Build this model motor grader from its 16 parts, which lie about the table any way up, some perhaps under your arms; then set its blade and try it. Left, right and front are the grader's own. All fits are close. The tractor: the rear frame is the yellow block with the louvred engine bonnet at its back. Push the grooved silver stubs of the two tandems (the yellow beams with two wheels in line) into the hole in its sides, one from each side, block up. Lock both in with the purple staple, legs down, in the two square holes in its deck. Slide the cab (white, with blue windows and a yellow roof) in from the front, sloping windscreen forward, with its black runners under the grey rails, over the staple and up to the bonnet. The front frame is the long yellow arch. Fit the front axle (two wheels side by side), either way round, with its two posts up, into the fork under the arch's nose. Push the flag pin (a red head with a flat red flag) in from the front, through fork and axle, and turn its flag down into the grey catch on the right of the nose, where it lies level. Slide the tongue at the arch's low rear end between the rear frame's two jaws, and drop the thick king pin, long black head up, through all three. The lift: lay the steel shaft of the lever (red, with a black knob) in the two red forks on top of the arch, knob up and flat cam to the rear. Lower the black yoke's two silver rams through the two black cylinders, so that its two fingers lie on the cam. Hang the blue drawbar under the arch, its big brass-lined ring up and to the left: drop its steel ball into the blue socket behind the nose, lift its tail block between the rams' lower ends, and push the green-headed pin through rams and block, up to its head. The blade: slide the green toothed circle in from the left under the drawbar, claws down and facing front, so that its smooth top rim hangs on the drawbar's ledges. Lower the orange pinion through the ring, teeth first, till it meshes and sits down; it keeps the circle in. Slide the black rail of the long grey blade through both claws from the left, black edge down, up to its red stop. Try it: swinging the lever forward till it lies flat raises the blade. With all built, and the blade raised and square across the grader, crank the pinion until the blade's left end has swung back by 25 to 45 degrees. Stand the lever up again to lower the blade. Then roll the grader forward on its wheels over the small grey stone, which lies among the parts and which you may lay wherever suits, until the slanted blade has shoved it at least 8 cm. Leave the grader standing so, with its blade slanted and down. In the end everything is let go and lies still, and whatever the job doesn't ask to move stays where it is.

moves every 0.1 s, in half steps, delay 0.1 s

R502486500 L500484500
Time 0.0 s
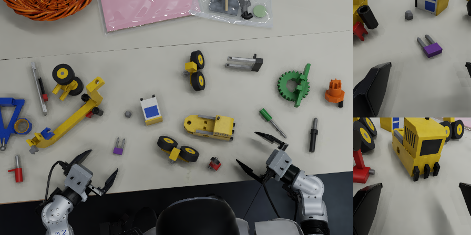C577 R541726284424524561559485580082e572699213 L451727277554539575580503441082e443699200

R502470500 L498470500
R512442499498504500500 L492440497498498500500
R522426499496506498500 L484422496
R542410499492512497500 L469400492496492502500
R559400499489516495500 L455390489496488502500
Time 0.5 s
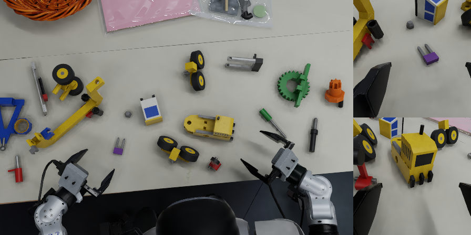C577 R545715283426527562561487578082e575692210 L449716276553541574581503441082e440694198

R577404497485522494500 L438390482492484503500
R589408497483526492500 L426394479490482503500
R589426499485526494500 L422414478489480505500
R585436498485524492500 L424430481492480503500
R577448497487522494500 L428446481494482503500
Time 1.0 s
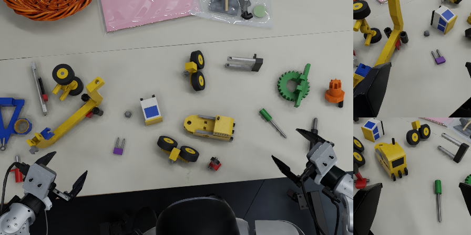C577 R562699281439540568572494569082e581678205 L435697272543549576587501450082e434682197

R579460497487522492500 L437458484496484503500
R573466499489520493500 L447468486496486502500
R565472498491518493500 L457476489496488502500
R555476497493516495500 L465482490498490502500
R542482499495512495500 L473486493500492502500
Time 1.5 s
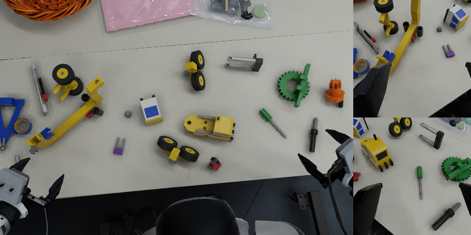C577 R574694280449549571580497560082e583670205 L426691269537553577590500457082e432678197

R534486500495510495500 L480492496500494502500
R532488500497510496500 L486494498
R531488498496510498500 L490496499
R529488497496508498500 L490496499
R528488499497508496500 L490496499
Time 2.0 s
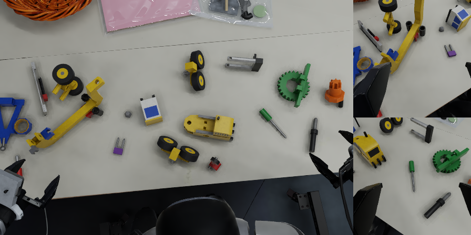C577 R579692280452552571582498556082e583668205 L425690268536553577591500458082e432677197

R528488499497508496500 L490496499
R526490499498508496500 L492496499
R520490500498506498500 L496498500
R516492500
R512494499
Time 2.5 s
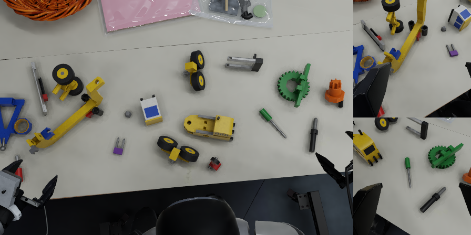C577 R582692280455554571584499554082e584667206 L424690268535553578591501459082e432677197

R510494499
R510494501
R510494501
R508494501
R504496500
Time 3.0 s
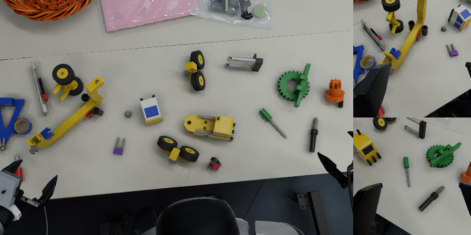C577 R583691280456554571585498553082e584666206 L424690268535553578591501459082e432677197

hold
hold
hold
R491510505499494506500
R485522510497490512500
R461536520492484517500
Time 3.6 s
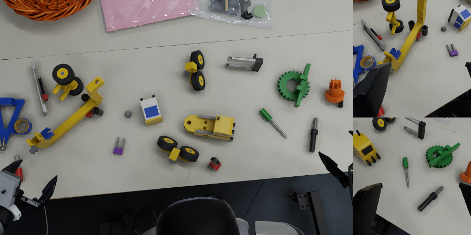C577 R582691280455554571584499554082e584666207 L424690268535553578591501459082e432677197

R445546524490480517500
R445540522492480515500
R439538519490480513500
R433534518491478511500
R421534521489474511500
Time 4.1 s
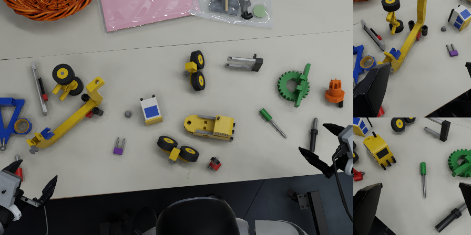C577 R571699286439552559574512566082e587669215 L424690268535553577591501459082e432677197

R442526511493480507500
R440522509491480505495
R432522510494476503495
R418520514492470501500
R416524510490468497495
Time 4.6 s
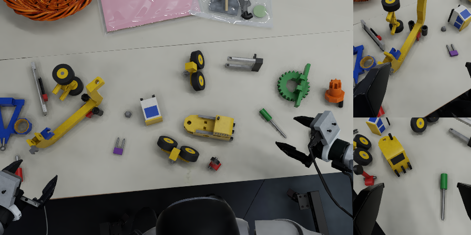C577 R557703290428553545561517577077e589669225 L424690268535553577591501459082e432677197

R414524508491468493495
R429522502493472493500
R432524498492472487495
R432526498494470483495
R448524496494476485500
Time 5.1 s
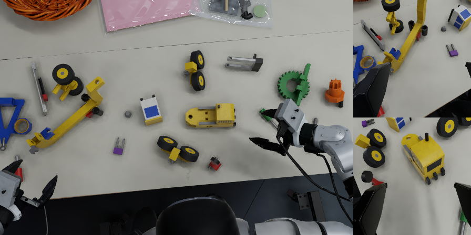C577 R542705293424559529546515588070e588667237 L424690268535553577591501459082e432677197

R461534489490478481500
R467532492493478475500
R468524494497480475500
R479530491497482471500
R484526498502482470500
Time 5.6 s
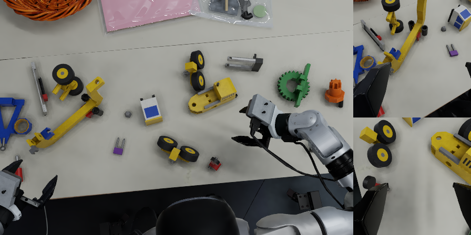C577 R532709293430570515532512594068e585669248 L424690268535553577591501459082e432677197

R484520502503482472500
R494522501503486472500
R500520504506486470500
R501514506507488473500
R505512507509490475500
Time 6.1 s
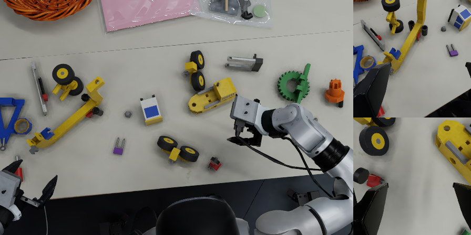C577 R530713294443582510523504597068e583671255 L424690268535553577591501459082e432677197

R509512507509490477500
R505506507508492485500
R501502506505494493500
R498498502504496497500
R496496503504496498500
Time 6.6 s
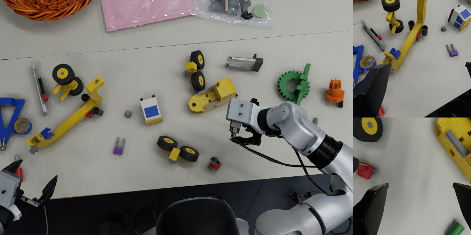C577 R532715295451586510521500598068e581670257 L424690268535553577591501459082e432677197

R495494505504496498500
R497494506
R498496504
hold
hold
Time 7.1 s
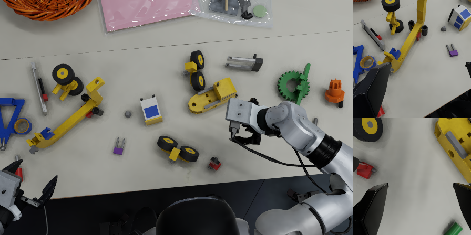C577 R532714295451587511520499598068e581670257 L424690268535553577591501459082e432677197

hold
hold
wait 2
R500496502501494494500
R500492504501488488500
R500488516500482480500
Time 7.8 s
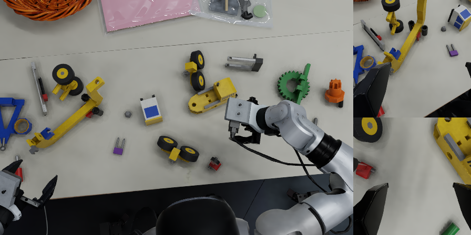C577 R531713295452587511516497599068e580670259 L424690268535553577591501459082e432677197

R503492527499478474500
R503494545498476468500
R506500553498474464500
R506504563498474464500
R510506568500474464500
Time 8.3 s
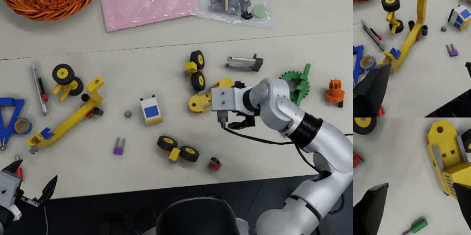C577 R528709303467594504494494600068e571666269 L424690268535553577591501459082e432677197

R508508567500474464500
R511508562502476466500e429474536
R511508544501482476500e447474522
R514512534499486478500
R507518525498486482500
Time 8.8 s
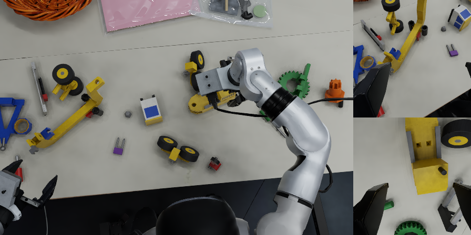C577 R528711316491600501472496596068e556662277 L424690268535553577591501459082e432677197

R505514527500486482500
R510506521504492486500
R508506515503494490500
R507506511503494492500e484488502
R503510508501494492500e479488504
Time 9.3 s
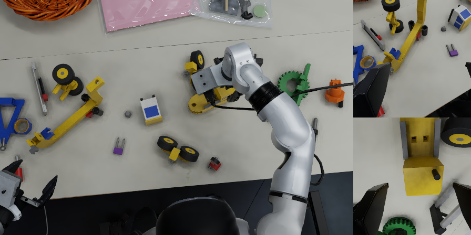C577 R528714320500600501463499593068e550663279 L424690268535553577591501459082e432677197

R503514506501496494500
R505518505501496494500
R503508506
R503504504
R506502503
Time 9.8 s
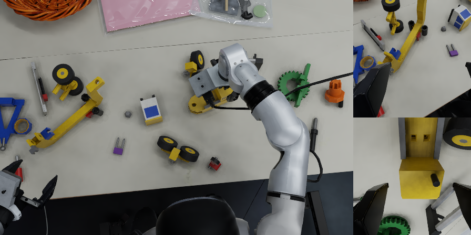C577 R528716320503600501459500591068e547662280 L424690268535553577591501459082e432677197

R506502503
R504502502
R506500503
R504500502
hold
hold
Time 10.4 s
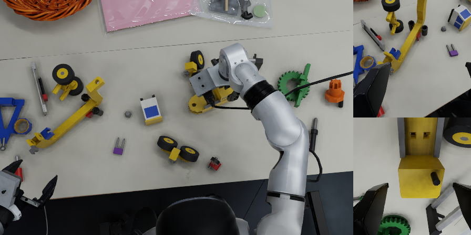C577 R528716320504600501460500592068e547663280 L424690268535553577591501459082e432677197

hold
hold
R500510500
R500520500
R500526498
R500518500
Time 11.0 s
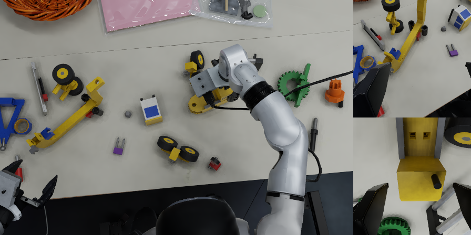C577 R528718320503600501460500592068e547663280 L424690268535553577591501459082e432677197

R500514500502500500500
R500514500
R502518498
R504518498
R502518500e494498501
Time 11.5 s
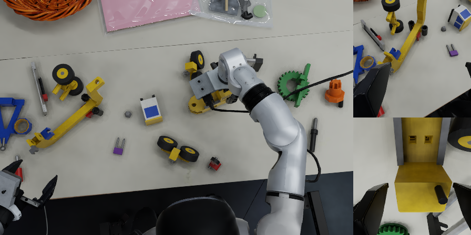C577 R528722320503600502460499592068e547665280 L424690268535553577591501459082e432677197

R502510500e494496501
R500504498
R500498502500500502460
R500496502502500500460
R500496502502500500460
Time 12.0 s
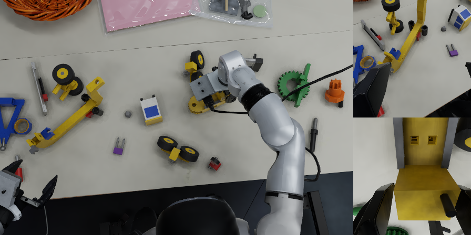C577 R529724320503600502460500592050e546665280 L424690268535553577591501459082e432677197

R500498500500500500460
R500498500500500500460
R500498502500500500460
hold
hold
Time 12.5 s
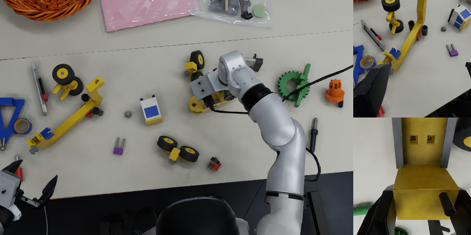C577 R529724320503600502460499592044e546665280 L424690268535553577591501459082e432677197

hold
hold
R498488496500504500490
R499476490500510500490
R497476475500520500490
R498484466500530500490
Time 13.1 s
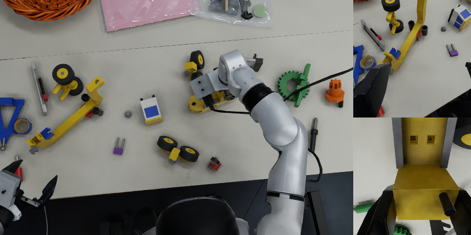C577 R529721319504600503465499594044e548663280 L424690268535553577591501459082e432677197

R495492455500538500490
R494494453500540502490
R492496453500542502490
R491498455500542502490
R493498471500528502490
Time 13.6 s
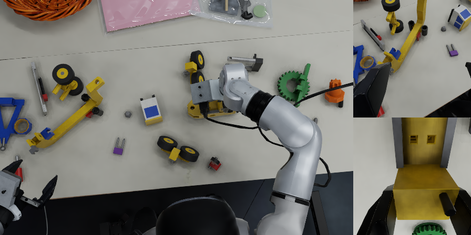C577 R529721309505600500493500600044e553660279 L424690268535553577591501459082e432677197

R495498473500524502490
R497502475502524502490
R495504475500522502490
R495506477500518502490
R496506483500514502490
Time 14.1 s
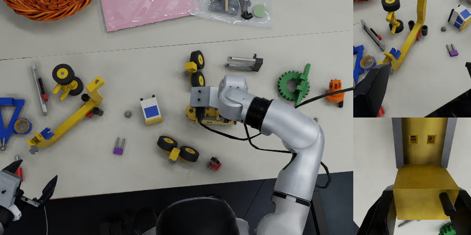C577 R529721305505600499511500599044e554660278 L424690268535553577591501459082e432677197

R496508483500512502490
R495510489500508502490
R495514495
R494516497
R494510497e496500502
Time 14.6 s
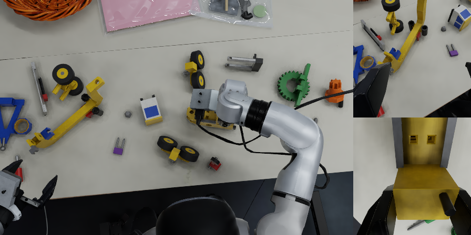C577 R528724302505600499516501599044e554662278 L424690268535553577591501459082e432677197

R494504499e498496500
R496502498500500502514
R498502500500500500513
R498500500500498500512
hold
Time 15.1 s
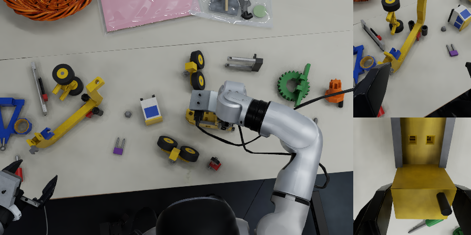C577 R528724303504600499517500599056e554662278 L424690268535553577591501459082e432677197

hold
hold
hold
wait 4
R500502500501502506500
R498502500503502512500
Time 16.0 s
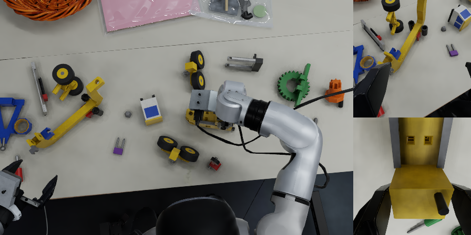C577 R528724302504600499517500599056e555662278 L424690268535553577591501459082e432677197

R494500499503500525500
R490496499506498531500
R488494499507498539500
R484492498509498543500
R484490500509498545500
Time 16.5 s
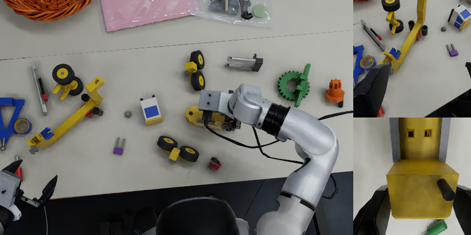C577 R530725302487599502518500598056e563664274 L424690268535553577591501459082e432677197

R480490502511496546500
R479488504511496544500
R481486504511498542500
R483486504508498535500
R486486502507498529500
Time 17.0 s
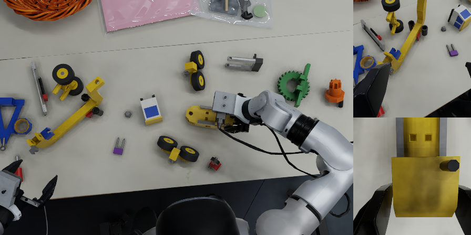C577 R529725302460591507518500598056e573667267 L424690268535553577591501459082e432677197

R487488505506498519500
R493490505503500510500
R493492505501502506460
R498494504502502504460
R496494502502502504460
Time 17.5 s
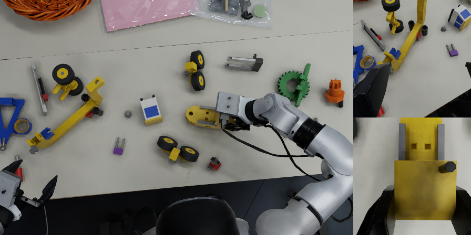C577 R527725302451587509516499599044e575668265 L424690268535553577591501459082e432677197

R496494502500502502460
R498494502500502502460
R498496502
R498496502
R498496502
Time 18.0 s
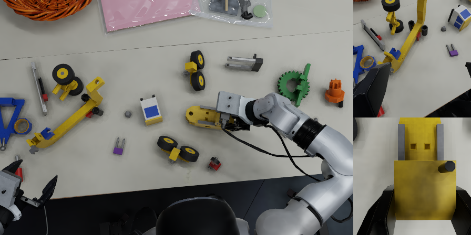C577 R527724302450586509518500598044e576667265 L424690268535553577591501459082e432677197

R498496502
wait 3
R500480500
R502464500
R502468500
R498486500
hold
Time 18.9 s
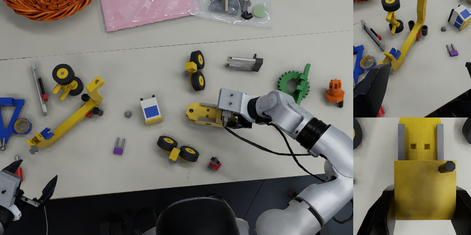C577 R527720302450586510518499598044e576666264 L424690268535553577591501459082e432677197

hold
hold
R498498500e500500500
R494498497500500504490e502504498
R489498495501498510490e505512495
R483500490500496516490e507520491
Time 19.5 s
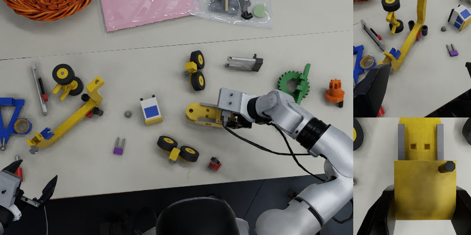C577 R527719302449585510518500598044e577667264 L424690268535553577591501459082e432677197

R479498487499494522490e510524485
R477490489503494527490e512528481
R479486489504496531490e515530476
R485480492508498531490e518532470
R487474492512496534490e518532466
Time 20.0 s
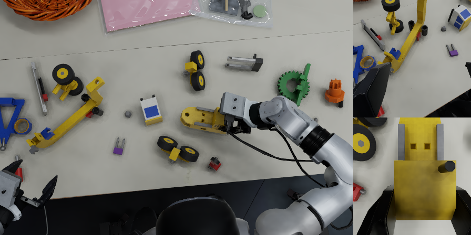C577 R525720299436576508517504598044e579672260 L424690268535553577591501459082e432677197

R495470493514498532490e519532460
R505466495516500532490e519528456
R517464496519502528490e520524450
R525462497523504525490e518518448
R533464494524504521490e519514446
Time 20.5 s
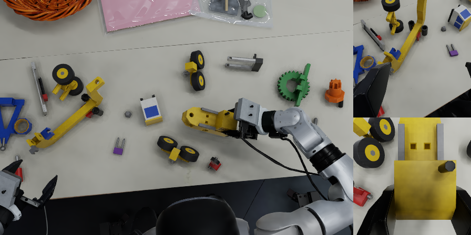C577 R528716297421559516520500598044e584678249 L424690268535553577591501459082e432677197

R539464491524504515490e517508444
R544466489525504511490e515504443
R548468488526506505490e513498445
R546468485524504501490e510494447
R544472483522502499490e508490453
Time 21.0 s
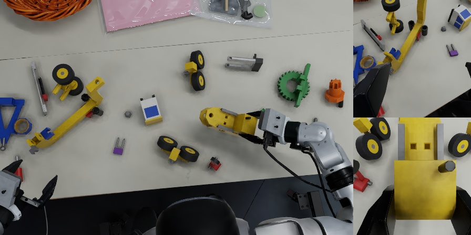C577 R539712294419551529526488596044e587679237 L424690268535553577591501459082e432677197

R540474483521502496490e507490459
R536480482517502494490e505488462
R530482484513500493490e504488470
R518484486511498495490e503490478
R509492489506498499490e502494486
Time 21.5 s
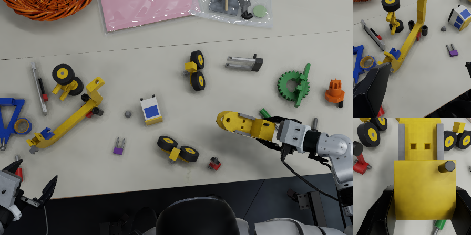C577 R547708291422551536527476593044e588677230 L424690268535553577591501459082e432677197

R503498492e501496492
R499500492
R501504494
R501504494
R501504494
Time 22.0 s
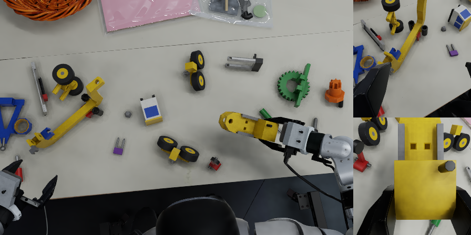C577 R548707290422551536526474593044e588677229 L424690268535553577591501459082e432677197

R499504494
R498502496
hold
hold
L502500500502508500500
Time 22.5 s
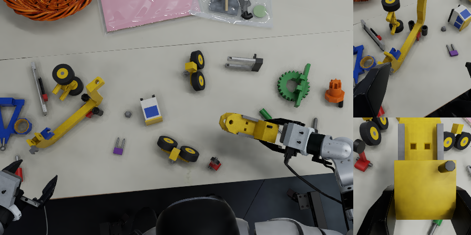C577 R548707290422551536527475593044e588677228 L424690268535553577591501459082e432677197

L506502501504514500500
L520508502510526503500
L534514506512534503500
L547520508514542504500
L553524510514544504500
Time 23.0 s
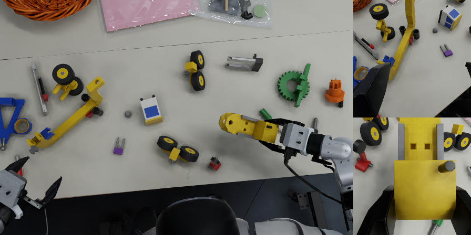C577 R548707290422551536527475593044e588677228 L429691269548549573582505443082e432679199

L561526511516544504500
L563528512516544504500
L567530510516546504491
L569532512515546506491
L571532513513546506487
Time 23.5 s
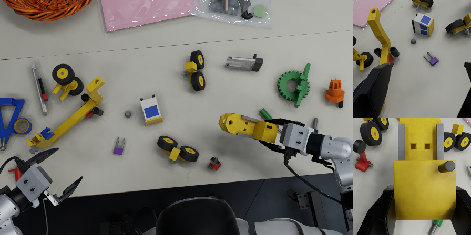C577 R548707290422551536527475593044e588677228 L442696272568543559558517421074e431685204

L573532511514546504492
L573534511514546504490
L575534511514546504493e493512543
L575534511511548505489e494510550
L575534509514548504492
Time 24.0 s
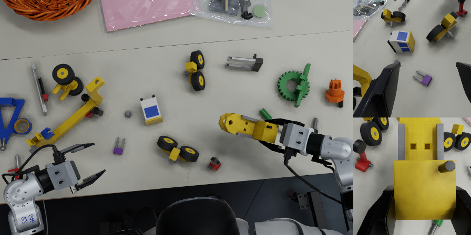C577 R548707290422551536527475593044e588677228 L457703275583541538528529408058e431690213

L575534511514546502490
L576538507512546503493
L578536507511548505494e510518564
L578536505513548506500e512514566
L574536503513546506500
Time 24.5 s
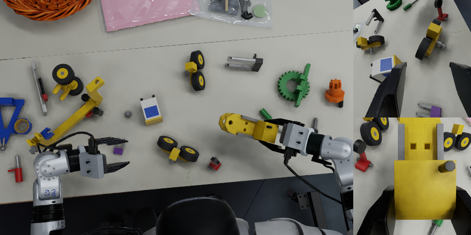C577 R548707290422551536527475593044e588677228 L472709278591540513496540408046e433695226

L568534502512540503500
L552526500507532505500
L542520499507528505500e511498540
L536514498508526503500e506490537
L534512498508524501500
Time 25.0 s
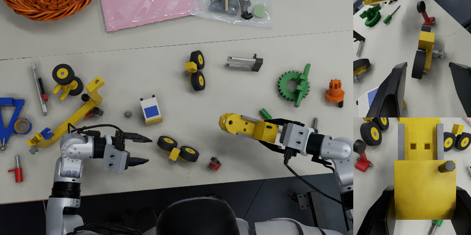C577 R548707290422551536527475593044e588677228 L482715279590543495474546415046e437697236

L532508498506518499500
L528504499506516499500
L522504499506516501500
L522502499506516501500e501486526
L520502498506516501500e499482526
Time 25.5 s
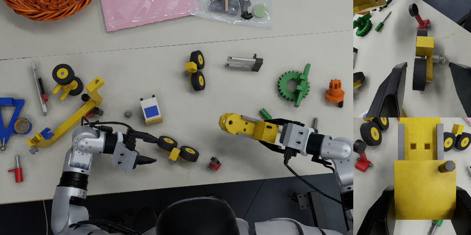C577 R548707290422551536527475593044e588677228 L487717279589543488466548419046e438697241

L521500496504514498500
L519498496502510496500
L514494500502506496500
L510490503504504497500
L510490503504504497500
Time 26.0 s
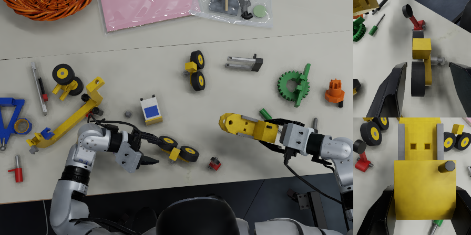C577 R548707290422551536527475593044e588677228 L488719278588545484461548422046e439696244

L508490503
L508490503
L506492501
L504494500
L504496500
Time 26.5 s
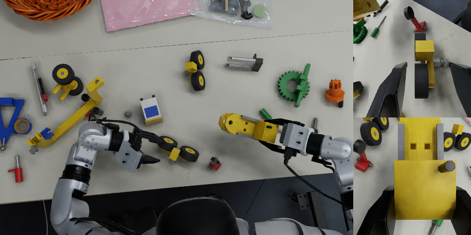C577 R548707290422551536527475593044e588677228 L489718278588544483460550423046e439695244

hold
hold
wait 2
L512504497
L523510495498500502500
L529518493
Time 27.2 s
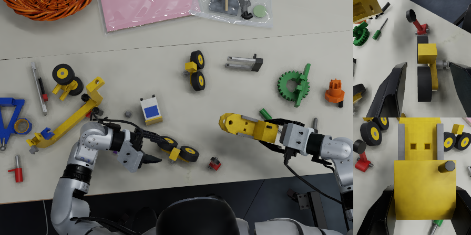C577 R548707290422551536527475593044e588677228 L492717278589543483461551424046e439696245

L525520493
L519518494
L511514495
L509512495
L511512495
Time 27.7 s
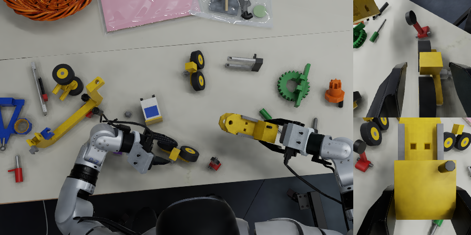C577 R548707290422551536527475593044e588677228 L496719278588544483460550423046e441697245

L513512495
L515514496
L511512495
L506510497
L500508496
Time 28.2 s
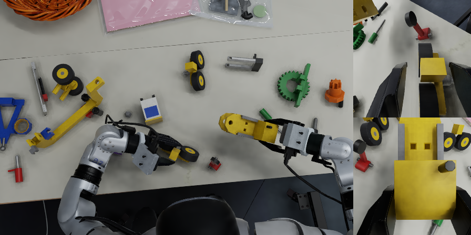C577 R548707290422551536527475593044e588677228 L498721277588544483460550423046e442698245

L500506498498500502460
L498506498498500500460
L498506498498500502469
L498504498500498502478
L498504500498498502478
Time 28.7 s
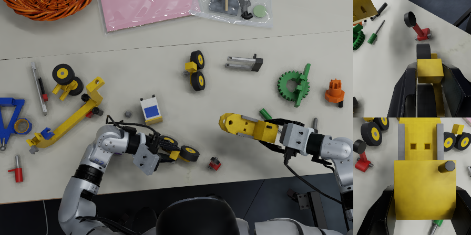C577 R548707290422551536527475593044e588677228 L499721277588543483460550423023e442698245

L498504500500500502478
L498504500
L498504500
hold
hold
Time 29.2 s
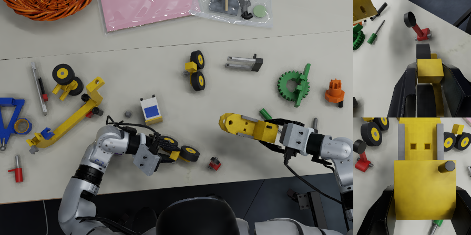C577 R548707290422551536527475593044e588677228 L499721277588543483460550423023e441698244

L498482500
L498462500
L499436506495492505490
L507412513493484505490
L506410535489476509490
L506418549484472512490
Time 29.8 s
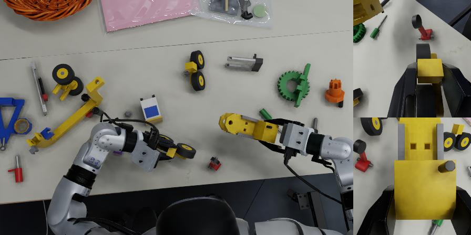C577 R548707290422551536527475593044e588676228 L497711279585551487462542417023e438693246

L505446541489478507490
R490486497498500502490 L498462548489478509490
R481470492495500505490 L497468562489476511490
R483468494497500506490 L497470556491480509490
R460470497493496511490 L496484554487478510490
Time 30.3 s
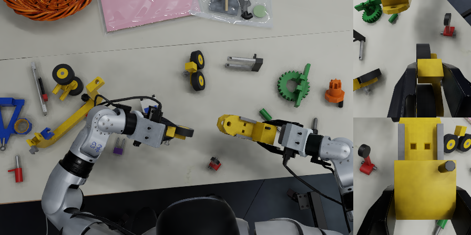C577 R546706288421551534526478594044e588675228 L497703290581558496473531409023e438686252

R438478499488490517490 L493488558486478512490
R430484494484488518490 L495484560490480513490
R429496491480486512490 L491492557490478513490
R424504493481482506490 L494496554490478513490
R416506494481476504490 L493496558490478513490
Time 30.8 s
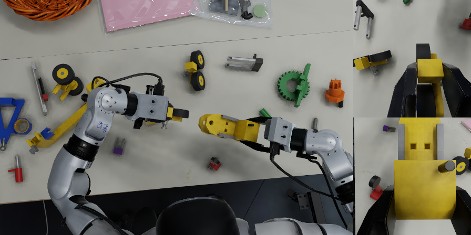C577 R531700289414545522518487597044e588675236 L495702302574567501486517402023e443680260

R445514489484484502490 L495496540495486509490
R447522490484484496490 L494498534495486509490
R438522495487480492490 L496498532494484513490
R420516498491474491490 L500496536492480515490
R428532495490476483490 L499500524492480513490
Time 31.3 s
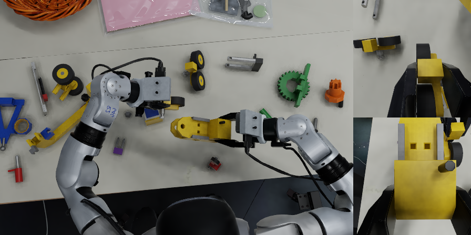C577 R515700289411546505502492600044e583678249 L494703309567574504498508400023e447677264

R444540499490482481490 L499502510495484511490
R453534502494484481490 L502498504499488510490
R463528504498488486490 L506494503501492508490
R475518503499492490490 L505490505503494504490
R483516504501496494490 L506488501
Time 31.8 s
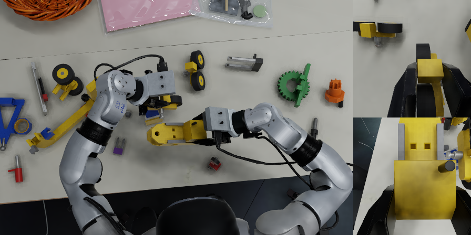C577 R505706288417555493490497599044e576682260 L494706310561579506508501400023e449676265

R483512506 L506486497506500501490
R481510506 L507488495
R483508506 L507488493
R485508506502498498490 L507488495506500501490
R483506506 L509486495
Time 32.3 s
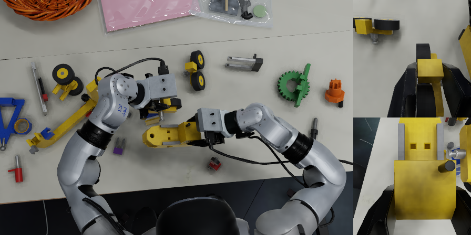C577 R502710288417556492489498599044e573684262 L494706307559580506509501400023e448676265

R483506508 L509486495
R487502507 L508486497
R491498505 L506486503504500497490
R494494503 L507484507506500497490
R494494503 L505484507506500497490
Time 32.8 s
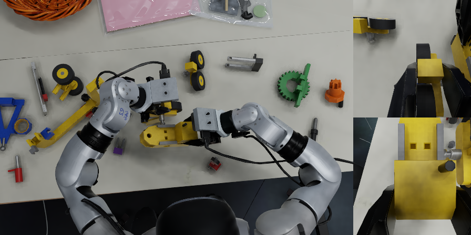C577 R501711289418556492489499599044e572685263 L494706306558581506510501400023e447676264

R494494503 L505484507506502497490
R494492503 L507484507506502497490
R496494503 L505488507506502499490
L503490504
L504494502
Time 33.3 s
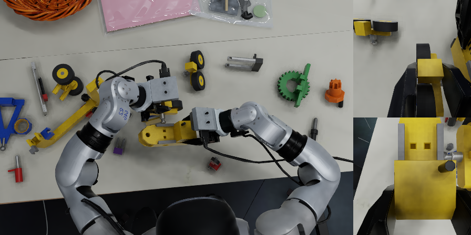C577 R500710290418556492489497599044e571685263 L494705307559580508510502401023e447676264

L502496500
hold
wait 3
L498502496
L499502492
L499504490
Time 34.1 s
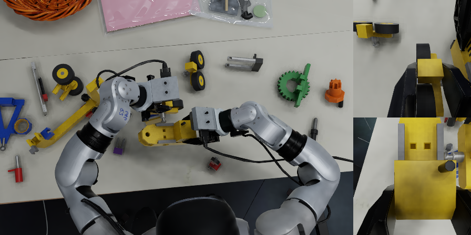C577 R500710290418556492489497599044e571685264 L495704306559580509509504400023e447676264

L497506490
L497506492
L499504492
L499504490
L499504488
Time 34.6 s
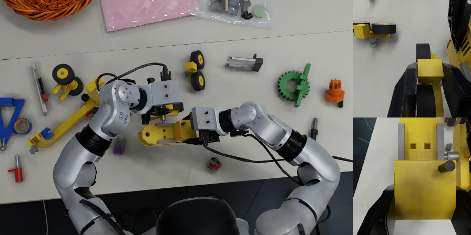C577 R500710290418556492488497599044e571685264 L495704305559580509509505400023e446676264

L499504490
L499504492
L499504494
L498506496
L498506496
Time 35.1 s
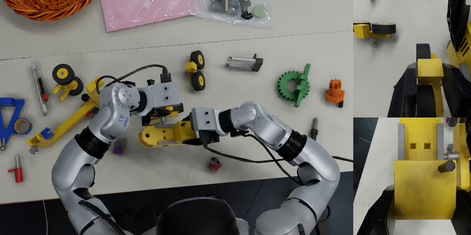C577 R500710289418556491488497599044e571685264 L495704304559580510510506401023e445676263

L498506496
L498506496
L500504496
L500504496
hold
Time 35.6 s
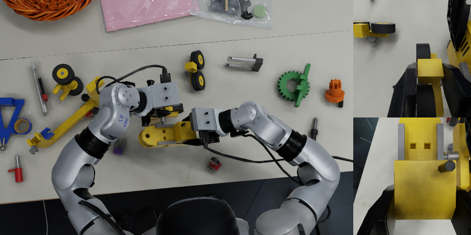C577 R500710289418556491488498599044e571685264 L495704304559580510510505401023e445676263

hold
hold
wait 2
L502500500498502502490
L500502500496502502490
hold
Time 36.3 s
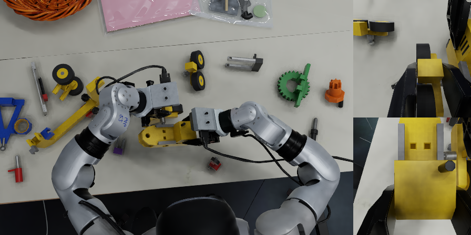C577 R500710290418556493489497599044e571685264 L495705303559581506509501400023e445676263

R501500494 L497498506
R501500494 L497496508
R500500496 L497494510
R500500496 L499496510506496501490
L499498510506496501490
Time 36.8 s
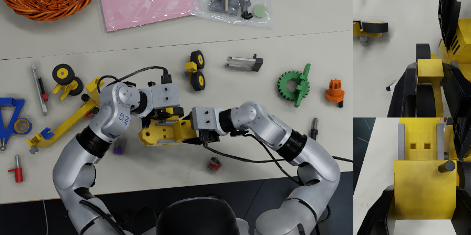C577 R500710290418556493489497599044e571685264 L495705302559580504508500400023e445676263

L497498510506496501490
L495498509504496500490
L495496509
L497496508506496501490
L495496505506496501490
L497496506506496499490
L497496508504496498490
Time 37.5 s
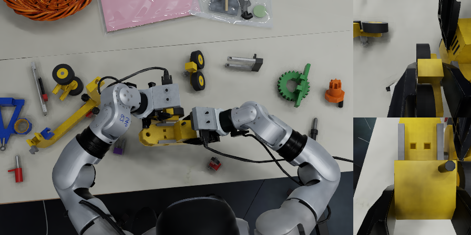C577 R500710290418556492489497599044e571685264 L495705302559580505508501400023e445676263

L497496508
L497496508
L497496508
L497496508
L497498506
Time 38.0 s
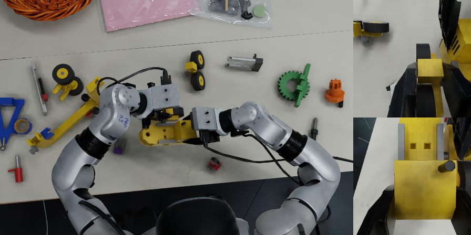C577 R500710290418556493489497599044e571685263 L495705302560580506509501400023e445677263

L498498504
L500498504
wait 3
L500498496502500502490
L503498492
L504500486
L504500482
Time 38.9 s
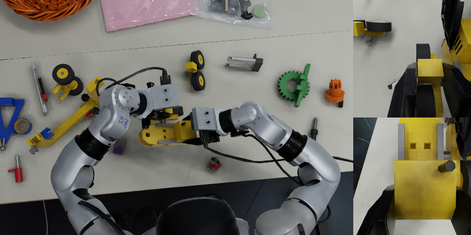C577 R500710289418556492488497599044e571685263 L495705302558581509511503401023e444677262

L504500482
L504500480
L505500478
L504500480
L506502483
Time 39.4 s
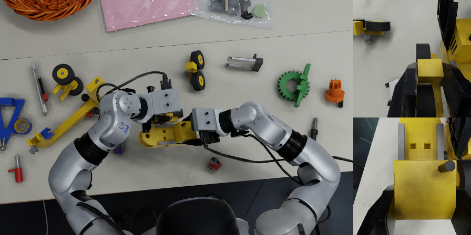C577 R500710289418556491487498599044e571685264 L495705300558581512512506401023e443677262

R502502504 L506502485494504497490
R502502504 L506502487494504497490
R502500504 L506502487494504497490
R500500504 L506502487494506497490
R500502504 L508502487494506497490
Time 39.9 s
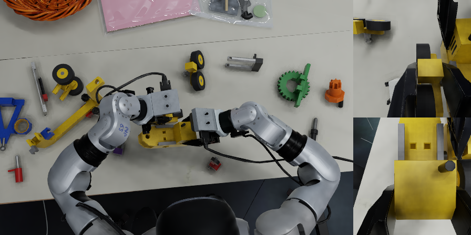C577 R500710289418556491488497599044e571685264 L495705300558581511512505401023e443677261

L505502491
hold
hold
hold
hold
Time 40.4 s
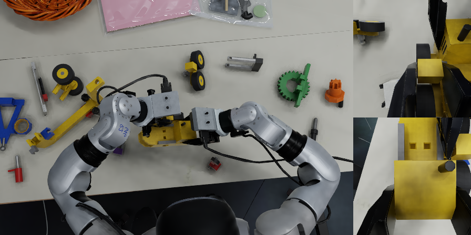C577 R500710289418556492488497599044e571685264 L495705299559580509510503401023e443677261

L502500500502500500514
L502500500502500500513
L500500502502500500511
R500494498 L491502507
R500494498 L491502507
R500494498 L493502507
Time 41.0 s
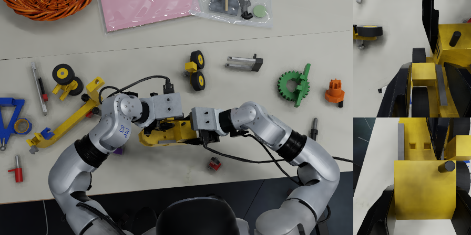C577 R500711290418557492489498599044e571685264 L496705298560580508508503400035e443678261

R500496498 L495502505
R500496500 L496502503
R498496500
hold
hold
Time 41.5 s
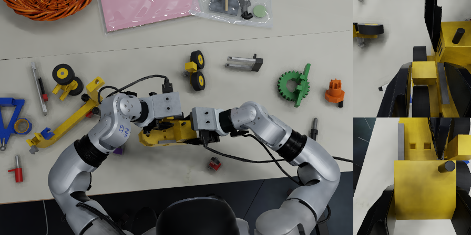C577 R500711290418557492489497599044e571685264 L496705298560580508509503400035e443677261

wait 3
L490486501
L477472503
L471458503
L472452499
R512500501506504499490 L484466496
R524498503512508497490 L497482496
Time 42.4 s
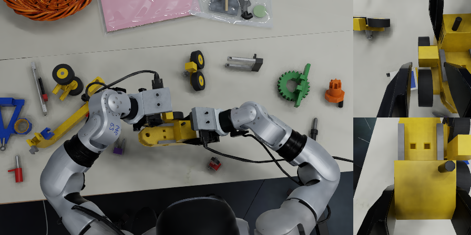C577 R500710289418556492489497599044e573684262 L489698299558581510511504401035e441674260

R552496506521512496490 L504494497
R569494508525514497490 L504494498
R569490510525514497490 L504496498
R567486512524512499490 L502496498
R571484513524512499490 L502496500
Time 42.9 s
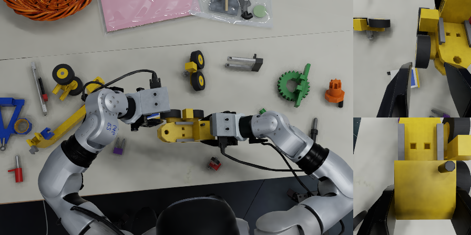C577 R514710290420559509498483599044e581680253 L490698299559580509510504401035e440673260

R581488516524514499490
R581484516526512499490
R580480518528512499490
R586482522529514497490
R586480522529514497490
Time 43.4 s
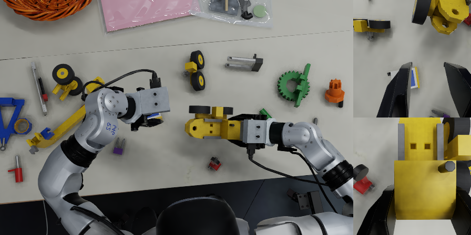C577 R532709292423559525507469595044e587673241 L490697299559580509510504401035e440673260

R586478524529514497490
R586480524527514495490
R560484519521510496490
R553490514518510498490
R551496510514510498490
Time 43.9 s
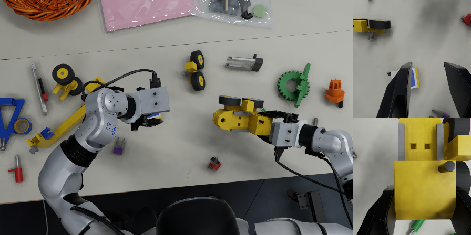C577 R546706295426554540514454588044e589671233 L490697299559580509510504401035e440673260

R555500509513512495490
R549498508511512495490
R540498505508508497490
R534500504506508497490
R526504503504506497490
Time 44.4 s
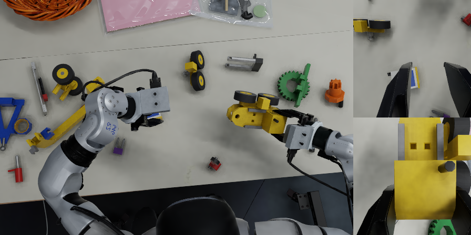C577 R553705296429552547518448583044e589672230 L490697299559580509510504401035e440673260

R524504503504506497490
R524504503506508497490
R528504503506510497490
R528504503506510497490
R526502503506510499490
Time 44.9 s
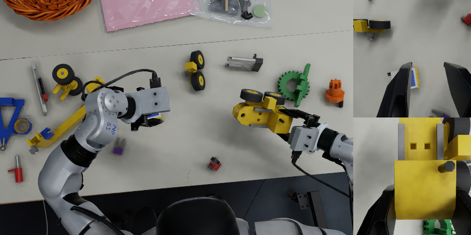C577 R557705296431550552520443580044e589673229 L490697299559580509510504401035e440673260

R518502502504508498490
R514504500
R510504501
R508506499
R508506499
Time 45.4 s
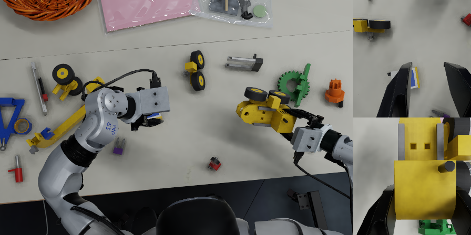C577 R558705297432549555521441578044e589674228 L490697299559580509510504401035e440673260

R508506499
R506504501
R504502500
R504502500
hold
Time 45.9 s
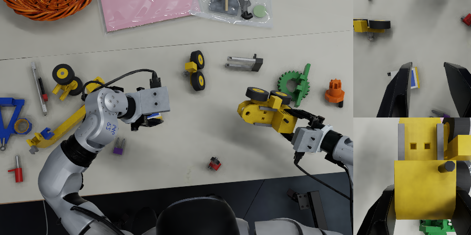C577 R559705297433549556522441578044e589674227 L490697299559580509510504401035e440673260

hold
hold
hold
L500490500498492496500
L502478500499486494500
L503462504497474488500
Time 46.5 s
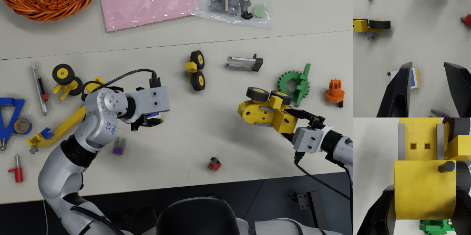C577 R560705297433549556522441578044e589673227 L490696298560579510513503401035e440672260

L505450509498466484500
L508448515498460480500
L512450518496458479500
L511456522496456479500
L511462524496456479500
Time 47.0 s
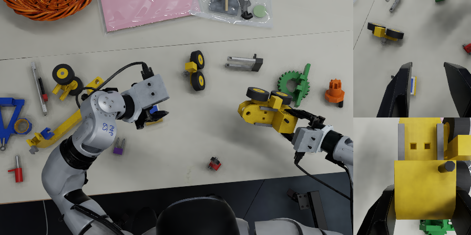C577 R560705297433549556522441578044e589673227 L493686302565572524536499407035e442672262

L511472527496456479500
L510478531496454479500
L515488526495458477505
L524496521493462475505
L525502523495462475500
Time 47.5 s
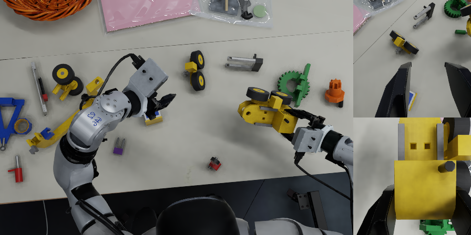C577 R560705297433549556522441578044e589673227 L496681310563561548566490426039e447674265

L521508527495460477500
L520516531497460477500e507532495
L520522535496458479500e505534491
L522536535498458480506
L528542532498460480506
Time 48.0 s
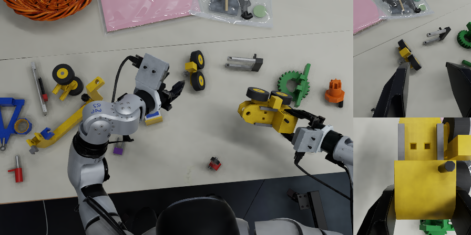C577 R560705297433549556522441578044e589673227 L501685317555553565583475450042e452683265

L520552537500458480500
L518556538502458482500
L514566536502458484500
L512568536504460484500
L509554525503472490500
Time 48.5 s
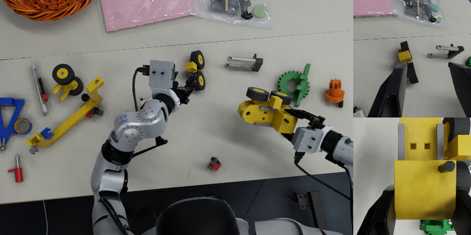C577 R560705297433549556522441578044e589673227 L505698325540547579589460479045e460695261

L508552521503476492500
L510550517503482494500
L512552514503482492500
L511542511502486496500
L509528505502492498500
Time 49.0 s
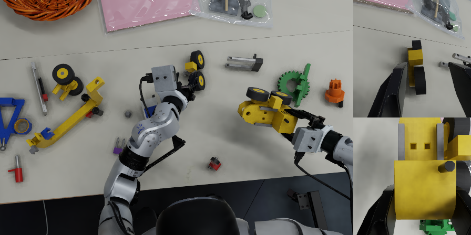C577 R560705297433549556522441578044e589673227 L505710330529544585588454494045e465701257

L510522503502496498500
L512520499
L512520499502498498500
L512518499
L514518498502498500500
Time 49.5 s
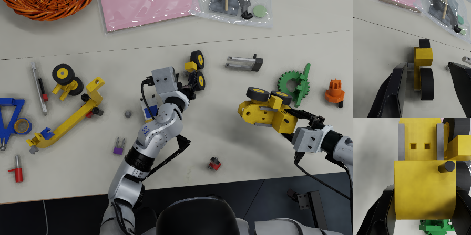C577 R560705297433549556522441578044e589673227 L504714331525544586588452499045e468702256

L514518498e517508492
L514516498502500498500
L510510497
L508502497
L511498495
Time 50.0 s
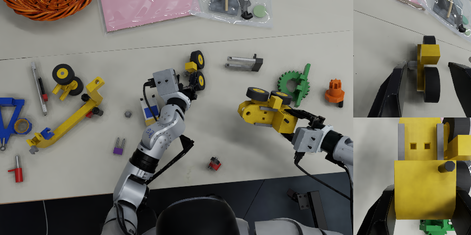C577 R560705297433549556522441578044e589673227 L505717332524543587587451501045e470703255

L513498493
L513498493
L511498493
L511498495
L508498497
L504498498
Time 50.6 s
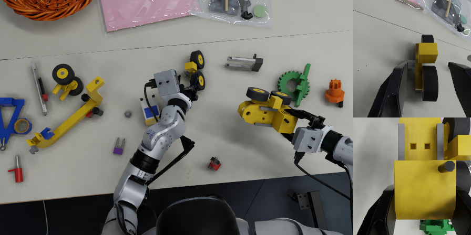C577 R560705297433549556522441578044e589673227 L506717332524543587587451500045e470704254

hold
hold
hold
hold
L505508511500500502500
L508512521
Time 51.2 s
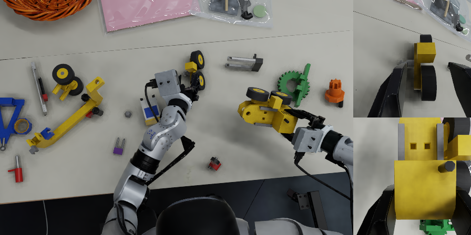C577 R560705297433549556522441578044e589673227 L506717332525543587587451499045e471703255

L507516529
L503516527
L501514522
L498508516
L496506514
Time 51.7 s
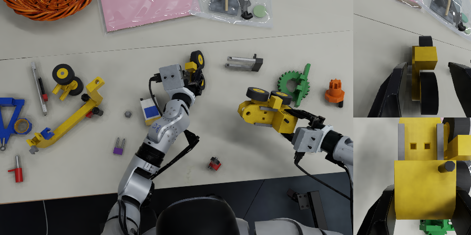C577 R560705297433549556522441578044e589673227 L508720336525543587588452499045e473700258

L498504516
L500504518
L500506518
L498506514
L497502510
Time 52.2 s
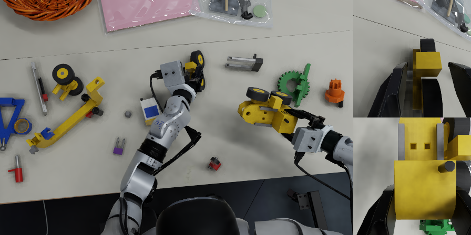C577 R560705297433549556522441578044e589673227 L509721339525543587588452499045e475699259

L495500505
L498496504500498500460
L498494504500498500460
L498496504500500502470
L500498504500500500479
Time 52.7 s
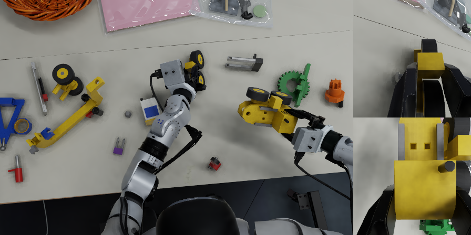C577 R560705297433549556522441578044e589673227 L509722339524544587588452500023e475698260

L500498502502500500479
L500498502502500500479
hold
hold
hold
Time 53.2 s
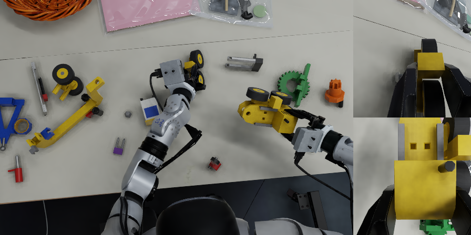C577 R560705297433549556522441578044e589673226 L509721340524543587588452499023e475698260

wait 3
R486500480 L500482500
R473500460 L500464500
R458498445 L503446476498510498490
R454490446 L500442454498518496490
R468490466 L502452430498526496490
R484492486 L508466418498528498490
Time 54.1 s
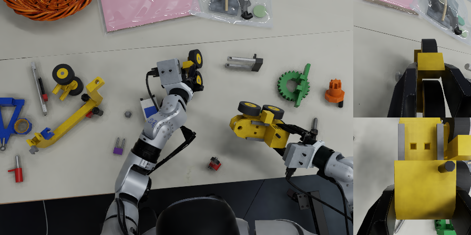C577 R553706287433550555522443579044e588671219 L507714335528543586588453495023e470700258

R498496502 L506472414498526496490
L503480412500524496490
L503486412500524496490
L501492411500524496490
L501492442500518498490
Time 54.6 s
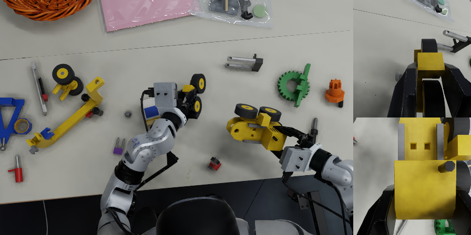C577 R552705287433549556522441578044e588671218 L507711315545543578585452478023e461706249

L501500442498518496490
L498510435498518498490
L495516425498520498490
L499518437498520496490
L504522450498518496490
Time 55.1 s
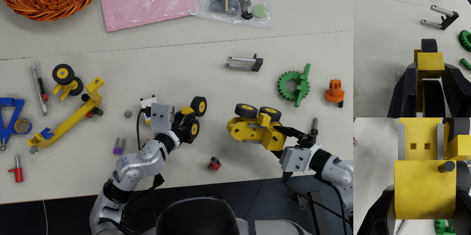C577 R552705287433549556522441578044e588671218 L506712302555543572581452467023e455709240

L503526462498514498490
L499518478500508500490
L497518490
L497520496
L496524498496500498490
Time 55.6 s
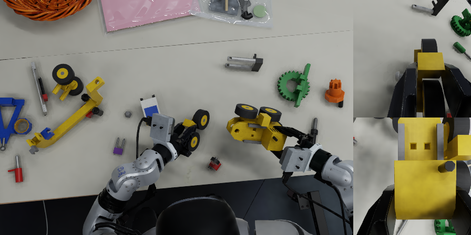C577 R552705286433549556522441578044e588671218 L508716297561542567578451460023e452709235

L494522497
L494520497
L494522497
L494524499
L494524499
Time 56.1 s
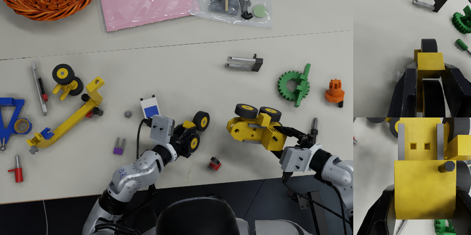C577 R552705286433549556522441578044e588671218 L507719297562542567577450460023e452710234

L494518497
L496512498
L496508498498498500514
L494508497496498500514
L494508497496498500511
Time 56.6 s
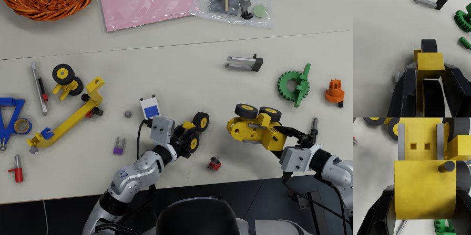C577 R552705286433549556522441578044e588671218 L507721297561542567577451460029e452710233

L494510497
L494508497
L496506500
L498504500
hold
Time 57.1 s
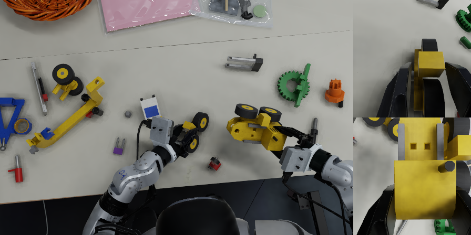C577 R552705286433549556522441578044e588671218 L507722297561543567578450461035e452710233

hold
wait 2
R502500500 L493494491
R504500500 L488490484
R504500500 L486486482
R504500500 L490486485
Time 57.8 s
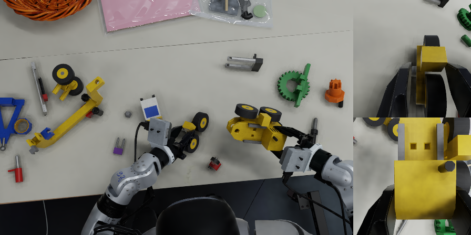C577 R553705287433550556522441578044e588671218 L505721295560543567578450462035e451710232

L492488487
L492488487
L492488487
L490490487
L493492491
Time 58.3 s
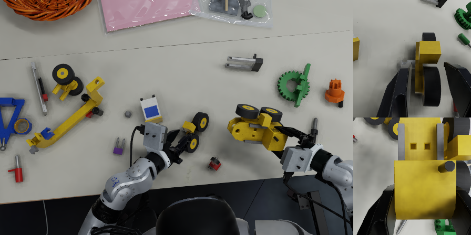C577 R553706286433550556522441578044e588671218 L503719292561543567578450462035e448709229

L497496496
L500496500
L500498500
hold
L498492500502502502510
L494484497503504504510
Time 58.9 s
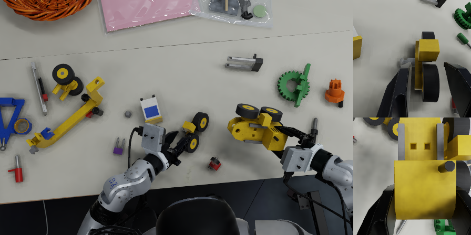C577 R553705287433549556522441578044e588671218 L502719292561543567578450462037e448709228

L494486497502502504506
L498492498
hold
hold
hold
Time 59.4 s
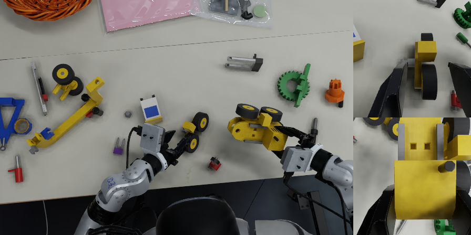C577 R553705287433549556522441578044e588671218 L501717291560544567578452461044e447708230

L509502511
L516508518502502498500
L519516522
L516520520
L514516518
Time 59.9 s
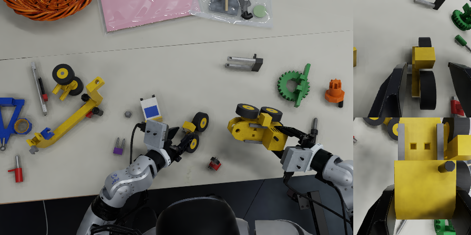C577 R553705287433549556522441578044e588671218 L505718295562542566577451459044e449709232

L507512511
L507508509
L509508509
L511510511
L511510511
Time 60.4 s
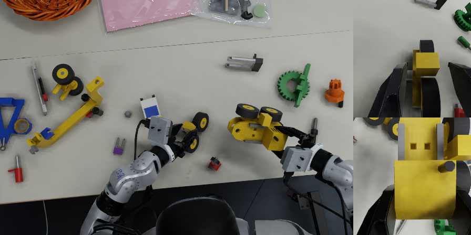C577 R553705287433549556522441578044e588671218 L507720297562543566577451460044e451709234

L507508509
L505504507
L504502502
L502502502500500500460
L502502502500500500460
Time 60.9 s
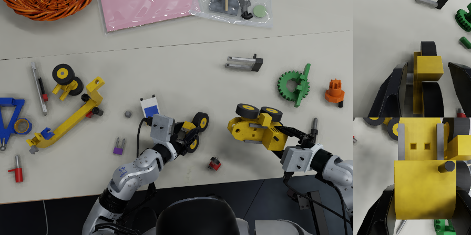C577 R553705287433549556522441578044e588671218 L507721298561543566578451460038e452709235

L502502502500500500470
L500500500500500502478
L500500500500500502478
L500500500500500500478
hold
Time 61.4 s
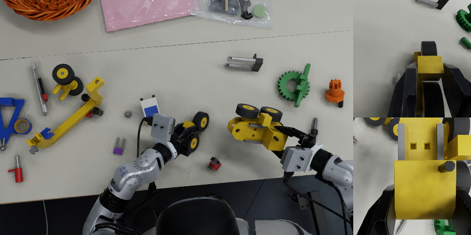C577 R553705287433549556522441578044e588671218 L507721298561543566578451460023e452709235

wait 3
L500482498
L500462500
L501450494503512504490
L499448488509522507490
L499456472511534511490
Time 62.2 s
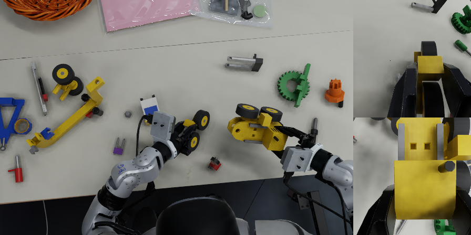C577 R553705287433549556522441578044e588671218 L507715297563544564577455455023e450707238

L498458464513538512490
R498504514495502505490 L499462456512542514490
R495506526493506511490 L498466451512542514490
R473514539482506518490 L498472449513540512490
R454520545473508521490 L498474451513538512490
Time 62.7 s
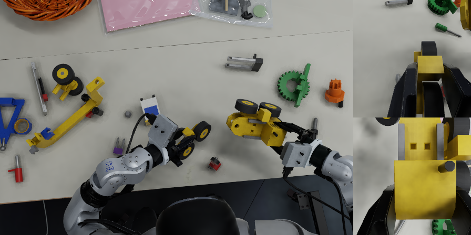C577 R551705291431547556526444579044e588672222 L507708288575546547563468430023e442701242

R455520535476504517490 L498480466509528507490
R451520524472502515490 L497484473509524507490
R438520517470496513490 L495486471509522507490
R423514519469492510490 L493484473513524510490
R417516506467488506490 L493484473513524510490
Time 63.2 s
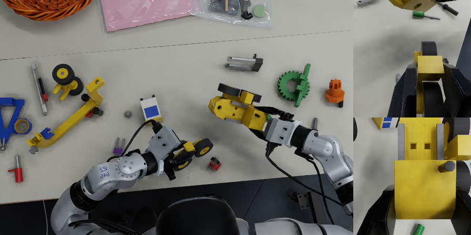C577 R537705300425544548532460586044e588674236 L507705279581549532548476415023e438696242

R420520496464484500490 L493486475511526509490
R423518489466484498490 L493488475511524509490
R422514480467480492490 L491486477513526512490
R424512475465478486490 L493486477515528512490
R441510475472480484490 L492488485511522509490
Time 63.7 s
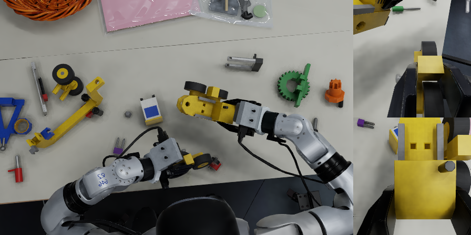C577 R519704300420552528520479596044e583677250 L506702271583553517528487405023e435691243

R453512470474482479490 L493490489511524509490
R463512469477484475490 L493490493511524509490
R465504472481484478490 L492490497511522509490
R479504471483486474490 L495492505509520509490
R491504473487486472490 L495492511509520507490
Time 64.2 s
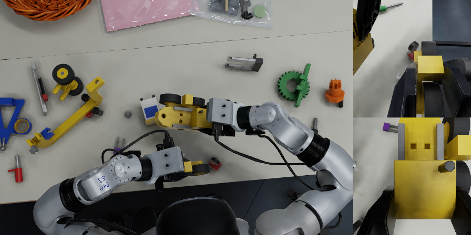C577 R509704295425566510507492599044e577676261 L506701267581558505509495401023e433686246

R495502475491488475490 L496492518507516507490
R502504482492492481490 L493496523505508505490
R507502489494496485490 L497496528
R509500493495496487490 L496498530
R509498493497496490490 L496496532504498500490
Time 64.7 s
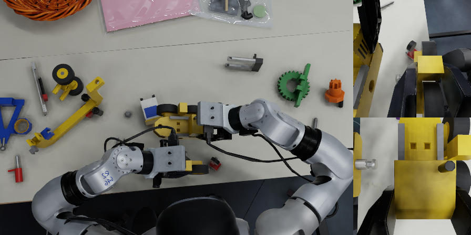C577 R509704291433575502500497600044e574673266 L505700269579561498500497400023e434683249

R509498495497496490490 L496494530
R506496499499498492490 L497494524
R506496503501500494490 L498494518
R503498504 L498494516
R503498504 L498494516
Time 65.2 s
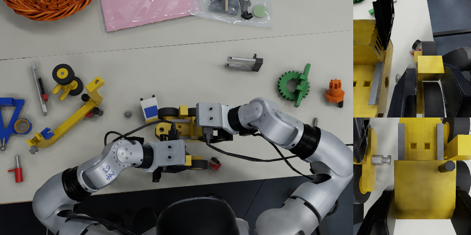C577 R510704290436577499499500600044e573672267 L505701271579561498499498400023e434682250

R503498504 L498494516
R502496504 L498494514
R502498502 L499494512
L499494508
L500496504
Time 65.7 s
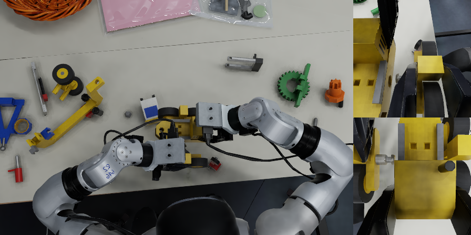C577 R510703290437577499498500600044e573671267 L505700272579561499500498400023e434682250

hold
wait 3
L498500502
L496500502
L496500503
L496502503
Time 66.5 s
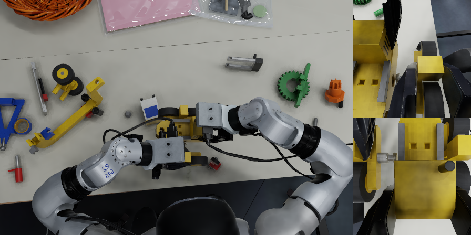C577 R510703290437577499498499600044e573671267 L505700273579561500500499400023e434682250

hold
hold
hold
L498504504
L497504506498500502490
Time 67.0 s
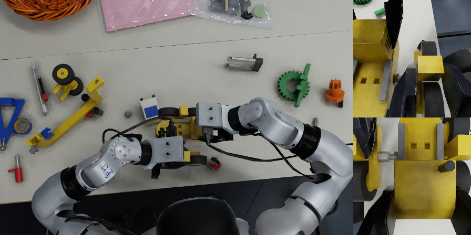C577 R510703290437578499498499600044e573671267 L504700273579561500500499400023e434682250

L497504506
L499502506
L501500508
L503498510
L503500508
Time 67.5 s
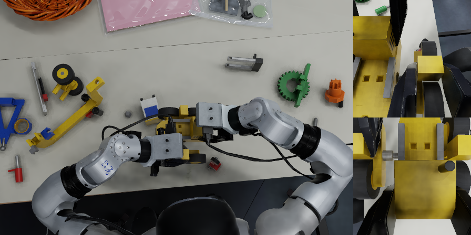C577 R510703290437578500499499600044e573671267 L504700275579561499500498400023e434682250

L502500504
hold
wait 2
L501500506502502498490
L501500512
L500500516
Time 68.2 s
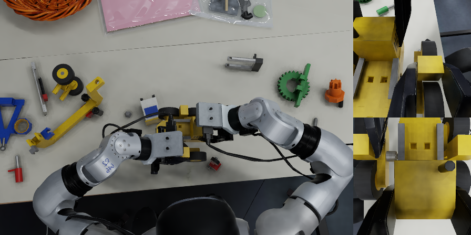C577 R510703290437578500499499600044e573671267 L504700276579561499500499400023e435682251

L502500516
L502500514
L500500514
L500500514
L500498514
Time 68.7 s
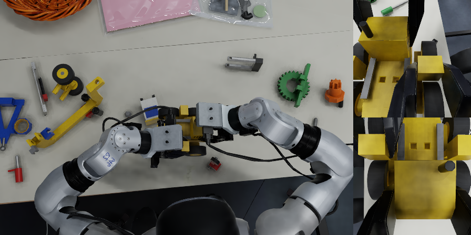C577 R510703290437578500499499600044e573671267 L504700279580561499500499400023e436681252

L501498510
L499500506
L500500504
hold
hold
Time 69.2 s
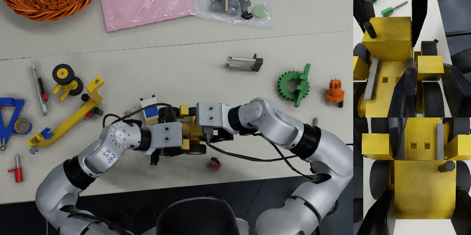C577 R510703290437578500499499600044e573671267 L504700280580560498499498400023e436681253

hold
hold
hold
L500500502500498502514
L500500502500498500514
L500500502500498500512
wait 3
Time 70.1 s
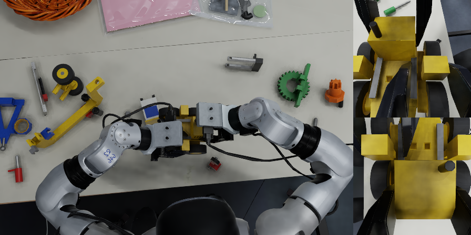C577 R510704290437578500499499600044e573671267 L504700281580561500500499400036e435680252

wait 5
L489490495
L475480489
L461468489
L457462493
L474470499
L490484501
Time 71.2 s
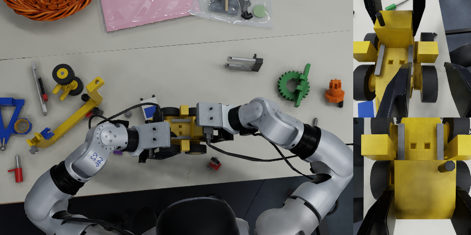C577 R510704290437578500499499600044e573671267 L497696280579562500501499400036e432678249

L500494500
L502494500
hold
R502498500e502502498
R510496501499502506490e509504489
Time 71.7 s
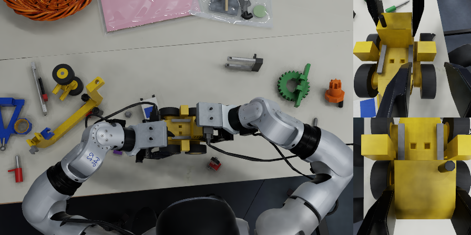C577 R510704290437578500499499600044e574672266 L497695280579561500500499400036e432677248

R524494503499504510490e521510476
R540490501499504512490e533512462
R550484500501504512490e536508454
R561482499505502509490e537502448
R567484494505500505490e535496444
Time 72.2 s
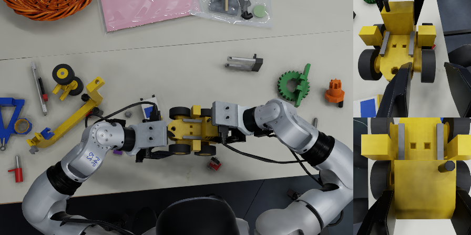C577 R518704289432574499503503600044e579673260 L497694280580561500500499400036e432677248

R568484488508496499490e531492445
R566484484509494493490e526486451
R558486483507492489490e521482458
R546488483505492489490e514482469
R529492489505494493490e508488481
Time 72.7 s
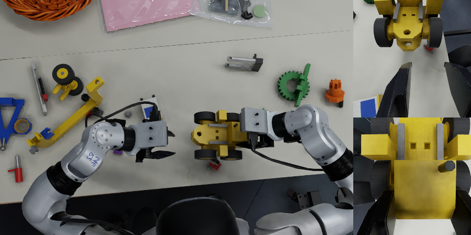C577 R532702286435576500501501600044e585672249 L497694280580561500500499400036e432677248

R515496494e505494489
R506498499
R504500498
R504502498
R504502498
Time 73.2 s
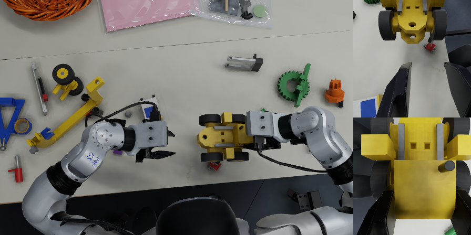C577 R535701285436577500498498600044e586671247 L497694280580561500500499400036e432677249

R504504498
R504504498
R502502498
hold
hold
hold
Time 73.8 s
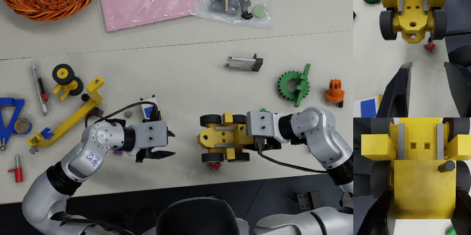C577 R535701285437577500498499600044e586670246 L497694280580561500500499400036e432677249

R506504499
R510506497
R514508498
R514506500500500500490e503482488
R514506500e503478488
R508506497
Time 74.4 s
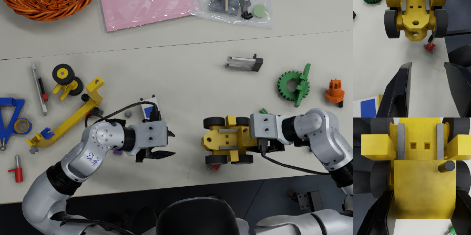C577 R538703284438578499498499600044e587670245 L497694280580561500500499400036e432677249

R500506496
hold
hold
hold
L496504500500492500500
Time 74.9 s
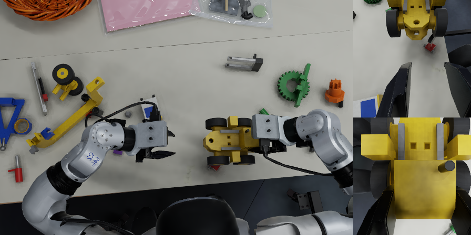C577 R538704284437578499498500600044e587668244 L497694280580561500500499400036e431677248

L494506499500484500500
L484516496500472500500
L476522495500466500500
L465528492502460500500
L459528491504458500500
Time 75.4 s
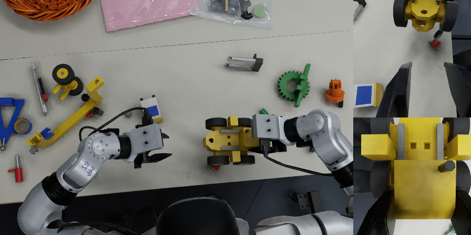C577 R538704283437578499498500600044e587668244 L493698279578560515521498402036e429678240

L455532489506458501500
L455528491508458499500
L455528492508458497500
L452526494510458499500
L450526496510458499506
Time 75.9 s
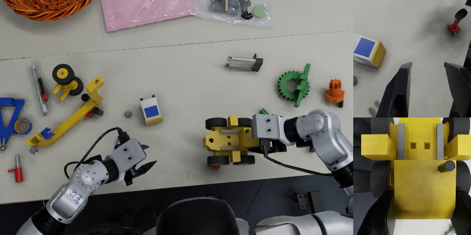C577 R538704283437578499498500600044e587668244 L482708276569560540553496415036e426680221

L448528498512458501506
L446532497510456503505
L446534497509458505500
L446538496507458505500
L448542494506458503500e524506449
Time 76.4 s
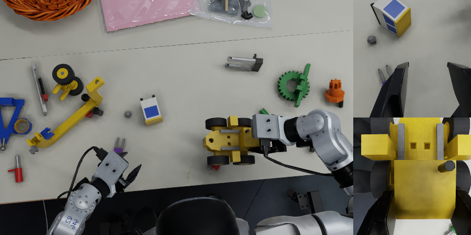C577 R538704283437578499498500600044e587668244 L470716275551558564578500438042e430684206

L452546496504458502500e523508460
L462546495500464500500
L476536495500472500500
L485534494498478500500
L491532495496482500500
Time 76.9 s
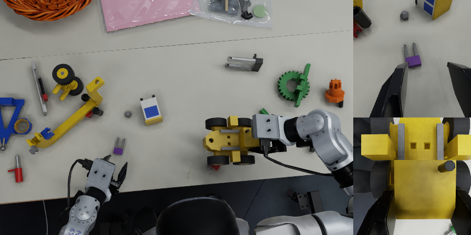C577 R538704283437578499498500600044e587668244 L461722276532556577592502460042e434687199

L493530495496484500500
L495526493496486500500
L499522490496490500500
L503518494496490500500
L504518498498490500500e502506504
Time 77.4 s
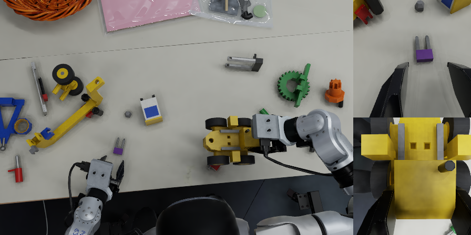C577 R538704283437578499498500600044e587668244 L458727278522555581596502473042e437691199

L506522499496490500500e501508506
L507522495494492497500
L511514491496496498500
L511510489
L512508487
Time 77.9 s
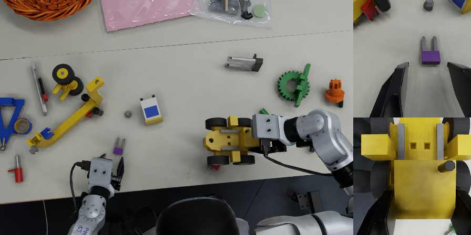C577 R538704283437578499498500600044e587668244 L457729279516555582598503479042e437692200

L511506489
L512508487
L509506491
L505502495
hold
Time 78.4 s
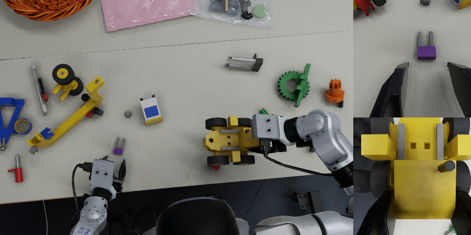C577 R538704283437578499498500600044e587668244 L458730278517556581598502478042e438692199

hold
hold
hold
L501508506502500500500
L503512512504500498500
L502516516
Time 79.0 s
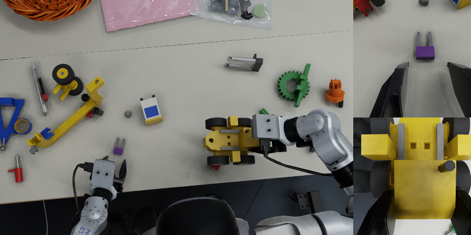C577 R538704283437578499498500600044e587668244 L458730279517555582598502478042e438693200

L501510510
L501508510
L501508512
L502510514
L503512512
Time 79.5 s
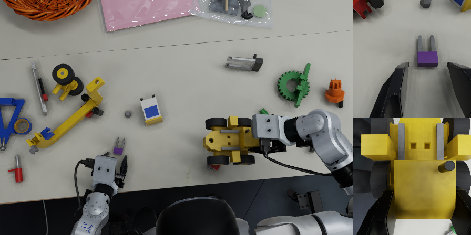C577 R538704283437578499498500600044e587668244 L459732282517554582598502478042e438695202

L501510508
L500506504
L500504502
L500502502500500500460
L500502502500500500460
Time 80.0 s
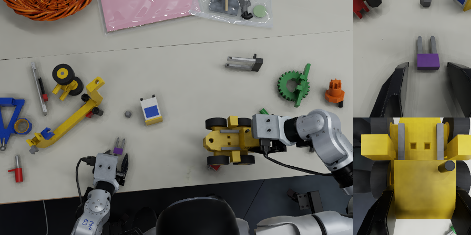C577 R538704283437578499498500600044e587668244 L459733283517555582598502478036e439696203

L500502502500500500472
L500502502500500500479
L500502500500500500479
L500502500500500500479
hold
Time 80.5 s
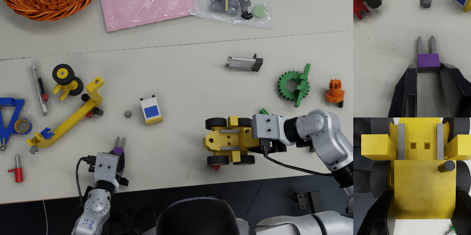C577 R538704283437578499498500600044e587668244 L459733283517554582598502478023e438696204

L500502498
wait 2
R490492499502494498490 L500482498
R480486496502486496490 L500462498
R455488489501480494490 L502448496510504501490
R436496478497476494490 L504440498524508503490
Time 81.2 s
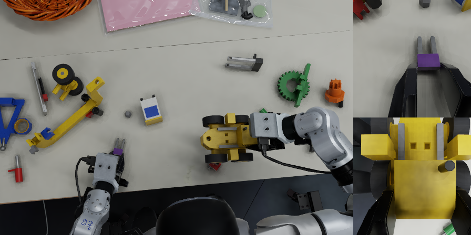C577 R535700284437578498492496600044e586668247 L459730282518555582597503477023e438695202

R440506477495482493490 L504450500526510503490
R443518475495484491490e476506547 L506448499532514504490
R438522478497486490490e469510555 L509448493534514504490
R430520479499484492490 L507448489534514506490
R428530475495484491490 L509450489533516508490
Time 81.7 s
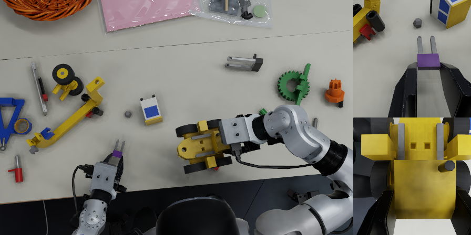C577 R518700280439579489476495597044e580670259 L460722278524541588595509470023e439690196

R434536482499486490490 L510452487535516508490
R435534484503486490490 L510456485534516506490
R441544487503484490490 L512456481536518506490
R443552489505482491490 L515456478535520508490
R455548492505484493490 L515464480531516508490
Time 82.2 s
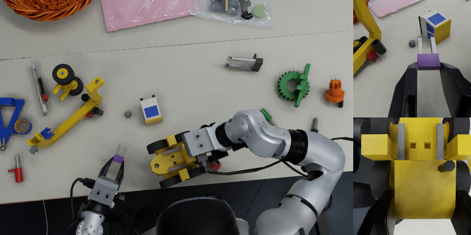C577 R503707275444581479463498593044e569676270 L462715274533522592590521463022e442688191

R470548500507486495490 L517464476533518508490
R482552502509486495490 L520464470537520509490
R488538503506488497490 L520462464539524511490
R496520500504494498490 L522462464541526511490
R498504502 L522464464541528511490
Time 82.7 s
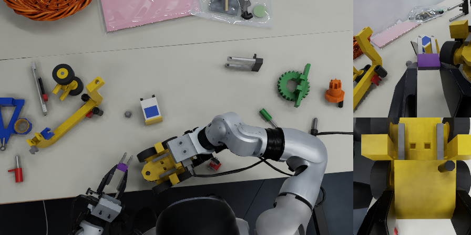C577 R499716275448583478457497590044e563679272 L466708268546502589582538457022e445689189

L522468464541526511490
L522470464539526513490
L522472464539526513490
L522472466539526515490
L520474468539526513490
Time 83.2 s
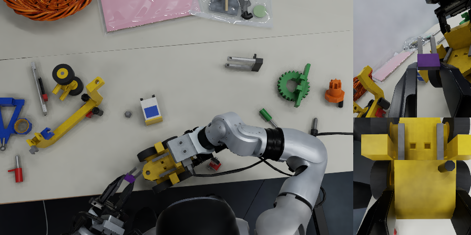C577 R499716275448583478457497590044e563680272 L472703261563484576568559456022e445693191

L520478470537526514490
L519480472537526514490
L519480472536524516490
L517480474536524516490
L517482476536524516490
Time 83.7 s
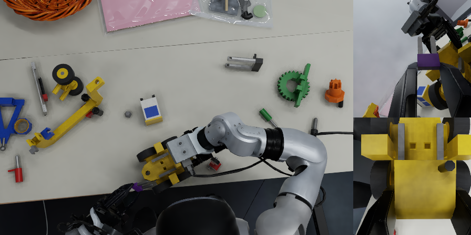C577 R499716275448583478456496590044e563680272 L476700256577475558553576462022e445697196

L517484478534524518490
L517486478534524518490
L517486480534524518490
L518490482536526522490
L518492484536526522490
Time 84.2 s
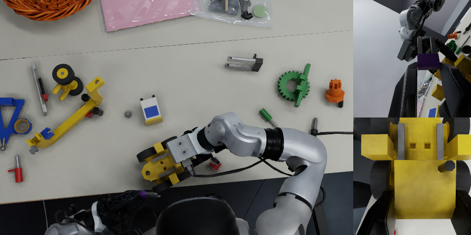C577 R498716275448583478456496590044e563680272 L480697252591477534532592476022e440698203

L518490488534524520490
L516490488534524520490
L515488490534522522490
L515490492534522522490
L515488496534522522490
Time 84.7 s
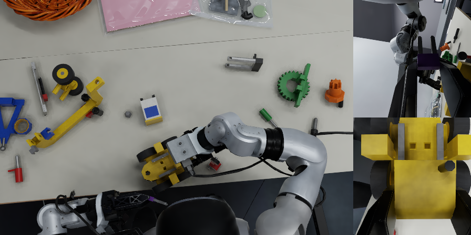C577 R498716275448583478456496590044e563680272 L483697250598486515515599494022e436696209

L514490498534522522490
L512490497533520524490
L512492499533520524490e474470531
L512494503531518526490e470460533
L513494506531518526490
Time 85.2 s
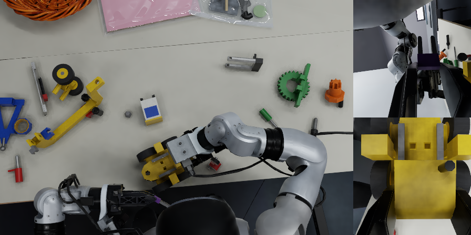C577 R498716275448583478456496590044e563680272 L486697251600509496492597521022e432693218

L513492508532518522490
L513494508531518524490
L511496509531518526490e480452536
L509498511531516528490e480442534
L508498513529514526490
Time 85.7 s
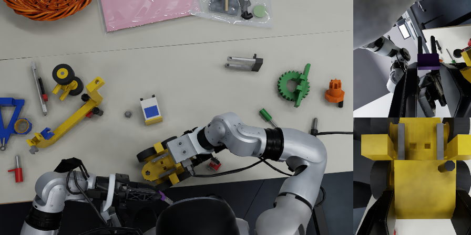C577 R498716275448583478456496590044e563680272 L488697253594533488476585546022e427685226

L510496515526512519490
L507498513518508516490
L507496511516508516490e496464520
L505496511518508518490e496460520
L505496513518508516490
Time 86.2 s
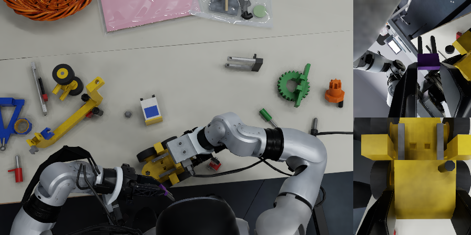C577 R498716275448583478456496590044e563680272 L489697257586550488467570563022e426678231

L505496507509504507490
L504496502
L502494500
L502490502
L500490502
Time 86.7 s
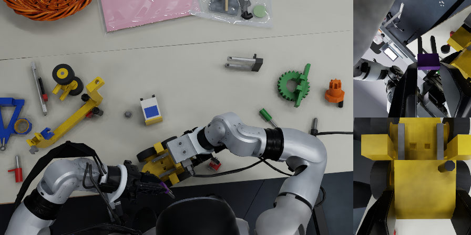C577 R498716275448583478456496590044e563680272 L490698257583554488466567566022e426675233

L500490502
L502492502
L502494502
L500496504
hold
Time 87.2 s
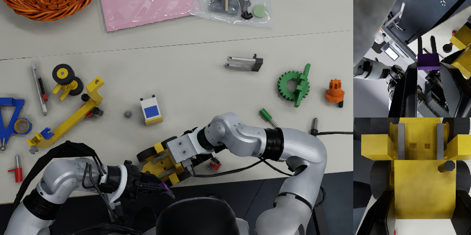C577 R498716275448583478456496590044e563680272 L490697257584553488467567566022e426674234

L501502510513504510490
L502506518524508521490
L501512522528510532490
L500516520526508533490
L500518518526508533490
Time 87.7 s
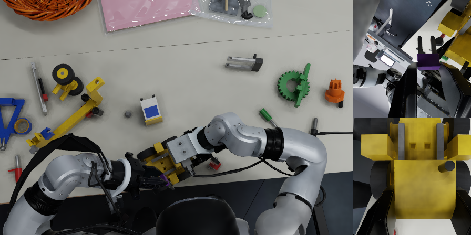C577 R498716275448583478456496590044e563680272 L490696262576564495462551577022e427671238

L500520520526506533490
L497522522526506533490
L495524522526506535490
L493526521526504535490e515468528
L493526521528504536490e515468526
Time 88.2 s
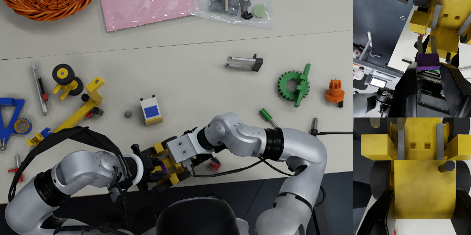C577 R498716275448583478456496590044e563680272 L490699268556582511457517589022e430665246

L494528519524502531490
L496528514521502527490
L497520508514500518490
L498518504509500511490
L498518502503500506490
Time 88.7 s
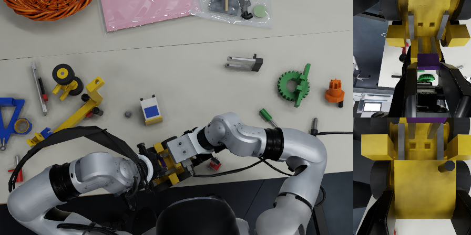C577 R498716275448583478456496590044e563680272 L489702271542588523457497590022e432661251

L500518502
L500520504503500504490
L499516506506500503490
L500510504
L500506504
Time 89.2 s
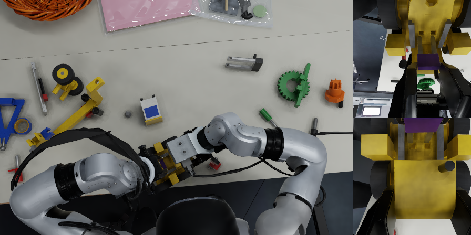C577 R498716275448583478456496590044e563680272 L489706271540589523457496590022e432663251

L499502506
L499502506
L500500504
L500500504
hold
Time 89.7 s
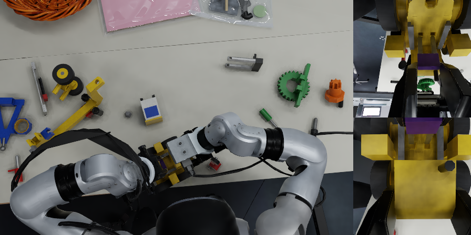C577 R498716275448583478456496590044e563680272 L489706271540589524457495590022e432663251

hold
hold
hold
hold
L502502502498502504490
L504504502495502505490
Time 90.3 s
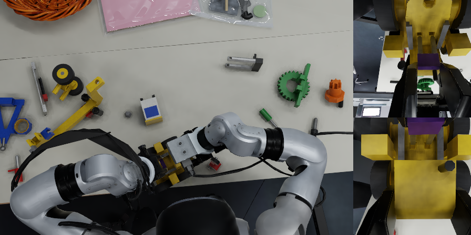C577 R498716275448583478456496590044e563680272 L489706271540588525458494590022e433663252

L500508502493502505490
L496510500494500503490
L496508500
L498506502
L500508500
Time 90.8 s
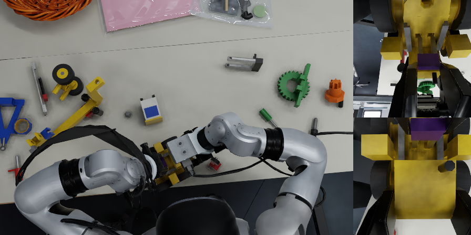C577 R498716275448583478456496590044e563680272 L489707272538590523458494591022e434663253

L500512500
L498510500
L500504500
hold
hold
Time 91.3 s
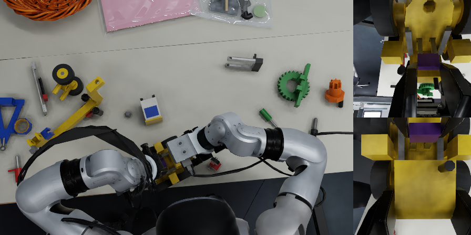C577 R498716275448583479456496590044e563680272 L489709272538590522459495591022e434665253

hold
L500506500
L498514500498502500490
L498520500
L498518502
L498516502
L500514504
L500514504
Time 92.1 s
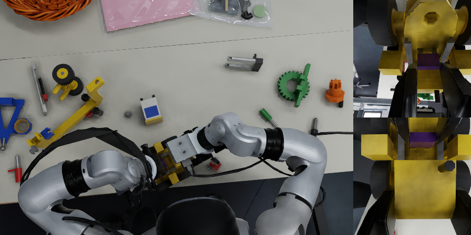C577 R498716275448583479456496590044e563680272 L489713272538590521459496591022e434668253

L500516504
L500512502
L498506502
hold
hold
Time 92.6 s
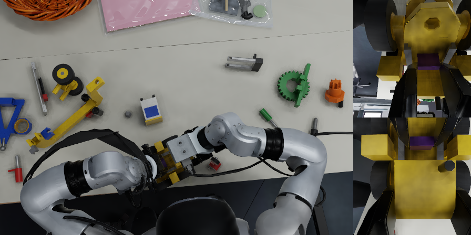C577 R499716276449583480457496590044e563680272 L489715272538590521459496591022e434670253

hold
hold
hold
L498502498500500500514
L498502498500500500514
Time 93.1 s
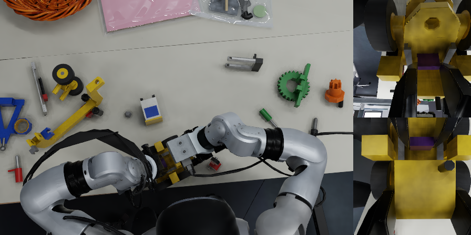C577 R499716276448583480457495590044e563680272 L489715272539590521459496591023e434670253

L498500500500500500511
L500500500
hold
hold
hold
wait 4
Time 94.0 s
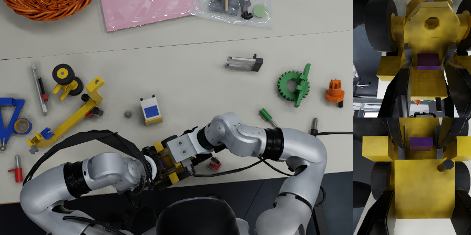C577 R498716276448583479456495590044e563680272 L489715272539590522459496591034e433670252

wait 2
L496490498
L491480495
L489470493
L493462493
R506496515498504498490 L499474494
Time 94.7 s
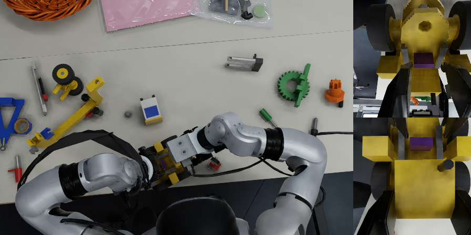C577 R498716276448583479456495590044e563679272 L486712272537590522458495591034e432668251

R511490529494508497490 L502486496
R528488552492512497490 L506494497
R545490564492514499490 L504494500
R547492560494512499490 L504494500
R549492558498510500490 L504494502
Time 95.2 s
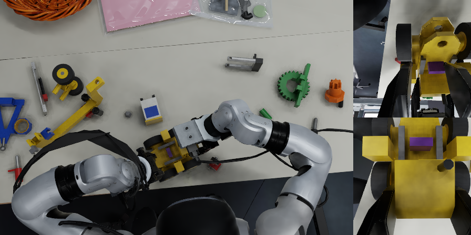C577 R504714285448583479462500593044e565677272 L486710271538590521459495591034e432666250

R556494557498510500490 L504496502
R561494562500512500490 Le500488498
R563496560500512500490 Le500486498
R568498557500512500490e517476492
R566498552500512500490e513474493 L500504498
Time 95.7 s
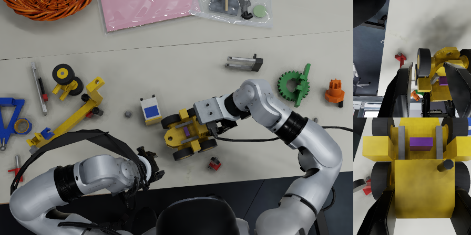C577 R516713296446582482468500595044e569674270 L487710271538590522459496591034e432664250

R563506542500512498490
R553512529500510500490
R547512524500510498490
R537520514500510498490
R525526509500508498490
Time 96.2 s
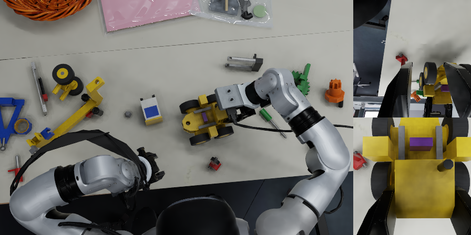C577 R526714303446583486474499596044e571672269 L486710271538590521459496591034e432664250

R518522504500506498490e506492497
R514520504e504490498
R508520499
R506520501
R506518501
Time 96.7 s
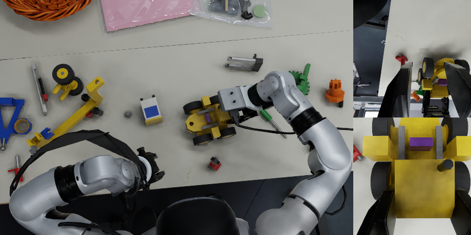C577 R527718303446583487474499597044e571672268 L486710271538590521459496591034e432664250

R508520501
R508520501
R508516503
R510510503
R510506501
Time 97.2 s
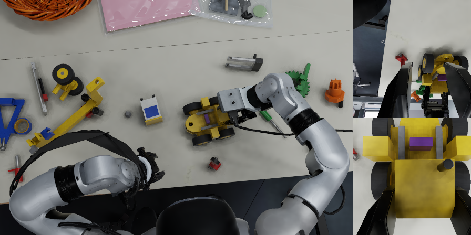C577 R527721303446583487474499597044e571673269 L486710271538590521459496591034e432664250

R510506501
R508506499
R508506499e502490500
R508504499e502490500
R506504499
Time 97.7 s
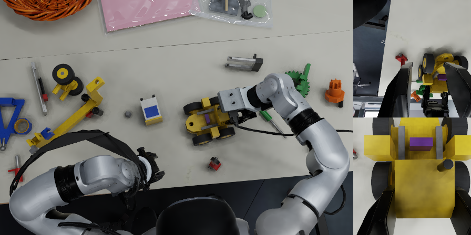C577 R527722303446583487475499597044e571673269 L486710271538590521459496591034e432664250

R504502500
hold
hold
hold
hold
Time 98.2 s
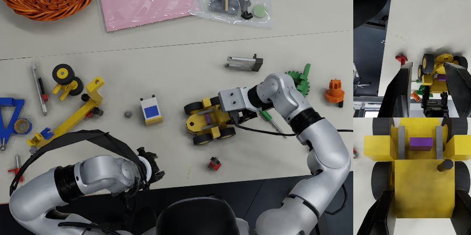C577 R528722303446583487475499597044e571672269 L486710271538590521459496591034e432664250

hold
hold
L500500502500492500500
L499500506500484500500
L499502512498472498500
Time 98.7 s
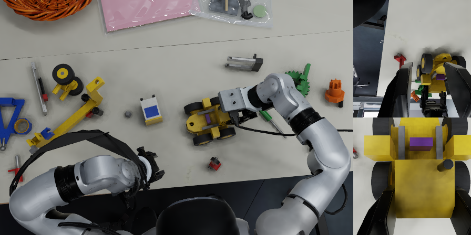C577 R528722303446583487475499597044e571672269 L486710272537590524456494590034e432664250

L498504520498462498500
L497504528498456498500
L496506532497454496500
L496506536497452496506
L495504540498450496506
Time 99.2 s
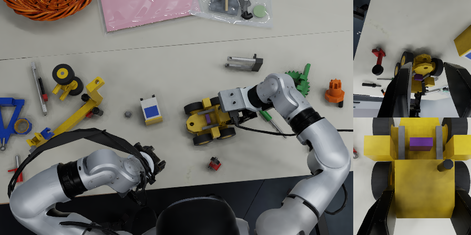C577 R528722303446583487475499597044e571672269 L485710278529589535431494572036e433663251

L495502540498450496510
L495502542498450496507
L495502542498452496511
L495504544500452496508
L492504545500450498510
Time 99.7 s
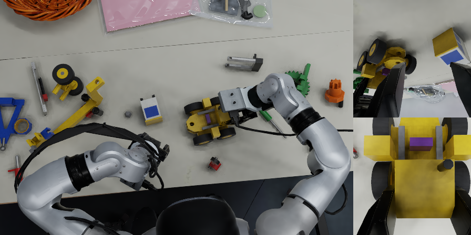C577 R528722303446583487475499597044e571672269 L484711286519588543412496547050e435665255

L492504545500450498506
L491508545498450496509e521528523
L490506547500450496506e522528521
L492508549502450496500
L492504549504454497500
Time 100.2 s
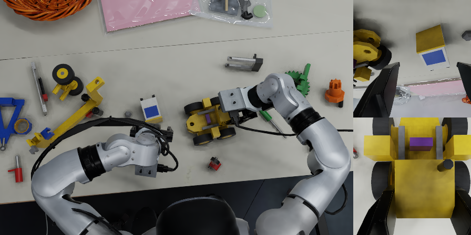C577 R528722303446583487475499597044e571672269 L483714295503588547401497513063e439669259

L494506534502466496500
L493508527502472498500
L495508524502476498500
L495510524502478498500
L495508522502480500500
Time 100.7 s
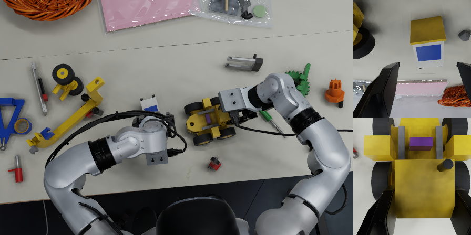C577 R528722303446583487475499597044e571672269 L482716302492588547401498487063e443672263

L498504514502488500500e509490507
L499504512502490498500e507488507
L497506510502488498500
L501512510500486498500
L503506510502488498500
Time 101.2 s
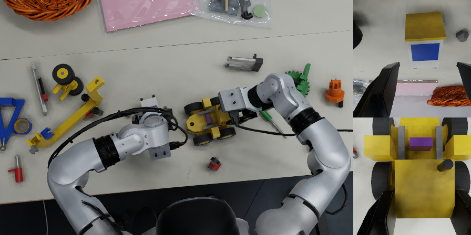C577 R528722303446583487475499597044e571672269 L481718305487588547403498478063e445672264

L501502508502494498500
L500498504
L502496502
L502496502
L504496502
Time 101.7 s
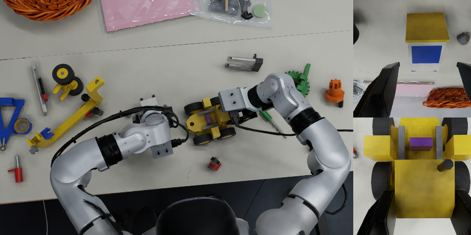C577 R528722303446583487475499597044e571672269 L481719305486587547403498475063e446673264

L504496502
L504496500
L504496500
L504498500
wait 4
L495510507
L492520513500498500500
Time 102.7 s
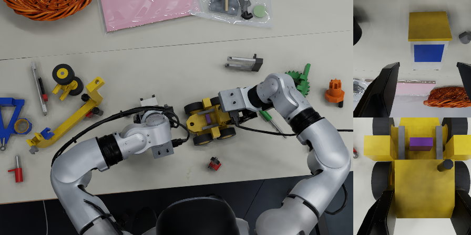C577 R528722303446583487475499597044e571672269 L481719305487587547403499475063e446673264

L492528515
L492530513
L493526511
L493516507
L493514505
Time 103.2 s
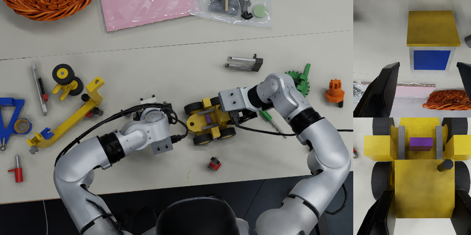C577 R528722303446583487475499597044e571672269 L480723309486587547404499473063e447675265

L496516503
L495520505
L495520505
L496516503
L496510502
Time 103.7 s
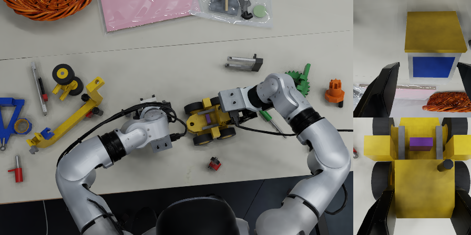C577 R528722303446583487475499597044e571672269 L480726310487587547404500474063e448676265

L496506500
L498506498500502502460
L498504498500502502460
L498504498500500502460
L498504498500500502460
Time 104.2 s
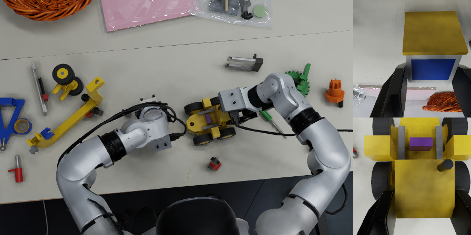C577 R528722303446583487475499597044e571672269 L480726310486587548403499474042e448676265

L498504498500500502460
L498504498500500502460
L498504498
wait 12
L500484498
L500466498
L502460496493494489490
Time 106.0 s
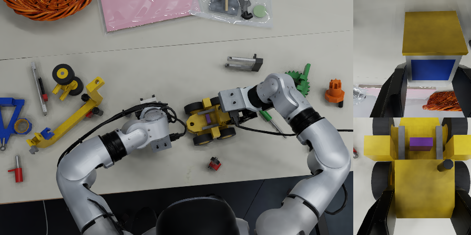C577 R528722303446583487475499597044e571672269 L479725310485587547403497474042e448676265

L508458499492486479490
L512464497489478471490
L514464498488472466490
L516464498488470462490
L517466496486468462490
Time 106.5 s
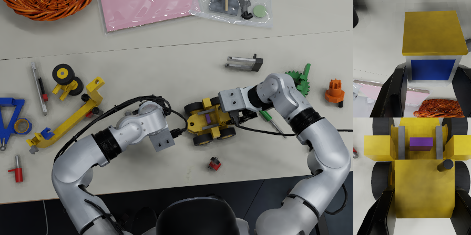C577 R528722303446583487475499597044e571672269 L481720308494592538409510460042e446674264

L519470492486470462490
L521472490486470464490
L519474492486470464490
L523474491486470462490
L523474491486470462490
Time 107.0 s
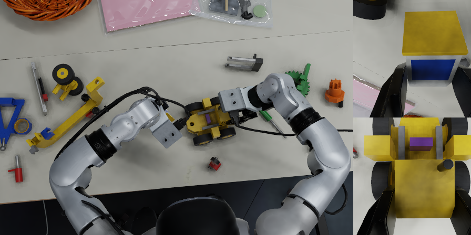C577 R528722303446583487475499597044e571672269 L484717305508596528422524441042e445674263

L523474491488470462490
L523474491488470464490
L523474491488470464490
L523474493488470462490
L523476491488470462490
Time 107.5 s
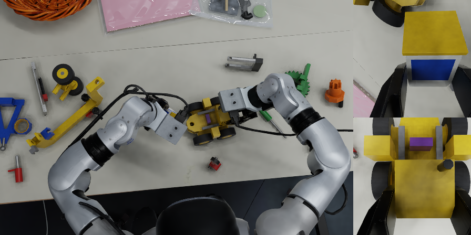C577 R528722303446583487475499597044e571672269 L489714302526594520444532423042e443677261

L523476493488470462490
L525476493488470462490
L523476493488470462490
L523478491488472462490e491512489
L525478493488472464490
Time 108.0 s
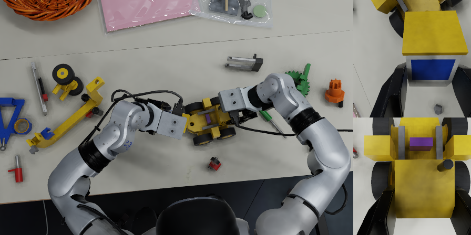C577 R528722303446583487475499597044e571672269 L493713299545587518472533410042e442681259

L523480493488472464490
L523482493488472464490
L521482492488472464490
L523482495488472464490
L521484494488470464490
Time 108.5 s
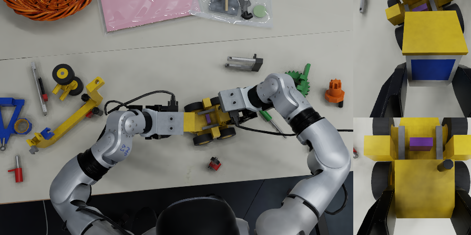C577 R528722303446583487475499597044e571672269 L498712296563575520502524403042e442688255

L519486496490470465490
L519488496490472465490
L516490498490472465490
L516492500490472465490
L512496501492474469490
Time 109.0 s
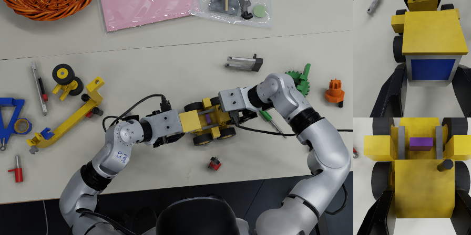C577 R528722303446583487475499597044e571672269 L502713295575561528528508404042e444696249

L510498503493478471490
L505502505496486481490
L503502504501494490490
L503504504503498494490
L504506502
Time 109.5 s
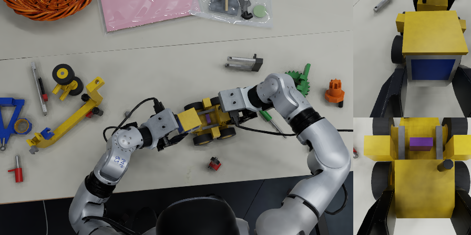C577 R528722303446583487475499597044e571672269 L503715296578553533539500408042e446702245

L506506503
L504500500
L504498498
L504496498
L504494498
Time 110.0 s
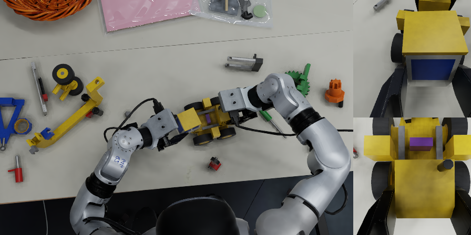C577 R528722303446583487475499597044e571672269 L503716296579552534540499408042e446703244

L504494498
L504494498
L504494498
L504496498
L502496498
hold
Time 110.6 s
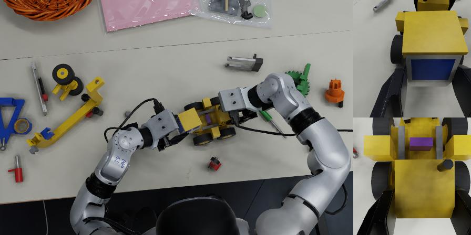C577 R528722303446583487475499597044e571672269 L503716296579551534539500408042e446703244

hold
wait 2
L504502502
L508504503500498500490
L510506503
L508506501
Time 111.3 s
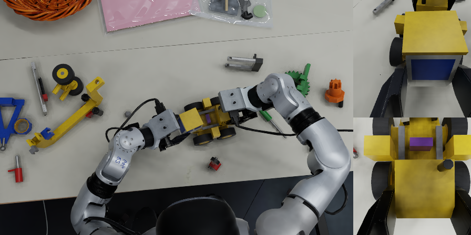C577 R528722303446583487475499597044e571672269 L505716296579551534539500408042e447703244

L504506497
L505504495
L505502493
L507502495500502500490
L506502499500506500490
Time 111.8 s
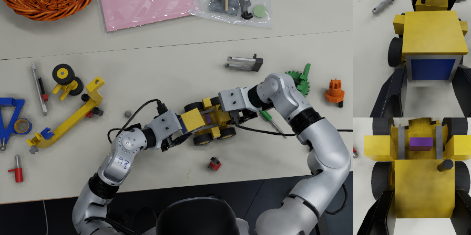C577 R528722303446583487475499597044e571672269 L505716296579551535540500408042e447703244

L508502501500510500490
L507502505498516500490
L507500507498520500490
L507500509500522500490
L505500511500524500490
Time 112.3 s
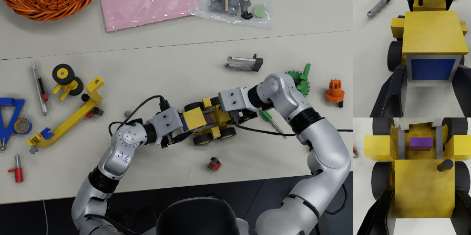C577 R528722303446583487475499597044e571672269 L506716297582551526530500405042e447701247

L503500508500516500490
L502500504500508500490
hold
hold
hold
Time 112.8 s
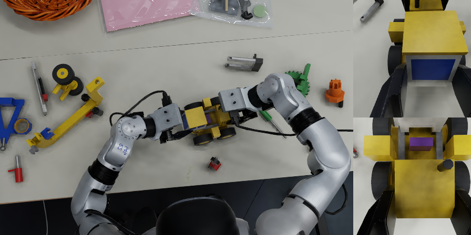C577 R528722303446583487475499597044e571672269 L507716298583551520524500403042e448700250

L506500503
L511500505
L517500506
L521500507
L523500507
L523500507
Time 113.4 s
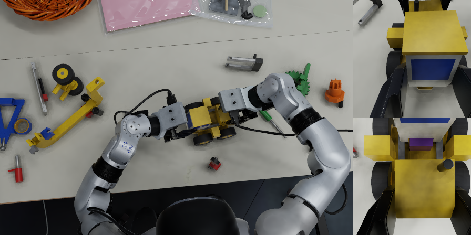C577 R528722303446583487475499597044e571672269 L510716299584551520523500403042e450700251

L521500507
L519500506
L516500504
L516500504
L516500504
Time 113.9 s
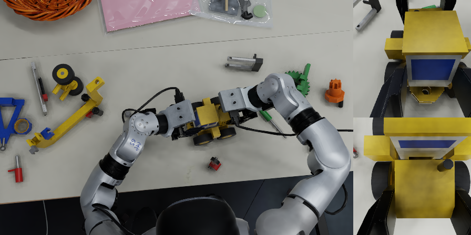C577 R528722303446583487475499597044e571672269 L514716299583551520523500403042e453700253

L515500506
L512500503
L506500501
hold
hold
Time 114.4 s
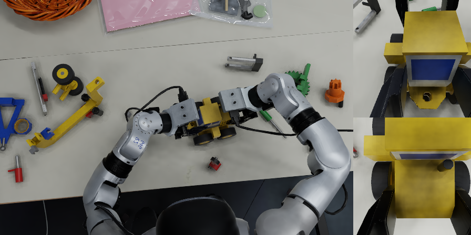C577 R528722303446583487476499597044e571672269 L516717300583552520523500403042e454700254

hold
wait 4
L502500500500500498514
L502500500500500498513
L500500500500500500512
L494502501
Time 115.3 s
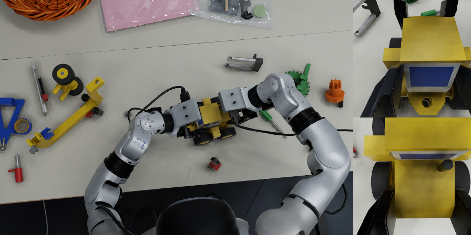C577 R528722303446583487475499597044e571672269 L517716300584551520523501403053e455700254

L494502501
L496502500
hold
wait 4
R502500500500500500514
R500500500500500500514
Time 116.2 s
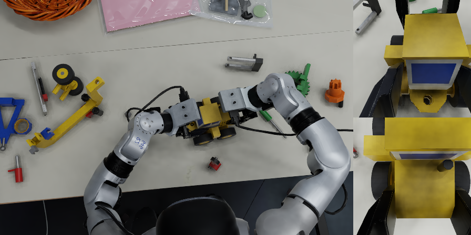C577 R528722303446583487476499597044e571672269 L516716300583551520523501403054e454700254

R500500500500500500512
hold
hold
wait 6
R508488501 L484490496
R516478504 L467480492
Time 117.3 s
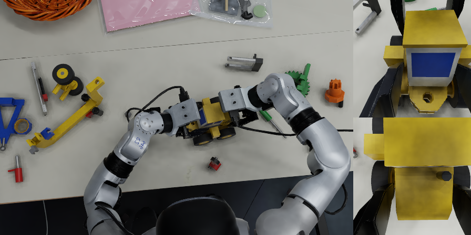C577 R528722303446583487476499597056e571672269 L516716300583552520523501403054e454700254

R522464505 L455472491
R519456508 L455466487
R521456509 L443472489496496503500
R517460508500502502500 L429480489493492509500
R511470505 L442488493493492509500
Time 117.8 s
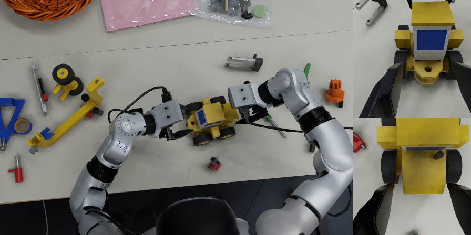C577 R534715304447584487476500597056e573669268 L503711298580555522526501404054e446697251

R503480504 L440492495493492509500
R500490504e498482504 L434496498493490509500
R498492504e498482504 L417498500492488513500
L444496499493492507500
R500504498 L441498501493492507500
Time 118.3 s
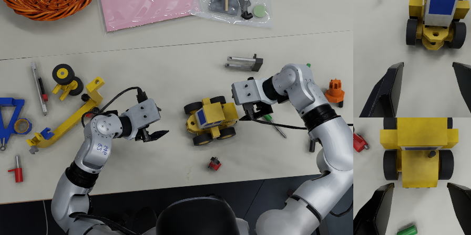C577 R534713304447583487476500597056e573666268 L488711298573563525533499405054e438692247

L431502502493490509500
L413502504494486513500
L439498503497492508500
L439500505495490507494
L429502506495490509494
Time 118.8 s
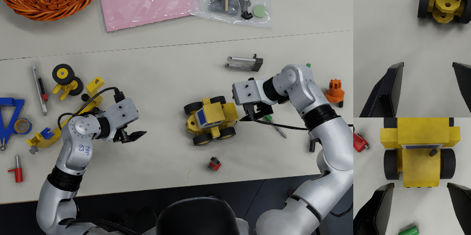C577 R534713305446583487476500597056e573665268 L475711297567569525538497408052e433688244

Re498486502 L411506505494486513500
Re498486504 L435504506497490510500
R502504496 L435504506497490510500
R506506497 L425504505495488511500
L407506507494486515500
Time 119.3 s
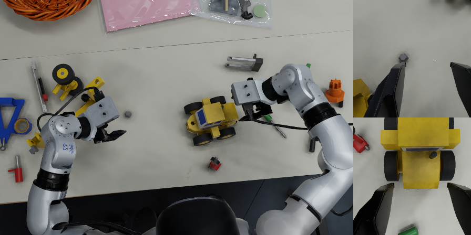C577 R534713304446583487476500597056e572664268 L460713298559576526545496411049e431684242

L433504506497490510500
L433508506497490512494
L425512505494488513494
L409514505492486517500
L431512504494490513500
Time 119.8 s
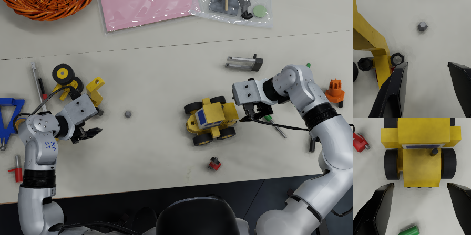C577 R534713304446583487476500597056e573664268 L447714299552581527551497414043e429681242

L435514502494490513500
Re496488503 L437516502494490513500
Re496486503 L435516504494488513500
L445516501495490511500
R502506496 L454514498495492509500
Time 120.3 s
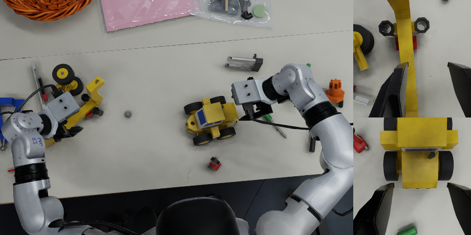C577 R534712305446583487476499597056e572662268 L435718300542586527556498417043e430679244

L470508498497494506500
L476510499497494506500e499486506
L482512502497494506500e499488506
L482514502497494506500
L482514502495492505500
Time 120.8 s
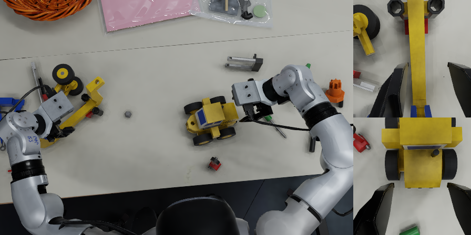C577 R534713304446583487476500597056e572662268 L430720300537589526559499419043e430678246

L481512504497492506500
L479512504497492508500
L480510500497494506500
L486504500
L490500499
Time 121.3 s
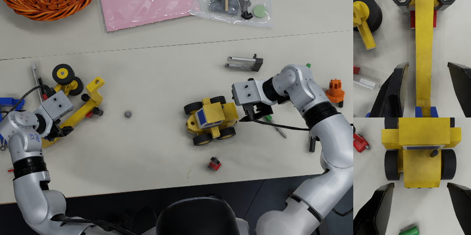C577 R534713304446583487476500597056e572662268 L428723301534591525562499421043e431678247

L492500499
L492498499
L492498499
L494498499
L494498499
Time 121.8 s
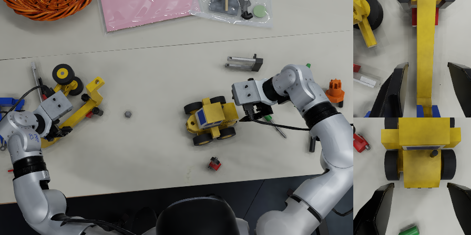C577 R534713304446583487476500597056e572662268 L427723301533591525562499422043e432678248

hold
hold
hold
hold
L503512504502500502500
L507524507
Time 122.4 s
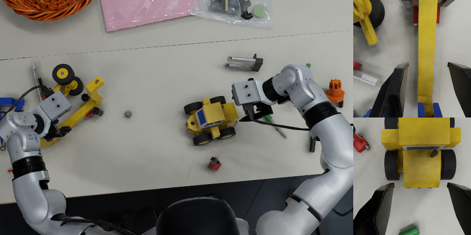C577 R534713304446583487476500597056e572662268 L427723301533591526562500422043e432678248

L511530507
L511530507
L505526505
L504518502498502502500
L504514502
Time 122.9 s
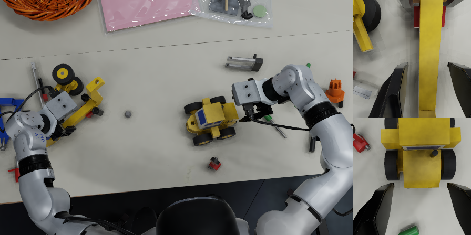C577 R534713304446583487476500597056e572662268 L428728302532591526562500422043e433680249

L505514505
L507518505
L507518505
L506514503
L506508503
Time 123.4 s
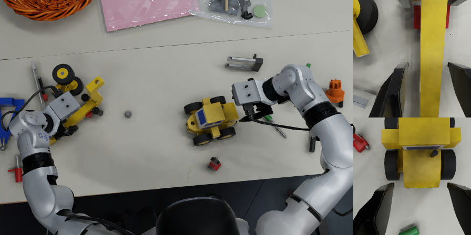C577 R534713304446583487476500597056e572662268 L429730303531591526562501422043e434681250

L508508499
L508508499498500498460
L508508499500500498460
L506508497498500498472
L504508498500500498481
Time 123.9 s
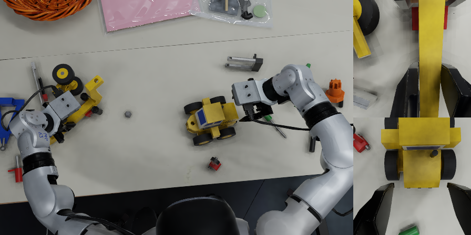C577 R534713304446583487476500597056e572662268 L429730303531591526562502421020e434681250

L504508498498500498482
L504508498498500498482
L504508497
L504508497
L504508498
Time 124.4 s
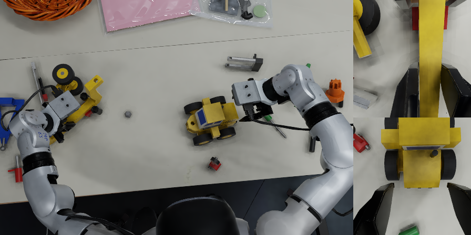C577 R534713304446583487476500597056e572662268 L429730304531591526562501421020e434681251

L504508498
L504508497
L504508497
L504508497
L504508498
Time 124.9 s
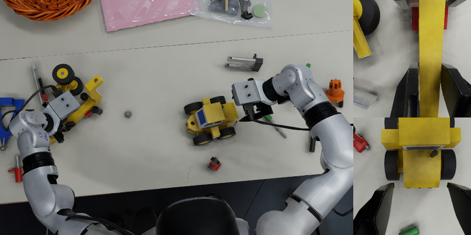C577 R534713304446583487476500597056e572662268 L429730304531591526562501421020e434681250

L504508498
L504508497
L504508497
L504508497
L504508498
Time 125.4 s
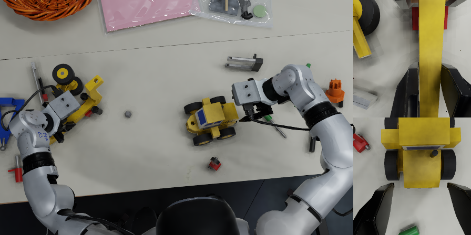C577 R534713304446583487476500597056e572662268 L429730304531591526562501421020e434681250

L504508498
L504488498
L504470497
L519454496508510501490
L530444500518516502490
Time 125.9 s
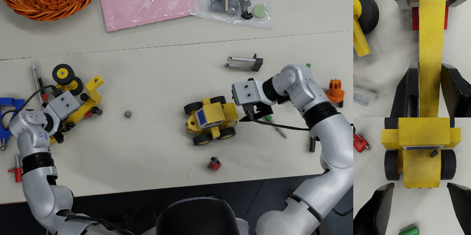C577 R534713304446583487476500597056e572662268 L429728302530592525561501421020e433680248

R498486500503500504500 L558446503528524501490
R494470499509500509500 L578448507532528502490
R492470497509498509500 L566456508528524501490
R479462491512498514500 L570460506528522501490
R468456484516498518500 L572466505530522502490
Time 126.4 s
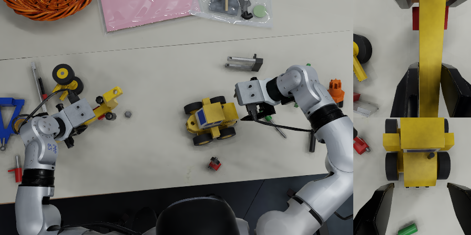C577 R534708304443582491477494597056e575660265 L441722301533588533547515413020e429680240

R470458484516498518500 L566470502526520501490
R456464477518496520495 L570470502528522501490
R447464471522498521495 L572472503530522504490
R451468470518498520500 L566476500526520503490
R442476465518498520494 L568476500528522503490
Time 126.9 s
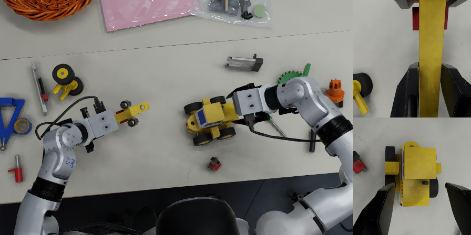C577 R527700300433574502478478595052e579657260 L455720299538583540533528410020e428681236

R436480464519498522494 L572478501530522506490
R446486465516498518500 L564482500528520505490
R442492465518498520494 L561484497528520505490
R440496467520498521495 L555484499526520505490
R447498469518498518500 L549484498522518505490
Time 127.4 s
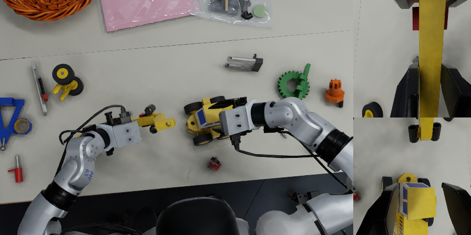C577 R514697293422561512483460590042e581656257 L470718297543576548517546413020e428683236

R453502476516498516500 L532486500520514504490
R458508483514498514500 L520488502518512502490
R462510483512496514500 L516488504516510502490
R469512486511498509500 L514488504512510501490
R481510488505498507500 L508488503510506501490
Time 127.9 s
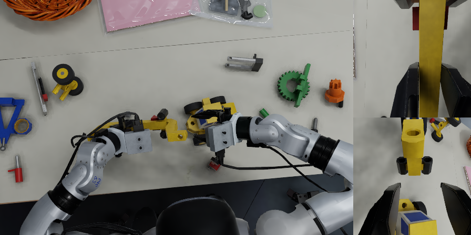C577 R505696290415550518488449585042e580658258 L475717297545573551509553416020e429684236

R485512490503498504500 L505488505508504499490
R489514495503498504500 L503488504506502499490
R485514494503498504500 L502488504
R484514496503498504500 L501490506
R484516496503500504500 L501490506
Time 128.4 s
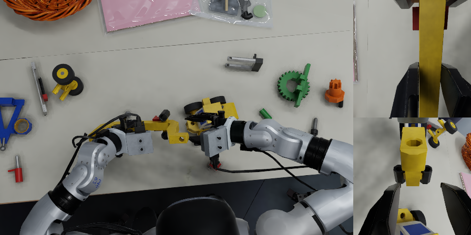C577 R502697290413546520490445583042e579660260 L475717297546572551508554416020e429684236

R488516497 L502494504
R494512497 L500494502
R500510498 L502496500
R500508498
R500508496
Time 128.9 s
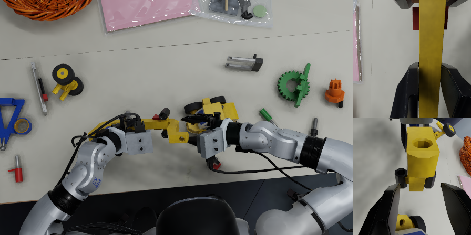C577 R500699289412544520491443582042e579661261 L476716297547571552508556417020e429684236

R500506498
R500504498
hold
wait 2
R490506501500498502500
R481512504
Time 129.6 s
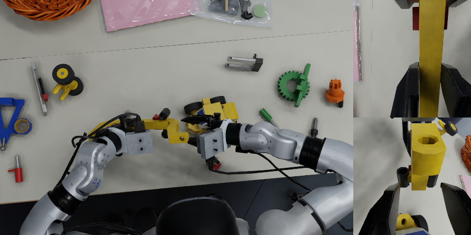C577 R500700289413544520490444582042e578662262 L475716297546571553508556417020e429684236

R475514507
R476514511502500502500
R477514509
R479510510
R483508508
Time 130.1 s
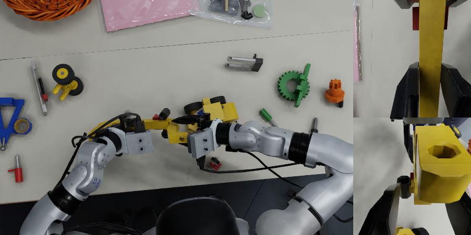C577 R494703290411543518490444582042e575666266 L475716297546571553508556417020e429684236

R491504507
R491502507
R489502507
R485504504
R485502506
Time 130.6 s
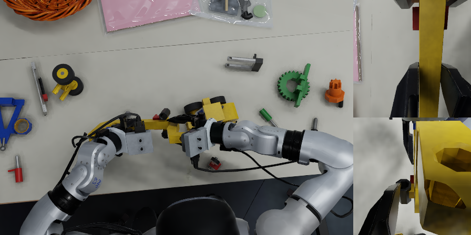C577 R491705291412543518490445583042e573667268 L475716297546571552508556417020e429684236

R491500505
R495496505
R498494504502502500460
R498494504502500500460
R498494502502500500472
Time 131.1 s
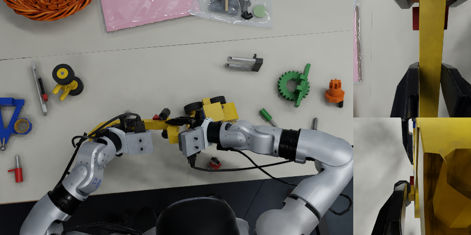C577 R491705292412543520491444583024e572668269 L476716297546571552508556417020e429684236

R496494498500498500481
R496494498500498500481
R496496498500498500481
R498496498
R498496498
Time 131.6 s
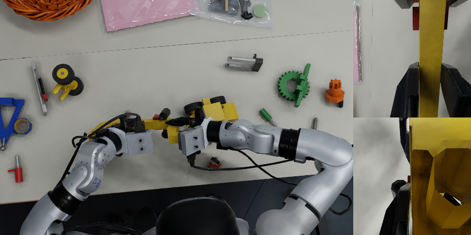C577 R491705292412544520491444582020e572668269 L476716297546571553508556417020e429684236

R498496498
R498496498
R498496498
R498496498
R498496498
hold
L498500502500500500514
L498500502500500500514
L498500502500500500511
R500498504 L496502502
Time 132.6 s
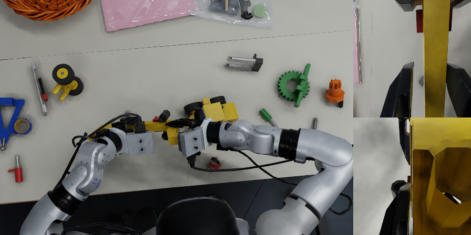C577 R490705291413545518489444582020e572668269 L476715297547571552507556417032e429684236

R500498504 L496502502
R500498504
R500498504
hold
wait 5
L493488489498500500500
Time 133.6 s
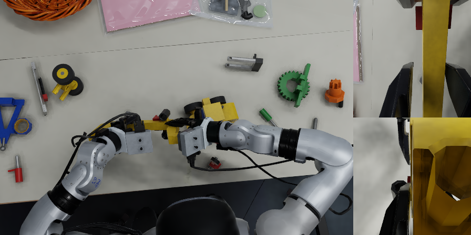C577 R490705291412544519490444582020e572668269 L475716297547571553507556418032e428684235

L485476478494502501500
L483466472490504497500
R504506502 L491462473489506493500
R504506502 L501462478484506484500
R504504502 L504464482478504479500
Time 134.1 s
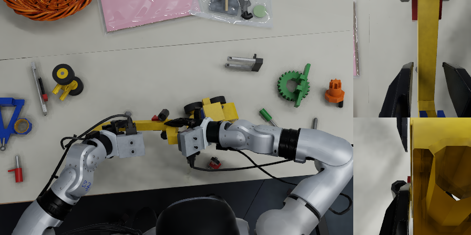C577 R490704291412543519490444582020e572668269 L471710292548574546508549413032e426679233

R502504500 L510468487471504474500
L509468491469502474500
L513472493467502474500
L513476493465502474500
R504498498506496501490 L517480494463502471506
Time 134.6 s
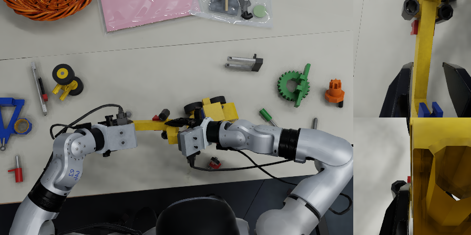C577 R490705291412544519490444582020e572668268 L473703291562573529513527405032e427678237

R506498499514494504490 L517484494461502473506
R517492496524488505490 L519486496461502473507
R525490493530484506490 L521486496463502473500
R535486490534482504490 L523490495463502473500
R538484486536478504490 L525490495463502473500
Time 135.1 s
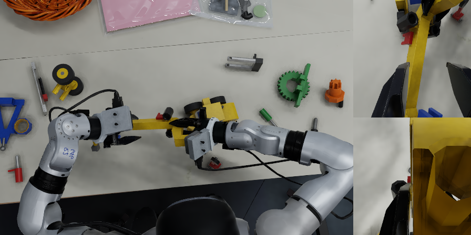C577 R495704291410539519486431571020e575667266 L477699291576564510514499401041e430679244

R542482485538478505490 L529492497465502476500
R542484485537478507490 L529494497467502476500
R527488489524484505490 L521496496478502485500
R523488491522486505490 L517498496485502488500
R523486493521488507490 L517498496489504491500
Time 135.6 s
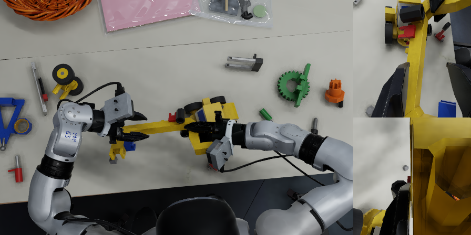C577 R502701289407533515479417552020e579665261 L481699291584554498513477403041e433680249

R527486495524490505490 L519498496489504491500
R517490496514492504490 L512498497493502493500e501490506
R514490498512494503490 L508496499e498488502
R514492498512494503490 L506496499
R516492498516494504490 L508496499
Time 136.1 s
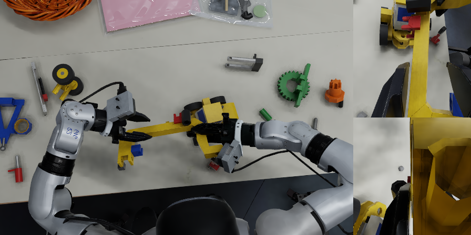C577 R506699288405529511477410538020e580664259 L483699290586551495511471405041e433680250

R516492500516494504490 L506494501
R512494501510496503490 L504494500
R512494501512496503490 L504496500
R510494501513494506490
R508494501509496505490
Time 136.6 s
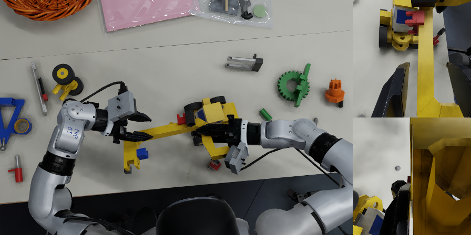C577 R509698287404527509476407528020e581664258 L484699290586550494510471405041e433680250

R506496503
R502496502
R502496504
R500496504
R500496504
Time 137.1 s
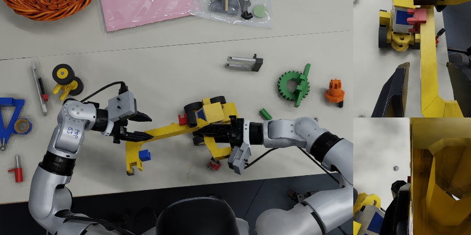C577 R509698287404526508477406524020e581664258 L484699290586550494510472405041e433680250

R500498504
hold
hold
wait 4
L510504499500502502500
L521510496
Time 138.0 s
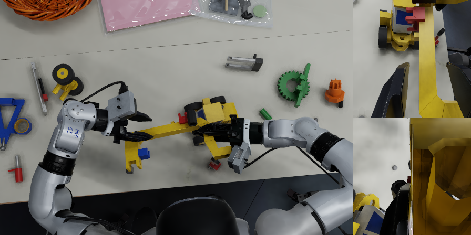C577 R509698287404525509478406525020e581664258 L484699290586550494510472405041e434680250

L527516495
L529518495500502504500
L519514496
L515514496
L512514497
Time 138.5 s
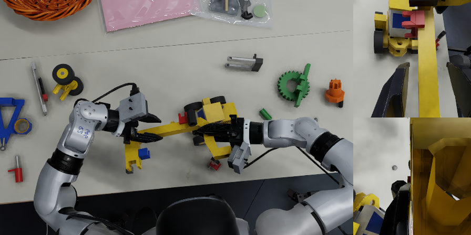C577 R509698287404525509478406525020e581664258 L489701290586551493509472404041e435682251

L516514498
L510512497
L508512497
L508512497
L512514497
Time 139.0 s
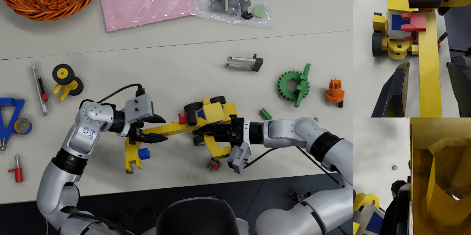C577 R509698287404525509478406525020e581664258 L493702290586551493509472404041e436683252

L512514497
L508512497
L502510496
L498506498500498502460
L498506498500500502460
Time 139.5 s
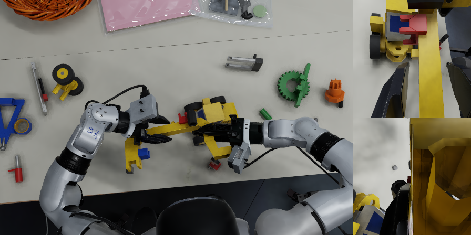C577 R509698287404525509478406525020e581664258 L494704289586551493509472404027e437684253

L498504498500500502474
L498504498500500502482
L498502498500500502482
L498502498500500502482
hold
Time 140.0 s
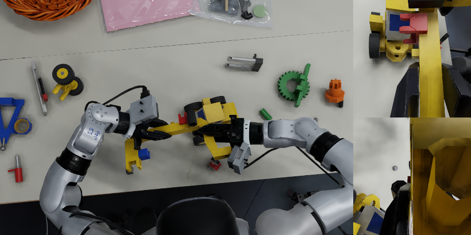C577 R509698287404525508478406525020e581664258 L494704289586551493509472405020e437684252

hold
hold
hold
R500498502502500500514
R500498502502500500514
R502498502502500498512
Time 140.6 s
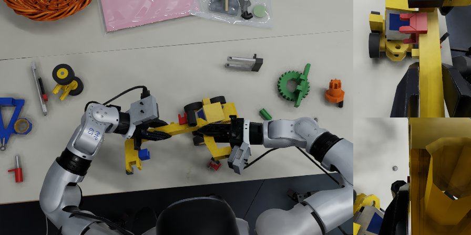C577 R509698287403524509479405525031e581664258 L494705289585553494510472404020e437684252

hold
L502496500
L502496500
L502496500
hold
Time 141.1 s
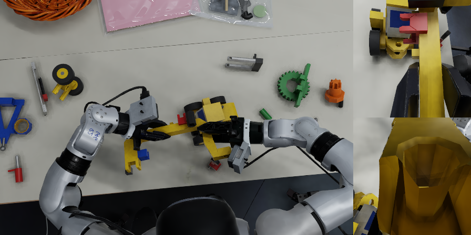C577 R509698288404525509478406525032e581664258 L494705289585553493510472405020e437684252

hold
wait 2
R512498497
R527494497
R539490497
R545490497
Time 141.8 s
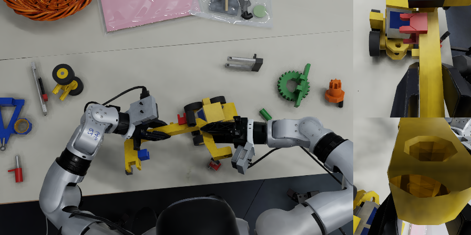C577 R513696287404525509477406524032e582662256 L494705289585552493510472405020e437684252

R545492495
R545492495
R529496495 L500500500508498501490
R514500498 L498500500514498502490
R504504498 L492498499528496503490
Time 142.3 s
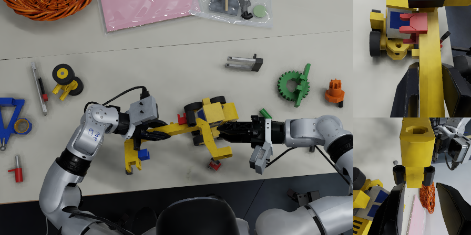C577 R520694286404525508477406524032e583660254 L494705289585553495510475404020e436684250

R504504500 L486498498536494506490
R502504500 L480496498545492509490
R502504500 L478494495547492508490
R502504500 L476490495549492508490
L476488497551494508490
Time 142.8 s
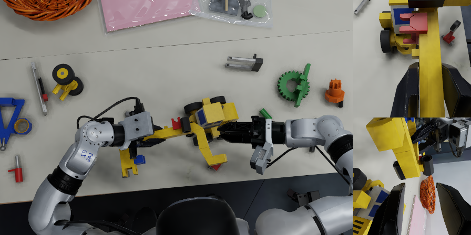C577 R520694286404525508477406524032e583660254 L490705287582556512515498401020e431685242

L474486497553494508490
L474488497553494508490
L472486497553492510490
L472484497553492510490
L470484496553492510490
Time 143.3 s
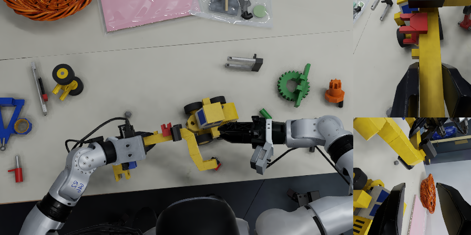C577 R520695286404525508477406524032e583660254 L484705285577553535520532407020e427684228

L472482497553494508490
L472482497553494510490
L470482494553494510490
L470484494553494510490
L473484493553494510490
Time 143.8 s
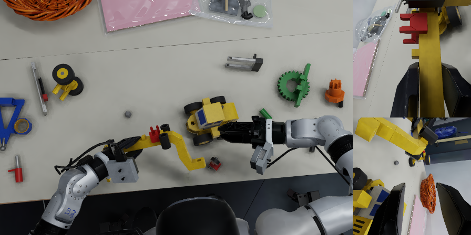C577 R520695286404525508477406524032e583660254 L477703283571539558522566428020e428684214

L471488492551492512490
L473492489547494512490
L481496492531496508490
L485498492527498507490
L487498490526496505490
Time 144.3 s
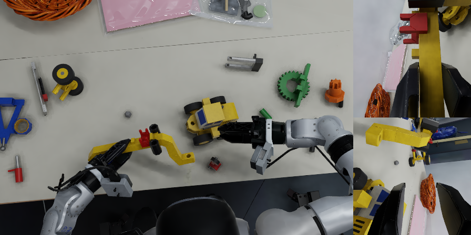C577 R520695286404525508477406524032e583660254 L471702282566524571520586452020e432688206

L485500488528494505490
L485500488530494506490
L485500488533496508490
L489504489524496505490
L493506489520498504490e522520489
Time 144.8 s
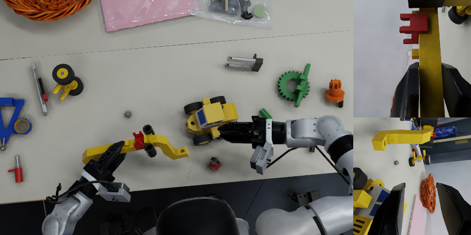C577 R520695286404525508477406524032e583660254 L468701281562511577518594472020e435692203

L497504492518498502490
L499502494514498502490
L501504492
L503504492
L503502494
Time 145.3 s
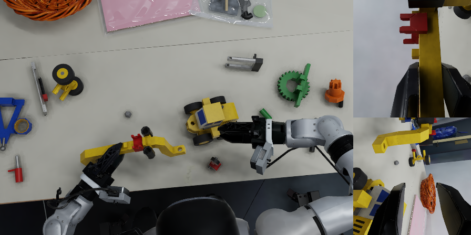C577 R520695286404525508477406524032e583660254 L467701281561505579515597483020e439696202

L501504494
L501502494
L502502496
L502502496
L504500498
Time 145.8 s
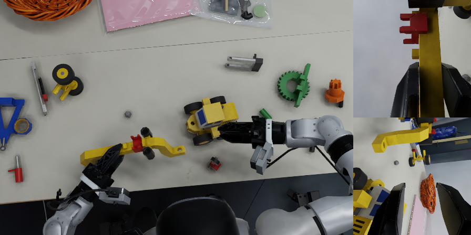C577 R520695286404525508477406524032e583660254 L467701281561504579516597483020e439695202

hold
hold
hold
hold
R499504512503506494500
R497510526505510489500
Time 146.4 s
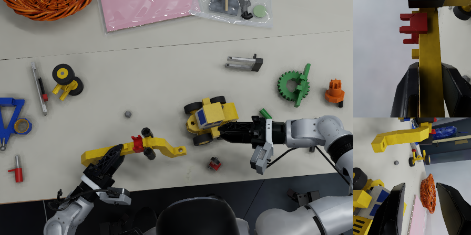C577 R520695287404526509477406524032e583660254 L468701280561504579516597482020e439695201

R496516550508518481500
R498516566509524477500
R503518579505528472500
R510518584502532470500
R509512560500522480500
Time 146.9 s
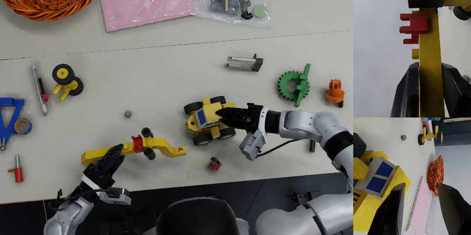C577 R520700300413542525464410525032e582660256 L468701280561504579516597482020e439695201

R517510558496526479505
R521512563493528477505
R526510572489534474510
R532512568485536474508
R535512557481536476510
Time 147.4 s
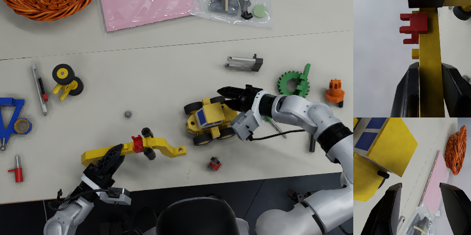C577 R525703313429559539455420539043e579660260 L468701280561504579516597482020e439695201

R534512548476534479506
R532510536472532481510
R529510528470530482507
R526508517468530484509
R523508509467528486506
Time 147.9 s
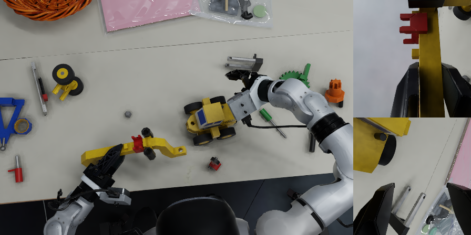C577 R531707320449577538455439565057e576660264 L468701280561504579516597482020e439695201

R518506498465526488508
R515506492463524489505
R508506481461522491500
R505504476461522493500
R498502468460520495500
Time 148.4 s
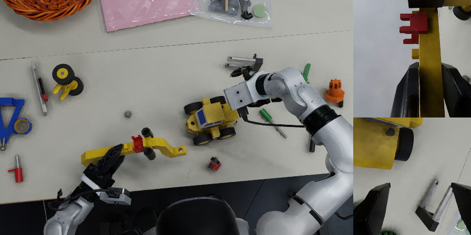C577 R534710317461589523463462585064e573659267 L468701280561504579516597482020e439695201

R494500465460518495500
R493496475474510497500e491504509
R490496479478508499500e493506507
R488490482484506500500
R486490482484504500500
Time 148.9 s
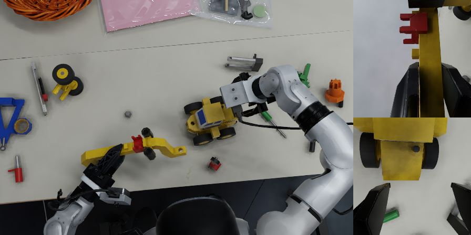C577 R534713309465594503472487595064e571660269 L468701280561504579516597482020e439695201

R488490484486504500500
R485490488490502503500
R487490488492502501500
R487490488494502501500
R485490488492500501500
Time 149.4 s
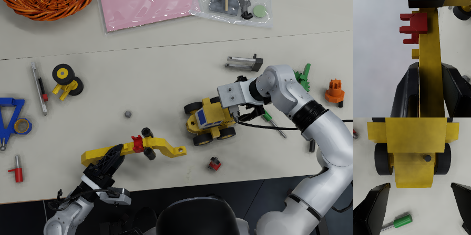C577 R533713306465594495476497597064e570660270 L468701280561504579516597482020e439695201

R487490492
R492490499
R496490503
R496490503
R496490503
R496490503
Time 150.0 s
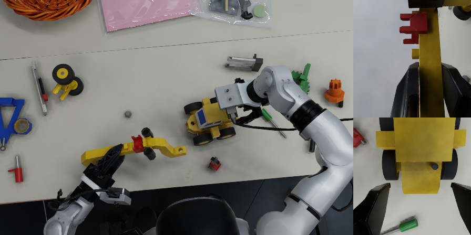C577 R531713304465593491476500597064e570660270 L468701280561504579516597482020e439695201

R498492504
R498494502
R500496502
hold
hold
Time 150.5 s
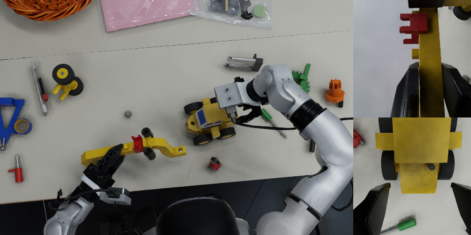C577 R531712304465593491475500597064e570660270 L468701280561504579516597482020e439695201

hold
R494510499
R490522497
R489530495
R491530493
R493526495
R497520496
R497520496
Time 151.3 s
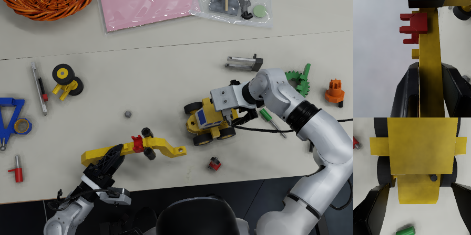C577 R529716304464593492475498597064e569662271 L468701280561504579516597482020e439695201

R498522496
R497526494
R497526494
R498520496
R500514496
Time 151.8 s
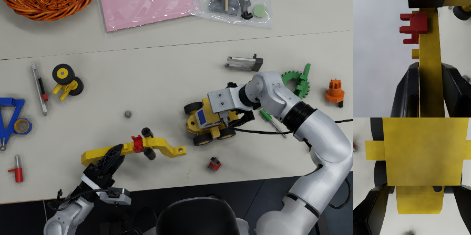C577 R527719304464593492475499597064e568663271 L468701280561504579516597482020e439695201

R502510496
R502508496498502500460
R503508494498502500460
R502508496498502500460
R504508498498502498460
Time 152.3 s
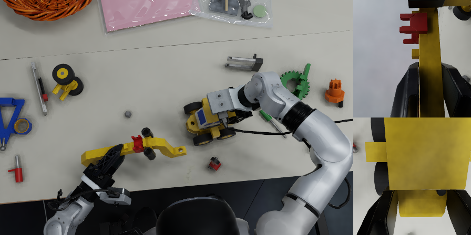C577 R527719303464593492475499597044e568663271 L468701280561504579516597482020e439695201

R504508498498502498460
R504508498498502500460
R502506498
R502506498
R502506498
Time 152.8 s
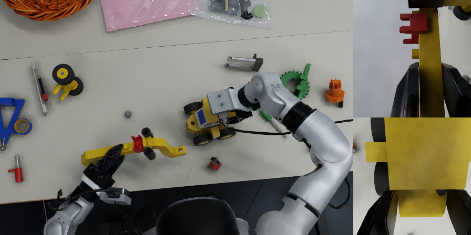C577 R527719303464593492475499597044e568663271 L468701280561504579516597482020e439696202

R502506498
R502506498
R502506498
R502506498
R502506498
R502506498
R502506498
R502506498
R502506498
R502506498
R502506498 L503500504501498506490
R502506498 L507500511505496513490
R502506498 L515502526511494522490
R502506498 L518504534513492526490
R502506498 L517506528510494521490
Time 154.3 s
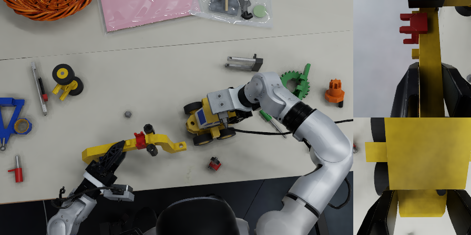C577 R527719303464593492475499597044e568663271 L469701283559505580509599487020e440697203

R502506498 L513506524506494519490
R502506498 L512506520506494517490
R502506498 L512504520506494515490
R502506498 L512504518506496515490
R502506498 L510502517505496513490
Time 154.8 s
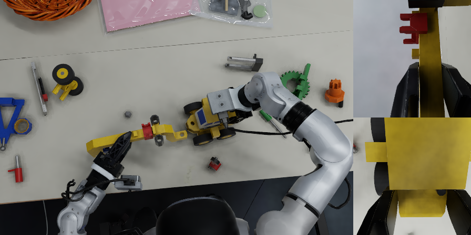C577 R527719303464593492475499597044e568663271 L472701288555507583498600493020e441701206

R502506498 L507502511503498508490
R502506498 L507504509505496511490
R502506498 L509504511507496513490
R502506498 L508502513507496513490
R502506498 L505500509503498508490
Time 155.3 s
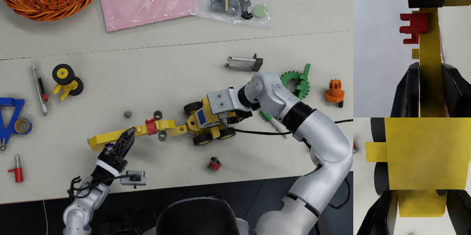C577 R527719303464593492475499597044e568663271 L474702291553508584490599496020e443703208

R502506498 L502500502
R502506498
R502506498
R502506498
R502506498
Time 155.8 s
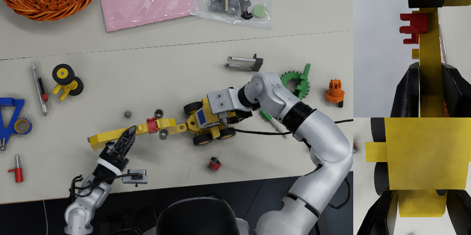C577 R527719303464593492475499597044e568663271 L474701291552509585488599497020e443703209

R502506498
R502506498
R502506498
R502506498
R502506498
R502506498
R502506498
R502506498 L504500502
R502506498 L508500503500498500490
R502506498 L510500503
R502506498 L510498503
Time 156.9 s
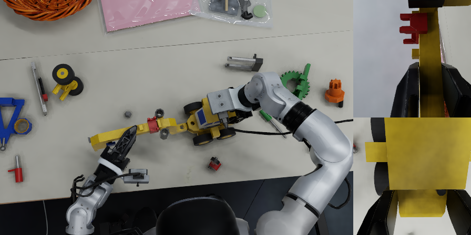C577 R527719303464593492475499597044e568663271 L475702292551509585488599497020e444704209

R502506498 L512498503
R502506498 L514500504
R502506498 L510500503
R502506498 L506500503
R502506498 L502500500
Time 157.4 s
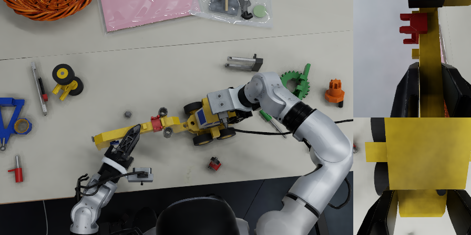C577 R527719303464593492475499597044e568663271 L477702292551509585488599497020e445705210

R502506498
R502506498
R502506498
R502506498
R502506498
R502506498
R502506498
R502506498
R502506498
R502506498
R502506498 L504502502
R502506498 L510502503
R502506498 L514504504
R502506498 L516502504
R502506498 L514502504
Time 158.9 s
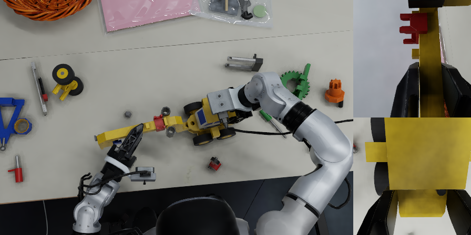C577 R527719303464593492475499597044e568663271 L479702293552509585488599497020e446706211

R502506498 L514502504
R502506498 L514502504
R502506498 L514502504
R502506498 L510502503
R502506498 L504502500
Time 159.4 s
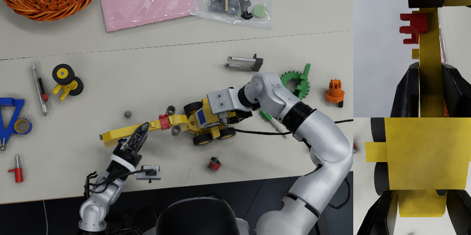C577 R527719303464593492475499597044e568663271 L481702294551509585487599497020e447707212

R502506498
R502506498
R502506498
R502506498
R502506498
R502506498
R500506498
R502506498
R502506498
R500506498
R500506498
R500502500
R502500502500500500490
R502500500
hold
R500500500500500500514
R500500500500500500514
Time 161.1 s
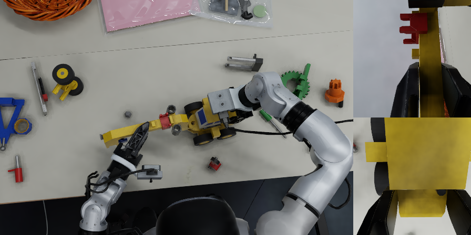C577 R527719303464593492475499597044e568663271 L482702294551509585488599497020e448707212

R500500500500500500512
R498494500
R498494502
R498494502
R498494502
R498496502
R498496502
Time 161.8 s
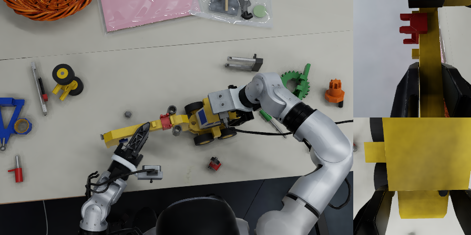C577 R528720303464593492475499597056e569663271 L482702294552509585488599497020e448708212

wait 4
R506482503
R514464504
R520452504
R520450502
R521460496496496514500
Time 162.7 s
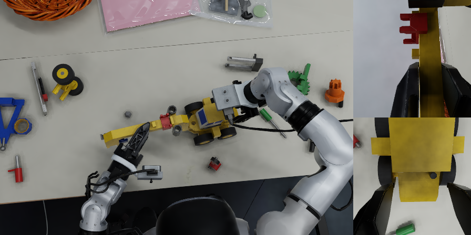C577 R530713304464593493475498597056e570661270 L482702294552509585488599497020e448707212

R523472493493494525500
R528484485493494537500
R533492480493496543500
R535494476494500546500
R533496478494504548500
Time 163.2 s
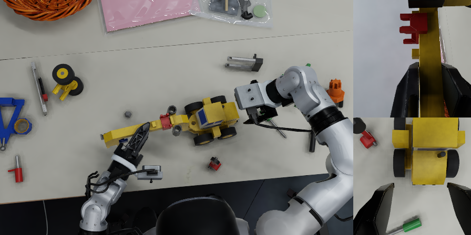C577 R538709301444582486473498596056e576662264 L482702294552509585488599497020e448707212

R535498476494510546500
R535500478494516546500
R537500478497522544500
R535502478497524542500
R537504480497528538494
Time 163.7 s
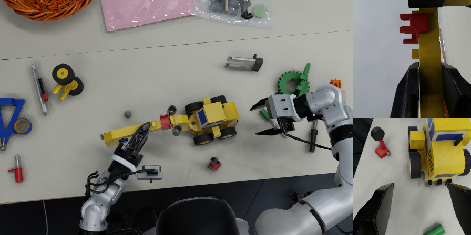C577 R545711294420559490485497599056e581668258 L482702294552509585488599497020e448707212

R537504480495530538494
R539506480496534534494
R538506482494536532500
R536508482495538528495
R538510482495540526500
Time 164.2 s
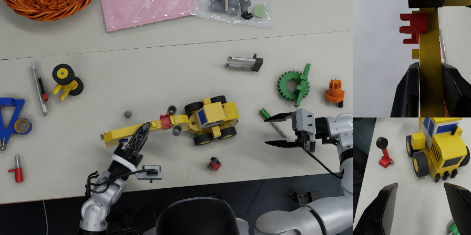C577 R552713289407537508509501600048e584673251 L482702294552509585488599497020e448707212

R539512480493542523500
R538510482493542521500
R536512482494544519495
R536514482492544517495
R537516480492546515495
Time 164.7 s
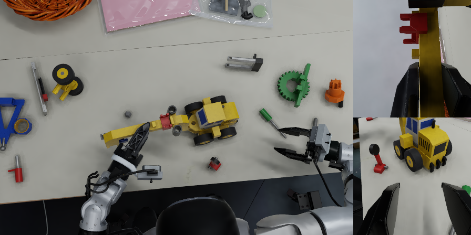C577 R559716285409523534537509592042e586675243 L482702294552509585488599497020e448707212

R537516480490546513500
R537518480491546511500
R537520480489546509500e508500453
R537520480489546505500e506498450
R530518482489544505500
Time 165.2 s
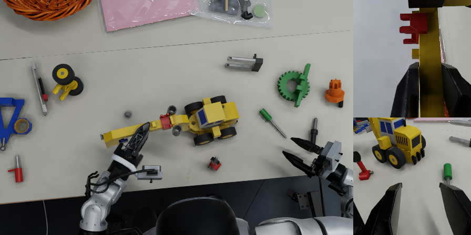C577 R567719282425519563566518573039e588676235 L482702294552509585488599497020e448707212

R528516485492544503495
R528520481490546503495
R533522478488548501500
R531526474484546500500
R532528472482546498500e501492462
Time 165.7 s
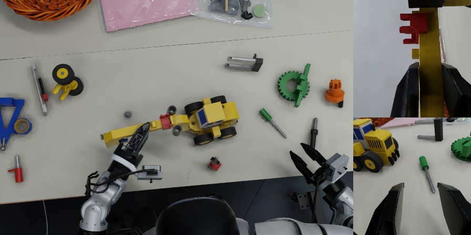C577 R573721281448519584585521548035e588675229 L482702294552509585488599497020e448707212

R532528472482546496500e499492460
R525524477485542494500
R522522485487542492500
R523524479485542492500
R522528470481542492500
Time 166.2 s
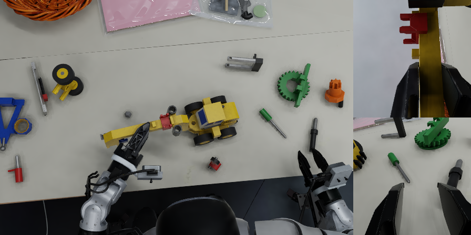C577 R579724281478525594596520518035e588674225 L482702294552509585488599497020e448707212

R514526469483528494500
R511526473483526494500
R515524476483528492500
R511524477485526492500
R509524477485526490500
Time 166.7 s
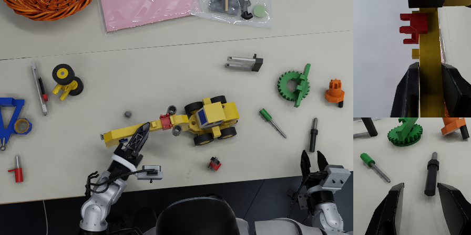C577 R584726280505531595599514491035e588674225 L482702294552509585488599497020e448707212

R508526481483528490500
R504526480481526490500
R502524482483522492500
R500520482486512496500
R498516480488506499500
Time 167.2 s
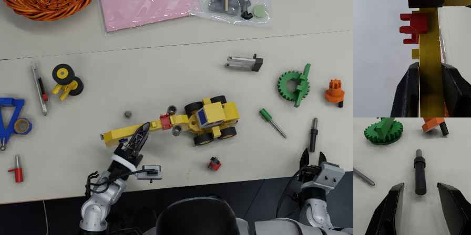C577 R586728281524535591596507473035e588675225 L482702294552509585488599497020e448707212

R497516477490500501500
R496514479492500501500
R498514480492500499500
R498514480490500499500
R498514482492500499500
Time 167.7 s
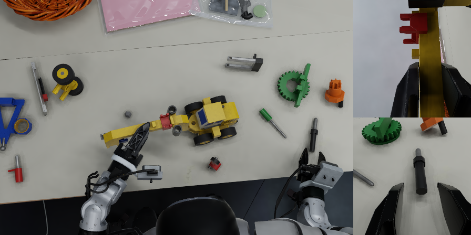C577 R585728280524536590596506472035e588676225 L482702294552509585488599497020e448707212

R498510486494500501500
R499504492
R500502496
hold
hold
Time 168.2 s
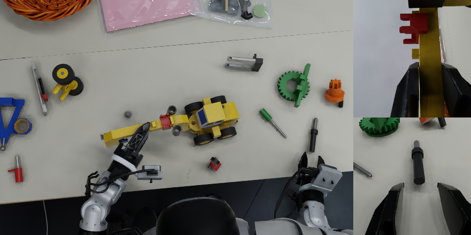C577 R585730279524539589596506472035e588676225 L482702294552509585488599497020e448707212

hold
R503504510500500498500
R504508519498498496500
R505510525499498494500
R504510515
R505508513
R505506513
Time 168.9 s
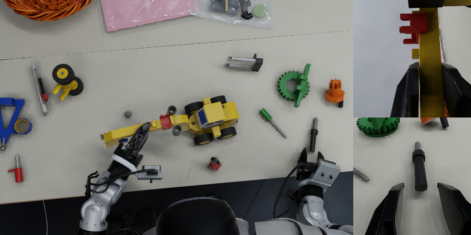C577 R586731282524539589596503472035e588677226 L482702294552509585488599497020e448707212

R506506517
R506506519
R506506519
R504504515
R505502509
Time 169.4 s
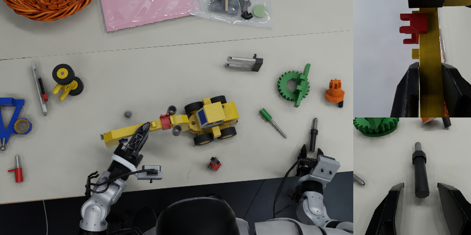C577 R586732284524539589596503472035e588678227 L482702294552509585488599497020e448707212

R503500506502500498465
R502498504502500498465
R501498506502500498478
R499496506502500500488
R499496506502500500488
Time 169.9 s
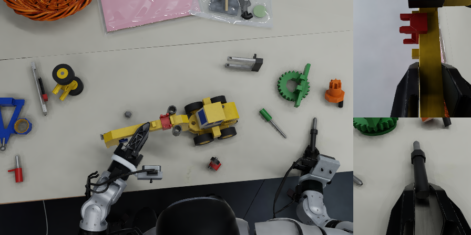C577 R587733285524539589596503472013e588678227 L482702294552509585488599497020e448707212

R500498504500500500488
hold
hold
hold
hold
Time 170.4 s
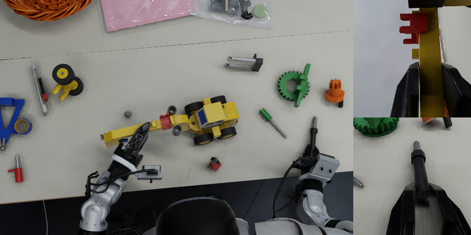C577 R587733285524539589596503473013e588678227 L482702294552509585488599497020e448707212

hold
R500478500502502498490
R498458500
R484444498513512493490
R470444496522522489490
R458442495528526485490
R456436497528526481490
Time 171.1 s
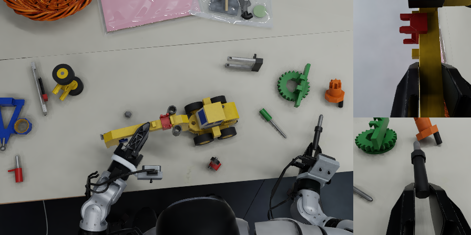C577 R584723284538529588592500461013e588677227 L482702294552509585488599497020e448707212

R458426497526524481490
R458416495524522483490
R459408487521504490490
R458408481521488496490e504470466
R458418477522470501490e505456456
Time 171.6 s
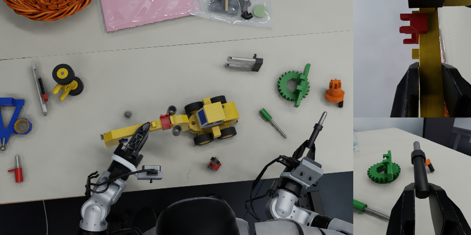C577 R577708283550512586587497450013e587680226 L482702294552509585488599497020e448707212

R458426483528464503490
R455430489532456502490
R455440487532456504490
R458450483528456501490e499476478
R458454483528458499490e497482477
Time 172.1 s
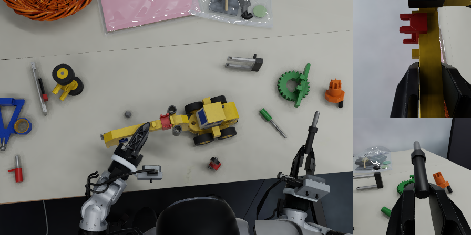C577 R568694278522495597598504478013e588670220 L482702294552509585488599497020e448707212

R460456481527460497490
R458458483529458495490
R460464483525458495490
R462468483525458493490
R462472483523460493490
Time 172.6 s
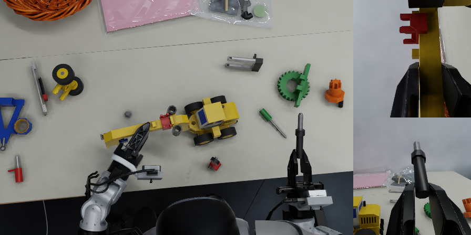C577 R560685275491474596600500509013e588668219 L482702294552509585488599497020e448707212

R464474484523462491490
R463476486523462491490
R463478487524460489490
R465480488524462489490
R465482490524462487490
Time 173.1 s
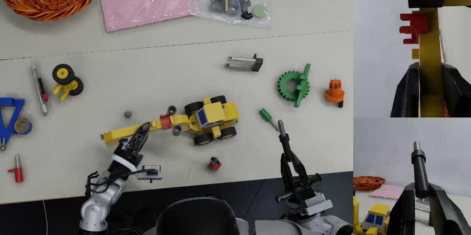C577 R552680273465461585593490534013e588668222 L482702294552509585488599497020e448707212

R467484490524464485490
R467486492522464485490
R469488492522466483490
R468490494522466483490
R468494496522468483490
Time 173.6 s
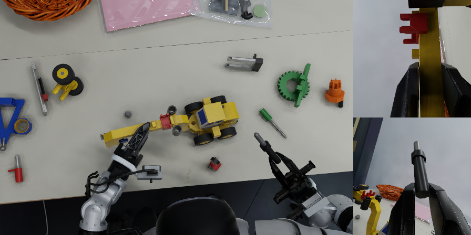C577 R543675271435452559576467557013e589668229 L482702294552509585488599497020e448707212

R468496498521468480490
R470498498521470480490
R472498501521470478490
R473500503521472478490
R475500505521474476490
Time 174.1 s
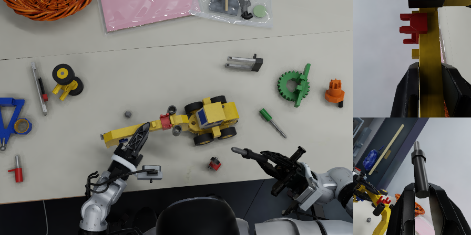C577 R536673270417454532555446564013e588667237 L482702294552509585488599497020e448707212

R475502507519476478490
R475504509519476476490
R476506511519478476490
R478508511519478474490
R478508513519480474490
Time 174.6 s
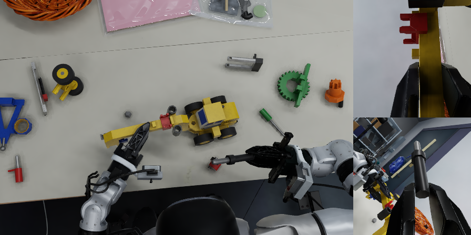C577 R528673271405469501526423558013e586665246 L482702294552509585488599497020e448707212

R478508513521480474490
R480508516521480474490
R480508518521480474490
R481504520521482476490
R485502520519486480490
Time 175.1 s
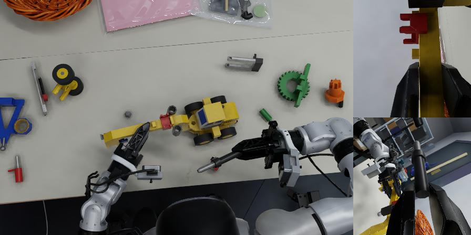C577 R523675273402493480498410544013e583663254 L482702294552509585488599497020e448707212

R488498519516490484490
R488500515516492486490
R486502514516492486490
R486502516516492486490
R488498517513494490490
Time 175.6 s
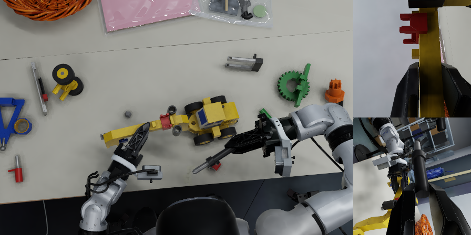C577 R520676275405509471481407530013e581662258 L482702294552509585488599497020e448707212

R492498513507498495490
R495496509
R497492508
R495490507
R495488507
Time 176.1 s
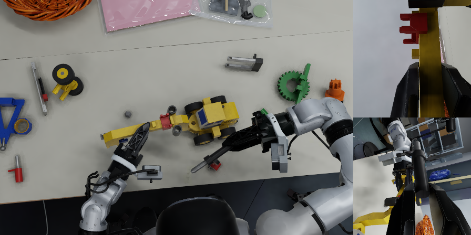C577 R520677275406514469477407528013e579661260 L482702294552509585488599497020e448707212

R495488507
R497490508
R500496504
hold
hold
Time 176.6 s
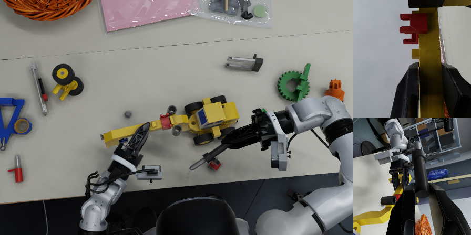C577 R519676276405513470479406528013e579660261 L482702294552509585488599497020e448707212

hold
R491504505511494489490
R485508510523488479490
R479514520528486471490
R481520522528488467490
R483522524528490467490
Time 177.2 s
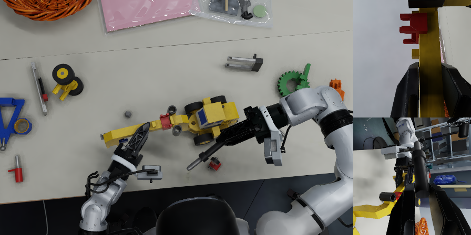C577 R516677278412531465464407510013e575658264 L482702294552509585488599497020e448707212

R485522526530492467490
R487526527530492465490
R486526529532494466490e480496518
R486526529532494466490e480498516
R484520530534494468490
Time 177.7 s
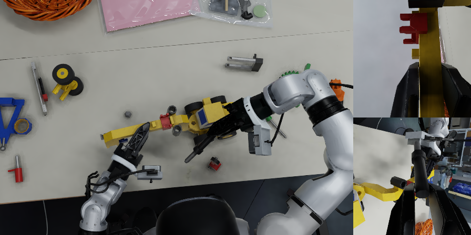C577 R513682284425559470443419487013e570654269 L482702294552509585488599497020e448707212

R486520531536494466490
R488520531536496466490
R490524533536498466490
R490526533536498466490
R492528533538498468490
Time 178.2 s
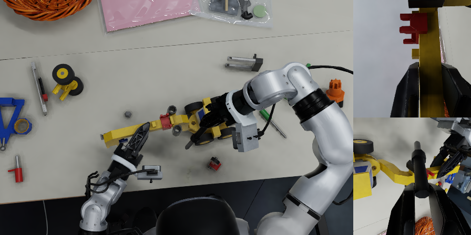C577 R511686289441579483427439468013e566652271 L482702294552509585488599497020e448707212

R494528536538500468490
R494530536540500469490
R493528537540502469490
R495530538540502471490
R498526534535504474490e487510510
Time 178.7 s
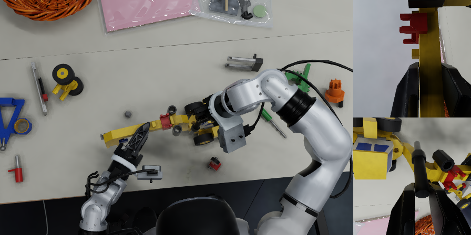C577 R510693295462593504417468455013e562651273 L482702294552509585488599497020e448707212

R499518528528504481490
R498514520517502490490
R498512518513500495490
R498514514508500499490
R498512514506500499490
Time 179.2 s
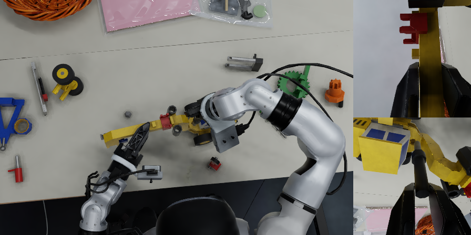C577 R510699300473595518413484453013e560653275 L482702294552509585488599497020e448707212

R497512512
R497512512
R501510512
R499504510
R497498508
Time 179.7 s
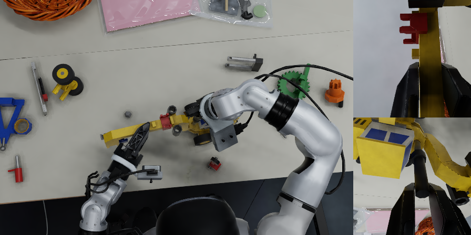C577 R510701301474595518413485453013e560655275 L482702294552509585488599497020e448707212

R497496508
R497496508
R499496506
R498498504
hold
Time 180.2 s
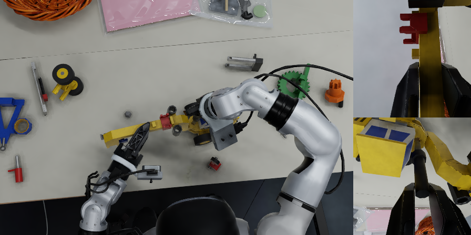C577 R510701301474594519413485453013e560655275 L482702294552509585488599497020e448707212

hold
hold
hold
R498500496502500498490
R499500494
R501500494
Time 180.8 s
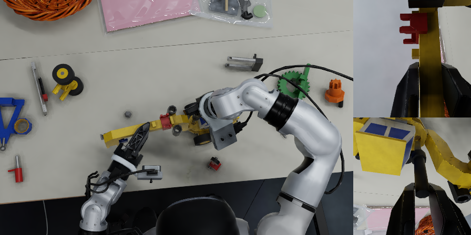C577 R509701301474594520413486452013e560655275 L482702294552509585488599497020e448707212

hold
hold
hold
hold
hold
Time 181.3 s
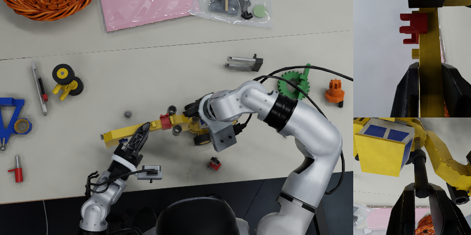C577 R509701301474594521413487452013e560655275 L482702294552509585488599497020e448707212

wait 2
R500502500
R498506498498500498490
R498508498
R500510498
R500510498
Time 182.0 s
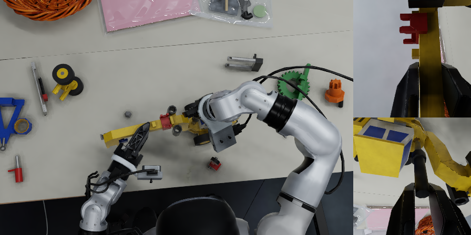C577 R509701301475594520413487453013e560655275 L482702294552509585488599497020e448707212

R500512498
R498516500
R498518500
R498518500
R498512500
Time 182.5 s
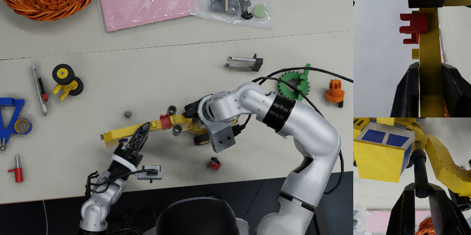C577 R509704301475595520413487453013e560656276 L482702294552509585488599497020e448707212

R498508500
R500504500
R500504500
R500504500
R500504500
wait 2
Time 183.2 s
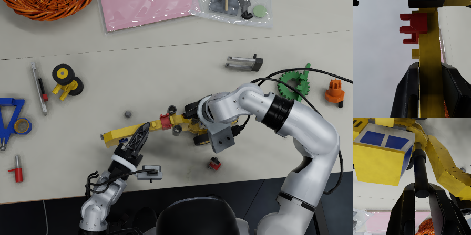C577 R509705301475595520413487453013e560657276 L482702294552509585488599497020e448707212

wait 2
R498508498502500500490
R498514498
R498518500
R498518500
R498516500
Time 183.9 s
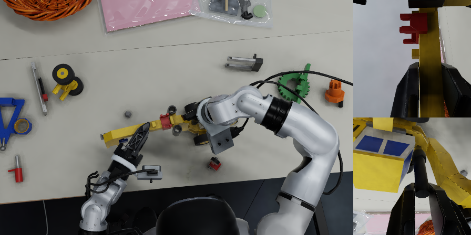C577 R509708300475595521413487453013e560659276 L482702294552509585488599497020e448707212

R498516500
R498516500
R498516500
R498510500
R500504500
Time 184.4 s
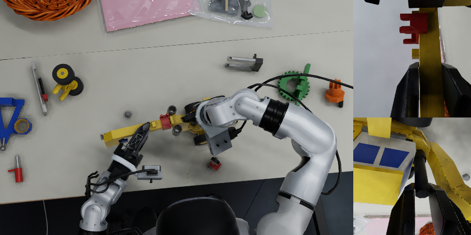C577 R508711300475594521413487453013e560660276 L482702294552509585487599497020e448707212

R498504500
R498504498
hold
R498504498
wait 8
R500502498498500500514
R500502498498500500508
R500502498498500500505
hold
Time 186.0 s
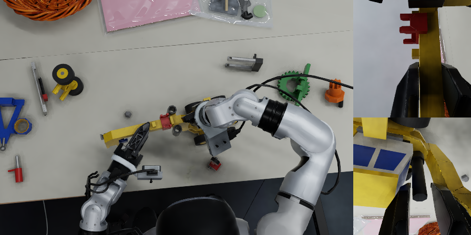C577 R508711300474594520413487452020e560660276 L482702294552509585488599497020e448707212

hold
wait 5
R508482499
R515464496
R515456492500502502500
R509460489495504505500
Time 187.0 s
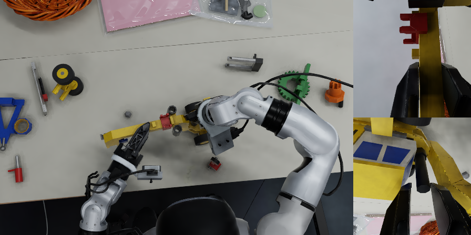C577 R510707300475595521412486454019e561659275 L482702294552509585488599497020e448707212

R501472490488512513500
R497478492481518520500
R493484493477524523500
R492488497475528525500
R492490497473530525500
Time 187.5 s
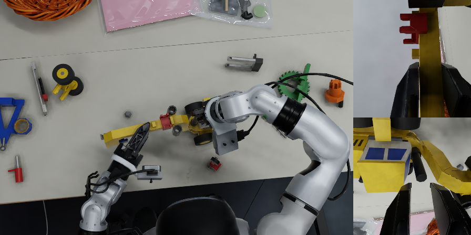C577 R511703298468594514410474466019e564657273 L482702294552509585488599497020e448707212

R492490499473530525500
R490490499471532525500
R490490499471532525500
R490492499471532523511
R492492499469530520511
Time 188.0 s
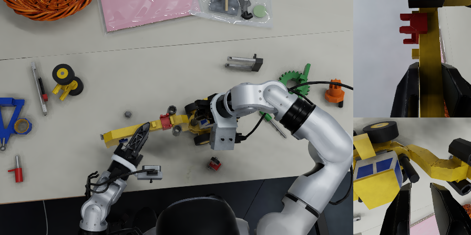C577 R510702298455589503411455493021e567658272 L482702294552509585488599497020e448707212

R490494499469530520515
R492496501468532518509
R494498501466532516513
R492496501466530518509
R494498499464530516513
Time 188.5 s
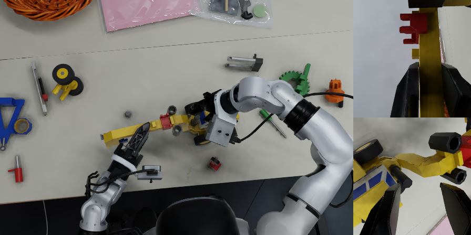C577 R508701297442581494421445527045e568660271 L482702294552509585488599497020e448707212

R494498499464530516509
R494498499464530514515
R494498499464528514510
R492498499464528514513
R492498501462528514509
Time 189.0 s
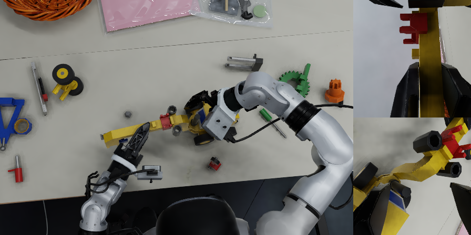C577 R507700297432572488435448555065e569662271 L482702294552509585488599497020e448707212

R492498499460528513513
R492498499460526513509
R488498499460524513507
R488498499460524511500
R488500499458524511500e500522500
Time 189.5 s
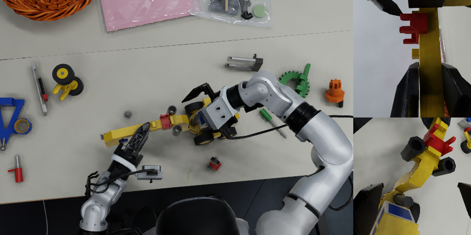C577 R505700297423561483452462579080e569665271 L482702294552509585488599497020e448707212

R488500497458522511500e500524500
R486494500460522513500
R484488502462520516500
R484494500462520514500
R484494498462518514500
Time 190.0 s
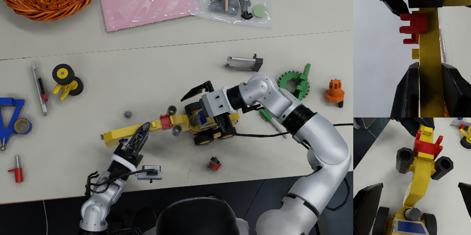C577 R503700296416549479467485593080e569669271 L482702294552509585488599497020e448707212

R486494498469514510500
R488496499475510509500
R492498499485506506500
R496498500491504505500
R496496500
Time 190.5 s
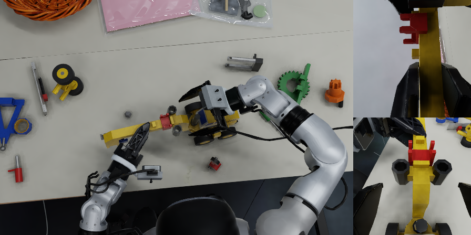C577 R501700296412542478475498597080e569670271 L482702294552509585488599497020e448707212

R496496500
R496498500
R496498500
hold
hold
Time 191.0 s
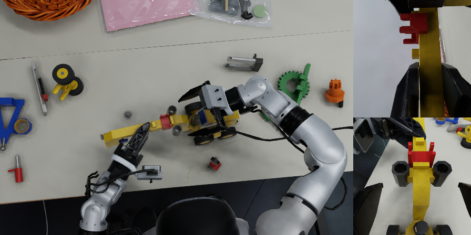C577 R501700296411540478475499597080e568671271 L482702294552509585488599497020e448707212

hold
hold
R490504499
R480510496
R474514495
R475518493
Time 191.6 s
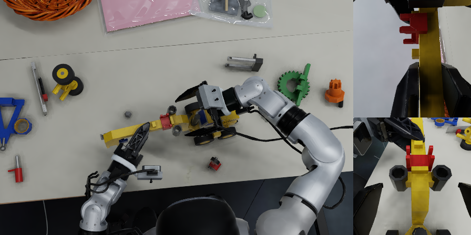C577 R498700296411539478476499597080e568671271 L482702294552509585488599497020e448707212

R485516494
R485516492
R485514492
R483514490
R491512493
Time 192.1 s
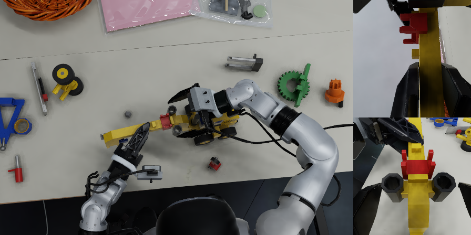C577 R494702295410539479477499597080e565673273 L482702294552509585488599497020e448707212

R491512493
R489512493
R487512492
R489512493
R493510493
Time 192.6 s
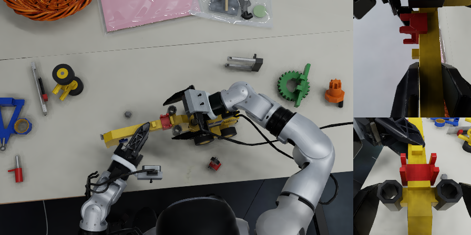C577 R491703295410539479477499597080e564674273 L482702294552509585488599497020e448707212

R497508494
R499506494500498498460
R501506494500498498460
R500506498502500498460
R500506500502500498460
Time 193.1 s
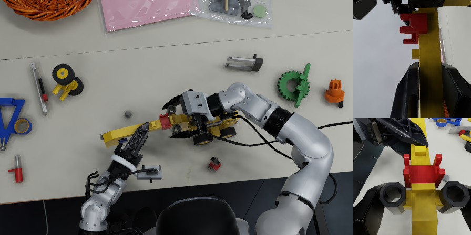C577 R491704294411539478476500597068e564674273 L482702294551509585488599497020e448707212

R500504500500500498460
hold
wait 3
L500498500500500500514
L500498500500500500514
L500498500500500500511
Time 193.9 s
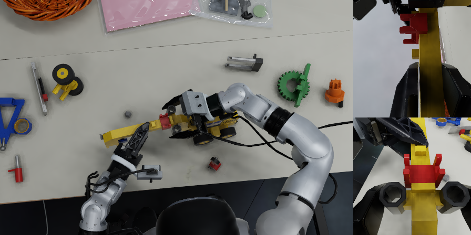C577 R490704294411540478476499597068e564674273 L482702294551509585487599497026e448707212

hold
hold
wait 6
L492504487
L483508474
L475506459
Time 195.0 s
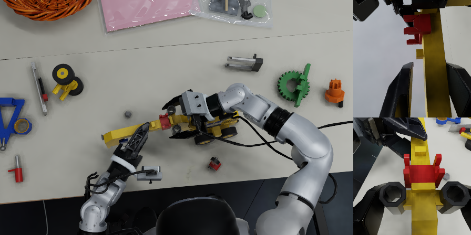C577 R491705294411540478476500597068e563674273 L481703292551509585487599497032e447707211

L472502452
L478472465499502506500
L486444482499502512500
L491424505497506524500
L490422519494506534500
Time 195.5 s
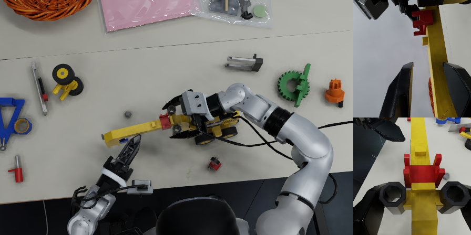C577 R491705294411541478476500597068e564674273 L477695286553513584480598497032e441699207

L488428531491508539500
L484436536489506539500
L477446542489506539500
L470452547487504539500
L466460548487502539500
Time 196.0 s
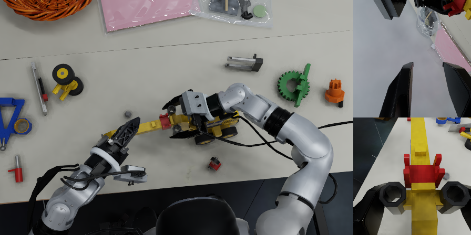C577 R491705294411540478476500597068e564674273 L476679293553532578448586500032e428685224

L466466548487504539500
L462474550487504539500
L458480549487504541500
L454492547485502540500
L450498546483502542500
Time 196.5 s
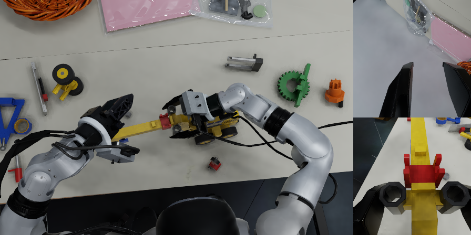C577 R491705294411540478476500597068e564674273 L472669302546550573424565504032e427667238

L448504544485504544500
L447504542487504545500
L441508539489502545500
L439506539491502545500
L437510537491504545500
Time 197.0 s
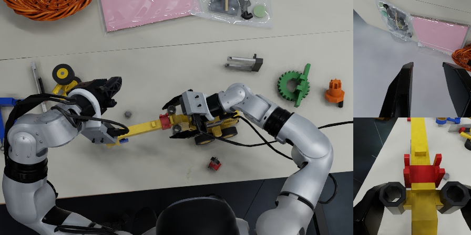C577 R491705294411540478476500597068e564674273 L464667310532568566407537507032e433658251

L438512533491504545500
L434518528490504547500
L435522524492504547500
L421534521490500551500
L423542519488500549500
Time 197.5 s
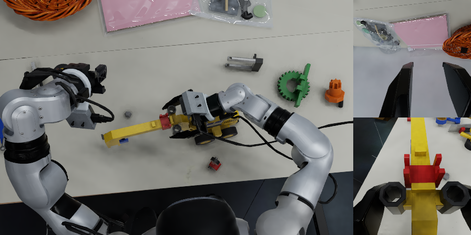C577 R491705294411540478476500597068e564674273 L456667316517576562402510515032e440649256

L425536517492502551500
L429532518496504550500
L434532514498506548500
L434534512500506548500
L437540508500508548500e490498487
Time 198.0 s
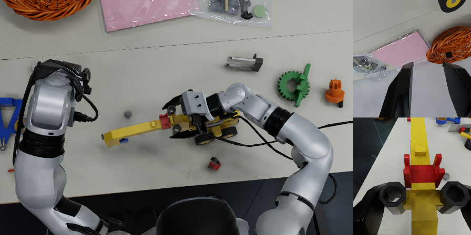C577 R491705294411540478476500597068e564674273 L444677318494582557405478522032e441647256

L439544509500508548500e490500487
L439554503498508546500
L441558503498508546500
L455532503502504532500
L461526505506504531500
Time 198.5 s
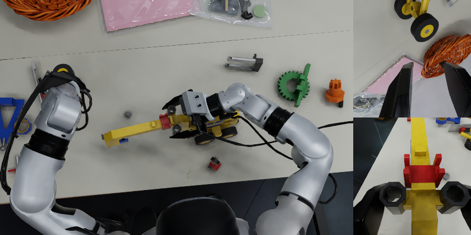C577 R491705294411540478476500597068e564674273 L433690317474580554419451533032e438649254

L455536505506506533500
L459534503504504531500e496504498
L463530508507504529500e500500500
L467532504505502525500
L469536504503502523500
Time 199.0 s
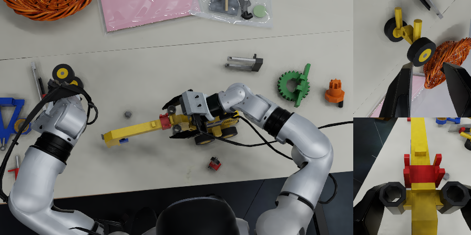C577 R491705294411540478476500597068e564674273 L427702316461574555433436538032e436652253

L475524507506502521500
L478506511508502515500
L480498514509500511500e507492507
L482496516509500509500e511488507
L478502511507496507500
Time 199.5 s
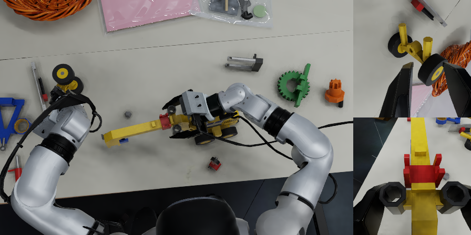C577 R491705294411540478476500597068e564674273 L426708316458571556439432540032e436654254

L477504509505496507500
L480500514507496507500
L480498514507498507500
L480496514507498507500e511492509
L482488514507498507500e509488507
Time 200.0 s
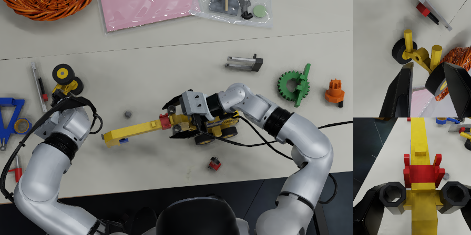C577 R491705294411540478476500597068e564674273 L425712315457571556440431541032e437655256

L482484512507496507500
L481484510507494505500
L482480514507496505500
L484480514507496505500
L484480514507498505500
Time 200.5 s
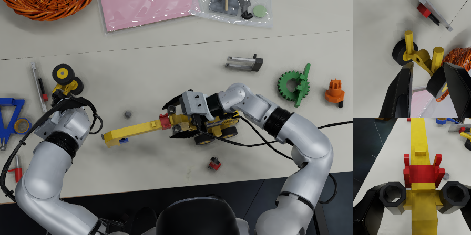C577 R491705294411540478476500597068e564674273 L424712316456571556440431540032e438654256

L489482511507500505500
L493486509505500505500
L495492505
L498496502
hold
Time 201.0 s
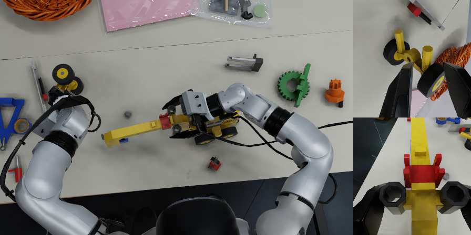C577 R491705294411540478476500597068e564674273 L422710317455568558441429538032e438654256

hold
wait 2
L497508506
L492514513498498500500
L488518515
L488516515
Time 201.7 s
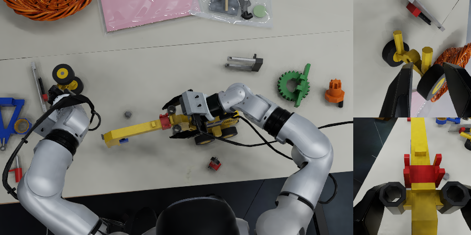C577 R491705294411540478476500597068e564674273 L422712319454568557441429538032e439654258

L487516510e514502516
L491516509e516500516
L487518505
L485516504
L489512505
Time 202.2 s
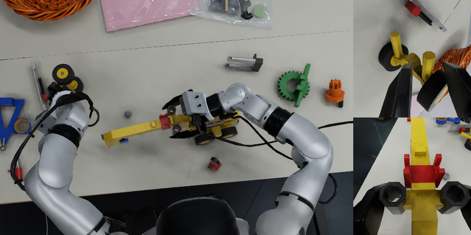C577 R491705294411540478476500597068e564674273 L420714321454568557441428538032e442655260

L492508501
L494506499
L496504498498498500468
L496504498498498500468
L497504496498498500482
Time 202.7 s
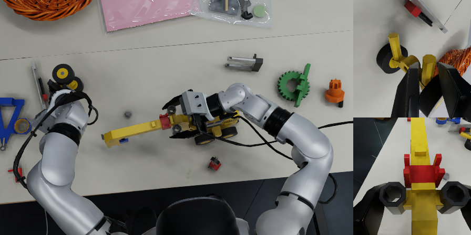C577 R491705294411540478476500597068e564674273 L420715322454568557441429538016e442656261

L496504498498498500490
L496504498500498500490
L496504498500498500490
L498504498
L498504496
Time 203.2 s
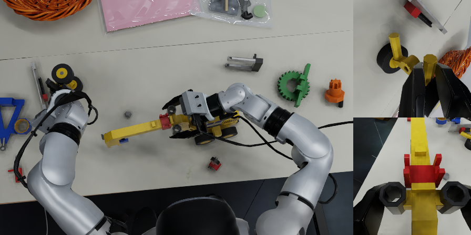C577 R491705294411540478476500597068e564674273 L419715322454568557441428537012e442657261

L498502496
hold
hold
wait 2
R500496500500500504490
R500492500499500508490
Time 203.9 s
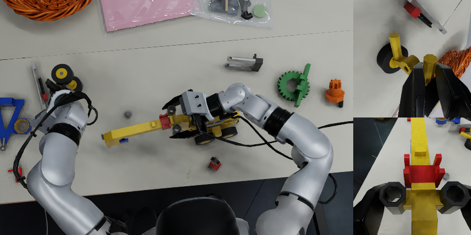C577 R491705294411540478476500597068e564674273 L419715322454568557441428537012e442657261

R500492500499500506490
R500494502
hold
hold
L502484500
L502466500
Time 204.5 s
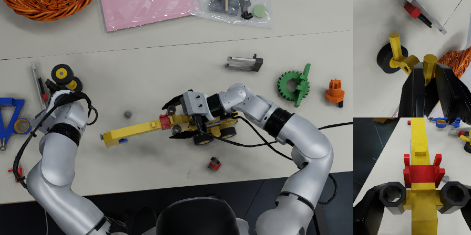C577 R491704294410538478476499597068e564675273 L419715321454568557440429537012e442655260

L502436500
L503412504
L509394491
L513386477
L519400462500502498490
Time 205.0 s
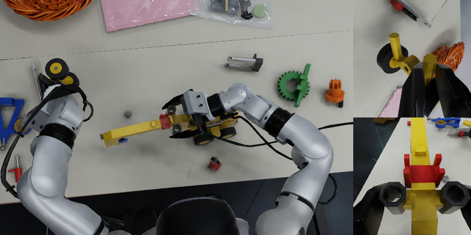C577 R491704294410538478476499597068e564675273 L420697318454569556439430537012e441646255

L524418455497502494490
L518452464494498481490
L515472480493498471490
L509482493494494463490
L506476499498492464490
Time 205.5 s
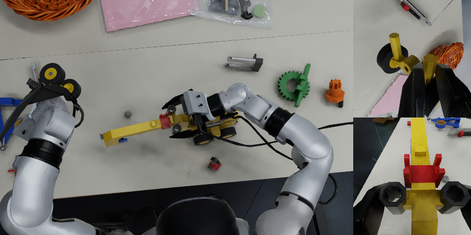C577 R491704294410538478476499597068e564675273 L424688310466580549426445539012e440639247

L508476501499492462490
L508476501499492462490
L508476501499490462490
L506478501498488464490
L508482501496486465490
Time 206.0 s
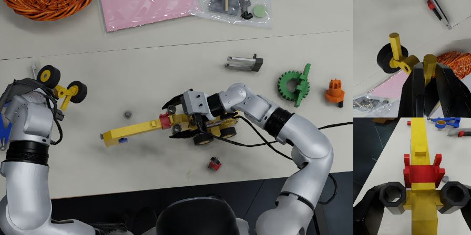C577 R491704294410538478476499597068e564675273 L425686307488590543410472534012e440639247

L508484501496486465490
L506484503497488473490
L502486504500490480490
L502488504500492486490
L503490504501494488490
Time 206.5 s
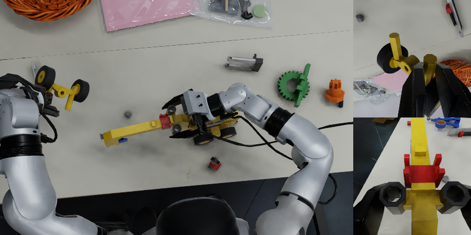C577 R491704294410538478476499597068e564675273 L426686306502593538404491526012e441640250

L503488504501494488490
L503490504501494488490
L502490504501496492490
L501492506
L499492506
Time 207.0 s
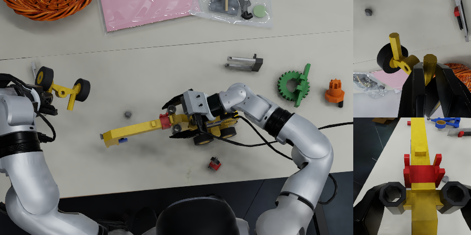C577 R491704294410538478476499597068e564675273 L427685305508593536403500522012e441640251

L499494508
L499494508
L499494506
L500496504
L500496502
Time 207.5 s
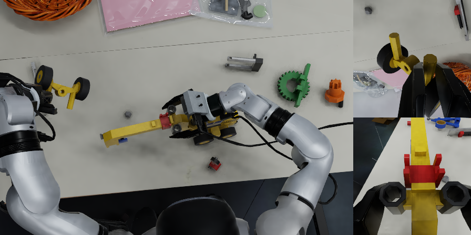C577 R491704294410538478476499597068e564675273 L427685306508593537402500522012e442641252

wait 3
L504500502e500500500
L507504507502502498490e500502502
L517510512503504494490e498506504
L526520517505506491490e497510506
L540522523508508487490e495514505
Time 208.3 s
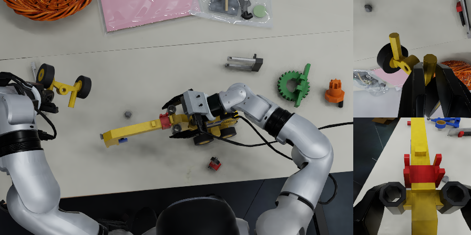C577 R491704294410538478476499597068e564675273 L428685307510592538403501523012e441641252

L549524528510510481490e493518507
L556528533513508477490e493522509
L564524538515508474490e493524509
L574520541518506470490e491526509
L577516544520502466490e489530507
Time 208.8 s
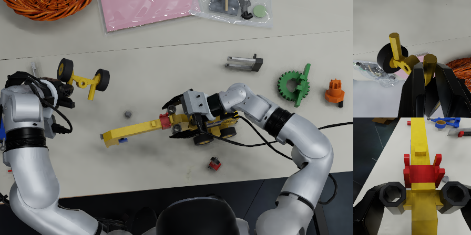C577 R491704294410538478476499597068e564675273 L439693314525586545405512529012e440646254

L581508544523500460490e489532507
L581498546523494456490e487534505
L575488545524488453490e488536503
L569478545522482450490e486538500
L561468544523478446490e484538496
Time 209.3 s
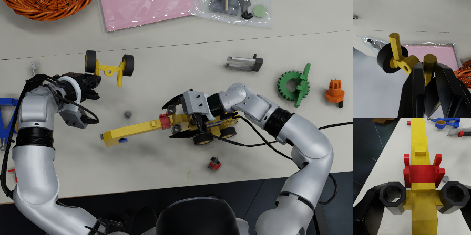C577 R491704294410538478476499597068e564675273 L453698323543570557410535525012e437655255

L549460544521470444490e485538494
L533452542517464442490e483538490
L516448536513460439490e484538486
L498446532507456438490e482538482
L483446526503452438490e483536478
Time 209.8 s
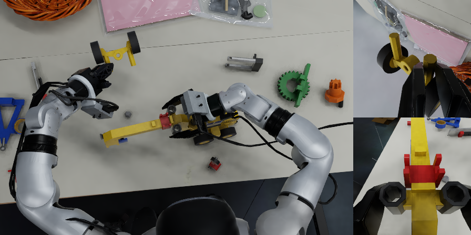C577 R491704294410538478476499597068e564675273 L458697329547551572422563506012e434663254

L470448518498450437490e483534476
L461452507494450435490e481532472
L452458498490452436490e484530468
L447464490486454436490e484528466
L446466481481458437490e486526464
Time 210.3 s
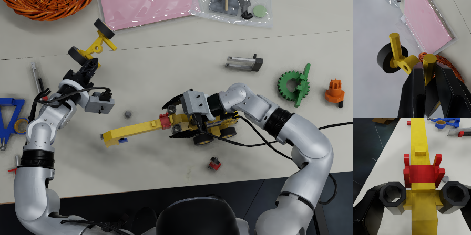C577 R491704294410538478476499597068e564675273 L448696330533543584463588470012e430673247

L447468471479462437490e486522462
L452470462479468439490e487518460
L459470455479474441490e487514458
L468468450481480443490e489512458
L476464447482486445490e489508458
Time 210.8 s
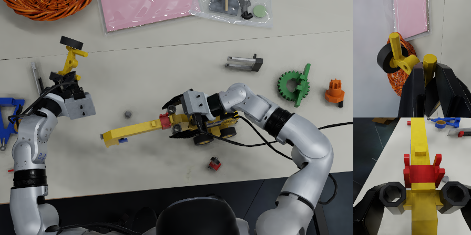C577 R491704294410538478476499597068e564675273 L437698321530550581513582444012e428678239

L485462442484492448490e491506459
L491456440486496452490e491502461
L497452441487500456490e493500461
L503448442491504461490e492496463
L509448443494508463490e494494465
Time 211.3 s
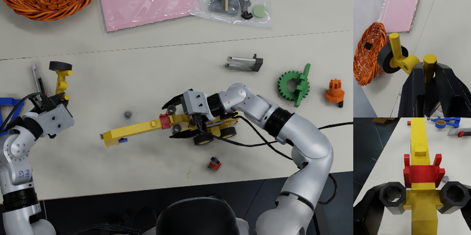C577 R491704294410538478476499597068e564675273 L434696308543551574543560433012e426680231

L513448445496510467490e494494467
L514446447497512471490e495492471
L516446452499512478490e497492473
L515450456500512482490e497490477
L516454464502512486490e498490482
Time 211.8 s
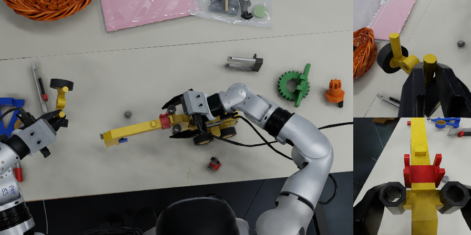C577 R491704294410538478476499597068e564675273 L435690297558545568552544427012e426680225

L514460469503512490490e498490486
L513466477503510494490e497492488
L510474483504508498490e499492492
L509480491504506500490e499492494
L507484495504504502490
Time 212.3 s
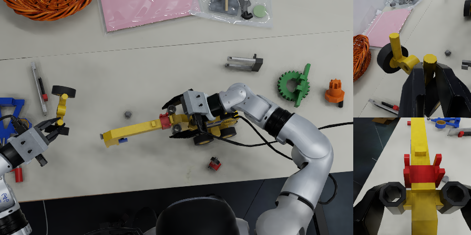C577 R491704294410538478476499597068e564675273 L436686292564541565552539424012e426680222

L506484497506504503490
L506486497504504502490
L506486497503504504490
L506490497
L504492498
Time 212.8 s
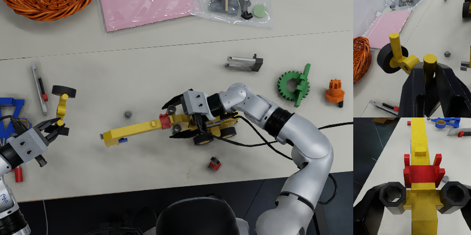C577 R491704294410538478476499597068e564675273 L437685292564541565551540424012e425679222

L502496500
hold
hold
L500500498500496496490
L500500498499494494490
L502500496497490492490
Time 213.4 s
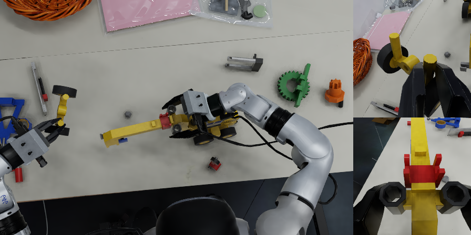C577 R491704294410538478476499597068e564675273 L437685292564541565551541424012e425679221

L502500498497490492490
L502502496495486487490
L502504496494484485490
L503508490490478481490
L505508489489474476490
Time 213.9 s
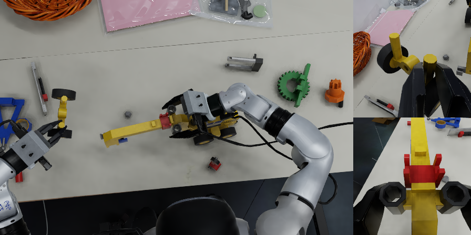C577 R491704294410538478476499597068e564675273 L438686291560539570562532429012e426680217

L506510487489470474490
L508510487489468473490
L510516483489466473490
L511522479489466473490
L517542472492478483490
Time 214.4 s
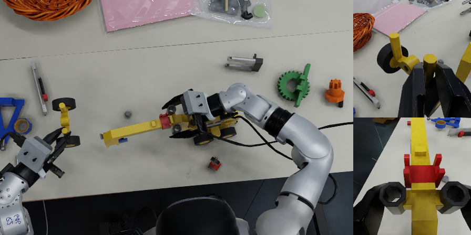C577 R491704294410538478476499597068e564675273 L439689287549534580583512445012e430684208

L524558467497490492490
L528568465
L529576473
L531580480
L530582482
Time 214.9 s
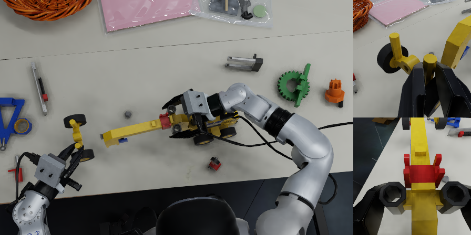C577 R491704294410538478476499597068e564675273 L443700282546532583586507449012e436691201

L530586485
L529584491
L523562495
L532540498
L542526501
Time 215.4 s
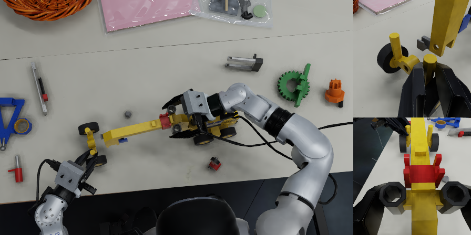C577 R491704294410538478476499597068e564675273 L448715281545533583586509449012e442697199

L538516501
L536514500
L534512500
L538512501
L532510500
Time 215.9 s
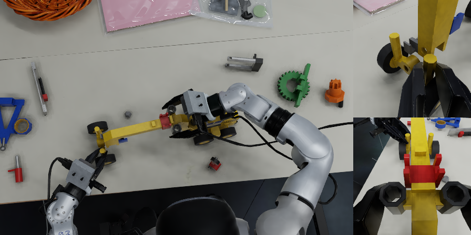C577 R491704294410538478476499597068e564675273 L454716282545533583586509449012e443698199

L529510497
L527510493
L529510489
L532510488496504498490
L536510488496506498490
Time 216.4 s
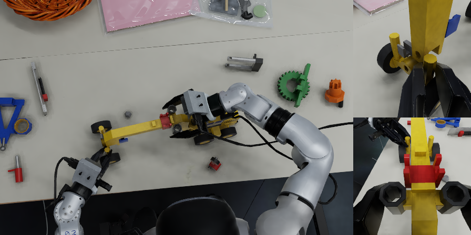C577 R491704294410538478476500597068e564674273 L456717282543533584587510452012e444699199

L531506490498508496490
L531506490498510496490
R496498500 L529504489498510496490
R496498498 L527504489498510496490
L527502491498510496490
L527502491498510496490
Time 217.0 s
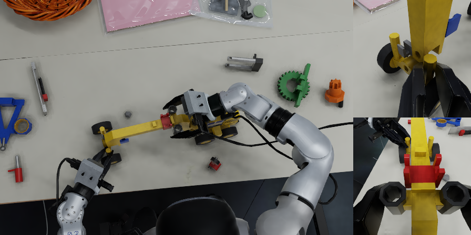C577 R491704294410538478476500597068e564674273 L456718282541534585588511453012e445699198

L525502491498510496490
L523500493498508496490
L523498495500508496490
L521498494500508496490
R496498502 L521498494500508496490
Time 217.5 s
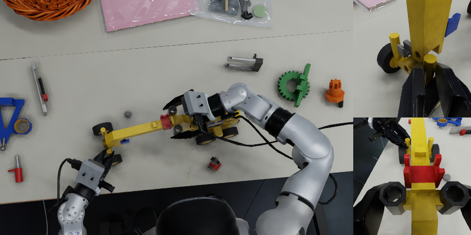C577 R491704294411539477476500597068e564674273 L457719282541534584588510453012e445699198

R496498502 L521496494500508496490
R496498502 L521496494500508496490
L521496494500508496490
L521496496500508496490
R498498502 L521496496500508496490
L521496496500508496490
L521496496500508496490
R496498502 L525498495501510494490
R496498502 L529498493501512492490
R496498502 L535498492501512492490
R498498502 L537498490501514490490
R498498502 L542498489501516490490
R496498502 L544500487501516488490
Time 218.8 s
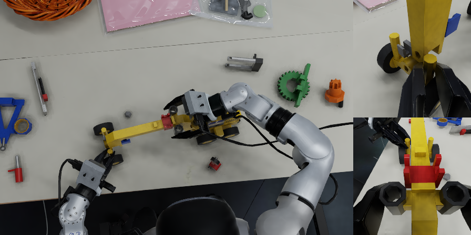C577 R492704294411539477475500597068e564674273 L458719282542533585588510453012e446699198

R494498501 L546500485501518488490
R492498501 L548500484499518488490
R492498501 L546500483497520490490
R490498501 L546500485497520490490
R490498501 L546500485497520490490
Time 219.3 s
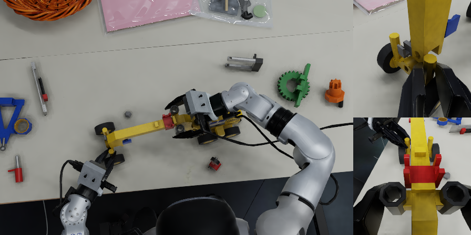C577 R492704294411539477475500597068e564674273 L458718282542531585588509453012e446700197

R490498501 L546502485497518490490
R490498501 L544502485497518490490
R490498501 L544500485497520490490
R490498501 L544500485497520492490
R490498501 L544502485497520492490
R490498501 L544502485497520492490
R490498501 L544502485497520492490
R490498501 L544500485497520492490
R490498501 L544500485497520492490
R490498501 L544502485497520492490
R490498501 L500500500500500500490
R490498501
R490498501
R492498501 L508500499
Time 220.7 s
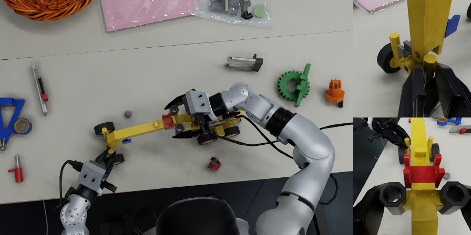C577 R492704294411539477476500597068e564674273 L458718282541531586588509454012e447700197

R494498501 L510500497
R494498501 L510500497
R494498501 L515502496498506498490
R494498501 L521502494498508496490
R494498501 L525502495498510496490
R494498501 L529502493497510494490
R494498501 L533504492497512494490
R494498501 L537504490497514492490
R494498499 L542504489497516492490
R494498499 L546504487495518491490
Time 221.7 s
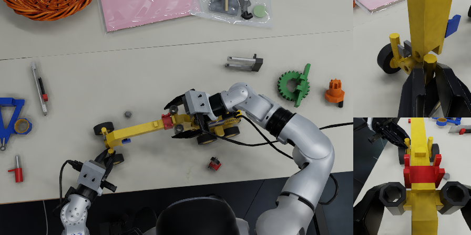C577 R492704294411539478476500597068e564674273 L458719282541531586589509455012e447700197

R494498499 L544504487495518491490
R492498499 L542504485495518491490
R490498499 L540504485497518492490
R490498499 L540504485497518492490
R490498499 L540504487497518492490
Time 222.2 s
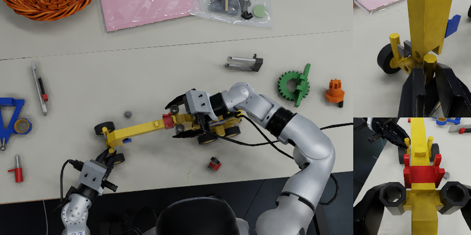C577 R492704294411539478476500597068e564674273 L458719282541531586589509454012e447700197

R490498499 L540504487495516491490
R490498499 L540504485495516491490
R490498499 L540504485495516491490
R490498499 L540504487495516491490
R490498499 L540504487495518491490
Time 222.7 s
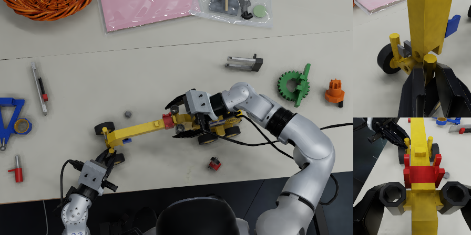C577 R492704294411539478476500597068e564674273 L458719282541531586588509454012e447700197

R490498499 L540504487495518491490
R490498499 L540504487497518492490
R490498499 L540504487497516492490
R490498499 L500500500500500500490
R490498499
R490498499
R492498499 L506500499
R494498499 L510500499
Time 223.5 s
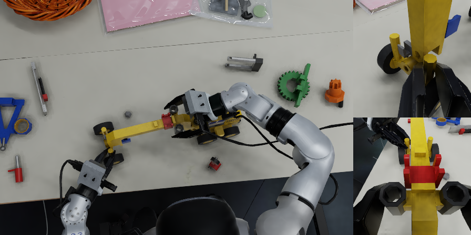C577 R492704294411539478476500597068e564674273 L458719282540531586589510455012e447700197

R494498499 L510500497
R494496499 L515500496500506496490
R494498499 L519500494500508496490
R494498499 L525500493499510494490
R494498499 L529500491499512494490
R494498499 L533500492499514492490
R494498499 L537500490499516490490
R494498499 L542500489499518490490
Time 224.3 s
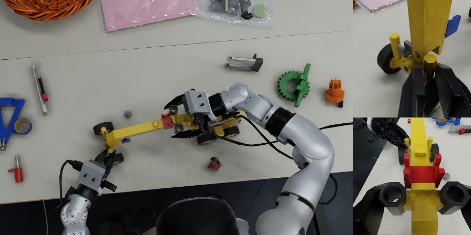C577 R492704294411539478476500597068e564674273 L458719282540531586589509455012e447700197

R494498499 L544500487499520490490
R494498499 L544498487497520490490
R492498497 L542494487497518490490
R492498499 L542490489497518490490
R492498499 L542484489499518490490
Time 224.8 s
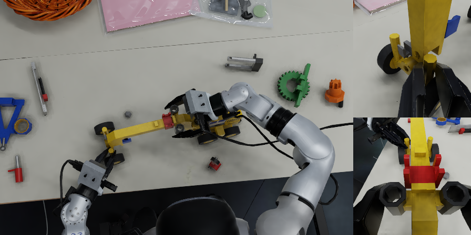C577 R492704294411539478476500597068e564674273 L458719282541531586589508454012e447700197

R490498499 L540486489499516492490
R490496499 L540486489501516492490
R490498499 L539486491503516492490
R490498499 L539486493503518490490
R490496499 L539486493503518490490
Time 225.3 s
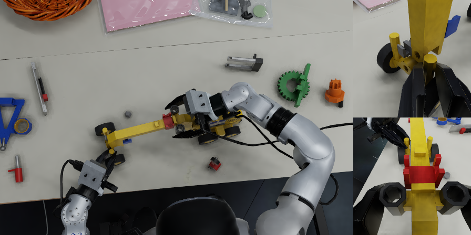C577 R492704294411539478476501597068e564674273 L458719282541533585589507454012e446700197

R490498499 L539486493503518490490
R490498499 L539486493503518490490
R490498499 L539486493503518490490
R490498499 L539486493503518492490
R490496499 L539486493503518492490
R490498499 L539486493503518492490
R490498499 L539486493503516490490
R490498499 L539486493503516490490
R490498499 L527488491503518490490
R490496499 L515488490503518490490
R490496499 L517488490503516490490
R492498501 L509490493503512492490
R492498501 L505490495501510494490
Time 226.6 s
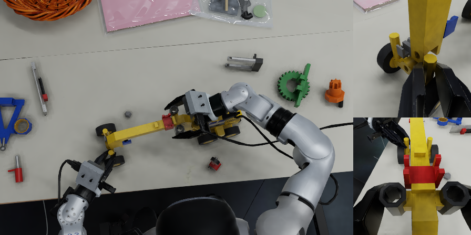C577 R492704294411539477475501597068e564674273 L458718281545532583587505451012e446699197

R494498503 L499492494500510496490
R494498503 L502492496500508496490
R496498503 L500494496502506496490
L492496499
R508502503 L476502501
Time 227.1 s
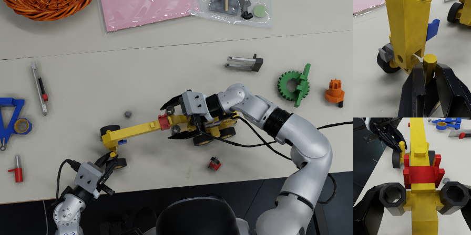C577 R490704294410537478476500597068e563675273 L460717279553530579583503444012e445699198

R506502503 L471502503
R506502503 L477500503
R504502502 L479502506498492502490
R504502502 L481502506498492502490
R504502502 L479502506498492502490
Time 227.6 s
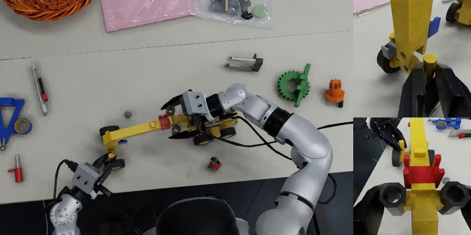C577 R490704294410537478476499597068e564675273 L459717279555529578581502442012e444699198

R504502502 L481502506500490502490
L479504506500490502490
L481504506500490502490
L481504504500492502490
L483504504498492502490
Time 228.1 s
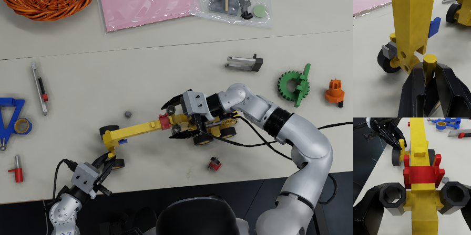C577 R490703294410537478476499597068e564675273 L458717279555529578581502442012e444698198

L488504503498494502490
L490504501498494502490
L492504501
L494502501
L496502502
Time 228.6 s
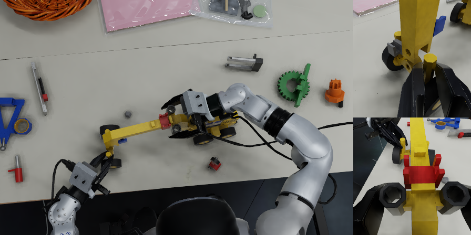C577 R491704294410538478476499597068e564675273 L455717280550530581585503447012e444698198

R494500497 L523500493500512496490
R493498495 L521498494500510498490
R493498495 L514498498500506498490
R494498497 L510498499
R496498498 L506500499
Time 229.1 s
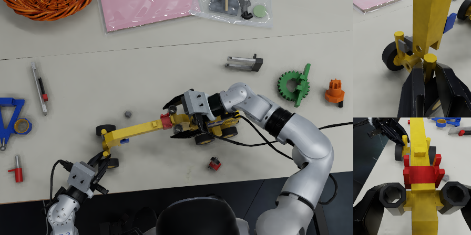C577 R491704294410538478476500597068e564674273 L455717280550530581585503447012e444698198

hold
hold
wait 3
R502498502500502504490
R506494503497502506490
R506494503
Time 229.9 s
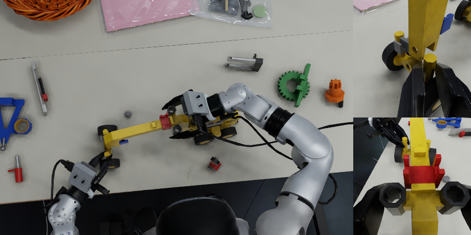C577 R491704294410537478476500597068e564675273 L456717280551530581584503446012e444698198

R506496503
R504498502
R504498502
R504498502
R502498502
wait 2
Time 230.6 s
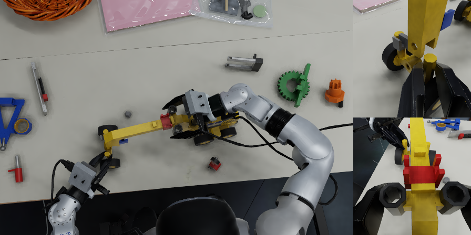C577 R491703294409535478476500597068e564675273 L456717279551530581584502446012e444698198

hold
L504500498499504506490
L510498499499508510490
L514500500499506512490
L516502500499504512490
L516502500499498508490
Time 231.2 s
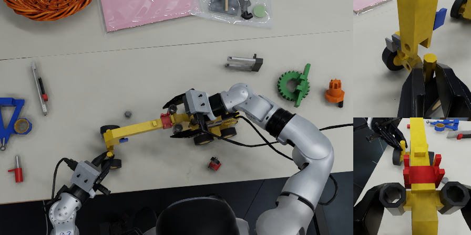C577 R491703294409535478477500597068e564675273 L458717279552534578582506443012e443698198

L516502500500496504490
L512500501
L512500501502494502490
L514502502502492502490
L512502501502494502490
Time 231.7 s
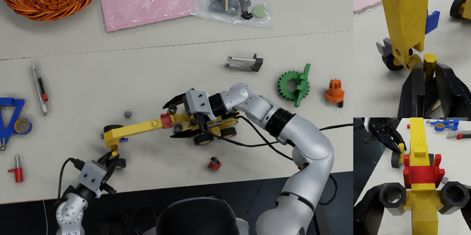C577 R491703294409535478477500597068e564675273 L461717279549534580584507446012e444698198

L508502501
hold
hold
hold
hold
hold
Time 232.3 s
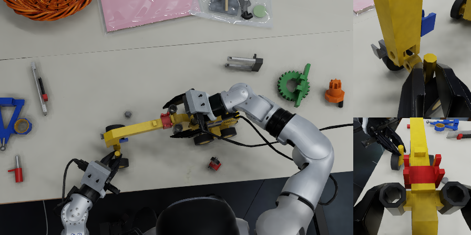C577 R491703294409535478477500597068e564675273 L462717280548534581584508447012e445698197

hold
L498498502502496500490
L496498502502492498490
L494496503504486498490
L493496505506484501490
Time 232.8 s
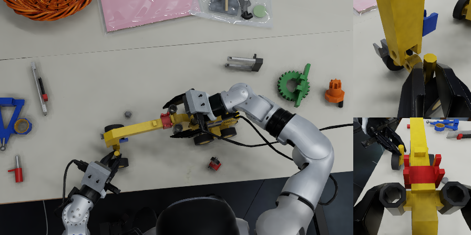C577 R491703294409535478477500597068e564675273 L461717280544533583587508451012e446699196

L495494505506484501490
L495496505504486500490
L498498502502492500490
hold
hold
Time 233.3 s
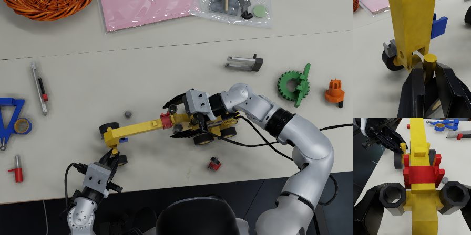C577 R491703294409535478477500597068e564675273 L460716281537531588591510459012e449700195

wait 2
L502496500
L502492500
L502492498
L500492500
L498488500
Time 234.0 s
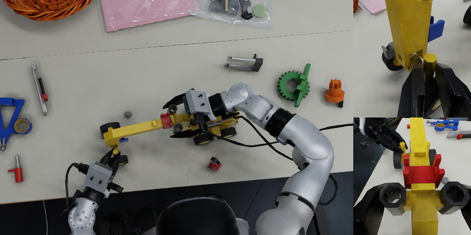C577 R491703294409535478477500597068e564675273 L461716281537531588590510459012e449699195

L498486500
L498490500
L498494502
hold
hold
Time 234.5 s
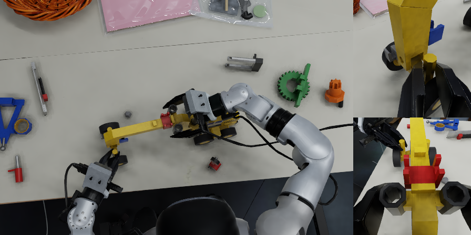C577 R491703294409535478477500597068e564675273 L461714281536531588591510459012e448699195

L500494502
L500490502502498500490
L500486502
L500482502
L500482500
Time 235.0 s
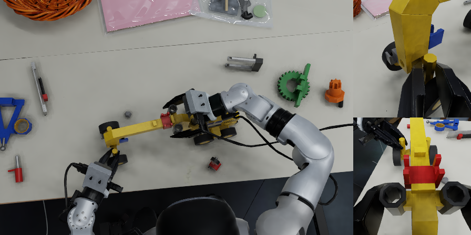C577 R491703294409535478477500597068e564675273 L461713281536531588591510459012e448699195

L502482500
L500488500
L498494500e490492501
Le490492501
hold
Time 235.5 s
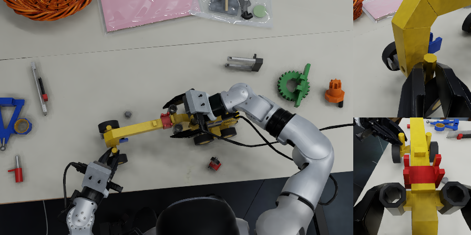C577 R491703294409535478477500597068e564675273 L461710281536531588591511459012e447698195

hold
hold
hold
R496506500502500496490 L496508500500500496490
R492510499503500490490 L494516499501500492490
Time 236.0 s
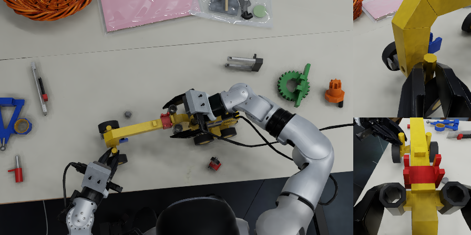C577 R491703294409535478477500597068e564675273 L461710281536530588591510459012e446698195

R490516497504500486490 L494524499501500490490
R488518497504500484490 L494524497501500490490
R490518497502500484490 L496522498503502492490
R490518497502500484490 L498520498503502492490
R494516497502500486490 L502516500503502494490
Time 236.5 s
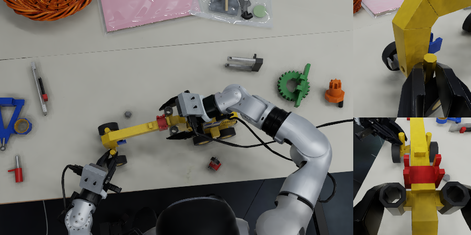C577 R488705294412544479476499597068e563674274 L459715280537527589592503460012e449699194

R498512498501500492490 L502514500503502494490
R500510500 L502512498503502494490
R500506500 L502514498503502492490
R500506500 L502510498
R502504500 L502508498
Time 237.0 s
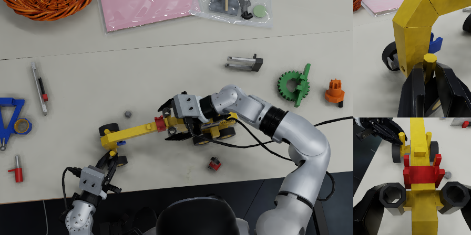C577 R488707293414546479477499597068e562673275 L459717280539523589592500460012e450700195

L502504498
L502504500
L502504500
L502504498
L502504498
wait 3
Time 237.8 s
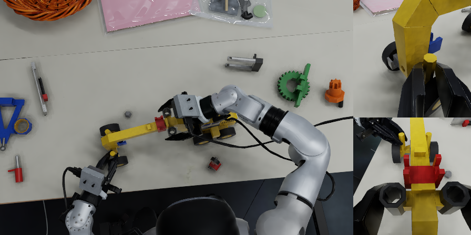C577 R488707293414547480477499597068e562673275 L459718280539523589592499460012e451701195

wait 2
R500502502 L502502500
R500504502 L500504500
R500504500
R498504498
hold
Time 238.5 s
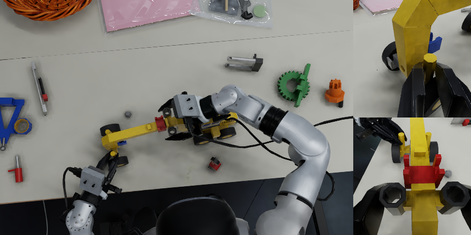C577 R488707293414547479476500597068e562673275 L459718280539522589592499460012e451701195

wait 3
L500502500498500500514
L500500500498500500514
L500500500500500500511
hold
hold
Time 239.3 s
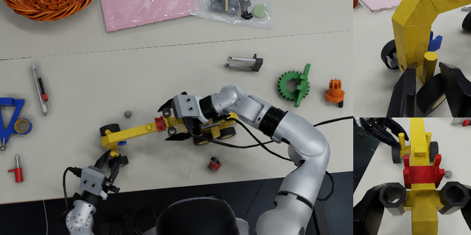C577 R488707293414547479476499597068e562673275 L459719280539523589592499460024e451701195

hold
hold
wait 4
L492496483
L484490466
L467486456494494503500
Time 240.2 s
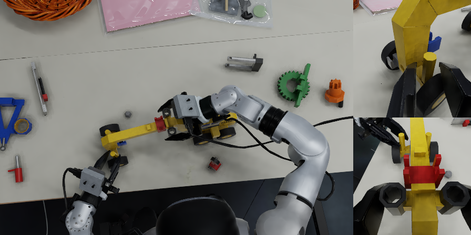C577 R488707293414546479476499597068e562673275 L459719279539524589592499460024e451700194

L457480457492490503500
L438486462485484504500
L425494467482482502500
L417496470479480504500
L413500471479478504505
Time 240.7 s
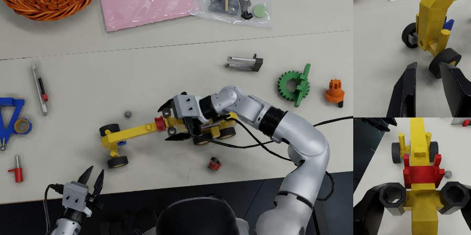C577 R488707293414546479476499597068e562673275 L446717269530535589595498469024e449692187

L409502473477476503505
L406504477478476501500
L430502481484482502500
L429504483484482502505
L422506482482480502505
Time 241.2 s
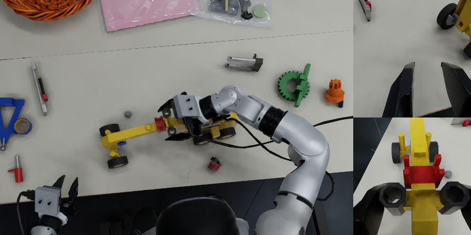C577 R488707293414546479476499597068e562673275 L431718265517547586598497482031e445686187

L408506481477478503500
L429502483484482502500
L429504485484480502505
L421508488481478504505
L407510487479476506500
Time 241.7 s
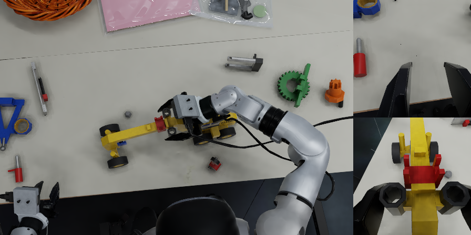C577 R488707293414546479476499597068e562673275 L416720263507560580600496494037e440683190

L431506488485482504500
L439506489488482503500
L442508495488484503500
L440510497485484504500
L449512492486484502500
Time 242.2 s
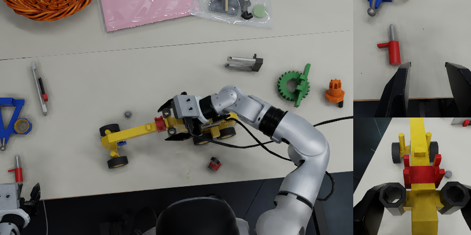C577 R488707293414546479476499597068e562673275 L404723263498568573600498504038e435682195

L457510491488486503500
L469504492492490503500
L474504497494492503500
L476504499494492503500
L476506501494490503500
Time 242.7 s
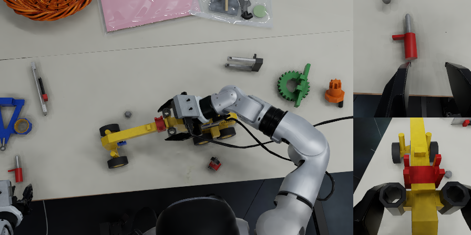C577 R488707293414546479476499597068e562673275 L400725262494573569600498510038e432681199

L476508501494490503500
L476508501494490503500
L476506501492492503500
L480502498494494503500
L484498496498496504500
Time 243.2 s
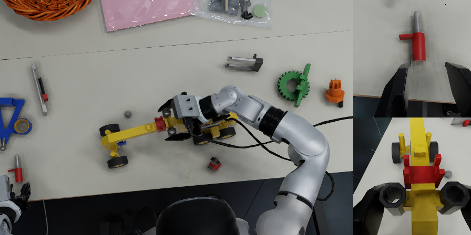C577 R488707293414546479476499597068e562673275 L397728263492576565599499513038e431682201

L488496497
L488494499
L488494499
L488494499
L490492499
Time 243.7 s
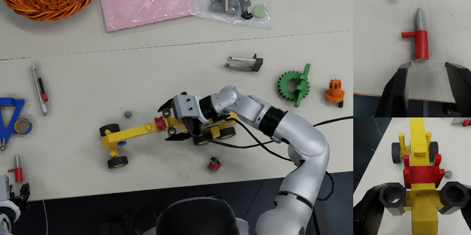C577 R488707293414546479476499597068e562673275 L397728263491576564599500514038e431682202

L494492501
L496494502
hold
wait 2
L500506504502496500500
L497514510506494501500
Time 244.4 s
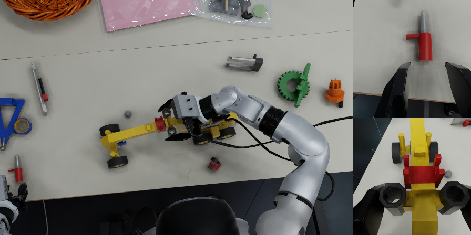C577 R488707293414546479476499597068e562673275 L396727263489575565599501515038e431682202

L499520512506496501500
L499522510
L499520508
L501520508
L501518508
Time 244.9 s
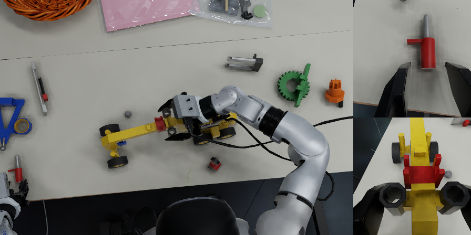C577 R488707293414546479476499597068e562673275 L395730266487573567599501517038e431685204

L501518510
L501516506
L502512502
L504508500
L504506500500500498463
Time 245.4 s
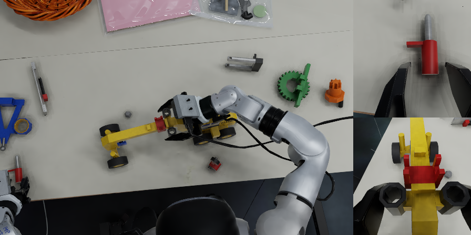C577 R488707293414546479476499597068e562673275 L394732267487573567598502517038e431686206

L504504502500500498463
L504504502500500498477
L504504500500500498485
L502504498500500498485
L502504498500500498485
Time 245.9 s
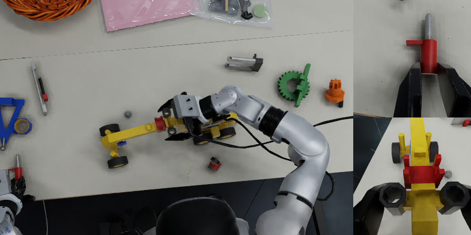C577 R488707293414546479476499597068e562673275 L394732267487573567598501517017e431686206

L502504498
L502504498
L502504498
L502504498
L502504498
L502504496
L500502498
L500502498
L500504496
L500502498
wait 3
L500484498
L500464498
L504456502505510507490
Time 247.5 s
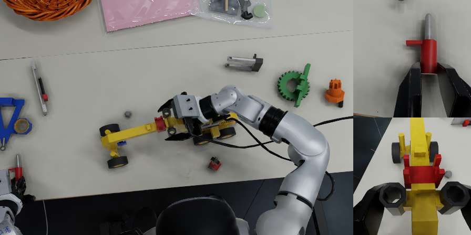C577 R488707293414546479476499597068e562673275 L395732266488575565598500518017e431685205

L504448517512520516490
L515446530521532523490
L520450531521538527490
L528454532523542529490
L533460530523542529490
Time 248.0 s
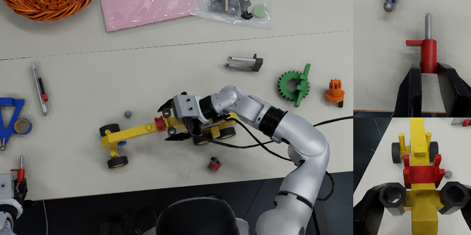C577 R488707293414546479476499597068e562673275 L399727266494570572600509500017e432684201

L538464533525542529490
L541468531523542529490
L547474530521542529490
L547478528521542529490
L549482528521544529490
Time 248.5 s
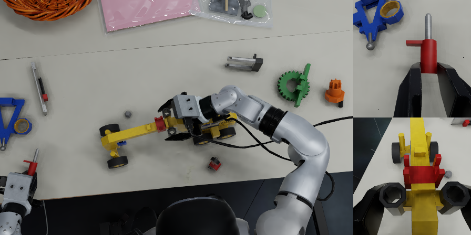C577 R488707293414546479476499597068e562673275 L407724270502560580594526478017e434685199

L551484526521544529490
L549484524519542526490
L551486524519542526490
L551488524519542526490
L552490522519542526490
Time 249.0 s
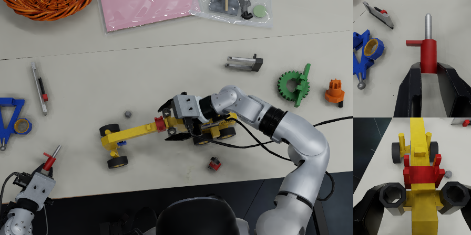C577 R488707293414546479476499597068e562673275 L419724274517553583576547454017e435688200

L552490520519542524490
L550490520519542524490
L550490520519542524490
L548492518519540524490
L535492512514528518490
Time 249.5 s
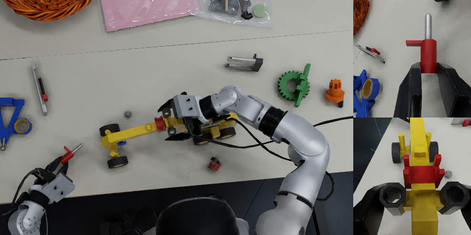C577 R488707293414546479476499597068e562673275 L428724278532548581552563442017e435691203

L529492510512526516490
L527488509512524514490
L529486512514526514490
L521486509511520511490
L519488508511520511490
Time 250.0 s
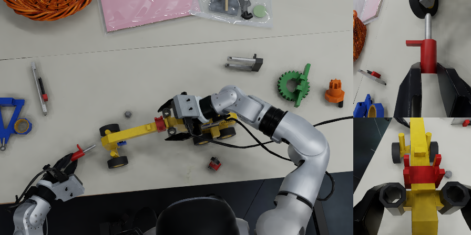C577 R488707293414546479476499597068e562673275 L433725279540547579538570439017e434693206

L519486508513520512490
L521486509513524512490
L517486506511520509490
L513488506511520509490
L511486505511520511490
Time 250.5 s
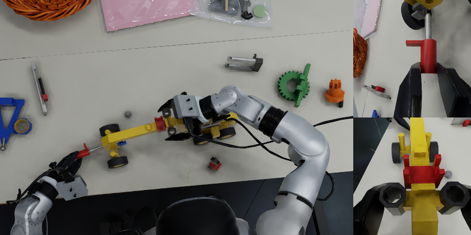C577 R488707293414546479476499597068e562673275 L436725280546547576525575439017e434693209

L510486503509516509490
L506486501507510505490
L506486503506506501490
L503486504506504501490
L503484506506504501490
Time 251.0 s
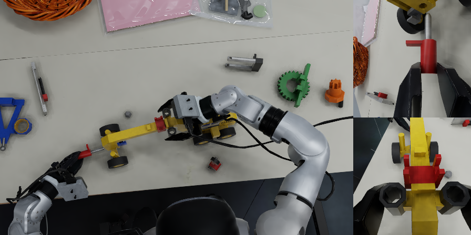C577 R488707293414546479476499597068e562673275 L437725279549547573518577438017e433693211

L503484506506504501490
L503486504506504501490
L502490504
L500492502
L498496502
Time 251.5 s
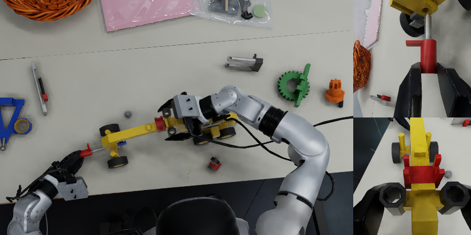C577 R488707293414546479476499597068e562673275 L438724280550546573517578440017e433693211

hold
hold
hold
L504500502
L508500503500504500490
L510500503
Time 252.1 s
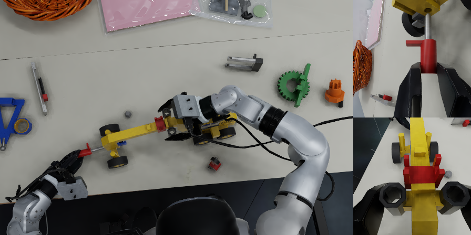C577 R488707293414546479476499597068e562673275 L438723280550545574517579440017e433693211

L510502501
L512506499
L514506502
L516506502
L522506503
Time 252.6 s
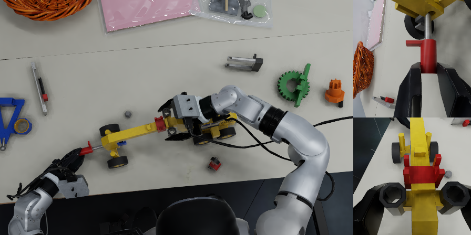C577 R488707293414547479476499597068e562673275 L438723281550545574517579441017e433693211

L526506503
L524504501
R496500500 L520502498500506498490
R494500497 L518502498500506498490
R492500497 L518502498500506498490
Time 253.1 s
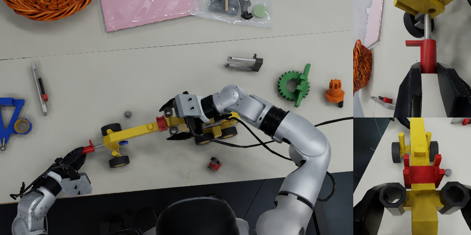C577 R489707294414547479476500597068e562673274 L439724282548546574518578440016e433694210

R492500497 L518500498500508498490
R492500497 L518500498500508498490
R492500497 L519500496500508498490
R492500497 L519500496500506498490
R494500497 L518500498502506498490
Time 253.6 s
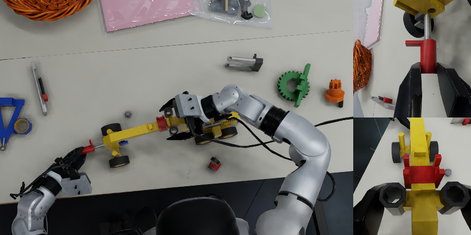C577 R489707294414547479476500597068e562673274 L439724282548547574518578440016e433694211

R492500497 L518500498502506498490
R492500497 L516500498502508498490
R492500499 L516500498502508498490
R492500499 L516500498502508498490
R492500499 L516500498502506500490
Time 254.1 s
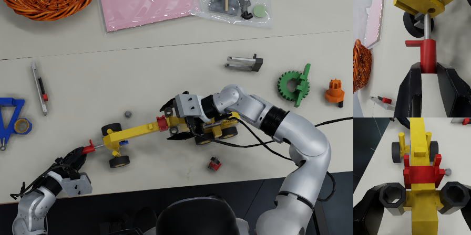C577 R489707294414547479476500597068e562673274 L439724282548546574518578440016e434694210

R494500497 L516500498500506500490
R494500497 L516500498500506500490
R492500499 L514500498500508500490
R490500497 L515500496502508498490
R492500497 L515500496502506498490
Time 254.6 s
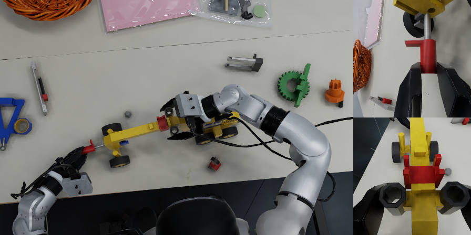C577 R489707294414547479476500597068e562673274 L440724282548546574518578440016e434694210

R492500499 L515500496502506498490
R492500497 L514500498500506500490
R492500497 L514500498500506500490
R492500497 L514498498500506500490
R490500497 L512498497500506500490
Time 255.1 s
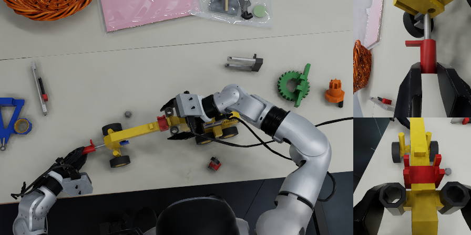C577 R489707294414547479476500597068e562673274 L440724282548546574518578440016e434694210

R490500497 L512498497502506500490
R490500499 L512500497502506500490
R490500499 L512500497502506500490
R490500499 L512500497502506500490
R490500499 L512500497500506498490
R490500497 L512500497500506498490
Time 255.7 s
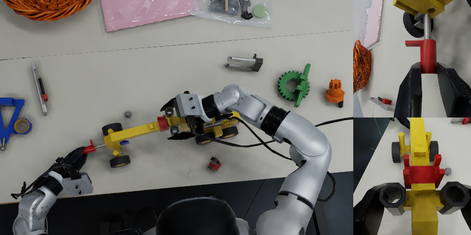C577 R489707294414547479476500597068e562673274 L440724282548546574518578440016e433694210

R490500497 L505500495500506500490
R490498499 L499498494500506500490
R490500499 L499498494502506500490
R492500499 L494500497
R494500497 L492500497500504502490
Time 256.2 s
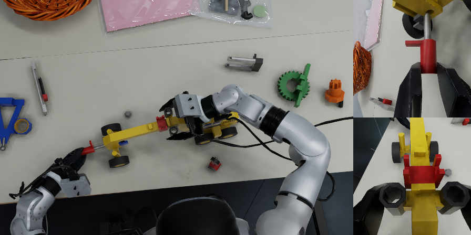C577 R489707294414547479476500597068e562673274 L439724281550546573516578440016e433693211

R494500497 L490500497
R494500497 L487502494
R496500500 L483502494
L486502496
L488500499
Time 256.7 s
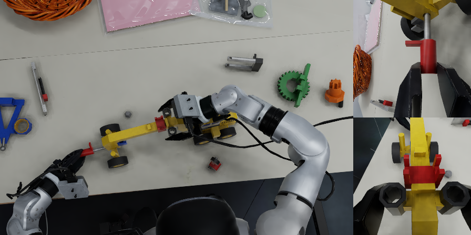C577 R488707293414546479476499597068e562673275 L439723280552546572514578439016e432693212

L490500501500494502490
L490500501500494502490
L490502503
L490502503
L490504501
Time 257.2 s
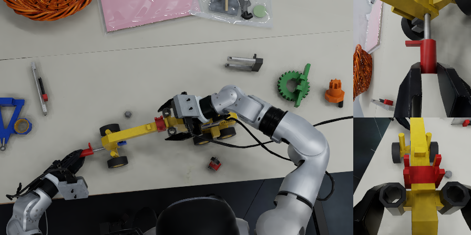C577 R488707293414546479476499597068e561673275 L438723280552546572514579440017e432693212

L492502499
L494502499
hold
hold
hold
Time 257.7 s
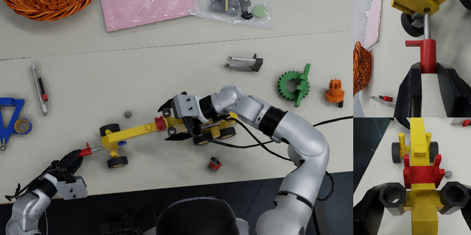C577 R488707293414546479476499597068e561674275 L437724280550547573515578440017e432693212

hold
L504500500
L506500503
L508500503
L508500503
L508500501
L508500501
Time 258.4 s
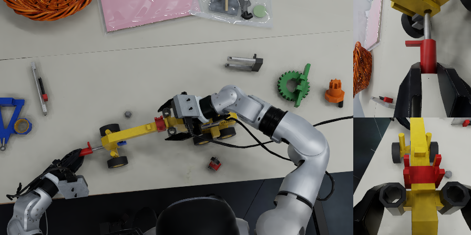C577 R488707293414546479476499597068e561674275 L438724281550547573515578440017e433693211

L510500501
L512500503
L510500501
L506500501
hold
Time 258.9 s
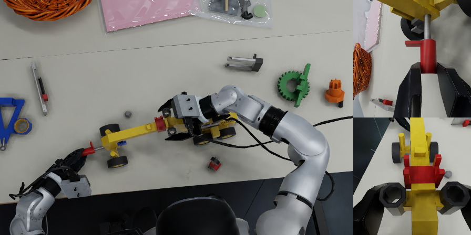C577 R488707293414546479476499597068e561674275 L440724281550547573515578440017e433693211

hold
hold
hold
L506500503
L510500503
L513500506
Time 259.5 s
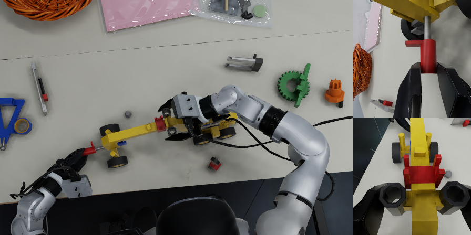C577 R488707293414546479476499597068e561674275 L440724281550547573515578440017e433694211

L515500506
L510500503
L504500500
hold
hold
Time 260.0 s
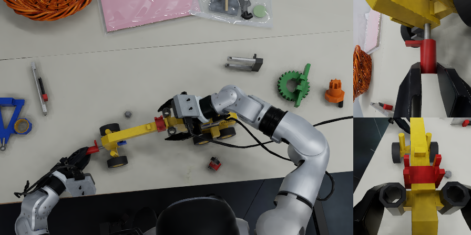C577 R488707294414546479476499597068e561674275 L442724282550547573514578440017e434694210

hold
L508500503
L512502503500502500490
L517502506
L517500506
L517500506
L516500504
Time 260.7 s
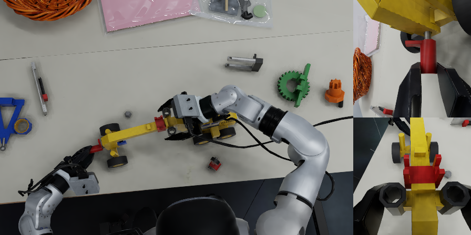C577 R488707294414546480477499597068e561674275 L445724283551547573514579440017e435695210

L516500504
L516500504
L512500503
L506500503
L504500502
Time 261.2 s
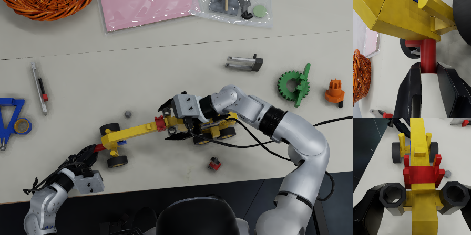C577 R488707294414546480477499597068e562673275 L447724283550547573514578440017e435695209

L504500500
L504500500
L504500500
L504500500
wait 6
L502500500492500499490
L504502502484500496490
R498500496 L504502502471500492490
R497498496 L502502500463500489490
R495498495 L500502498455500487490
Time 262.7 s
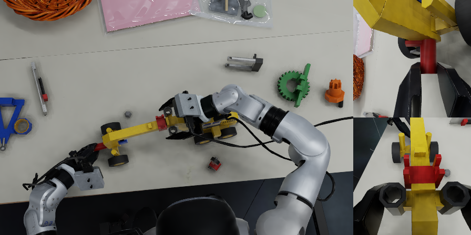C577 R489707294414547480477499597068e562673274 L448724284552555566515569430017e433693212

R495500495 L500502498454498484490
R497500496 L500504498452498484490
R495500495 L500504500452496484490
R495500495 L500504498452496484490
R495498495 L500504498452496484490
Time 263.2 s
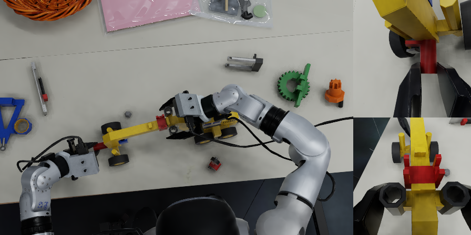C577 R489707294414547480478499597068e562673274 L448724284557569543520540410017e429689220

R495498495 L498504498454496484490
R495498495 L498504498454496484490
R495498493 L498504498455496487490
R495500493 L498504498455496487490
R493500493 L498504498463496487490
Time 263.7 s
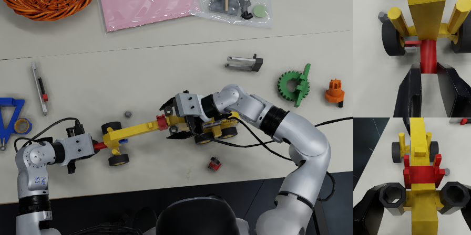C577 R489707294414547480478499597068e562673274 L448723284564575519521506402017e428687230

R493498493 L498506498469496488490
R493498493 L500504500483496492490e500488518
R493498493 L500504498491496495490e497488508
R493498493 L500504498496496498490
R493498493
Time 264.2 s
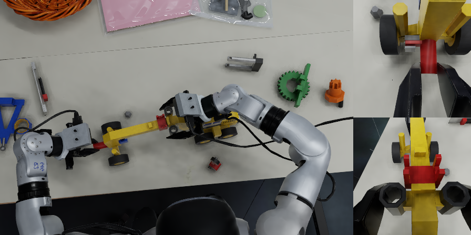C577 R489707294414547481478500598068e562673274 L448723284566574510522494403017e429685235

R493498493
R495498493
R495498493
R493498493
R493498493
R493498493
R495498493
R495498493
R493498493
R497500496 L500504500498496498514
R502500500500500500490 L500504500498496498514
L500502500498498498511
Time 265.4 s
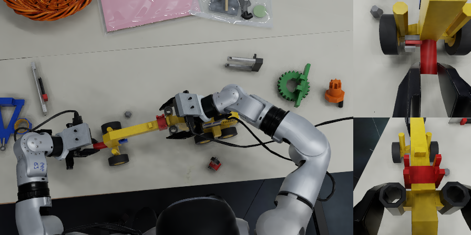C577 R488707294414546481478499597068e562673274 L449724284567574509522492403028e429685235

L494494501
L494496501
L496496502
L496496502
L498496502
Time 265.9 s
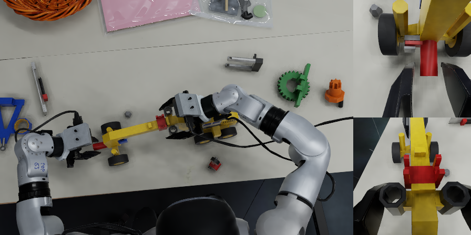C577 R489707294414547481478500597068e562673274 L448724284567573510523492403029e429685235

hold
hold
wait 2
R498500500500500500514
R498500500500500500514
R498500500500500500512
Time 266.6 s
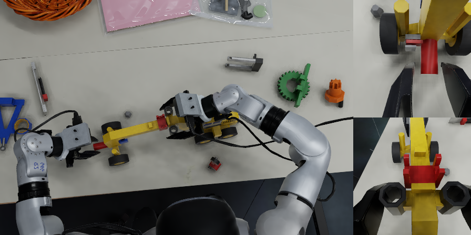C577 R489708294414548481478500598074e562673274 L448724284567574510523493403029e429685235

R496490502
R496490502
R496490502
R496492502
R496494502
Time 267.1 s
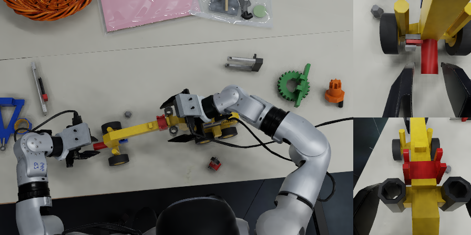C577 R489708294414548480478500598080e562673274 L448724284567574510523493403029e429685235

R498494500
R498496500
hold
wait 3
R516490504 L492492499
R531482508 L484484496
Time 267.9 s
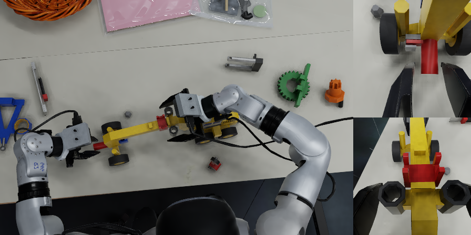C577 R489707295414547481478500598080e563673274 L448724284567574510523492403029e429684235

R543474509 L478476495
R545472508 L478474495
R548468506497502506500 L486482498e494476503
R550466502495504511500 L494492499e494478503
R556472483494512519500 L500502496
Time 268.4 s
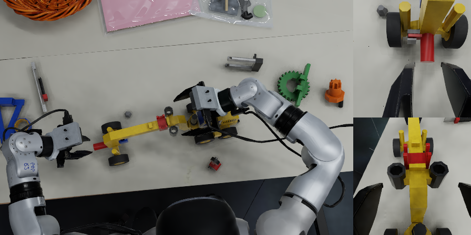C577 R500701297413545483480499598080e569669270 L443718284566574511523493403029e428682235

R563482463491520525500 L504508497
R541488465494514519500 L500504498
R529490457496516520484
R534500450498522520484
R536504456496522516490 Le498484504
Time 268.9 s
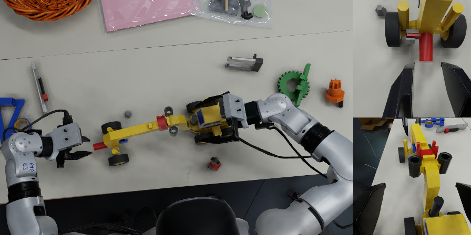C577 R512700290406533495496503600066e579667260 L444719283567573510523492403029e427680235

R528504453500522516486 Le498482504
R533514448498528516487
R532518455497524510492 L504504498
R524520453499524510486
R528532451499530508486
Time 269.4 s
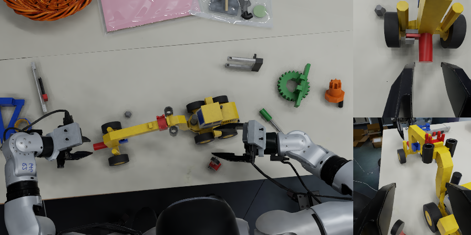C577 R517700282403522514515502599047e586665248 L444719283567573510523492403029e427678235

R537552440497538506482
R531552443500540504489
R524560449500540500494
R520568454498538498500
R512552465497524496500 Le498486504
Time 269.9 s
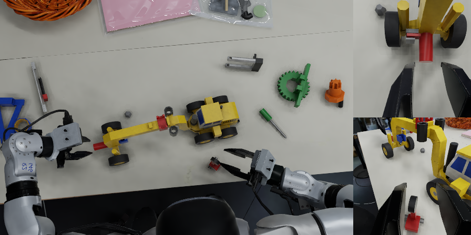C577 R524711274412519544545502589030e587669243 L444719283567574510523492403029e427678236

R507552473497518494500 Le498484504
R505554478495516491500 L498502498
R503560476493516491500 L500506496
R505554478493514489500e499532474
R502544482495510491500e499528476
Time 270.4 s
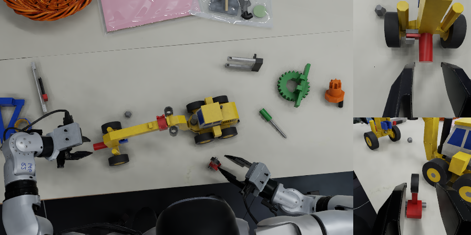C577 R524719273419520555556500583030e587677241 L444719283567574510523492403029e427676236

R500536486495506493500
R497530488497502494500
R498532482493502493500
R498532482493504493500
R498532480493504495500
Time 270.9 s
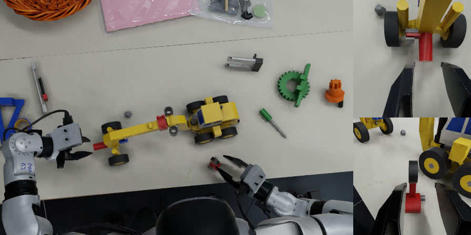C577 R523724274424522561562497579030e586682238 L444719283567574510523492403029e426676236

R498530480493502495500
R499524478493500495500 Le500490504
R501518476492498497500 Le500490504
R499514476492496497500
R499514476492496499500 L502504496
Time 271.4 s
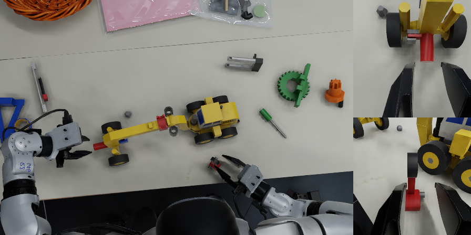C577 R523726275426522563564496577030e585684238 L444719283567574510522492403029e426675236

R499514476492498499500
R499512478492498499500
R500508484
R499504492
hold
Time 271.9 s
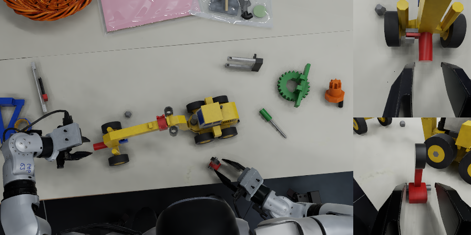C577 R523728272425525562563498578030e585684237 L444719283567574510523492403029e426675236

hold
hold
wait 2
R493502505
R487504510498498500500
R482504512
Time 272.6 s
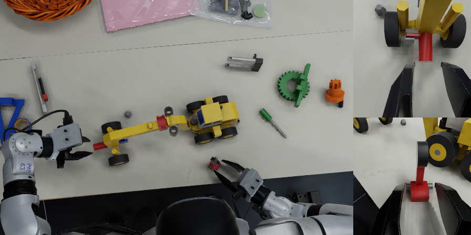C577 R523728272425525561563498578030e585684237 L444719283567574510523492403029e426675236

R487502508
R489502509
R487502510
R484502514
R484502514
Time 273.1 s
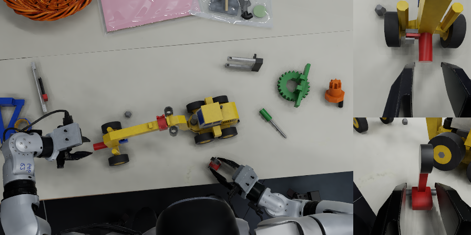C577 R520729273424526560562498579030e584685239 L444719283567574510523492403029e426675236

R489500511
R493500507
R497498506
R497496506502500504470
R497496506502500502470
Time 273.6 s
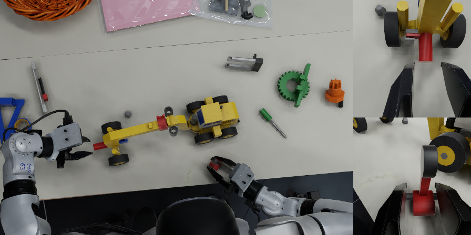C577 R519730274424526559561499579017e584687239 L444719283567574510523492403029e426675236

R499496506502500502483
R500498504502500502493
R500498504500500502493
R500498504500500500493
hold
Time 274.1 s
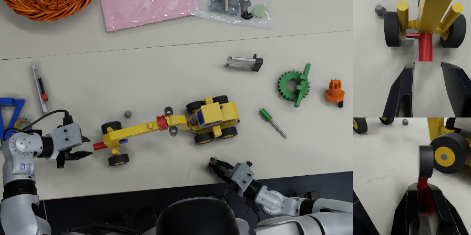C577 R518730275424525560561499579007e584687239 L444719283567574510523492403029e426675236

hold
hold
hold
R500482500
R500464500
R496438503504494500493
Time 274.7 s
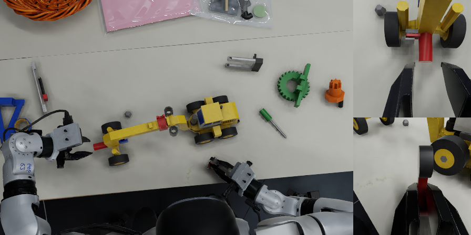C577 R519727275424526559561498579007e585683240 L444719283567574510523492403029e426675236

R489422507506488499493
R478402515510480497493
R470392518511474495493
R456390529511468493493
R451398536509466491493
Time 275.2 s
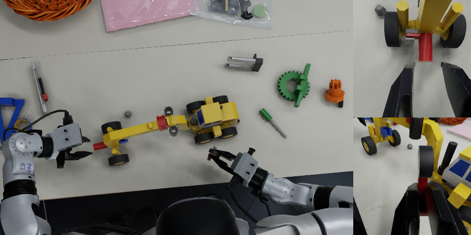C577 R516709279418525551550489586007e587670244 L444719283567574510523492403029e426675236

R440412549507464491493
R436426559503464488493
R436448561499468490493
R446466564495474489493
R457478559495478491493
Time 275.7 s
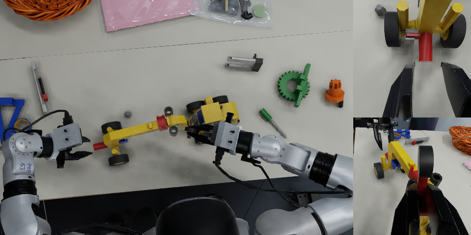C577 R500691289407529524519482596007e581666256 L444719283567574510523492403029e426675236

R455482557495476493493
R455488553492476497493
R462488544494482499493
R472500533492480501493
R473500521492476503493
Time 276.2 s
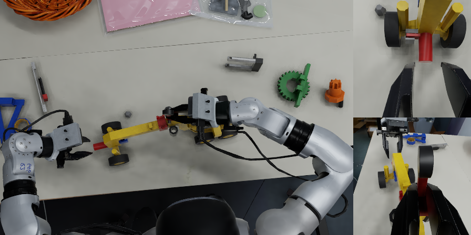C577 R491689296405532505501488599007e572670268 L444719283567574510523492403029e426675236

R476498515493480505493
R487496508495484507493
R492496501495484507493
R491494495495484509493
R494494499497488506493
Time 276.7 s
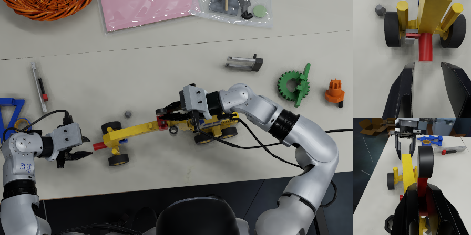C577 R487693295405529486484496599007e566674272 L444719283567574510523492403029e426675236

R498492498499490508493
R500494496499490506493e492514501
R499492494499490508493
R498488500499494508493
R499484508501498506493
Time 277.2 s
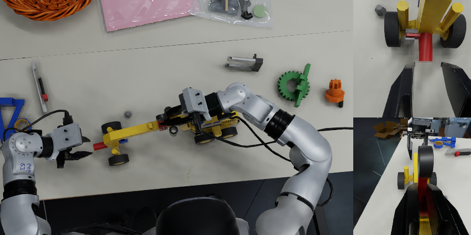C577 R487694292406527477476499597007e564677272 L444719283567574510523492403029e426675236

R497484508
R497484510
R497484510
R497484510
R497486508
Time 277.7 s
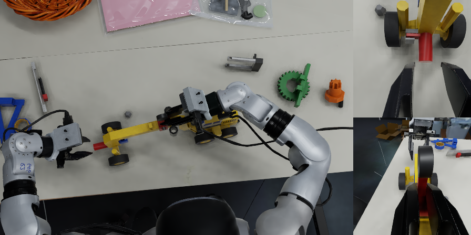C577 R487694293406526477476499597007e564677273 L444719283567574510523492403029e426675236

R498488504
R498492502
R498494500
hold
hold
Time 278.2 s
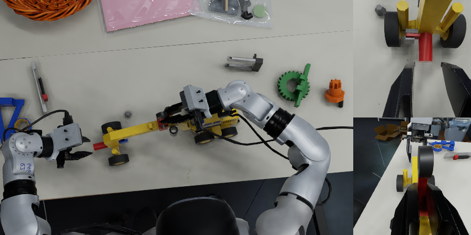C577 R487693293406525477476498597007e564677273 L444719283567574510523492403029e426675236

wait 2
R500504500
R500506500500502498493
R500510502
R500512502
R502514502
R502516500
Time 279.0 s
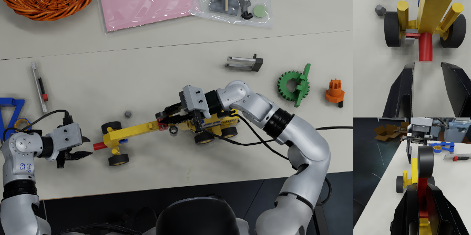C577 R486692293406525477476497597008e563677273 L444719283567574510523492403029e426675236

R502518502
R502518500
R502524500
R504528500
R502530502
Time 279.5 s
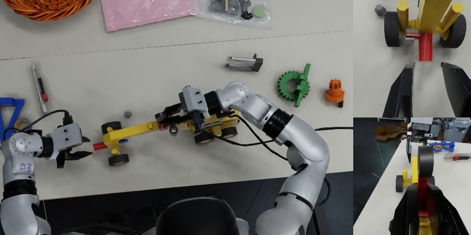C577 R486694293406524478476497597008e563678273 L444719283567574510523492403029e426675236

R502524500
R502520500
R504516500
R504514500
R504514498
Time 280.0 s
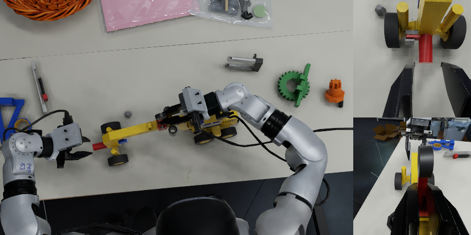C577 R486696294406524478476497597008e563679273 L444719283567574510523492403029e426675236

R502514498
R502510500
R502506500
hold
hold
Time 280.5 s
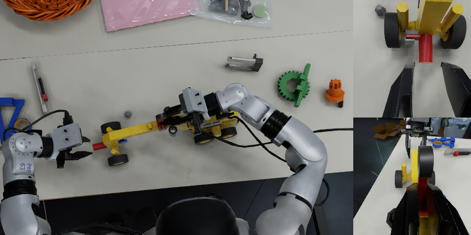C577 R487697294406525478477498597008e563679272 L444719283567574510523492403029e426675236

hold
hold
R500502500498500498514
R500500500500500498513
R500500500500500498511
hold
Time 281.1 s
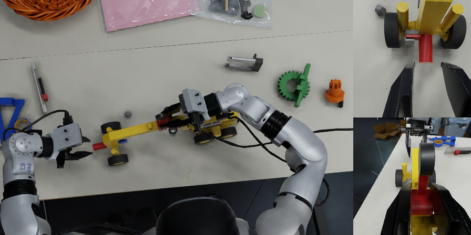C577 R487698294406526478477498597019e563679272 L444719283567574510523492403029e426675236

hold
hold
hold
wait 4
R519494506
R537488511
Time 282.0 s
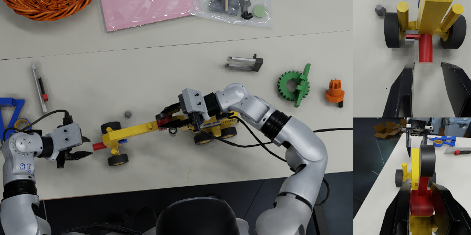C577 R487697294406527478476498597020e564678272 L444719283567574510523492403029e426675236

R545484513500510504500
R540480515499518508500
R542480517499530510500
R542478521499538510500
R547480528499544510500
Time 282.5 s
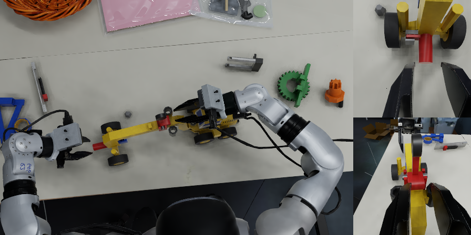C577 R498695298404526493493498600020e572676267 L444719283567574510523492403029e426675236

R547482530499544510500
R552484533501546510500
R556488535499546510500
R558490537499546508505
R558492539499546508505
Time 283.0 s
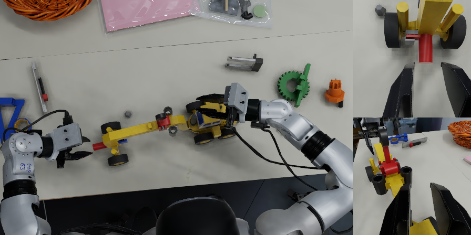C577 R510694305406522526527500596021e580673258 L444719283567574510523492403029e426675236

R559498541497546506507
R561502542497546506500
R561506542496548503506
R563508542496548502500
R561512542494548501505
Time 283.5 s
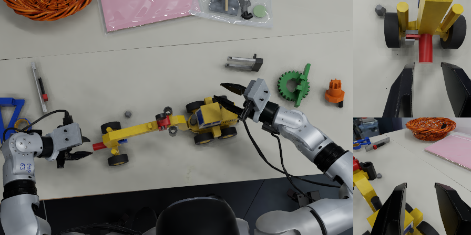C577 R523695313420522556558503582031e584670252 L444719283567574510523492403029e426675236

R562516540492548499500
R562522540492548499505
R562526538490548497500e503510490
R560530537490548497505
R556532537489548495500
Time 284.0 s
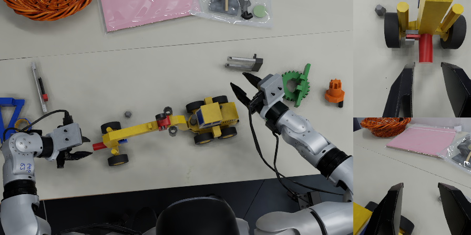C577 R534699321441526577580506559037e585670250 L444719283567574510523492403029e426675236

R554534537489546495500
R552542535487546492500
R552548535485546490500
R553556531483548490500
R549564528481546490500
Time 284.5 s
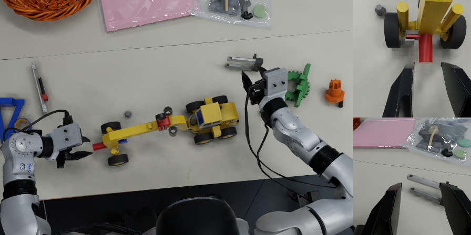C577 R543706329471534589596506529039e583675253 L444719283567574510523492403029e426675236

R543564525481544488500
R534548516487530490500
R527544511489526491500
R525540509491522491500
R517540510489520491500
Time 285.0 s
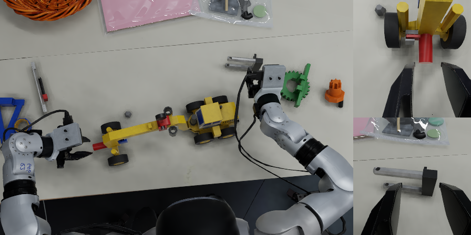C577 R549716334496545589600504502039e578681257 L444719283567574510523492403029e426675236

R521534509491518491500
R513524506495512493500
R514522502497510496500
R510518503497508496500
R507520505497508496500
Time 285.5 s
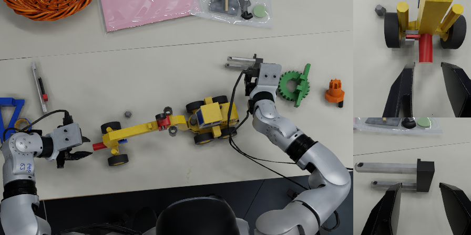C577 R551721335506549587600501493039e575684260 L444719283567574510523492403029e426675236

R507520505497508494500
R510522503497510494500
R510518503497508494500
R508510501498504496500
R506506499
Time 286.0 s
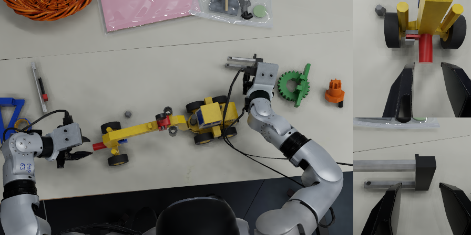C577 R551724336511551585599499488039e573686261 L444719283567574510523492403029e426675236

R504504498
R504504498
R504504498
R504504498
R504504498
R504504498
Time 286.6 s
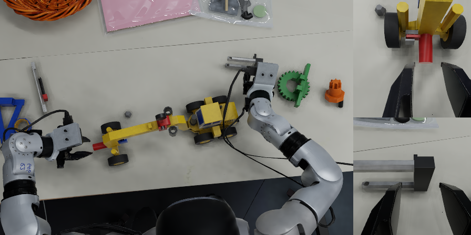C577 R551724336511550586599498488039e573686262 L444719283567574510523492403029e426675236

R502504498
hold
hold
hold
R501506508
R504512517
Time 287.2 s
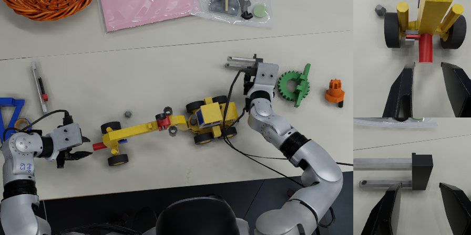C577 R552725336512551585599497487039e572686262 L444719283567574510523492403029e426675236

R504514521
R500504516
R500502514
R498500516
R498502518
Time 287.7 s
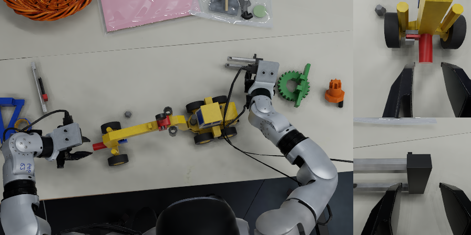C577 R553728339513551585599497487039e570688263 L444719283567574510523492403029e426675236

R498504518
R498504518
R497500512
R497498508
R496496503502500500460
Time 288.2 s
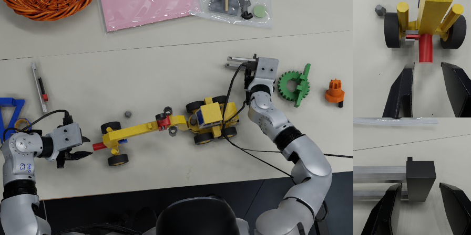C577 R554729341513551585599497487039e568688264 L444719283567574510523492403029e426675236

R496496503502500500460
R494494503502498500474
R494494503502498502481
R496494503502498500481
R498496504502500500481
R498496504
R498496502
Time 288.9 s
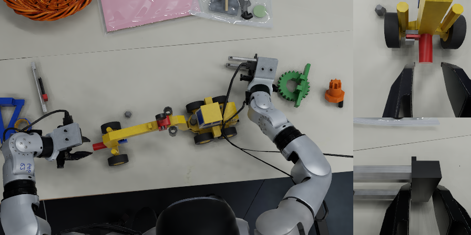C577 R553729342512551585599497487020e568688264 L444719283567574510523492403029e426674236

hold
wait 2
R500480500 L503480508500498496500
R500460500 L508462515503496492500
R496432498508490503490 L521428527506494483500
R494414497516482504490 L534406534511492477500
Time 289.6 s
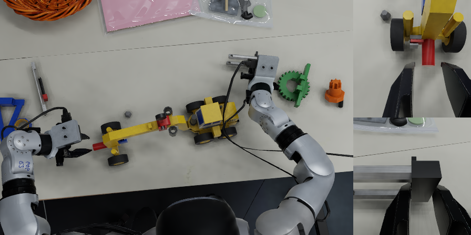C577 R553723342511549586599497489020e571685264 L445714286569571513525493403029e426673237

R487402492526474503490 L549390542512490471500
R478404485528470503490 L559386541512490469500
R470408482532466504490 L570386541510490465507
R468408482534466504490 L576388537511490463507
R470426482530470502490 L573406529506492466519
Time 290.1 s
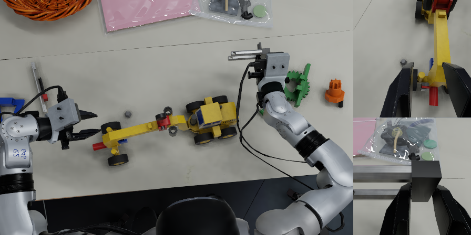C577 R550704339491531595599498510020e578678259 L457690295581553524530496405035e426668238

R474440483526476501490 L570424523504494470515
R476448483524478501490 L566434518503496472509
R485464488516486500490 L547454512502498480500
R485466488516486498490 L552456506502498480519
R484466484518484498490 L560456503503498476519
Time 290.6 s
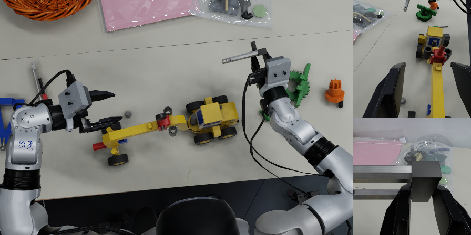C577 R545695336477517596597495524020e581675255 L468678299588539528533493406054e427667241

R482462480523482497490 L576446501503498472511
R488468486516486498490 L556458501503500478500
R482468486518486498490 L560474491500502480513
R480468481519484496490 L567482482501502476513
R477468477521480496490 L578484475501504474508
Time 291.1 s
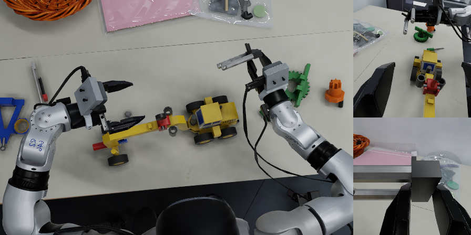C577 R539688332464504593592488537020e583674254 L482671298593523530533488407080e428669242

R471464472525476493490 L566500470503504478500
R464460467529474491490 L554516466504504482500
R458460463533470490490 L531514474503502488500
R456464460534470488490e501512494 L518496486507502493500
R456468460534470488490 L506488497506502497500
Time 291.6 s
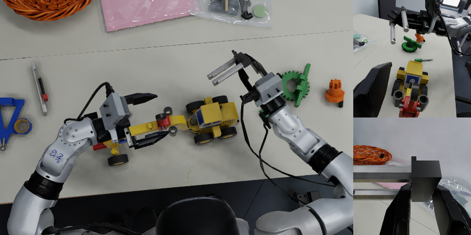C577 R530681325444489582581473552020e583674253 L491674293595514529531484406081e427674240

R456472462532472486490 L502492500
R456472462534474484490 L502494500
R456476462532474482490 L502494502
R454480460532474482490 L502496502
R456486462531474480490
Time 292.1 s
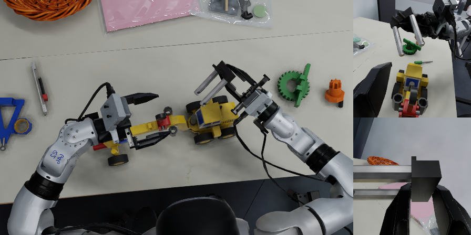C577 R519675316426479563564450558020e582676253 L492673293595513528530485406081e427674240

R456492462531476480490
R456494464529478477490
R458496465529480477490
R458498465529480475490
R458502465529480475490
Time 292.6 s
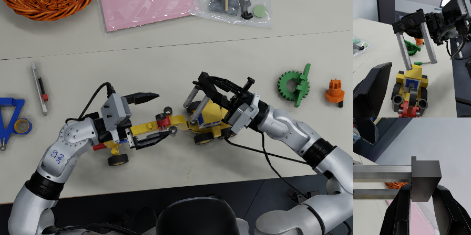C577 R509673308412481543542426553020e581676256 L492673293595512528530485406081e427674240

R460502467529480473490
R461504469527484473490
R465506472528486471490
R478506483516492482490
R481508488516494482490
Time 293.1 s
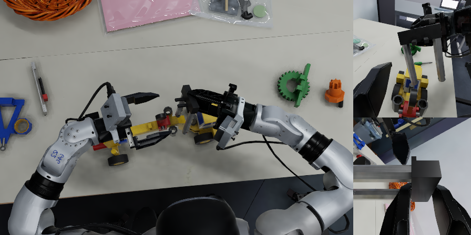C577 R501673300404492527518409538020e579674259 L492673293595512528530485406081e427674240

R483506490516494482490
R483504490516494482490
R487506492514496484490
R487508492514498484490
R489506493514498482490
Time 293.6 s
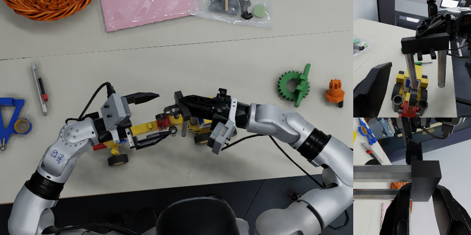C577 R497674297402502521503403525020e578672261 L492673293595512528530485406081e427674240

R492504497510498487490
R494506499512498483490e498500504
R492508499517498478490
R496504502521500480490
R498498504518500484490
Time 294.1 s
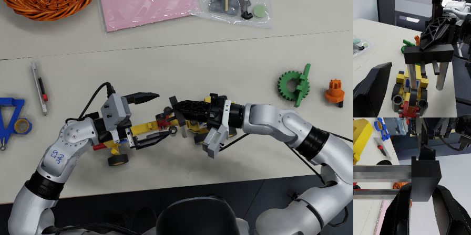C577 R495676295403514518489402514020e578671262 L492673293595512528530485406081e427674240

R501500506509504491490
R501496506
R503496506
R503496508
R503494508
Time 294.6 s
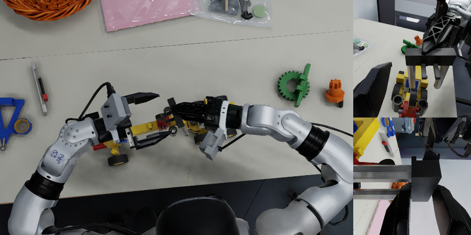C577 R494676295404519519482402507020e577670263 L492673293595512528530485406081e427674240

R503494508
R503496506
R503498504
hold
hold
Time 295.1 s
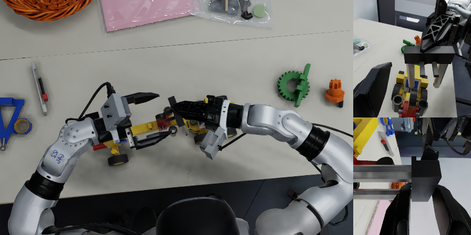C577 R495676296404519520483402508020e577670263 L492673293595512528530485406081e428674240

hold
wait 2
L512502501
L524504503
L530508504
L528514501
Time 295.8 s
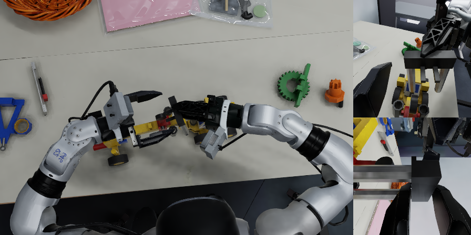C577 R495676296404518520483402508020e577670262 L495673294595511528530486406081e428675242

L522512503
L514510502
L512508501
L514508502
L516508502
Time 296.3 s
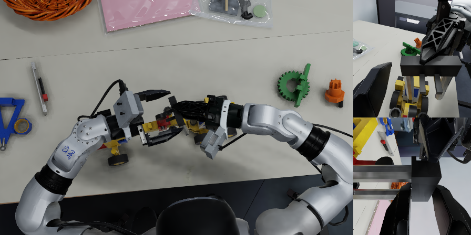C577 R495676296404518520483402508020e577670262 L498673294595511528530486406081e430676245

L516508504
L512508501
L508508501
L502508500
L502506498500500500460
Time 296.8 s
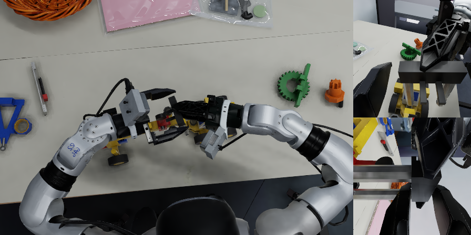C577 R495676296404518520483402508020e577670262 L501674295595512528530486406081e431677246

L500504498500500500460
L500504498500500500460
L500502500500500502460
L500502500500500500460
L500502500500500500460
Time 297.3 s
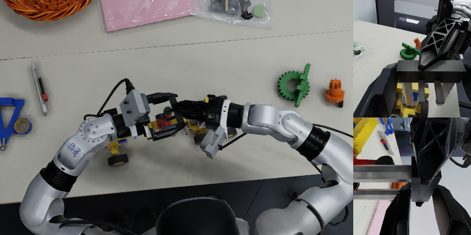C577 R495676296404518520483402508020e577670262 L501674295595511528530486406062e431677246

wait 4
R498498500500498500514
R498498500500498500514
R498500500500498500512
hold
L500496498
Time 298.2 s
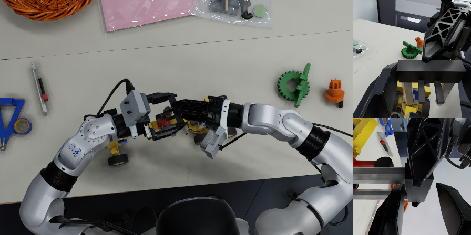C577 R495675296404518519484402508032e577670263 L501675295595512529531486406062e431677246

L500496498
L500496498
L500496500
L500496500
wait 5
R519496496
R537492492
R555482493498500502500
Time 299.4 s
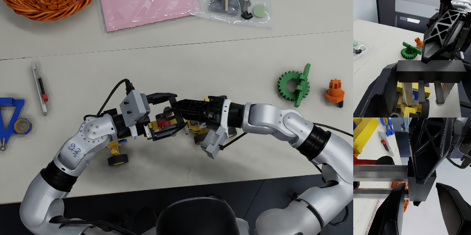C577 R498676295404520520481402508032e579669261 L501675295595512529530486406062e431677246

R557468493495498505500
R567464498491498507500 L500500500502502504490
R574464501487498508500 L498502500505506507490
R576468503487498510500 L496506502507508509490
R578470501487500510500 L493516505508508513490
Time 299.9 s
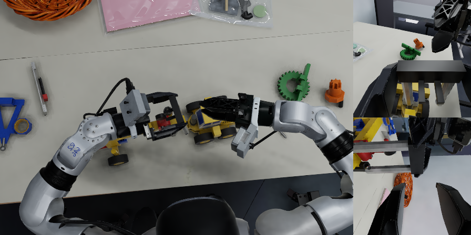C577 R510671295403519518483402513032e583663254 L501674295596512527528488405062e431677247

R582474502487500510500 L491516505510510515490
R586476502487502510500 L491516505512510518490
R560484501491502509500 L494514503508508513490
R563492498489504507500 L491514505505502511490
R571498494487506507500 L489514505503498512490
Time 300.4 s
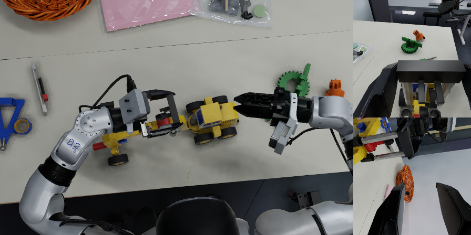C577 R527667295402515516488403522032e584661251 L499676296596520522523498403062e431675248

R587496496485508510500 L487516507502496514490
R563494498491506509500 L491514505501498510490
R561504493491510509500 L496512502499500506490
R568520484487514507500 L500508502
R581526480483518508500 L500506502
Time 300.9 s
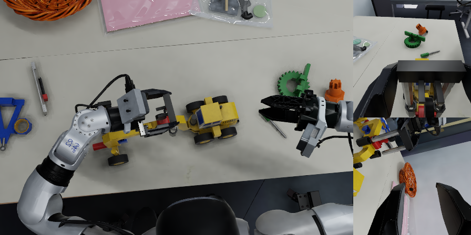C577 R539668294402512518494405530032e585661248 L497677297594524523524501403062e431674248

R556512487491512507500 L500506502
R528520485497516508500 L500506500
R509538479498518504500 L500504500
R506568468492520497500
R485550478502514496500
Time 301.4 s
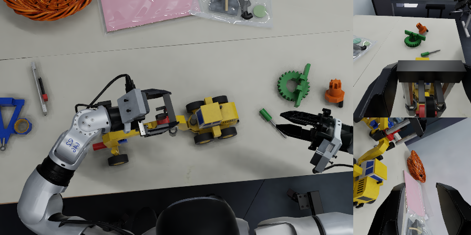C577 R550680288406511532504410544032e588663240 L497678297594525523524501403062e431674248

R475546489503512494500
R468538496505508493500
R474532499503508494500e504534466
R482526498498506496500e501528474
R486524498496504498500
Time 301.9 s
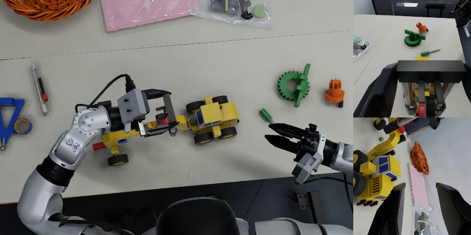C577 R545688286409513539506410542032e589668233 L497678297594525523524501403062e431674248

R488524499497502496500
R490524499
R492524499494504497500
R492522499494504499500
R492520497
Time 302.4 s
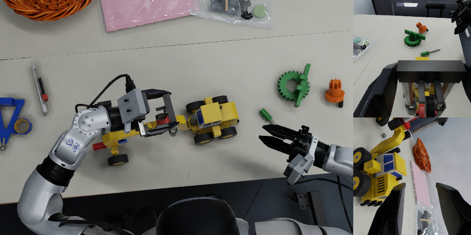C577 R543692286410515541505409542032e589672231 L497678297594525523524501403062e431674248

R492522497
R494514497
R497510496
R498506496
R498504496
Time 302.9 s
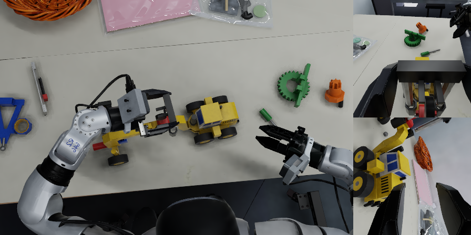C577 R542695287411515542505410543032e589674230 L497678297594525523524501403062e431674248

R498504496
R498504496
R498504496
hold
hold
hold
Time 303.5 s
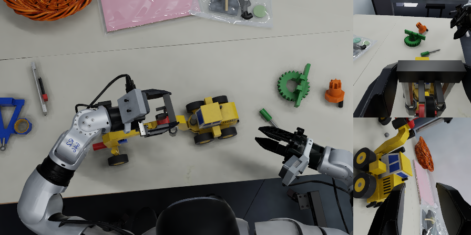C577 R542695286411515542505410544032e589674230 L497678297594525523524501403062e431674248

hold
L500502498
L500504496
L500504498
hold
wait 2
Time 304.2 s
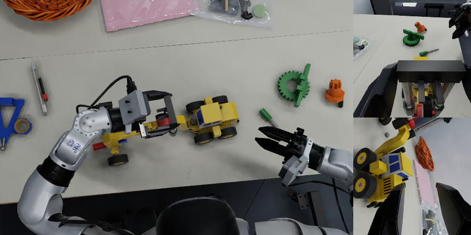C577 R542695286411515542505410544032e589674230 L498678296594526522523501403062e431675248

L498502502
L496506502
L496508502
L498506502
L500506502
L500506500
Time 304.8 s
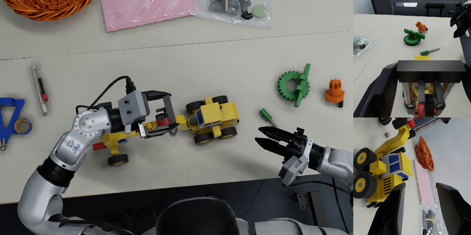C577 R542695286411515542505410544032e589674230 L497679296594525523524501403062e431675247

L500510500
L500512500
L502508500
L502504500
hold
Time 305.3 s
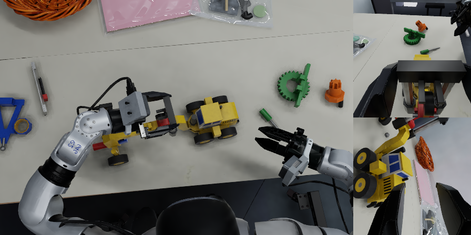C577 R542695286411515542505410544032e589674230 L497681296594525523524501403062e431676247

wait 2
L500504500
L500508500498500500490
L500512502
L500516502
L500514502
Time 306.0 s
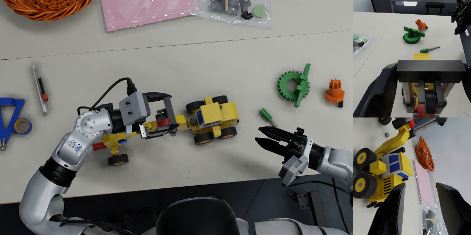C577 R542695286411515542505410544032e589674230 L497683296594526523524500403062e431676247

L500508500
hold
hold
hold
L500508500
L500518498
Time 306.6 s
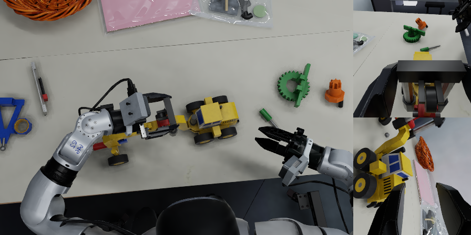C577 R542695286411515542505410544032e589674230 L497684296594526523524500403062e431678247

L500528498
L500534500
L500536502
L500532500
L500526500
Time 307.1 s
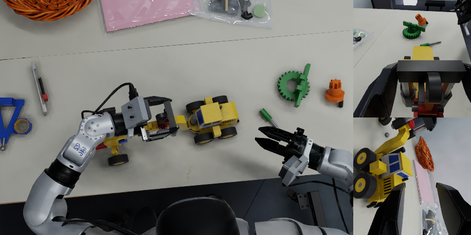C577 R542695286411515542505410544032e589674230 L497691296594525523524500403062e431680246

L500514500
L500512500
L500514500
L500518500
L500518500
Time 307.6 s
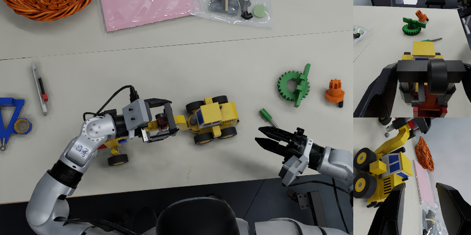C577 R542695286411515542505410544032e589674230 L497694296594526523524500403062e432682246

L500516500
L500510500
L500504498
L500504498
L500504498
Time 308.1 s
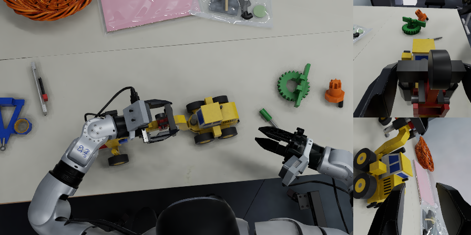C577 R542695286411515542505410544032e589674230 L497696296594525523523500403062e432683245

L500504500
L500504498
L500504498
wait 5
L498502500498500502514
L500502500498500502514
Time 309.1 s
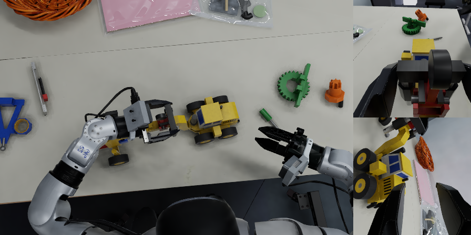C577 R542695286411515542505410544032e589674230 L497696296594525523523500403062e432683245

L500502500500500502512
L502492502
L502492502
L502492502
L502494502
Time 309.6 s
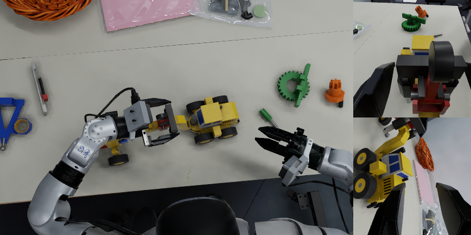C577 R542695286411515542505410544032e589674230 L497697296594527523524500403074e432683245

L500496502
hold
hold
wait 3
R506500503498508500500
R510500501496514502500
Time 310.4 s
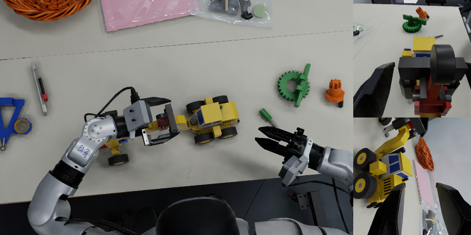C577 R542696286411516543506411545032e589673228 L497697296594526523524500403074e432683245

R526496503496524502500
R540490505496530503500
R558490505493536505500
R566486504493538505500
R574486501491540505500
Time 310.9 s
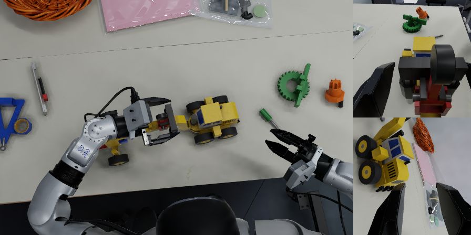C577 R552697285422519560518415550032e588670221 L497697297594526523524500403074e432683245

R577486499489540505500
R579488499487538507500
R581490500487538508500
R585492500485540508500
R585494500483540508500
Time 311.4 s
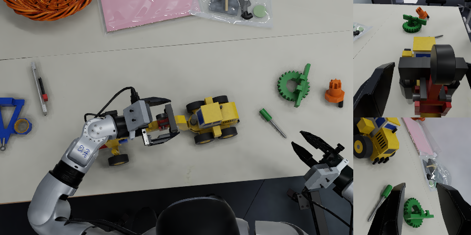C577 R566696284438524575534422553032e587665215 L497697297594526523524501403074e432683245

R558496501489526505500
R554496504489524505500e495496489
R550500504489524505500e497496492
R552500504487526507500
R544504505487522505500
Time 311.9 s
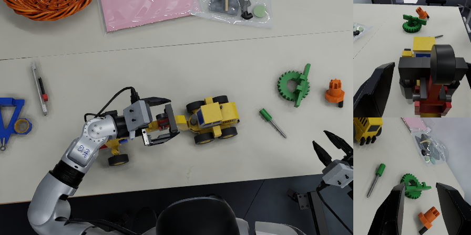C577 R578695284453529583549430552032e586661212 L497697297594526523524501403074e432683245

R537504509489520505500
R535504508492518503500
R529504508492516503500
R522502505494510501500
R517504506494510501500
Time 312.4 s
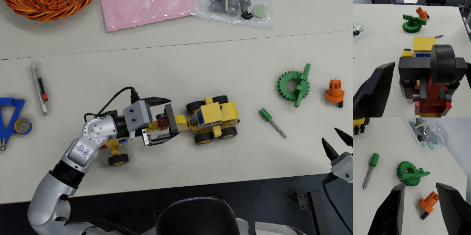C577 R583696286461534586558436551032e586659213 L497697297594526523524501403074e432683245

R513504510494510501500
R513506512494512503500
R511504509496510503500
R509502505498508502500
R508500501
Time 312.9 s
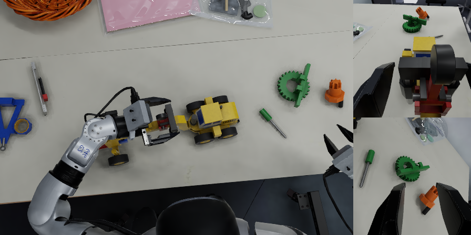C577 R585698288466536587562440550032e587658215 L497697297594526523524501403074e432683245

R506500499
R506498499
R506498499
R506498497
R504500498
hold
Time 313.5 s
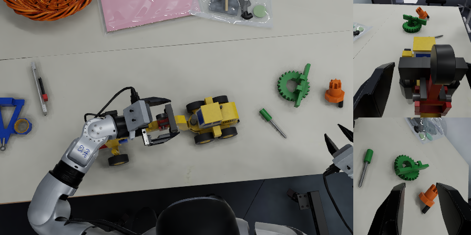C577 R586698288467537587563440549032e586657215 L497697297594526523524501403074e432683245

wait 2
L484496496
L469490492
L457486489
L461486489
L469488492
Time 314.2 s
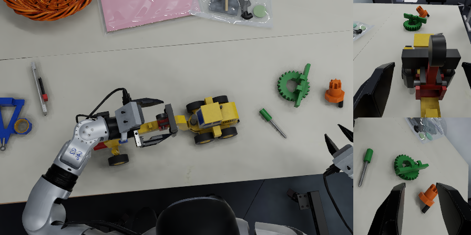C577 R586698288467537587563440549032e586657215 L491695295593527523524501403074e430681243

L480492496
L482494496
L482496496
L480496496
L480496496
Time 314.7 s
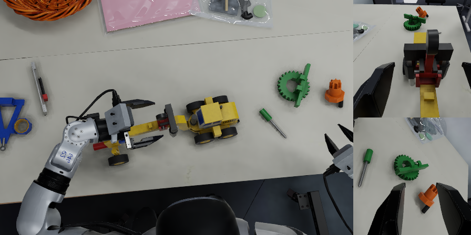C577 R586698288467537587563440549032e586657215 L488694294594526523523501403074e429679240

L480496496
L480496496
L488496497
L492498499
hold
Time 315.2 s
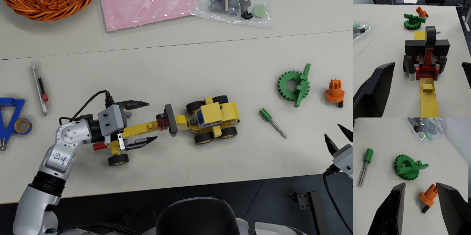C577 R586698288467537587563440549032e586657215 L485693293594526523523501403074e428678239

hold
hold
L498504498e498502496
L501510492503498504500e499508490
L504516486511496511500e496514479
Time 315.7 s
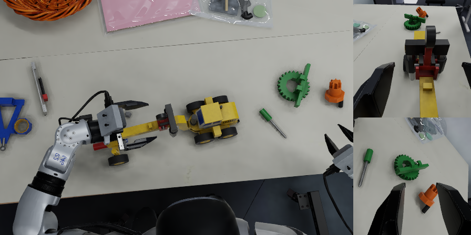C577 R586698288467537587563440549032e586657215 L484693293594526523524501403074e428679237

L504520482522494521500e496520467
L500518482533488526500e497522457
L494512483543484531500e496522447
L488498486550480534500e499518441
L481486492556478537500e499514439
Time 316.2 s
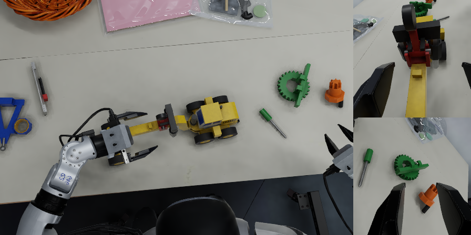C577 R586698288467537587563440549032e586657215 L483698288585535538531525408074e427683228

L474474495560476539500e501508440
L472466495558476539500e503504444
L474464495552480537500e504500450
L480466496543484529500e503496460
L486476496530490522500e503496474
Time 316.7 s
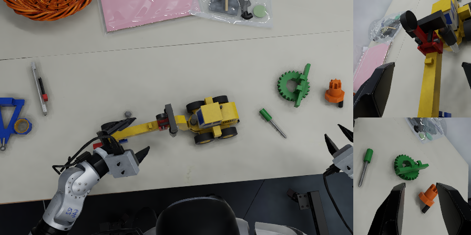C577 R586698288467537587563440549032e586657215 L478693287568536565533564431074e427684217

L494488497515494510500e502498486
L496498500505496505500
L498506500
L498508498
L500510498
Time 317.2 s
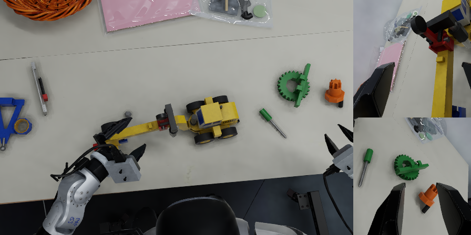C577 R586698288467537587563440549032e586657215 L477690287564533569531571437074e427684215

L500510498
L500508498
L500506498
hold
hold
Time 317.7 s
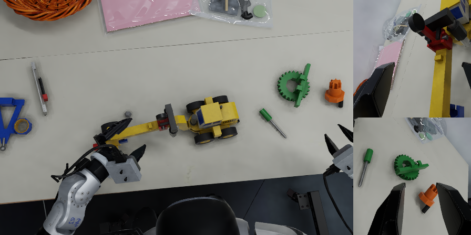C577 R586698288467537587563440549032e586657215 L477691286564534569531570436074e428684214

hold
L500502500504498502500
L500502500507498505500
L498502498511496509494
L498500498515494512494
L498500496524490517491
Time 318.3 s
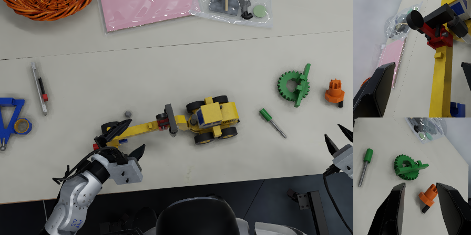C577 R586698288467537587563440549032e586657215 L477692286561534572530575440070e428684213

L498500498530486520494
L498502496533486524491
L498500496535486526494e509508479
L499502494537486527489
L503500492537486527491
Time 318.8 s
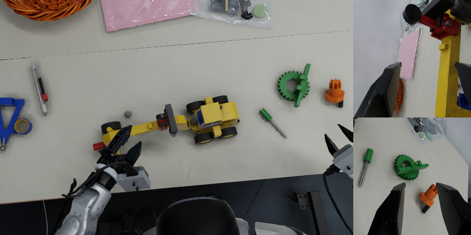C577 R586698288467537587563440549032e586657215 L475694286546524586523590463056e432688207

L509500489537488529490e594596455
L512504487536488535494
L512512487534490536494
L509510489535488530500
L511526491526492521500
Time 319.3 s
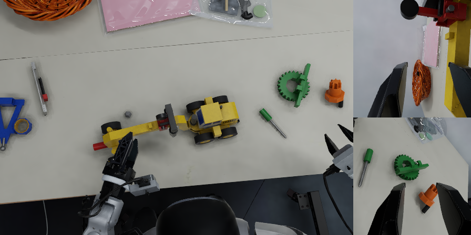C577 R586698288467537587563440549032e586657215 L474695285531507595505599490043e446701199

L513538492518498514500
L513542493511500507500
L513528493506502503500
L512520497
L512518501
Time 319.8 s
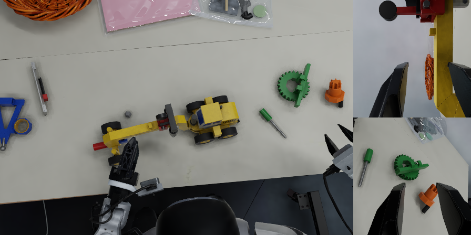C577 R586698288467537587563440549032e586657215 L474702285527501596497600500043e451702196

L512520503
L514516504
L514516502
L514514502
L512516501
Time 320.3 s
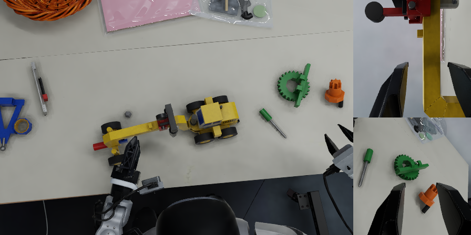C577 R586698288467537587563440549032e586657215 L475706286527501596497600499043e452703197

L512508501
L512504497
L512498497
L510498497
L510498497
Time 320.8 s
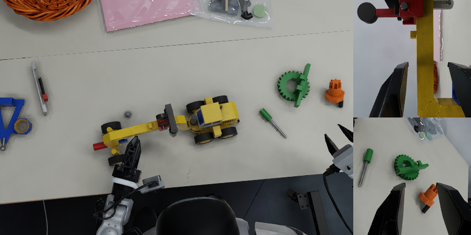C577 R586698288467537587563440549032e586657215 L475707286527502596497600499043e452704198

L511498495
L508498497
L506496497
L504498498
hold
hold
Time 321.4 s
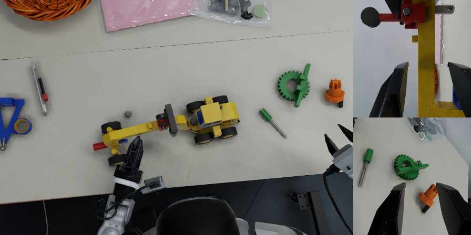C577 R586698288467537587563440549032e586657215 L476707286529501596499600500043e452704199

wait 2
L501500512
L503500523
L504504531
L506506531
L505506529
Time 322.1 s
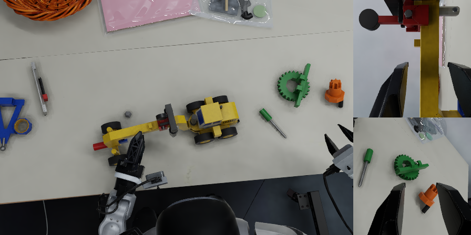C577 R586698288467537587563440549032e586657215 L478706290530500596499600501043e453706202

L503506525
L504506521
L500506514
L500504514
L500504516
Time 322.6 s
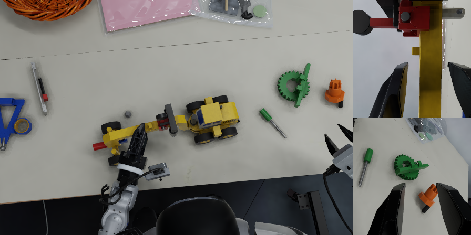C577 R586698288467537587563440549032e586657215 L479707294530501596499600499043e453709207

L502502518
L502504516
L501502512
L499502506
L498502504502500502460
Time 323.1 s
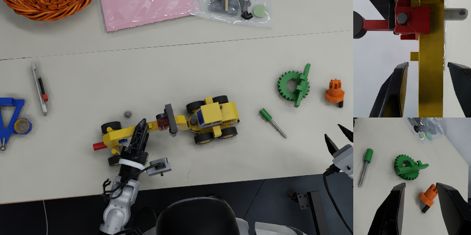C577 R586698288467537587563440549032e586657215 L480707297530501596499600499043e454710209

L498500504502500502460
L498500504502500502472
L498504504498498502482
L498504502498498502482
L496504502498498500482
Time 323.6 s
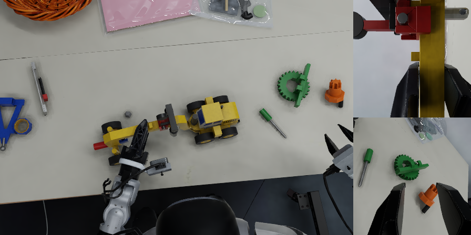C577 R586698288467537587563440549032e586657215 L480707297530500595498600500020e454710209

L496502502
L496502502
L496502502
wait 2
L498486500
L500470500
L500454500
L504440498506504501490
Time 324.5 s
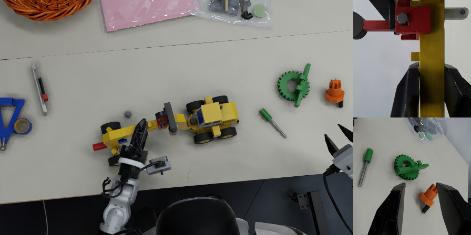C577 R586698288467537587563440549032e586657215 L479706297528504596498600496020e453710210

L506446497510504499490
L510454497513506495490
L512460497515506494490
L512460497515506494490
L512460497515506494490
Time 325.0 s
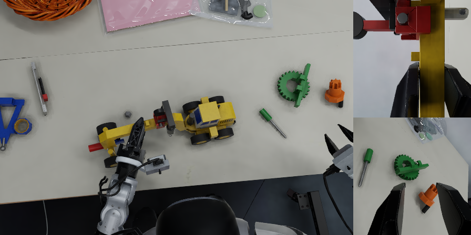C577 R586698288467537587563440549032e586657215 L478705297527509596495600492020e452710210

L512460497517506494490
L510464499515504494490
L508470499513502495490
L500474502511500495490
L498482502508498497490
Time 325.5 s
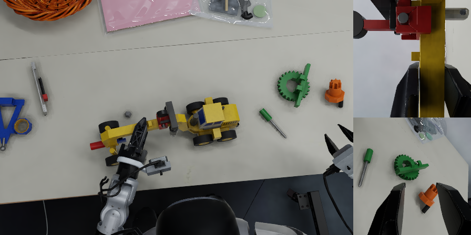C577 R586698288467537587563440549032e586657215 L480701297530504595497600497020e452710211

L498492502
hold
hold
hold
hold
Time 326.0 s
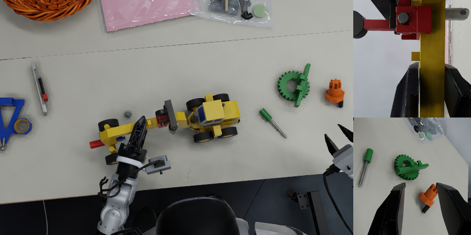C577 R586698288467537587563440549032e586657215 L480700297530502595497600499020e453710211

hold
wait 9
L494498513500492500490
L488494529500484498490
L477490554500476498490
L468490569498470500490
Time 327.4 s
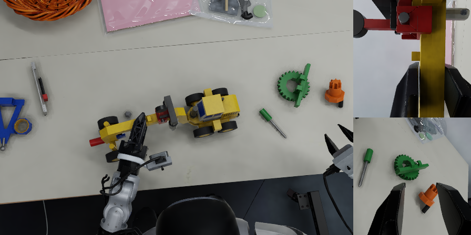C577 R586698288467537587563440549032e586657215 L479697301523500597499600501021e456711215

L468494567498472502490
L470510563498472500490
L473522555498474502490
L479524544496478502490
L487526527500484504490
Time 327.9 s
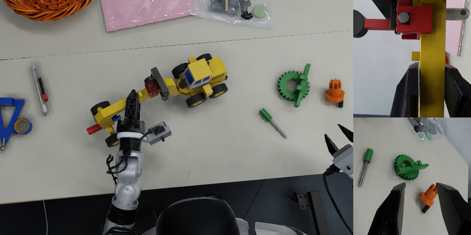C577 R586698288467537587563440549032e586657215 L473699314504502600501600498021e461714226

L496524516502492504490
L503518508
L503516504
L504512502
L504512502
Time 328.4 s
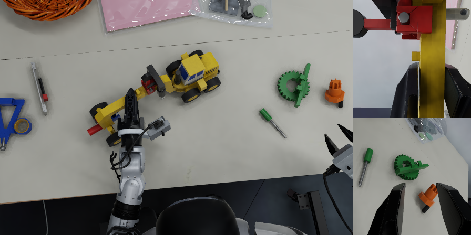C577 R586698288467537587563440549032e586657215 L471704316500502600500600498021e463714226

L506512503
L506512503
L506514503
L506516503
L506514503
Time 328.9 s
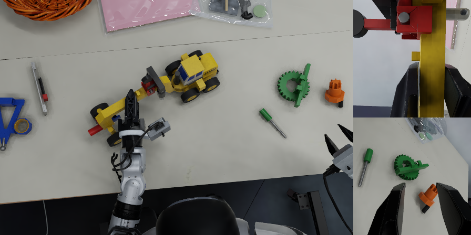C577 R586698288467537587563440549032e586657215 L471706316499499600500600501021e463714226

L506510503
L504510502
L504510502
L504510502
L504508502
L504508502
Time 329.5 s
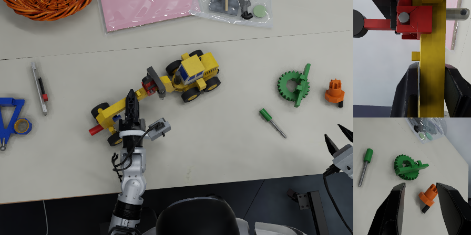C577 R586698288467537587563440549032e586657215 L472706316500498600500600502021e464714226

L504508500
L502508500
L502508500
L502508500
L502506500
L500506500
L500504500
L500504500
L500504500
L500504500
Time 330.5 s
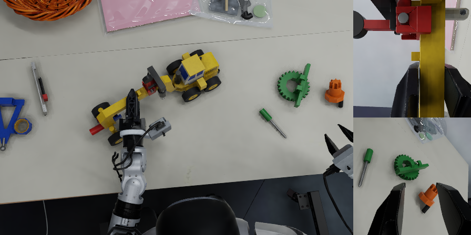C577 R586698288467537587563440549032e586657215 L472706316500499600499600501020e463714226

L500504498
L500504498
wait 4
L498502500500498498514
L498502500500498498514
L500502500500500500512
L498506500
L498506500
L500504500
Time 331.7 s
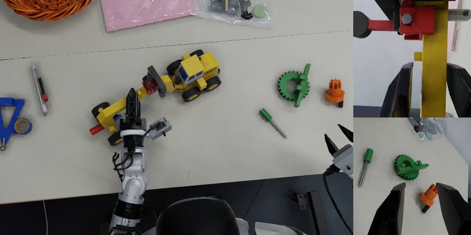C577 R586698288467537587563440549032e586657215 L472706316500498600500600502033e464714226

hold
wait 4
L500502482
L499502462498500500500
L501498446
L503492444502502500500
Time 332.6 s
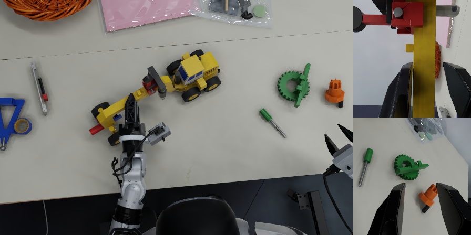C577 R586698288467537587563440549032e586657215 L471708311499501600500600499033e464714221

L500480452505500493500
L497468459506496485500
L488452468509488473500
L477446471512482465500
L463446473513480461500
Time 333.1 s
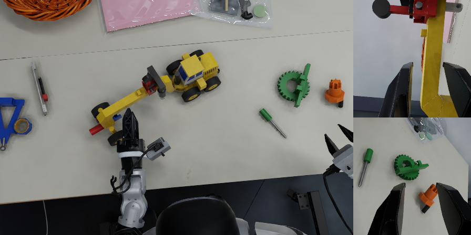C577 R586698288467537587563440549032e586657215 L470702302494497600512599504033e466714213

L455450474511480459500
L444458477511480459500
L434464478511478459500
L428472479511480459505
L426478481511480459505
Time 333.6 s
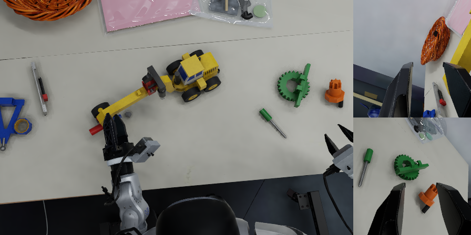C577 R586698288467537587563440549032e586657215 L460694298479493598537592514034e470714212

L422484482511480459507
L419490484511478459505
Re500500500 L445496487507486473507e493502509
L443502489507486473505
L435506488508484469500
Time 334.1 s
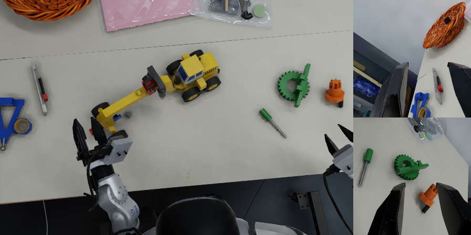C577 R586698288467537587563440549032e586657215 L445691296465494593558577527045e471714215

L415512488511478459505
L411518487509478459505
L413528487509478459507
L413536487509478459505
L441528491505486472500
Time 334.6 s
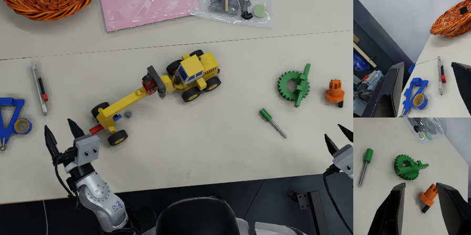C577 R586698288467537587563440549032e586657215 L430693294451498587571557541053e469715219

L442532493505486472500
L438540495506484468500
L450534496505486474500
L448542494505486472500
L446550496508484471500
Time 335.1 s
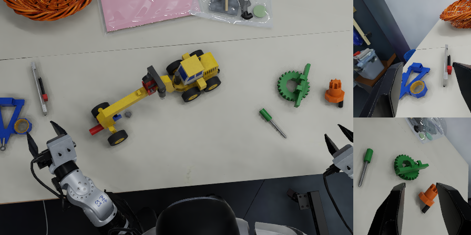C577 R586698288467537587563440549032e586657215 L417700293442506581577538551054e469715224

L454542498507486475500
L456550499507486475500
L456556501507486473500
L460552501507488475500
L468552502507488479500
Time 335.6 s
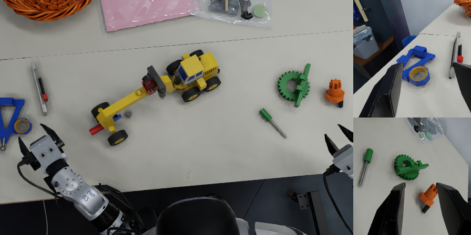C577 R586698288467537587563440549032e586657215 L407712293436515576577519561054e468715228

L471548503506490483500
L477544507506490483500
L481538506504492484500
L487522505503496490500
L490516503503496494500
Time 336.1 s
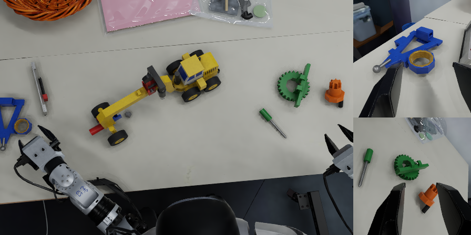C577 R586698288467537587563440549032e586657215 L403721294434522572574508566054e467714231

L491512505504498497500
L491512507504498497500
L493512507504498497500
L493510505502496496500
L493508505502496496500
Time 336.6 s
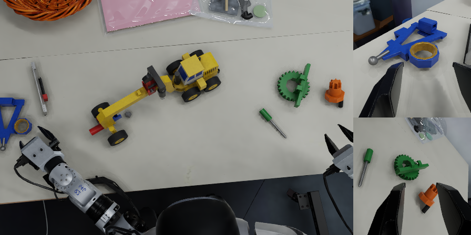C577 R586698288467537587563440549032e586657215 L401725295433524570573504568054e467714233

L493508507
L495502505
L498496504
L500492504
L500492504
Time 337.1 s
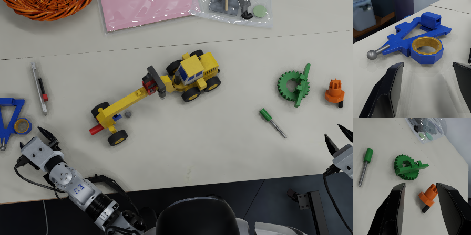C577 R586698288467537587563440549032e586657215 L400727295432524569572503570054e466714233

L500492504
L500492504
L500494504
L500494504
L500496502
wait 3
L491502511502500498500
L483504520
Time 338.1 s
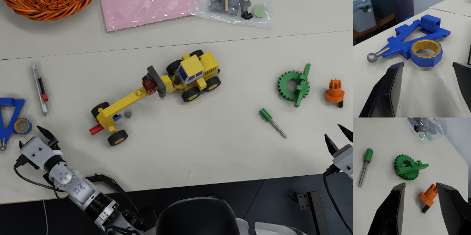C577 R586698288467537587563440549032e586657215 L400726295432523570572502569054e465713234

L477510521
L480516516
L482514512
L489510507
L491508505
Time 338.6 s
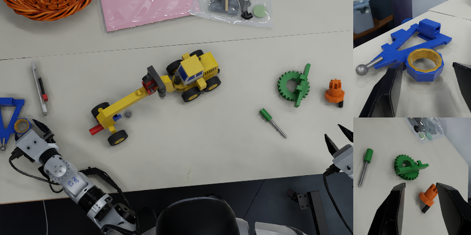C577 R586698288467537587563440549032e586657215 L397727300433523570572502569054e462712237

L489508507
L487506508
L487508508
L489508507
L492506503
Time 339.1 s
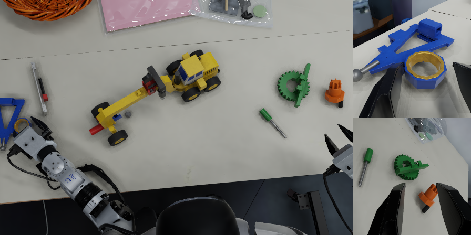C577 R586698288467537587563440549032e586657215 L395728302433523570573502569054e459711239

L496504500
hold
hold
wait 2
L496502498500498498500
L495504495500496498500
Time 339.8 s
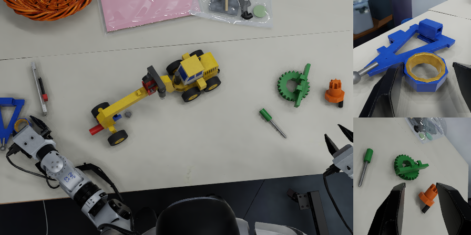C577 R586698288467537587563440549032e586657215 L394728302433523570572501569054e459711240

L495504495
L497504496
L498504496
L498504498
L498504498498500500460
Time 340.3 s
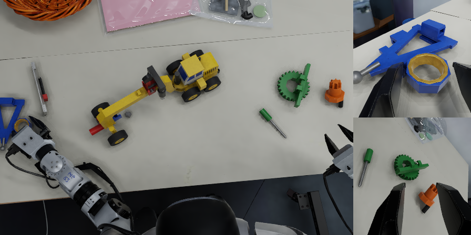C577 R586698288467537587563440549032e586657215 L394728302432523570572501570054e459710240

L500504498498500500460
L502504498498500500460
L500504498498500500460
L500504498498500500460
hold
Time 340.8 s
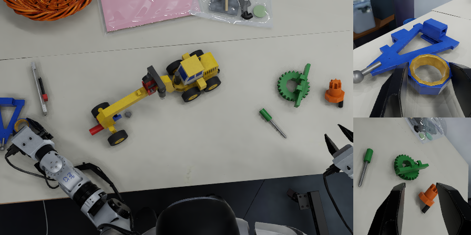C577 R586698288467537587563440549032e586657215 L393728302432523569571501570042e458710240

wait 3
L500482498
L500462498
L506428499500512502490
L509396505501524506490
L525368509503538510490
L539362507501544510490
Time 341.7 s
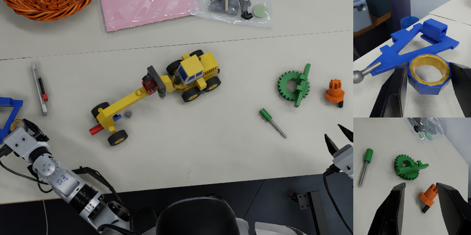C577 R586698288467537587563440549032e586657215 L394717300439527574578502563042e456710238

L560374501501548508490
L575384499501550506490
L589402497502552504490
L595412493501550506490
L596432491499546506490
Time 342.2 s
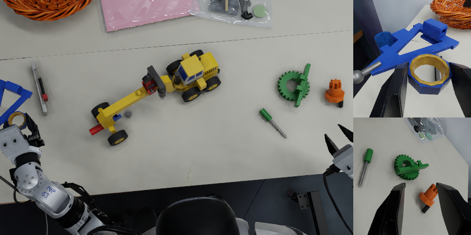C577 R586698288467537587563440549032e586657215 L409695299467527591594506533042e448708234

L590444489501542506490
L574458489502534504490
L574464489502532504490
L576466487499534506490
L572472489499532506490
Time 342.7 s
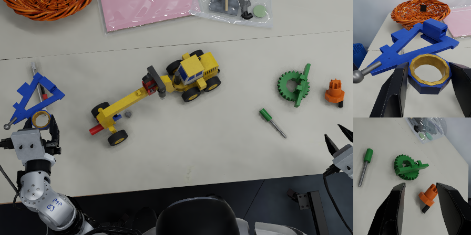C577 R586698288467537587563440549032e586657215 L427687296493528596600508505042e443705232

L574478487500532504490
L576484485502532504490
L572482487502530504490
L574488487501532506490
L576494485500532504490
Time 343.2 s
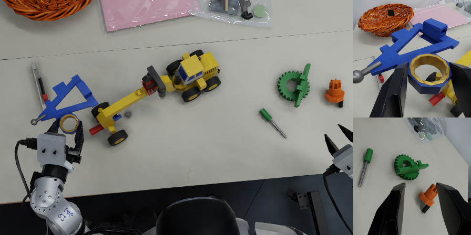C577 R586698288467537587563440549032e586657215 L442685293513530595598509483042e440703231

L572496487502532504490
L581494484503534506490
L587494482505536507490
L580492486507534505490
L578500485508534503490
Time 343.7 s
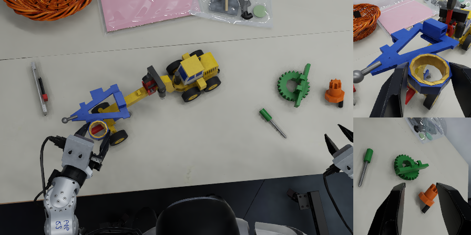C577 R586698288467537587563440549032e586657215 L459688289536536586590510458042e437700226

L580506488508536503490
L572504489508534501490
L571506493510534501490
L570516490508536501490
L557516493508530503490
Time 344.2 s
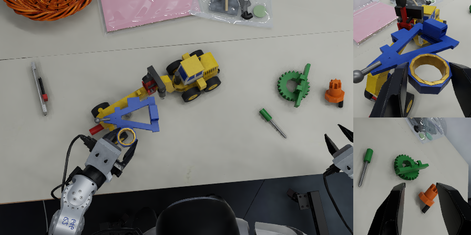C577 R586698288467537587563440549032e586657215 L474695285555538574577510437042e435698220

L553522494508532501490
L549532496506532503490
L538532499504528502490e490488497
L526530501506524503490e490486499
L518528502506522501490
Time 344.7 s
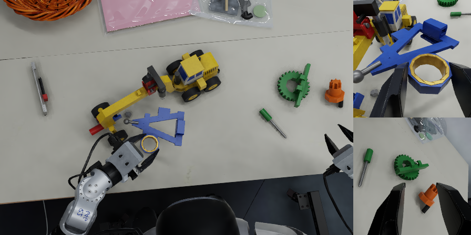C577 R586698288467537587563440549032e586657215 L485703283570540559560511421042e434697219

L516524504506518499490
L511520505506516501490
L507510507506512501490
L503506508508510501490
L499504508508508499490
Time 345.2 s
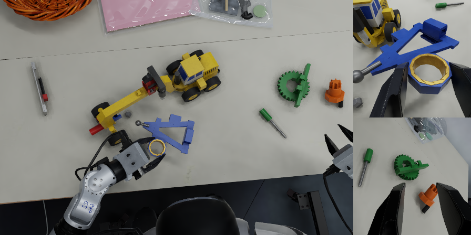C577 R586698288467537587563440549032e586657215 L488710282577541549550510414042e434697219

L499502508508508499490
L499502510508506499490
L499504508506508501490
L497500510508506499490
L497494510508504499490
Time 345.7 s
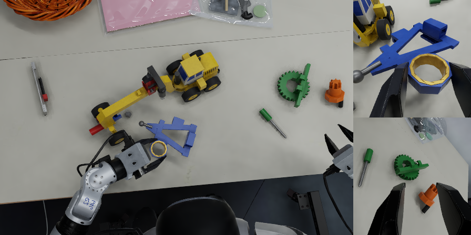C577 R586698288467537587563440549032e586657215 L489713281579542544545509411042e434697219

L495488509508500499490
L497486510508500499490
L495484509508498499490
L495484509508498499490
L495486509506498499490
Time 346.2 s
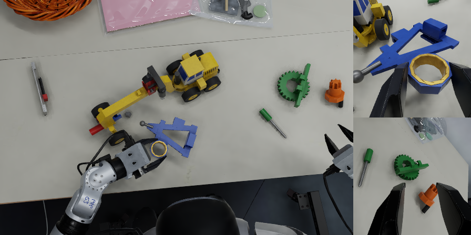C577 R586698288467537587563440549032e586657215 L489713282580541544544510411042e434697220

L497490506
L500496504
hold
hold
hold
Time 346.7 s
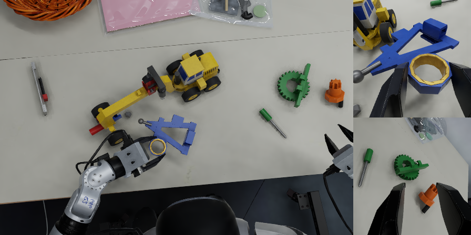C577 R586698288467537587563440549032e586657215 L488712282580540546545512411042e435698219

hold
L498504504500494502490
L495506505502486504490
L495508509501474506490
L496510514499468508490
L496510518497462510490
L496514520497458510490
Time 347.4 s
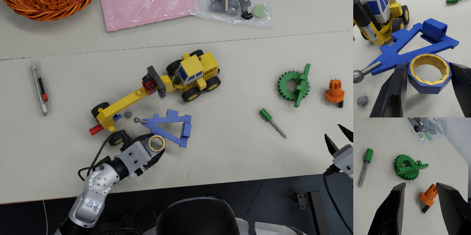C577 R586698288467537587563440549032e586657215 L487713286568542560560515422042e437700219

L494514517497458510490
L494516517497458512490
L492516517496458514490
L492516517496456514490
L490518515494458513490
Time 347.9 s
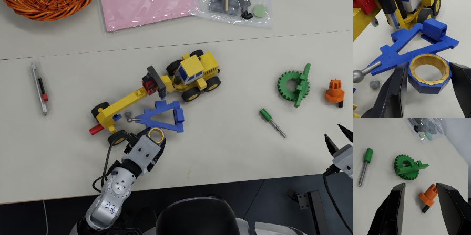C577 R586698288467537587563440549032e586657215 L486714292542546578582519445042e444706224

L490518513494458513490e554530535
L491516511496464514490
L497516508497470512490
L497516508495480507490
L491510511497484506490
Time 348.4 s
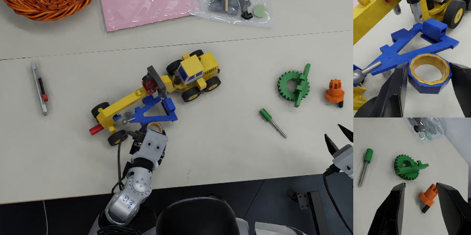C577 R586698288467537587563440549032e586657215 L485716296517549586592523468042e454711229

L486504516500492502490
L485502522502496498490
L490500517
L496498516
L496496516502500498490e484492512
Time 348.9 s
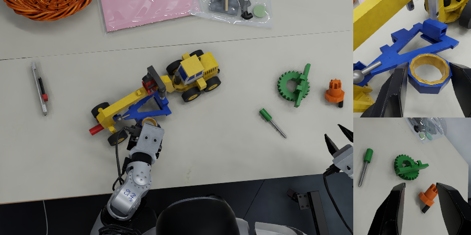C577 R586698288467537587563440549032e586657215 L481717299513549586593524473042e455711231

L494496517502498498490e482490512
L499500508
L503500506
L499498510500500498490
L494498513500500498490
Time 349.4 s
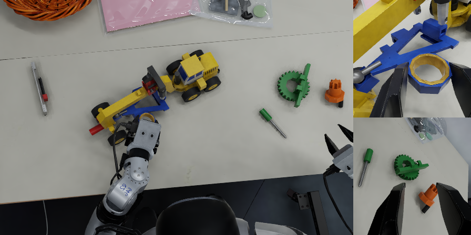C577 R586698288467537587563440549032e586657215 L480717302512548587594523475042e453710232

L497498512
L499500508
L504498502
L506498501
L506498501
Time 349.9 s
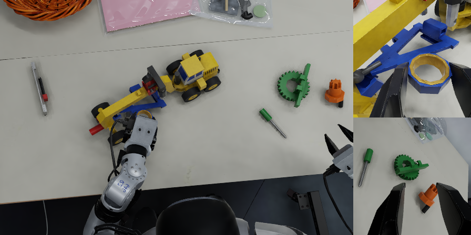C577 R586698288467537587563440549032e586657215 L478717304511548587594522475042e452710233

L506498501
L506498499
L506500499
L504500498
hold
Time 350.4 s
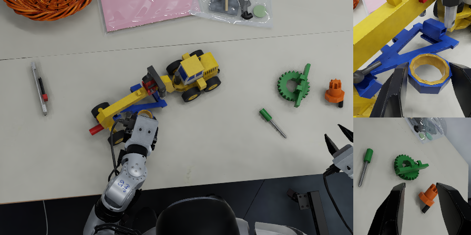C577 R586698288467537587563440549032e586657215 L479717304512548587594522474042e452710233

hold
hold
L498500500503498494490
L496502498505498491490
L496504500505498489490
L494502501507498491490
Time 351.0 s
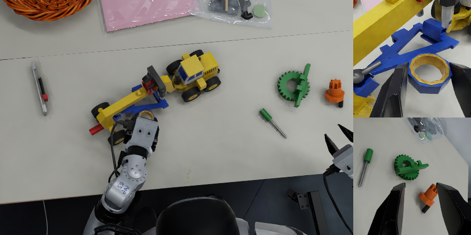C577 R586698288467537587563440549032e586657215 L479717303514545588595519475042e452710231

L496504502507500489490
L494506501510500487490
L498508502510500483490
L498506502512500481490
L498504502507498489490
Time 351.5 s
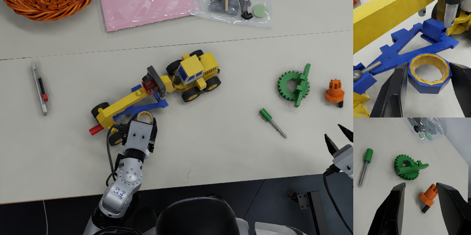C577 R586698288467537587563440549032e586657215 L478718303518539590596511476042e450710226

L498500502505500495490
L498502500
hold
L496504500
L496504500
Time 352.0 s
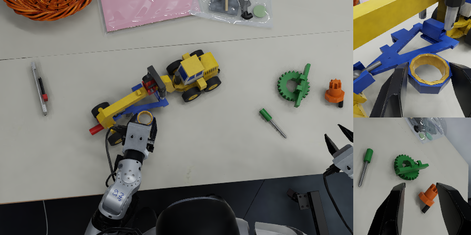C577 R586698288467537587563440549032e586657215 L479718303520536591597508476042e450710224

L496504500
L496504500
L496504500
L496504500
L496504500
L496504500
L498502500
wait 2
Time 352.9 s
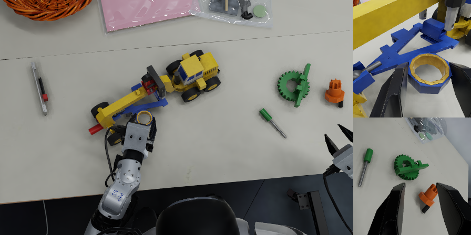C577 R586698288467537587563440549032e586657215 L478718304520535592597508476042e450710223

hold
L500498498503500494490
L500494498506500487490
L500488498510500481490
L502486498511502479490
L502492500508502485490
L504496500503502492490
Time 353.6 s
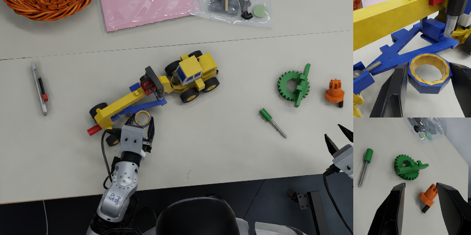C577 R586698288467537587563440549032e586657215 L477716303522528594597500477042e450710220

L504498500
L504500498
L504500498
L504500498
L504500498
L504500498
L504500498
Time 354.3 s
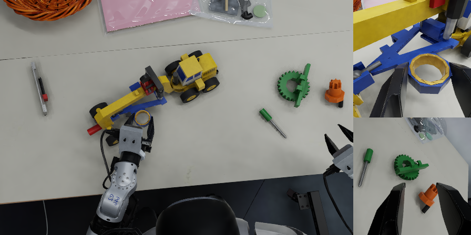C577 R586698288467537587563440549032e586657215 L477716303522527594597499477042e450710220

hold
hold
L502500498500502498490
L500498498500504496490
hold
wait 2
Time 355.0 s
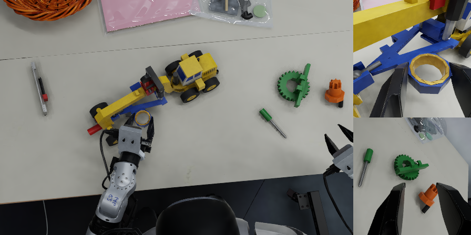C577 R586698288467537587563440549032e586657215 L477715303524527593597497476042e450710219

hold
hold
Re500500500
R498504504498500500500e500502502
R495508507496498500500e502504504
R493516511492498499500e503508506
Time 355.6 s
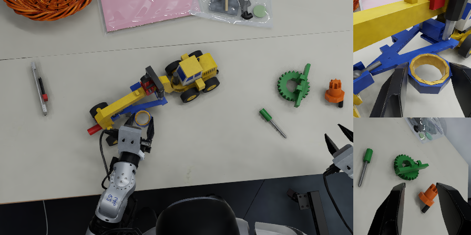C577 R586698289468537587563440549032e587658215 L477715303524527593597497476042e450710219

R488522515488498501500e503510508
R486528516484498500500e505512511
R481532520482498500500e505514513
R479534520480498500500e504514515
R477536521478498497500e506516517
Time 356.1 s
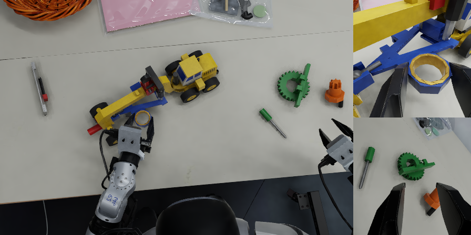C577 R583702293467544583563445555032e588661217 L477715303524527593597497476042e450710219

R475534521476496497500e506516519
R473532521476496495500e505516523
R474532519474498495500e505514525
R474528517475498493500e505514525
R474524517473498493500e505514527
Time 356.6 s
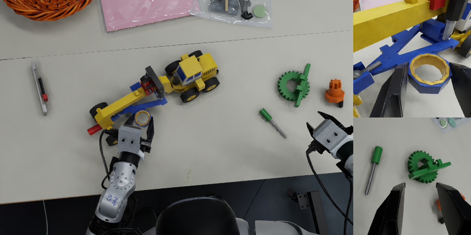C577 R578708299467557575561453563032e589664222 L477715303524527593597497476042e450710219

R474518513473498491500e503512529
R476514511473498489500e502510531
R481510508475500487500e502508531
R485504506477502487500e500506530
R488498503477504487500e500502530
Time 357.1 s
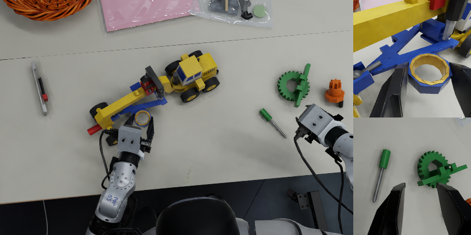C577 R573709302470570564560462571032e589667228 L477715303524527593597497476042e450710219

R490492501480506485500e500500530
R492488499480506485500e498498530
R497484496482508486500e499498528
R500480496484510486500e499496528
R503478492486512486500e497494524
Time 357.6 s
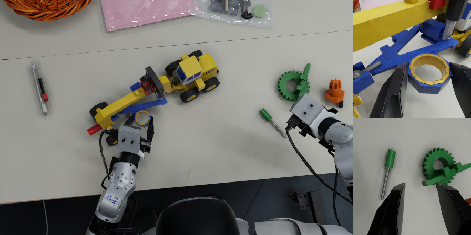C577 R570707302476580556560467573032e589668233 L477715303524527593597497476042e450710219

R505476493490512487500e497492522
R507476491492512487500e498492520
R507474491493512489500e498492518
R507472493495512489500e498492518
R507476493495512489500e496492516
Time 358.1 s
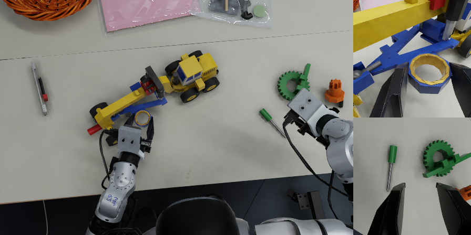C577 R570702300486585550565470570032e588667238 L477715303524527593597497476042e450710219

R507478495497512492500e496492514
R509482495499510492500e499492510
R509486495501508494500e499494506
R506486499501504494500e500494504
R503484504505502495500e500494504
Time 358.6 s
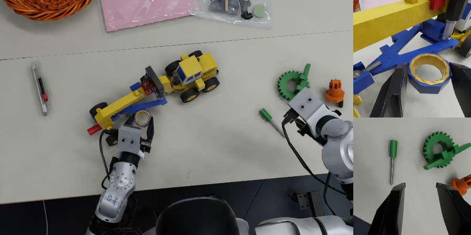C577 R570700298491587548569471567032e588666240 L477715303524527593597497476042e450710219

R505486507505500495500
R505492505
R503492506
R501490506
R501490506
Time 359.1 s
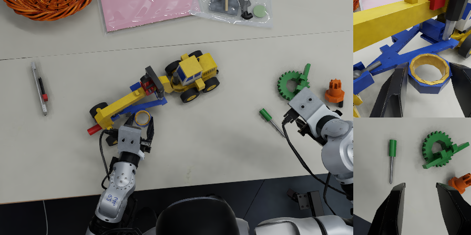C577 R570699298492587548568470566032e588666240 L477715303524527593597497476042e450710219

R503494504
R502496502
hold
R500500502496502500500
R498502504492504499500
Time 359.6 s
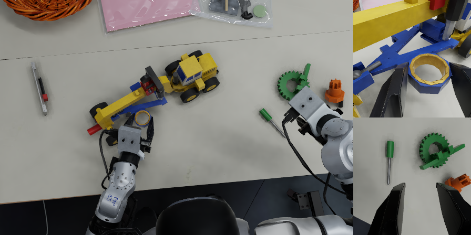C577 R570697299493586550568467566032e587664242 L477715303524527593597497476042e450710219

R494508503480506498500
R494516501474510497500
R494526497463514493500
R495542489450518494500e470480569
R499550488443520489500
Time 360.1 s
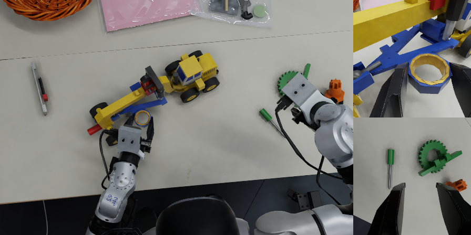C577 R565694304495591541569473568032e583658251 L477715303524527593597497476042e450710219

R506558485437522484500
R505554489440522483500
R505548491444524483500
R502546496448522484500
R497536506454520484500
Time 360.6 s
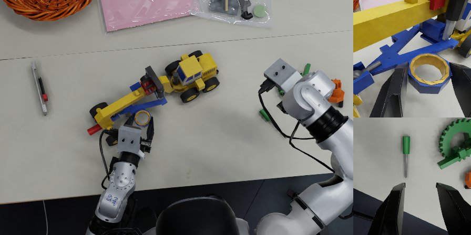C577 R562702304506600503575493566032e571654267 L477715303524527593597497476042e450710219

R488544515467516488500
R483556522481512492500
R481552522493508495500
R485552520e459526521
R488546517e470520513
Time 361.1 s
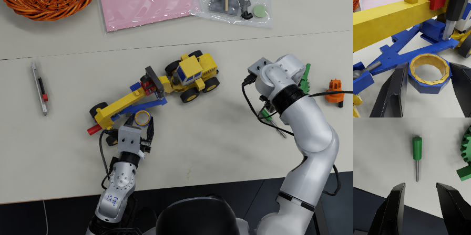C577 R558713306512598486579499562032e559658276 L477715303524527593597497476042e450710219

R489548509
R493540507
R493526509
R493520507
R495516505
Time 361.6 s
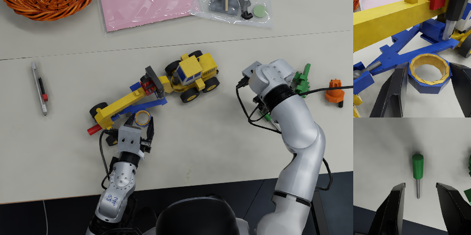C577 R557723307512598486580499561032e555664278 L477715303524527593597497476042e450710219

R495516505
R495514505
R495514505502500500500
R496512503
R496510503
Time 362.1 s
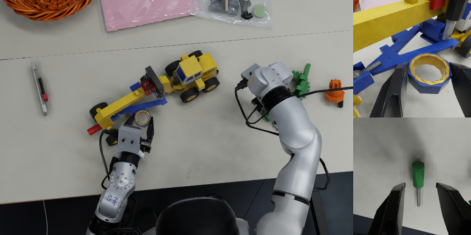C577 R557727307511598486580499560032e555666278 L477715303524527593597497476042e450710219

R496504503
R495500505
R496498503
R498498504
R498498502
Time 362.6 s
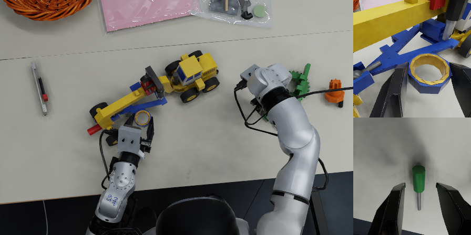C577 R556728308511598486580499560032e554667278 L477715303524527593597497476042e450710219

R498498502
R498498502
R500498504
R500498502
R500496502
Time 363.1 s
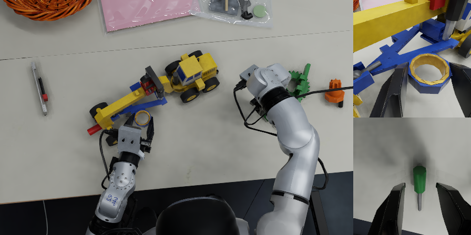C577 R556728308512598486580499560032e554667278 L477715303524527593597497476042e450710219

hold
hold
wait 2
R502508498498496500500
R502516498498492500500
R502518498498492498500
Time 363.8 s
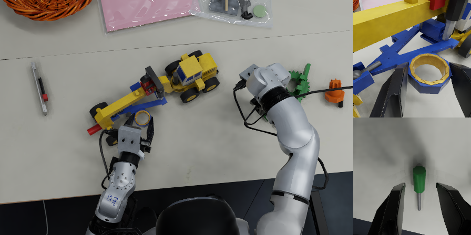C577 R556728308511598486579499561032e554667278 L477715303524527593597497476042e450710219

R504520497498494498500
R504520497
R504522497
R502522496
R500516498
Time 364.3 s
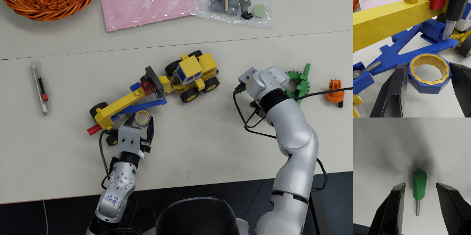C577 R557732307513598486577499564032e554669278 L477715303524527593597497476042e450710219

R498510498
R498506498
R498506498
R498506498
R498506498
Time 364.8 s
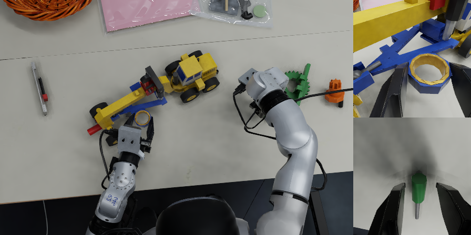C577 R557733307513598486577499564032e554670278 L477715303524527593597497476042e450710219

R498504498
hold
hold
hold
hold
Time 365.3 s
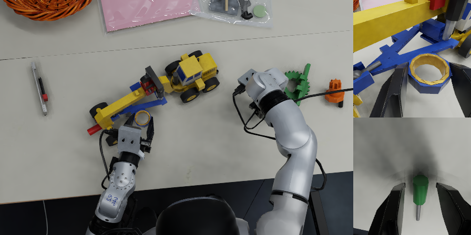C577 R557733307512598486577499564032e554670278 L477715303524527593597497476042e450710219

R500502498
R500504498496500500500
hold
R506500501
R508498501
R504498502
R504498502502500498467
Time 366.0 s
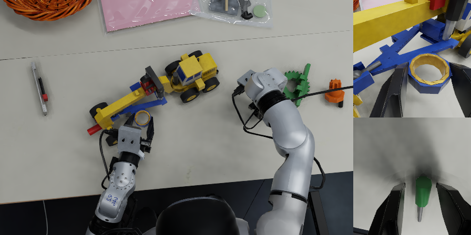C577 R556734307512598484577501564032e553671278 L477715303524527593597497476042e450710219

R502498502502500498467
R500498500500500498480
R496498500500500500486
R498498500500500502486
R498500502500500500486
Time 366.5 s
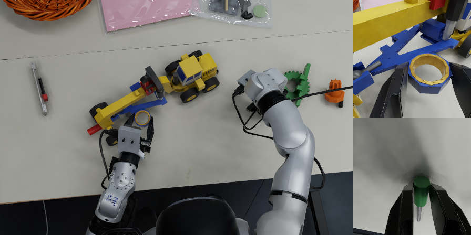C577 R557734307513598485577499564014e553671278 L477715303524527593597497476042e450710219

R498500500
hold
hold
hold
R500480500
R500460500
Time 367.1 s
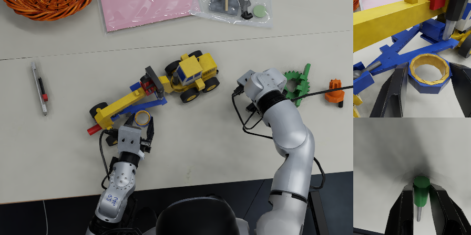C577 R556733307513598485577499564014e554669278 L477715303524527593597497476042e450710219

R500448498502490502490
R498450496504480502490
R491458495507468507490
R484462496509458507490
R476468495511454509490
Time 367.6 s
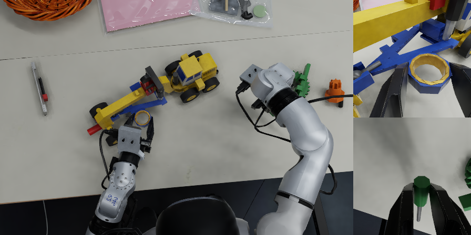C577 R557722307512599491568498574014e560661276 L477715303524527593597497476042e450710219

R470470498513450512490
R466474498511450511490
R464474500513450512490
R464476500513452510490
R464480496513452510490
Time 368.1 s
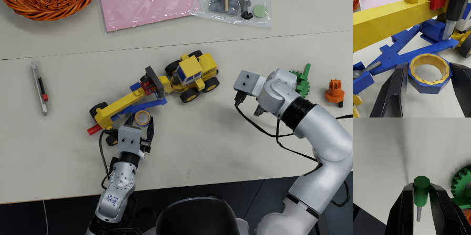C577 R552715306506600503540495592014e567656271 L477715303524527593597497476042e450710219

R462480497513450510490
R460482497511450511490
R458484497511450511490
R458486495511450509490
R457486493513450510490
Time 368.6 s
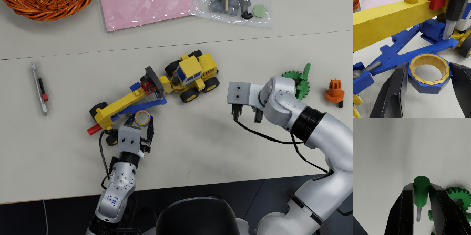C577 R546711305496599512507488599014e571653267 L477715303524527593597497476042e450710219

R455486492513450510490
R455488492511452509490
R452488494513450508490
R453490492513450508490
R453490492513450508490
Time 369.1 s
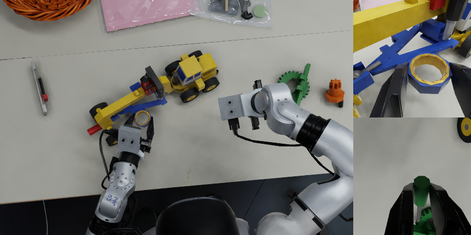C577 R538709303486598517474480595014e573652265 L477715303524527593597497476042e450710219

R453490492513450510490
R453492490513450510490
R451494490513452508490
R451496488511452505490
R451498488511450505490
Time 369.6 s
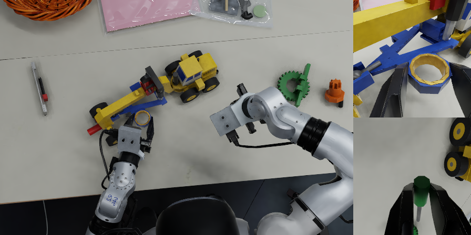C577 R530708302477595519448472581014e574652264 L477715303524527593597497476042e450710219

R451500486511450505490
R451500488511450505490
R453500490511452505490e492520513
R453502488513452506490e492522515
R453500490513452506490
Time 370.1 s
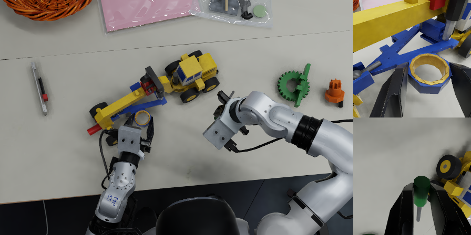C577 R521709299468594515423465553014e572654267 L477715303524527593597497476042e450710219

R453496490516452504490
R453502488514452504490
R457504489514454502490
R457506489514454502490
R461508487514454500490
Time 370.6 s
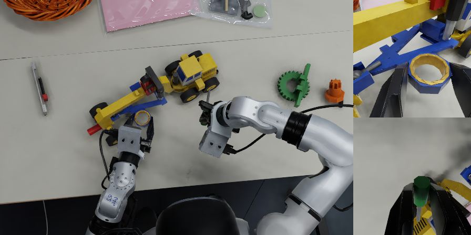C577 R512710297463592513410461520014e568657271 L477715303524527593597497476042e450710219

R461510487514454500490
R463510487514454498490
R465512488514454498490
R467512490515454496490
R473512491515458496490
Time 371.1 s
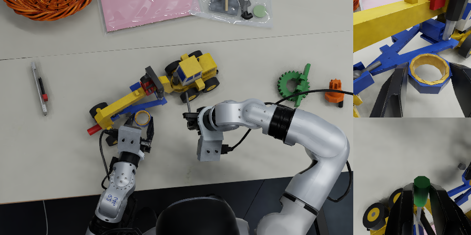C577 R505713294461592510408463484014e563658274 L477715303524527593597497476042e450710219

R481508494510470497490e483514510
R485508494508476499490e487514507
R481506494508476499490
R481506494510472499490
R485504494506480501490
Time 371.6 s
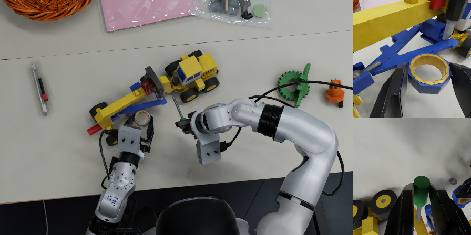C577 R502716293463593509413469462014e559660276 L477715303524527593597497476042e450710219

R486504496506482499490
R487506494508482499490
R487506494506484499490
R493504495502492500490
R493500493
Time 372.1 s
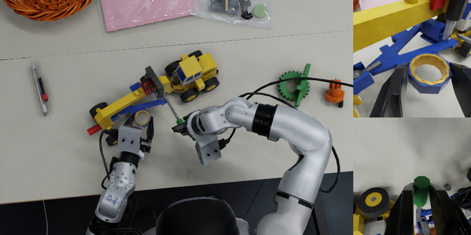C577 R501717293464593511416473452014e557660277 L477715303524527593597497476042e450710219

R494498497
R494498497
R493498495
R494498497
R494498497
R496498498
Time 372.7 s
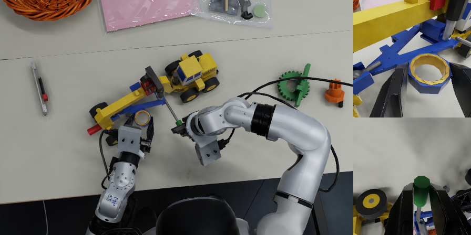C577 R500717293464593510417473451014e557661277 L477715303524527593597497476042e450710219

hold
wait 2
R498500498502498500490
R496502498
R496500500
hold
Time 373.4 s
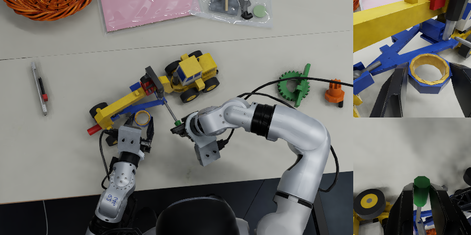C577 R500717293463593510417472451014e557661277 L477715303524527593597497476042e450710219

hold
hold
R498500502502498502490
R496500503
R495500505
R497500506
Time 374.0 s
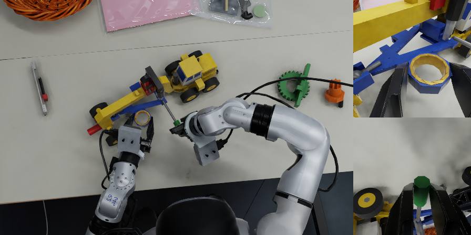C577 R499717293462592510418472450014e557661277 L477715303524527593597497476042e450710219

R499500506
R499500506
R497500510
R494500513
R497500512
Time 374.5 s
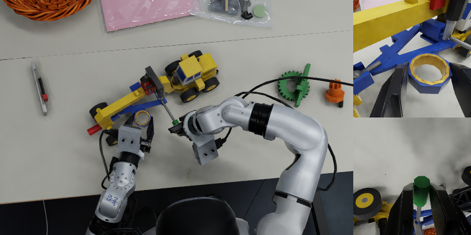C577 R498717293462592509418471450014e556661278 L477715303524527593597497476042e450710219

R499498508
R499498506
R499498506
R499498506
R499498506
R499498506
R500498504
R500498504
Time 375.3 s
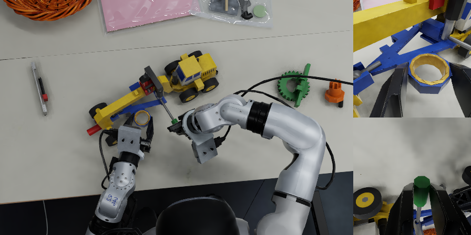C577 R498717294462592509419472449014e555661278 L477715303524527593597497476042e450710219

R500498504
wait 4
R504500502
R506500501
R506500503
R504500500
R503502494496494498490
R501502494496494498490
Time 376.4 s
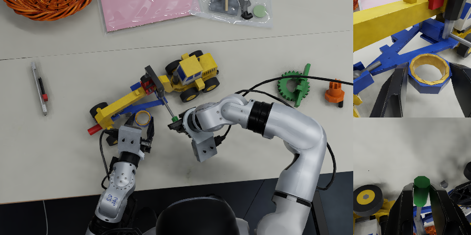C577 R498717295462592510418471451015e555661278 L477715303525527593597497475042e450710219

R500504496496494498490
R501504494
R503504492
R503504490
R503504490
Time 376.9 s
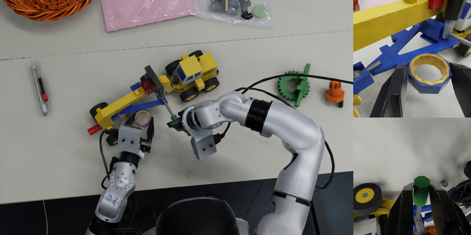C577 R497717296462592510418471451015e554661278 L477715303525527593597497475042e450710219

R503504490
R503504490
R503504492
R501502494
R500502496
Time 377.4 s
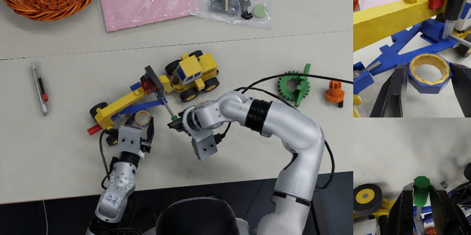C577 R498717296462592509418472449015e554661278 L477715303524527593597497475042e450710219

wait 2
R500500502
R497498508
R495498511
R494498517
R494498515
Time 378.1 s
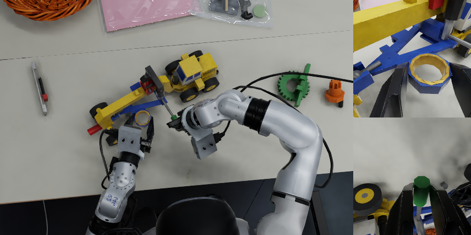C577 R497717296463592508419472449015e553661278 L477715303524527593597497476042e450710219

R497498510
R501498508
R501498508
R501498508
R501498508
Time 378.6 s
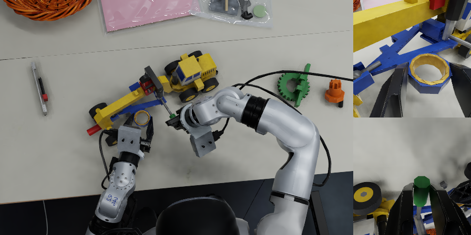C577 R497717297462592507419471449015e552661279 L477715303523527593597497477042e450710219

R501500506
hold
hold
hold
hold
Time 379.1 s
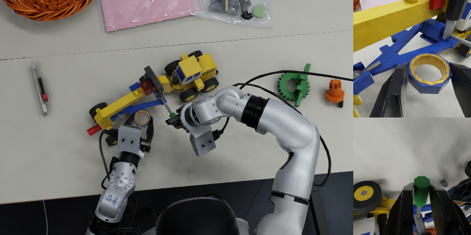C577 R497717298462592508419471449015e552661279 L477715303524527593597497476042e450710219

R497500506
R493500509
R490500515
R488500517
R488500519
R488500519
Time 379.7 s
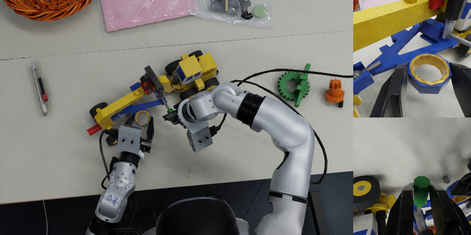C577 R495717301462592509418472449015e549661279 L477715303524527593597497476042e450710219

R493500511
R495500509
R495500509
R493500511
R493500511
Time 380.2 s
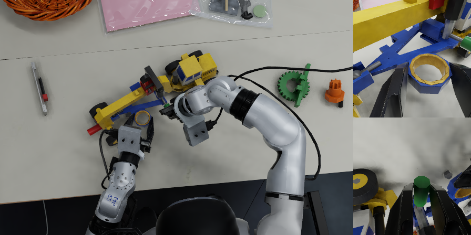C577 R493717304462592509419471450015e544661280 L477715303524527593597497476042e450710219

R493500511
R493500511
R497502508
hold
hold
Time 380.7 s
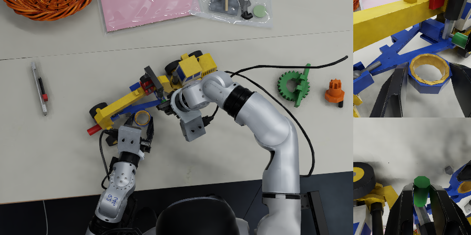C577 R491717307462592509419471450015e541661280 L477715303524527593597497476042e450710219

hold
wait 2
R500500500
R498502504
R493502509
R490502513
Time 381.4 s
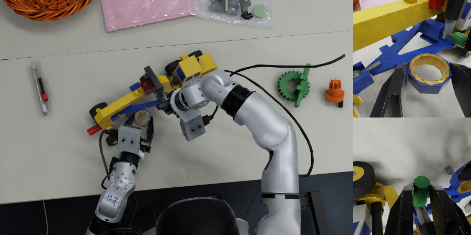C577 R491717307462592508419472449015e540661280 L477716303524527593597497476042e450710219

R495500511
R499500506
R500500504
hold
hold
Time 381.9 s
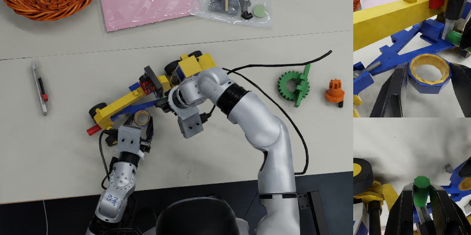C577 R490717308462592507419471449015e537662280 L477716303523527593597497476042e450710219

L502500500500500500514
L502500500500500500514
L500500500500500500512
L496500502
L494500501
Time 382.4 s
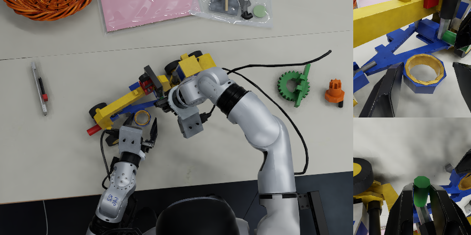C577 R490717308462592508419471449015e537662280 L478716303526527593597496475054e450710219

L494500501
L496500502
hold
hold
hold
hold
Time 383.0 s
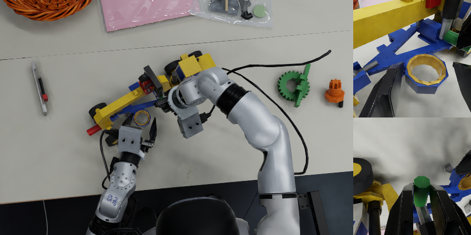C577 R490717308462592508419471449015e537662280 L477716303524527593597497476054e450710218

L496494483
L490490467
L488482452502500500500
L490470452506500499500
L492460463506510499500
L493452473506520499500
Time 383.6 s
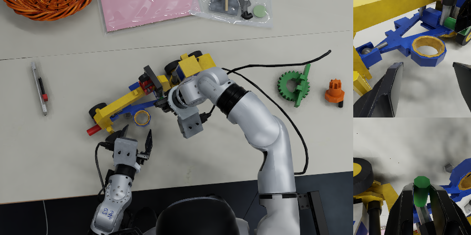C577 R490717308462592508419471449015e537662280 L474715294523530593597498476054e446706212

L493440495504532500500
L489434509502538500500
L489428527500542500488e435452557
L486430535498542498488e440446565
L485434544496542498484
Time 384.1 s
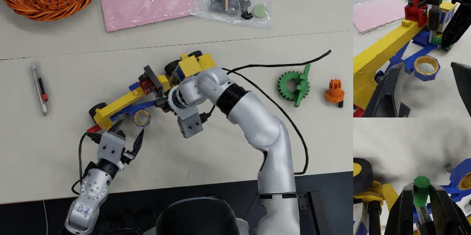C577 R490717308462592508419471449015e537662280 L472702296548530582586502449044e436698219

L484434548496540498490
L487438555496540500487
L491444555494540499491
L499458554494538499495
L501468555496534502500
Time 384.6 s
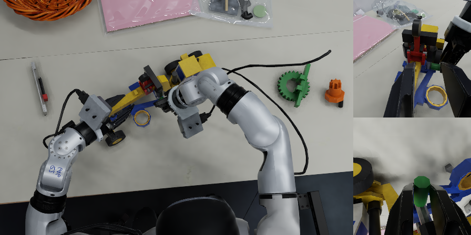C577 R490717308462592508419471449015e537662280 L472687308572532561565500424027e430687237

L505484539496524502500
L503496525498516502500
L504500515500510502500
L508490515504510500500
L508486515504508500500
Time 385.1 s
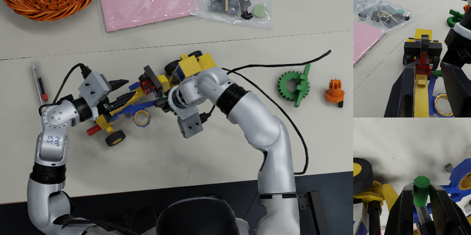C577 R490717308462592508419471449015e537662280 L474687313579535550554498416027e432682247

L503486510506504499500
L499484508506502499500
L500482504506500499500
L500482504
L500482504506500499500
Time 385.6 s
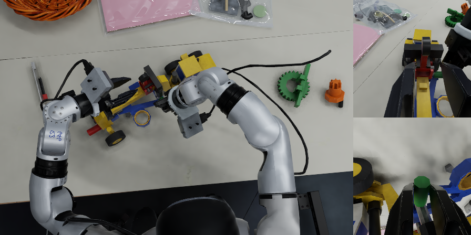C577 R490717308462592508419471449015e537662280 L475688314580536548552498414027e433682249

L500482504506500499500
L500484504506500499500
L498486504
L498492502
L498496502
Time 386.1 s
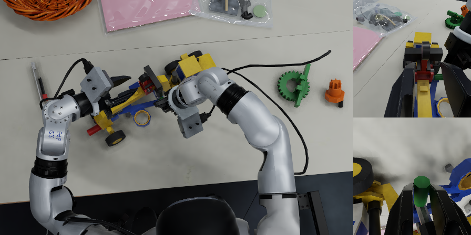C577 R490717308462592508419471449015e537662280 L475686314581534548552499414027e433681249

hold
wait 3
L509502505498500502500
L519506510497500506500
L525514511495500505500
L521520511493500505500
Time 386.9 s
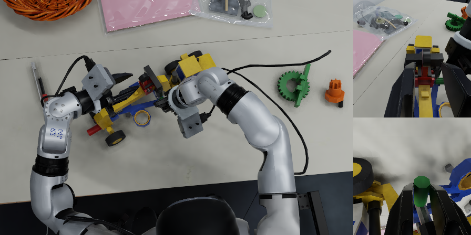C577 R490717308462592508419471449015e537662280 L477685315580535548551501414027e434681250

L517518508
L511512505
L510512503
L513512506
L515514508
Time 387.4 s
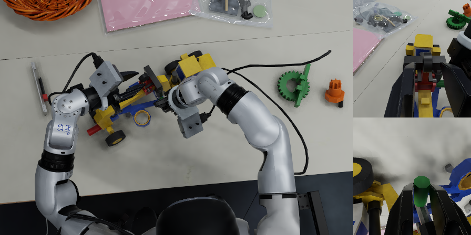C577 R490717308462592508419471449015e537662280 L479687317580536548551500414027e436681252

L515512508
L510510503
L506506501
L502506498
L504506498
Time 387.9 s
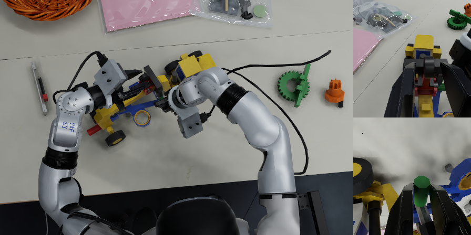C577 R490717308462592508419471449015e537662280 L481687318580537548551500414027e437682253

L504506498498500500474
L504506498498500500474
L502504498498500500487
L502504498498500500493
L502504498498500500493
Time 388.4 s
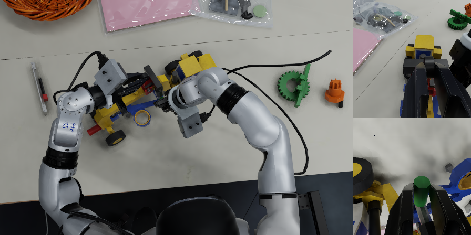C577 R490717308462592508419471449014e537662280 L481688318580537548552500414008e437682253

L502504498498500500493
L500504498
L500504498
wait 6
R500496500 L489504495
R500492500 L477504487
R500488500 L468510482
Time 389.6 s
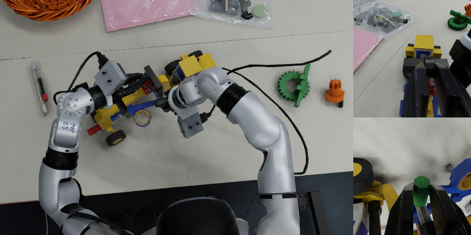C577 R490717308462592508419471449014e537661280 L480688317580536548552500414008e436682252

R500484500 L466512480
R500484500 L470518482
R500484500 L472522483
R496488498 L476524485
R494492497 L478524485
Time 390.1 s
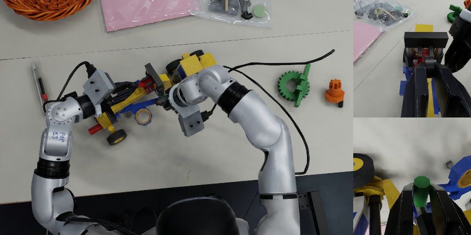C577 R491715309464593509418473449015e537660280 L474691314579537549553499415009e433683248

R494496497 L487512492
R496498498 L491512495
R496500498 L493512495
L493516495
L494508497
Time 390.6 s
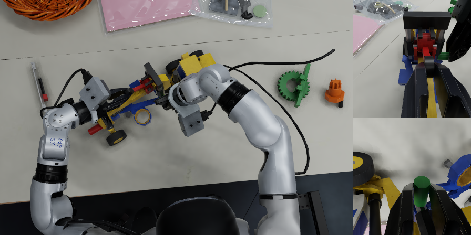C577 R490714309463592508419472449014e537660280 L471697312579537549553498415008e433685245

L498506498
L498506500
L498510500
L498510500
L500506500
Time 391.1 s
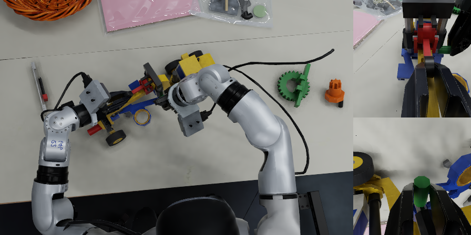C577 R490714309462592508419472449014e537660280 L470700311579537549553498415008e433687244

hold
hold
hold
hold
L500500500504502500514
L500500500502502500514
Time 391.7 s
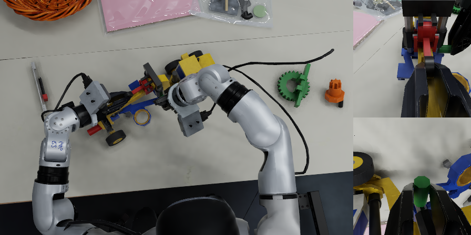C577 R490714309463592508419472449014e537660280 L470700311579537549553499415009e433687244

L500498500502500500511
L498490504
L500490504
L498492502
L498492502
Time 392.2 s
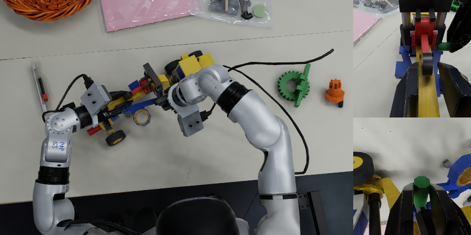C577 R490714308462592508419472449014e537660280 L471701311580537548552499414021e433688243

L500494502
hold
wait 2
R500500500500500500514
R500500500500500500514
R500500498500500500511
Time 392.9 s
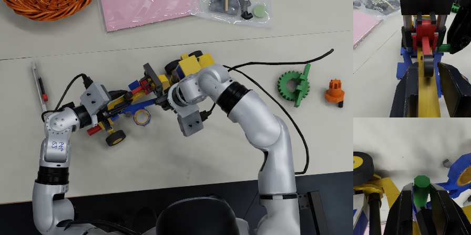C577 R490714309462592509419472449021e537660280 L471700311580537548552500415021e433687243

R501500494
R501500494
hold
hold
hold
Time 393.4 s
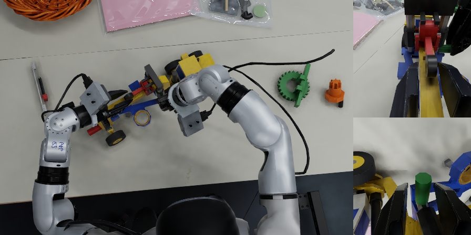C577 R490714309463592509418472449027e537660280 L470700311580537548552500415021e433687243

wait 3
R506480497 L489494493
R513462495 L477488487
R513442490 L468484480
R508432485 L466482478
R501436476493496511500 L478488485
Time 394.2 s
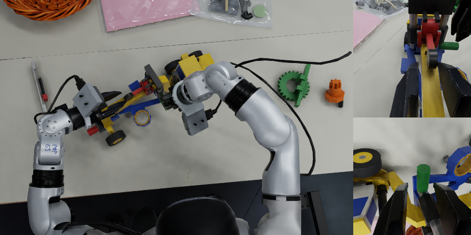C577 R493708308463593509418472450027e541657280 L466698309579537549553500415021e432686242

R493444471483496522500 L491492493
R493458475476498531500
R493464477473500537500
R498472484473502539500 L498502498
R500474484473504539500 L498502498
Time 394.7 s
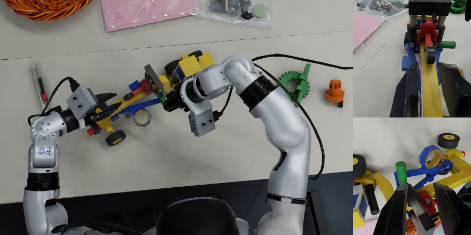C577 R493698303445583495426448456027e547655279 L465697308579536549552500415021e431685240

R500476484473504539500 L498502498
R504476486473506539500
R504476486473506539500
R506476487473508539500
R505478489473510539500
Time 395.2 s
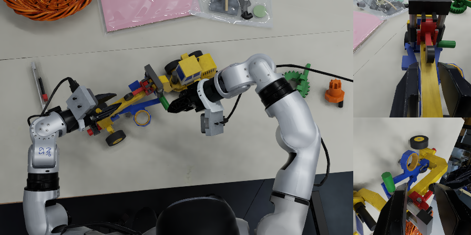C577 R495695300426565483440425472027e553660278 L464697308579536549552500415021e430685240

R507478489473512539500
R506478485473510539500
R510476487473512539500
R510478487473512539500
R511478489473514537500
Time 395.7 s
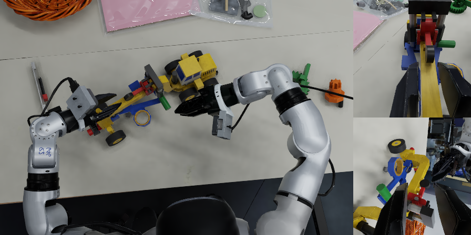C577 R498693297410539481461408495027e560667276 L464697308579536549552500415021e430685240

R511480491473516537500
R515480494473518537500
R515480494473518537500
R517480494473520537500
R519482494474520535500
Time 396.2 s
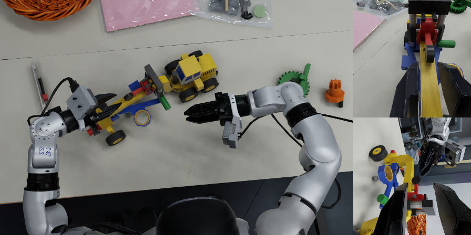C577 R502692295401512488486403519027e568674271 L464697308579536549552500415021e430685240

R521484496474522535500
R523484497476522533500
R525484497476522533500
R525486497474524533500
R526488499474524533500
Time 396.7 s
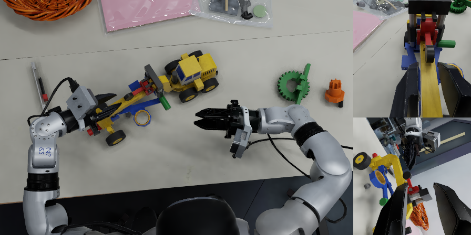C577 R508691294401486507515410541027e575679263 L464697308579536549552500415021e430685240

R528490499474526531500
R528490499474526529500
R530492500472528529500
R532494500472528529500
R534496500473528527500
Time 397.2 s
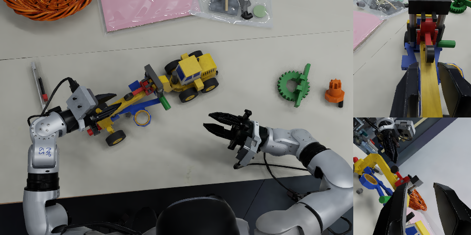C577 R514691293408471528540424552027e579682256 L464697308579536549552500415021e430685240

R534498500475528525500
R536500500473530525500
R536502500473530525500
R538504501473530525500e513506461
R538504501473530523500e513504461
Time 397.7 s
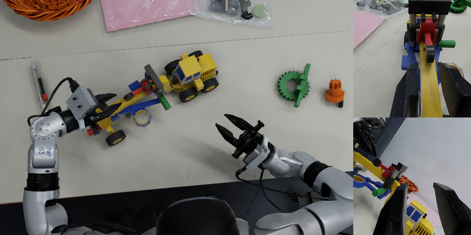C577 R522691293424464554564445554027e583682248 L464697308579536549552500415021e430685240

R540504501471532523500
R538504501473530521500
R540508501471532521500
R542512501472532519500
R540514501472530517500
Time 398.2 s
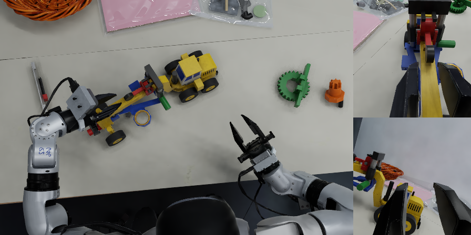C577 R532693294448468579585469543027e585682242 L464697308579536549552500415021e430685240

R536514500476526515500
R530512500480522514500
R523512497483518510500
R519512496485514506500
R517510496487512505500
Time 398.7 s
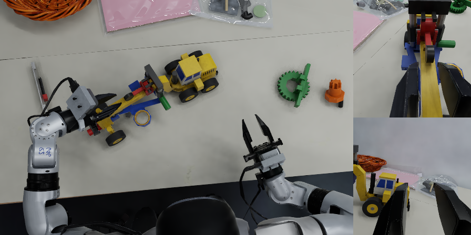C577 R538695296464474590593481532027e586681239 L464697308579536549552500415021e430685240

R515512496487510505500
R515512496487510507500
R513510495487510505500
R507508493492506503500
R501506492494502501500
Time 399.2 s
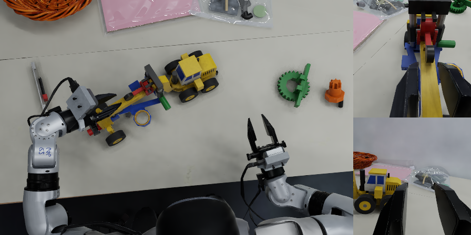C577 R542696296473480594596486525027e586680238 L464697308579536549552500415021e430685240

R499506492
R497506492
R497506492
R497506492
R497504494
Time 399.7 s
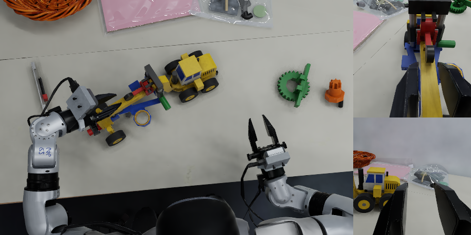C577 R543697296474481595596487524027e586680238 L464697308579536549552500415021e430685240

R498502496
R498502498
hold
R518510502489512505500
R536518506481524508500 L500502500
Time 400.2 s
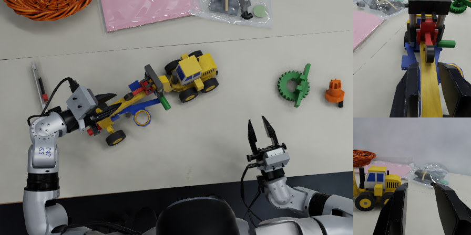C577 R543697295475482595596488524027e587680238 L464697308579536549552500415021e430685240

R549524510474532511500
R553526512473534511500
R557530513471536511500
R559532515471538511500
R560536517471538509500
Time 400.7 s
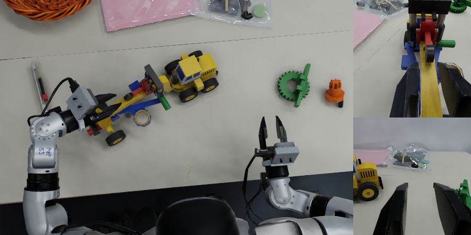C577 R554703298501502600600499499027e587678238 L464697308579536549552500415021e430685240

R562534520473538507500
R564538524475538505500
R565542526475538505500
R561544528479530504500
R553542525486522500500
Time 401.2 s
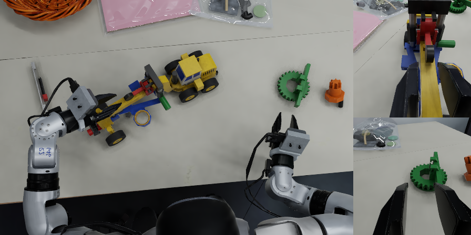C577 R568713302527523593596500472027e587678239 L464697308579536549552500415021e430685240

R542536523492514499500
R534526522496510500500
R522512517500506500500
R516510516e497514494
R510508515
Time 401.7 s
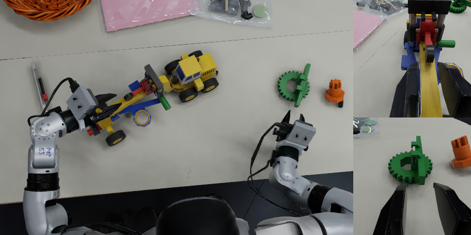C577 R573720305533529590594499466027e586681240 L464697308579536549552500415021e430685240

R512508516
R512506516
R510508515
R510506515
R510504515
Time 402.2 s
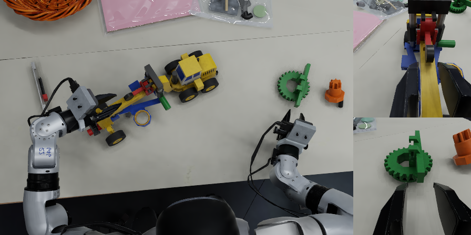C577 R575723306533529590594499466027e585683239 L464697308579536549552500415021e430685240

R509502511
R507496511
R503492508
R503492508
R503490508
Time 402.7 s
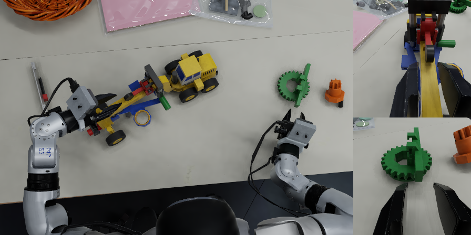C577 R576725307533529590594499466027e585684240 L464697308579536549552500415021e430685240

R503490508
R501492506
R502494504
R502496504
hold
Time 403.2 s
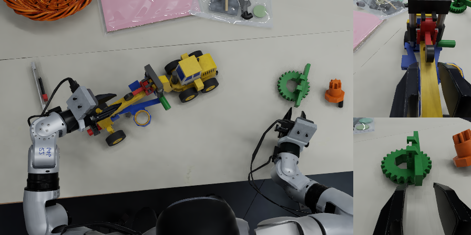C577 R576724308533527590594499466027e585685240 L464697308579536549552500415021e430685240

hold
hold
hold
R503504510
R506506521
R509510527
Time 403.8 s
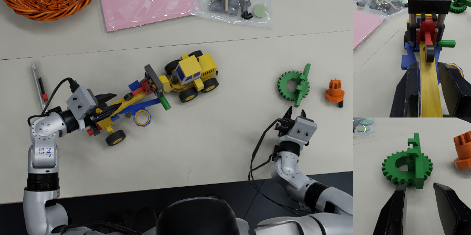C577 R576723310533526591594500466027e584685240 L464697308579536549552500415021e430685240

R513512528
R510508517
R510508515
R508506515
R510506517
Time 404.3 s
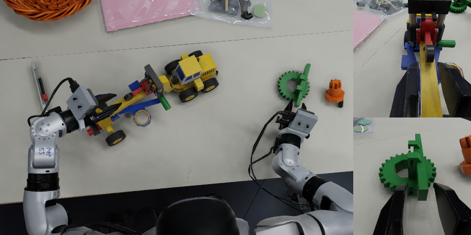C577 R578725314533527591594500466027e583687242 L464697308579536549552500415021e430685240

R507504511
R507504511
R505504513
R506506515
R506506515
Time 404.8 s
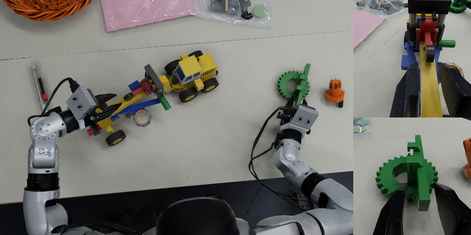C577 R579726316533527590594500466027e582687244 L464697308579536549552500415021e430685240

R507502511
R503500504
hold
hold
R502500502500500500473
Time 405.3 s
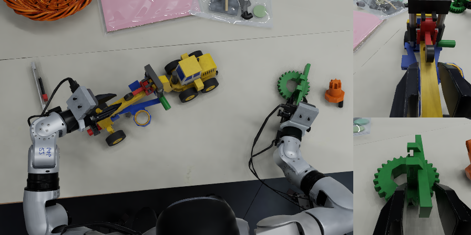C577 R579727318533527590594500466027e582688244 L464697308579536549552500415021e430685240

R502500502500500500473
R502498500500500500485
R500500500500500500492
R500500500500500500492
R500500500500500500492
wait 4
R500482500 L502488498503498492500
R500464500 L506476497504498484500
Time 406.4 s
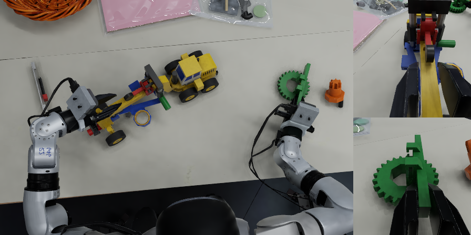C577 R579726318533528590594499466009e582687244 L464698308579536549552499415021e431686240

R486446498510492503492 L521458492503496472500
R473442493517486508492 L533448490504494464500
R451444488523482511492 L544454485501492462500
R435438486527480511492 L548458484501492462500
R437444486525482511492 L542466487500494470500
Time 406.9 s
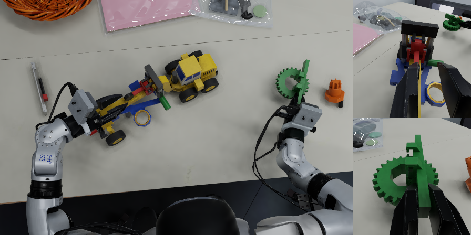C577 R573716316524520595596506474009e584683243 L471690306583517553555487418021e431689236

R435450484525482509492 L542472485499494472509
R430452481525482509492 L544478485497492471509
R426456479523480509492 L546480483497492471505
R422462475521480511492 L546482485495492471505
R421466474523480511492e488532486 L546486483495492473505
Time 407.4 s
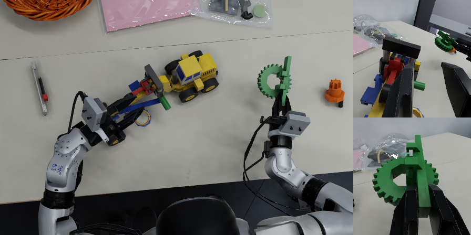C577 R560707313512506599598515488009e584686241 L479686303581501559557474422031e435696233

R421468474523480511492e486538486 L546490483493492473500
R422464475523480509492 L546490483493492473506
R422458477525478507492 L548494486491492473505
R422464475523480509492 L548498484489492474500
R419466472523478509492 L548500486489492474500
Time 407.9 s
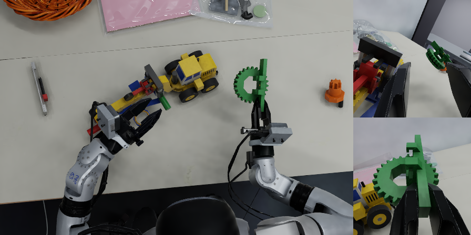C577 R544700308498490599597522504009e580692240 L488685301574489566557458429038e441704230

R417468472523478511492 L550500486489492473500
R425470473521478509492 L546502487489494474500
R432474476519480508492 L544504489489494476500
R442478479517482506492 L539504493489494478500
R448480480515482508492e474526495 L539504493490494479500
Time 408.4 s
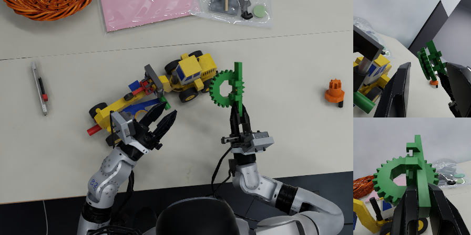C577 R529694304487475596595526519009e575699241 L496685300566481573552441438038e450710228

R460484483513486506492e481520494 L531504494494498485500
R471486486511488505492 L531504496492498485500
R479488489511490505492 L531504498490498485500
R481488490511490507492 L530506500490496483500
R481490490509490507492 L526508499492498487500
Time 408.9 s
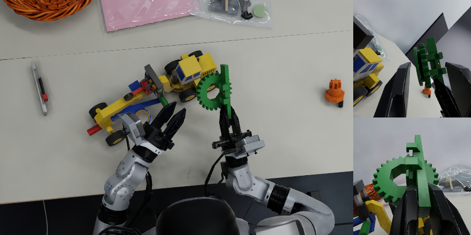C577 R524693303482468593593526527009e572701241 L500686301560478577548433443038e457713227

R485492490505492505492 L524506501492498487500
R489494491503494504492 L524504503492500487500
R491496491502494504492 L526504503492500487500
R491496491502494504492 L522502499495502491500
R491496493 L519498494
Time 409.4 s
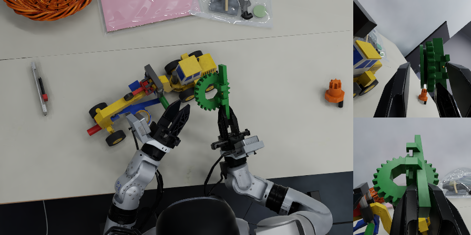C577 R523692302480465591592526530009e571702241 L502687303554478581543425450038e462714227

R493498493 L515498492
R493498495 L515496492
R497498496 L515496492
R496498498 L513496493
L509496495
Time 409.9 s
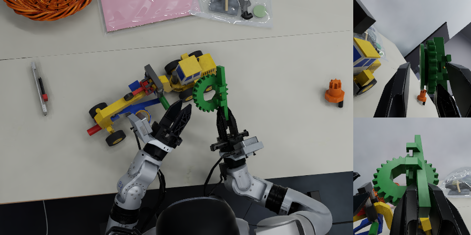C577 R523692302479465591591527532009e571702241 L503687303555478581542424450038e462714227

L504498497
hold
hold
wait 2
L507498511
L515496522
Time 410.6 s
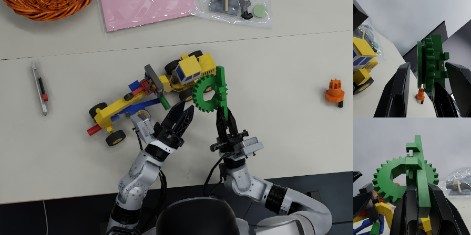C577 R522691302478464591590528532009e571702241 L504687303556477580541425449038e463714228

L522496531498500502500
L522500533
L515504522
L514504520
L512502520
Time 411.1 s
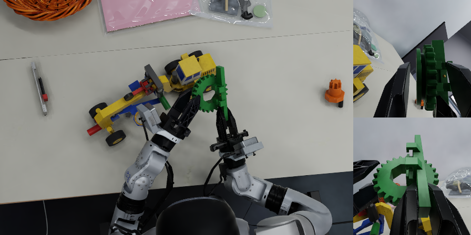C577 R522691302478464591590528532009e571702241 L508685308555477580542425450038e466714233

L513498522
L508502515
L507500513
L508498513
L510496515
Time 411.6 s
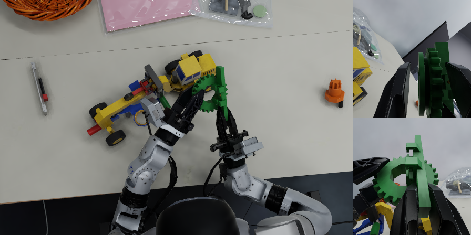C577 R522691302478464591590528532009e571702241 L510685311556478580542424450038e467713236

L510498515
L508500515
L505500511
L503500506
L502500502500500500463
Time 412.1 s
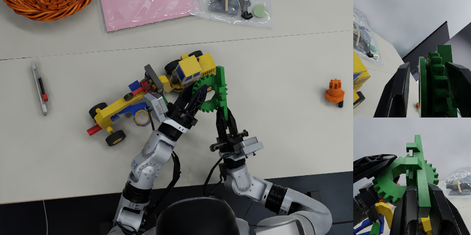C577 R522691302478464591590528532009e571702241 L511685313556478580542424450038e468712239

L502498502500500500462
L502498502500500500476
L502500502500500500481
L502500500500500500481
L500500500500500500481
L500498500
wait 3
R500500500500500500514
R500500500500500500514
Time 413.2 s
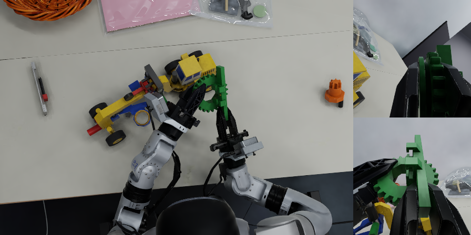C577 R522691302479464591591528532009e571702241 L512685313556478580542424450021e469712239

R500500500500500500511
R502504502
R502504502
R502504502
R502504500
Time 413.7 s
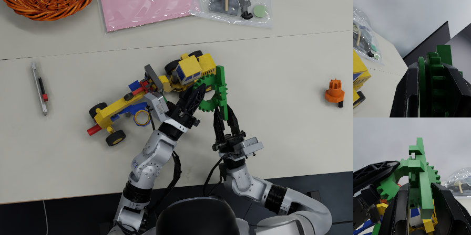C577 R522691301478464591590528533021e571702240 L512685314555478580542424450021e469712239

hold
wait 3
R504508484
R508516467
R512520453
R510518447
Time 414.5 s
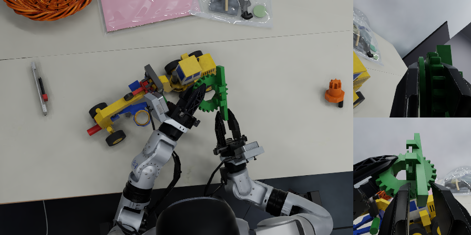C577 R523693298479465591591528532021e572702238 L512684313556478580542424450021e469712239

R509514459497498496500
R508512471493498489500
R505510491486494482500
R504512500479492475500
R505520507471488476500
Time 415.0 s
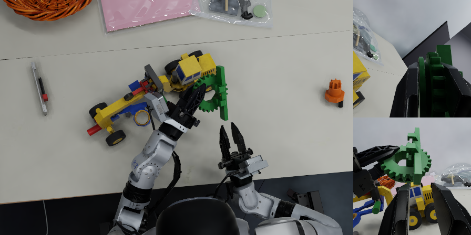C577 R526696292475470592593521532021e576699233 L512684313556478580542424450021e469712239

R503524506466484478500
R502532500461480485500
R501534494461478489500
R500536486460476497500
R498536480460476501500
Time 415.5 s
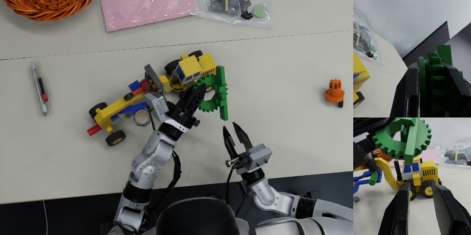C577 R527703292458501591590515541021e584686236 L512684313556478580542424450021e468712239

R495534473461474505506 L500502500503502504490
R492532467463474510506 L500502498509506509490
R490530463464474514506e509468493 L501506494516510516490
R489528460466474518500 L499510490522512519490
R487522460467474520500 L500514486527514523490
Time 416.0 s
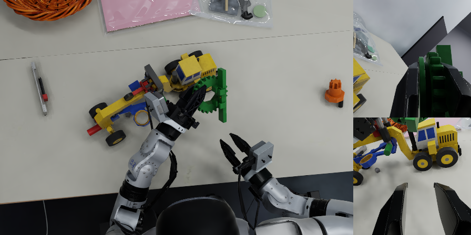C577 R526710286442520579580530551028e587677237 L512685312561476576544431443021e466712239

R484518462471474521500 L498514484529516524490
R485520458471474523500 L496514481531516526490
R483520458471474525500 L494514479531516526490
R482520464475476523500 L495514477531516526490
R480520467475478523500 L492516479531516526490
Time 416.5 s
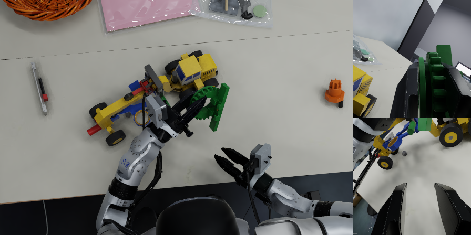C577 R521714277422522558559556558029e588675237 L513688306577474559545457422021e458710240

R481518476479482520500 L492516479531514526490
R482518480484484516500 L490516479533514524490
R491514489491492509500 L490516479533514524490
R499510494494496503500 L490516479533514526490
R502504498 L490516479533514526490
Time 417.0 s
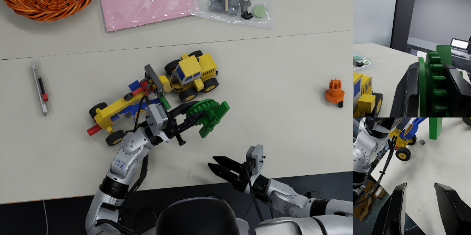C577 R517716273414518548547567558029e587678238 L512692300589479541539486409021e453708240

L489516478533514526490
L488516480533514524490
L488516480533514524490
L488514480533514524490
L486516480533512526490
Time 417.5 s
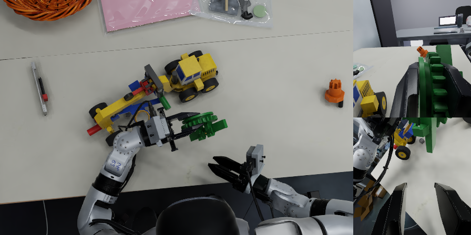C577 R517716273414518548547567558029e587678238 L512696294596488525526512404021e449706241

L486516482533512526490
L488514480533514526490
L488514482533514524490
L488514482533514524490
L488514482533512524490
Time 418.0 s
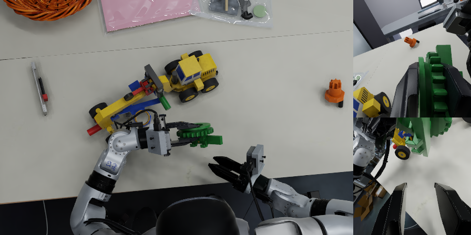C577 R518717273414519548547567557029e587678238 L511701287600505508505541409021e446703242

L488514484533512524490
L490512483533514524490
L490510485533514524490
L490508485533514524490
L492508487532512522490
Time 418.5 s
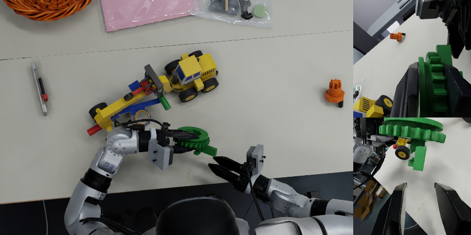C577 R517716273414519548547567557029e587678238 L510705281597524498483560422021e444701243

L493502493524508515490
L492502497521506513490
L492502497523506513490
L492502497522506515490
L492502497524508517490
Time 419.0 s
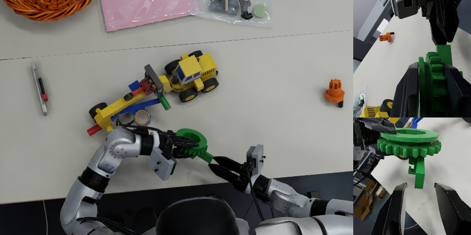C577 R517716273414519548547567557029e587678238 L509707278592538494468569436021e442699244

L492500499526510517490
L494498503519506510490
L493496507510500503490
L495494509
L495494511
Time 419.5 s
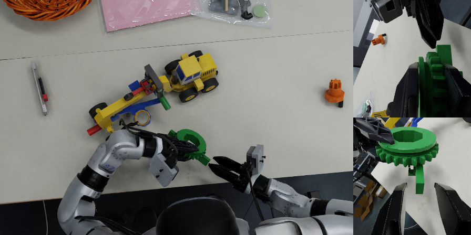C577 R517716273414519548547567557029e587678238 L509708276588546493458573446021e442698245

L495494511
L495494511
L495494511
L497494508
L498496504
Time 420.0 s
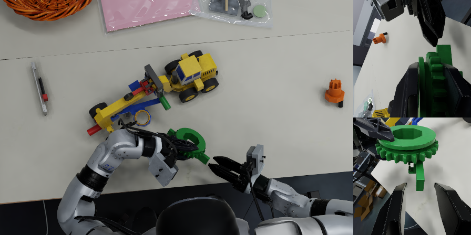C577 R517716273414519548547567557029e587678238 L508708277589546495459573446021e441698245

hold
hold
L500500498503504504490
L500500498509506509490
L500500498509506509490
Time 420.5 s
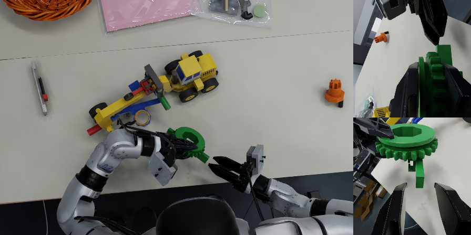C577 R517716273414519548547567557029e587678238 L508707277589546495459574446021e441697245

L500504496505504507490
L500506498
L500506498
L498506498
L500504498
L500502500
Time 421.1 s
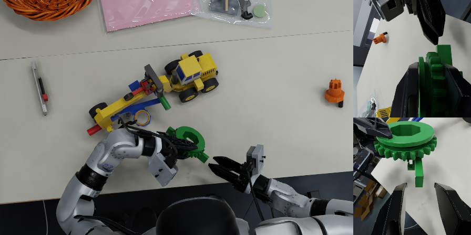C577 R517716273414519548547567557029e587678238 L508707277588548495456574449021e441697246

hold
hold
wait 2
R489502505
R481504510
R472506513
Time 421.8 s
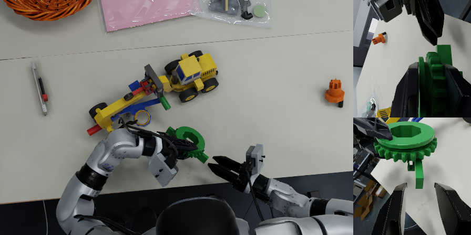C577 R516716274414518548546568557029e587679238 L508707277587549494455574450021e441697246

R472508513502500498500
R483508508
R485508508
R487508508
R483506510
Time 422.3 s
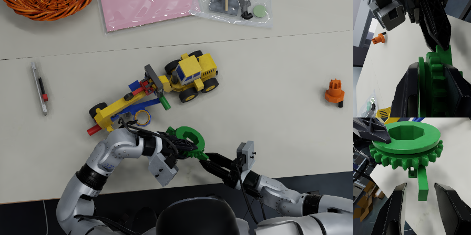C577 R511717276414518548546567558029e585683240 L508707277587549494455574450021e441697246

R491506507
R491504507
R489504509
R485504510
R487506508
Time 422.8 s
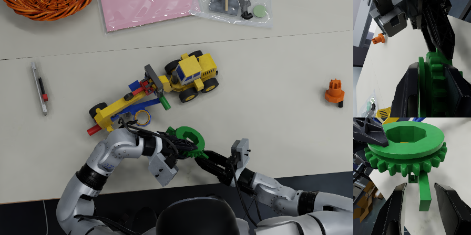C577 R509718277414518548547567558029e584685241 L508707277587549494455574450021e441697246

R493504505
R496502503
R498502502500500500471
R498500502500500500471
R500500502500500500483
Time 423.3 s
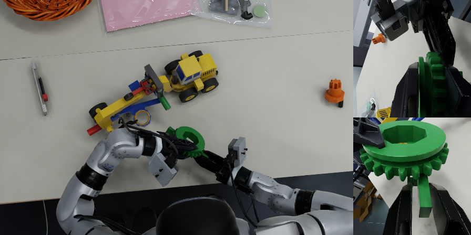C577 R508719278414519548547567557013e583686242 L508707277587549494455574450021e441697246

R498498502500500500492
R498498502500500500492
R498498502500500502492
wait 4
L500500498500500500514
L500500498500500500514
L500500498500500500511
hold
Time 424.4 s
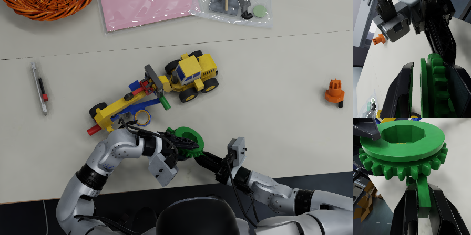C577 R507719278414519547547568557009e583687242 L508707277587549494455574450032e441697246

hold
hold
hold
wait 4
L484492502
L468482502
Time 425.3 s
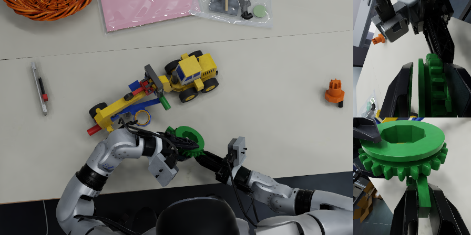C577 R508719278414519548547568557009e583687242 L508708277587550495455573449032e440696246

L453470502
L451466502
L451466502
L453466502499498494500
R524496501 L455468503493486491500
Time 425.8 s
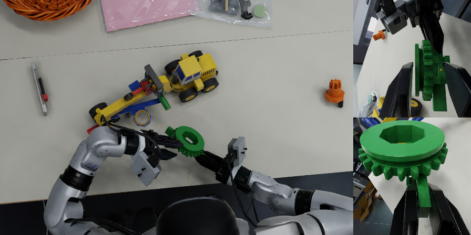C577 R508719278414519548547567557009e584686242 L498703277586550495454573449032e436692243

R546492504 L457470503487476490500
R569490510507502493492 L452472500483468488500
R575488513513504490492 L447472502484464486500
R565492516524504483492 L439476501484460486500
R548494516529504479492 L435476502484460484500
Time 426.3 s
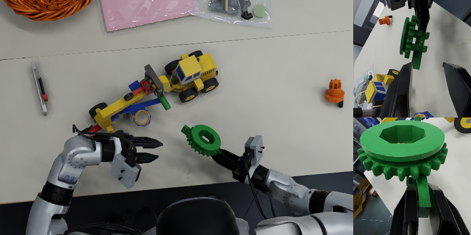C577 R521717280416522550552559561009e587677240 L485699276589545509473567431032e429686232

R526496515533502476492 L429478502486460486500
R520500515534502472492 L427476501486460484500
R507502513536502470492 L423478503488460486500
R501504512536502470492 L421478505488460486500
R488506513534502470492 L419480506489460489500
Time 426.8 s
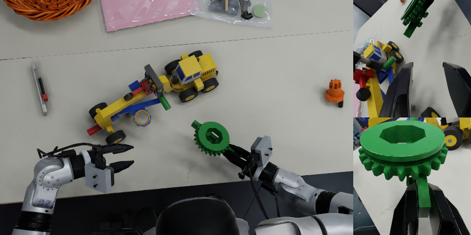C577 R524716282420524555560534572009e587675240 L472698275587541526498556417032e426680219

R480506514534502472492 L419480506487458488500
R466508514534502470492 L421484505487460488500
R454508511534502472492 L421486505485460490500
R438512511529502473492 L429490507487460490500
R428516511525502477492 L435492508485462490500
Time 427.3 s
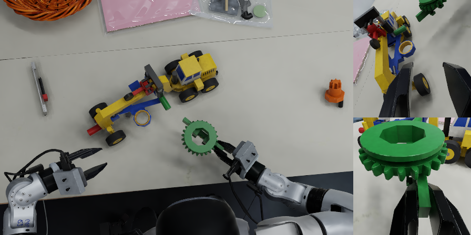C577 R516717286426524563565499576009e584682241 L454697274579540547529543414032e427675209

R439516507518502482492e471560511 L451494508491470493500
R441526503508502487492e463562508 L455496509489470493500
R439530507503502492492 L457502509487466492500
R449522508 L465500508489472493500
R474536511501506494492 L472502513489472493500
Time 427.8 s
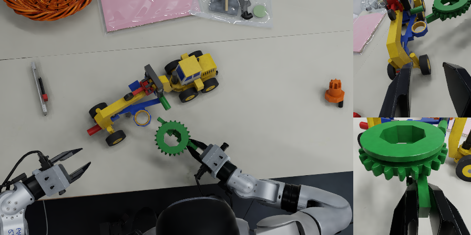C577 R502720287427523565564490576009e578694244 L446698275571541558548533418032e427673206

R487546508498508496492 L478506515487468492500
R484544514500514500492 L486512518485468492500
R486538516500518502492 L496510520489474495500
R481526524502522502492 L496506514494484497500
R479518528500524502492 L495502505496492500500
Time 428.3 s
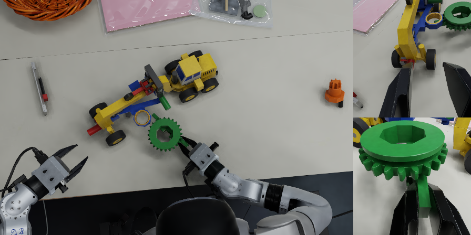C577 R497729291435523572572489569009e569702244 L444700278561543567565522427032e428672204

R481508520500516500492 L494500503
R483502520500514500492 L494498501
R485500522502514500492 L494498501
R481498522502516502492 L494498501
R488498517502512500492 L494498501
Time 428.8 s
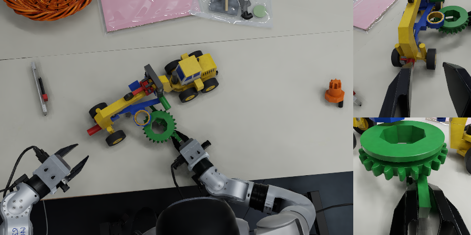C577 R494730295443522579579490560009e562707245 L444700279560544567565522427032e428671204

R488498515500510500492 L494500501
R486496514502510500492 L496500502
R484496514502510500492
R486496512502510500492
R489496511500508500492
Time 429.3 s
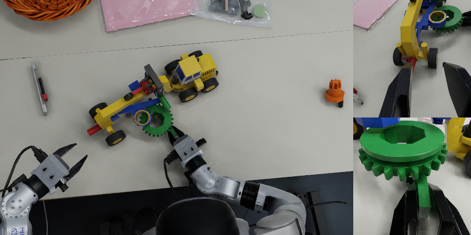C577 R492730298449522583584489554009e558708245 L444700279559544567566522428032e428671204

R491496507
R494496503
R494498501
R492496499
R492496499
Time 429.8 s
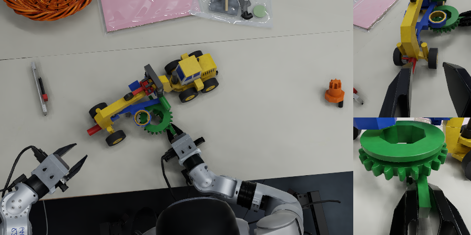C577 R491730299451522584585488552009e557709246 L444700279559544567566522428032e428671204

R492494499
R494496499
R496498498
hold
hold
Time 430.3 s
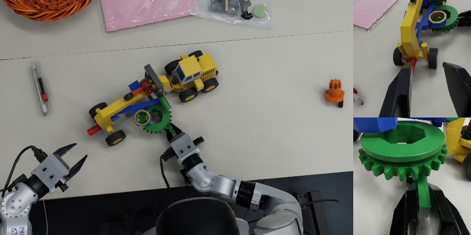C577 R491729299451522585585489552009e556709246 L444700279559544567566522428032e428671204

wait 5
R500500504
R497500506
R495498507
R497500510
R501502510
R501502512500502500492
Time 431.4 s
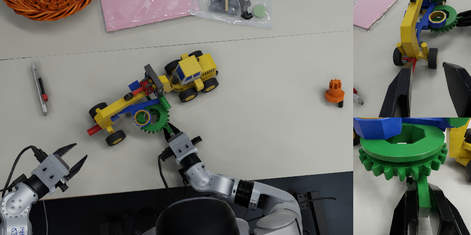C577 R489728300451522584585489552009e555709247 L444700279559544567566522428032e428671204

R501500512
R501498512
R501498512
R501500512
R501500512
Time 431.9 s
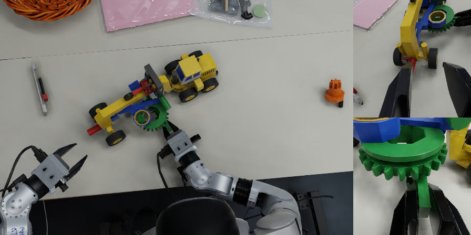C577 R489728301451522584585490552009e554709248 L444700279559544567566522428032e428671204

R501500510
R501500510
R501500510
R498500514
R496500518
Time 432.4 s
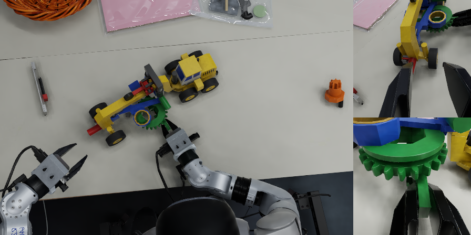C577 R488728302451522584585490552009e553709248 L444700279559544567566522428032e428671204

R496500518
R500500514
R503500508
R503500506
R503500506
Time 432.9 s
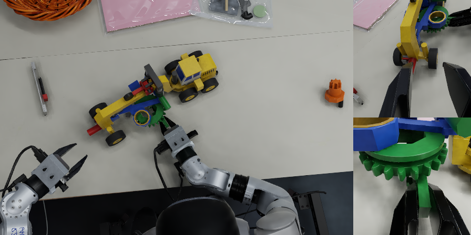C577 R487728304451522584585490552009e552709249 L444700279559544567566522428032e428671204

R503500504
hold
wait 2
R497500508
R494500513
R490498519
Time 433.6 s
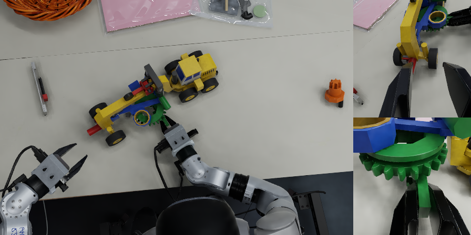C577 R487728306452522585585489551009e551708250 L444700279559544567566522428032e428671204

R487498521
R487500521
R490500519
R490500515
R492500513
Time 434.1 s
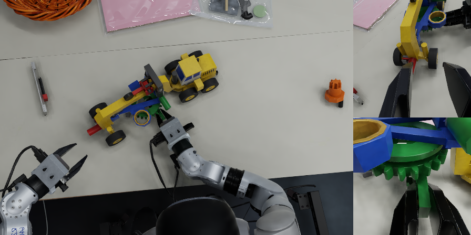C577 R484728310452522585585489551009e548708252 L444700279559544567566522428032e428671204

R490500513
R490500515
R493500511
R497500506
hold
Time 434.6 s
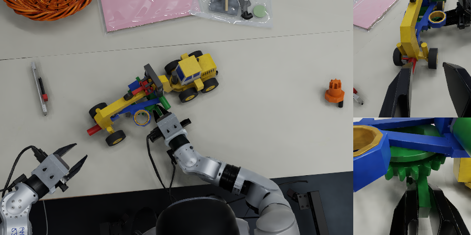C577 R483728312452522585585490551009e546708254 L444700279559544567566522428032e428671204

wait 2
R500500502500500500514
R500500502500500500514
R500500500500500500511
R500504498
R500504498
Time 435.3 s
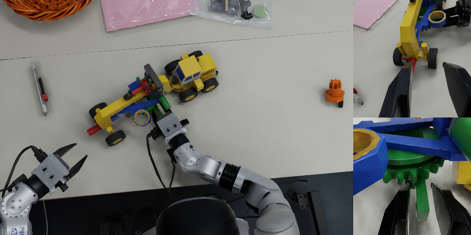C577 R483727312452521585585490551021e547708253 L444700279559544567566522428032e428671204

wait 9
R508496483
R518492466
R524482451
R526478449
R530478455500506498500
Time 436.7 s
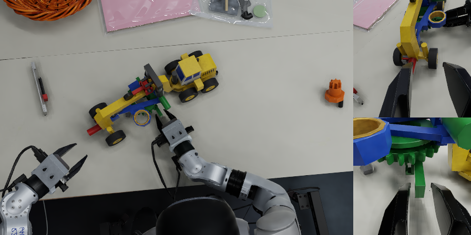C577 R487727305452523585585490551021e552708250 L444700279559544567566522428032e428671204

R537480464497514494500
R557484481495522489500
R572486491491526489500
R575490499491526489500
R578486505493526491500
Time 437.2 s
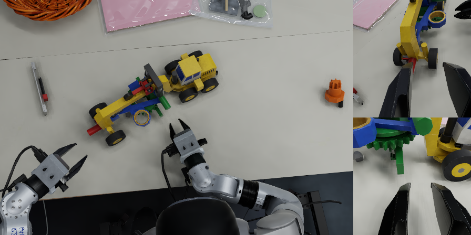C577 R499724300466530589591487539021e558708246 L444700279559544567566522428032e428671204

R582488508493526489500
R589488511491528489500e529494477
R562490507495520493500e516498482
R565490512495520491507
R573490515495520489507
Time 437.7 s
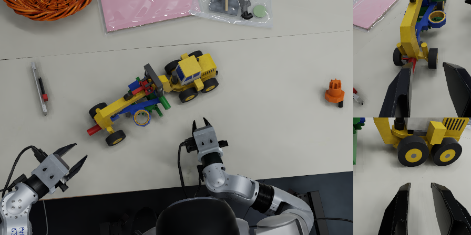C577 R513723302483536592596483524024e564707242 L444700279559544567566522428032e428671204

R589490515491526489500
R567490510495520493500
R567490512495520491507
R575492513493520489507
R591492517491524489500
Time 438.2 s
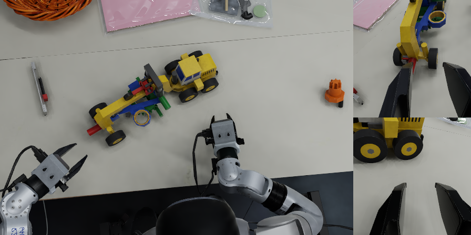C577 R529722304500542591597477510034e568704241 L444700279559544567566522428032e428671204

R569492512495520491500
R569492514495520491506e513492493
R575492515495522489506
R593490517493526489500
R573492515495520489500
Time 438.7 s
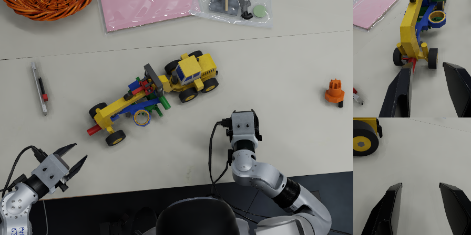C577 R544721307516546587596472497039e572701241 L444700279559544567566522428032e428671204

R575494515493520489506
R581494516493522489506
R596492520492526487500
R574492517495522489500
R574492517495522489507
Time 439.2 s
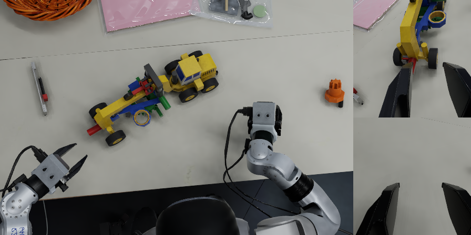C577 R559721310531550581593466485045e576698241 L444700279559544567566522428032e428671204

R582490518495524489507
R596488522493526487500
R574490517495520489500
R574490517495522489500
R582492518493524489500
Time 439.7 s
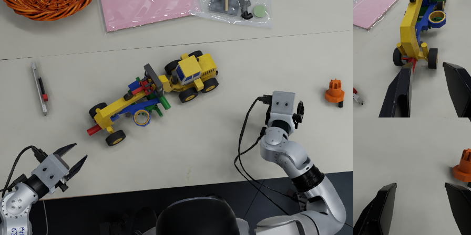C577 R573721313545552573588460474051e577695244 L444700279559544567566522428032e428671204

R598490522492528487500
R577490515493522489500
R571492513495520489500
R565492512495520489500
R567490514497520488500
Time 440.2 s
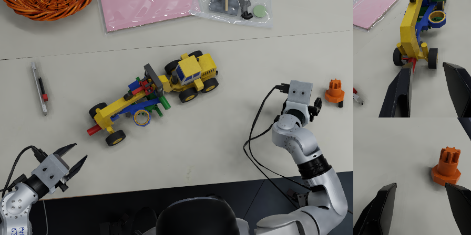C577 R587721317558552562581453464051e577693248 L444700279559544567566522428032e428671204

R557490511497518490500
R550492506497514492500
R540490505499510492500
R534490504499510492500
R532488506499510492500
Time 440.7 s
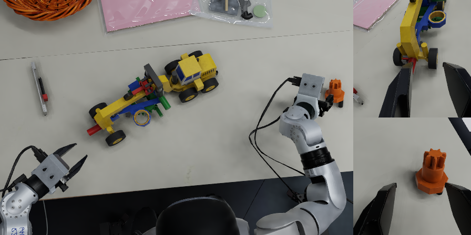C577 R593722318564552556576449460051e577692251 L444700279559544567566522428032e428671204

R531488508499510492500
R530494506497510494500
R528494505497510494500
R524494505499510494500
R520492502501506494500
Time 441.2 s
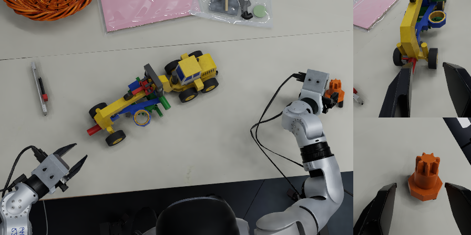C577 R597723320569551551572446456051e575691254 L444700279559544567566522428032e428671204

R514490502
R512486503
R512486501
R512486501
R510488501
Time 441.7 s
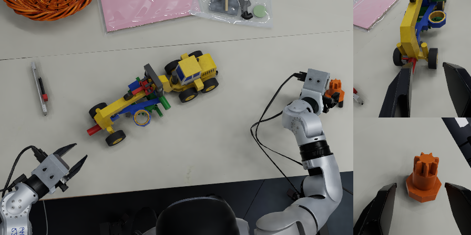C577 R598723320570551550571445456051e575691255 L444700279559544567566522428032e428671204

R508490501
R506492501
R504496500
hold
hold
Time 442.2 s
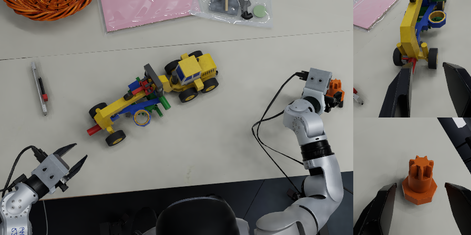C577 R599722320571550550570445455051e575690255 L444700279559544567566522428032e428671204

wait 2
R509506507500502502500
R517512510500502504500
R523518513
R519522508
R517518508
R507514505
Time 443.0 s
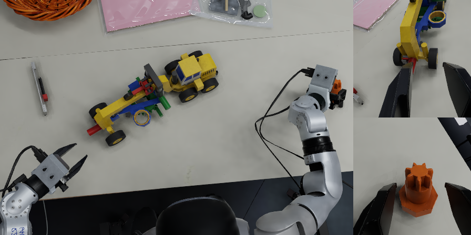C577 R604724322571551549570446453051e574690257 L444700279559544567566522428032e428671204

R505512505
R505514507
R505516509
R507518507
R503514504
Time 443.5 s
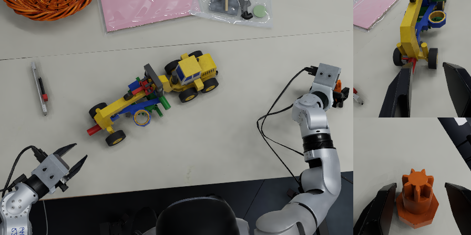C577 R606725324571550549570446453051e574689258 L444700279559544567566522428032e428671204

R500512502
R494508501
R492508501
R492506501
R492506501498498500460
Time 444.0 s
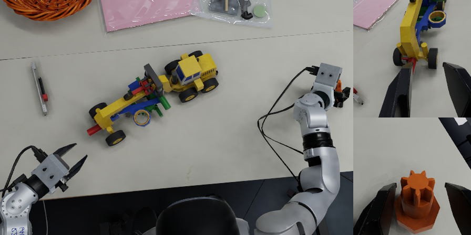C577 R606726324571551549570446453051e573689259 L444700279559544567566522428032e428671204

R494504499498498500460
R496502500500500500461
R498502500500500500470
R500502500500500500470
R500502500500500500470
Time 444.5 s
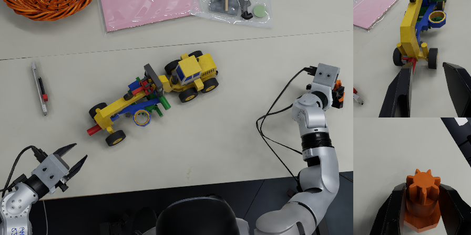C577 R606726324571551549570446454030e573689259 L444700279559544567566522428032e428671204

hold
hold
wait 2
R500482498 L504498500499502494500
R500464498 L508496503495504487500
R494458499509492495490 L519490506491508477500
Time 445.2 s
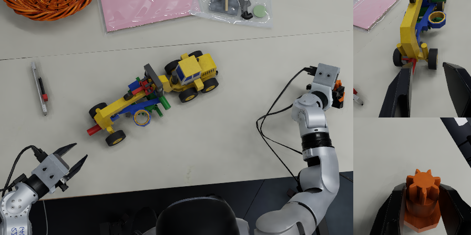C577 R605725324570551549571446455030e574689257 L444699279561543567565520427032e427671206

R494460497518486486490 L527486511485512470500
R478464497526478481490 L539480515482514466500
R468454502535474478490 L542478517478514463500
R458448501537472476490 L546478518477512461510
R454446500537472476490 L548478518477512461510
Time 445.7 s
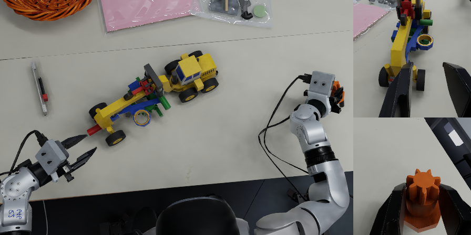C577 R601720322567534566571444457030e578691250 L453693284577533555559499419036e425670214

R448450498535470476490 L548478518477514461514
R446452496533470476490 L550480518475514461509
R445456491533470474490 L550482520473514460515
R443458491531470474490 L552484518473514460511
R441460489531468474490 L554484519472516462514
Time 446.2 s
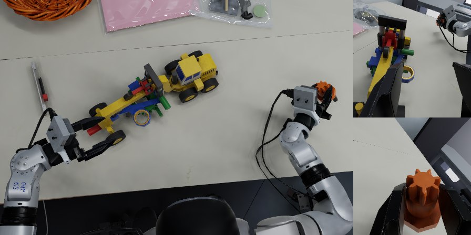C577 R591713321556510582570441460030e580692242 L463686289588516544546476415057e425672224

R437464488529468475490 L554482519472516464509
R437466484527468475490 L558478521474518465506
R435468484527468475490 L560476523476516465500
R436472482525468473490 L560478523478516467500
R436472482525468473490 L560478521480514469500
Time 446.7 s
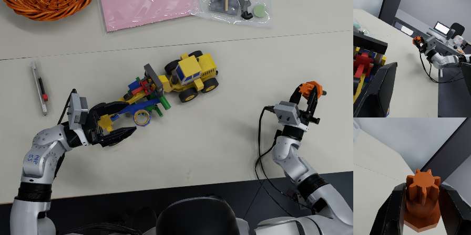C577 R576705318531481593567435464030e580693239 L477679295595494530523451416069e428680236

R440478481524470471490 L550482516483512474500
R440480481521470472490 L543486511487510478500
R440480481522470470490 L523490507492506487500
R438478482522470470490 L514492502497504494500
R438478482522470468490e498502502 L504494500
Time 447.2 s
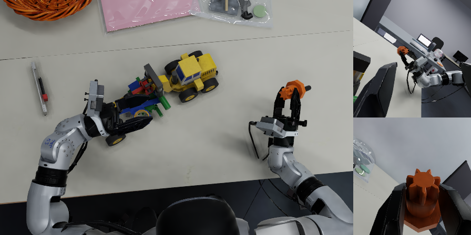C577 R564701315507464593561428468030e580693239 L484677298595484526512441420069e431684243

R438480480522472468490e498502502 L506492499
R438480480520472468490 L504492498
R440478483520472468490 L506492497
R440480483520472468490 L504494497
R440480483520474468490 L504496498
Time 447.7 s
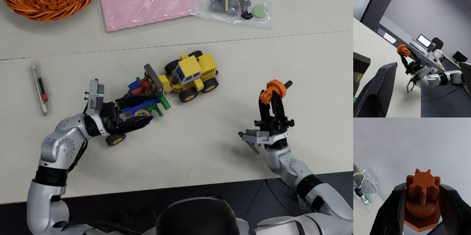C577 R549697312476452585550419469030e580692241 L484677298595483525511441420069e431684243

R440484481518476466490
R440484481518476466490
R438482482520476466490
R440482483520478466490
R440482483520480464490
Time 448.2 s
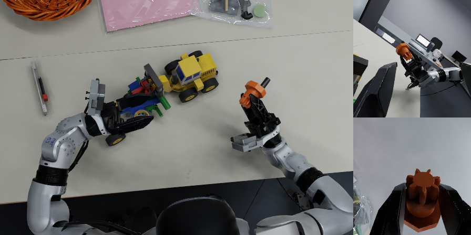C577 R534693309446451568534413465030e581690245 L485676298595483525510441420069e431684243

R440482481518480464490
R440480483521482462490
R440480483520482464490 Le504510500
R440480483520484464490 Le504510500
R442482483520484464490
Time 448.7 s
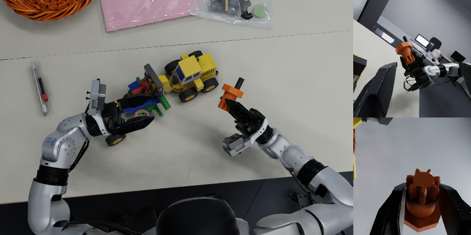C577 R522690305425460553516411457030e581686248 L485676298595482524509441420069e432685243

R444482483521486462490 L496500502
R443480485523488462490
R443480485523488462490
R445480485522490464490
R447482486523492462490
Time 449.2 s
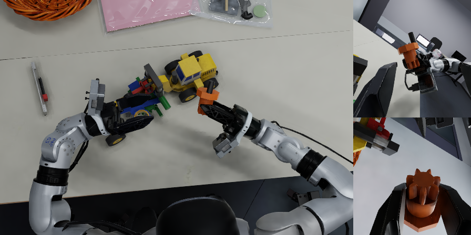C577 R507686302410480538494419442030e581681253 L485676298595483525510442420069e432685243

R450484484522492464490
R467488488517494476490
R473490491515496480490
R475490493512498481490
R473484493514496482490
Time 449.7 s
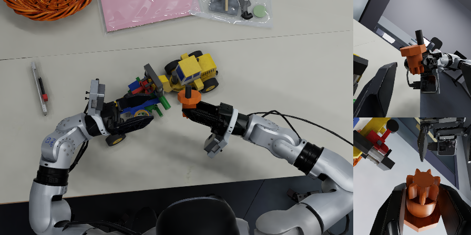C577 R499685299405496532480430431030e580678257 L485676298595483525510441420069e432685243

R481488494510498487490
R485490494509498489490
R485490494509498489490
R482486496511498489490
R482486496511498489490
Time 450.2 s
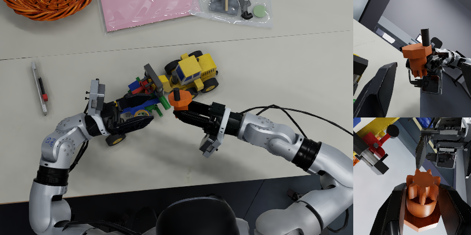C577 R495684298405505530473438426030e578676260 L485676298595483525510441420069e432685243

R483488494511498489490
R489490495507500493490
R492490497
R496490500
R498488500
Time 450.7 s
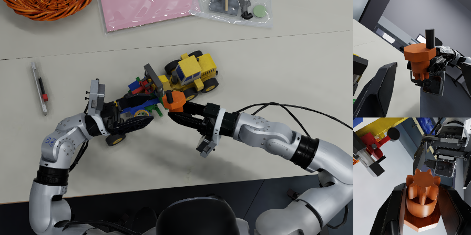C577 R493683298405510531469443424030e577675261 L485676298595483525510441420069e432685243

R498488500
R498488500
R500490500
R500490500
R500492500
R500496502
hold
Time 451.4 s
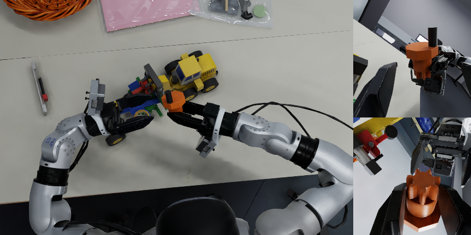C577 R493682298405509530470444423030e577675262 L485676298595483525510441420069e432685243

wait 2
R494498499505500493490
R490498499512500485490
R484500496515498480490
R489506493510498483490
R493510495508500483490
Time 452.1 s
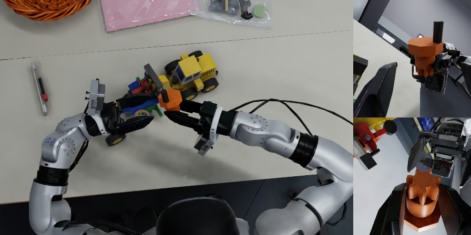C577 R491680298406513531467451419030e576673263 L485676298595483525510441420069e432685243

R497512496510500483490
R498508498508500487490
R500510498503500490490
R502510498
R502508500
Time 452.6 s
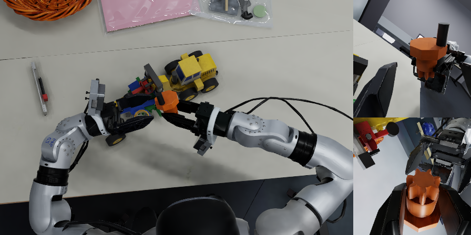C577 R490681297407518532464457418030e576672264 L485676298595483525510441420069e432685243

R502508500
R502508500
R502506500
hold
hold
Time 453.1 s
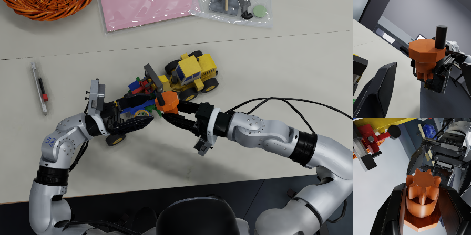C577 R491681297407519532463457418030e576672264 L485676298595483525510441420069e432685243

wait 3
L512498503500502502500
L523496507
L522496505
L522500505
L522498505
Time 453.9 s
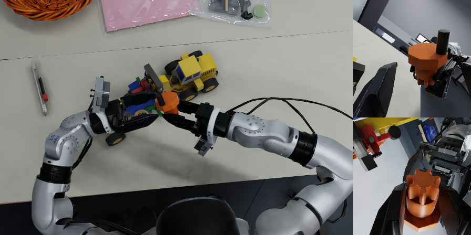C577 R491682297407519532463457418030e576672264 L488676299596484524511442419069e433686245

L526496505
L516496502
L514496502
L516496502
L520496502
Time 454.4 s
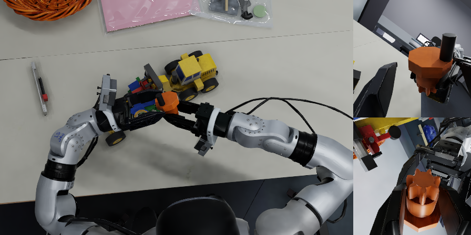C577 R491682297407519532463457418030e576672264 L491675300596484524511442420069e434686247

L520496502
L516498502
L510498499
L506498499
L504498498500502500460
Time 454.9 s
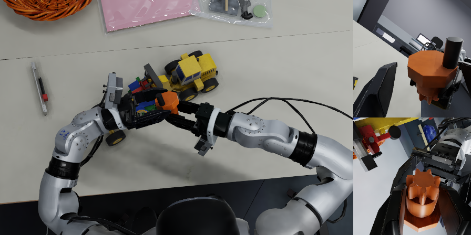C577 R491682297407519532463457418030e576672264 L494675301596484524511442420069e435687248

L502498498500502500460
L502498498500502500460
L502500500500500500460
L502500500500500500460
L502500500500500500460
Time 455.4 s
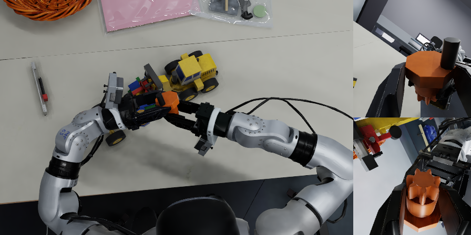C577 R491682297407520532463457418030e576672264 L494675300596484524510442419047e435687248

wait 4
R498500500500500500514
R498500500500500500514
R498500500500500502512
L498496498
L498496498
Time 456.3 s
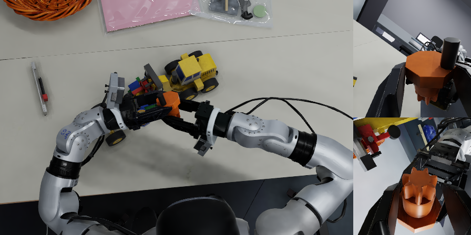C577 R490681297407519532463457417042e576672264 L494675300596485524511441420047e435687248

L498496500
L496498502
L496498502
hold
hold
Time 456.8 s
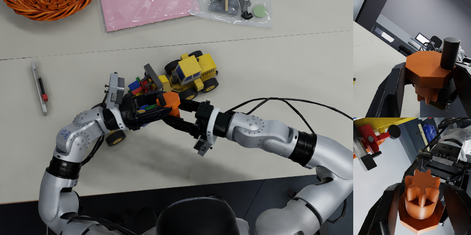C577 R491681297407519532463457418042e576672264 L494675300596484523510442419047e435687248

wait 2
R515498496
R525494491
R530490487
R522484489
R519488490
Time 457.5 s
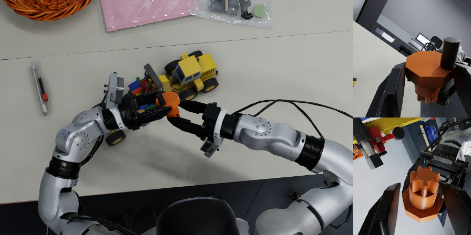C577 R495682296408520533462458418042e579670261 L494675300596484524510442419047e435687248

R517488492
R515490494
R515490494
R515490494
R510490497
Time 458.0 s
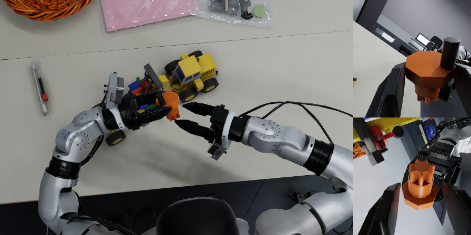C577 R499681294407520532462458418042e581667258 L494675300596484524510442419047e435687248

R504492498
R502496500
R502496500
hold
R502496500
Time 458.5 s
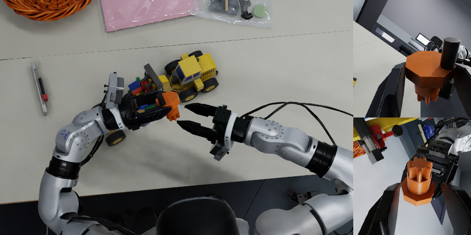C577 R499680294407519532463458417043e582667257 L494675300596484524510442419047e435687248

hold
hold
R502502500e500502500
R504504500496500502500e502506496
R506508499493500505500e503512494
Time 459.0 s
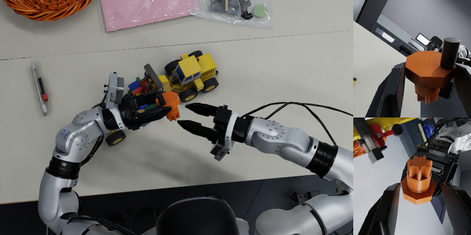C577 R500680294407519532463457418043e582667256 L494675300596484524510442419047e435687248

R509512495489498507500e505518491
R513514493485498510500e506522487
R519514496482500512500e508526481
R525516495478502515500e509530475
R529514495478502517500e510530469
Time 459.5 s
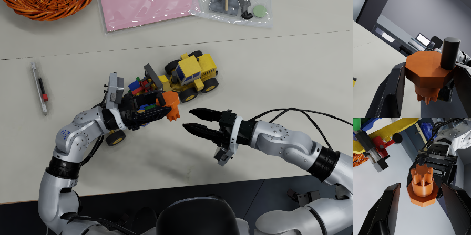C577 R503684292406516530466445424043e584671252 L494675300596484524510442419047e435687248

R535514496478504517500e511530463
R543512497478506519500e511528457
R549514496476510519500e512524451
R555512495478512519500e511518445
R559512493480514518500e509514443
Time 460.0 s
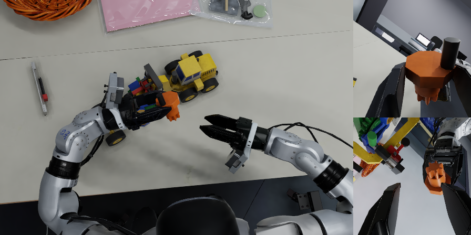C577 R512689291406510534470427439043e586677243 L494675300596484524510442419047e435687248

R563510492480516516500e509508441
R565508492482518514500e507502442
R566506490484518514500e505496444
R564506488484516512500e502492448
R560506487487514508500e502490454
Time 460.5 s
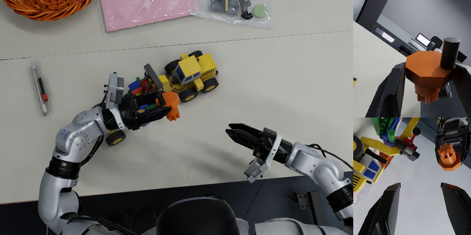C577 R527694289411506545471415456043e588678230 L494675300596484524510442419047e435687248

R552504486489514507500e499488460
R542502487491512505500e498488466
R531500490492510503500e499490474
R521500492494506503500e498494484
R511500495e499498492
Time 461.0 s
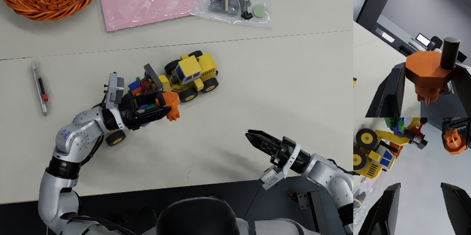C577 R537694287416507553470411465043e588676222 L494675300596484524510442419047e435687248

R504502497
R500504496
R500504496
R500504496
R500504496
R500504496
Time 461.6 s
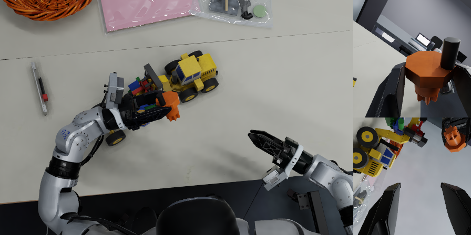C577 R538694287416507554470411465043e588675221 L494675300596484524510442419047e435687248

hold
hold
L500502500502494502490
L500504500503486506490
L496508500507474511490
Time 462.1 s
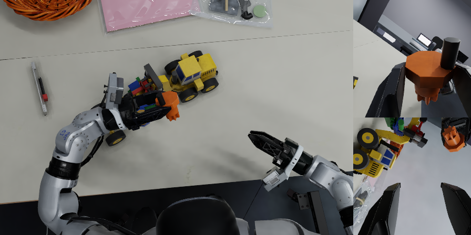C577 R538694286416507554471411466043e588675221 L494676301595486527514441420047e435687246

L492508501510468513490
L488512501512462514490
L486512502514460514490
L482516502514458516490
L481518504516456518490
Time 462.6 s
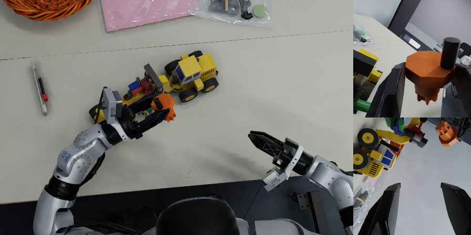C577 R538694286416507554471411466043e588675221 L491681301585494552542448426047e432691237

L479520504514456520490e505526458
L480520502516456520490
L478520501516458520490
L478522501516458520490
L478522501516458518490
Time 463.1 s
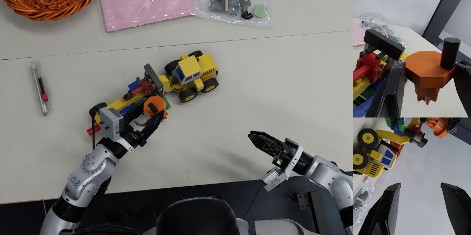C577 R538694286416507554471411466043e588675221 L486687301566499575568459439047e433696229

L480526500514456518490
L480528498512458520490
L482528496512458520490
L483528494511458522490
L487526494512460520490
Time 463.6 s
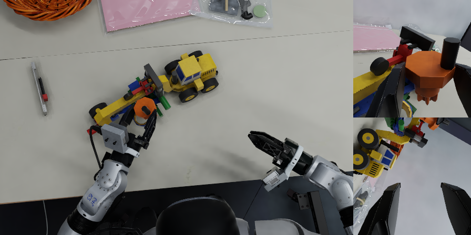C577 R538694286416507554471411466043e588675221 L479694302534500594591474467047e438702222

L495516493508474515490
L497514494508478513490
L495516493507478513490
L495518493507476511490
L501514492505484509490
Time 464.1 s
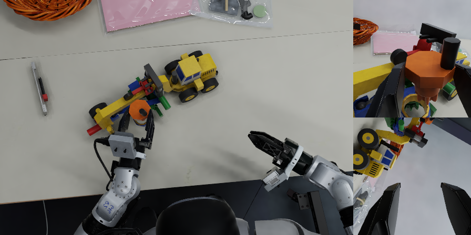C577 R538694286416507554471411466043e588675221 L477697302516497599597484484047e443706220

L501512492505484509490
L501512492505480511490
L501512492507478511490
L503510492505480511490
L505506493507480511490
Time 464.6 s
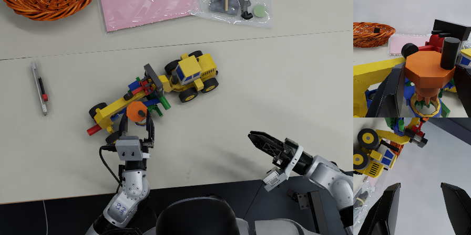C577 R538694286416507554471411466043e588675221 L474700302498494600600492501047e448709220

L509502493505488509490
L513502493501496506490
L513500493
L513500493
L515498492
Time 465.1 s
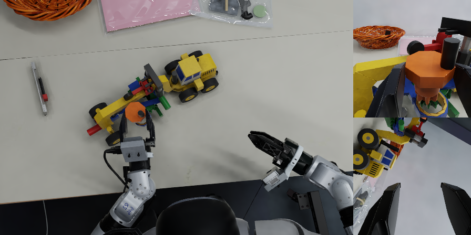C577 R538694286416507554471411466043e588675221 L474700302492493599600496508047e450710221

L515496492
L511496493
L506500497
hold
hold
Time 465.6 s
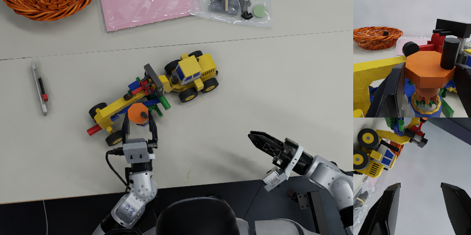C577 R538694286416507554471411466043e588675221 L476700301494492599600495506047e451710220

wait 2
L498502500
L496506502498500498490
L496504502
L496502502
hold
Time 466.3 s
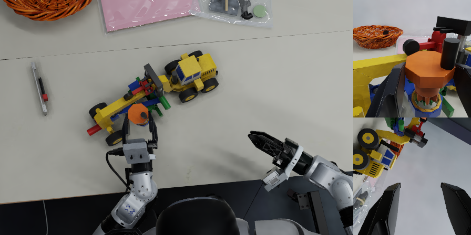C577 R538694286416507554471411466043e588675221 L475700301493493600600495506047e451710220

hold
L498502502
L498504502
L498506502
L500506502
L500506500
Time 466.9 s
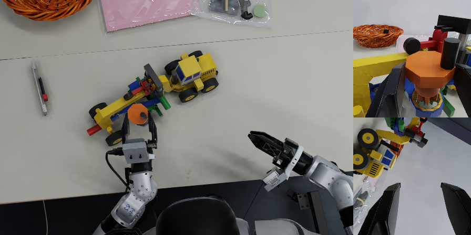C577 R538694286416507554471411466043e588675221 L475701302493493600600495507047e451710220

L502504500
L502506500
L504510500
L504508500
L502506500
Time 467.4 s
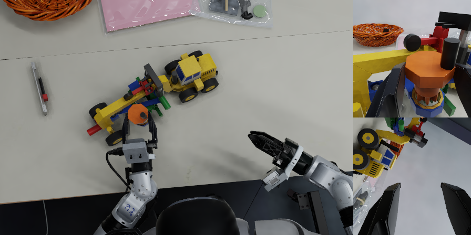C577 R538694286416507554471411466043e588675221 L475703302493493600600494507047e451710220

hold
hold
hold
L502506500
L504512500
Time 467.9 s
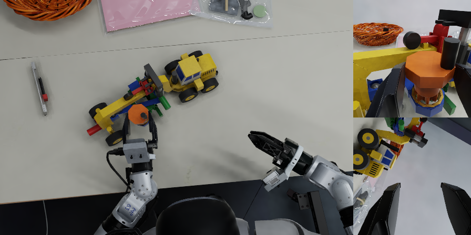C577 R538694286416507554471411466043e588675221 L475703302493493600600494507047e451711220

L502512500
L502512500
L502512500
L502516500
L502514500
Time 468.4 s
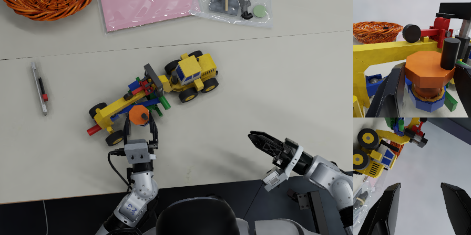C577 R538694286416507554471411466043e588675221 L476706302493493599600494507047e452711219

L500512500
L500510500
L500506500
hold
hold
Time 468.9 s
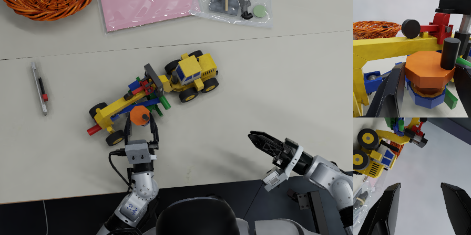C577 R538694286416507554471411466043e588675221 L476707302494493600600494506047e452711219

L502506500
L502510500498500502490
L502514500
L502514502
L502512502
L502512500
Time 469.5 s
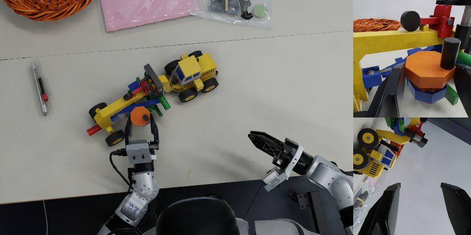C577 R538694286416507554471411466043e588675221 L476710302493494600600495507047e453711219

L502512500
L502512500
L502508500
L502504500
L502504500
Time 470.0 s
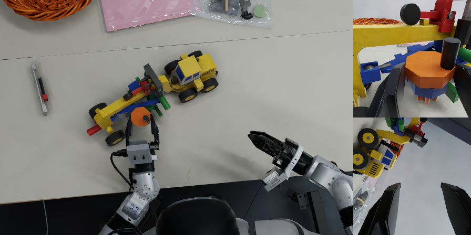C577 R538694286416507554471411466043e588675221 L476711302493493600600495507047e453711219

L502504500
L502504500
L502504500
L502504500
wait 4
L500502500500500500514
L500504500500500500514
L498502500500500500512
L500490500
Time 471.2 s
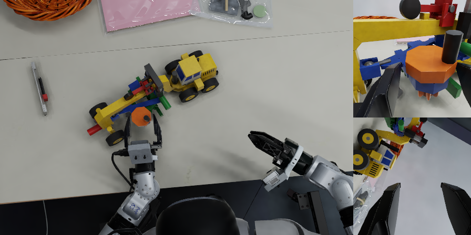C577 R538694286416507554471411466043e588675221 L476713302493495600600496507058e453712219

L500490500
L500492500
L498496500
hold
hold
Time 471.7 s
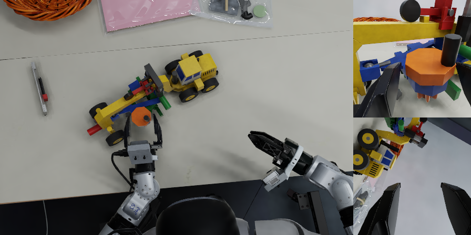C577 R538694286416507554471411466043e588675221 L476712302493493600600495506059e453711219

hold
hold
L500500482
L503500462
L506494448
L510488447
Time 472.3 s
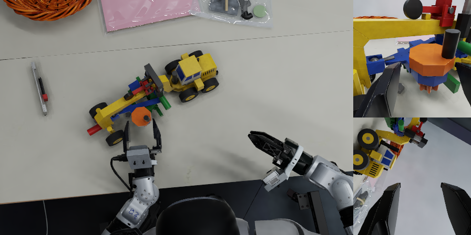C577 R538694286416507554471411466043e588675221 L476713297493494600600495507059e452711216

L510454471501502510500
L506420497500500520500
L489398527492498531500
L467392542488496535500
L441408551482494536500
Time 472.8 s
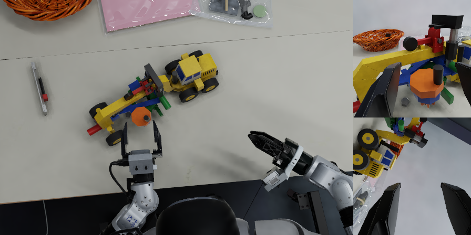C577 R538694286416507554471411466043e588675221 L476698297494492600600507507059e450709217

L425422553478492536500
L418452548476488529491
L417470540477488521491
L419484537478488517494
L440490527484490512500
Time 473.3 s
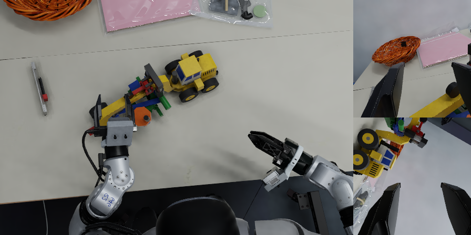C577 R538694286416507554471411466043e588675221 L461682308490503599595531509051e444704236

L437496525485490508492
L428500526483488508492
L412494530483486510495
L435496520487490507500
L432506516487488505491
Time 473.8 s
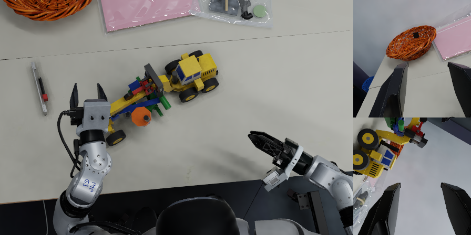C577 R538694286416507554471411466043e588675221 L448681313483512598591539511043e438698240

L426510515488486503492
L408512515485482504495
L428508511490486501500
L433516504492486499492
L430528500490484499492
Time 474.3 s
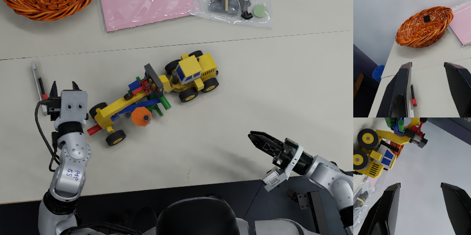C577 R538694286416507554471411466043e588675221 L435686316476523594590542512032e433692237

L414534496488480501495
L434520498494484499500
L442528495494486497500
L445540489493484495500
L437552484491482495500
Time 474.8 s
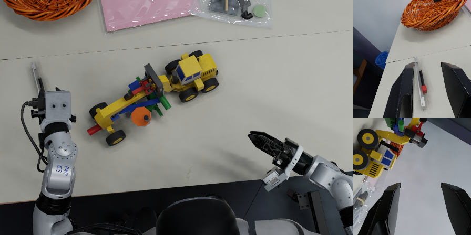C577 R538695286416507554471411466043e588675221 L423696314468533589589542516028e432692233

L453532490494486497500
L461536489497488496500
L465550486497486496500
L462568479493484493500
L467542486497488496500
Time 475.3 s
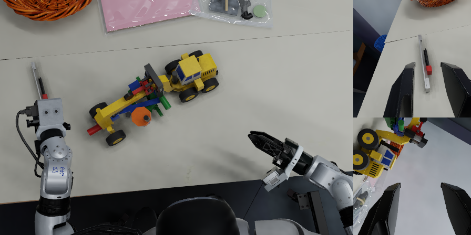C577 R538695286416507554471411466043e588675221 L416709310463541583590539521028e433695230

L473538489498490496500
L479540491498490496500
L481546490497490496500
L481536492498490498500
L483524494500492500500
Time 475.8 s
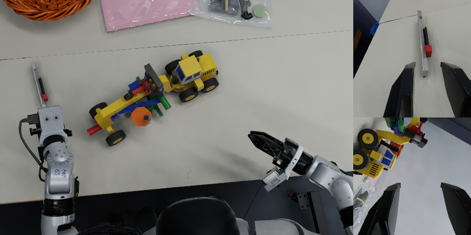C577 R538695286416507554471411466043e588675221 L414719308461545580590536524028e435698228

L484518496500494500500
L484514498
L486514498
L488514499500496500500
L488512499
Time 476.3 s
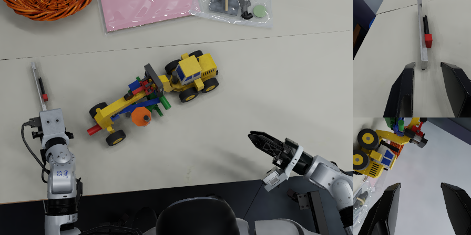C577 R538695286416507554471411466043e588675221 L413724308460546579590535526028e436700227

L488512499500494500500
L488510499
L490506499
L488496501
L490494501
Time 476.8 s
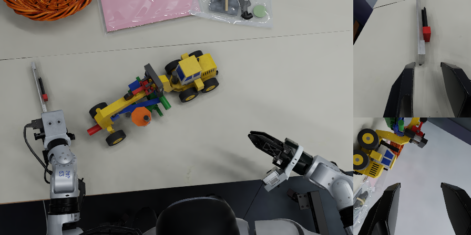C577 R538695286416507554471411466043e588675221 L413727307459547579590534526028e437700228

L488494501
L488494501
L488494501
L492492501
L494492501
L496494502
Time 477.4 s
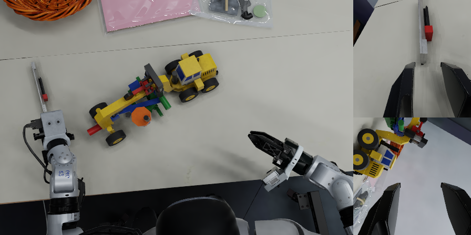C577 R538695286416507554471411466043e588675221 L412727307458547578590535527028e437700228

L498496502
hold
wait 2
L493506509498500498500
L486512518
L485518522
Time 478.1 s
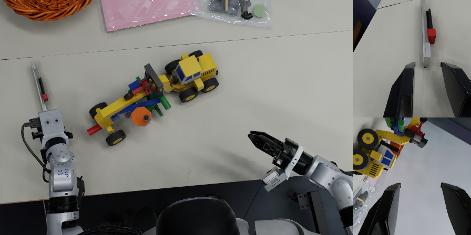C577 R538695286416507554471411466043e588675221 L410726309458546578590534528028e437700229

L490522519
L496520516
L501516510
L501512510
L501512512
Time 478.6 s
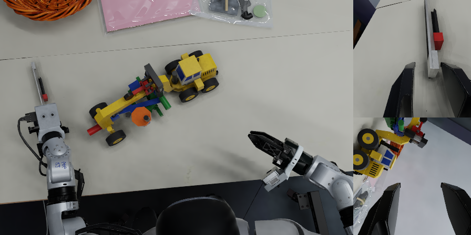C577 R538695286416507554471411466043e588675221 L408729312457546578589535529028e438700234

L500512514
L500514514
L503512510
L505510507
L507506505
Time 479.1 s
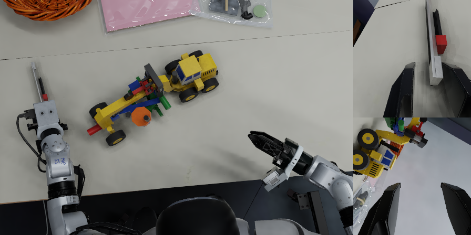C577 R538695286416507554471411466043e588675221 L406731314457547577589535529028e438699236

L509504505
L509504505
L510504503500502498473
L508502503500500500473
L504500502500500500486
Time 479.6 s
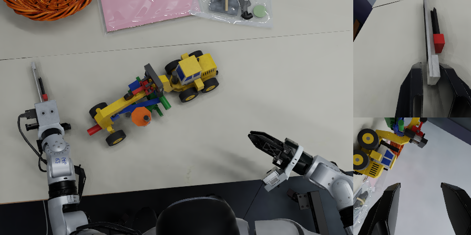C577 R538695286416507554471411466043e588675221 L407731314458547578590534528012e438699236

L502500500500500500493
L502500500500500500493
L502500500500500500493
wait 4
R506500501498506500500
R512498503494512501500
R532492506488522503500
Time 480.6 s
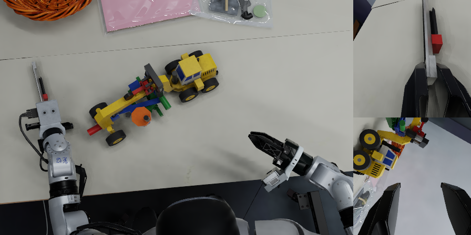C577 R539696286418509556470410469043e587674219 L408731315458547578590534528009e439700237

R547486508486528502500
R568482506484534502500
R576476505484534502500
R582474504481536504500
R588476507481536504500
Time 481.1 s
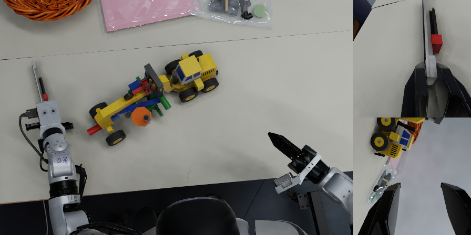C577 R551694286431517570466407489043e586670213 L408731315458547578590534528009e439700237

R562480505490526503500
R564480506490526501500
R572484505486530502500
R560488505488524501500
R557486509490524503500
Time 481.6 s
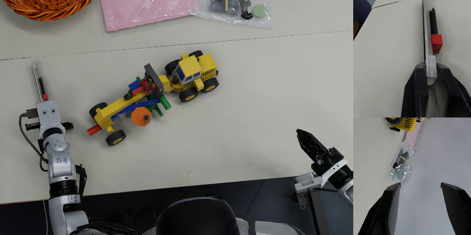C577 R567691286449526582467406510043e585663209 L408731315458547578590534528009e439700237

R555488511488524501500
R557490509488526501500
R549492514490524501500
R542494515492522501500
R538496517492520501500
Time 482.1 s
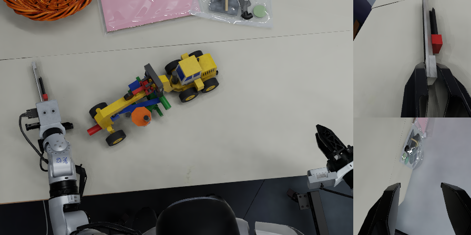C577 R575691287460533585470407522043e585660208 L408731315458547578590534528009e439700237

R533496512494516499500
R525496511496514500500
R519498512496512500500
R514498514496512500500
R512500516496512500500
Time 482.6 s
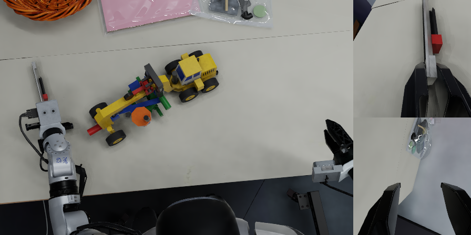C577 R580691290469538587474408530043e585658210 L408731315458547578590534528009e439700237

R512500516496512500500
R509500511498508500500
R507498507
R506498503
R504498500
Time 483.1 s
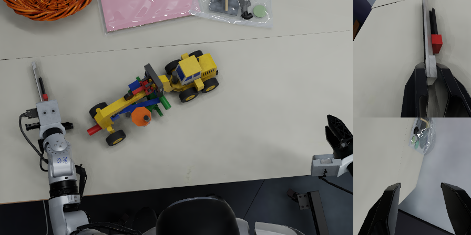C577 R581692292472539588475409533043e585658211 L408731315458547578590534528009e439700236

R506498501
R504498500
R504498500
R504498500
R504498500
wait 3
L498478500
L498456498500502500493
L493434489502508502493
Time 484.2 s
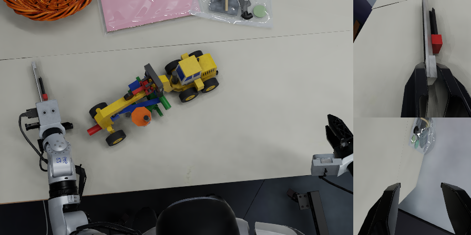C577 R581691292473539588475409533043e585657211 L408729314458547578590535527009e437698235

L488422482503512504493
L489416478503516504493
L490412481505518505493
L490408483505516505493
L492408485506514503493
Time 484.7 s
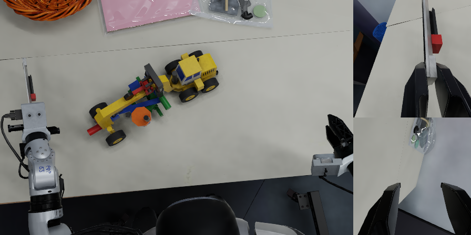C577 R581691292473539588475409533043e585657211 L405714310464545582590539519009e431692230

L513400506504508500493
L535394526
L554414537501500494493
L555444529497498490493
L557470525492498487493
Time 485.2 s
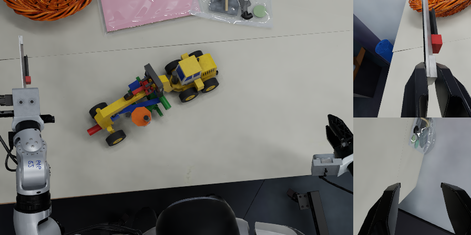C577 R581691292473539588475409533043e585657211 L413692315470542586592536514009e428684235

L539484515493498491493
L542486515493498491493
L550486518493498489493
L571476529493502487493
L544488515493500493493
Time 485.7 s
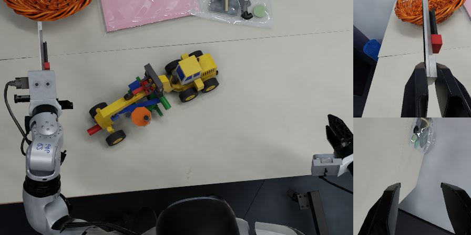C577 R581691292473539588475409533043e585657211 L427686321475547585595529512009e433682247

L545494511493502493493
L553492514493502491493
L576484523495506487493
L549490514495502491493
L549494510495504493493
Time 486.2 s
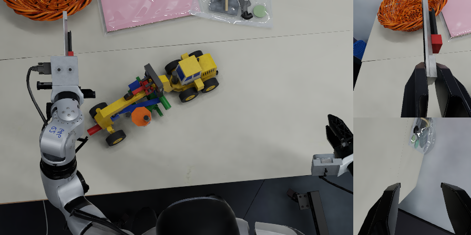C577 R581691292473539588475409533043e585657211 L440684325481551584597523507009e440682257

L559492513495504493493
L586492518495512489493
L565498514495510493493
L563498510495508495493
L569496510495510495493
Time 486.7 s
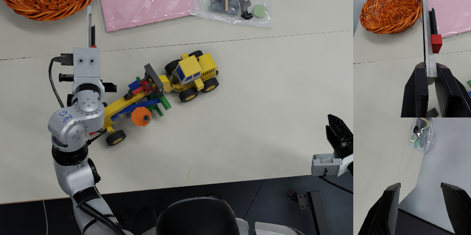C577 R581691292473539588475409533043e585657211 L451682327485554583598520505009e447680263

L591498513495516493493
L563498510497510496493
L564500508498510498493e511486509
L572498507498512498493e507482509
L592500507498516496493
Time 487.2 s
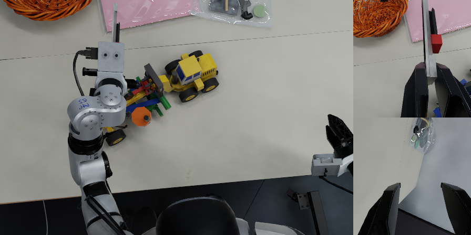C577 R581691292473539588475409533043e585657211 L466682329493556583598517497009e453679267

L576502507497514496493
L568504504498512498493
L570504502500514500493
L587506500502516502493e525490511
L562500503502512502493e513486508
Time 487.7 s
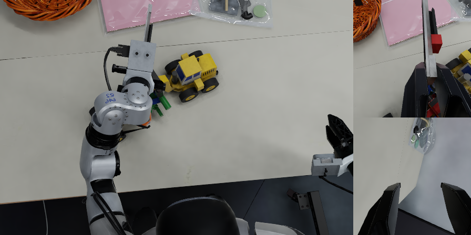C577 R581691292473539588475409533043e585657211 L483684329504557582598515485009e458678269

L564506500502512502493
L577514495502516502493
L585514494504518502493
L559506499506512503493
L559510495507514505493
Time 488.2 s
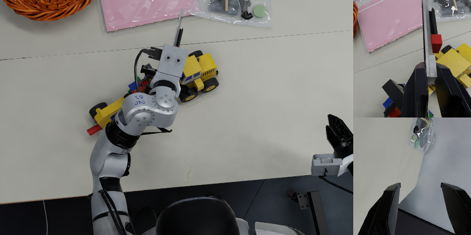C577 R581691292473539588475409533043e585657211 L496688328511557581596516475009e463678270

L565514492509516507493
L580522488509520507493
L558516491507514505493
L554522488507514507493
L558528485509516507493
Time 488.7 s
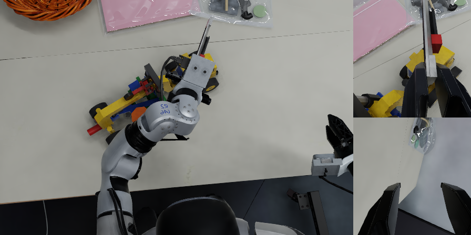C577 R581691292473539588475409533043e585657211 L510693326518555582591521465009e468682270

L571538478511518509493
L552526484511514507493
L544530483513512508493
L545538479513514508493
L554550472515516508493
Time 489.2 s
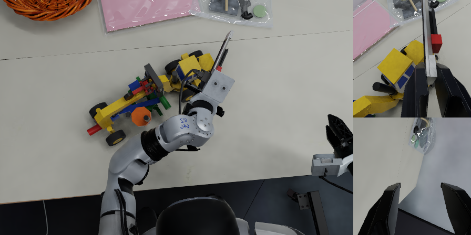C577 R581691292473539588475409533043e585657211 L521703321524551582585529457009e472686268

L543534479511514505493
L533538480510508503493
L529548479508506501493
L529564473506504501493
L522542485506504501493
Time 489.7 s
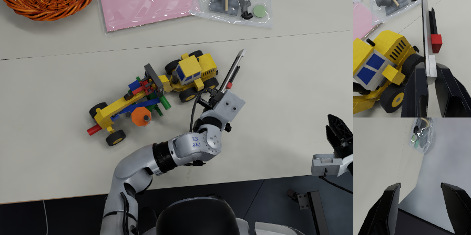C577 R581691292473539588475409533043e585657211 L527715315528549583582533453009e474693264

L517536490
L511536493
L509542491
L511528495
L512520499
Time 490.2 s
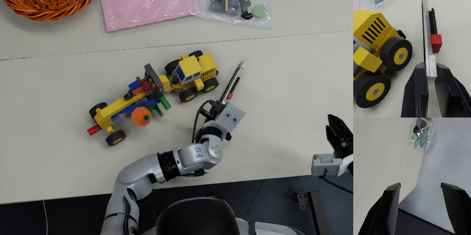C577 R581691292473539588475409533043e585657211 L528725313528548583581534453009e474697261

L510518499
L508518499
L508510499
L510508501
L510508499
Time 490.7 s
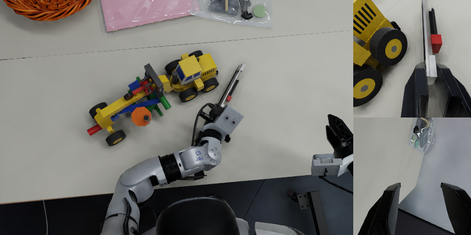C577 R581691292473539588475409533043e585657211 L528729313528548583581534453009e475699259

L510512499
L510512499
L510506499
L510498499
L508498499502502500514
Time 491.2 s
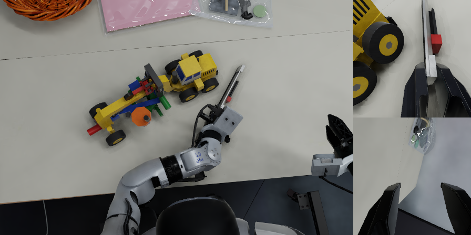C577 R581691292473539588475409533043e585657211 L528731313528547584582534453009e475699259

L508498497502502500514
L508498497502502500511
L508496497
L506498499
hold
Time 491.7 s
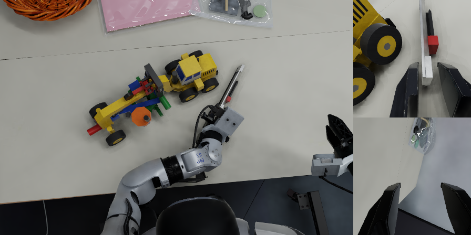C577 R581691292473539588475409533043e585657211 L529731313529547584581534453021e476699258

hold
hold
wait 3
R482506518 L494490485
R463512536 L487482470
R444520548499504508500 L483474456
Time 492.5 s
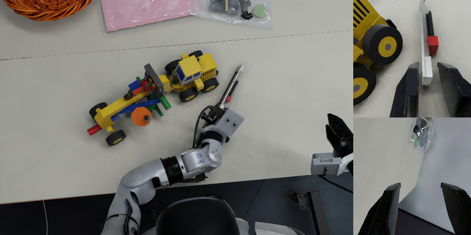C577 R580692294473539588475409533043e586658212 L529730312528546584581535454021e475700258

R436522547498510516500 L486472452496500500500
R456520531496510514500 L490478467
R463516522498514520500 L487460474492502497500
R468514518499520528500 L480444479489504495500
R468510514499516526500 L482446482489504495500
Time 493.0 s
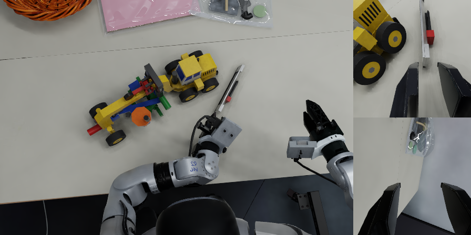C577 R569695303475535590489406533043e588659219 L525723304529548582581533452021e469700258

R475512509497516524500 L474444483489506493500
R477510507497516524500 L458444485487508492500
R469510510499516528500 L445434485487510492500
R479510506498510518500 L469454486491508493500
R479512504498510518500 L463460487491508493500e470494496
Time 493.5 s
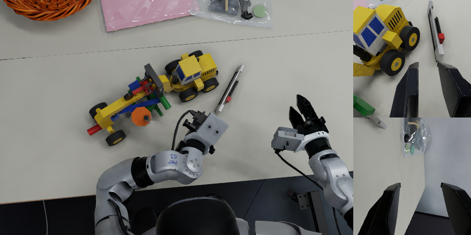C577 R564696305480532593509406534043e589660224 L517711301535553577580525446021e461697259

R477510505500512520500 L449464490491508495500e456488495
R469508508499514526500 L429456491491510493500
R480512502496510518500 L455468491493510495500
R482514500496510518496 L455470492493510493507
R480512502498512520500 L447474492491512495507
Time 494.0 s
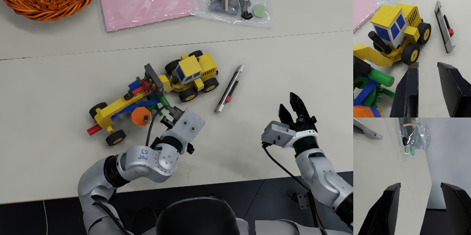C577 R561697307485529595526409532042e589660230 L507704300542556572577519440023e451693258

R471510505499514526500 L422468497493510495500
R482514498496510518500 L450476494495508495500
R485518494494510517500e489476541 L448478496495508495505e447468469
R482516498496512520500e491484541 L440480495493510495505e441462459
R471510503497514526500 L415478502494508497500
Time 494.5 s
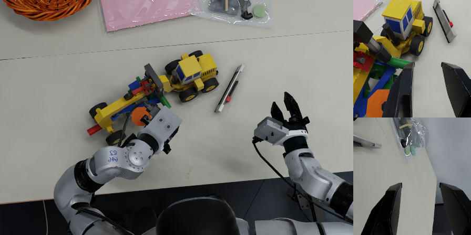C577 R556697309488525596542413527039e588661236 L492700299547559565574515434031e440688252

R489522493494514519500 L447478502497506496500
R492540485486512514500 L443478507498506496505
R483520494494510513500 L433482504496508498505
R474510501499512522500 L408480511496506500500
R482510496497508512500 L440478509
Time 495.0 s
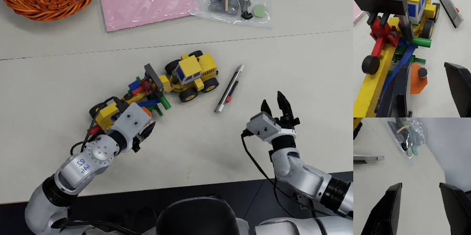C577 R552699309495524597561424522039e588670240 L479698298553562558568509428036e430681242

R482508496497508512495 L440480511500506498506
R478504499500508516495 L431484508496510500506
R472504501501512522500 L406486513496510503500
R480502500501508512500 L436486510498508502500
R478502499500508514500 L437498508494510503500
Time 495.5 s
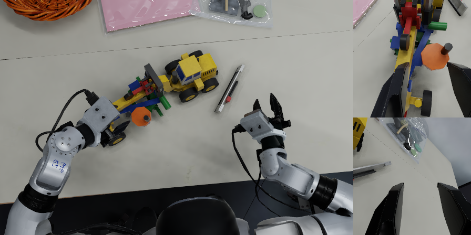C577 R549701310501526597573434517035e585680242 L465696299557563552563506422041e426674236

R474502501502512520500e481534522 L427502507489514505500
R472502501501510524500 L420502510489512507500
R474504501501514524500 L446514512487512508500
R472506501502518531500 L471524511487512508500
R464504502504522537500 L483520508489506507500
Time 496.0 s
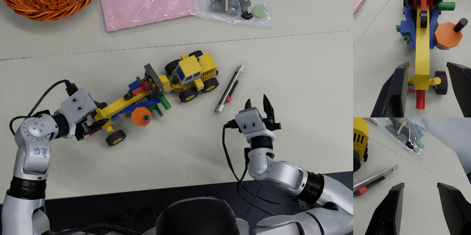C577 R543703310507526596586450507035e580690246 L456698301561569538551502414041e426672238

R468506500502522534500 L484510502494500503500
R466504500504522537495 L488498501
R466502500504522537495 L492492501
R466500500506522537495 L492490503
R468498500506522535500 L492490503
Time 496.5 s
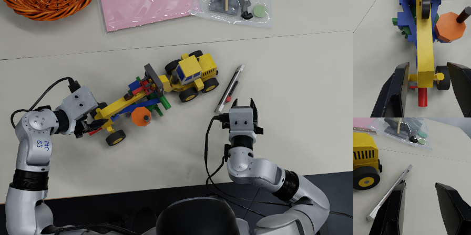C577 R537706310518531593597477490030e568702247 L455700301560572535550500414041e427672241

R468498500508522537500 L494490503
R466498500508522537500 L496492502
R466500498508522537500e429536483 L498494502
R464500498508522537500e426532477
R468502496508524537500
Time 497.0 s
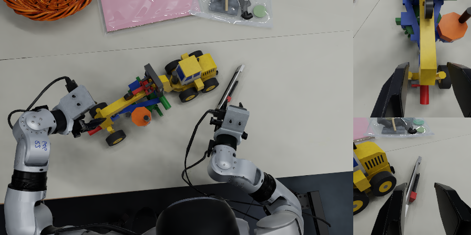C577 R531709309525537589596502472029e557708246 L454699302560571536551501414041e427672240

R474500497510524535500
R469506492510522537500
R463510487510520537500e438510464
R465524486509512525500e451510454
R469532486509504511500
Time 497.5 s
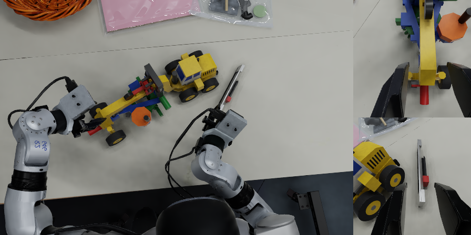C577 R526716306532546583583530452029e544713239 L454699302560571536551501414041e427672240

R477528491512498501500
R467520490512492503500
R470506494510492503500
R474502499510492503500
R475500503508492503500
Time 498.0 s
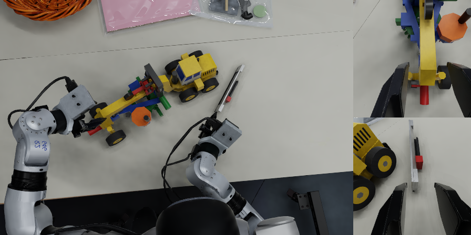C577 R526724304534545583582529450029e541713232 L454699302560571536551501414041e427672240

R477502503508492503500
R479500504508492503500
R479500504508492503500
R481498504508494501500
R481498504508494501500
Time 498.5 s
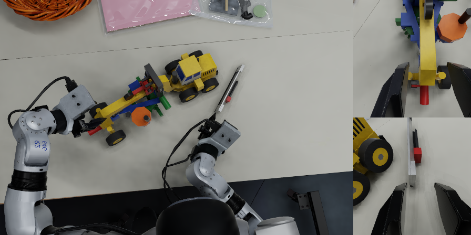C577 R526729304534545583582530451029e541713232 L454699302560571536551501414041e427672240

R481492504508494501500
R479486504508492503500
R477482503508492503500
R477480503508492503500
R479480504508494503500
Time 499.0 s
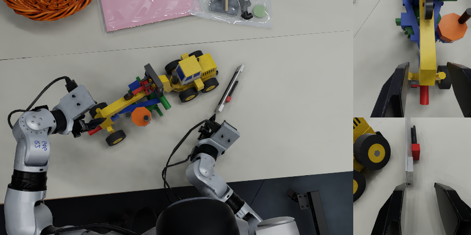C577 R526730304534544583582530451029e541713231 L454699302560571536551501414041e427672240

R479480504508494503500
R481482504508494503500
R486486502506496503500
R492492501
R496494502
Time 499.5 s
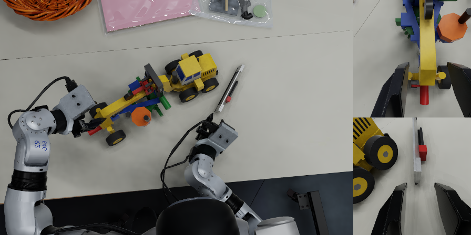C577 R524728304531542585583532454029e541713232 L454699302560571536551501414041e427672240

hold
hold
hold
hold
R505506511 L508510503
R510512521 L517520506
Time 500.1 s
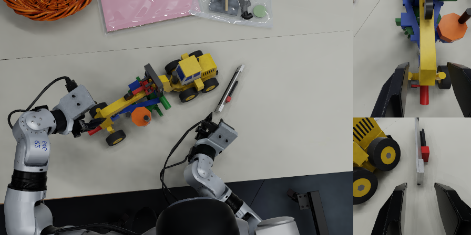C577 R523727305531542586583533454029e541713232 L454699302560571536551500414041e427672241

R513520528 L525528509
R520524531 L527534509
R519522528 L525534509
R517520526 L519532508
R516518520 L515528508
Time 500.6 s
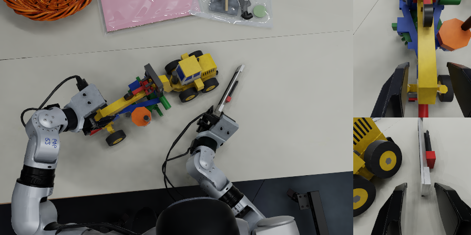C577 R525730311530542586583533455029e541713235 L460704304561570536551500414041e429675243

R514512514 L509518505
R511508507 L507516505
R508506503 L507514505
R508504503 L509516505
R506504503 L509516505
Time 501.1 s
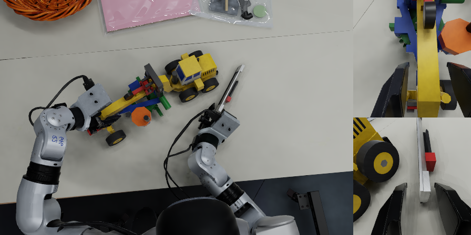C577 R526731312530542586583533455029e541713237 L462707305561571536551500414041e430677244

R506504503 L509516505
R506502501 L507512505
L504508502
L502504502
L500504500
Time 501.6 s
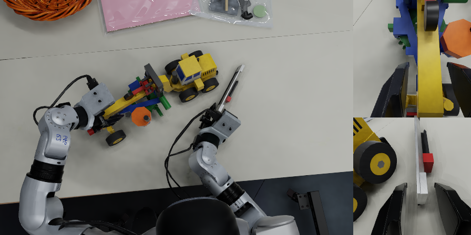C577 R527732313531542585583532454029e541713237 L463708306561571536551500414041e430678245

R500500500500498500471 L500504500
R500500500500498500471 L502504500
R500500500500500500484 L502504500
R500502498498500500492
R500502498498500500492
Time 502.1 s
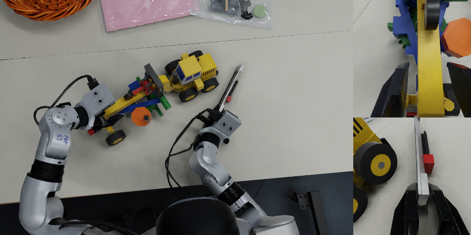C577 R527732313531542585583533454008e542713237 L463709306560571536551500414041e430678245

R498500500500500500492
R500502500 L500500500502500498460
L500500500502500498460
L500498500500500498473
L500498498500500500482
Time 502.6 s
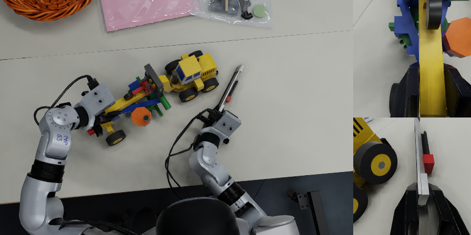C577 R527732313530542586583533454008e541713237 L463709306560571537551501414020e430678245

L500500498500500500482
L500498500500500500482
hold
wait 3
R500480498
R500460500
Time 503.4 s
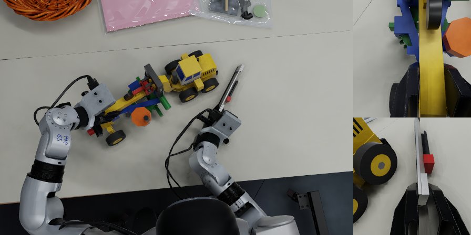C577 R527731313531542585583532454008e543713237 L463709306560571537552501414020e430678245

R510428497500494498492
R520406498502488498492
R541388491503474494492
R555384482501464492492
R562390473501456488492
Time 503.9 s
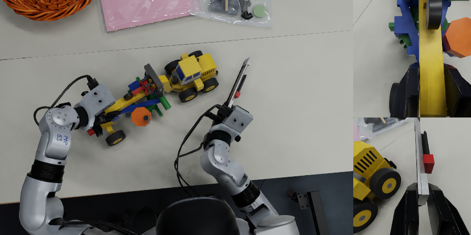C577 R534714311524542588589527463008e553710238 L463709306560571537552500414020e430678245

R558402467501452490492
R551418462501452490492
R545426461503452490492
R531438459503452490492
R527442461503454490492
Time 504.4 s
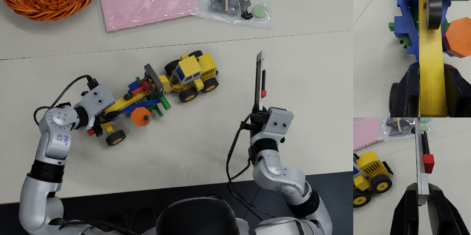C577 R547700303497543590598517495008e575699233 L463709306560571537552500414020e430678245

R515448461505454491492
R509454463507454489492
R500464466508454487492e520450450
R494474465506456485492e515456460
R486486468506456485492
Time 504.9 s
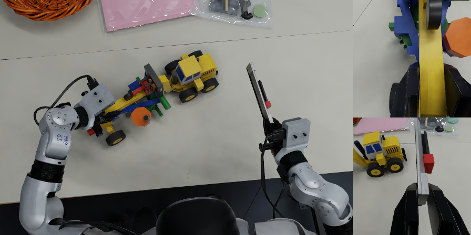C577 R547694293469545584595510530008e583688221 L463709306560571537552500414020e430678245

R480492469506458485492
R468508468504458482492
R458518467502458482492
R447528471502458484492
R439538472500458484492e532396504
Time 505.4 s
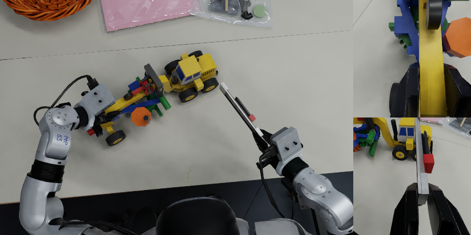C577 R539696286448548571581500559008e585683220 L463709306560571537552500414020e430678245

R452526482501470488492e532398506
R441518489508472497492
R438516499510474501492
R437536488503470494492
R443548491499474492492
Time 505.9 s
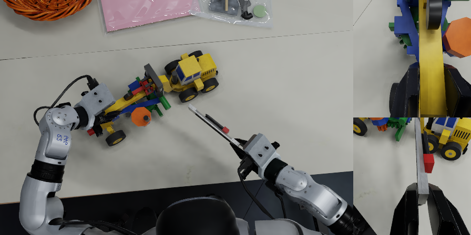C577 R525704282436552557563493578008e588673226 L463709306560571537552500414020e430678245

R448560494497478492492
R449568492495478489492
R461578487493488491492
R471582488495494491492
R480572496500504496492
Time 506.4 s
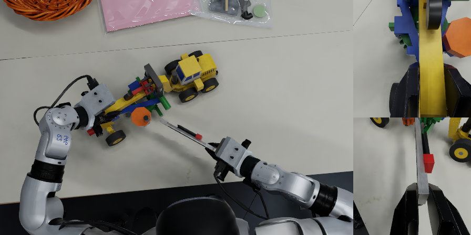C577 R514716281430554547551492585008e585683238 L463709306560571537552500414020e430678245

R481558506508510501492
R481544508510516503492
R477534509512518503492
R469524508510522503492
R463516510510526503492
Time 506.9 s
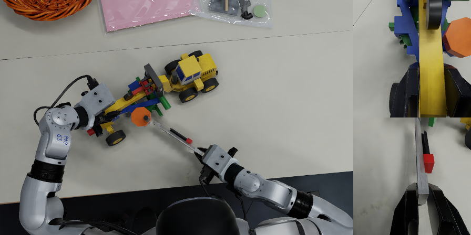C577 R508726281434550555559490580008e579695236 L463709306560571537552500414020e430678245

R459512509510528503492
R461512509508530501492
R460510511508528501492e439542501
R462510512508526499492e439536503
R468508516506520499492
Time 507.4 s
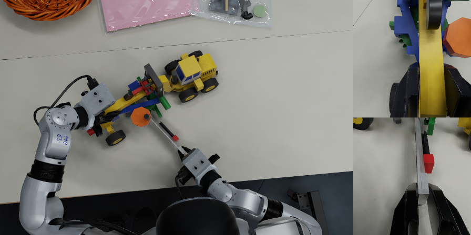C577 R498729284447544572576488564008e565707234 L463709306560571537552501414020e430678245

R472504519504516500492
R481502522504514498492
R488500515502508500492
R490500513502506500492
R490498513502506500492
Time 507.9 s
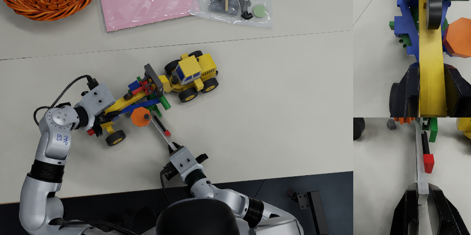C577 R493730287453543577582487556008e556711235 L463709306560571537552501414020e430678245

R486496514502508500492
R488496513504508500492
R488498513504506500492
R488496513504506502492
R491494509
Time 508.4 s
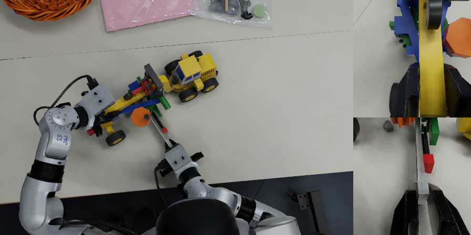C577 R490730289458543580584486552008e552712236 L463709306560571537552501414020e430678245

R495494505
R500492504
R498492502
R498492502
R498492502
R498492502
R498494502
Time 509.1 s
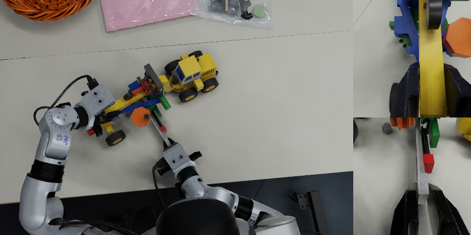C577 R490730289458542581585487551008e551712236 L463709306560571537552501414020e430678245

R498494500
hold
hold
hold
hold
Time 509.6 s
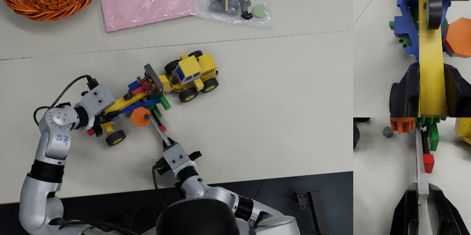C577 R490729290458541581585487551008e551712236 L463709306560571537552501414020e430678245

hold
R498502502
R498500504500504498492
R495500505
R497504508498506498492
R497506508498506498492
R499506508498506498492
R501506508
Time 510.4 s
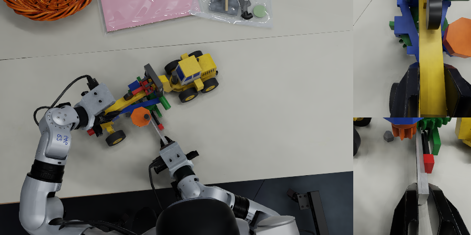C577 R488729290460541582586488549008e549713236 L463709306560571537552501414020e430678245

R501504508
R501504508
R501504506
R499504512
R496504516
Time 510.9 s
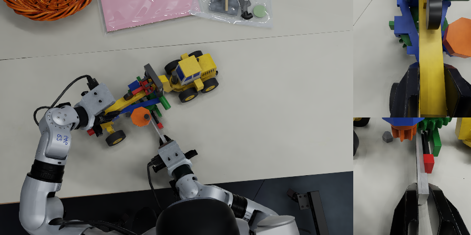C577 R487729291461541582587487548008e547713237 L463709306560571537552501415020e430678245

R498504516
R501504512 L502502496
R503504508 L505502495
R502502504 L502502496
hold
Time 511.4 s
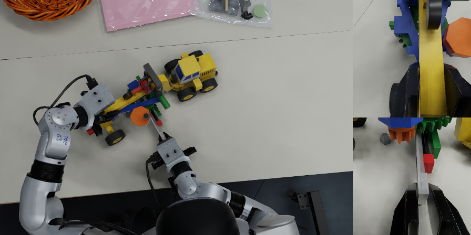C577 R487729293461541582587486548008e546713238 L462709306560571537552501415020e430678245

hold
hold
hold
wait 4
R497502506502500500492
R497504510
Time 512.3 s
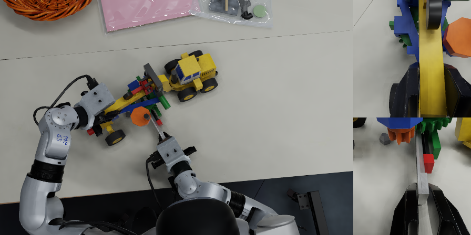C577 R487729293461542582587487548008e546713239 L462709306560571537552501415020e430678245

R492504517504500502492
R489504521
R489502521
R492502517502500500492
R494502515
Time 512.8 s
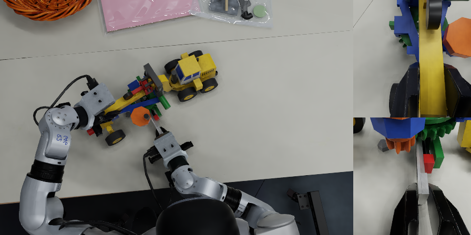C577 R485729297461540583587487547008e544712241 L462709306560571537552501415020e430678245

R494502515
R494504515502500500492
R494504515
R497502512
R499502506
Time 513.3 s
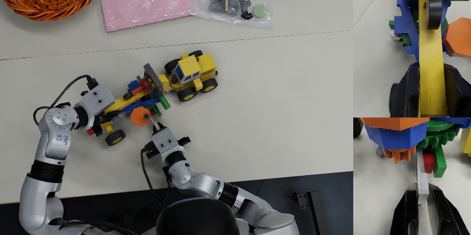C577 R483729300460538583587487547008e543712243 L462709306560571537552501415020e430678245

hold
hold
hold
hold
hold
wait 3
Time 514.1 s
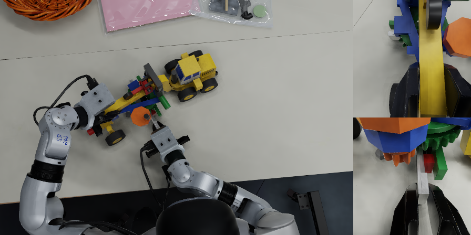C577 R483729301460538583587487547008e542712243 L462709306560571537552501415020e430678245

hold
R499502506
R497502512502500500492
R497502512
R495502511
R495500511
R492500515
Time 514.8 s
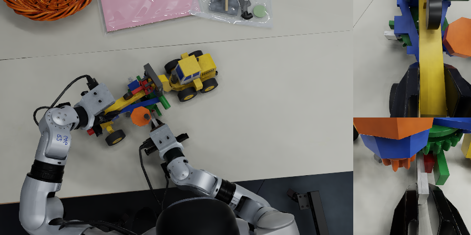C577 R482730303460537584587487548008e541711244 L462709306560571537552501415020e430678245

R495500511
R497502506
hold
hold
hold
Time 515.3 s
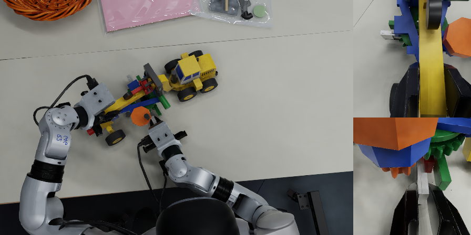C577 R481730304460537584587487547008e540711245 L462709306560571537552501415020e430678245

R502500502500500500514
R502500502500500500514
R500498502500500502511
hold
hold
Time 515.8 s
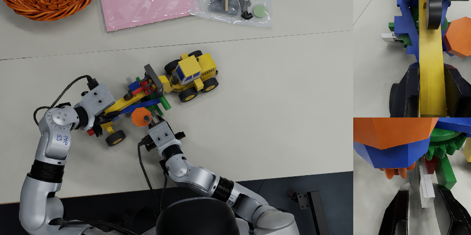C577 R481730304460538584587487547021e540711245 L463709306560571536551500414020e430678245

hold
hold
hold
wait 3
R510492485
R520486470
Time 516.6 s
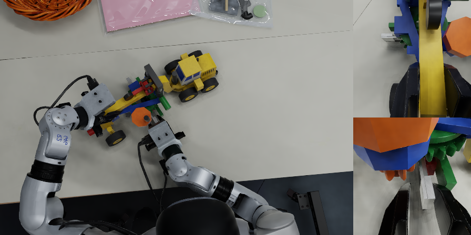C577 R482729304460537584587487547021e542711244 L463709306560571536551500414020e430678245

R524482455
R518482448498496498500
R509482459498484502500
R502486470498472504500
R496484483497462506500
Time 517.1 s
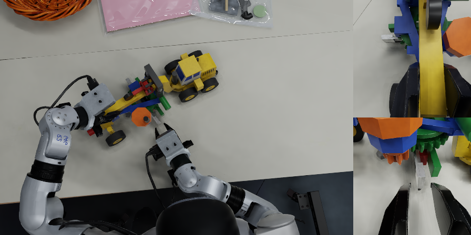C577 R486726297457536583586487550021e547712242 L463709306560571536551500414020e430678245

R493478489497458508500
R496466502499456508500
R500462504499456508500
R501456508499454508506
R501452508499456508506
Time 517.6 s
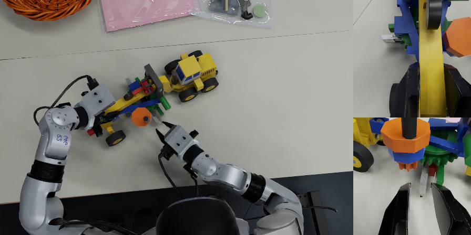C577 R486720297432535565565489575022e558707249 L463709306560571536551500414020e430678245

R501448506499456508505
R502448504499456508500
R502452504501458506500
R500456504502462504500
R496468503502470502500
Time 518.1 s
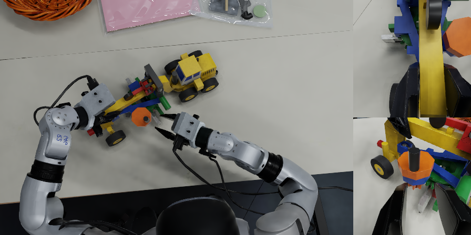C577 R485709296411531534533490594027e564698258 L463709306560571536551500414020e430678245

R494478503502476502500
R497490506500488502500
R503496508
R505500509
R505500511
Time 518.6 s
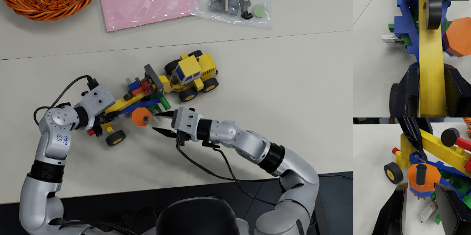C577 R483706296407530524522490597027e564696261 L463709306560571536551500414020e430678245

R505500511
R505498511
R503496506
R503498506
R503498506
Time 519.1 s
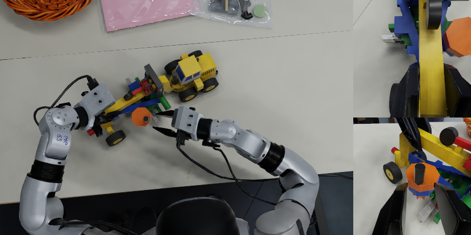C577 R484706296408530524522490597027e564696261 L463709306560571536551500414020e430678245

R502500504
hold
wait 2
R494500499500506500500
R486502498502514500500
R478504495502518502500
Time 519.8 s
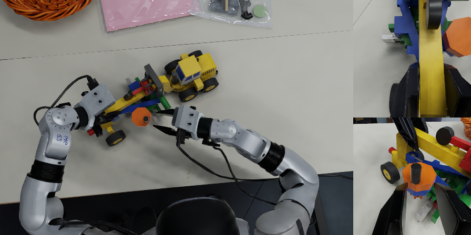C577 R483706298409529529527489596027e564696261 L463709306560571536551500414020e430678245

R477508493500518502500
R483512492498512500500
R485510494
R484512496
R482512498
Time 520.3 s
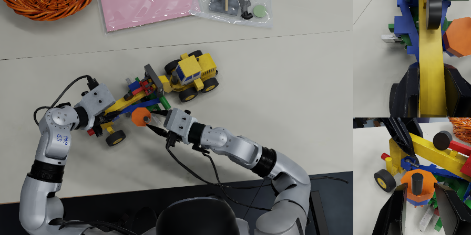C577 R479706297411528536535490593027e560699260 L463709306560571536551500414020e430678245

R484512502
R484510502
R486508498
R492506497
R495504493
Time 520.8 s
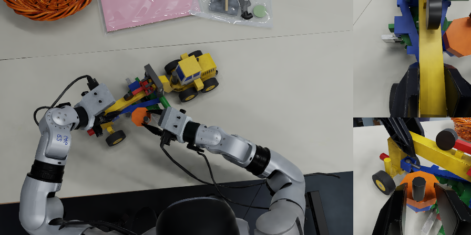C577 R477708299411529536535490593027e558699261 L463709306560571536551500414020e430678245

R495502493
R495502493500498500472
R495502493500498500472
R497500496500498502484
R498500496500498500488
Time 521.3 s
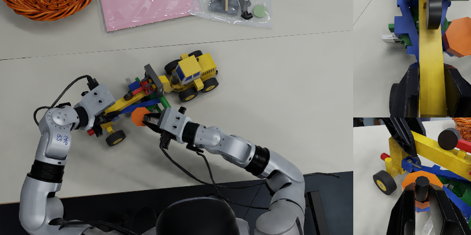C577 R477708298411529536535490593012e558700261 L463709306560571536551500414020e430678245

R498500498500498500488
R498500498500500500488
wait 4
R495500493
R489502489
R483502488
R481504492
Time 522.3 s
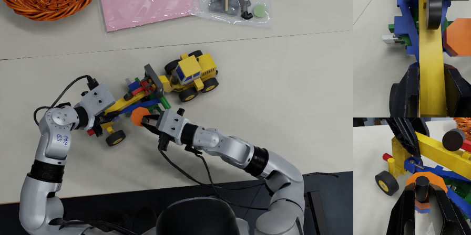C577 R475708297411529536534490593012e556700261 L463709306560571536551500414020e430678245

R480504498
R480504502
R481502508
R485502510
R489502511
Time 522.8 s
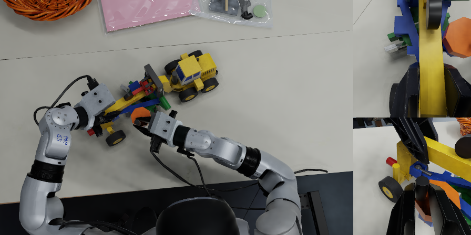C577 R471708297411529536534490593012e553701262 L463709306560571536551500414020e430678245

R490502513
R492502515
R492502515
R497502512
R499502508
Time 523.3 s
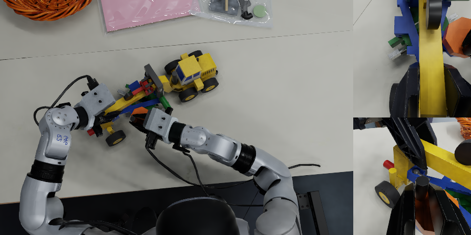C577 R469708299411529536534490593012e551700263 L463709306560571536551500414020e430678245

R502502504
R502502504
R502502504
R502502504
R502502504
hold
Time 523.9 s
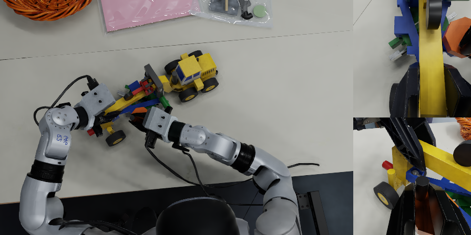C577 R469708299411528536534490593012e550700264 L463709306560571536551500414020e430678245

hold
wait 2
R500500500500500500514
R500500500500500500514
R500500500500500500511
hold
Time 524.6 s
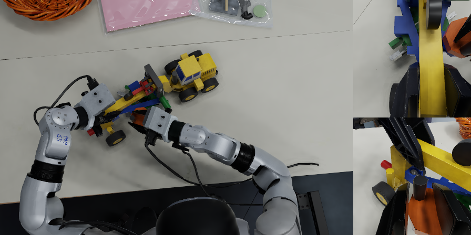C577 R469709299411529536535490593025e551700264 L463709306560571536551500414020e430678245

hold
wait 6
R515494492
R530488485
R543484481498506504500
R541480481495510507500
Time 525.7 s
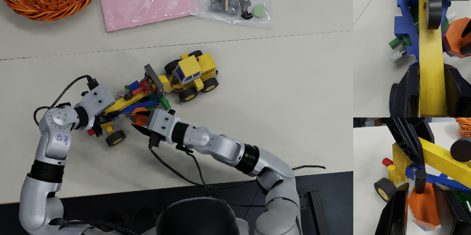C577 R473708298412529537535489593025e554701261 L463709306560571536551500414020e430678245

R540482485490520515500
R543486491488526519500
R545492497485532520505
R546492504487534521505
R543496509487536521507
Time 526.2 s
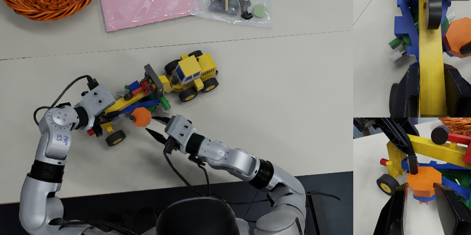C577 R482707295417523551553503585029e559705252 L463709306560571536551500414020e430678245

R543502511488538519500
R540508515488538517505
R538510517488536515500
R527506511491524511500
R521508513493520507500
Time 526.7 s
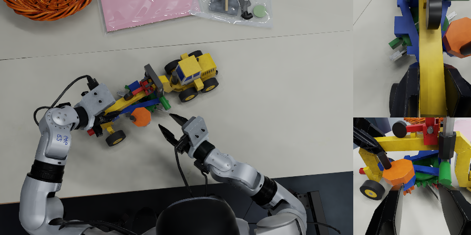C577 R490709298430520569572517567035e560708243 L463709306560571536551500414020e430678245

R517510510493518507500
R517514510491518507500
R517516510492516503500
R511514511494514503500
R507516513494512503500
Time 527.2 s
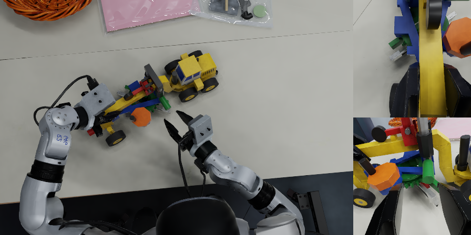C577 R493709301438520576578523558035e558710240 L463709306560571536551500414020e430678245

R507518513492514501500
R505516509494510499500
R502512502496506500500
R500510500
R500506498
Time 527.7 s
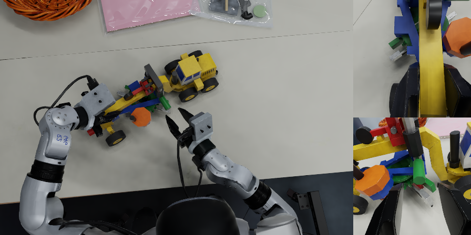C577 R494711303443522579581525552035e556710240 L463709306560571536551500414020e430678245

R500506496
R498504496
R498504496
R498504496
R498504496
R498504496
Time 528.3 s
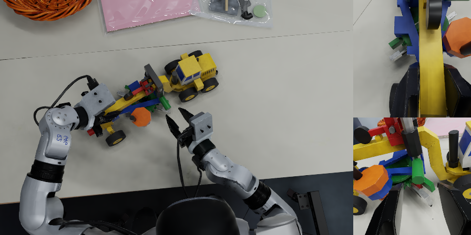C577 R494712303443522579582525552035e556711240 L463709306560571536551500414020e430678245

hold
hold
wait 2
R493500507498500504500
R488502515495502507500
R485504520493502505500
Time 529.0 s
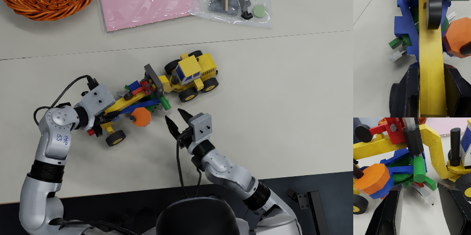C577 R493712303443522579581527552035e556711240 L463709306560571536551500414020e430678245

R491504521
R494504519
R494508517
R492504517
R492502517
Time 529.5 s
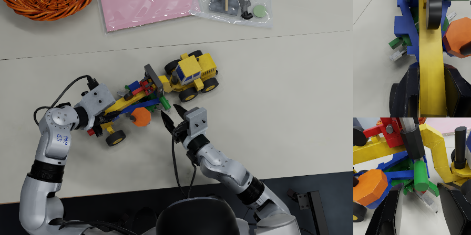C577 R491713307443523579581529551035e552711242 L463709306560571536551500414020e430678245

R494500515
R499500510
R499498506
R501494506
R501496506
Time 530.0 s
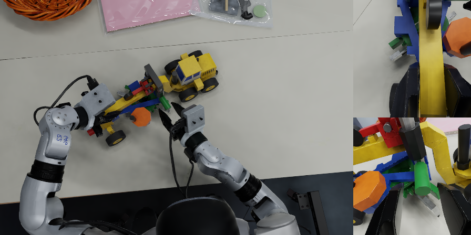C577 R490714308443524578581529550035e551711243 L463709306560571536551500414020e430678245

R502496504500500502465
R502498504500500502465
R500498502500500500478
R500498502502500500486
R500498502500500500486
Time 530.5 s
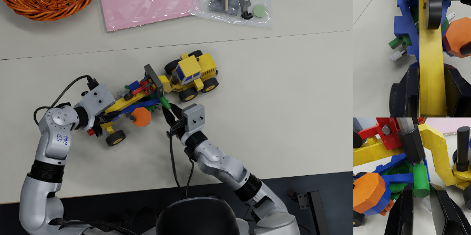C577 R490714309443523579581529550014e551711244 L463709306560571537552501414020e430678245

R500498502500500500486
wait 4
L500498500500500500514
L500500500500500500514
L500500500500500500511
hold
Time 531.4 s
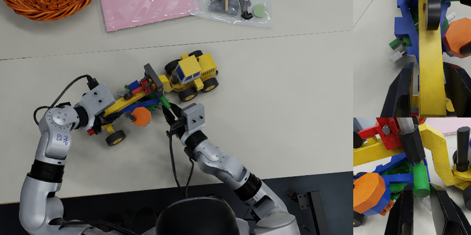C577 R490713309443524579581529550014e551711244 L463709306560571537551501414032e430678245

hold
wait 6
L491488493
L480476485
L472464483
L470460480
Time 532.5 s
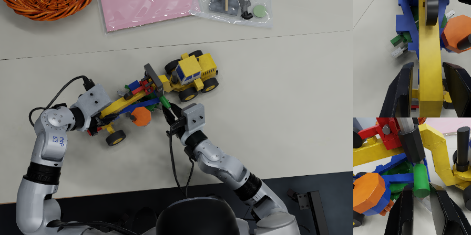C577 R490713309443524579581529550014e551711244 L459706304559572537552501415032e429676243

L470458480
L470456480
L489460491505502489500
L504464502512502481500
L524476515515502476494
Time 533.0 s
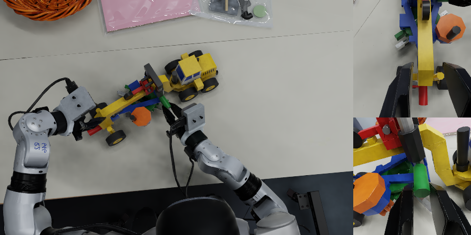C577 R490713309443524579581529550014e551711244 L455698301563568538551500414032e427672240

L534484522515500476494
L535492524515500480500
L524494519510498485500
L518498516507498491500
L514500514505498493500
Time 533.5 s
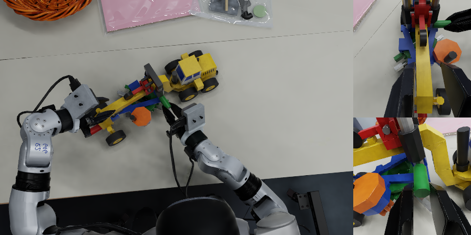C577 R490713309443524579581529550014e551711244 L461696304571556542551500414027e428676240

L515502512505498493500
L515502510505498493500
L513502510505498493500
L515502510505500495500
L511500509505500495500
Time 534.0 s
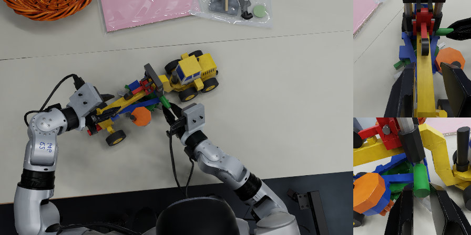C577 R490713309443524579581529550014e551711244 L464697307573551544551500414027e429678241

L505500507
hold
hold
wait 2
L507504505500498502500
L515508510500498504500
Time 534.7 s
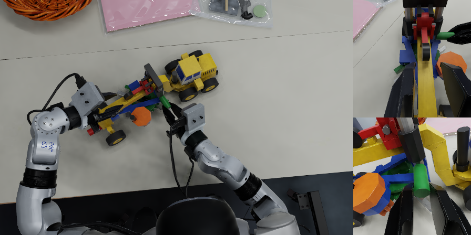C577 R490713309443523579581529550014e551711244 L465697308574550546552501415027e429679242

L521512513
L519514510
L513514508
L511514507
L511512507
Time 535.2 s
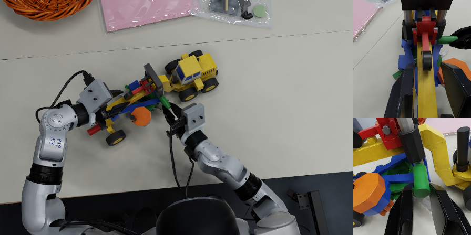C577 R490713309443523579581529550014e551711244 L469699310574550546552501415027e431681244

L511512509
L509510507
L505506505
hold
hold
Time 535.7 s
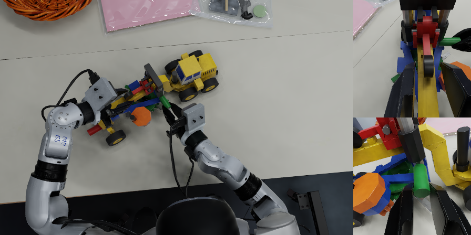C577 R490713309443523579581529550014e551711244 L471700311573550546552501415027e432682246

hold
L500500500500500502474
L500502500500500502474
L500500500500502502487
L500500500500502502493
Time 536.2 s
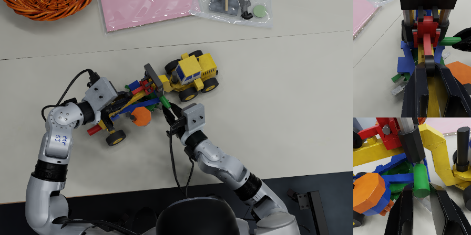C577 R490713309443523579581529550014e551711244 L471701311573551546552501415008e432681246

L500500500500500500493
L500500500500500500493
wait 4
L502488500
L504474502
L507466505
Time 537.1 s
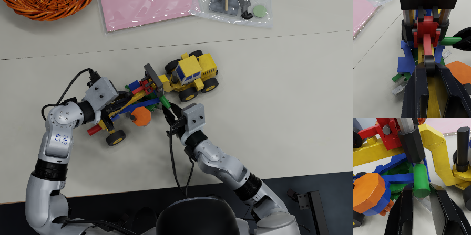C577 R490713309443523579581529550014e551711244 L471700311572552545552502415008e432680247

L509462507
R500504500 L515464510
R500508500 L517468510
R498510500 L521476513
R498514500 L523480513
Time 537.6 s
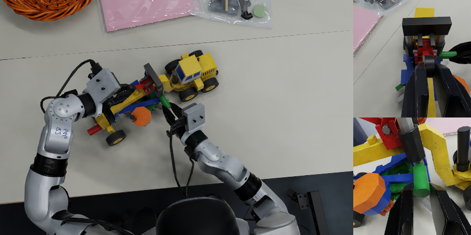C577 R490713309443523579581530551014e551711244 L474692313573552545551503414008e433677250

R500516500 L524486515
R500516498 L521492513
R500518498 L517494512
R500518498 L509498507
R500520498 L509500507
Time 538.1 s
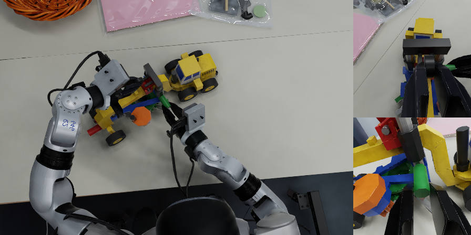C577 R490714309442521579580531551014e551711243 L478689316573551545552502415008e435676254

R500520498497500496490 L511500507
R500522498495500495490 L515500508
R502524498495502495490 L515500510
R502524496495502493490 L513500508
R502524496495502493490 L508502503
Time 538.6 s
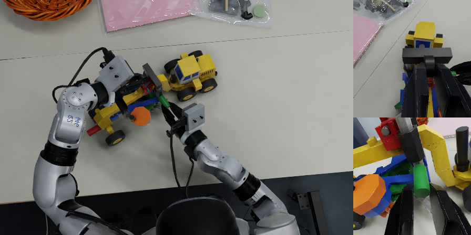C577 R489714309442520579580531552014e551711243 L481688318573551546552502415008e437676256

R502524496495500493490
R502522496495500493490
R502524496495500493490
R502522496495500493490
R502522496495500493490
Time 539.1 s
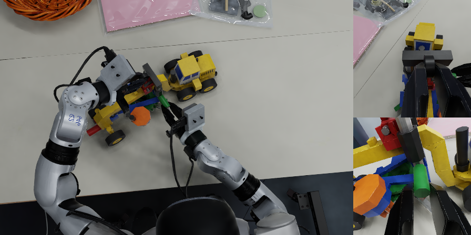C577 R489714309442519579580531552014e551711243 L481688318573551546552502415009e437676256

R502520496495500493490
R502520496495500493490
R502520496495500493490
R502520496495500493490
R502520496495500493490
R502520496495500493490
R502520496495500493490
R502520496495500493490
R502520496495500493490
R502520496495500493490 L500502500500500500514
R502520496495500493490 L500502500500500500514
R502520496495500493490 L500500500500500500511
R502520496495500493490 L496492503
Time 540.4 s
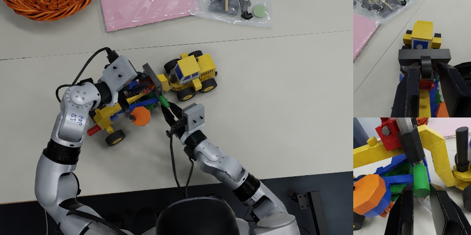C577 R489714309442519579580531552014e551711243 L482690318573552544552501414020e437676256

R502520496495500493490 L496492503
R502518496495500495490 L498492504
R502518496495500495490 L498494504
R502518496495500495490 L498494502
R502518496495500495490 L498496502
R502518496495500495490
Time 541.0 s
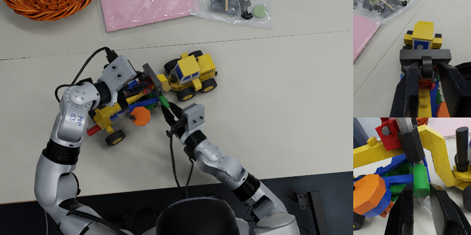C577 R489714309442519579580531552014e551711243 L481689318573552545552501415021e437676256

R502518496495500495490
R502518496495500495490
R502518496495500495490
R502518496495500495490
R502518496495500495490
R502518496495500495490
R502518496495500495490
R502518496495500495490
R502518496495500495490
R502518496495500495490
R500504500498500498490
R498488502502500502490
R498490502
R500492502
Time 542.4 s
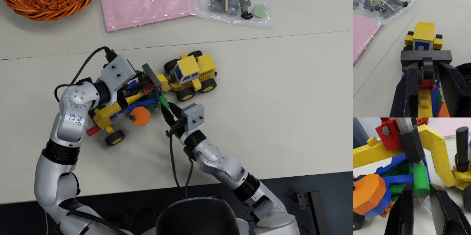C577 R489714309441519579580531552014e551711243 L481689318573552545552502415021e437676256

R500494502
R500494502
R500494502
R500494502
R500494502
R500494502
R500494500
R500496500
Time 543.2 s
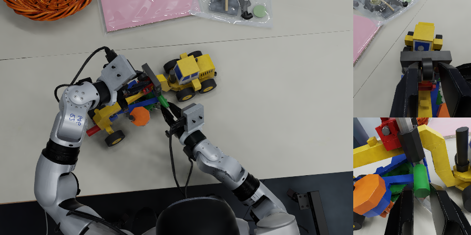C577 R489714309442520579580531552014e550711243 L481689318573552545552502415021e437676256

R500494500
R500494502
R500486502503500504490
R500486502503500504490
R500488502503500504490
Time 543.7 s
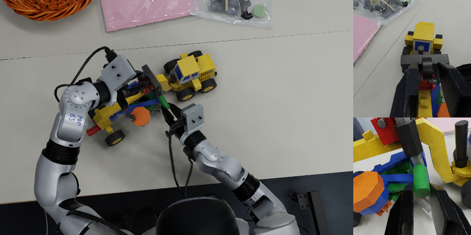C577 R489715309443522579581530551014e551711243 L481689318573552545552502415021e437676256

R500492502
R500496502
R500504500
R498510500
R498512500
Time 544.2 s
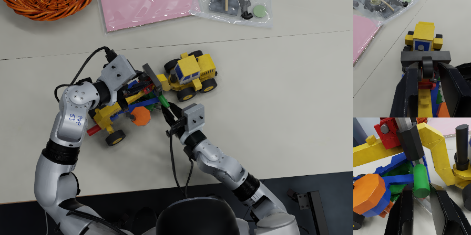C577 R489714309442520579580531551014e551711243 L481689318573552545552502415021e437676256

R498512500
R498514498
R498516498
R498520498
R498518498
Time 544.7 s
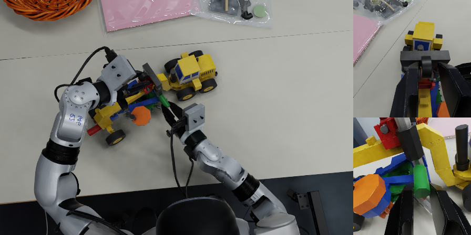C577 R489714310441517579579532552014e551711243 L481689318573552545552502415021e437676256

R498518496
R498518496497500494490
R498518496497500496490
R498518496497500496490
R500518496495498495490
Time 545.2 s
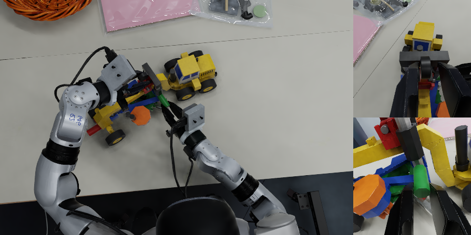C577 R489714310442517580579532552014e550711243 L481689318573552545552502415021e437676256

R500516496495498495490
R500516496495498495490
R500514496497498496490
R500512498
R500512498
R500510498
R502494500
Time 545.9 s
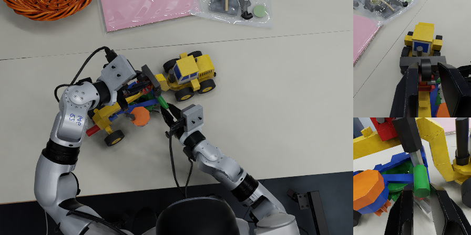C577 R488717309441520578579531552015e550711243 L481689318573552545552502415021e437676256

R502494500
R502496500
R500496500
R500496500
R500496500
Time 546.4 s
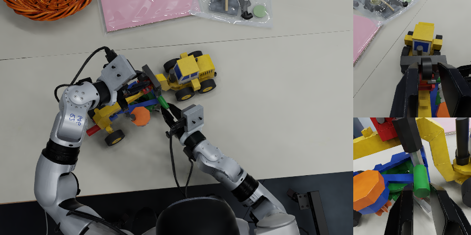C577 R489717309441520578580531552015e550711243 L481689318573552545552502415021e437676256

hold
hold
hold
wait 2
L489490493
L476482485
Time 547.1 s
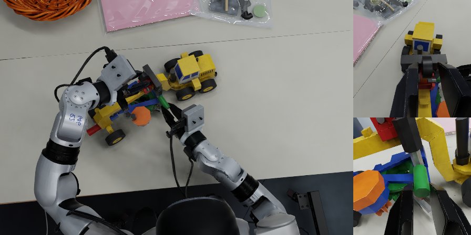C577 R489717309442520579580531552015e550711243 L481689318572552545552502415021e437675256

L464474478
L463472473498500500500
L452496466491498507506
L442516461486498514506
L457522469488500513500
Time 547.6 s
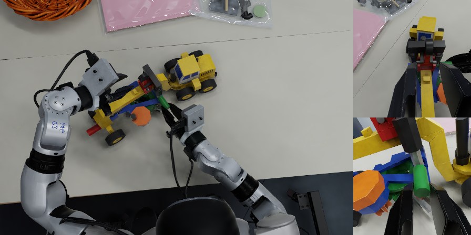C577 R489717309442520579580531552015e551711243 L470685313569556546554503416026e432672251

L471538476488500513516
L478548481488500513516
L476550483488498515509
L479542487490500513500
L485532490493500509500
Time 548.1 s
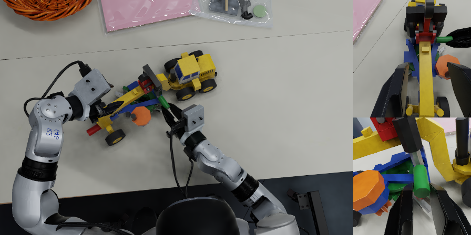C577 R489717309442520579580531552015e551711243 L465692309563565542554502416041e430671247

L491530495495500507500
L496528498495498505500
L500528498495498505500
L502526500496498503500
L500526500493498505500
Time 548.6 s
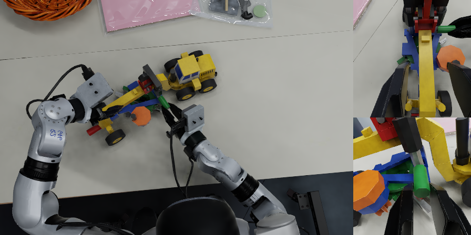C577 R489717309441520579580531552015e551711243 L464696308561568540553502415041e430672247

L500526500493498505500
L498524500494498503500
L498516500
L498510500
L498508498
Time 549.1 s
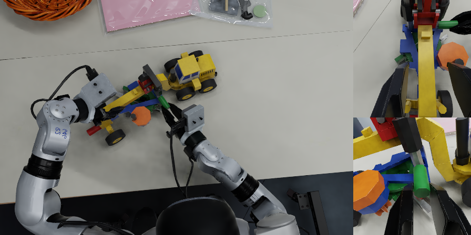C577 R489717309441520579580531552015e551711243 L465699308560570539553501415041e430673248

L498508498
L496506498
L498506498
L498506498
L498504500
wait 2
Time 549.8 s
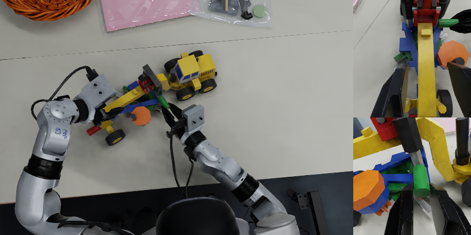C577 R489717309441520579580531552015e551711243 L465700308560571538554501416041e431673248

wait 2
L507508505
L513516510502500502500
L517522512
L517524512
L511516507
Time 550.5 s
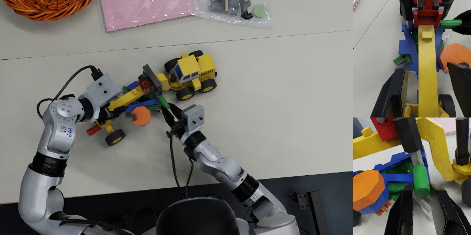C577 R489717309441520579580531552015e551711243 L468703310559571539554502416041e432675249

L509516507
L507514507
L511516507
L505510507
L505510505
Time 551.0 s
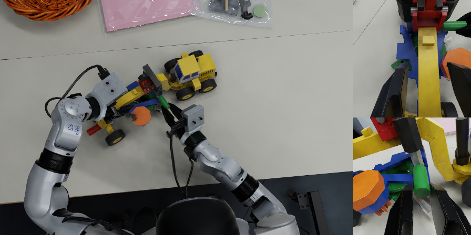C577 R489717309441520579580531552015e551711243 L470706311559571539554501416041e433676251

L507510507
L511510507
L509512507
L505506505
L504502502
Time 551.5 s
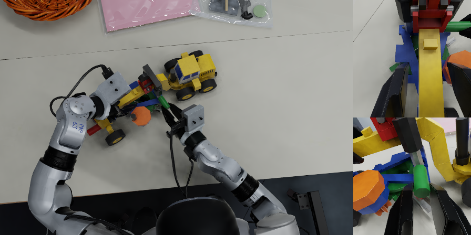C577 R489717309441520579580531552015e551711243 L471708312559571539554501416041e434678252

hold
hold
L502500500502502498460
L502500500502502498460
L502498500502500500473
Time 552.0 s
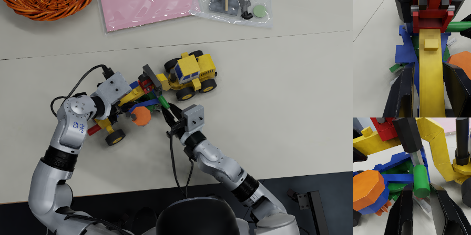C577 R489717309441520579580531552015e551711243 L471708312559571539554502416020e434678252

L502498500500500500482
L502498500500500500482
L500498502500500500482
hold
hold
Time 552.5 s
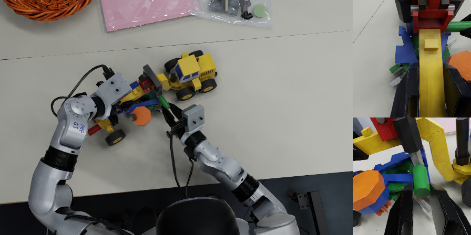C577 R489717309442519579580531552015e551711243 L471708312559571539554502416020e434678252

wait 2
R498500502
R495502505
R495502505
R498502504
hold
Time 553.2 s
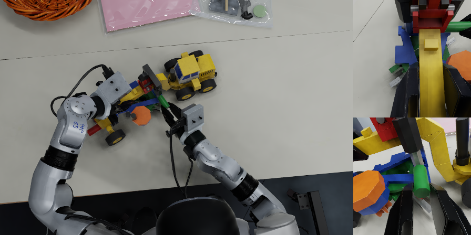C577 R489717310441519579580531552015e550711243 L471709313558571539554501416020e434678252

hold
R498502502500500500514
R498502502500500500514
R500500502500500500511
hold
hold
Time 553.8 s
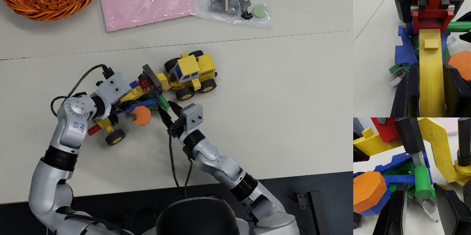C577 R488716310441519579579531552027e551711242 L471708313558571539554501416020e434678252

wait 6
R510498485
R519496472
R533490460500500498500
R536486454
R548482451498498498500
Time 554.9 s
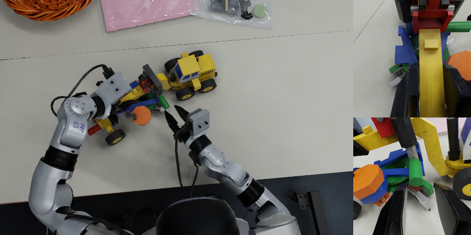C577 R494716305443520579581529551027e556711238 L471708313558571539554502416020e434678252

R558478455
R557480465498498500500
R558478469500498500500
R564478467
R568480468500500498500
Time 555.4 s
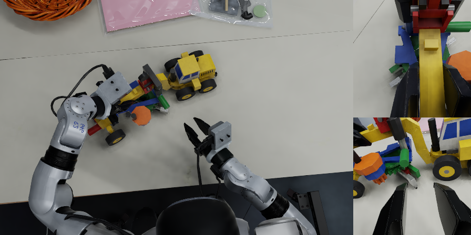C577 R506714297442523578581528552027e566706230 L471708313558571539554502416020e434678252

R570474472500500500500
R572474474
R573476477500500500500
R575474479
R577474481502500498500
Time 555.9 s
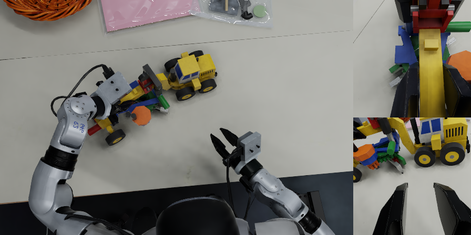C577 R522711290442527577581527552027e578695219 L471708313558571539554502416020e434678252

R577474483
R568476488504500497500
R561480493
R555488497
R547492498500504496500e509458489
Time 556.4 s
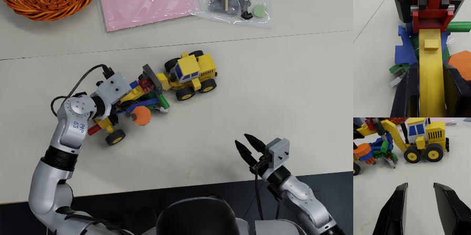C577 R537707286442527577581526553027e583682211 L471708313558571539554502416020e434678252

R541494497e509462493
R531496498
R528498503
R525502507498502496500
R527506507
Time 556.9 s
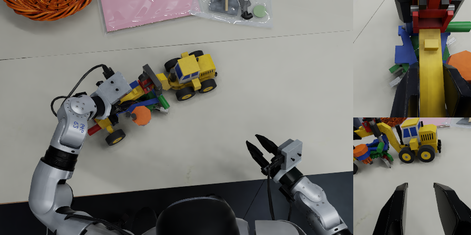C577 R541706285442527577581524553027e584677210 L471708313558571539554502416020e434678252

R527506507
R528508505497502496500
R524506505
R518506502
R514506500
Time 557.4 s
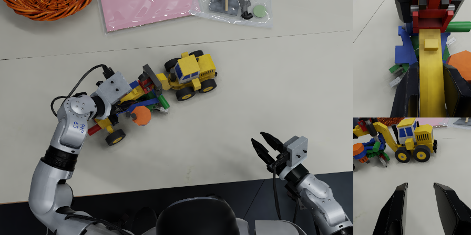C577 R544706287442528576581523553027e584676211 L471708313558571539554502416020e434678252

R512508499
R512508499
R512506499
R508504499
R504502500
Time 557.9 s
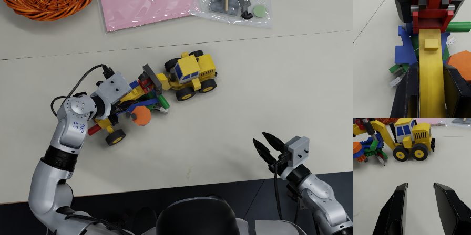C577 R545706287443529577582523552027e584676211 L471708313558571539554502416020e434678252

hold
hold
L487500490
L474500483
L464500478
L463500475
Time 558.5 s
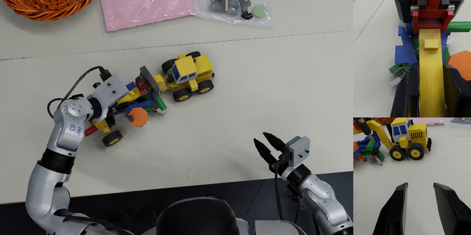C577 R546707287443529577582523552027e585676211 L467708311558571540554503416020e432677249

L465502474
L465502472
L467500472
L467500472
L467502470
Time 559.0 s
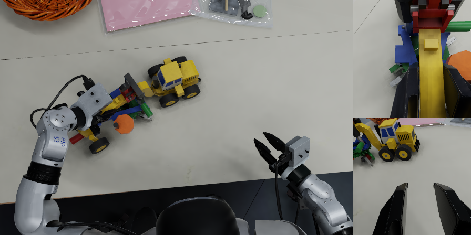C577 R546707287443529577582523552027e585676211 L459708306556572541555505417020e429675243

L468502468497502496490
L468502468495502495490
L467500470495502495490
L467502470497502496490
L465502470
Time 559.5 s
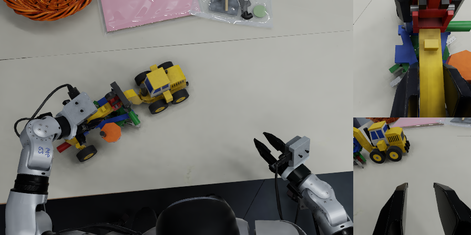C577 R546707287443529577582523552027e585676211 L451708301557572541555504417020e426673237

L465500470
L465500470
L465502470
L465500470
L467500472
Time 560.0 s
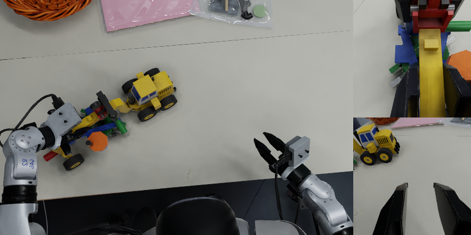C577 R546707287443529577582523552027e585676211 L443708295557572541554504416020e425671232

L471502474
L476502479
L486502484
L488502486
L486502486494498497490
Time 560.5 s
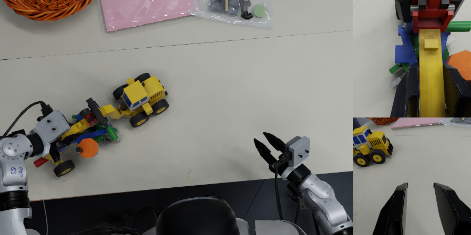C577 R546707287443529577582523552027e585676211 L439708292558571540554504416020e425670230

L482502484494498497490
L482502484
L482502484
L486502486
L489502489
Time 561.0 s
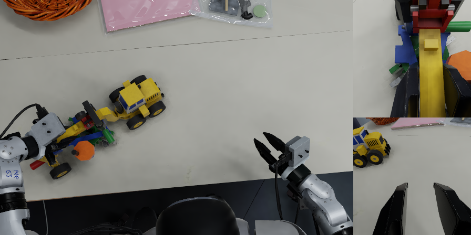C577 R546707287443529577582523552027e585676211 L436708291558571540554503416020e425670229

L493502491
L493502491
L495502491
L493502491
L497502494
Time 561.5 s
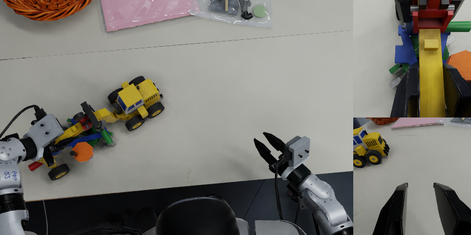C577 R546707287443529577582523552027e585676211 L435708290558571540554503416020e425670229

L498502496
hold
hold
hold
L500502498500500500514
L500502498500500500514
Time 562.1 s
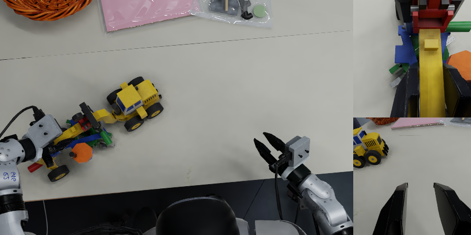C577 R546707287443529577582523552027e585676211 L435708289558571539555502416021e425669229

L500502500500500500511
L496502503
L496504503
L496504502
L496504500
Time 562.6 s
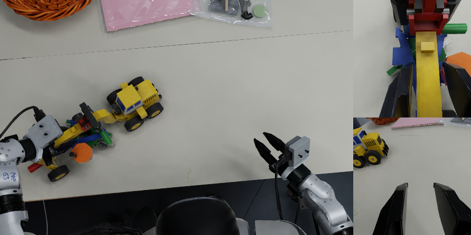C577 R546707287443529577582523552027e585676211 L436708289559571539554501416032e425669228

hold
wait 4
L491490495
L481478488
L472466483
L470456482502498498500
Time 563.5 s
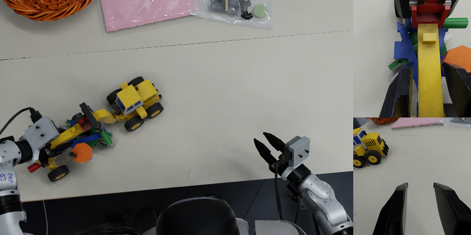C577 R546707287443529577582523552027e585676211 L432706287558572538554501416032e425668228

L468454482
L468454482
L470454482
L470456482
L481468490
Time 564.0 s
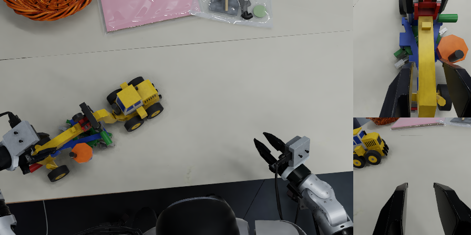C577 R546707287443529577582523552027e585676211 L426699284558572539555501416032e425665227

L492484497
L498494498
L500494500
L500494500
L500494500
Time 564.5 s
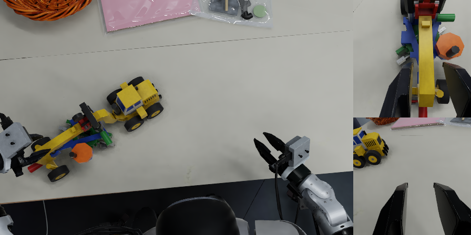C577 R546707287443529577582523552027e585676211 L424696283558571539555501416032e425664227

L500496500
hold
hold
hold
hold
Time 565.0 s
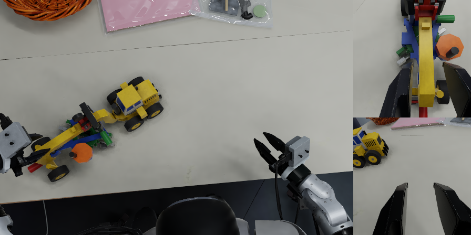C577 R546707287443529577582523552027e585676211 L424696283558571540555501416032e425664227

hold
hold
hold
hold
hold
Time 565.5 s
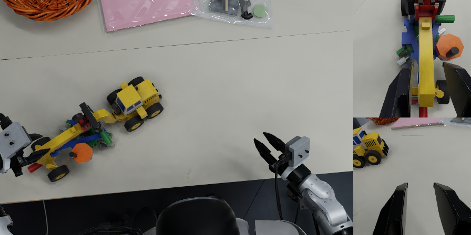C577 R546707287443529577582523552027e585676211 L424696283558571540555501416032e425664227

hold
hold
hold
hold
hold
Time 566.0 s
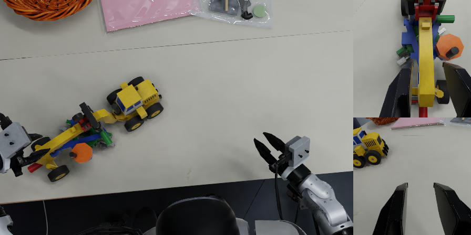C577 R546707287443529577582523552027e585676211 L424696283558571540555501416032e425664227

done
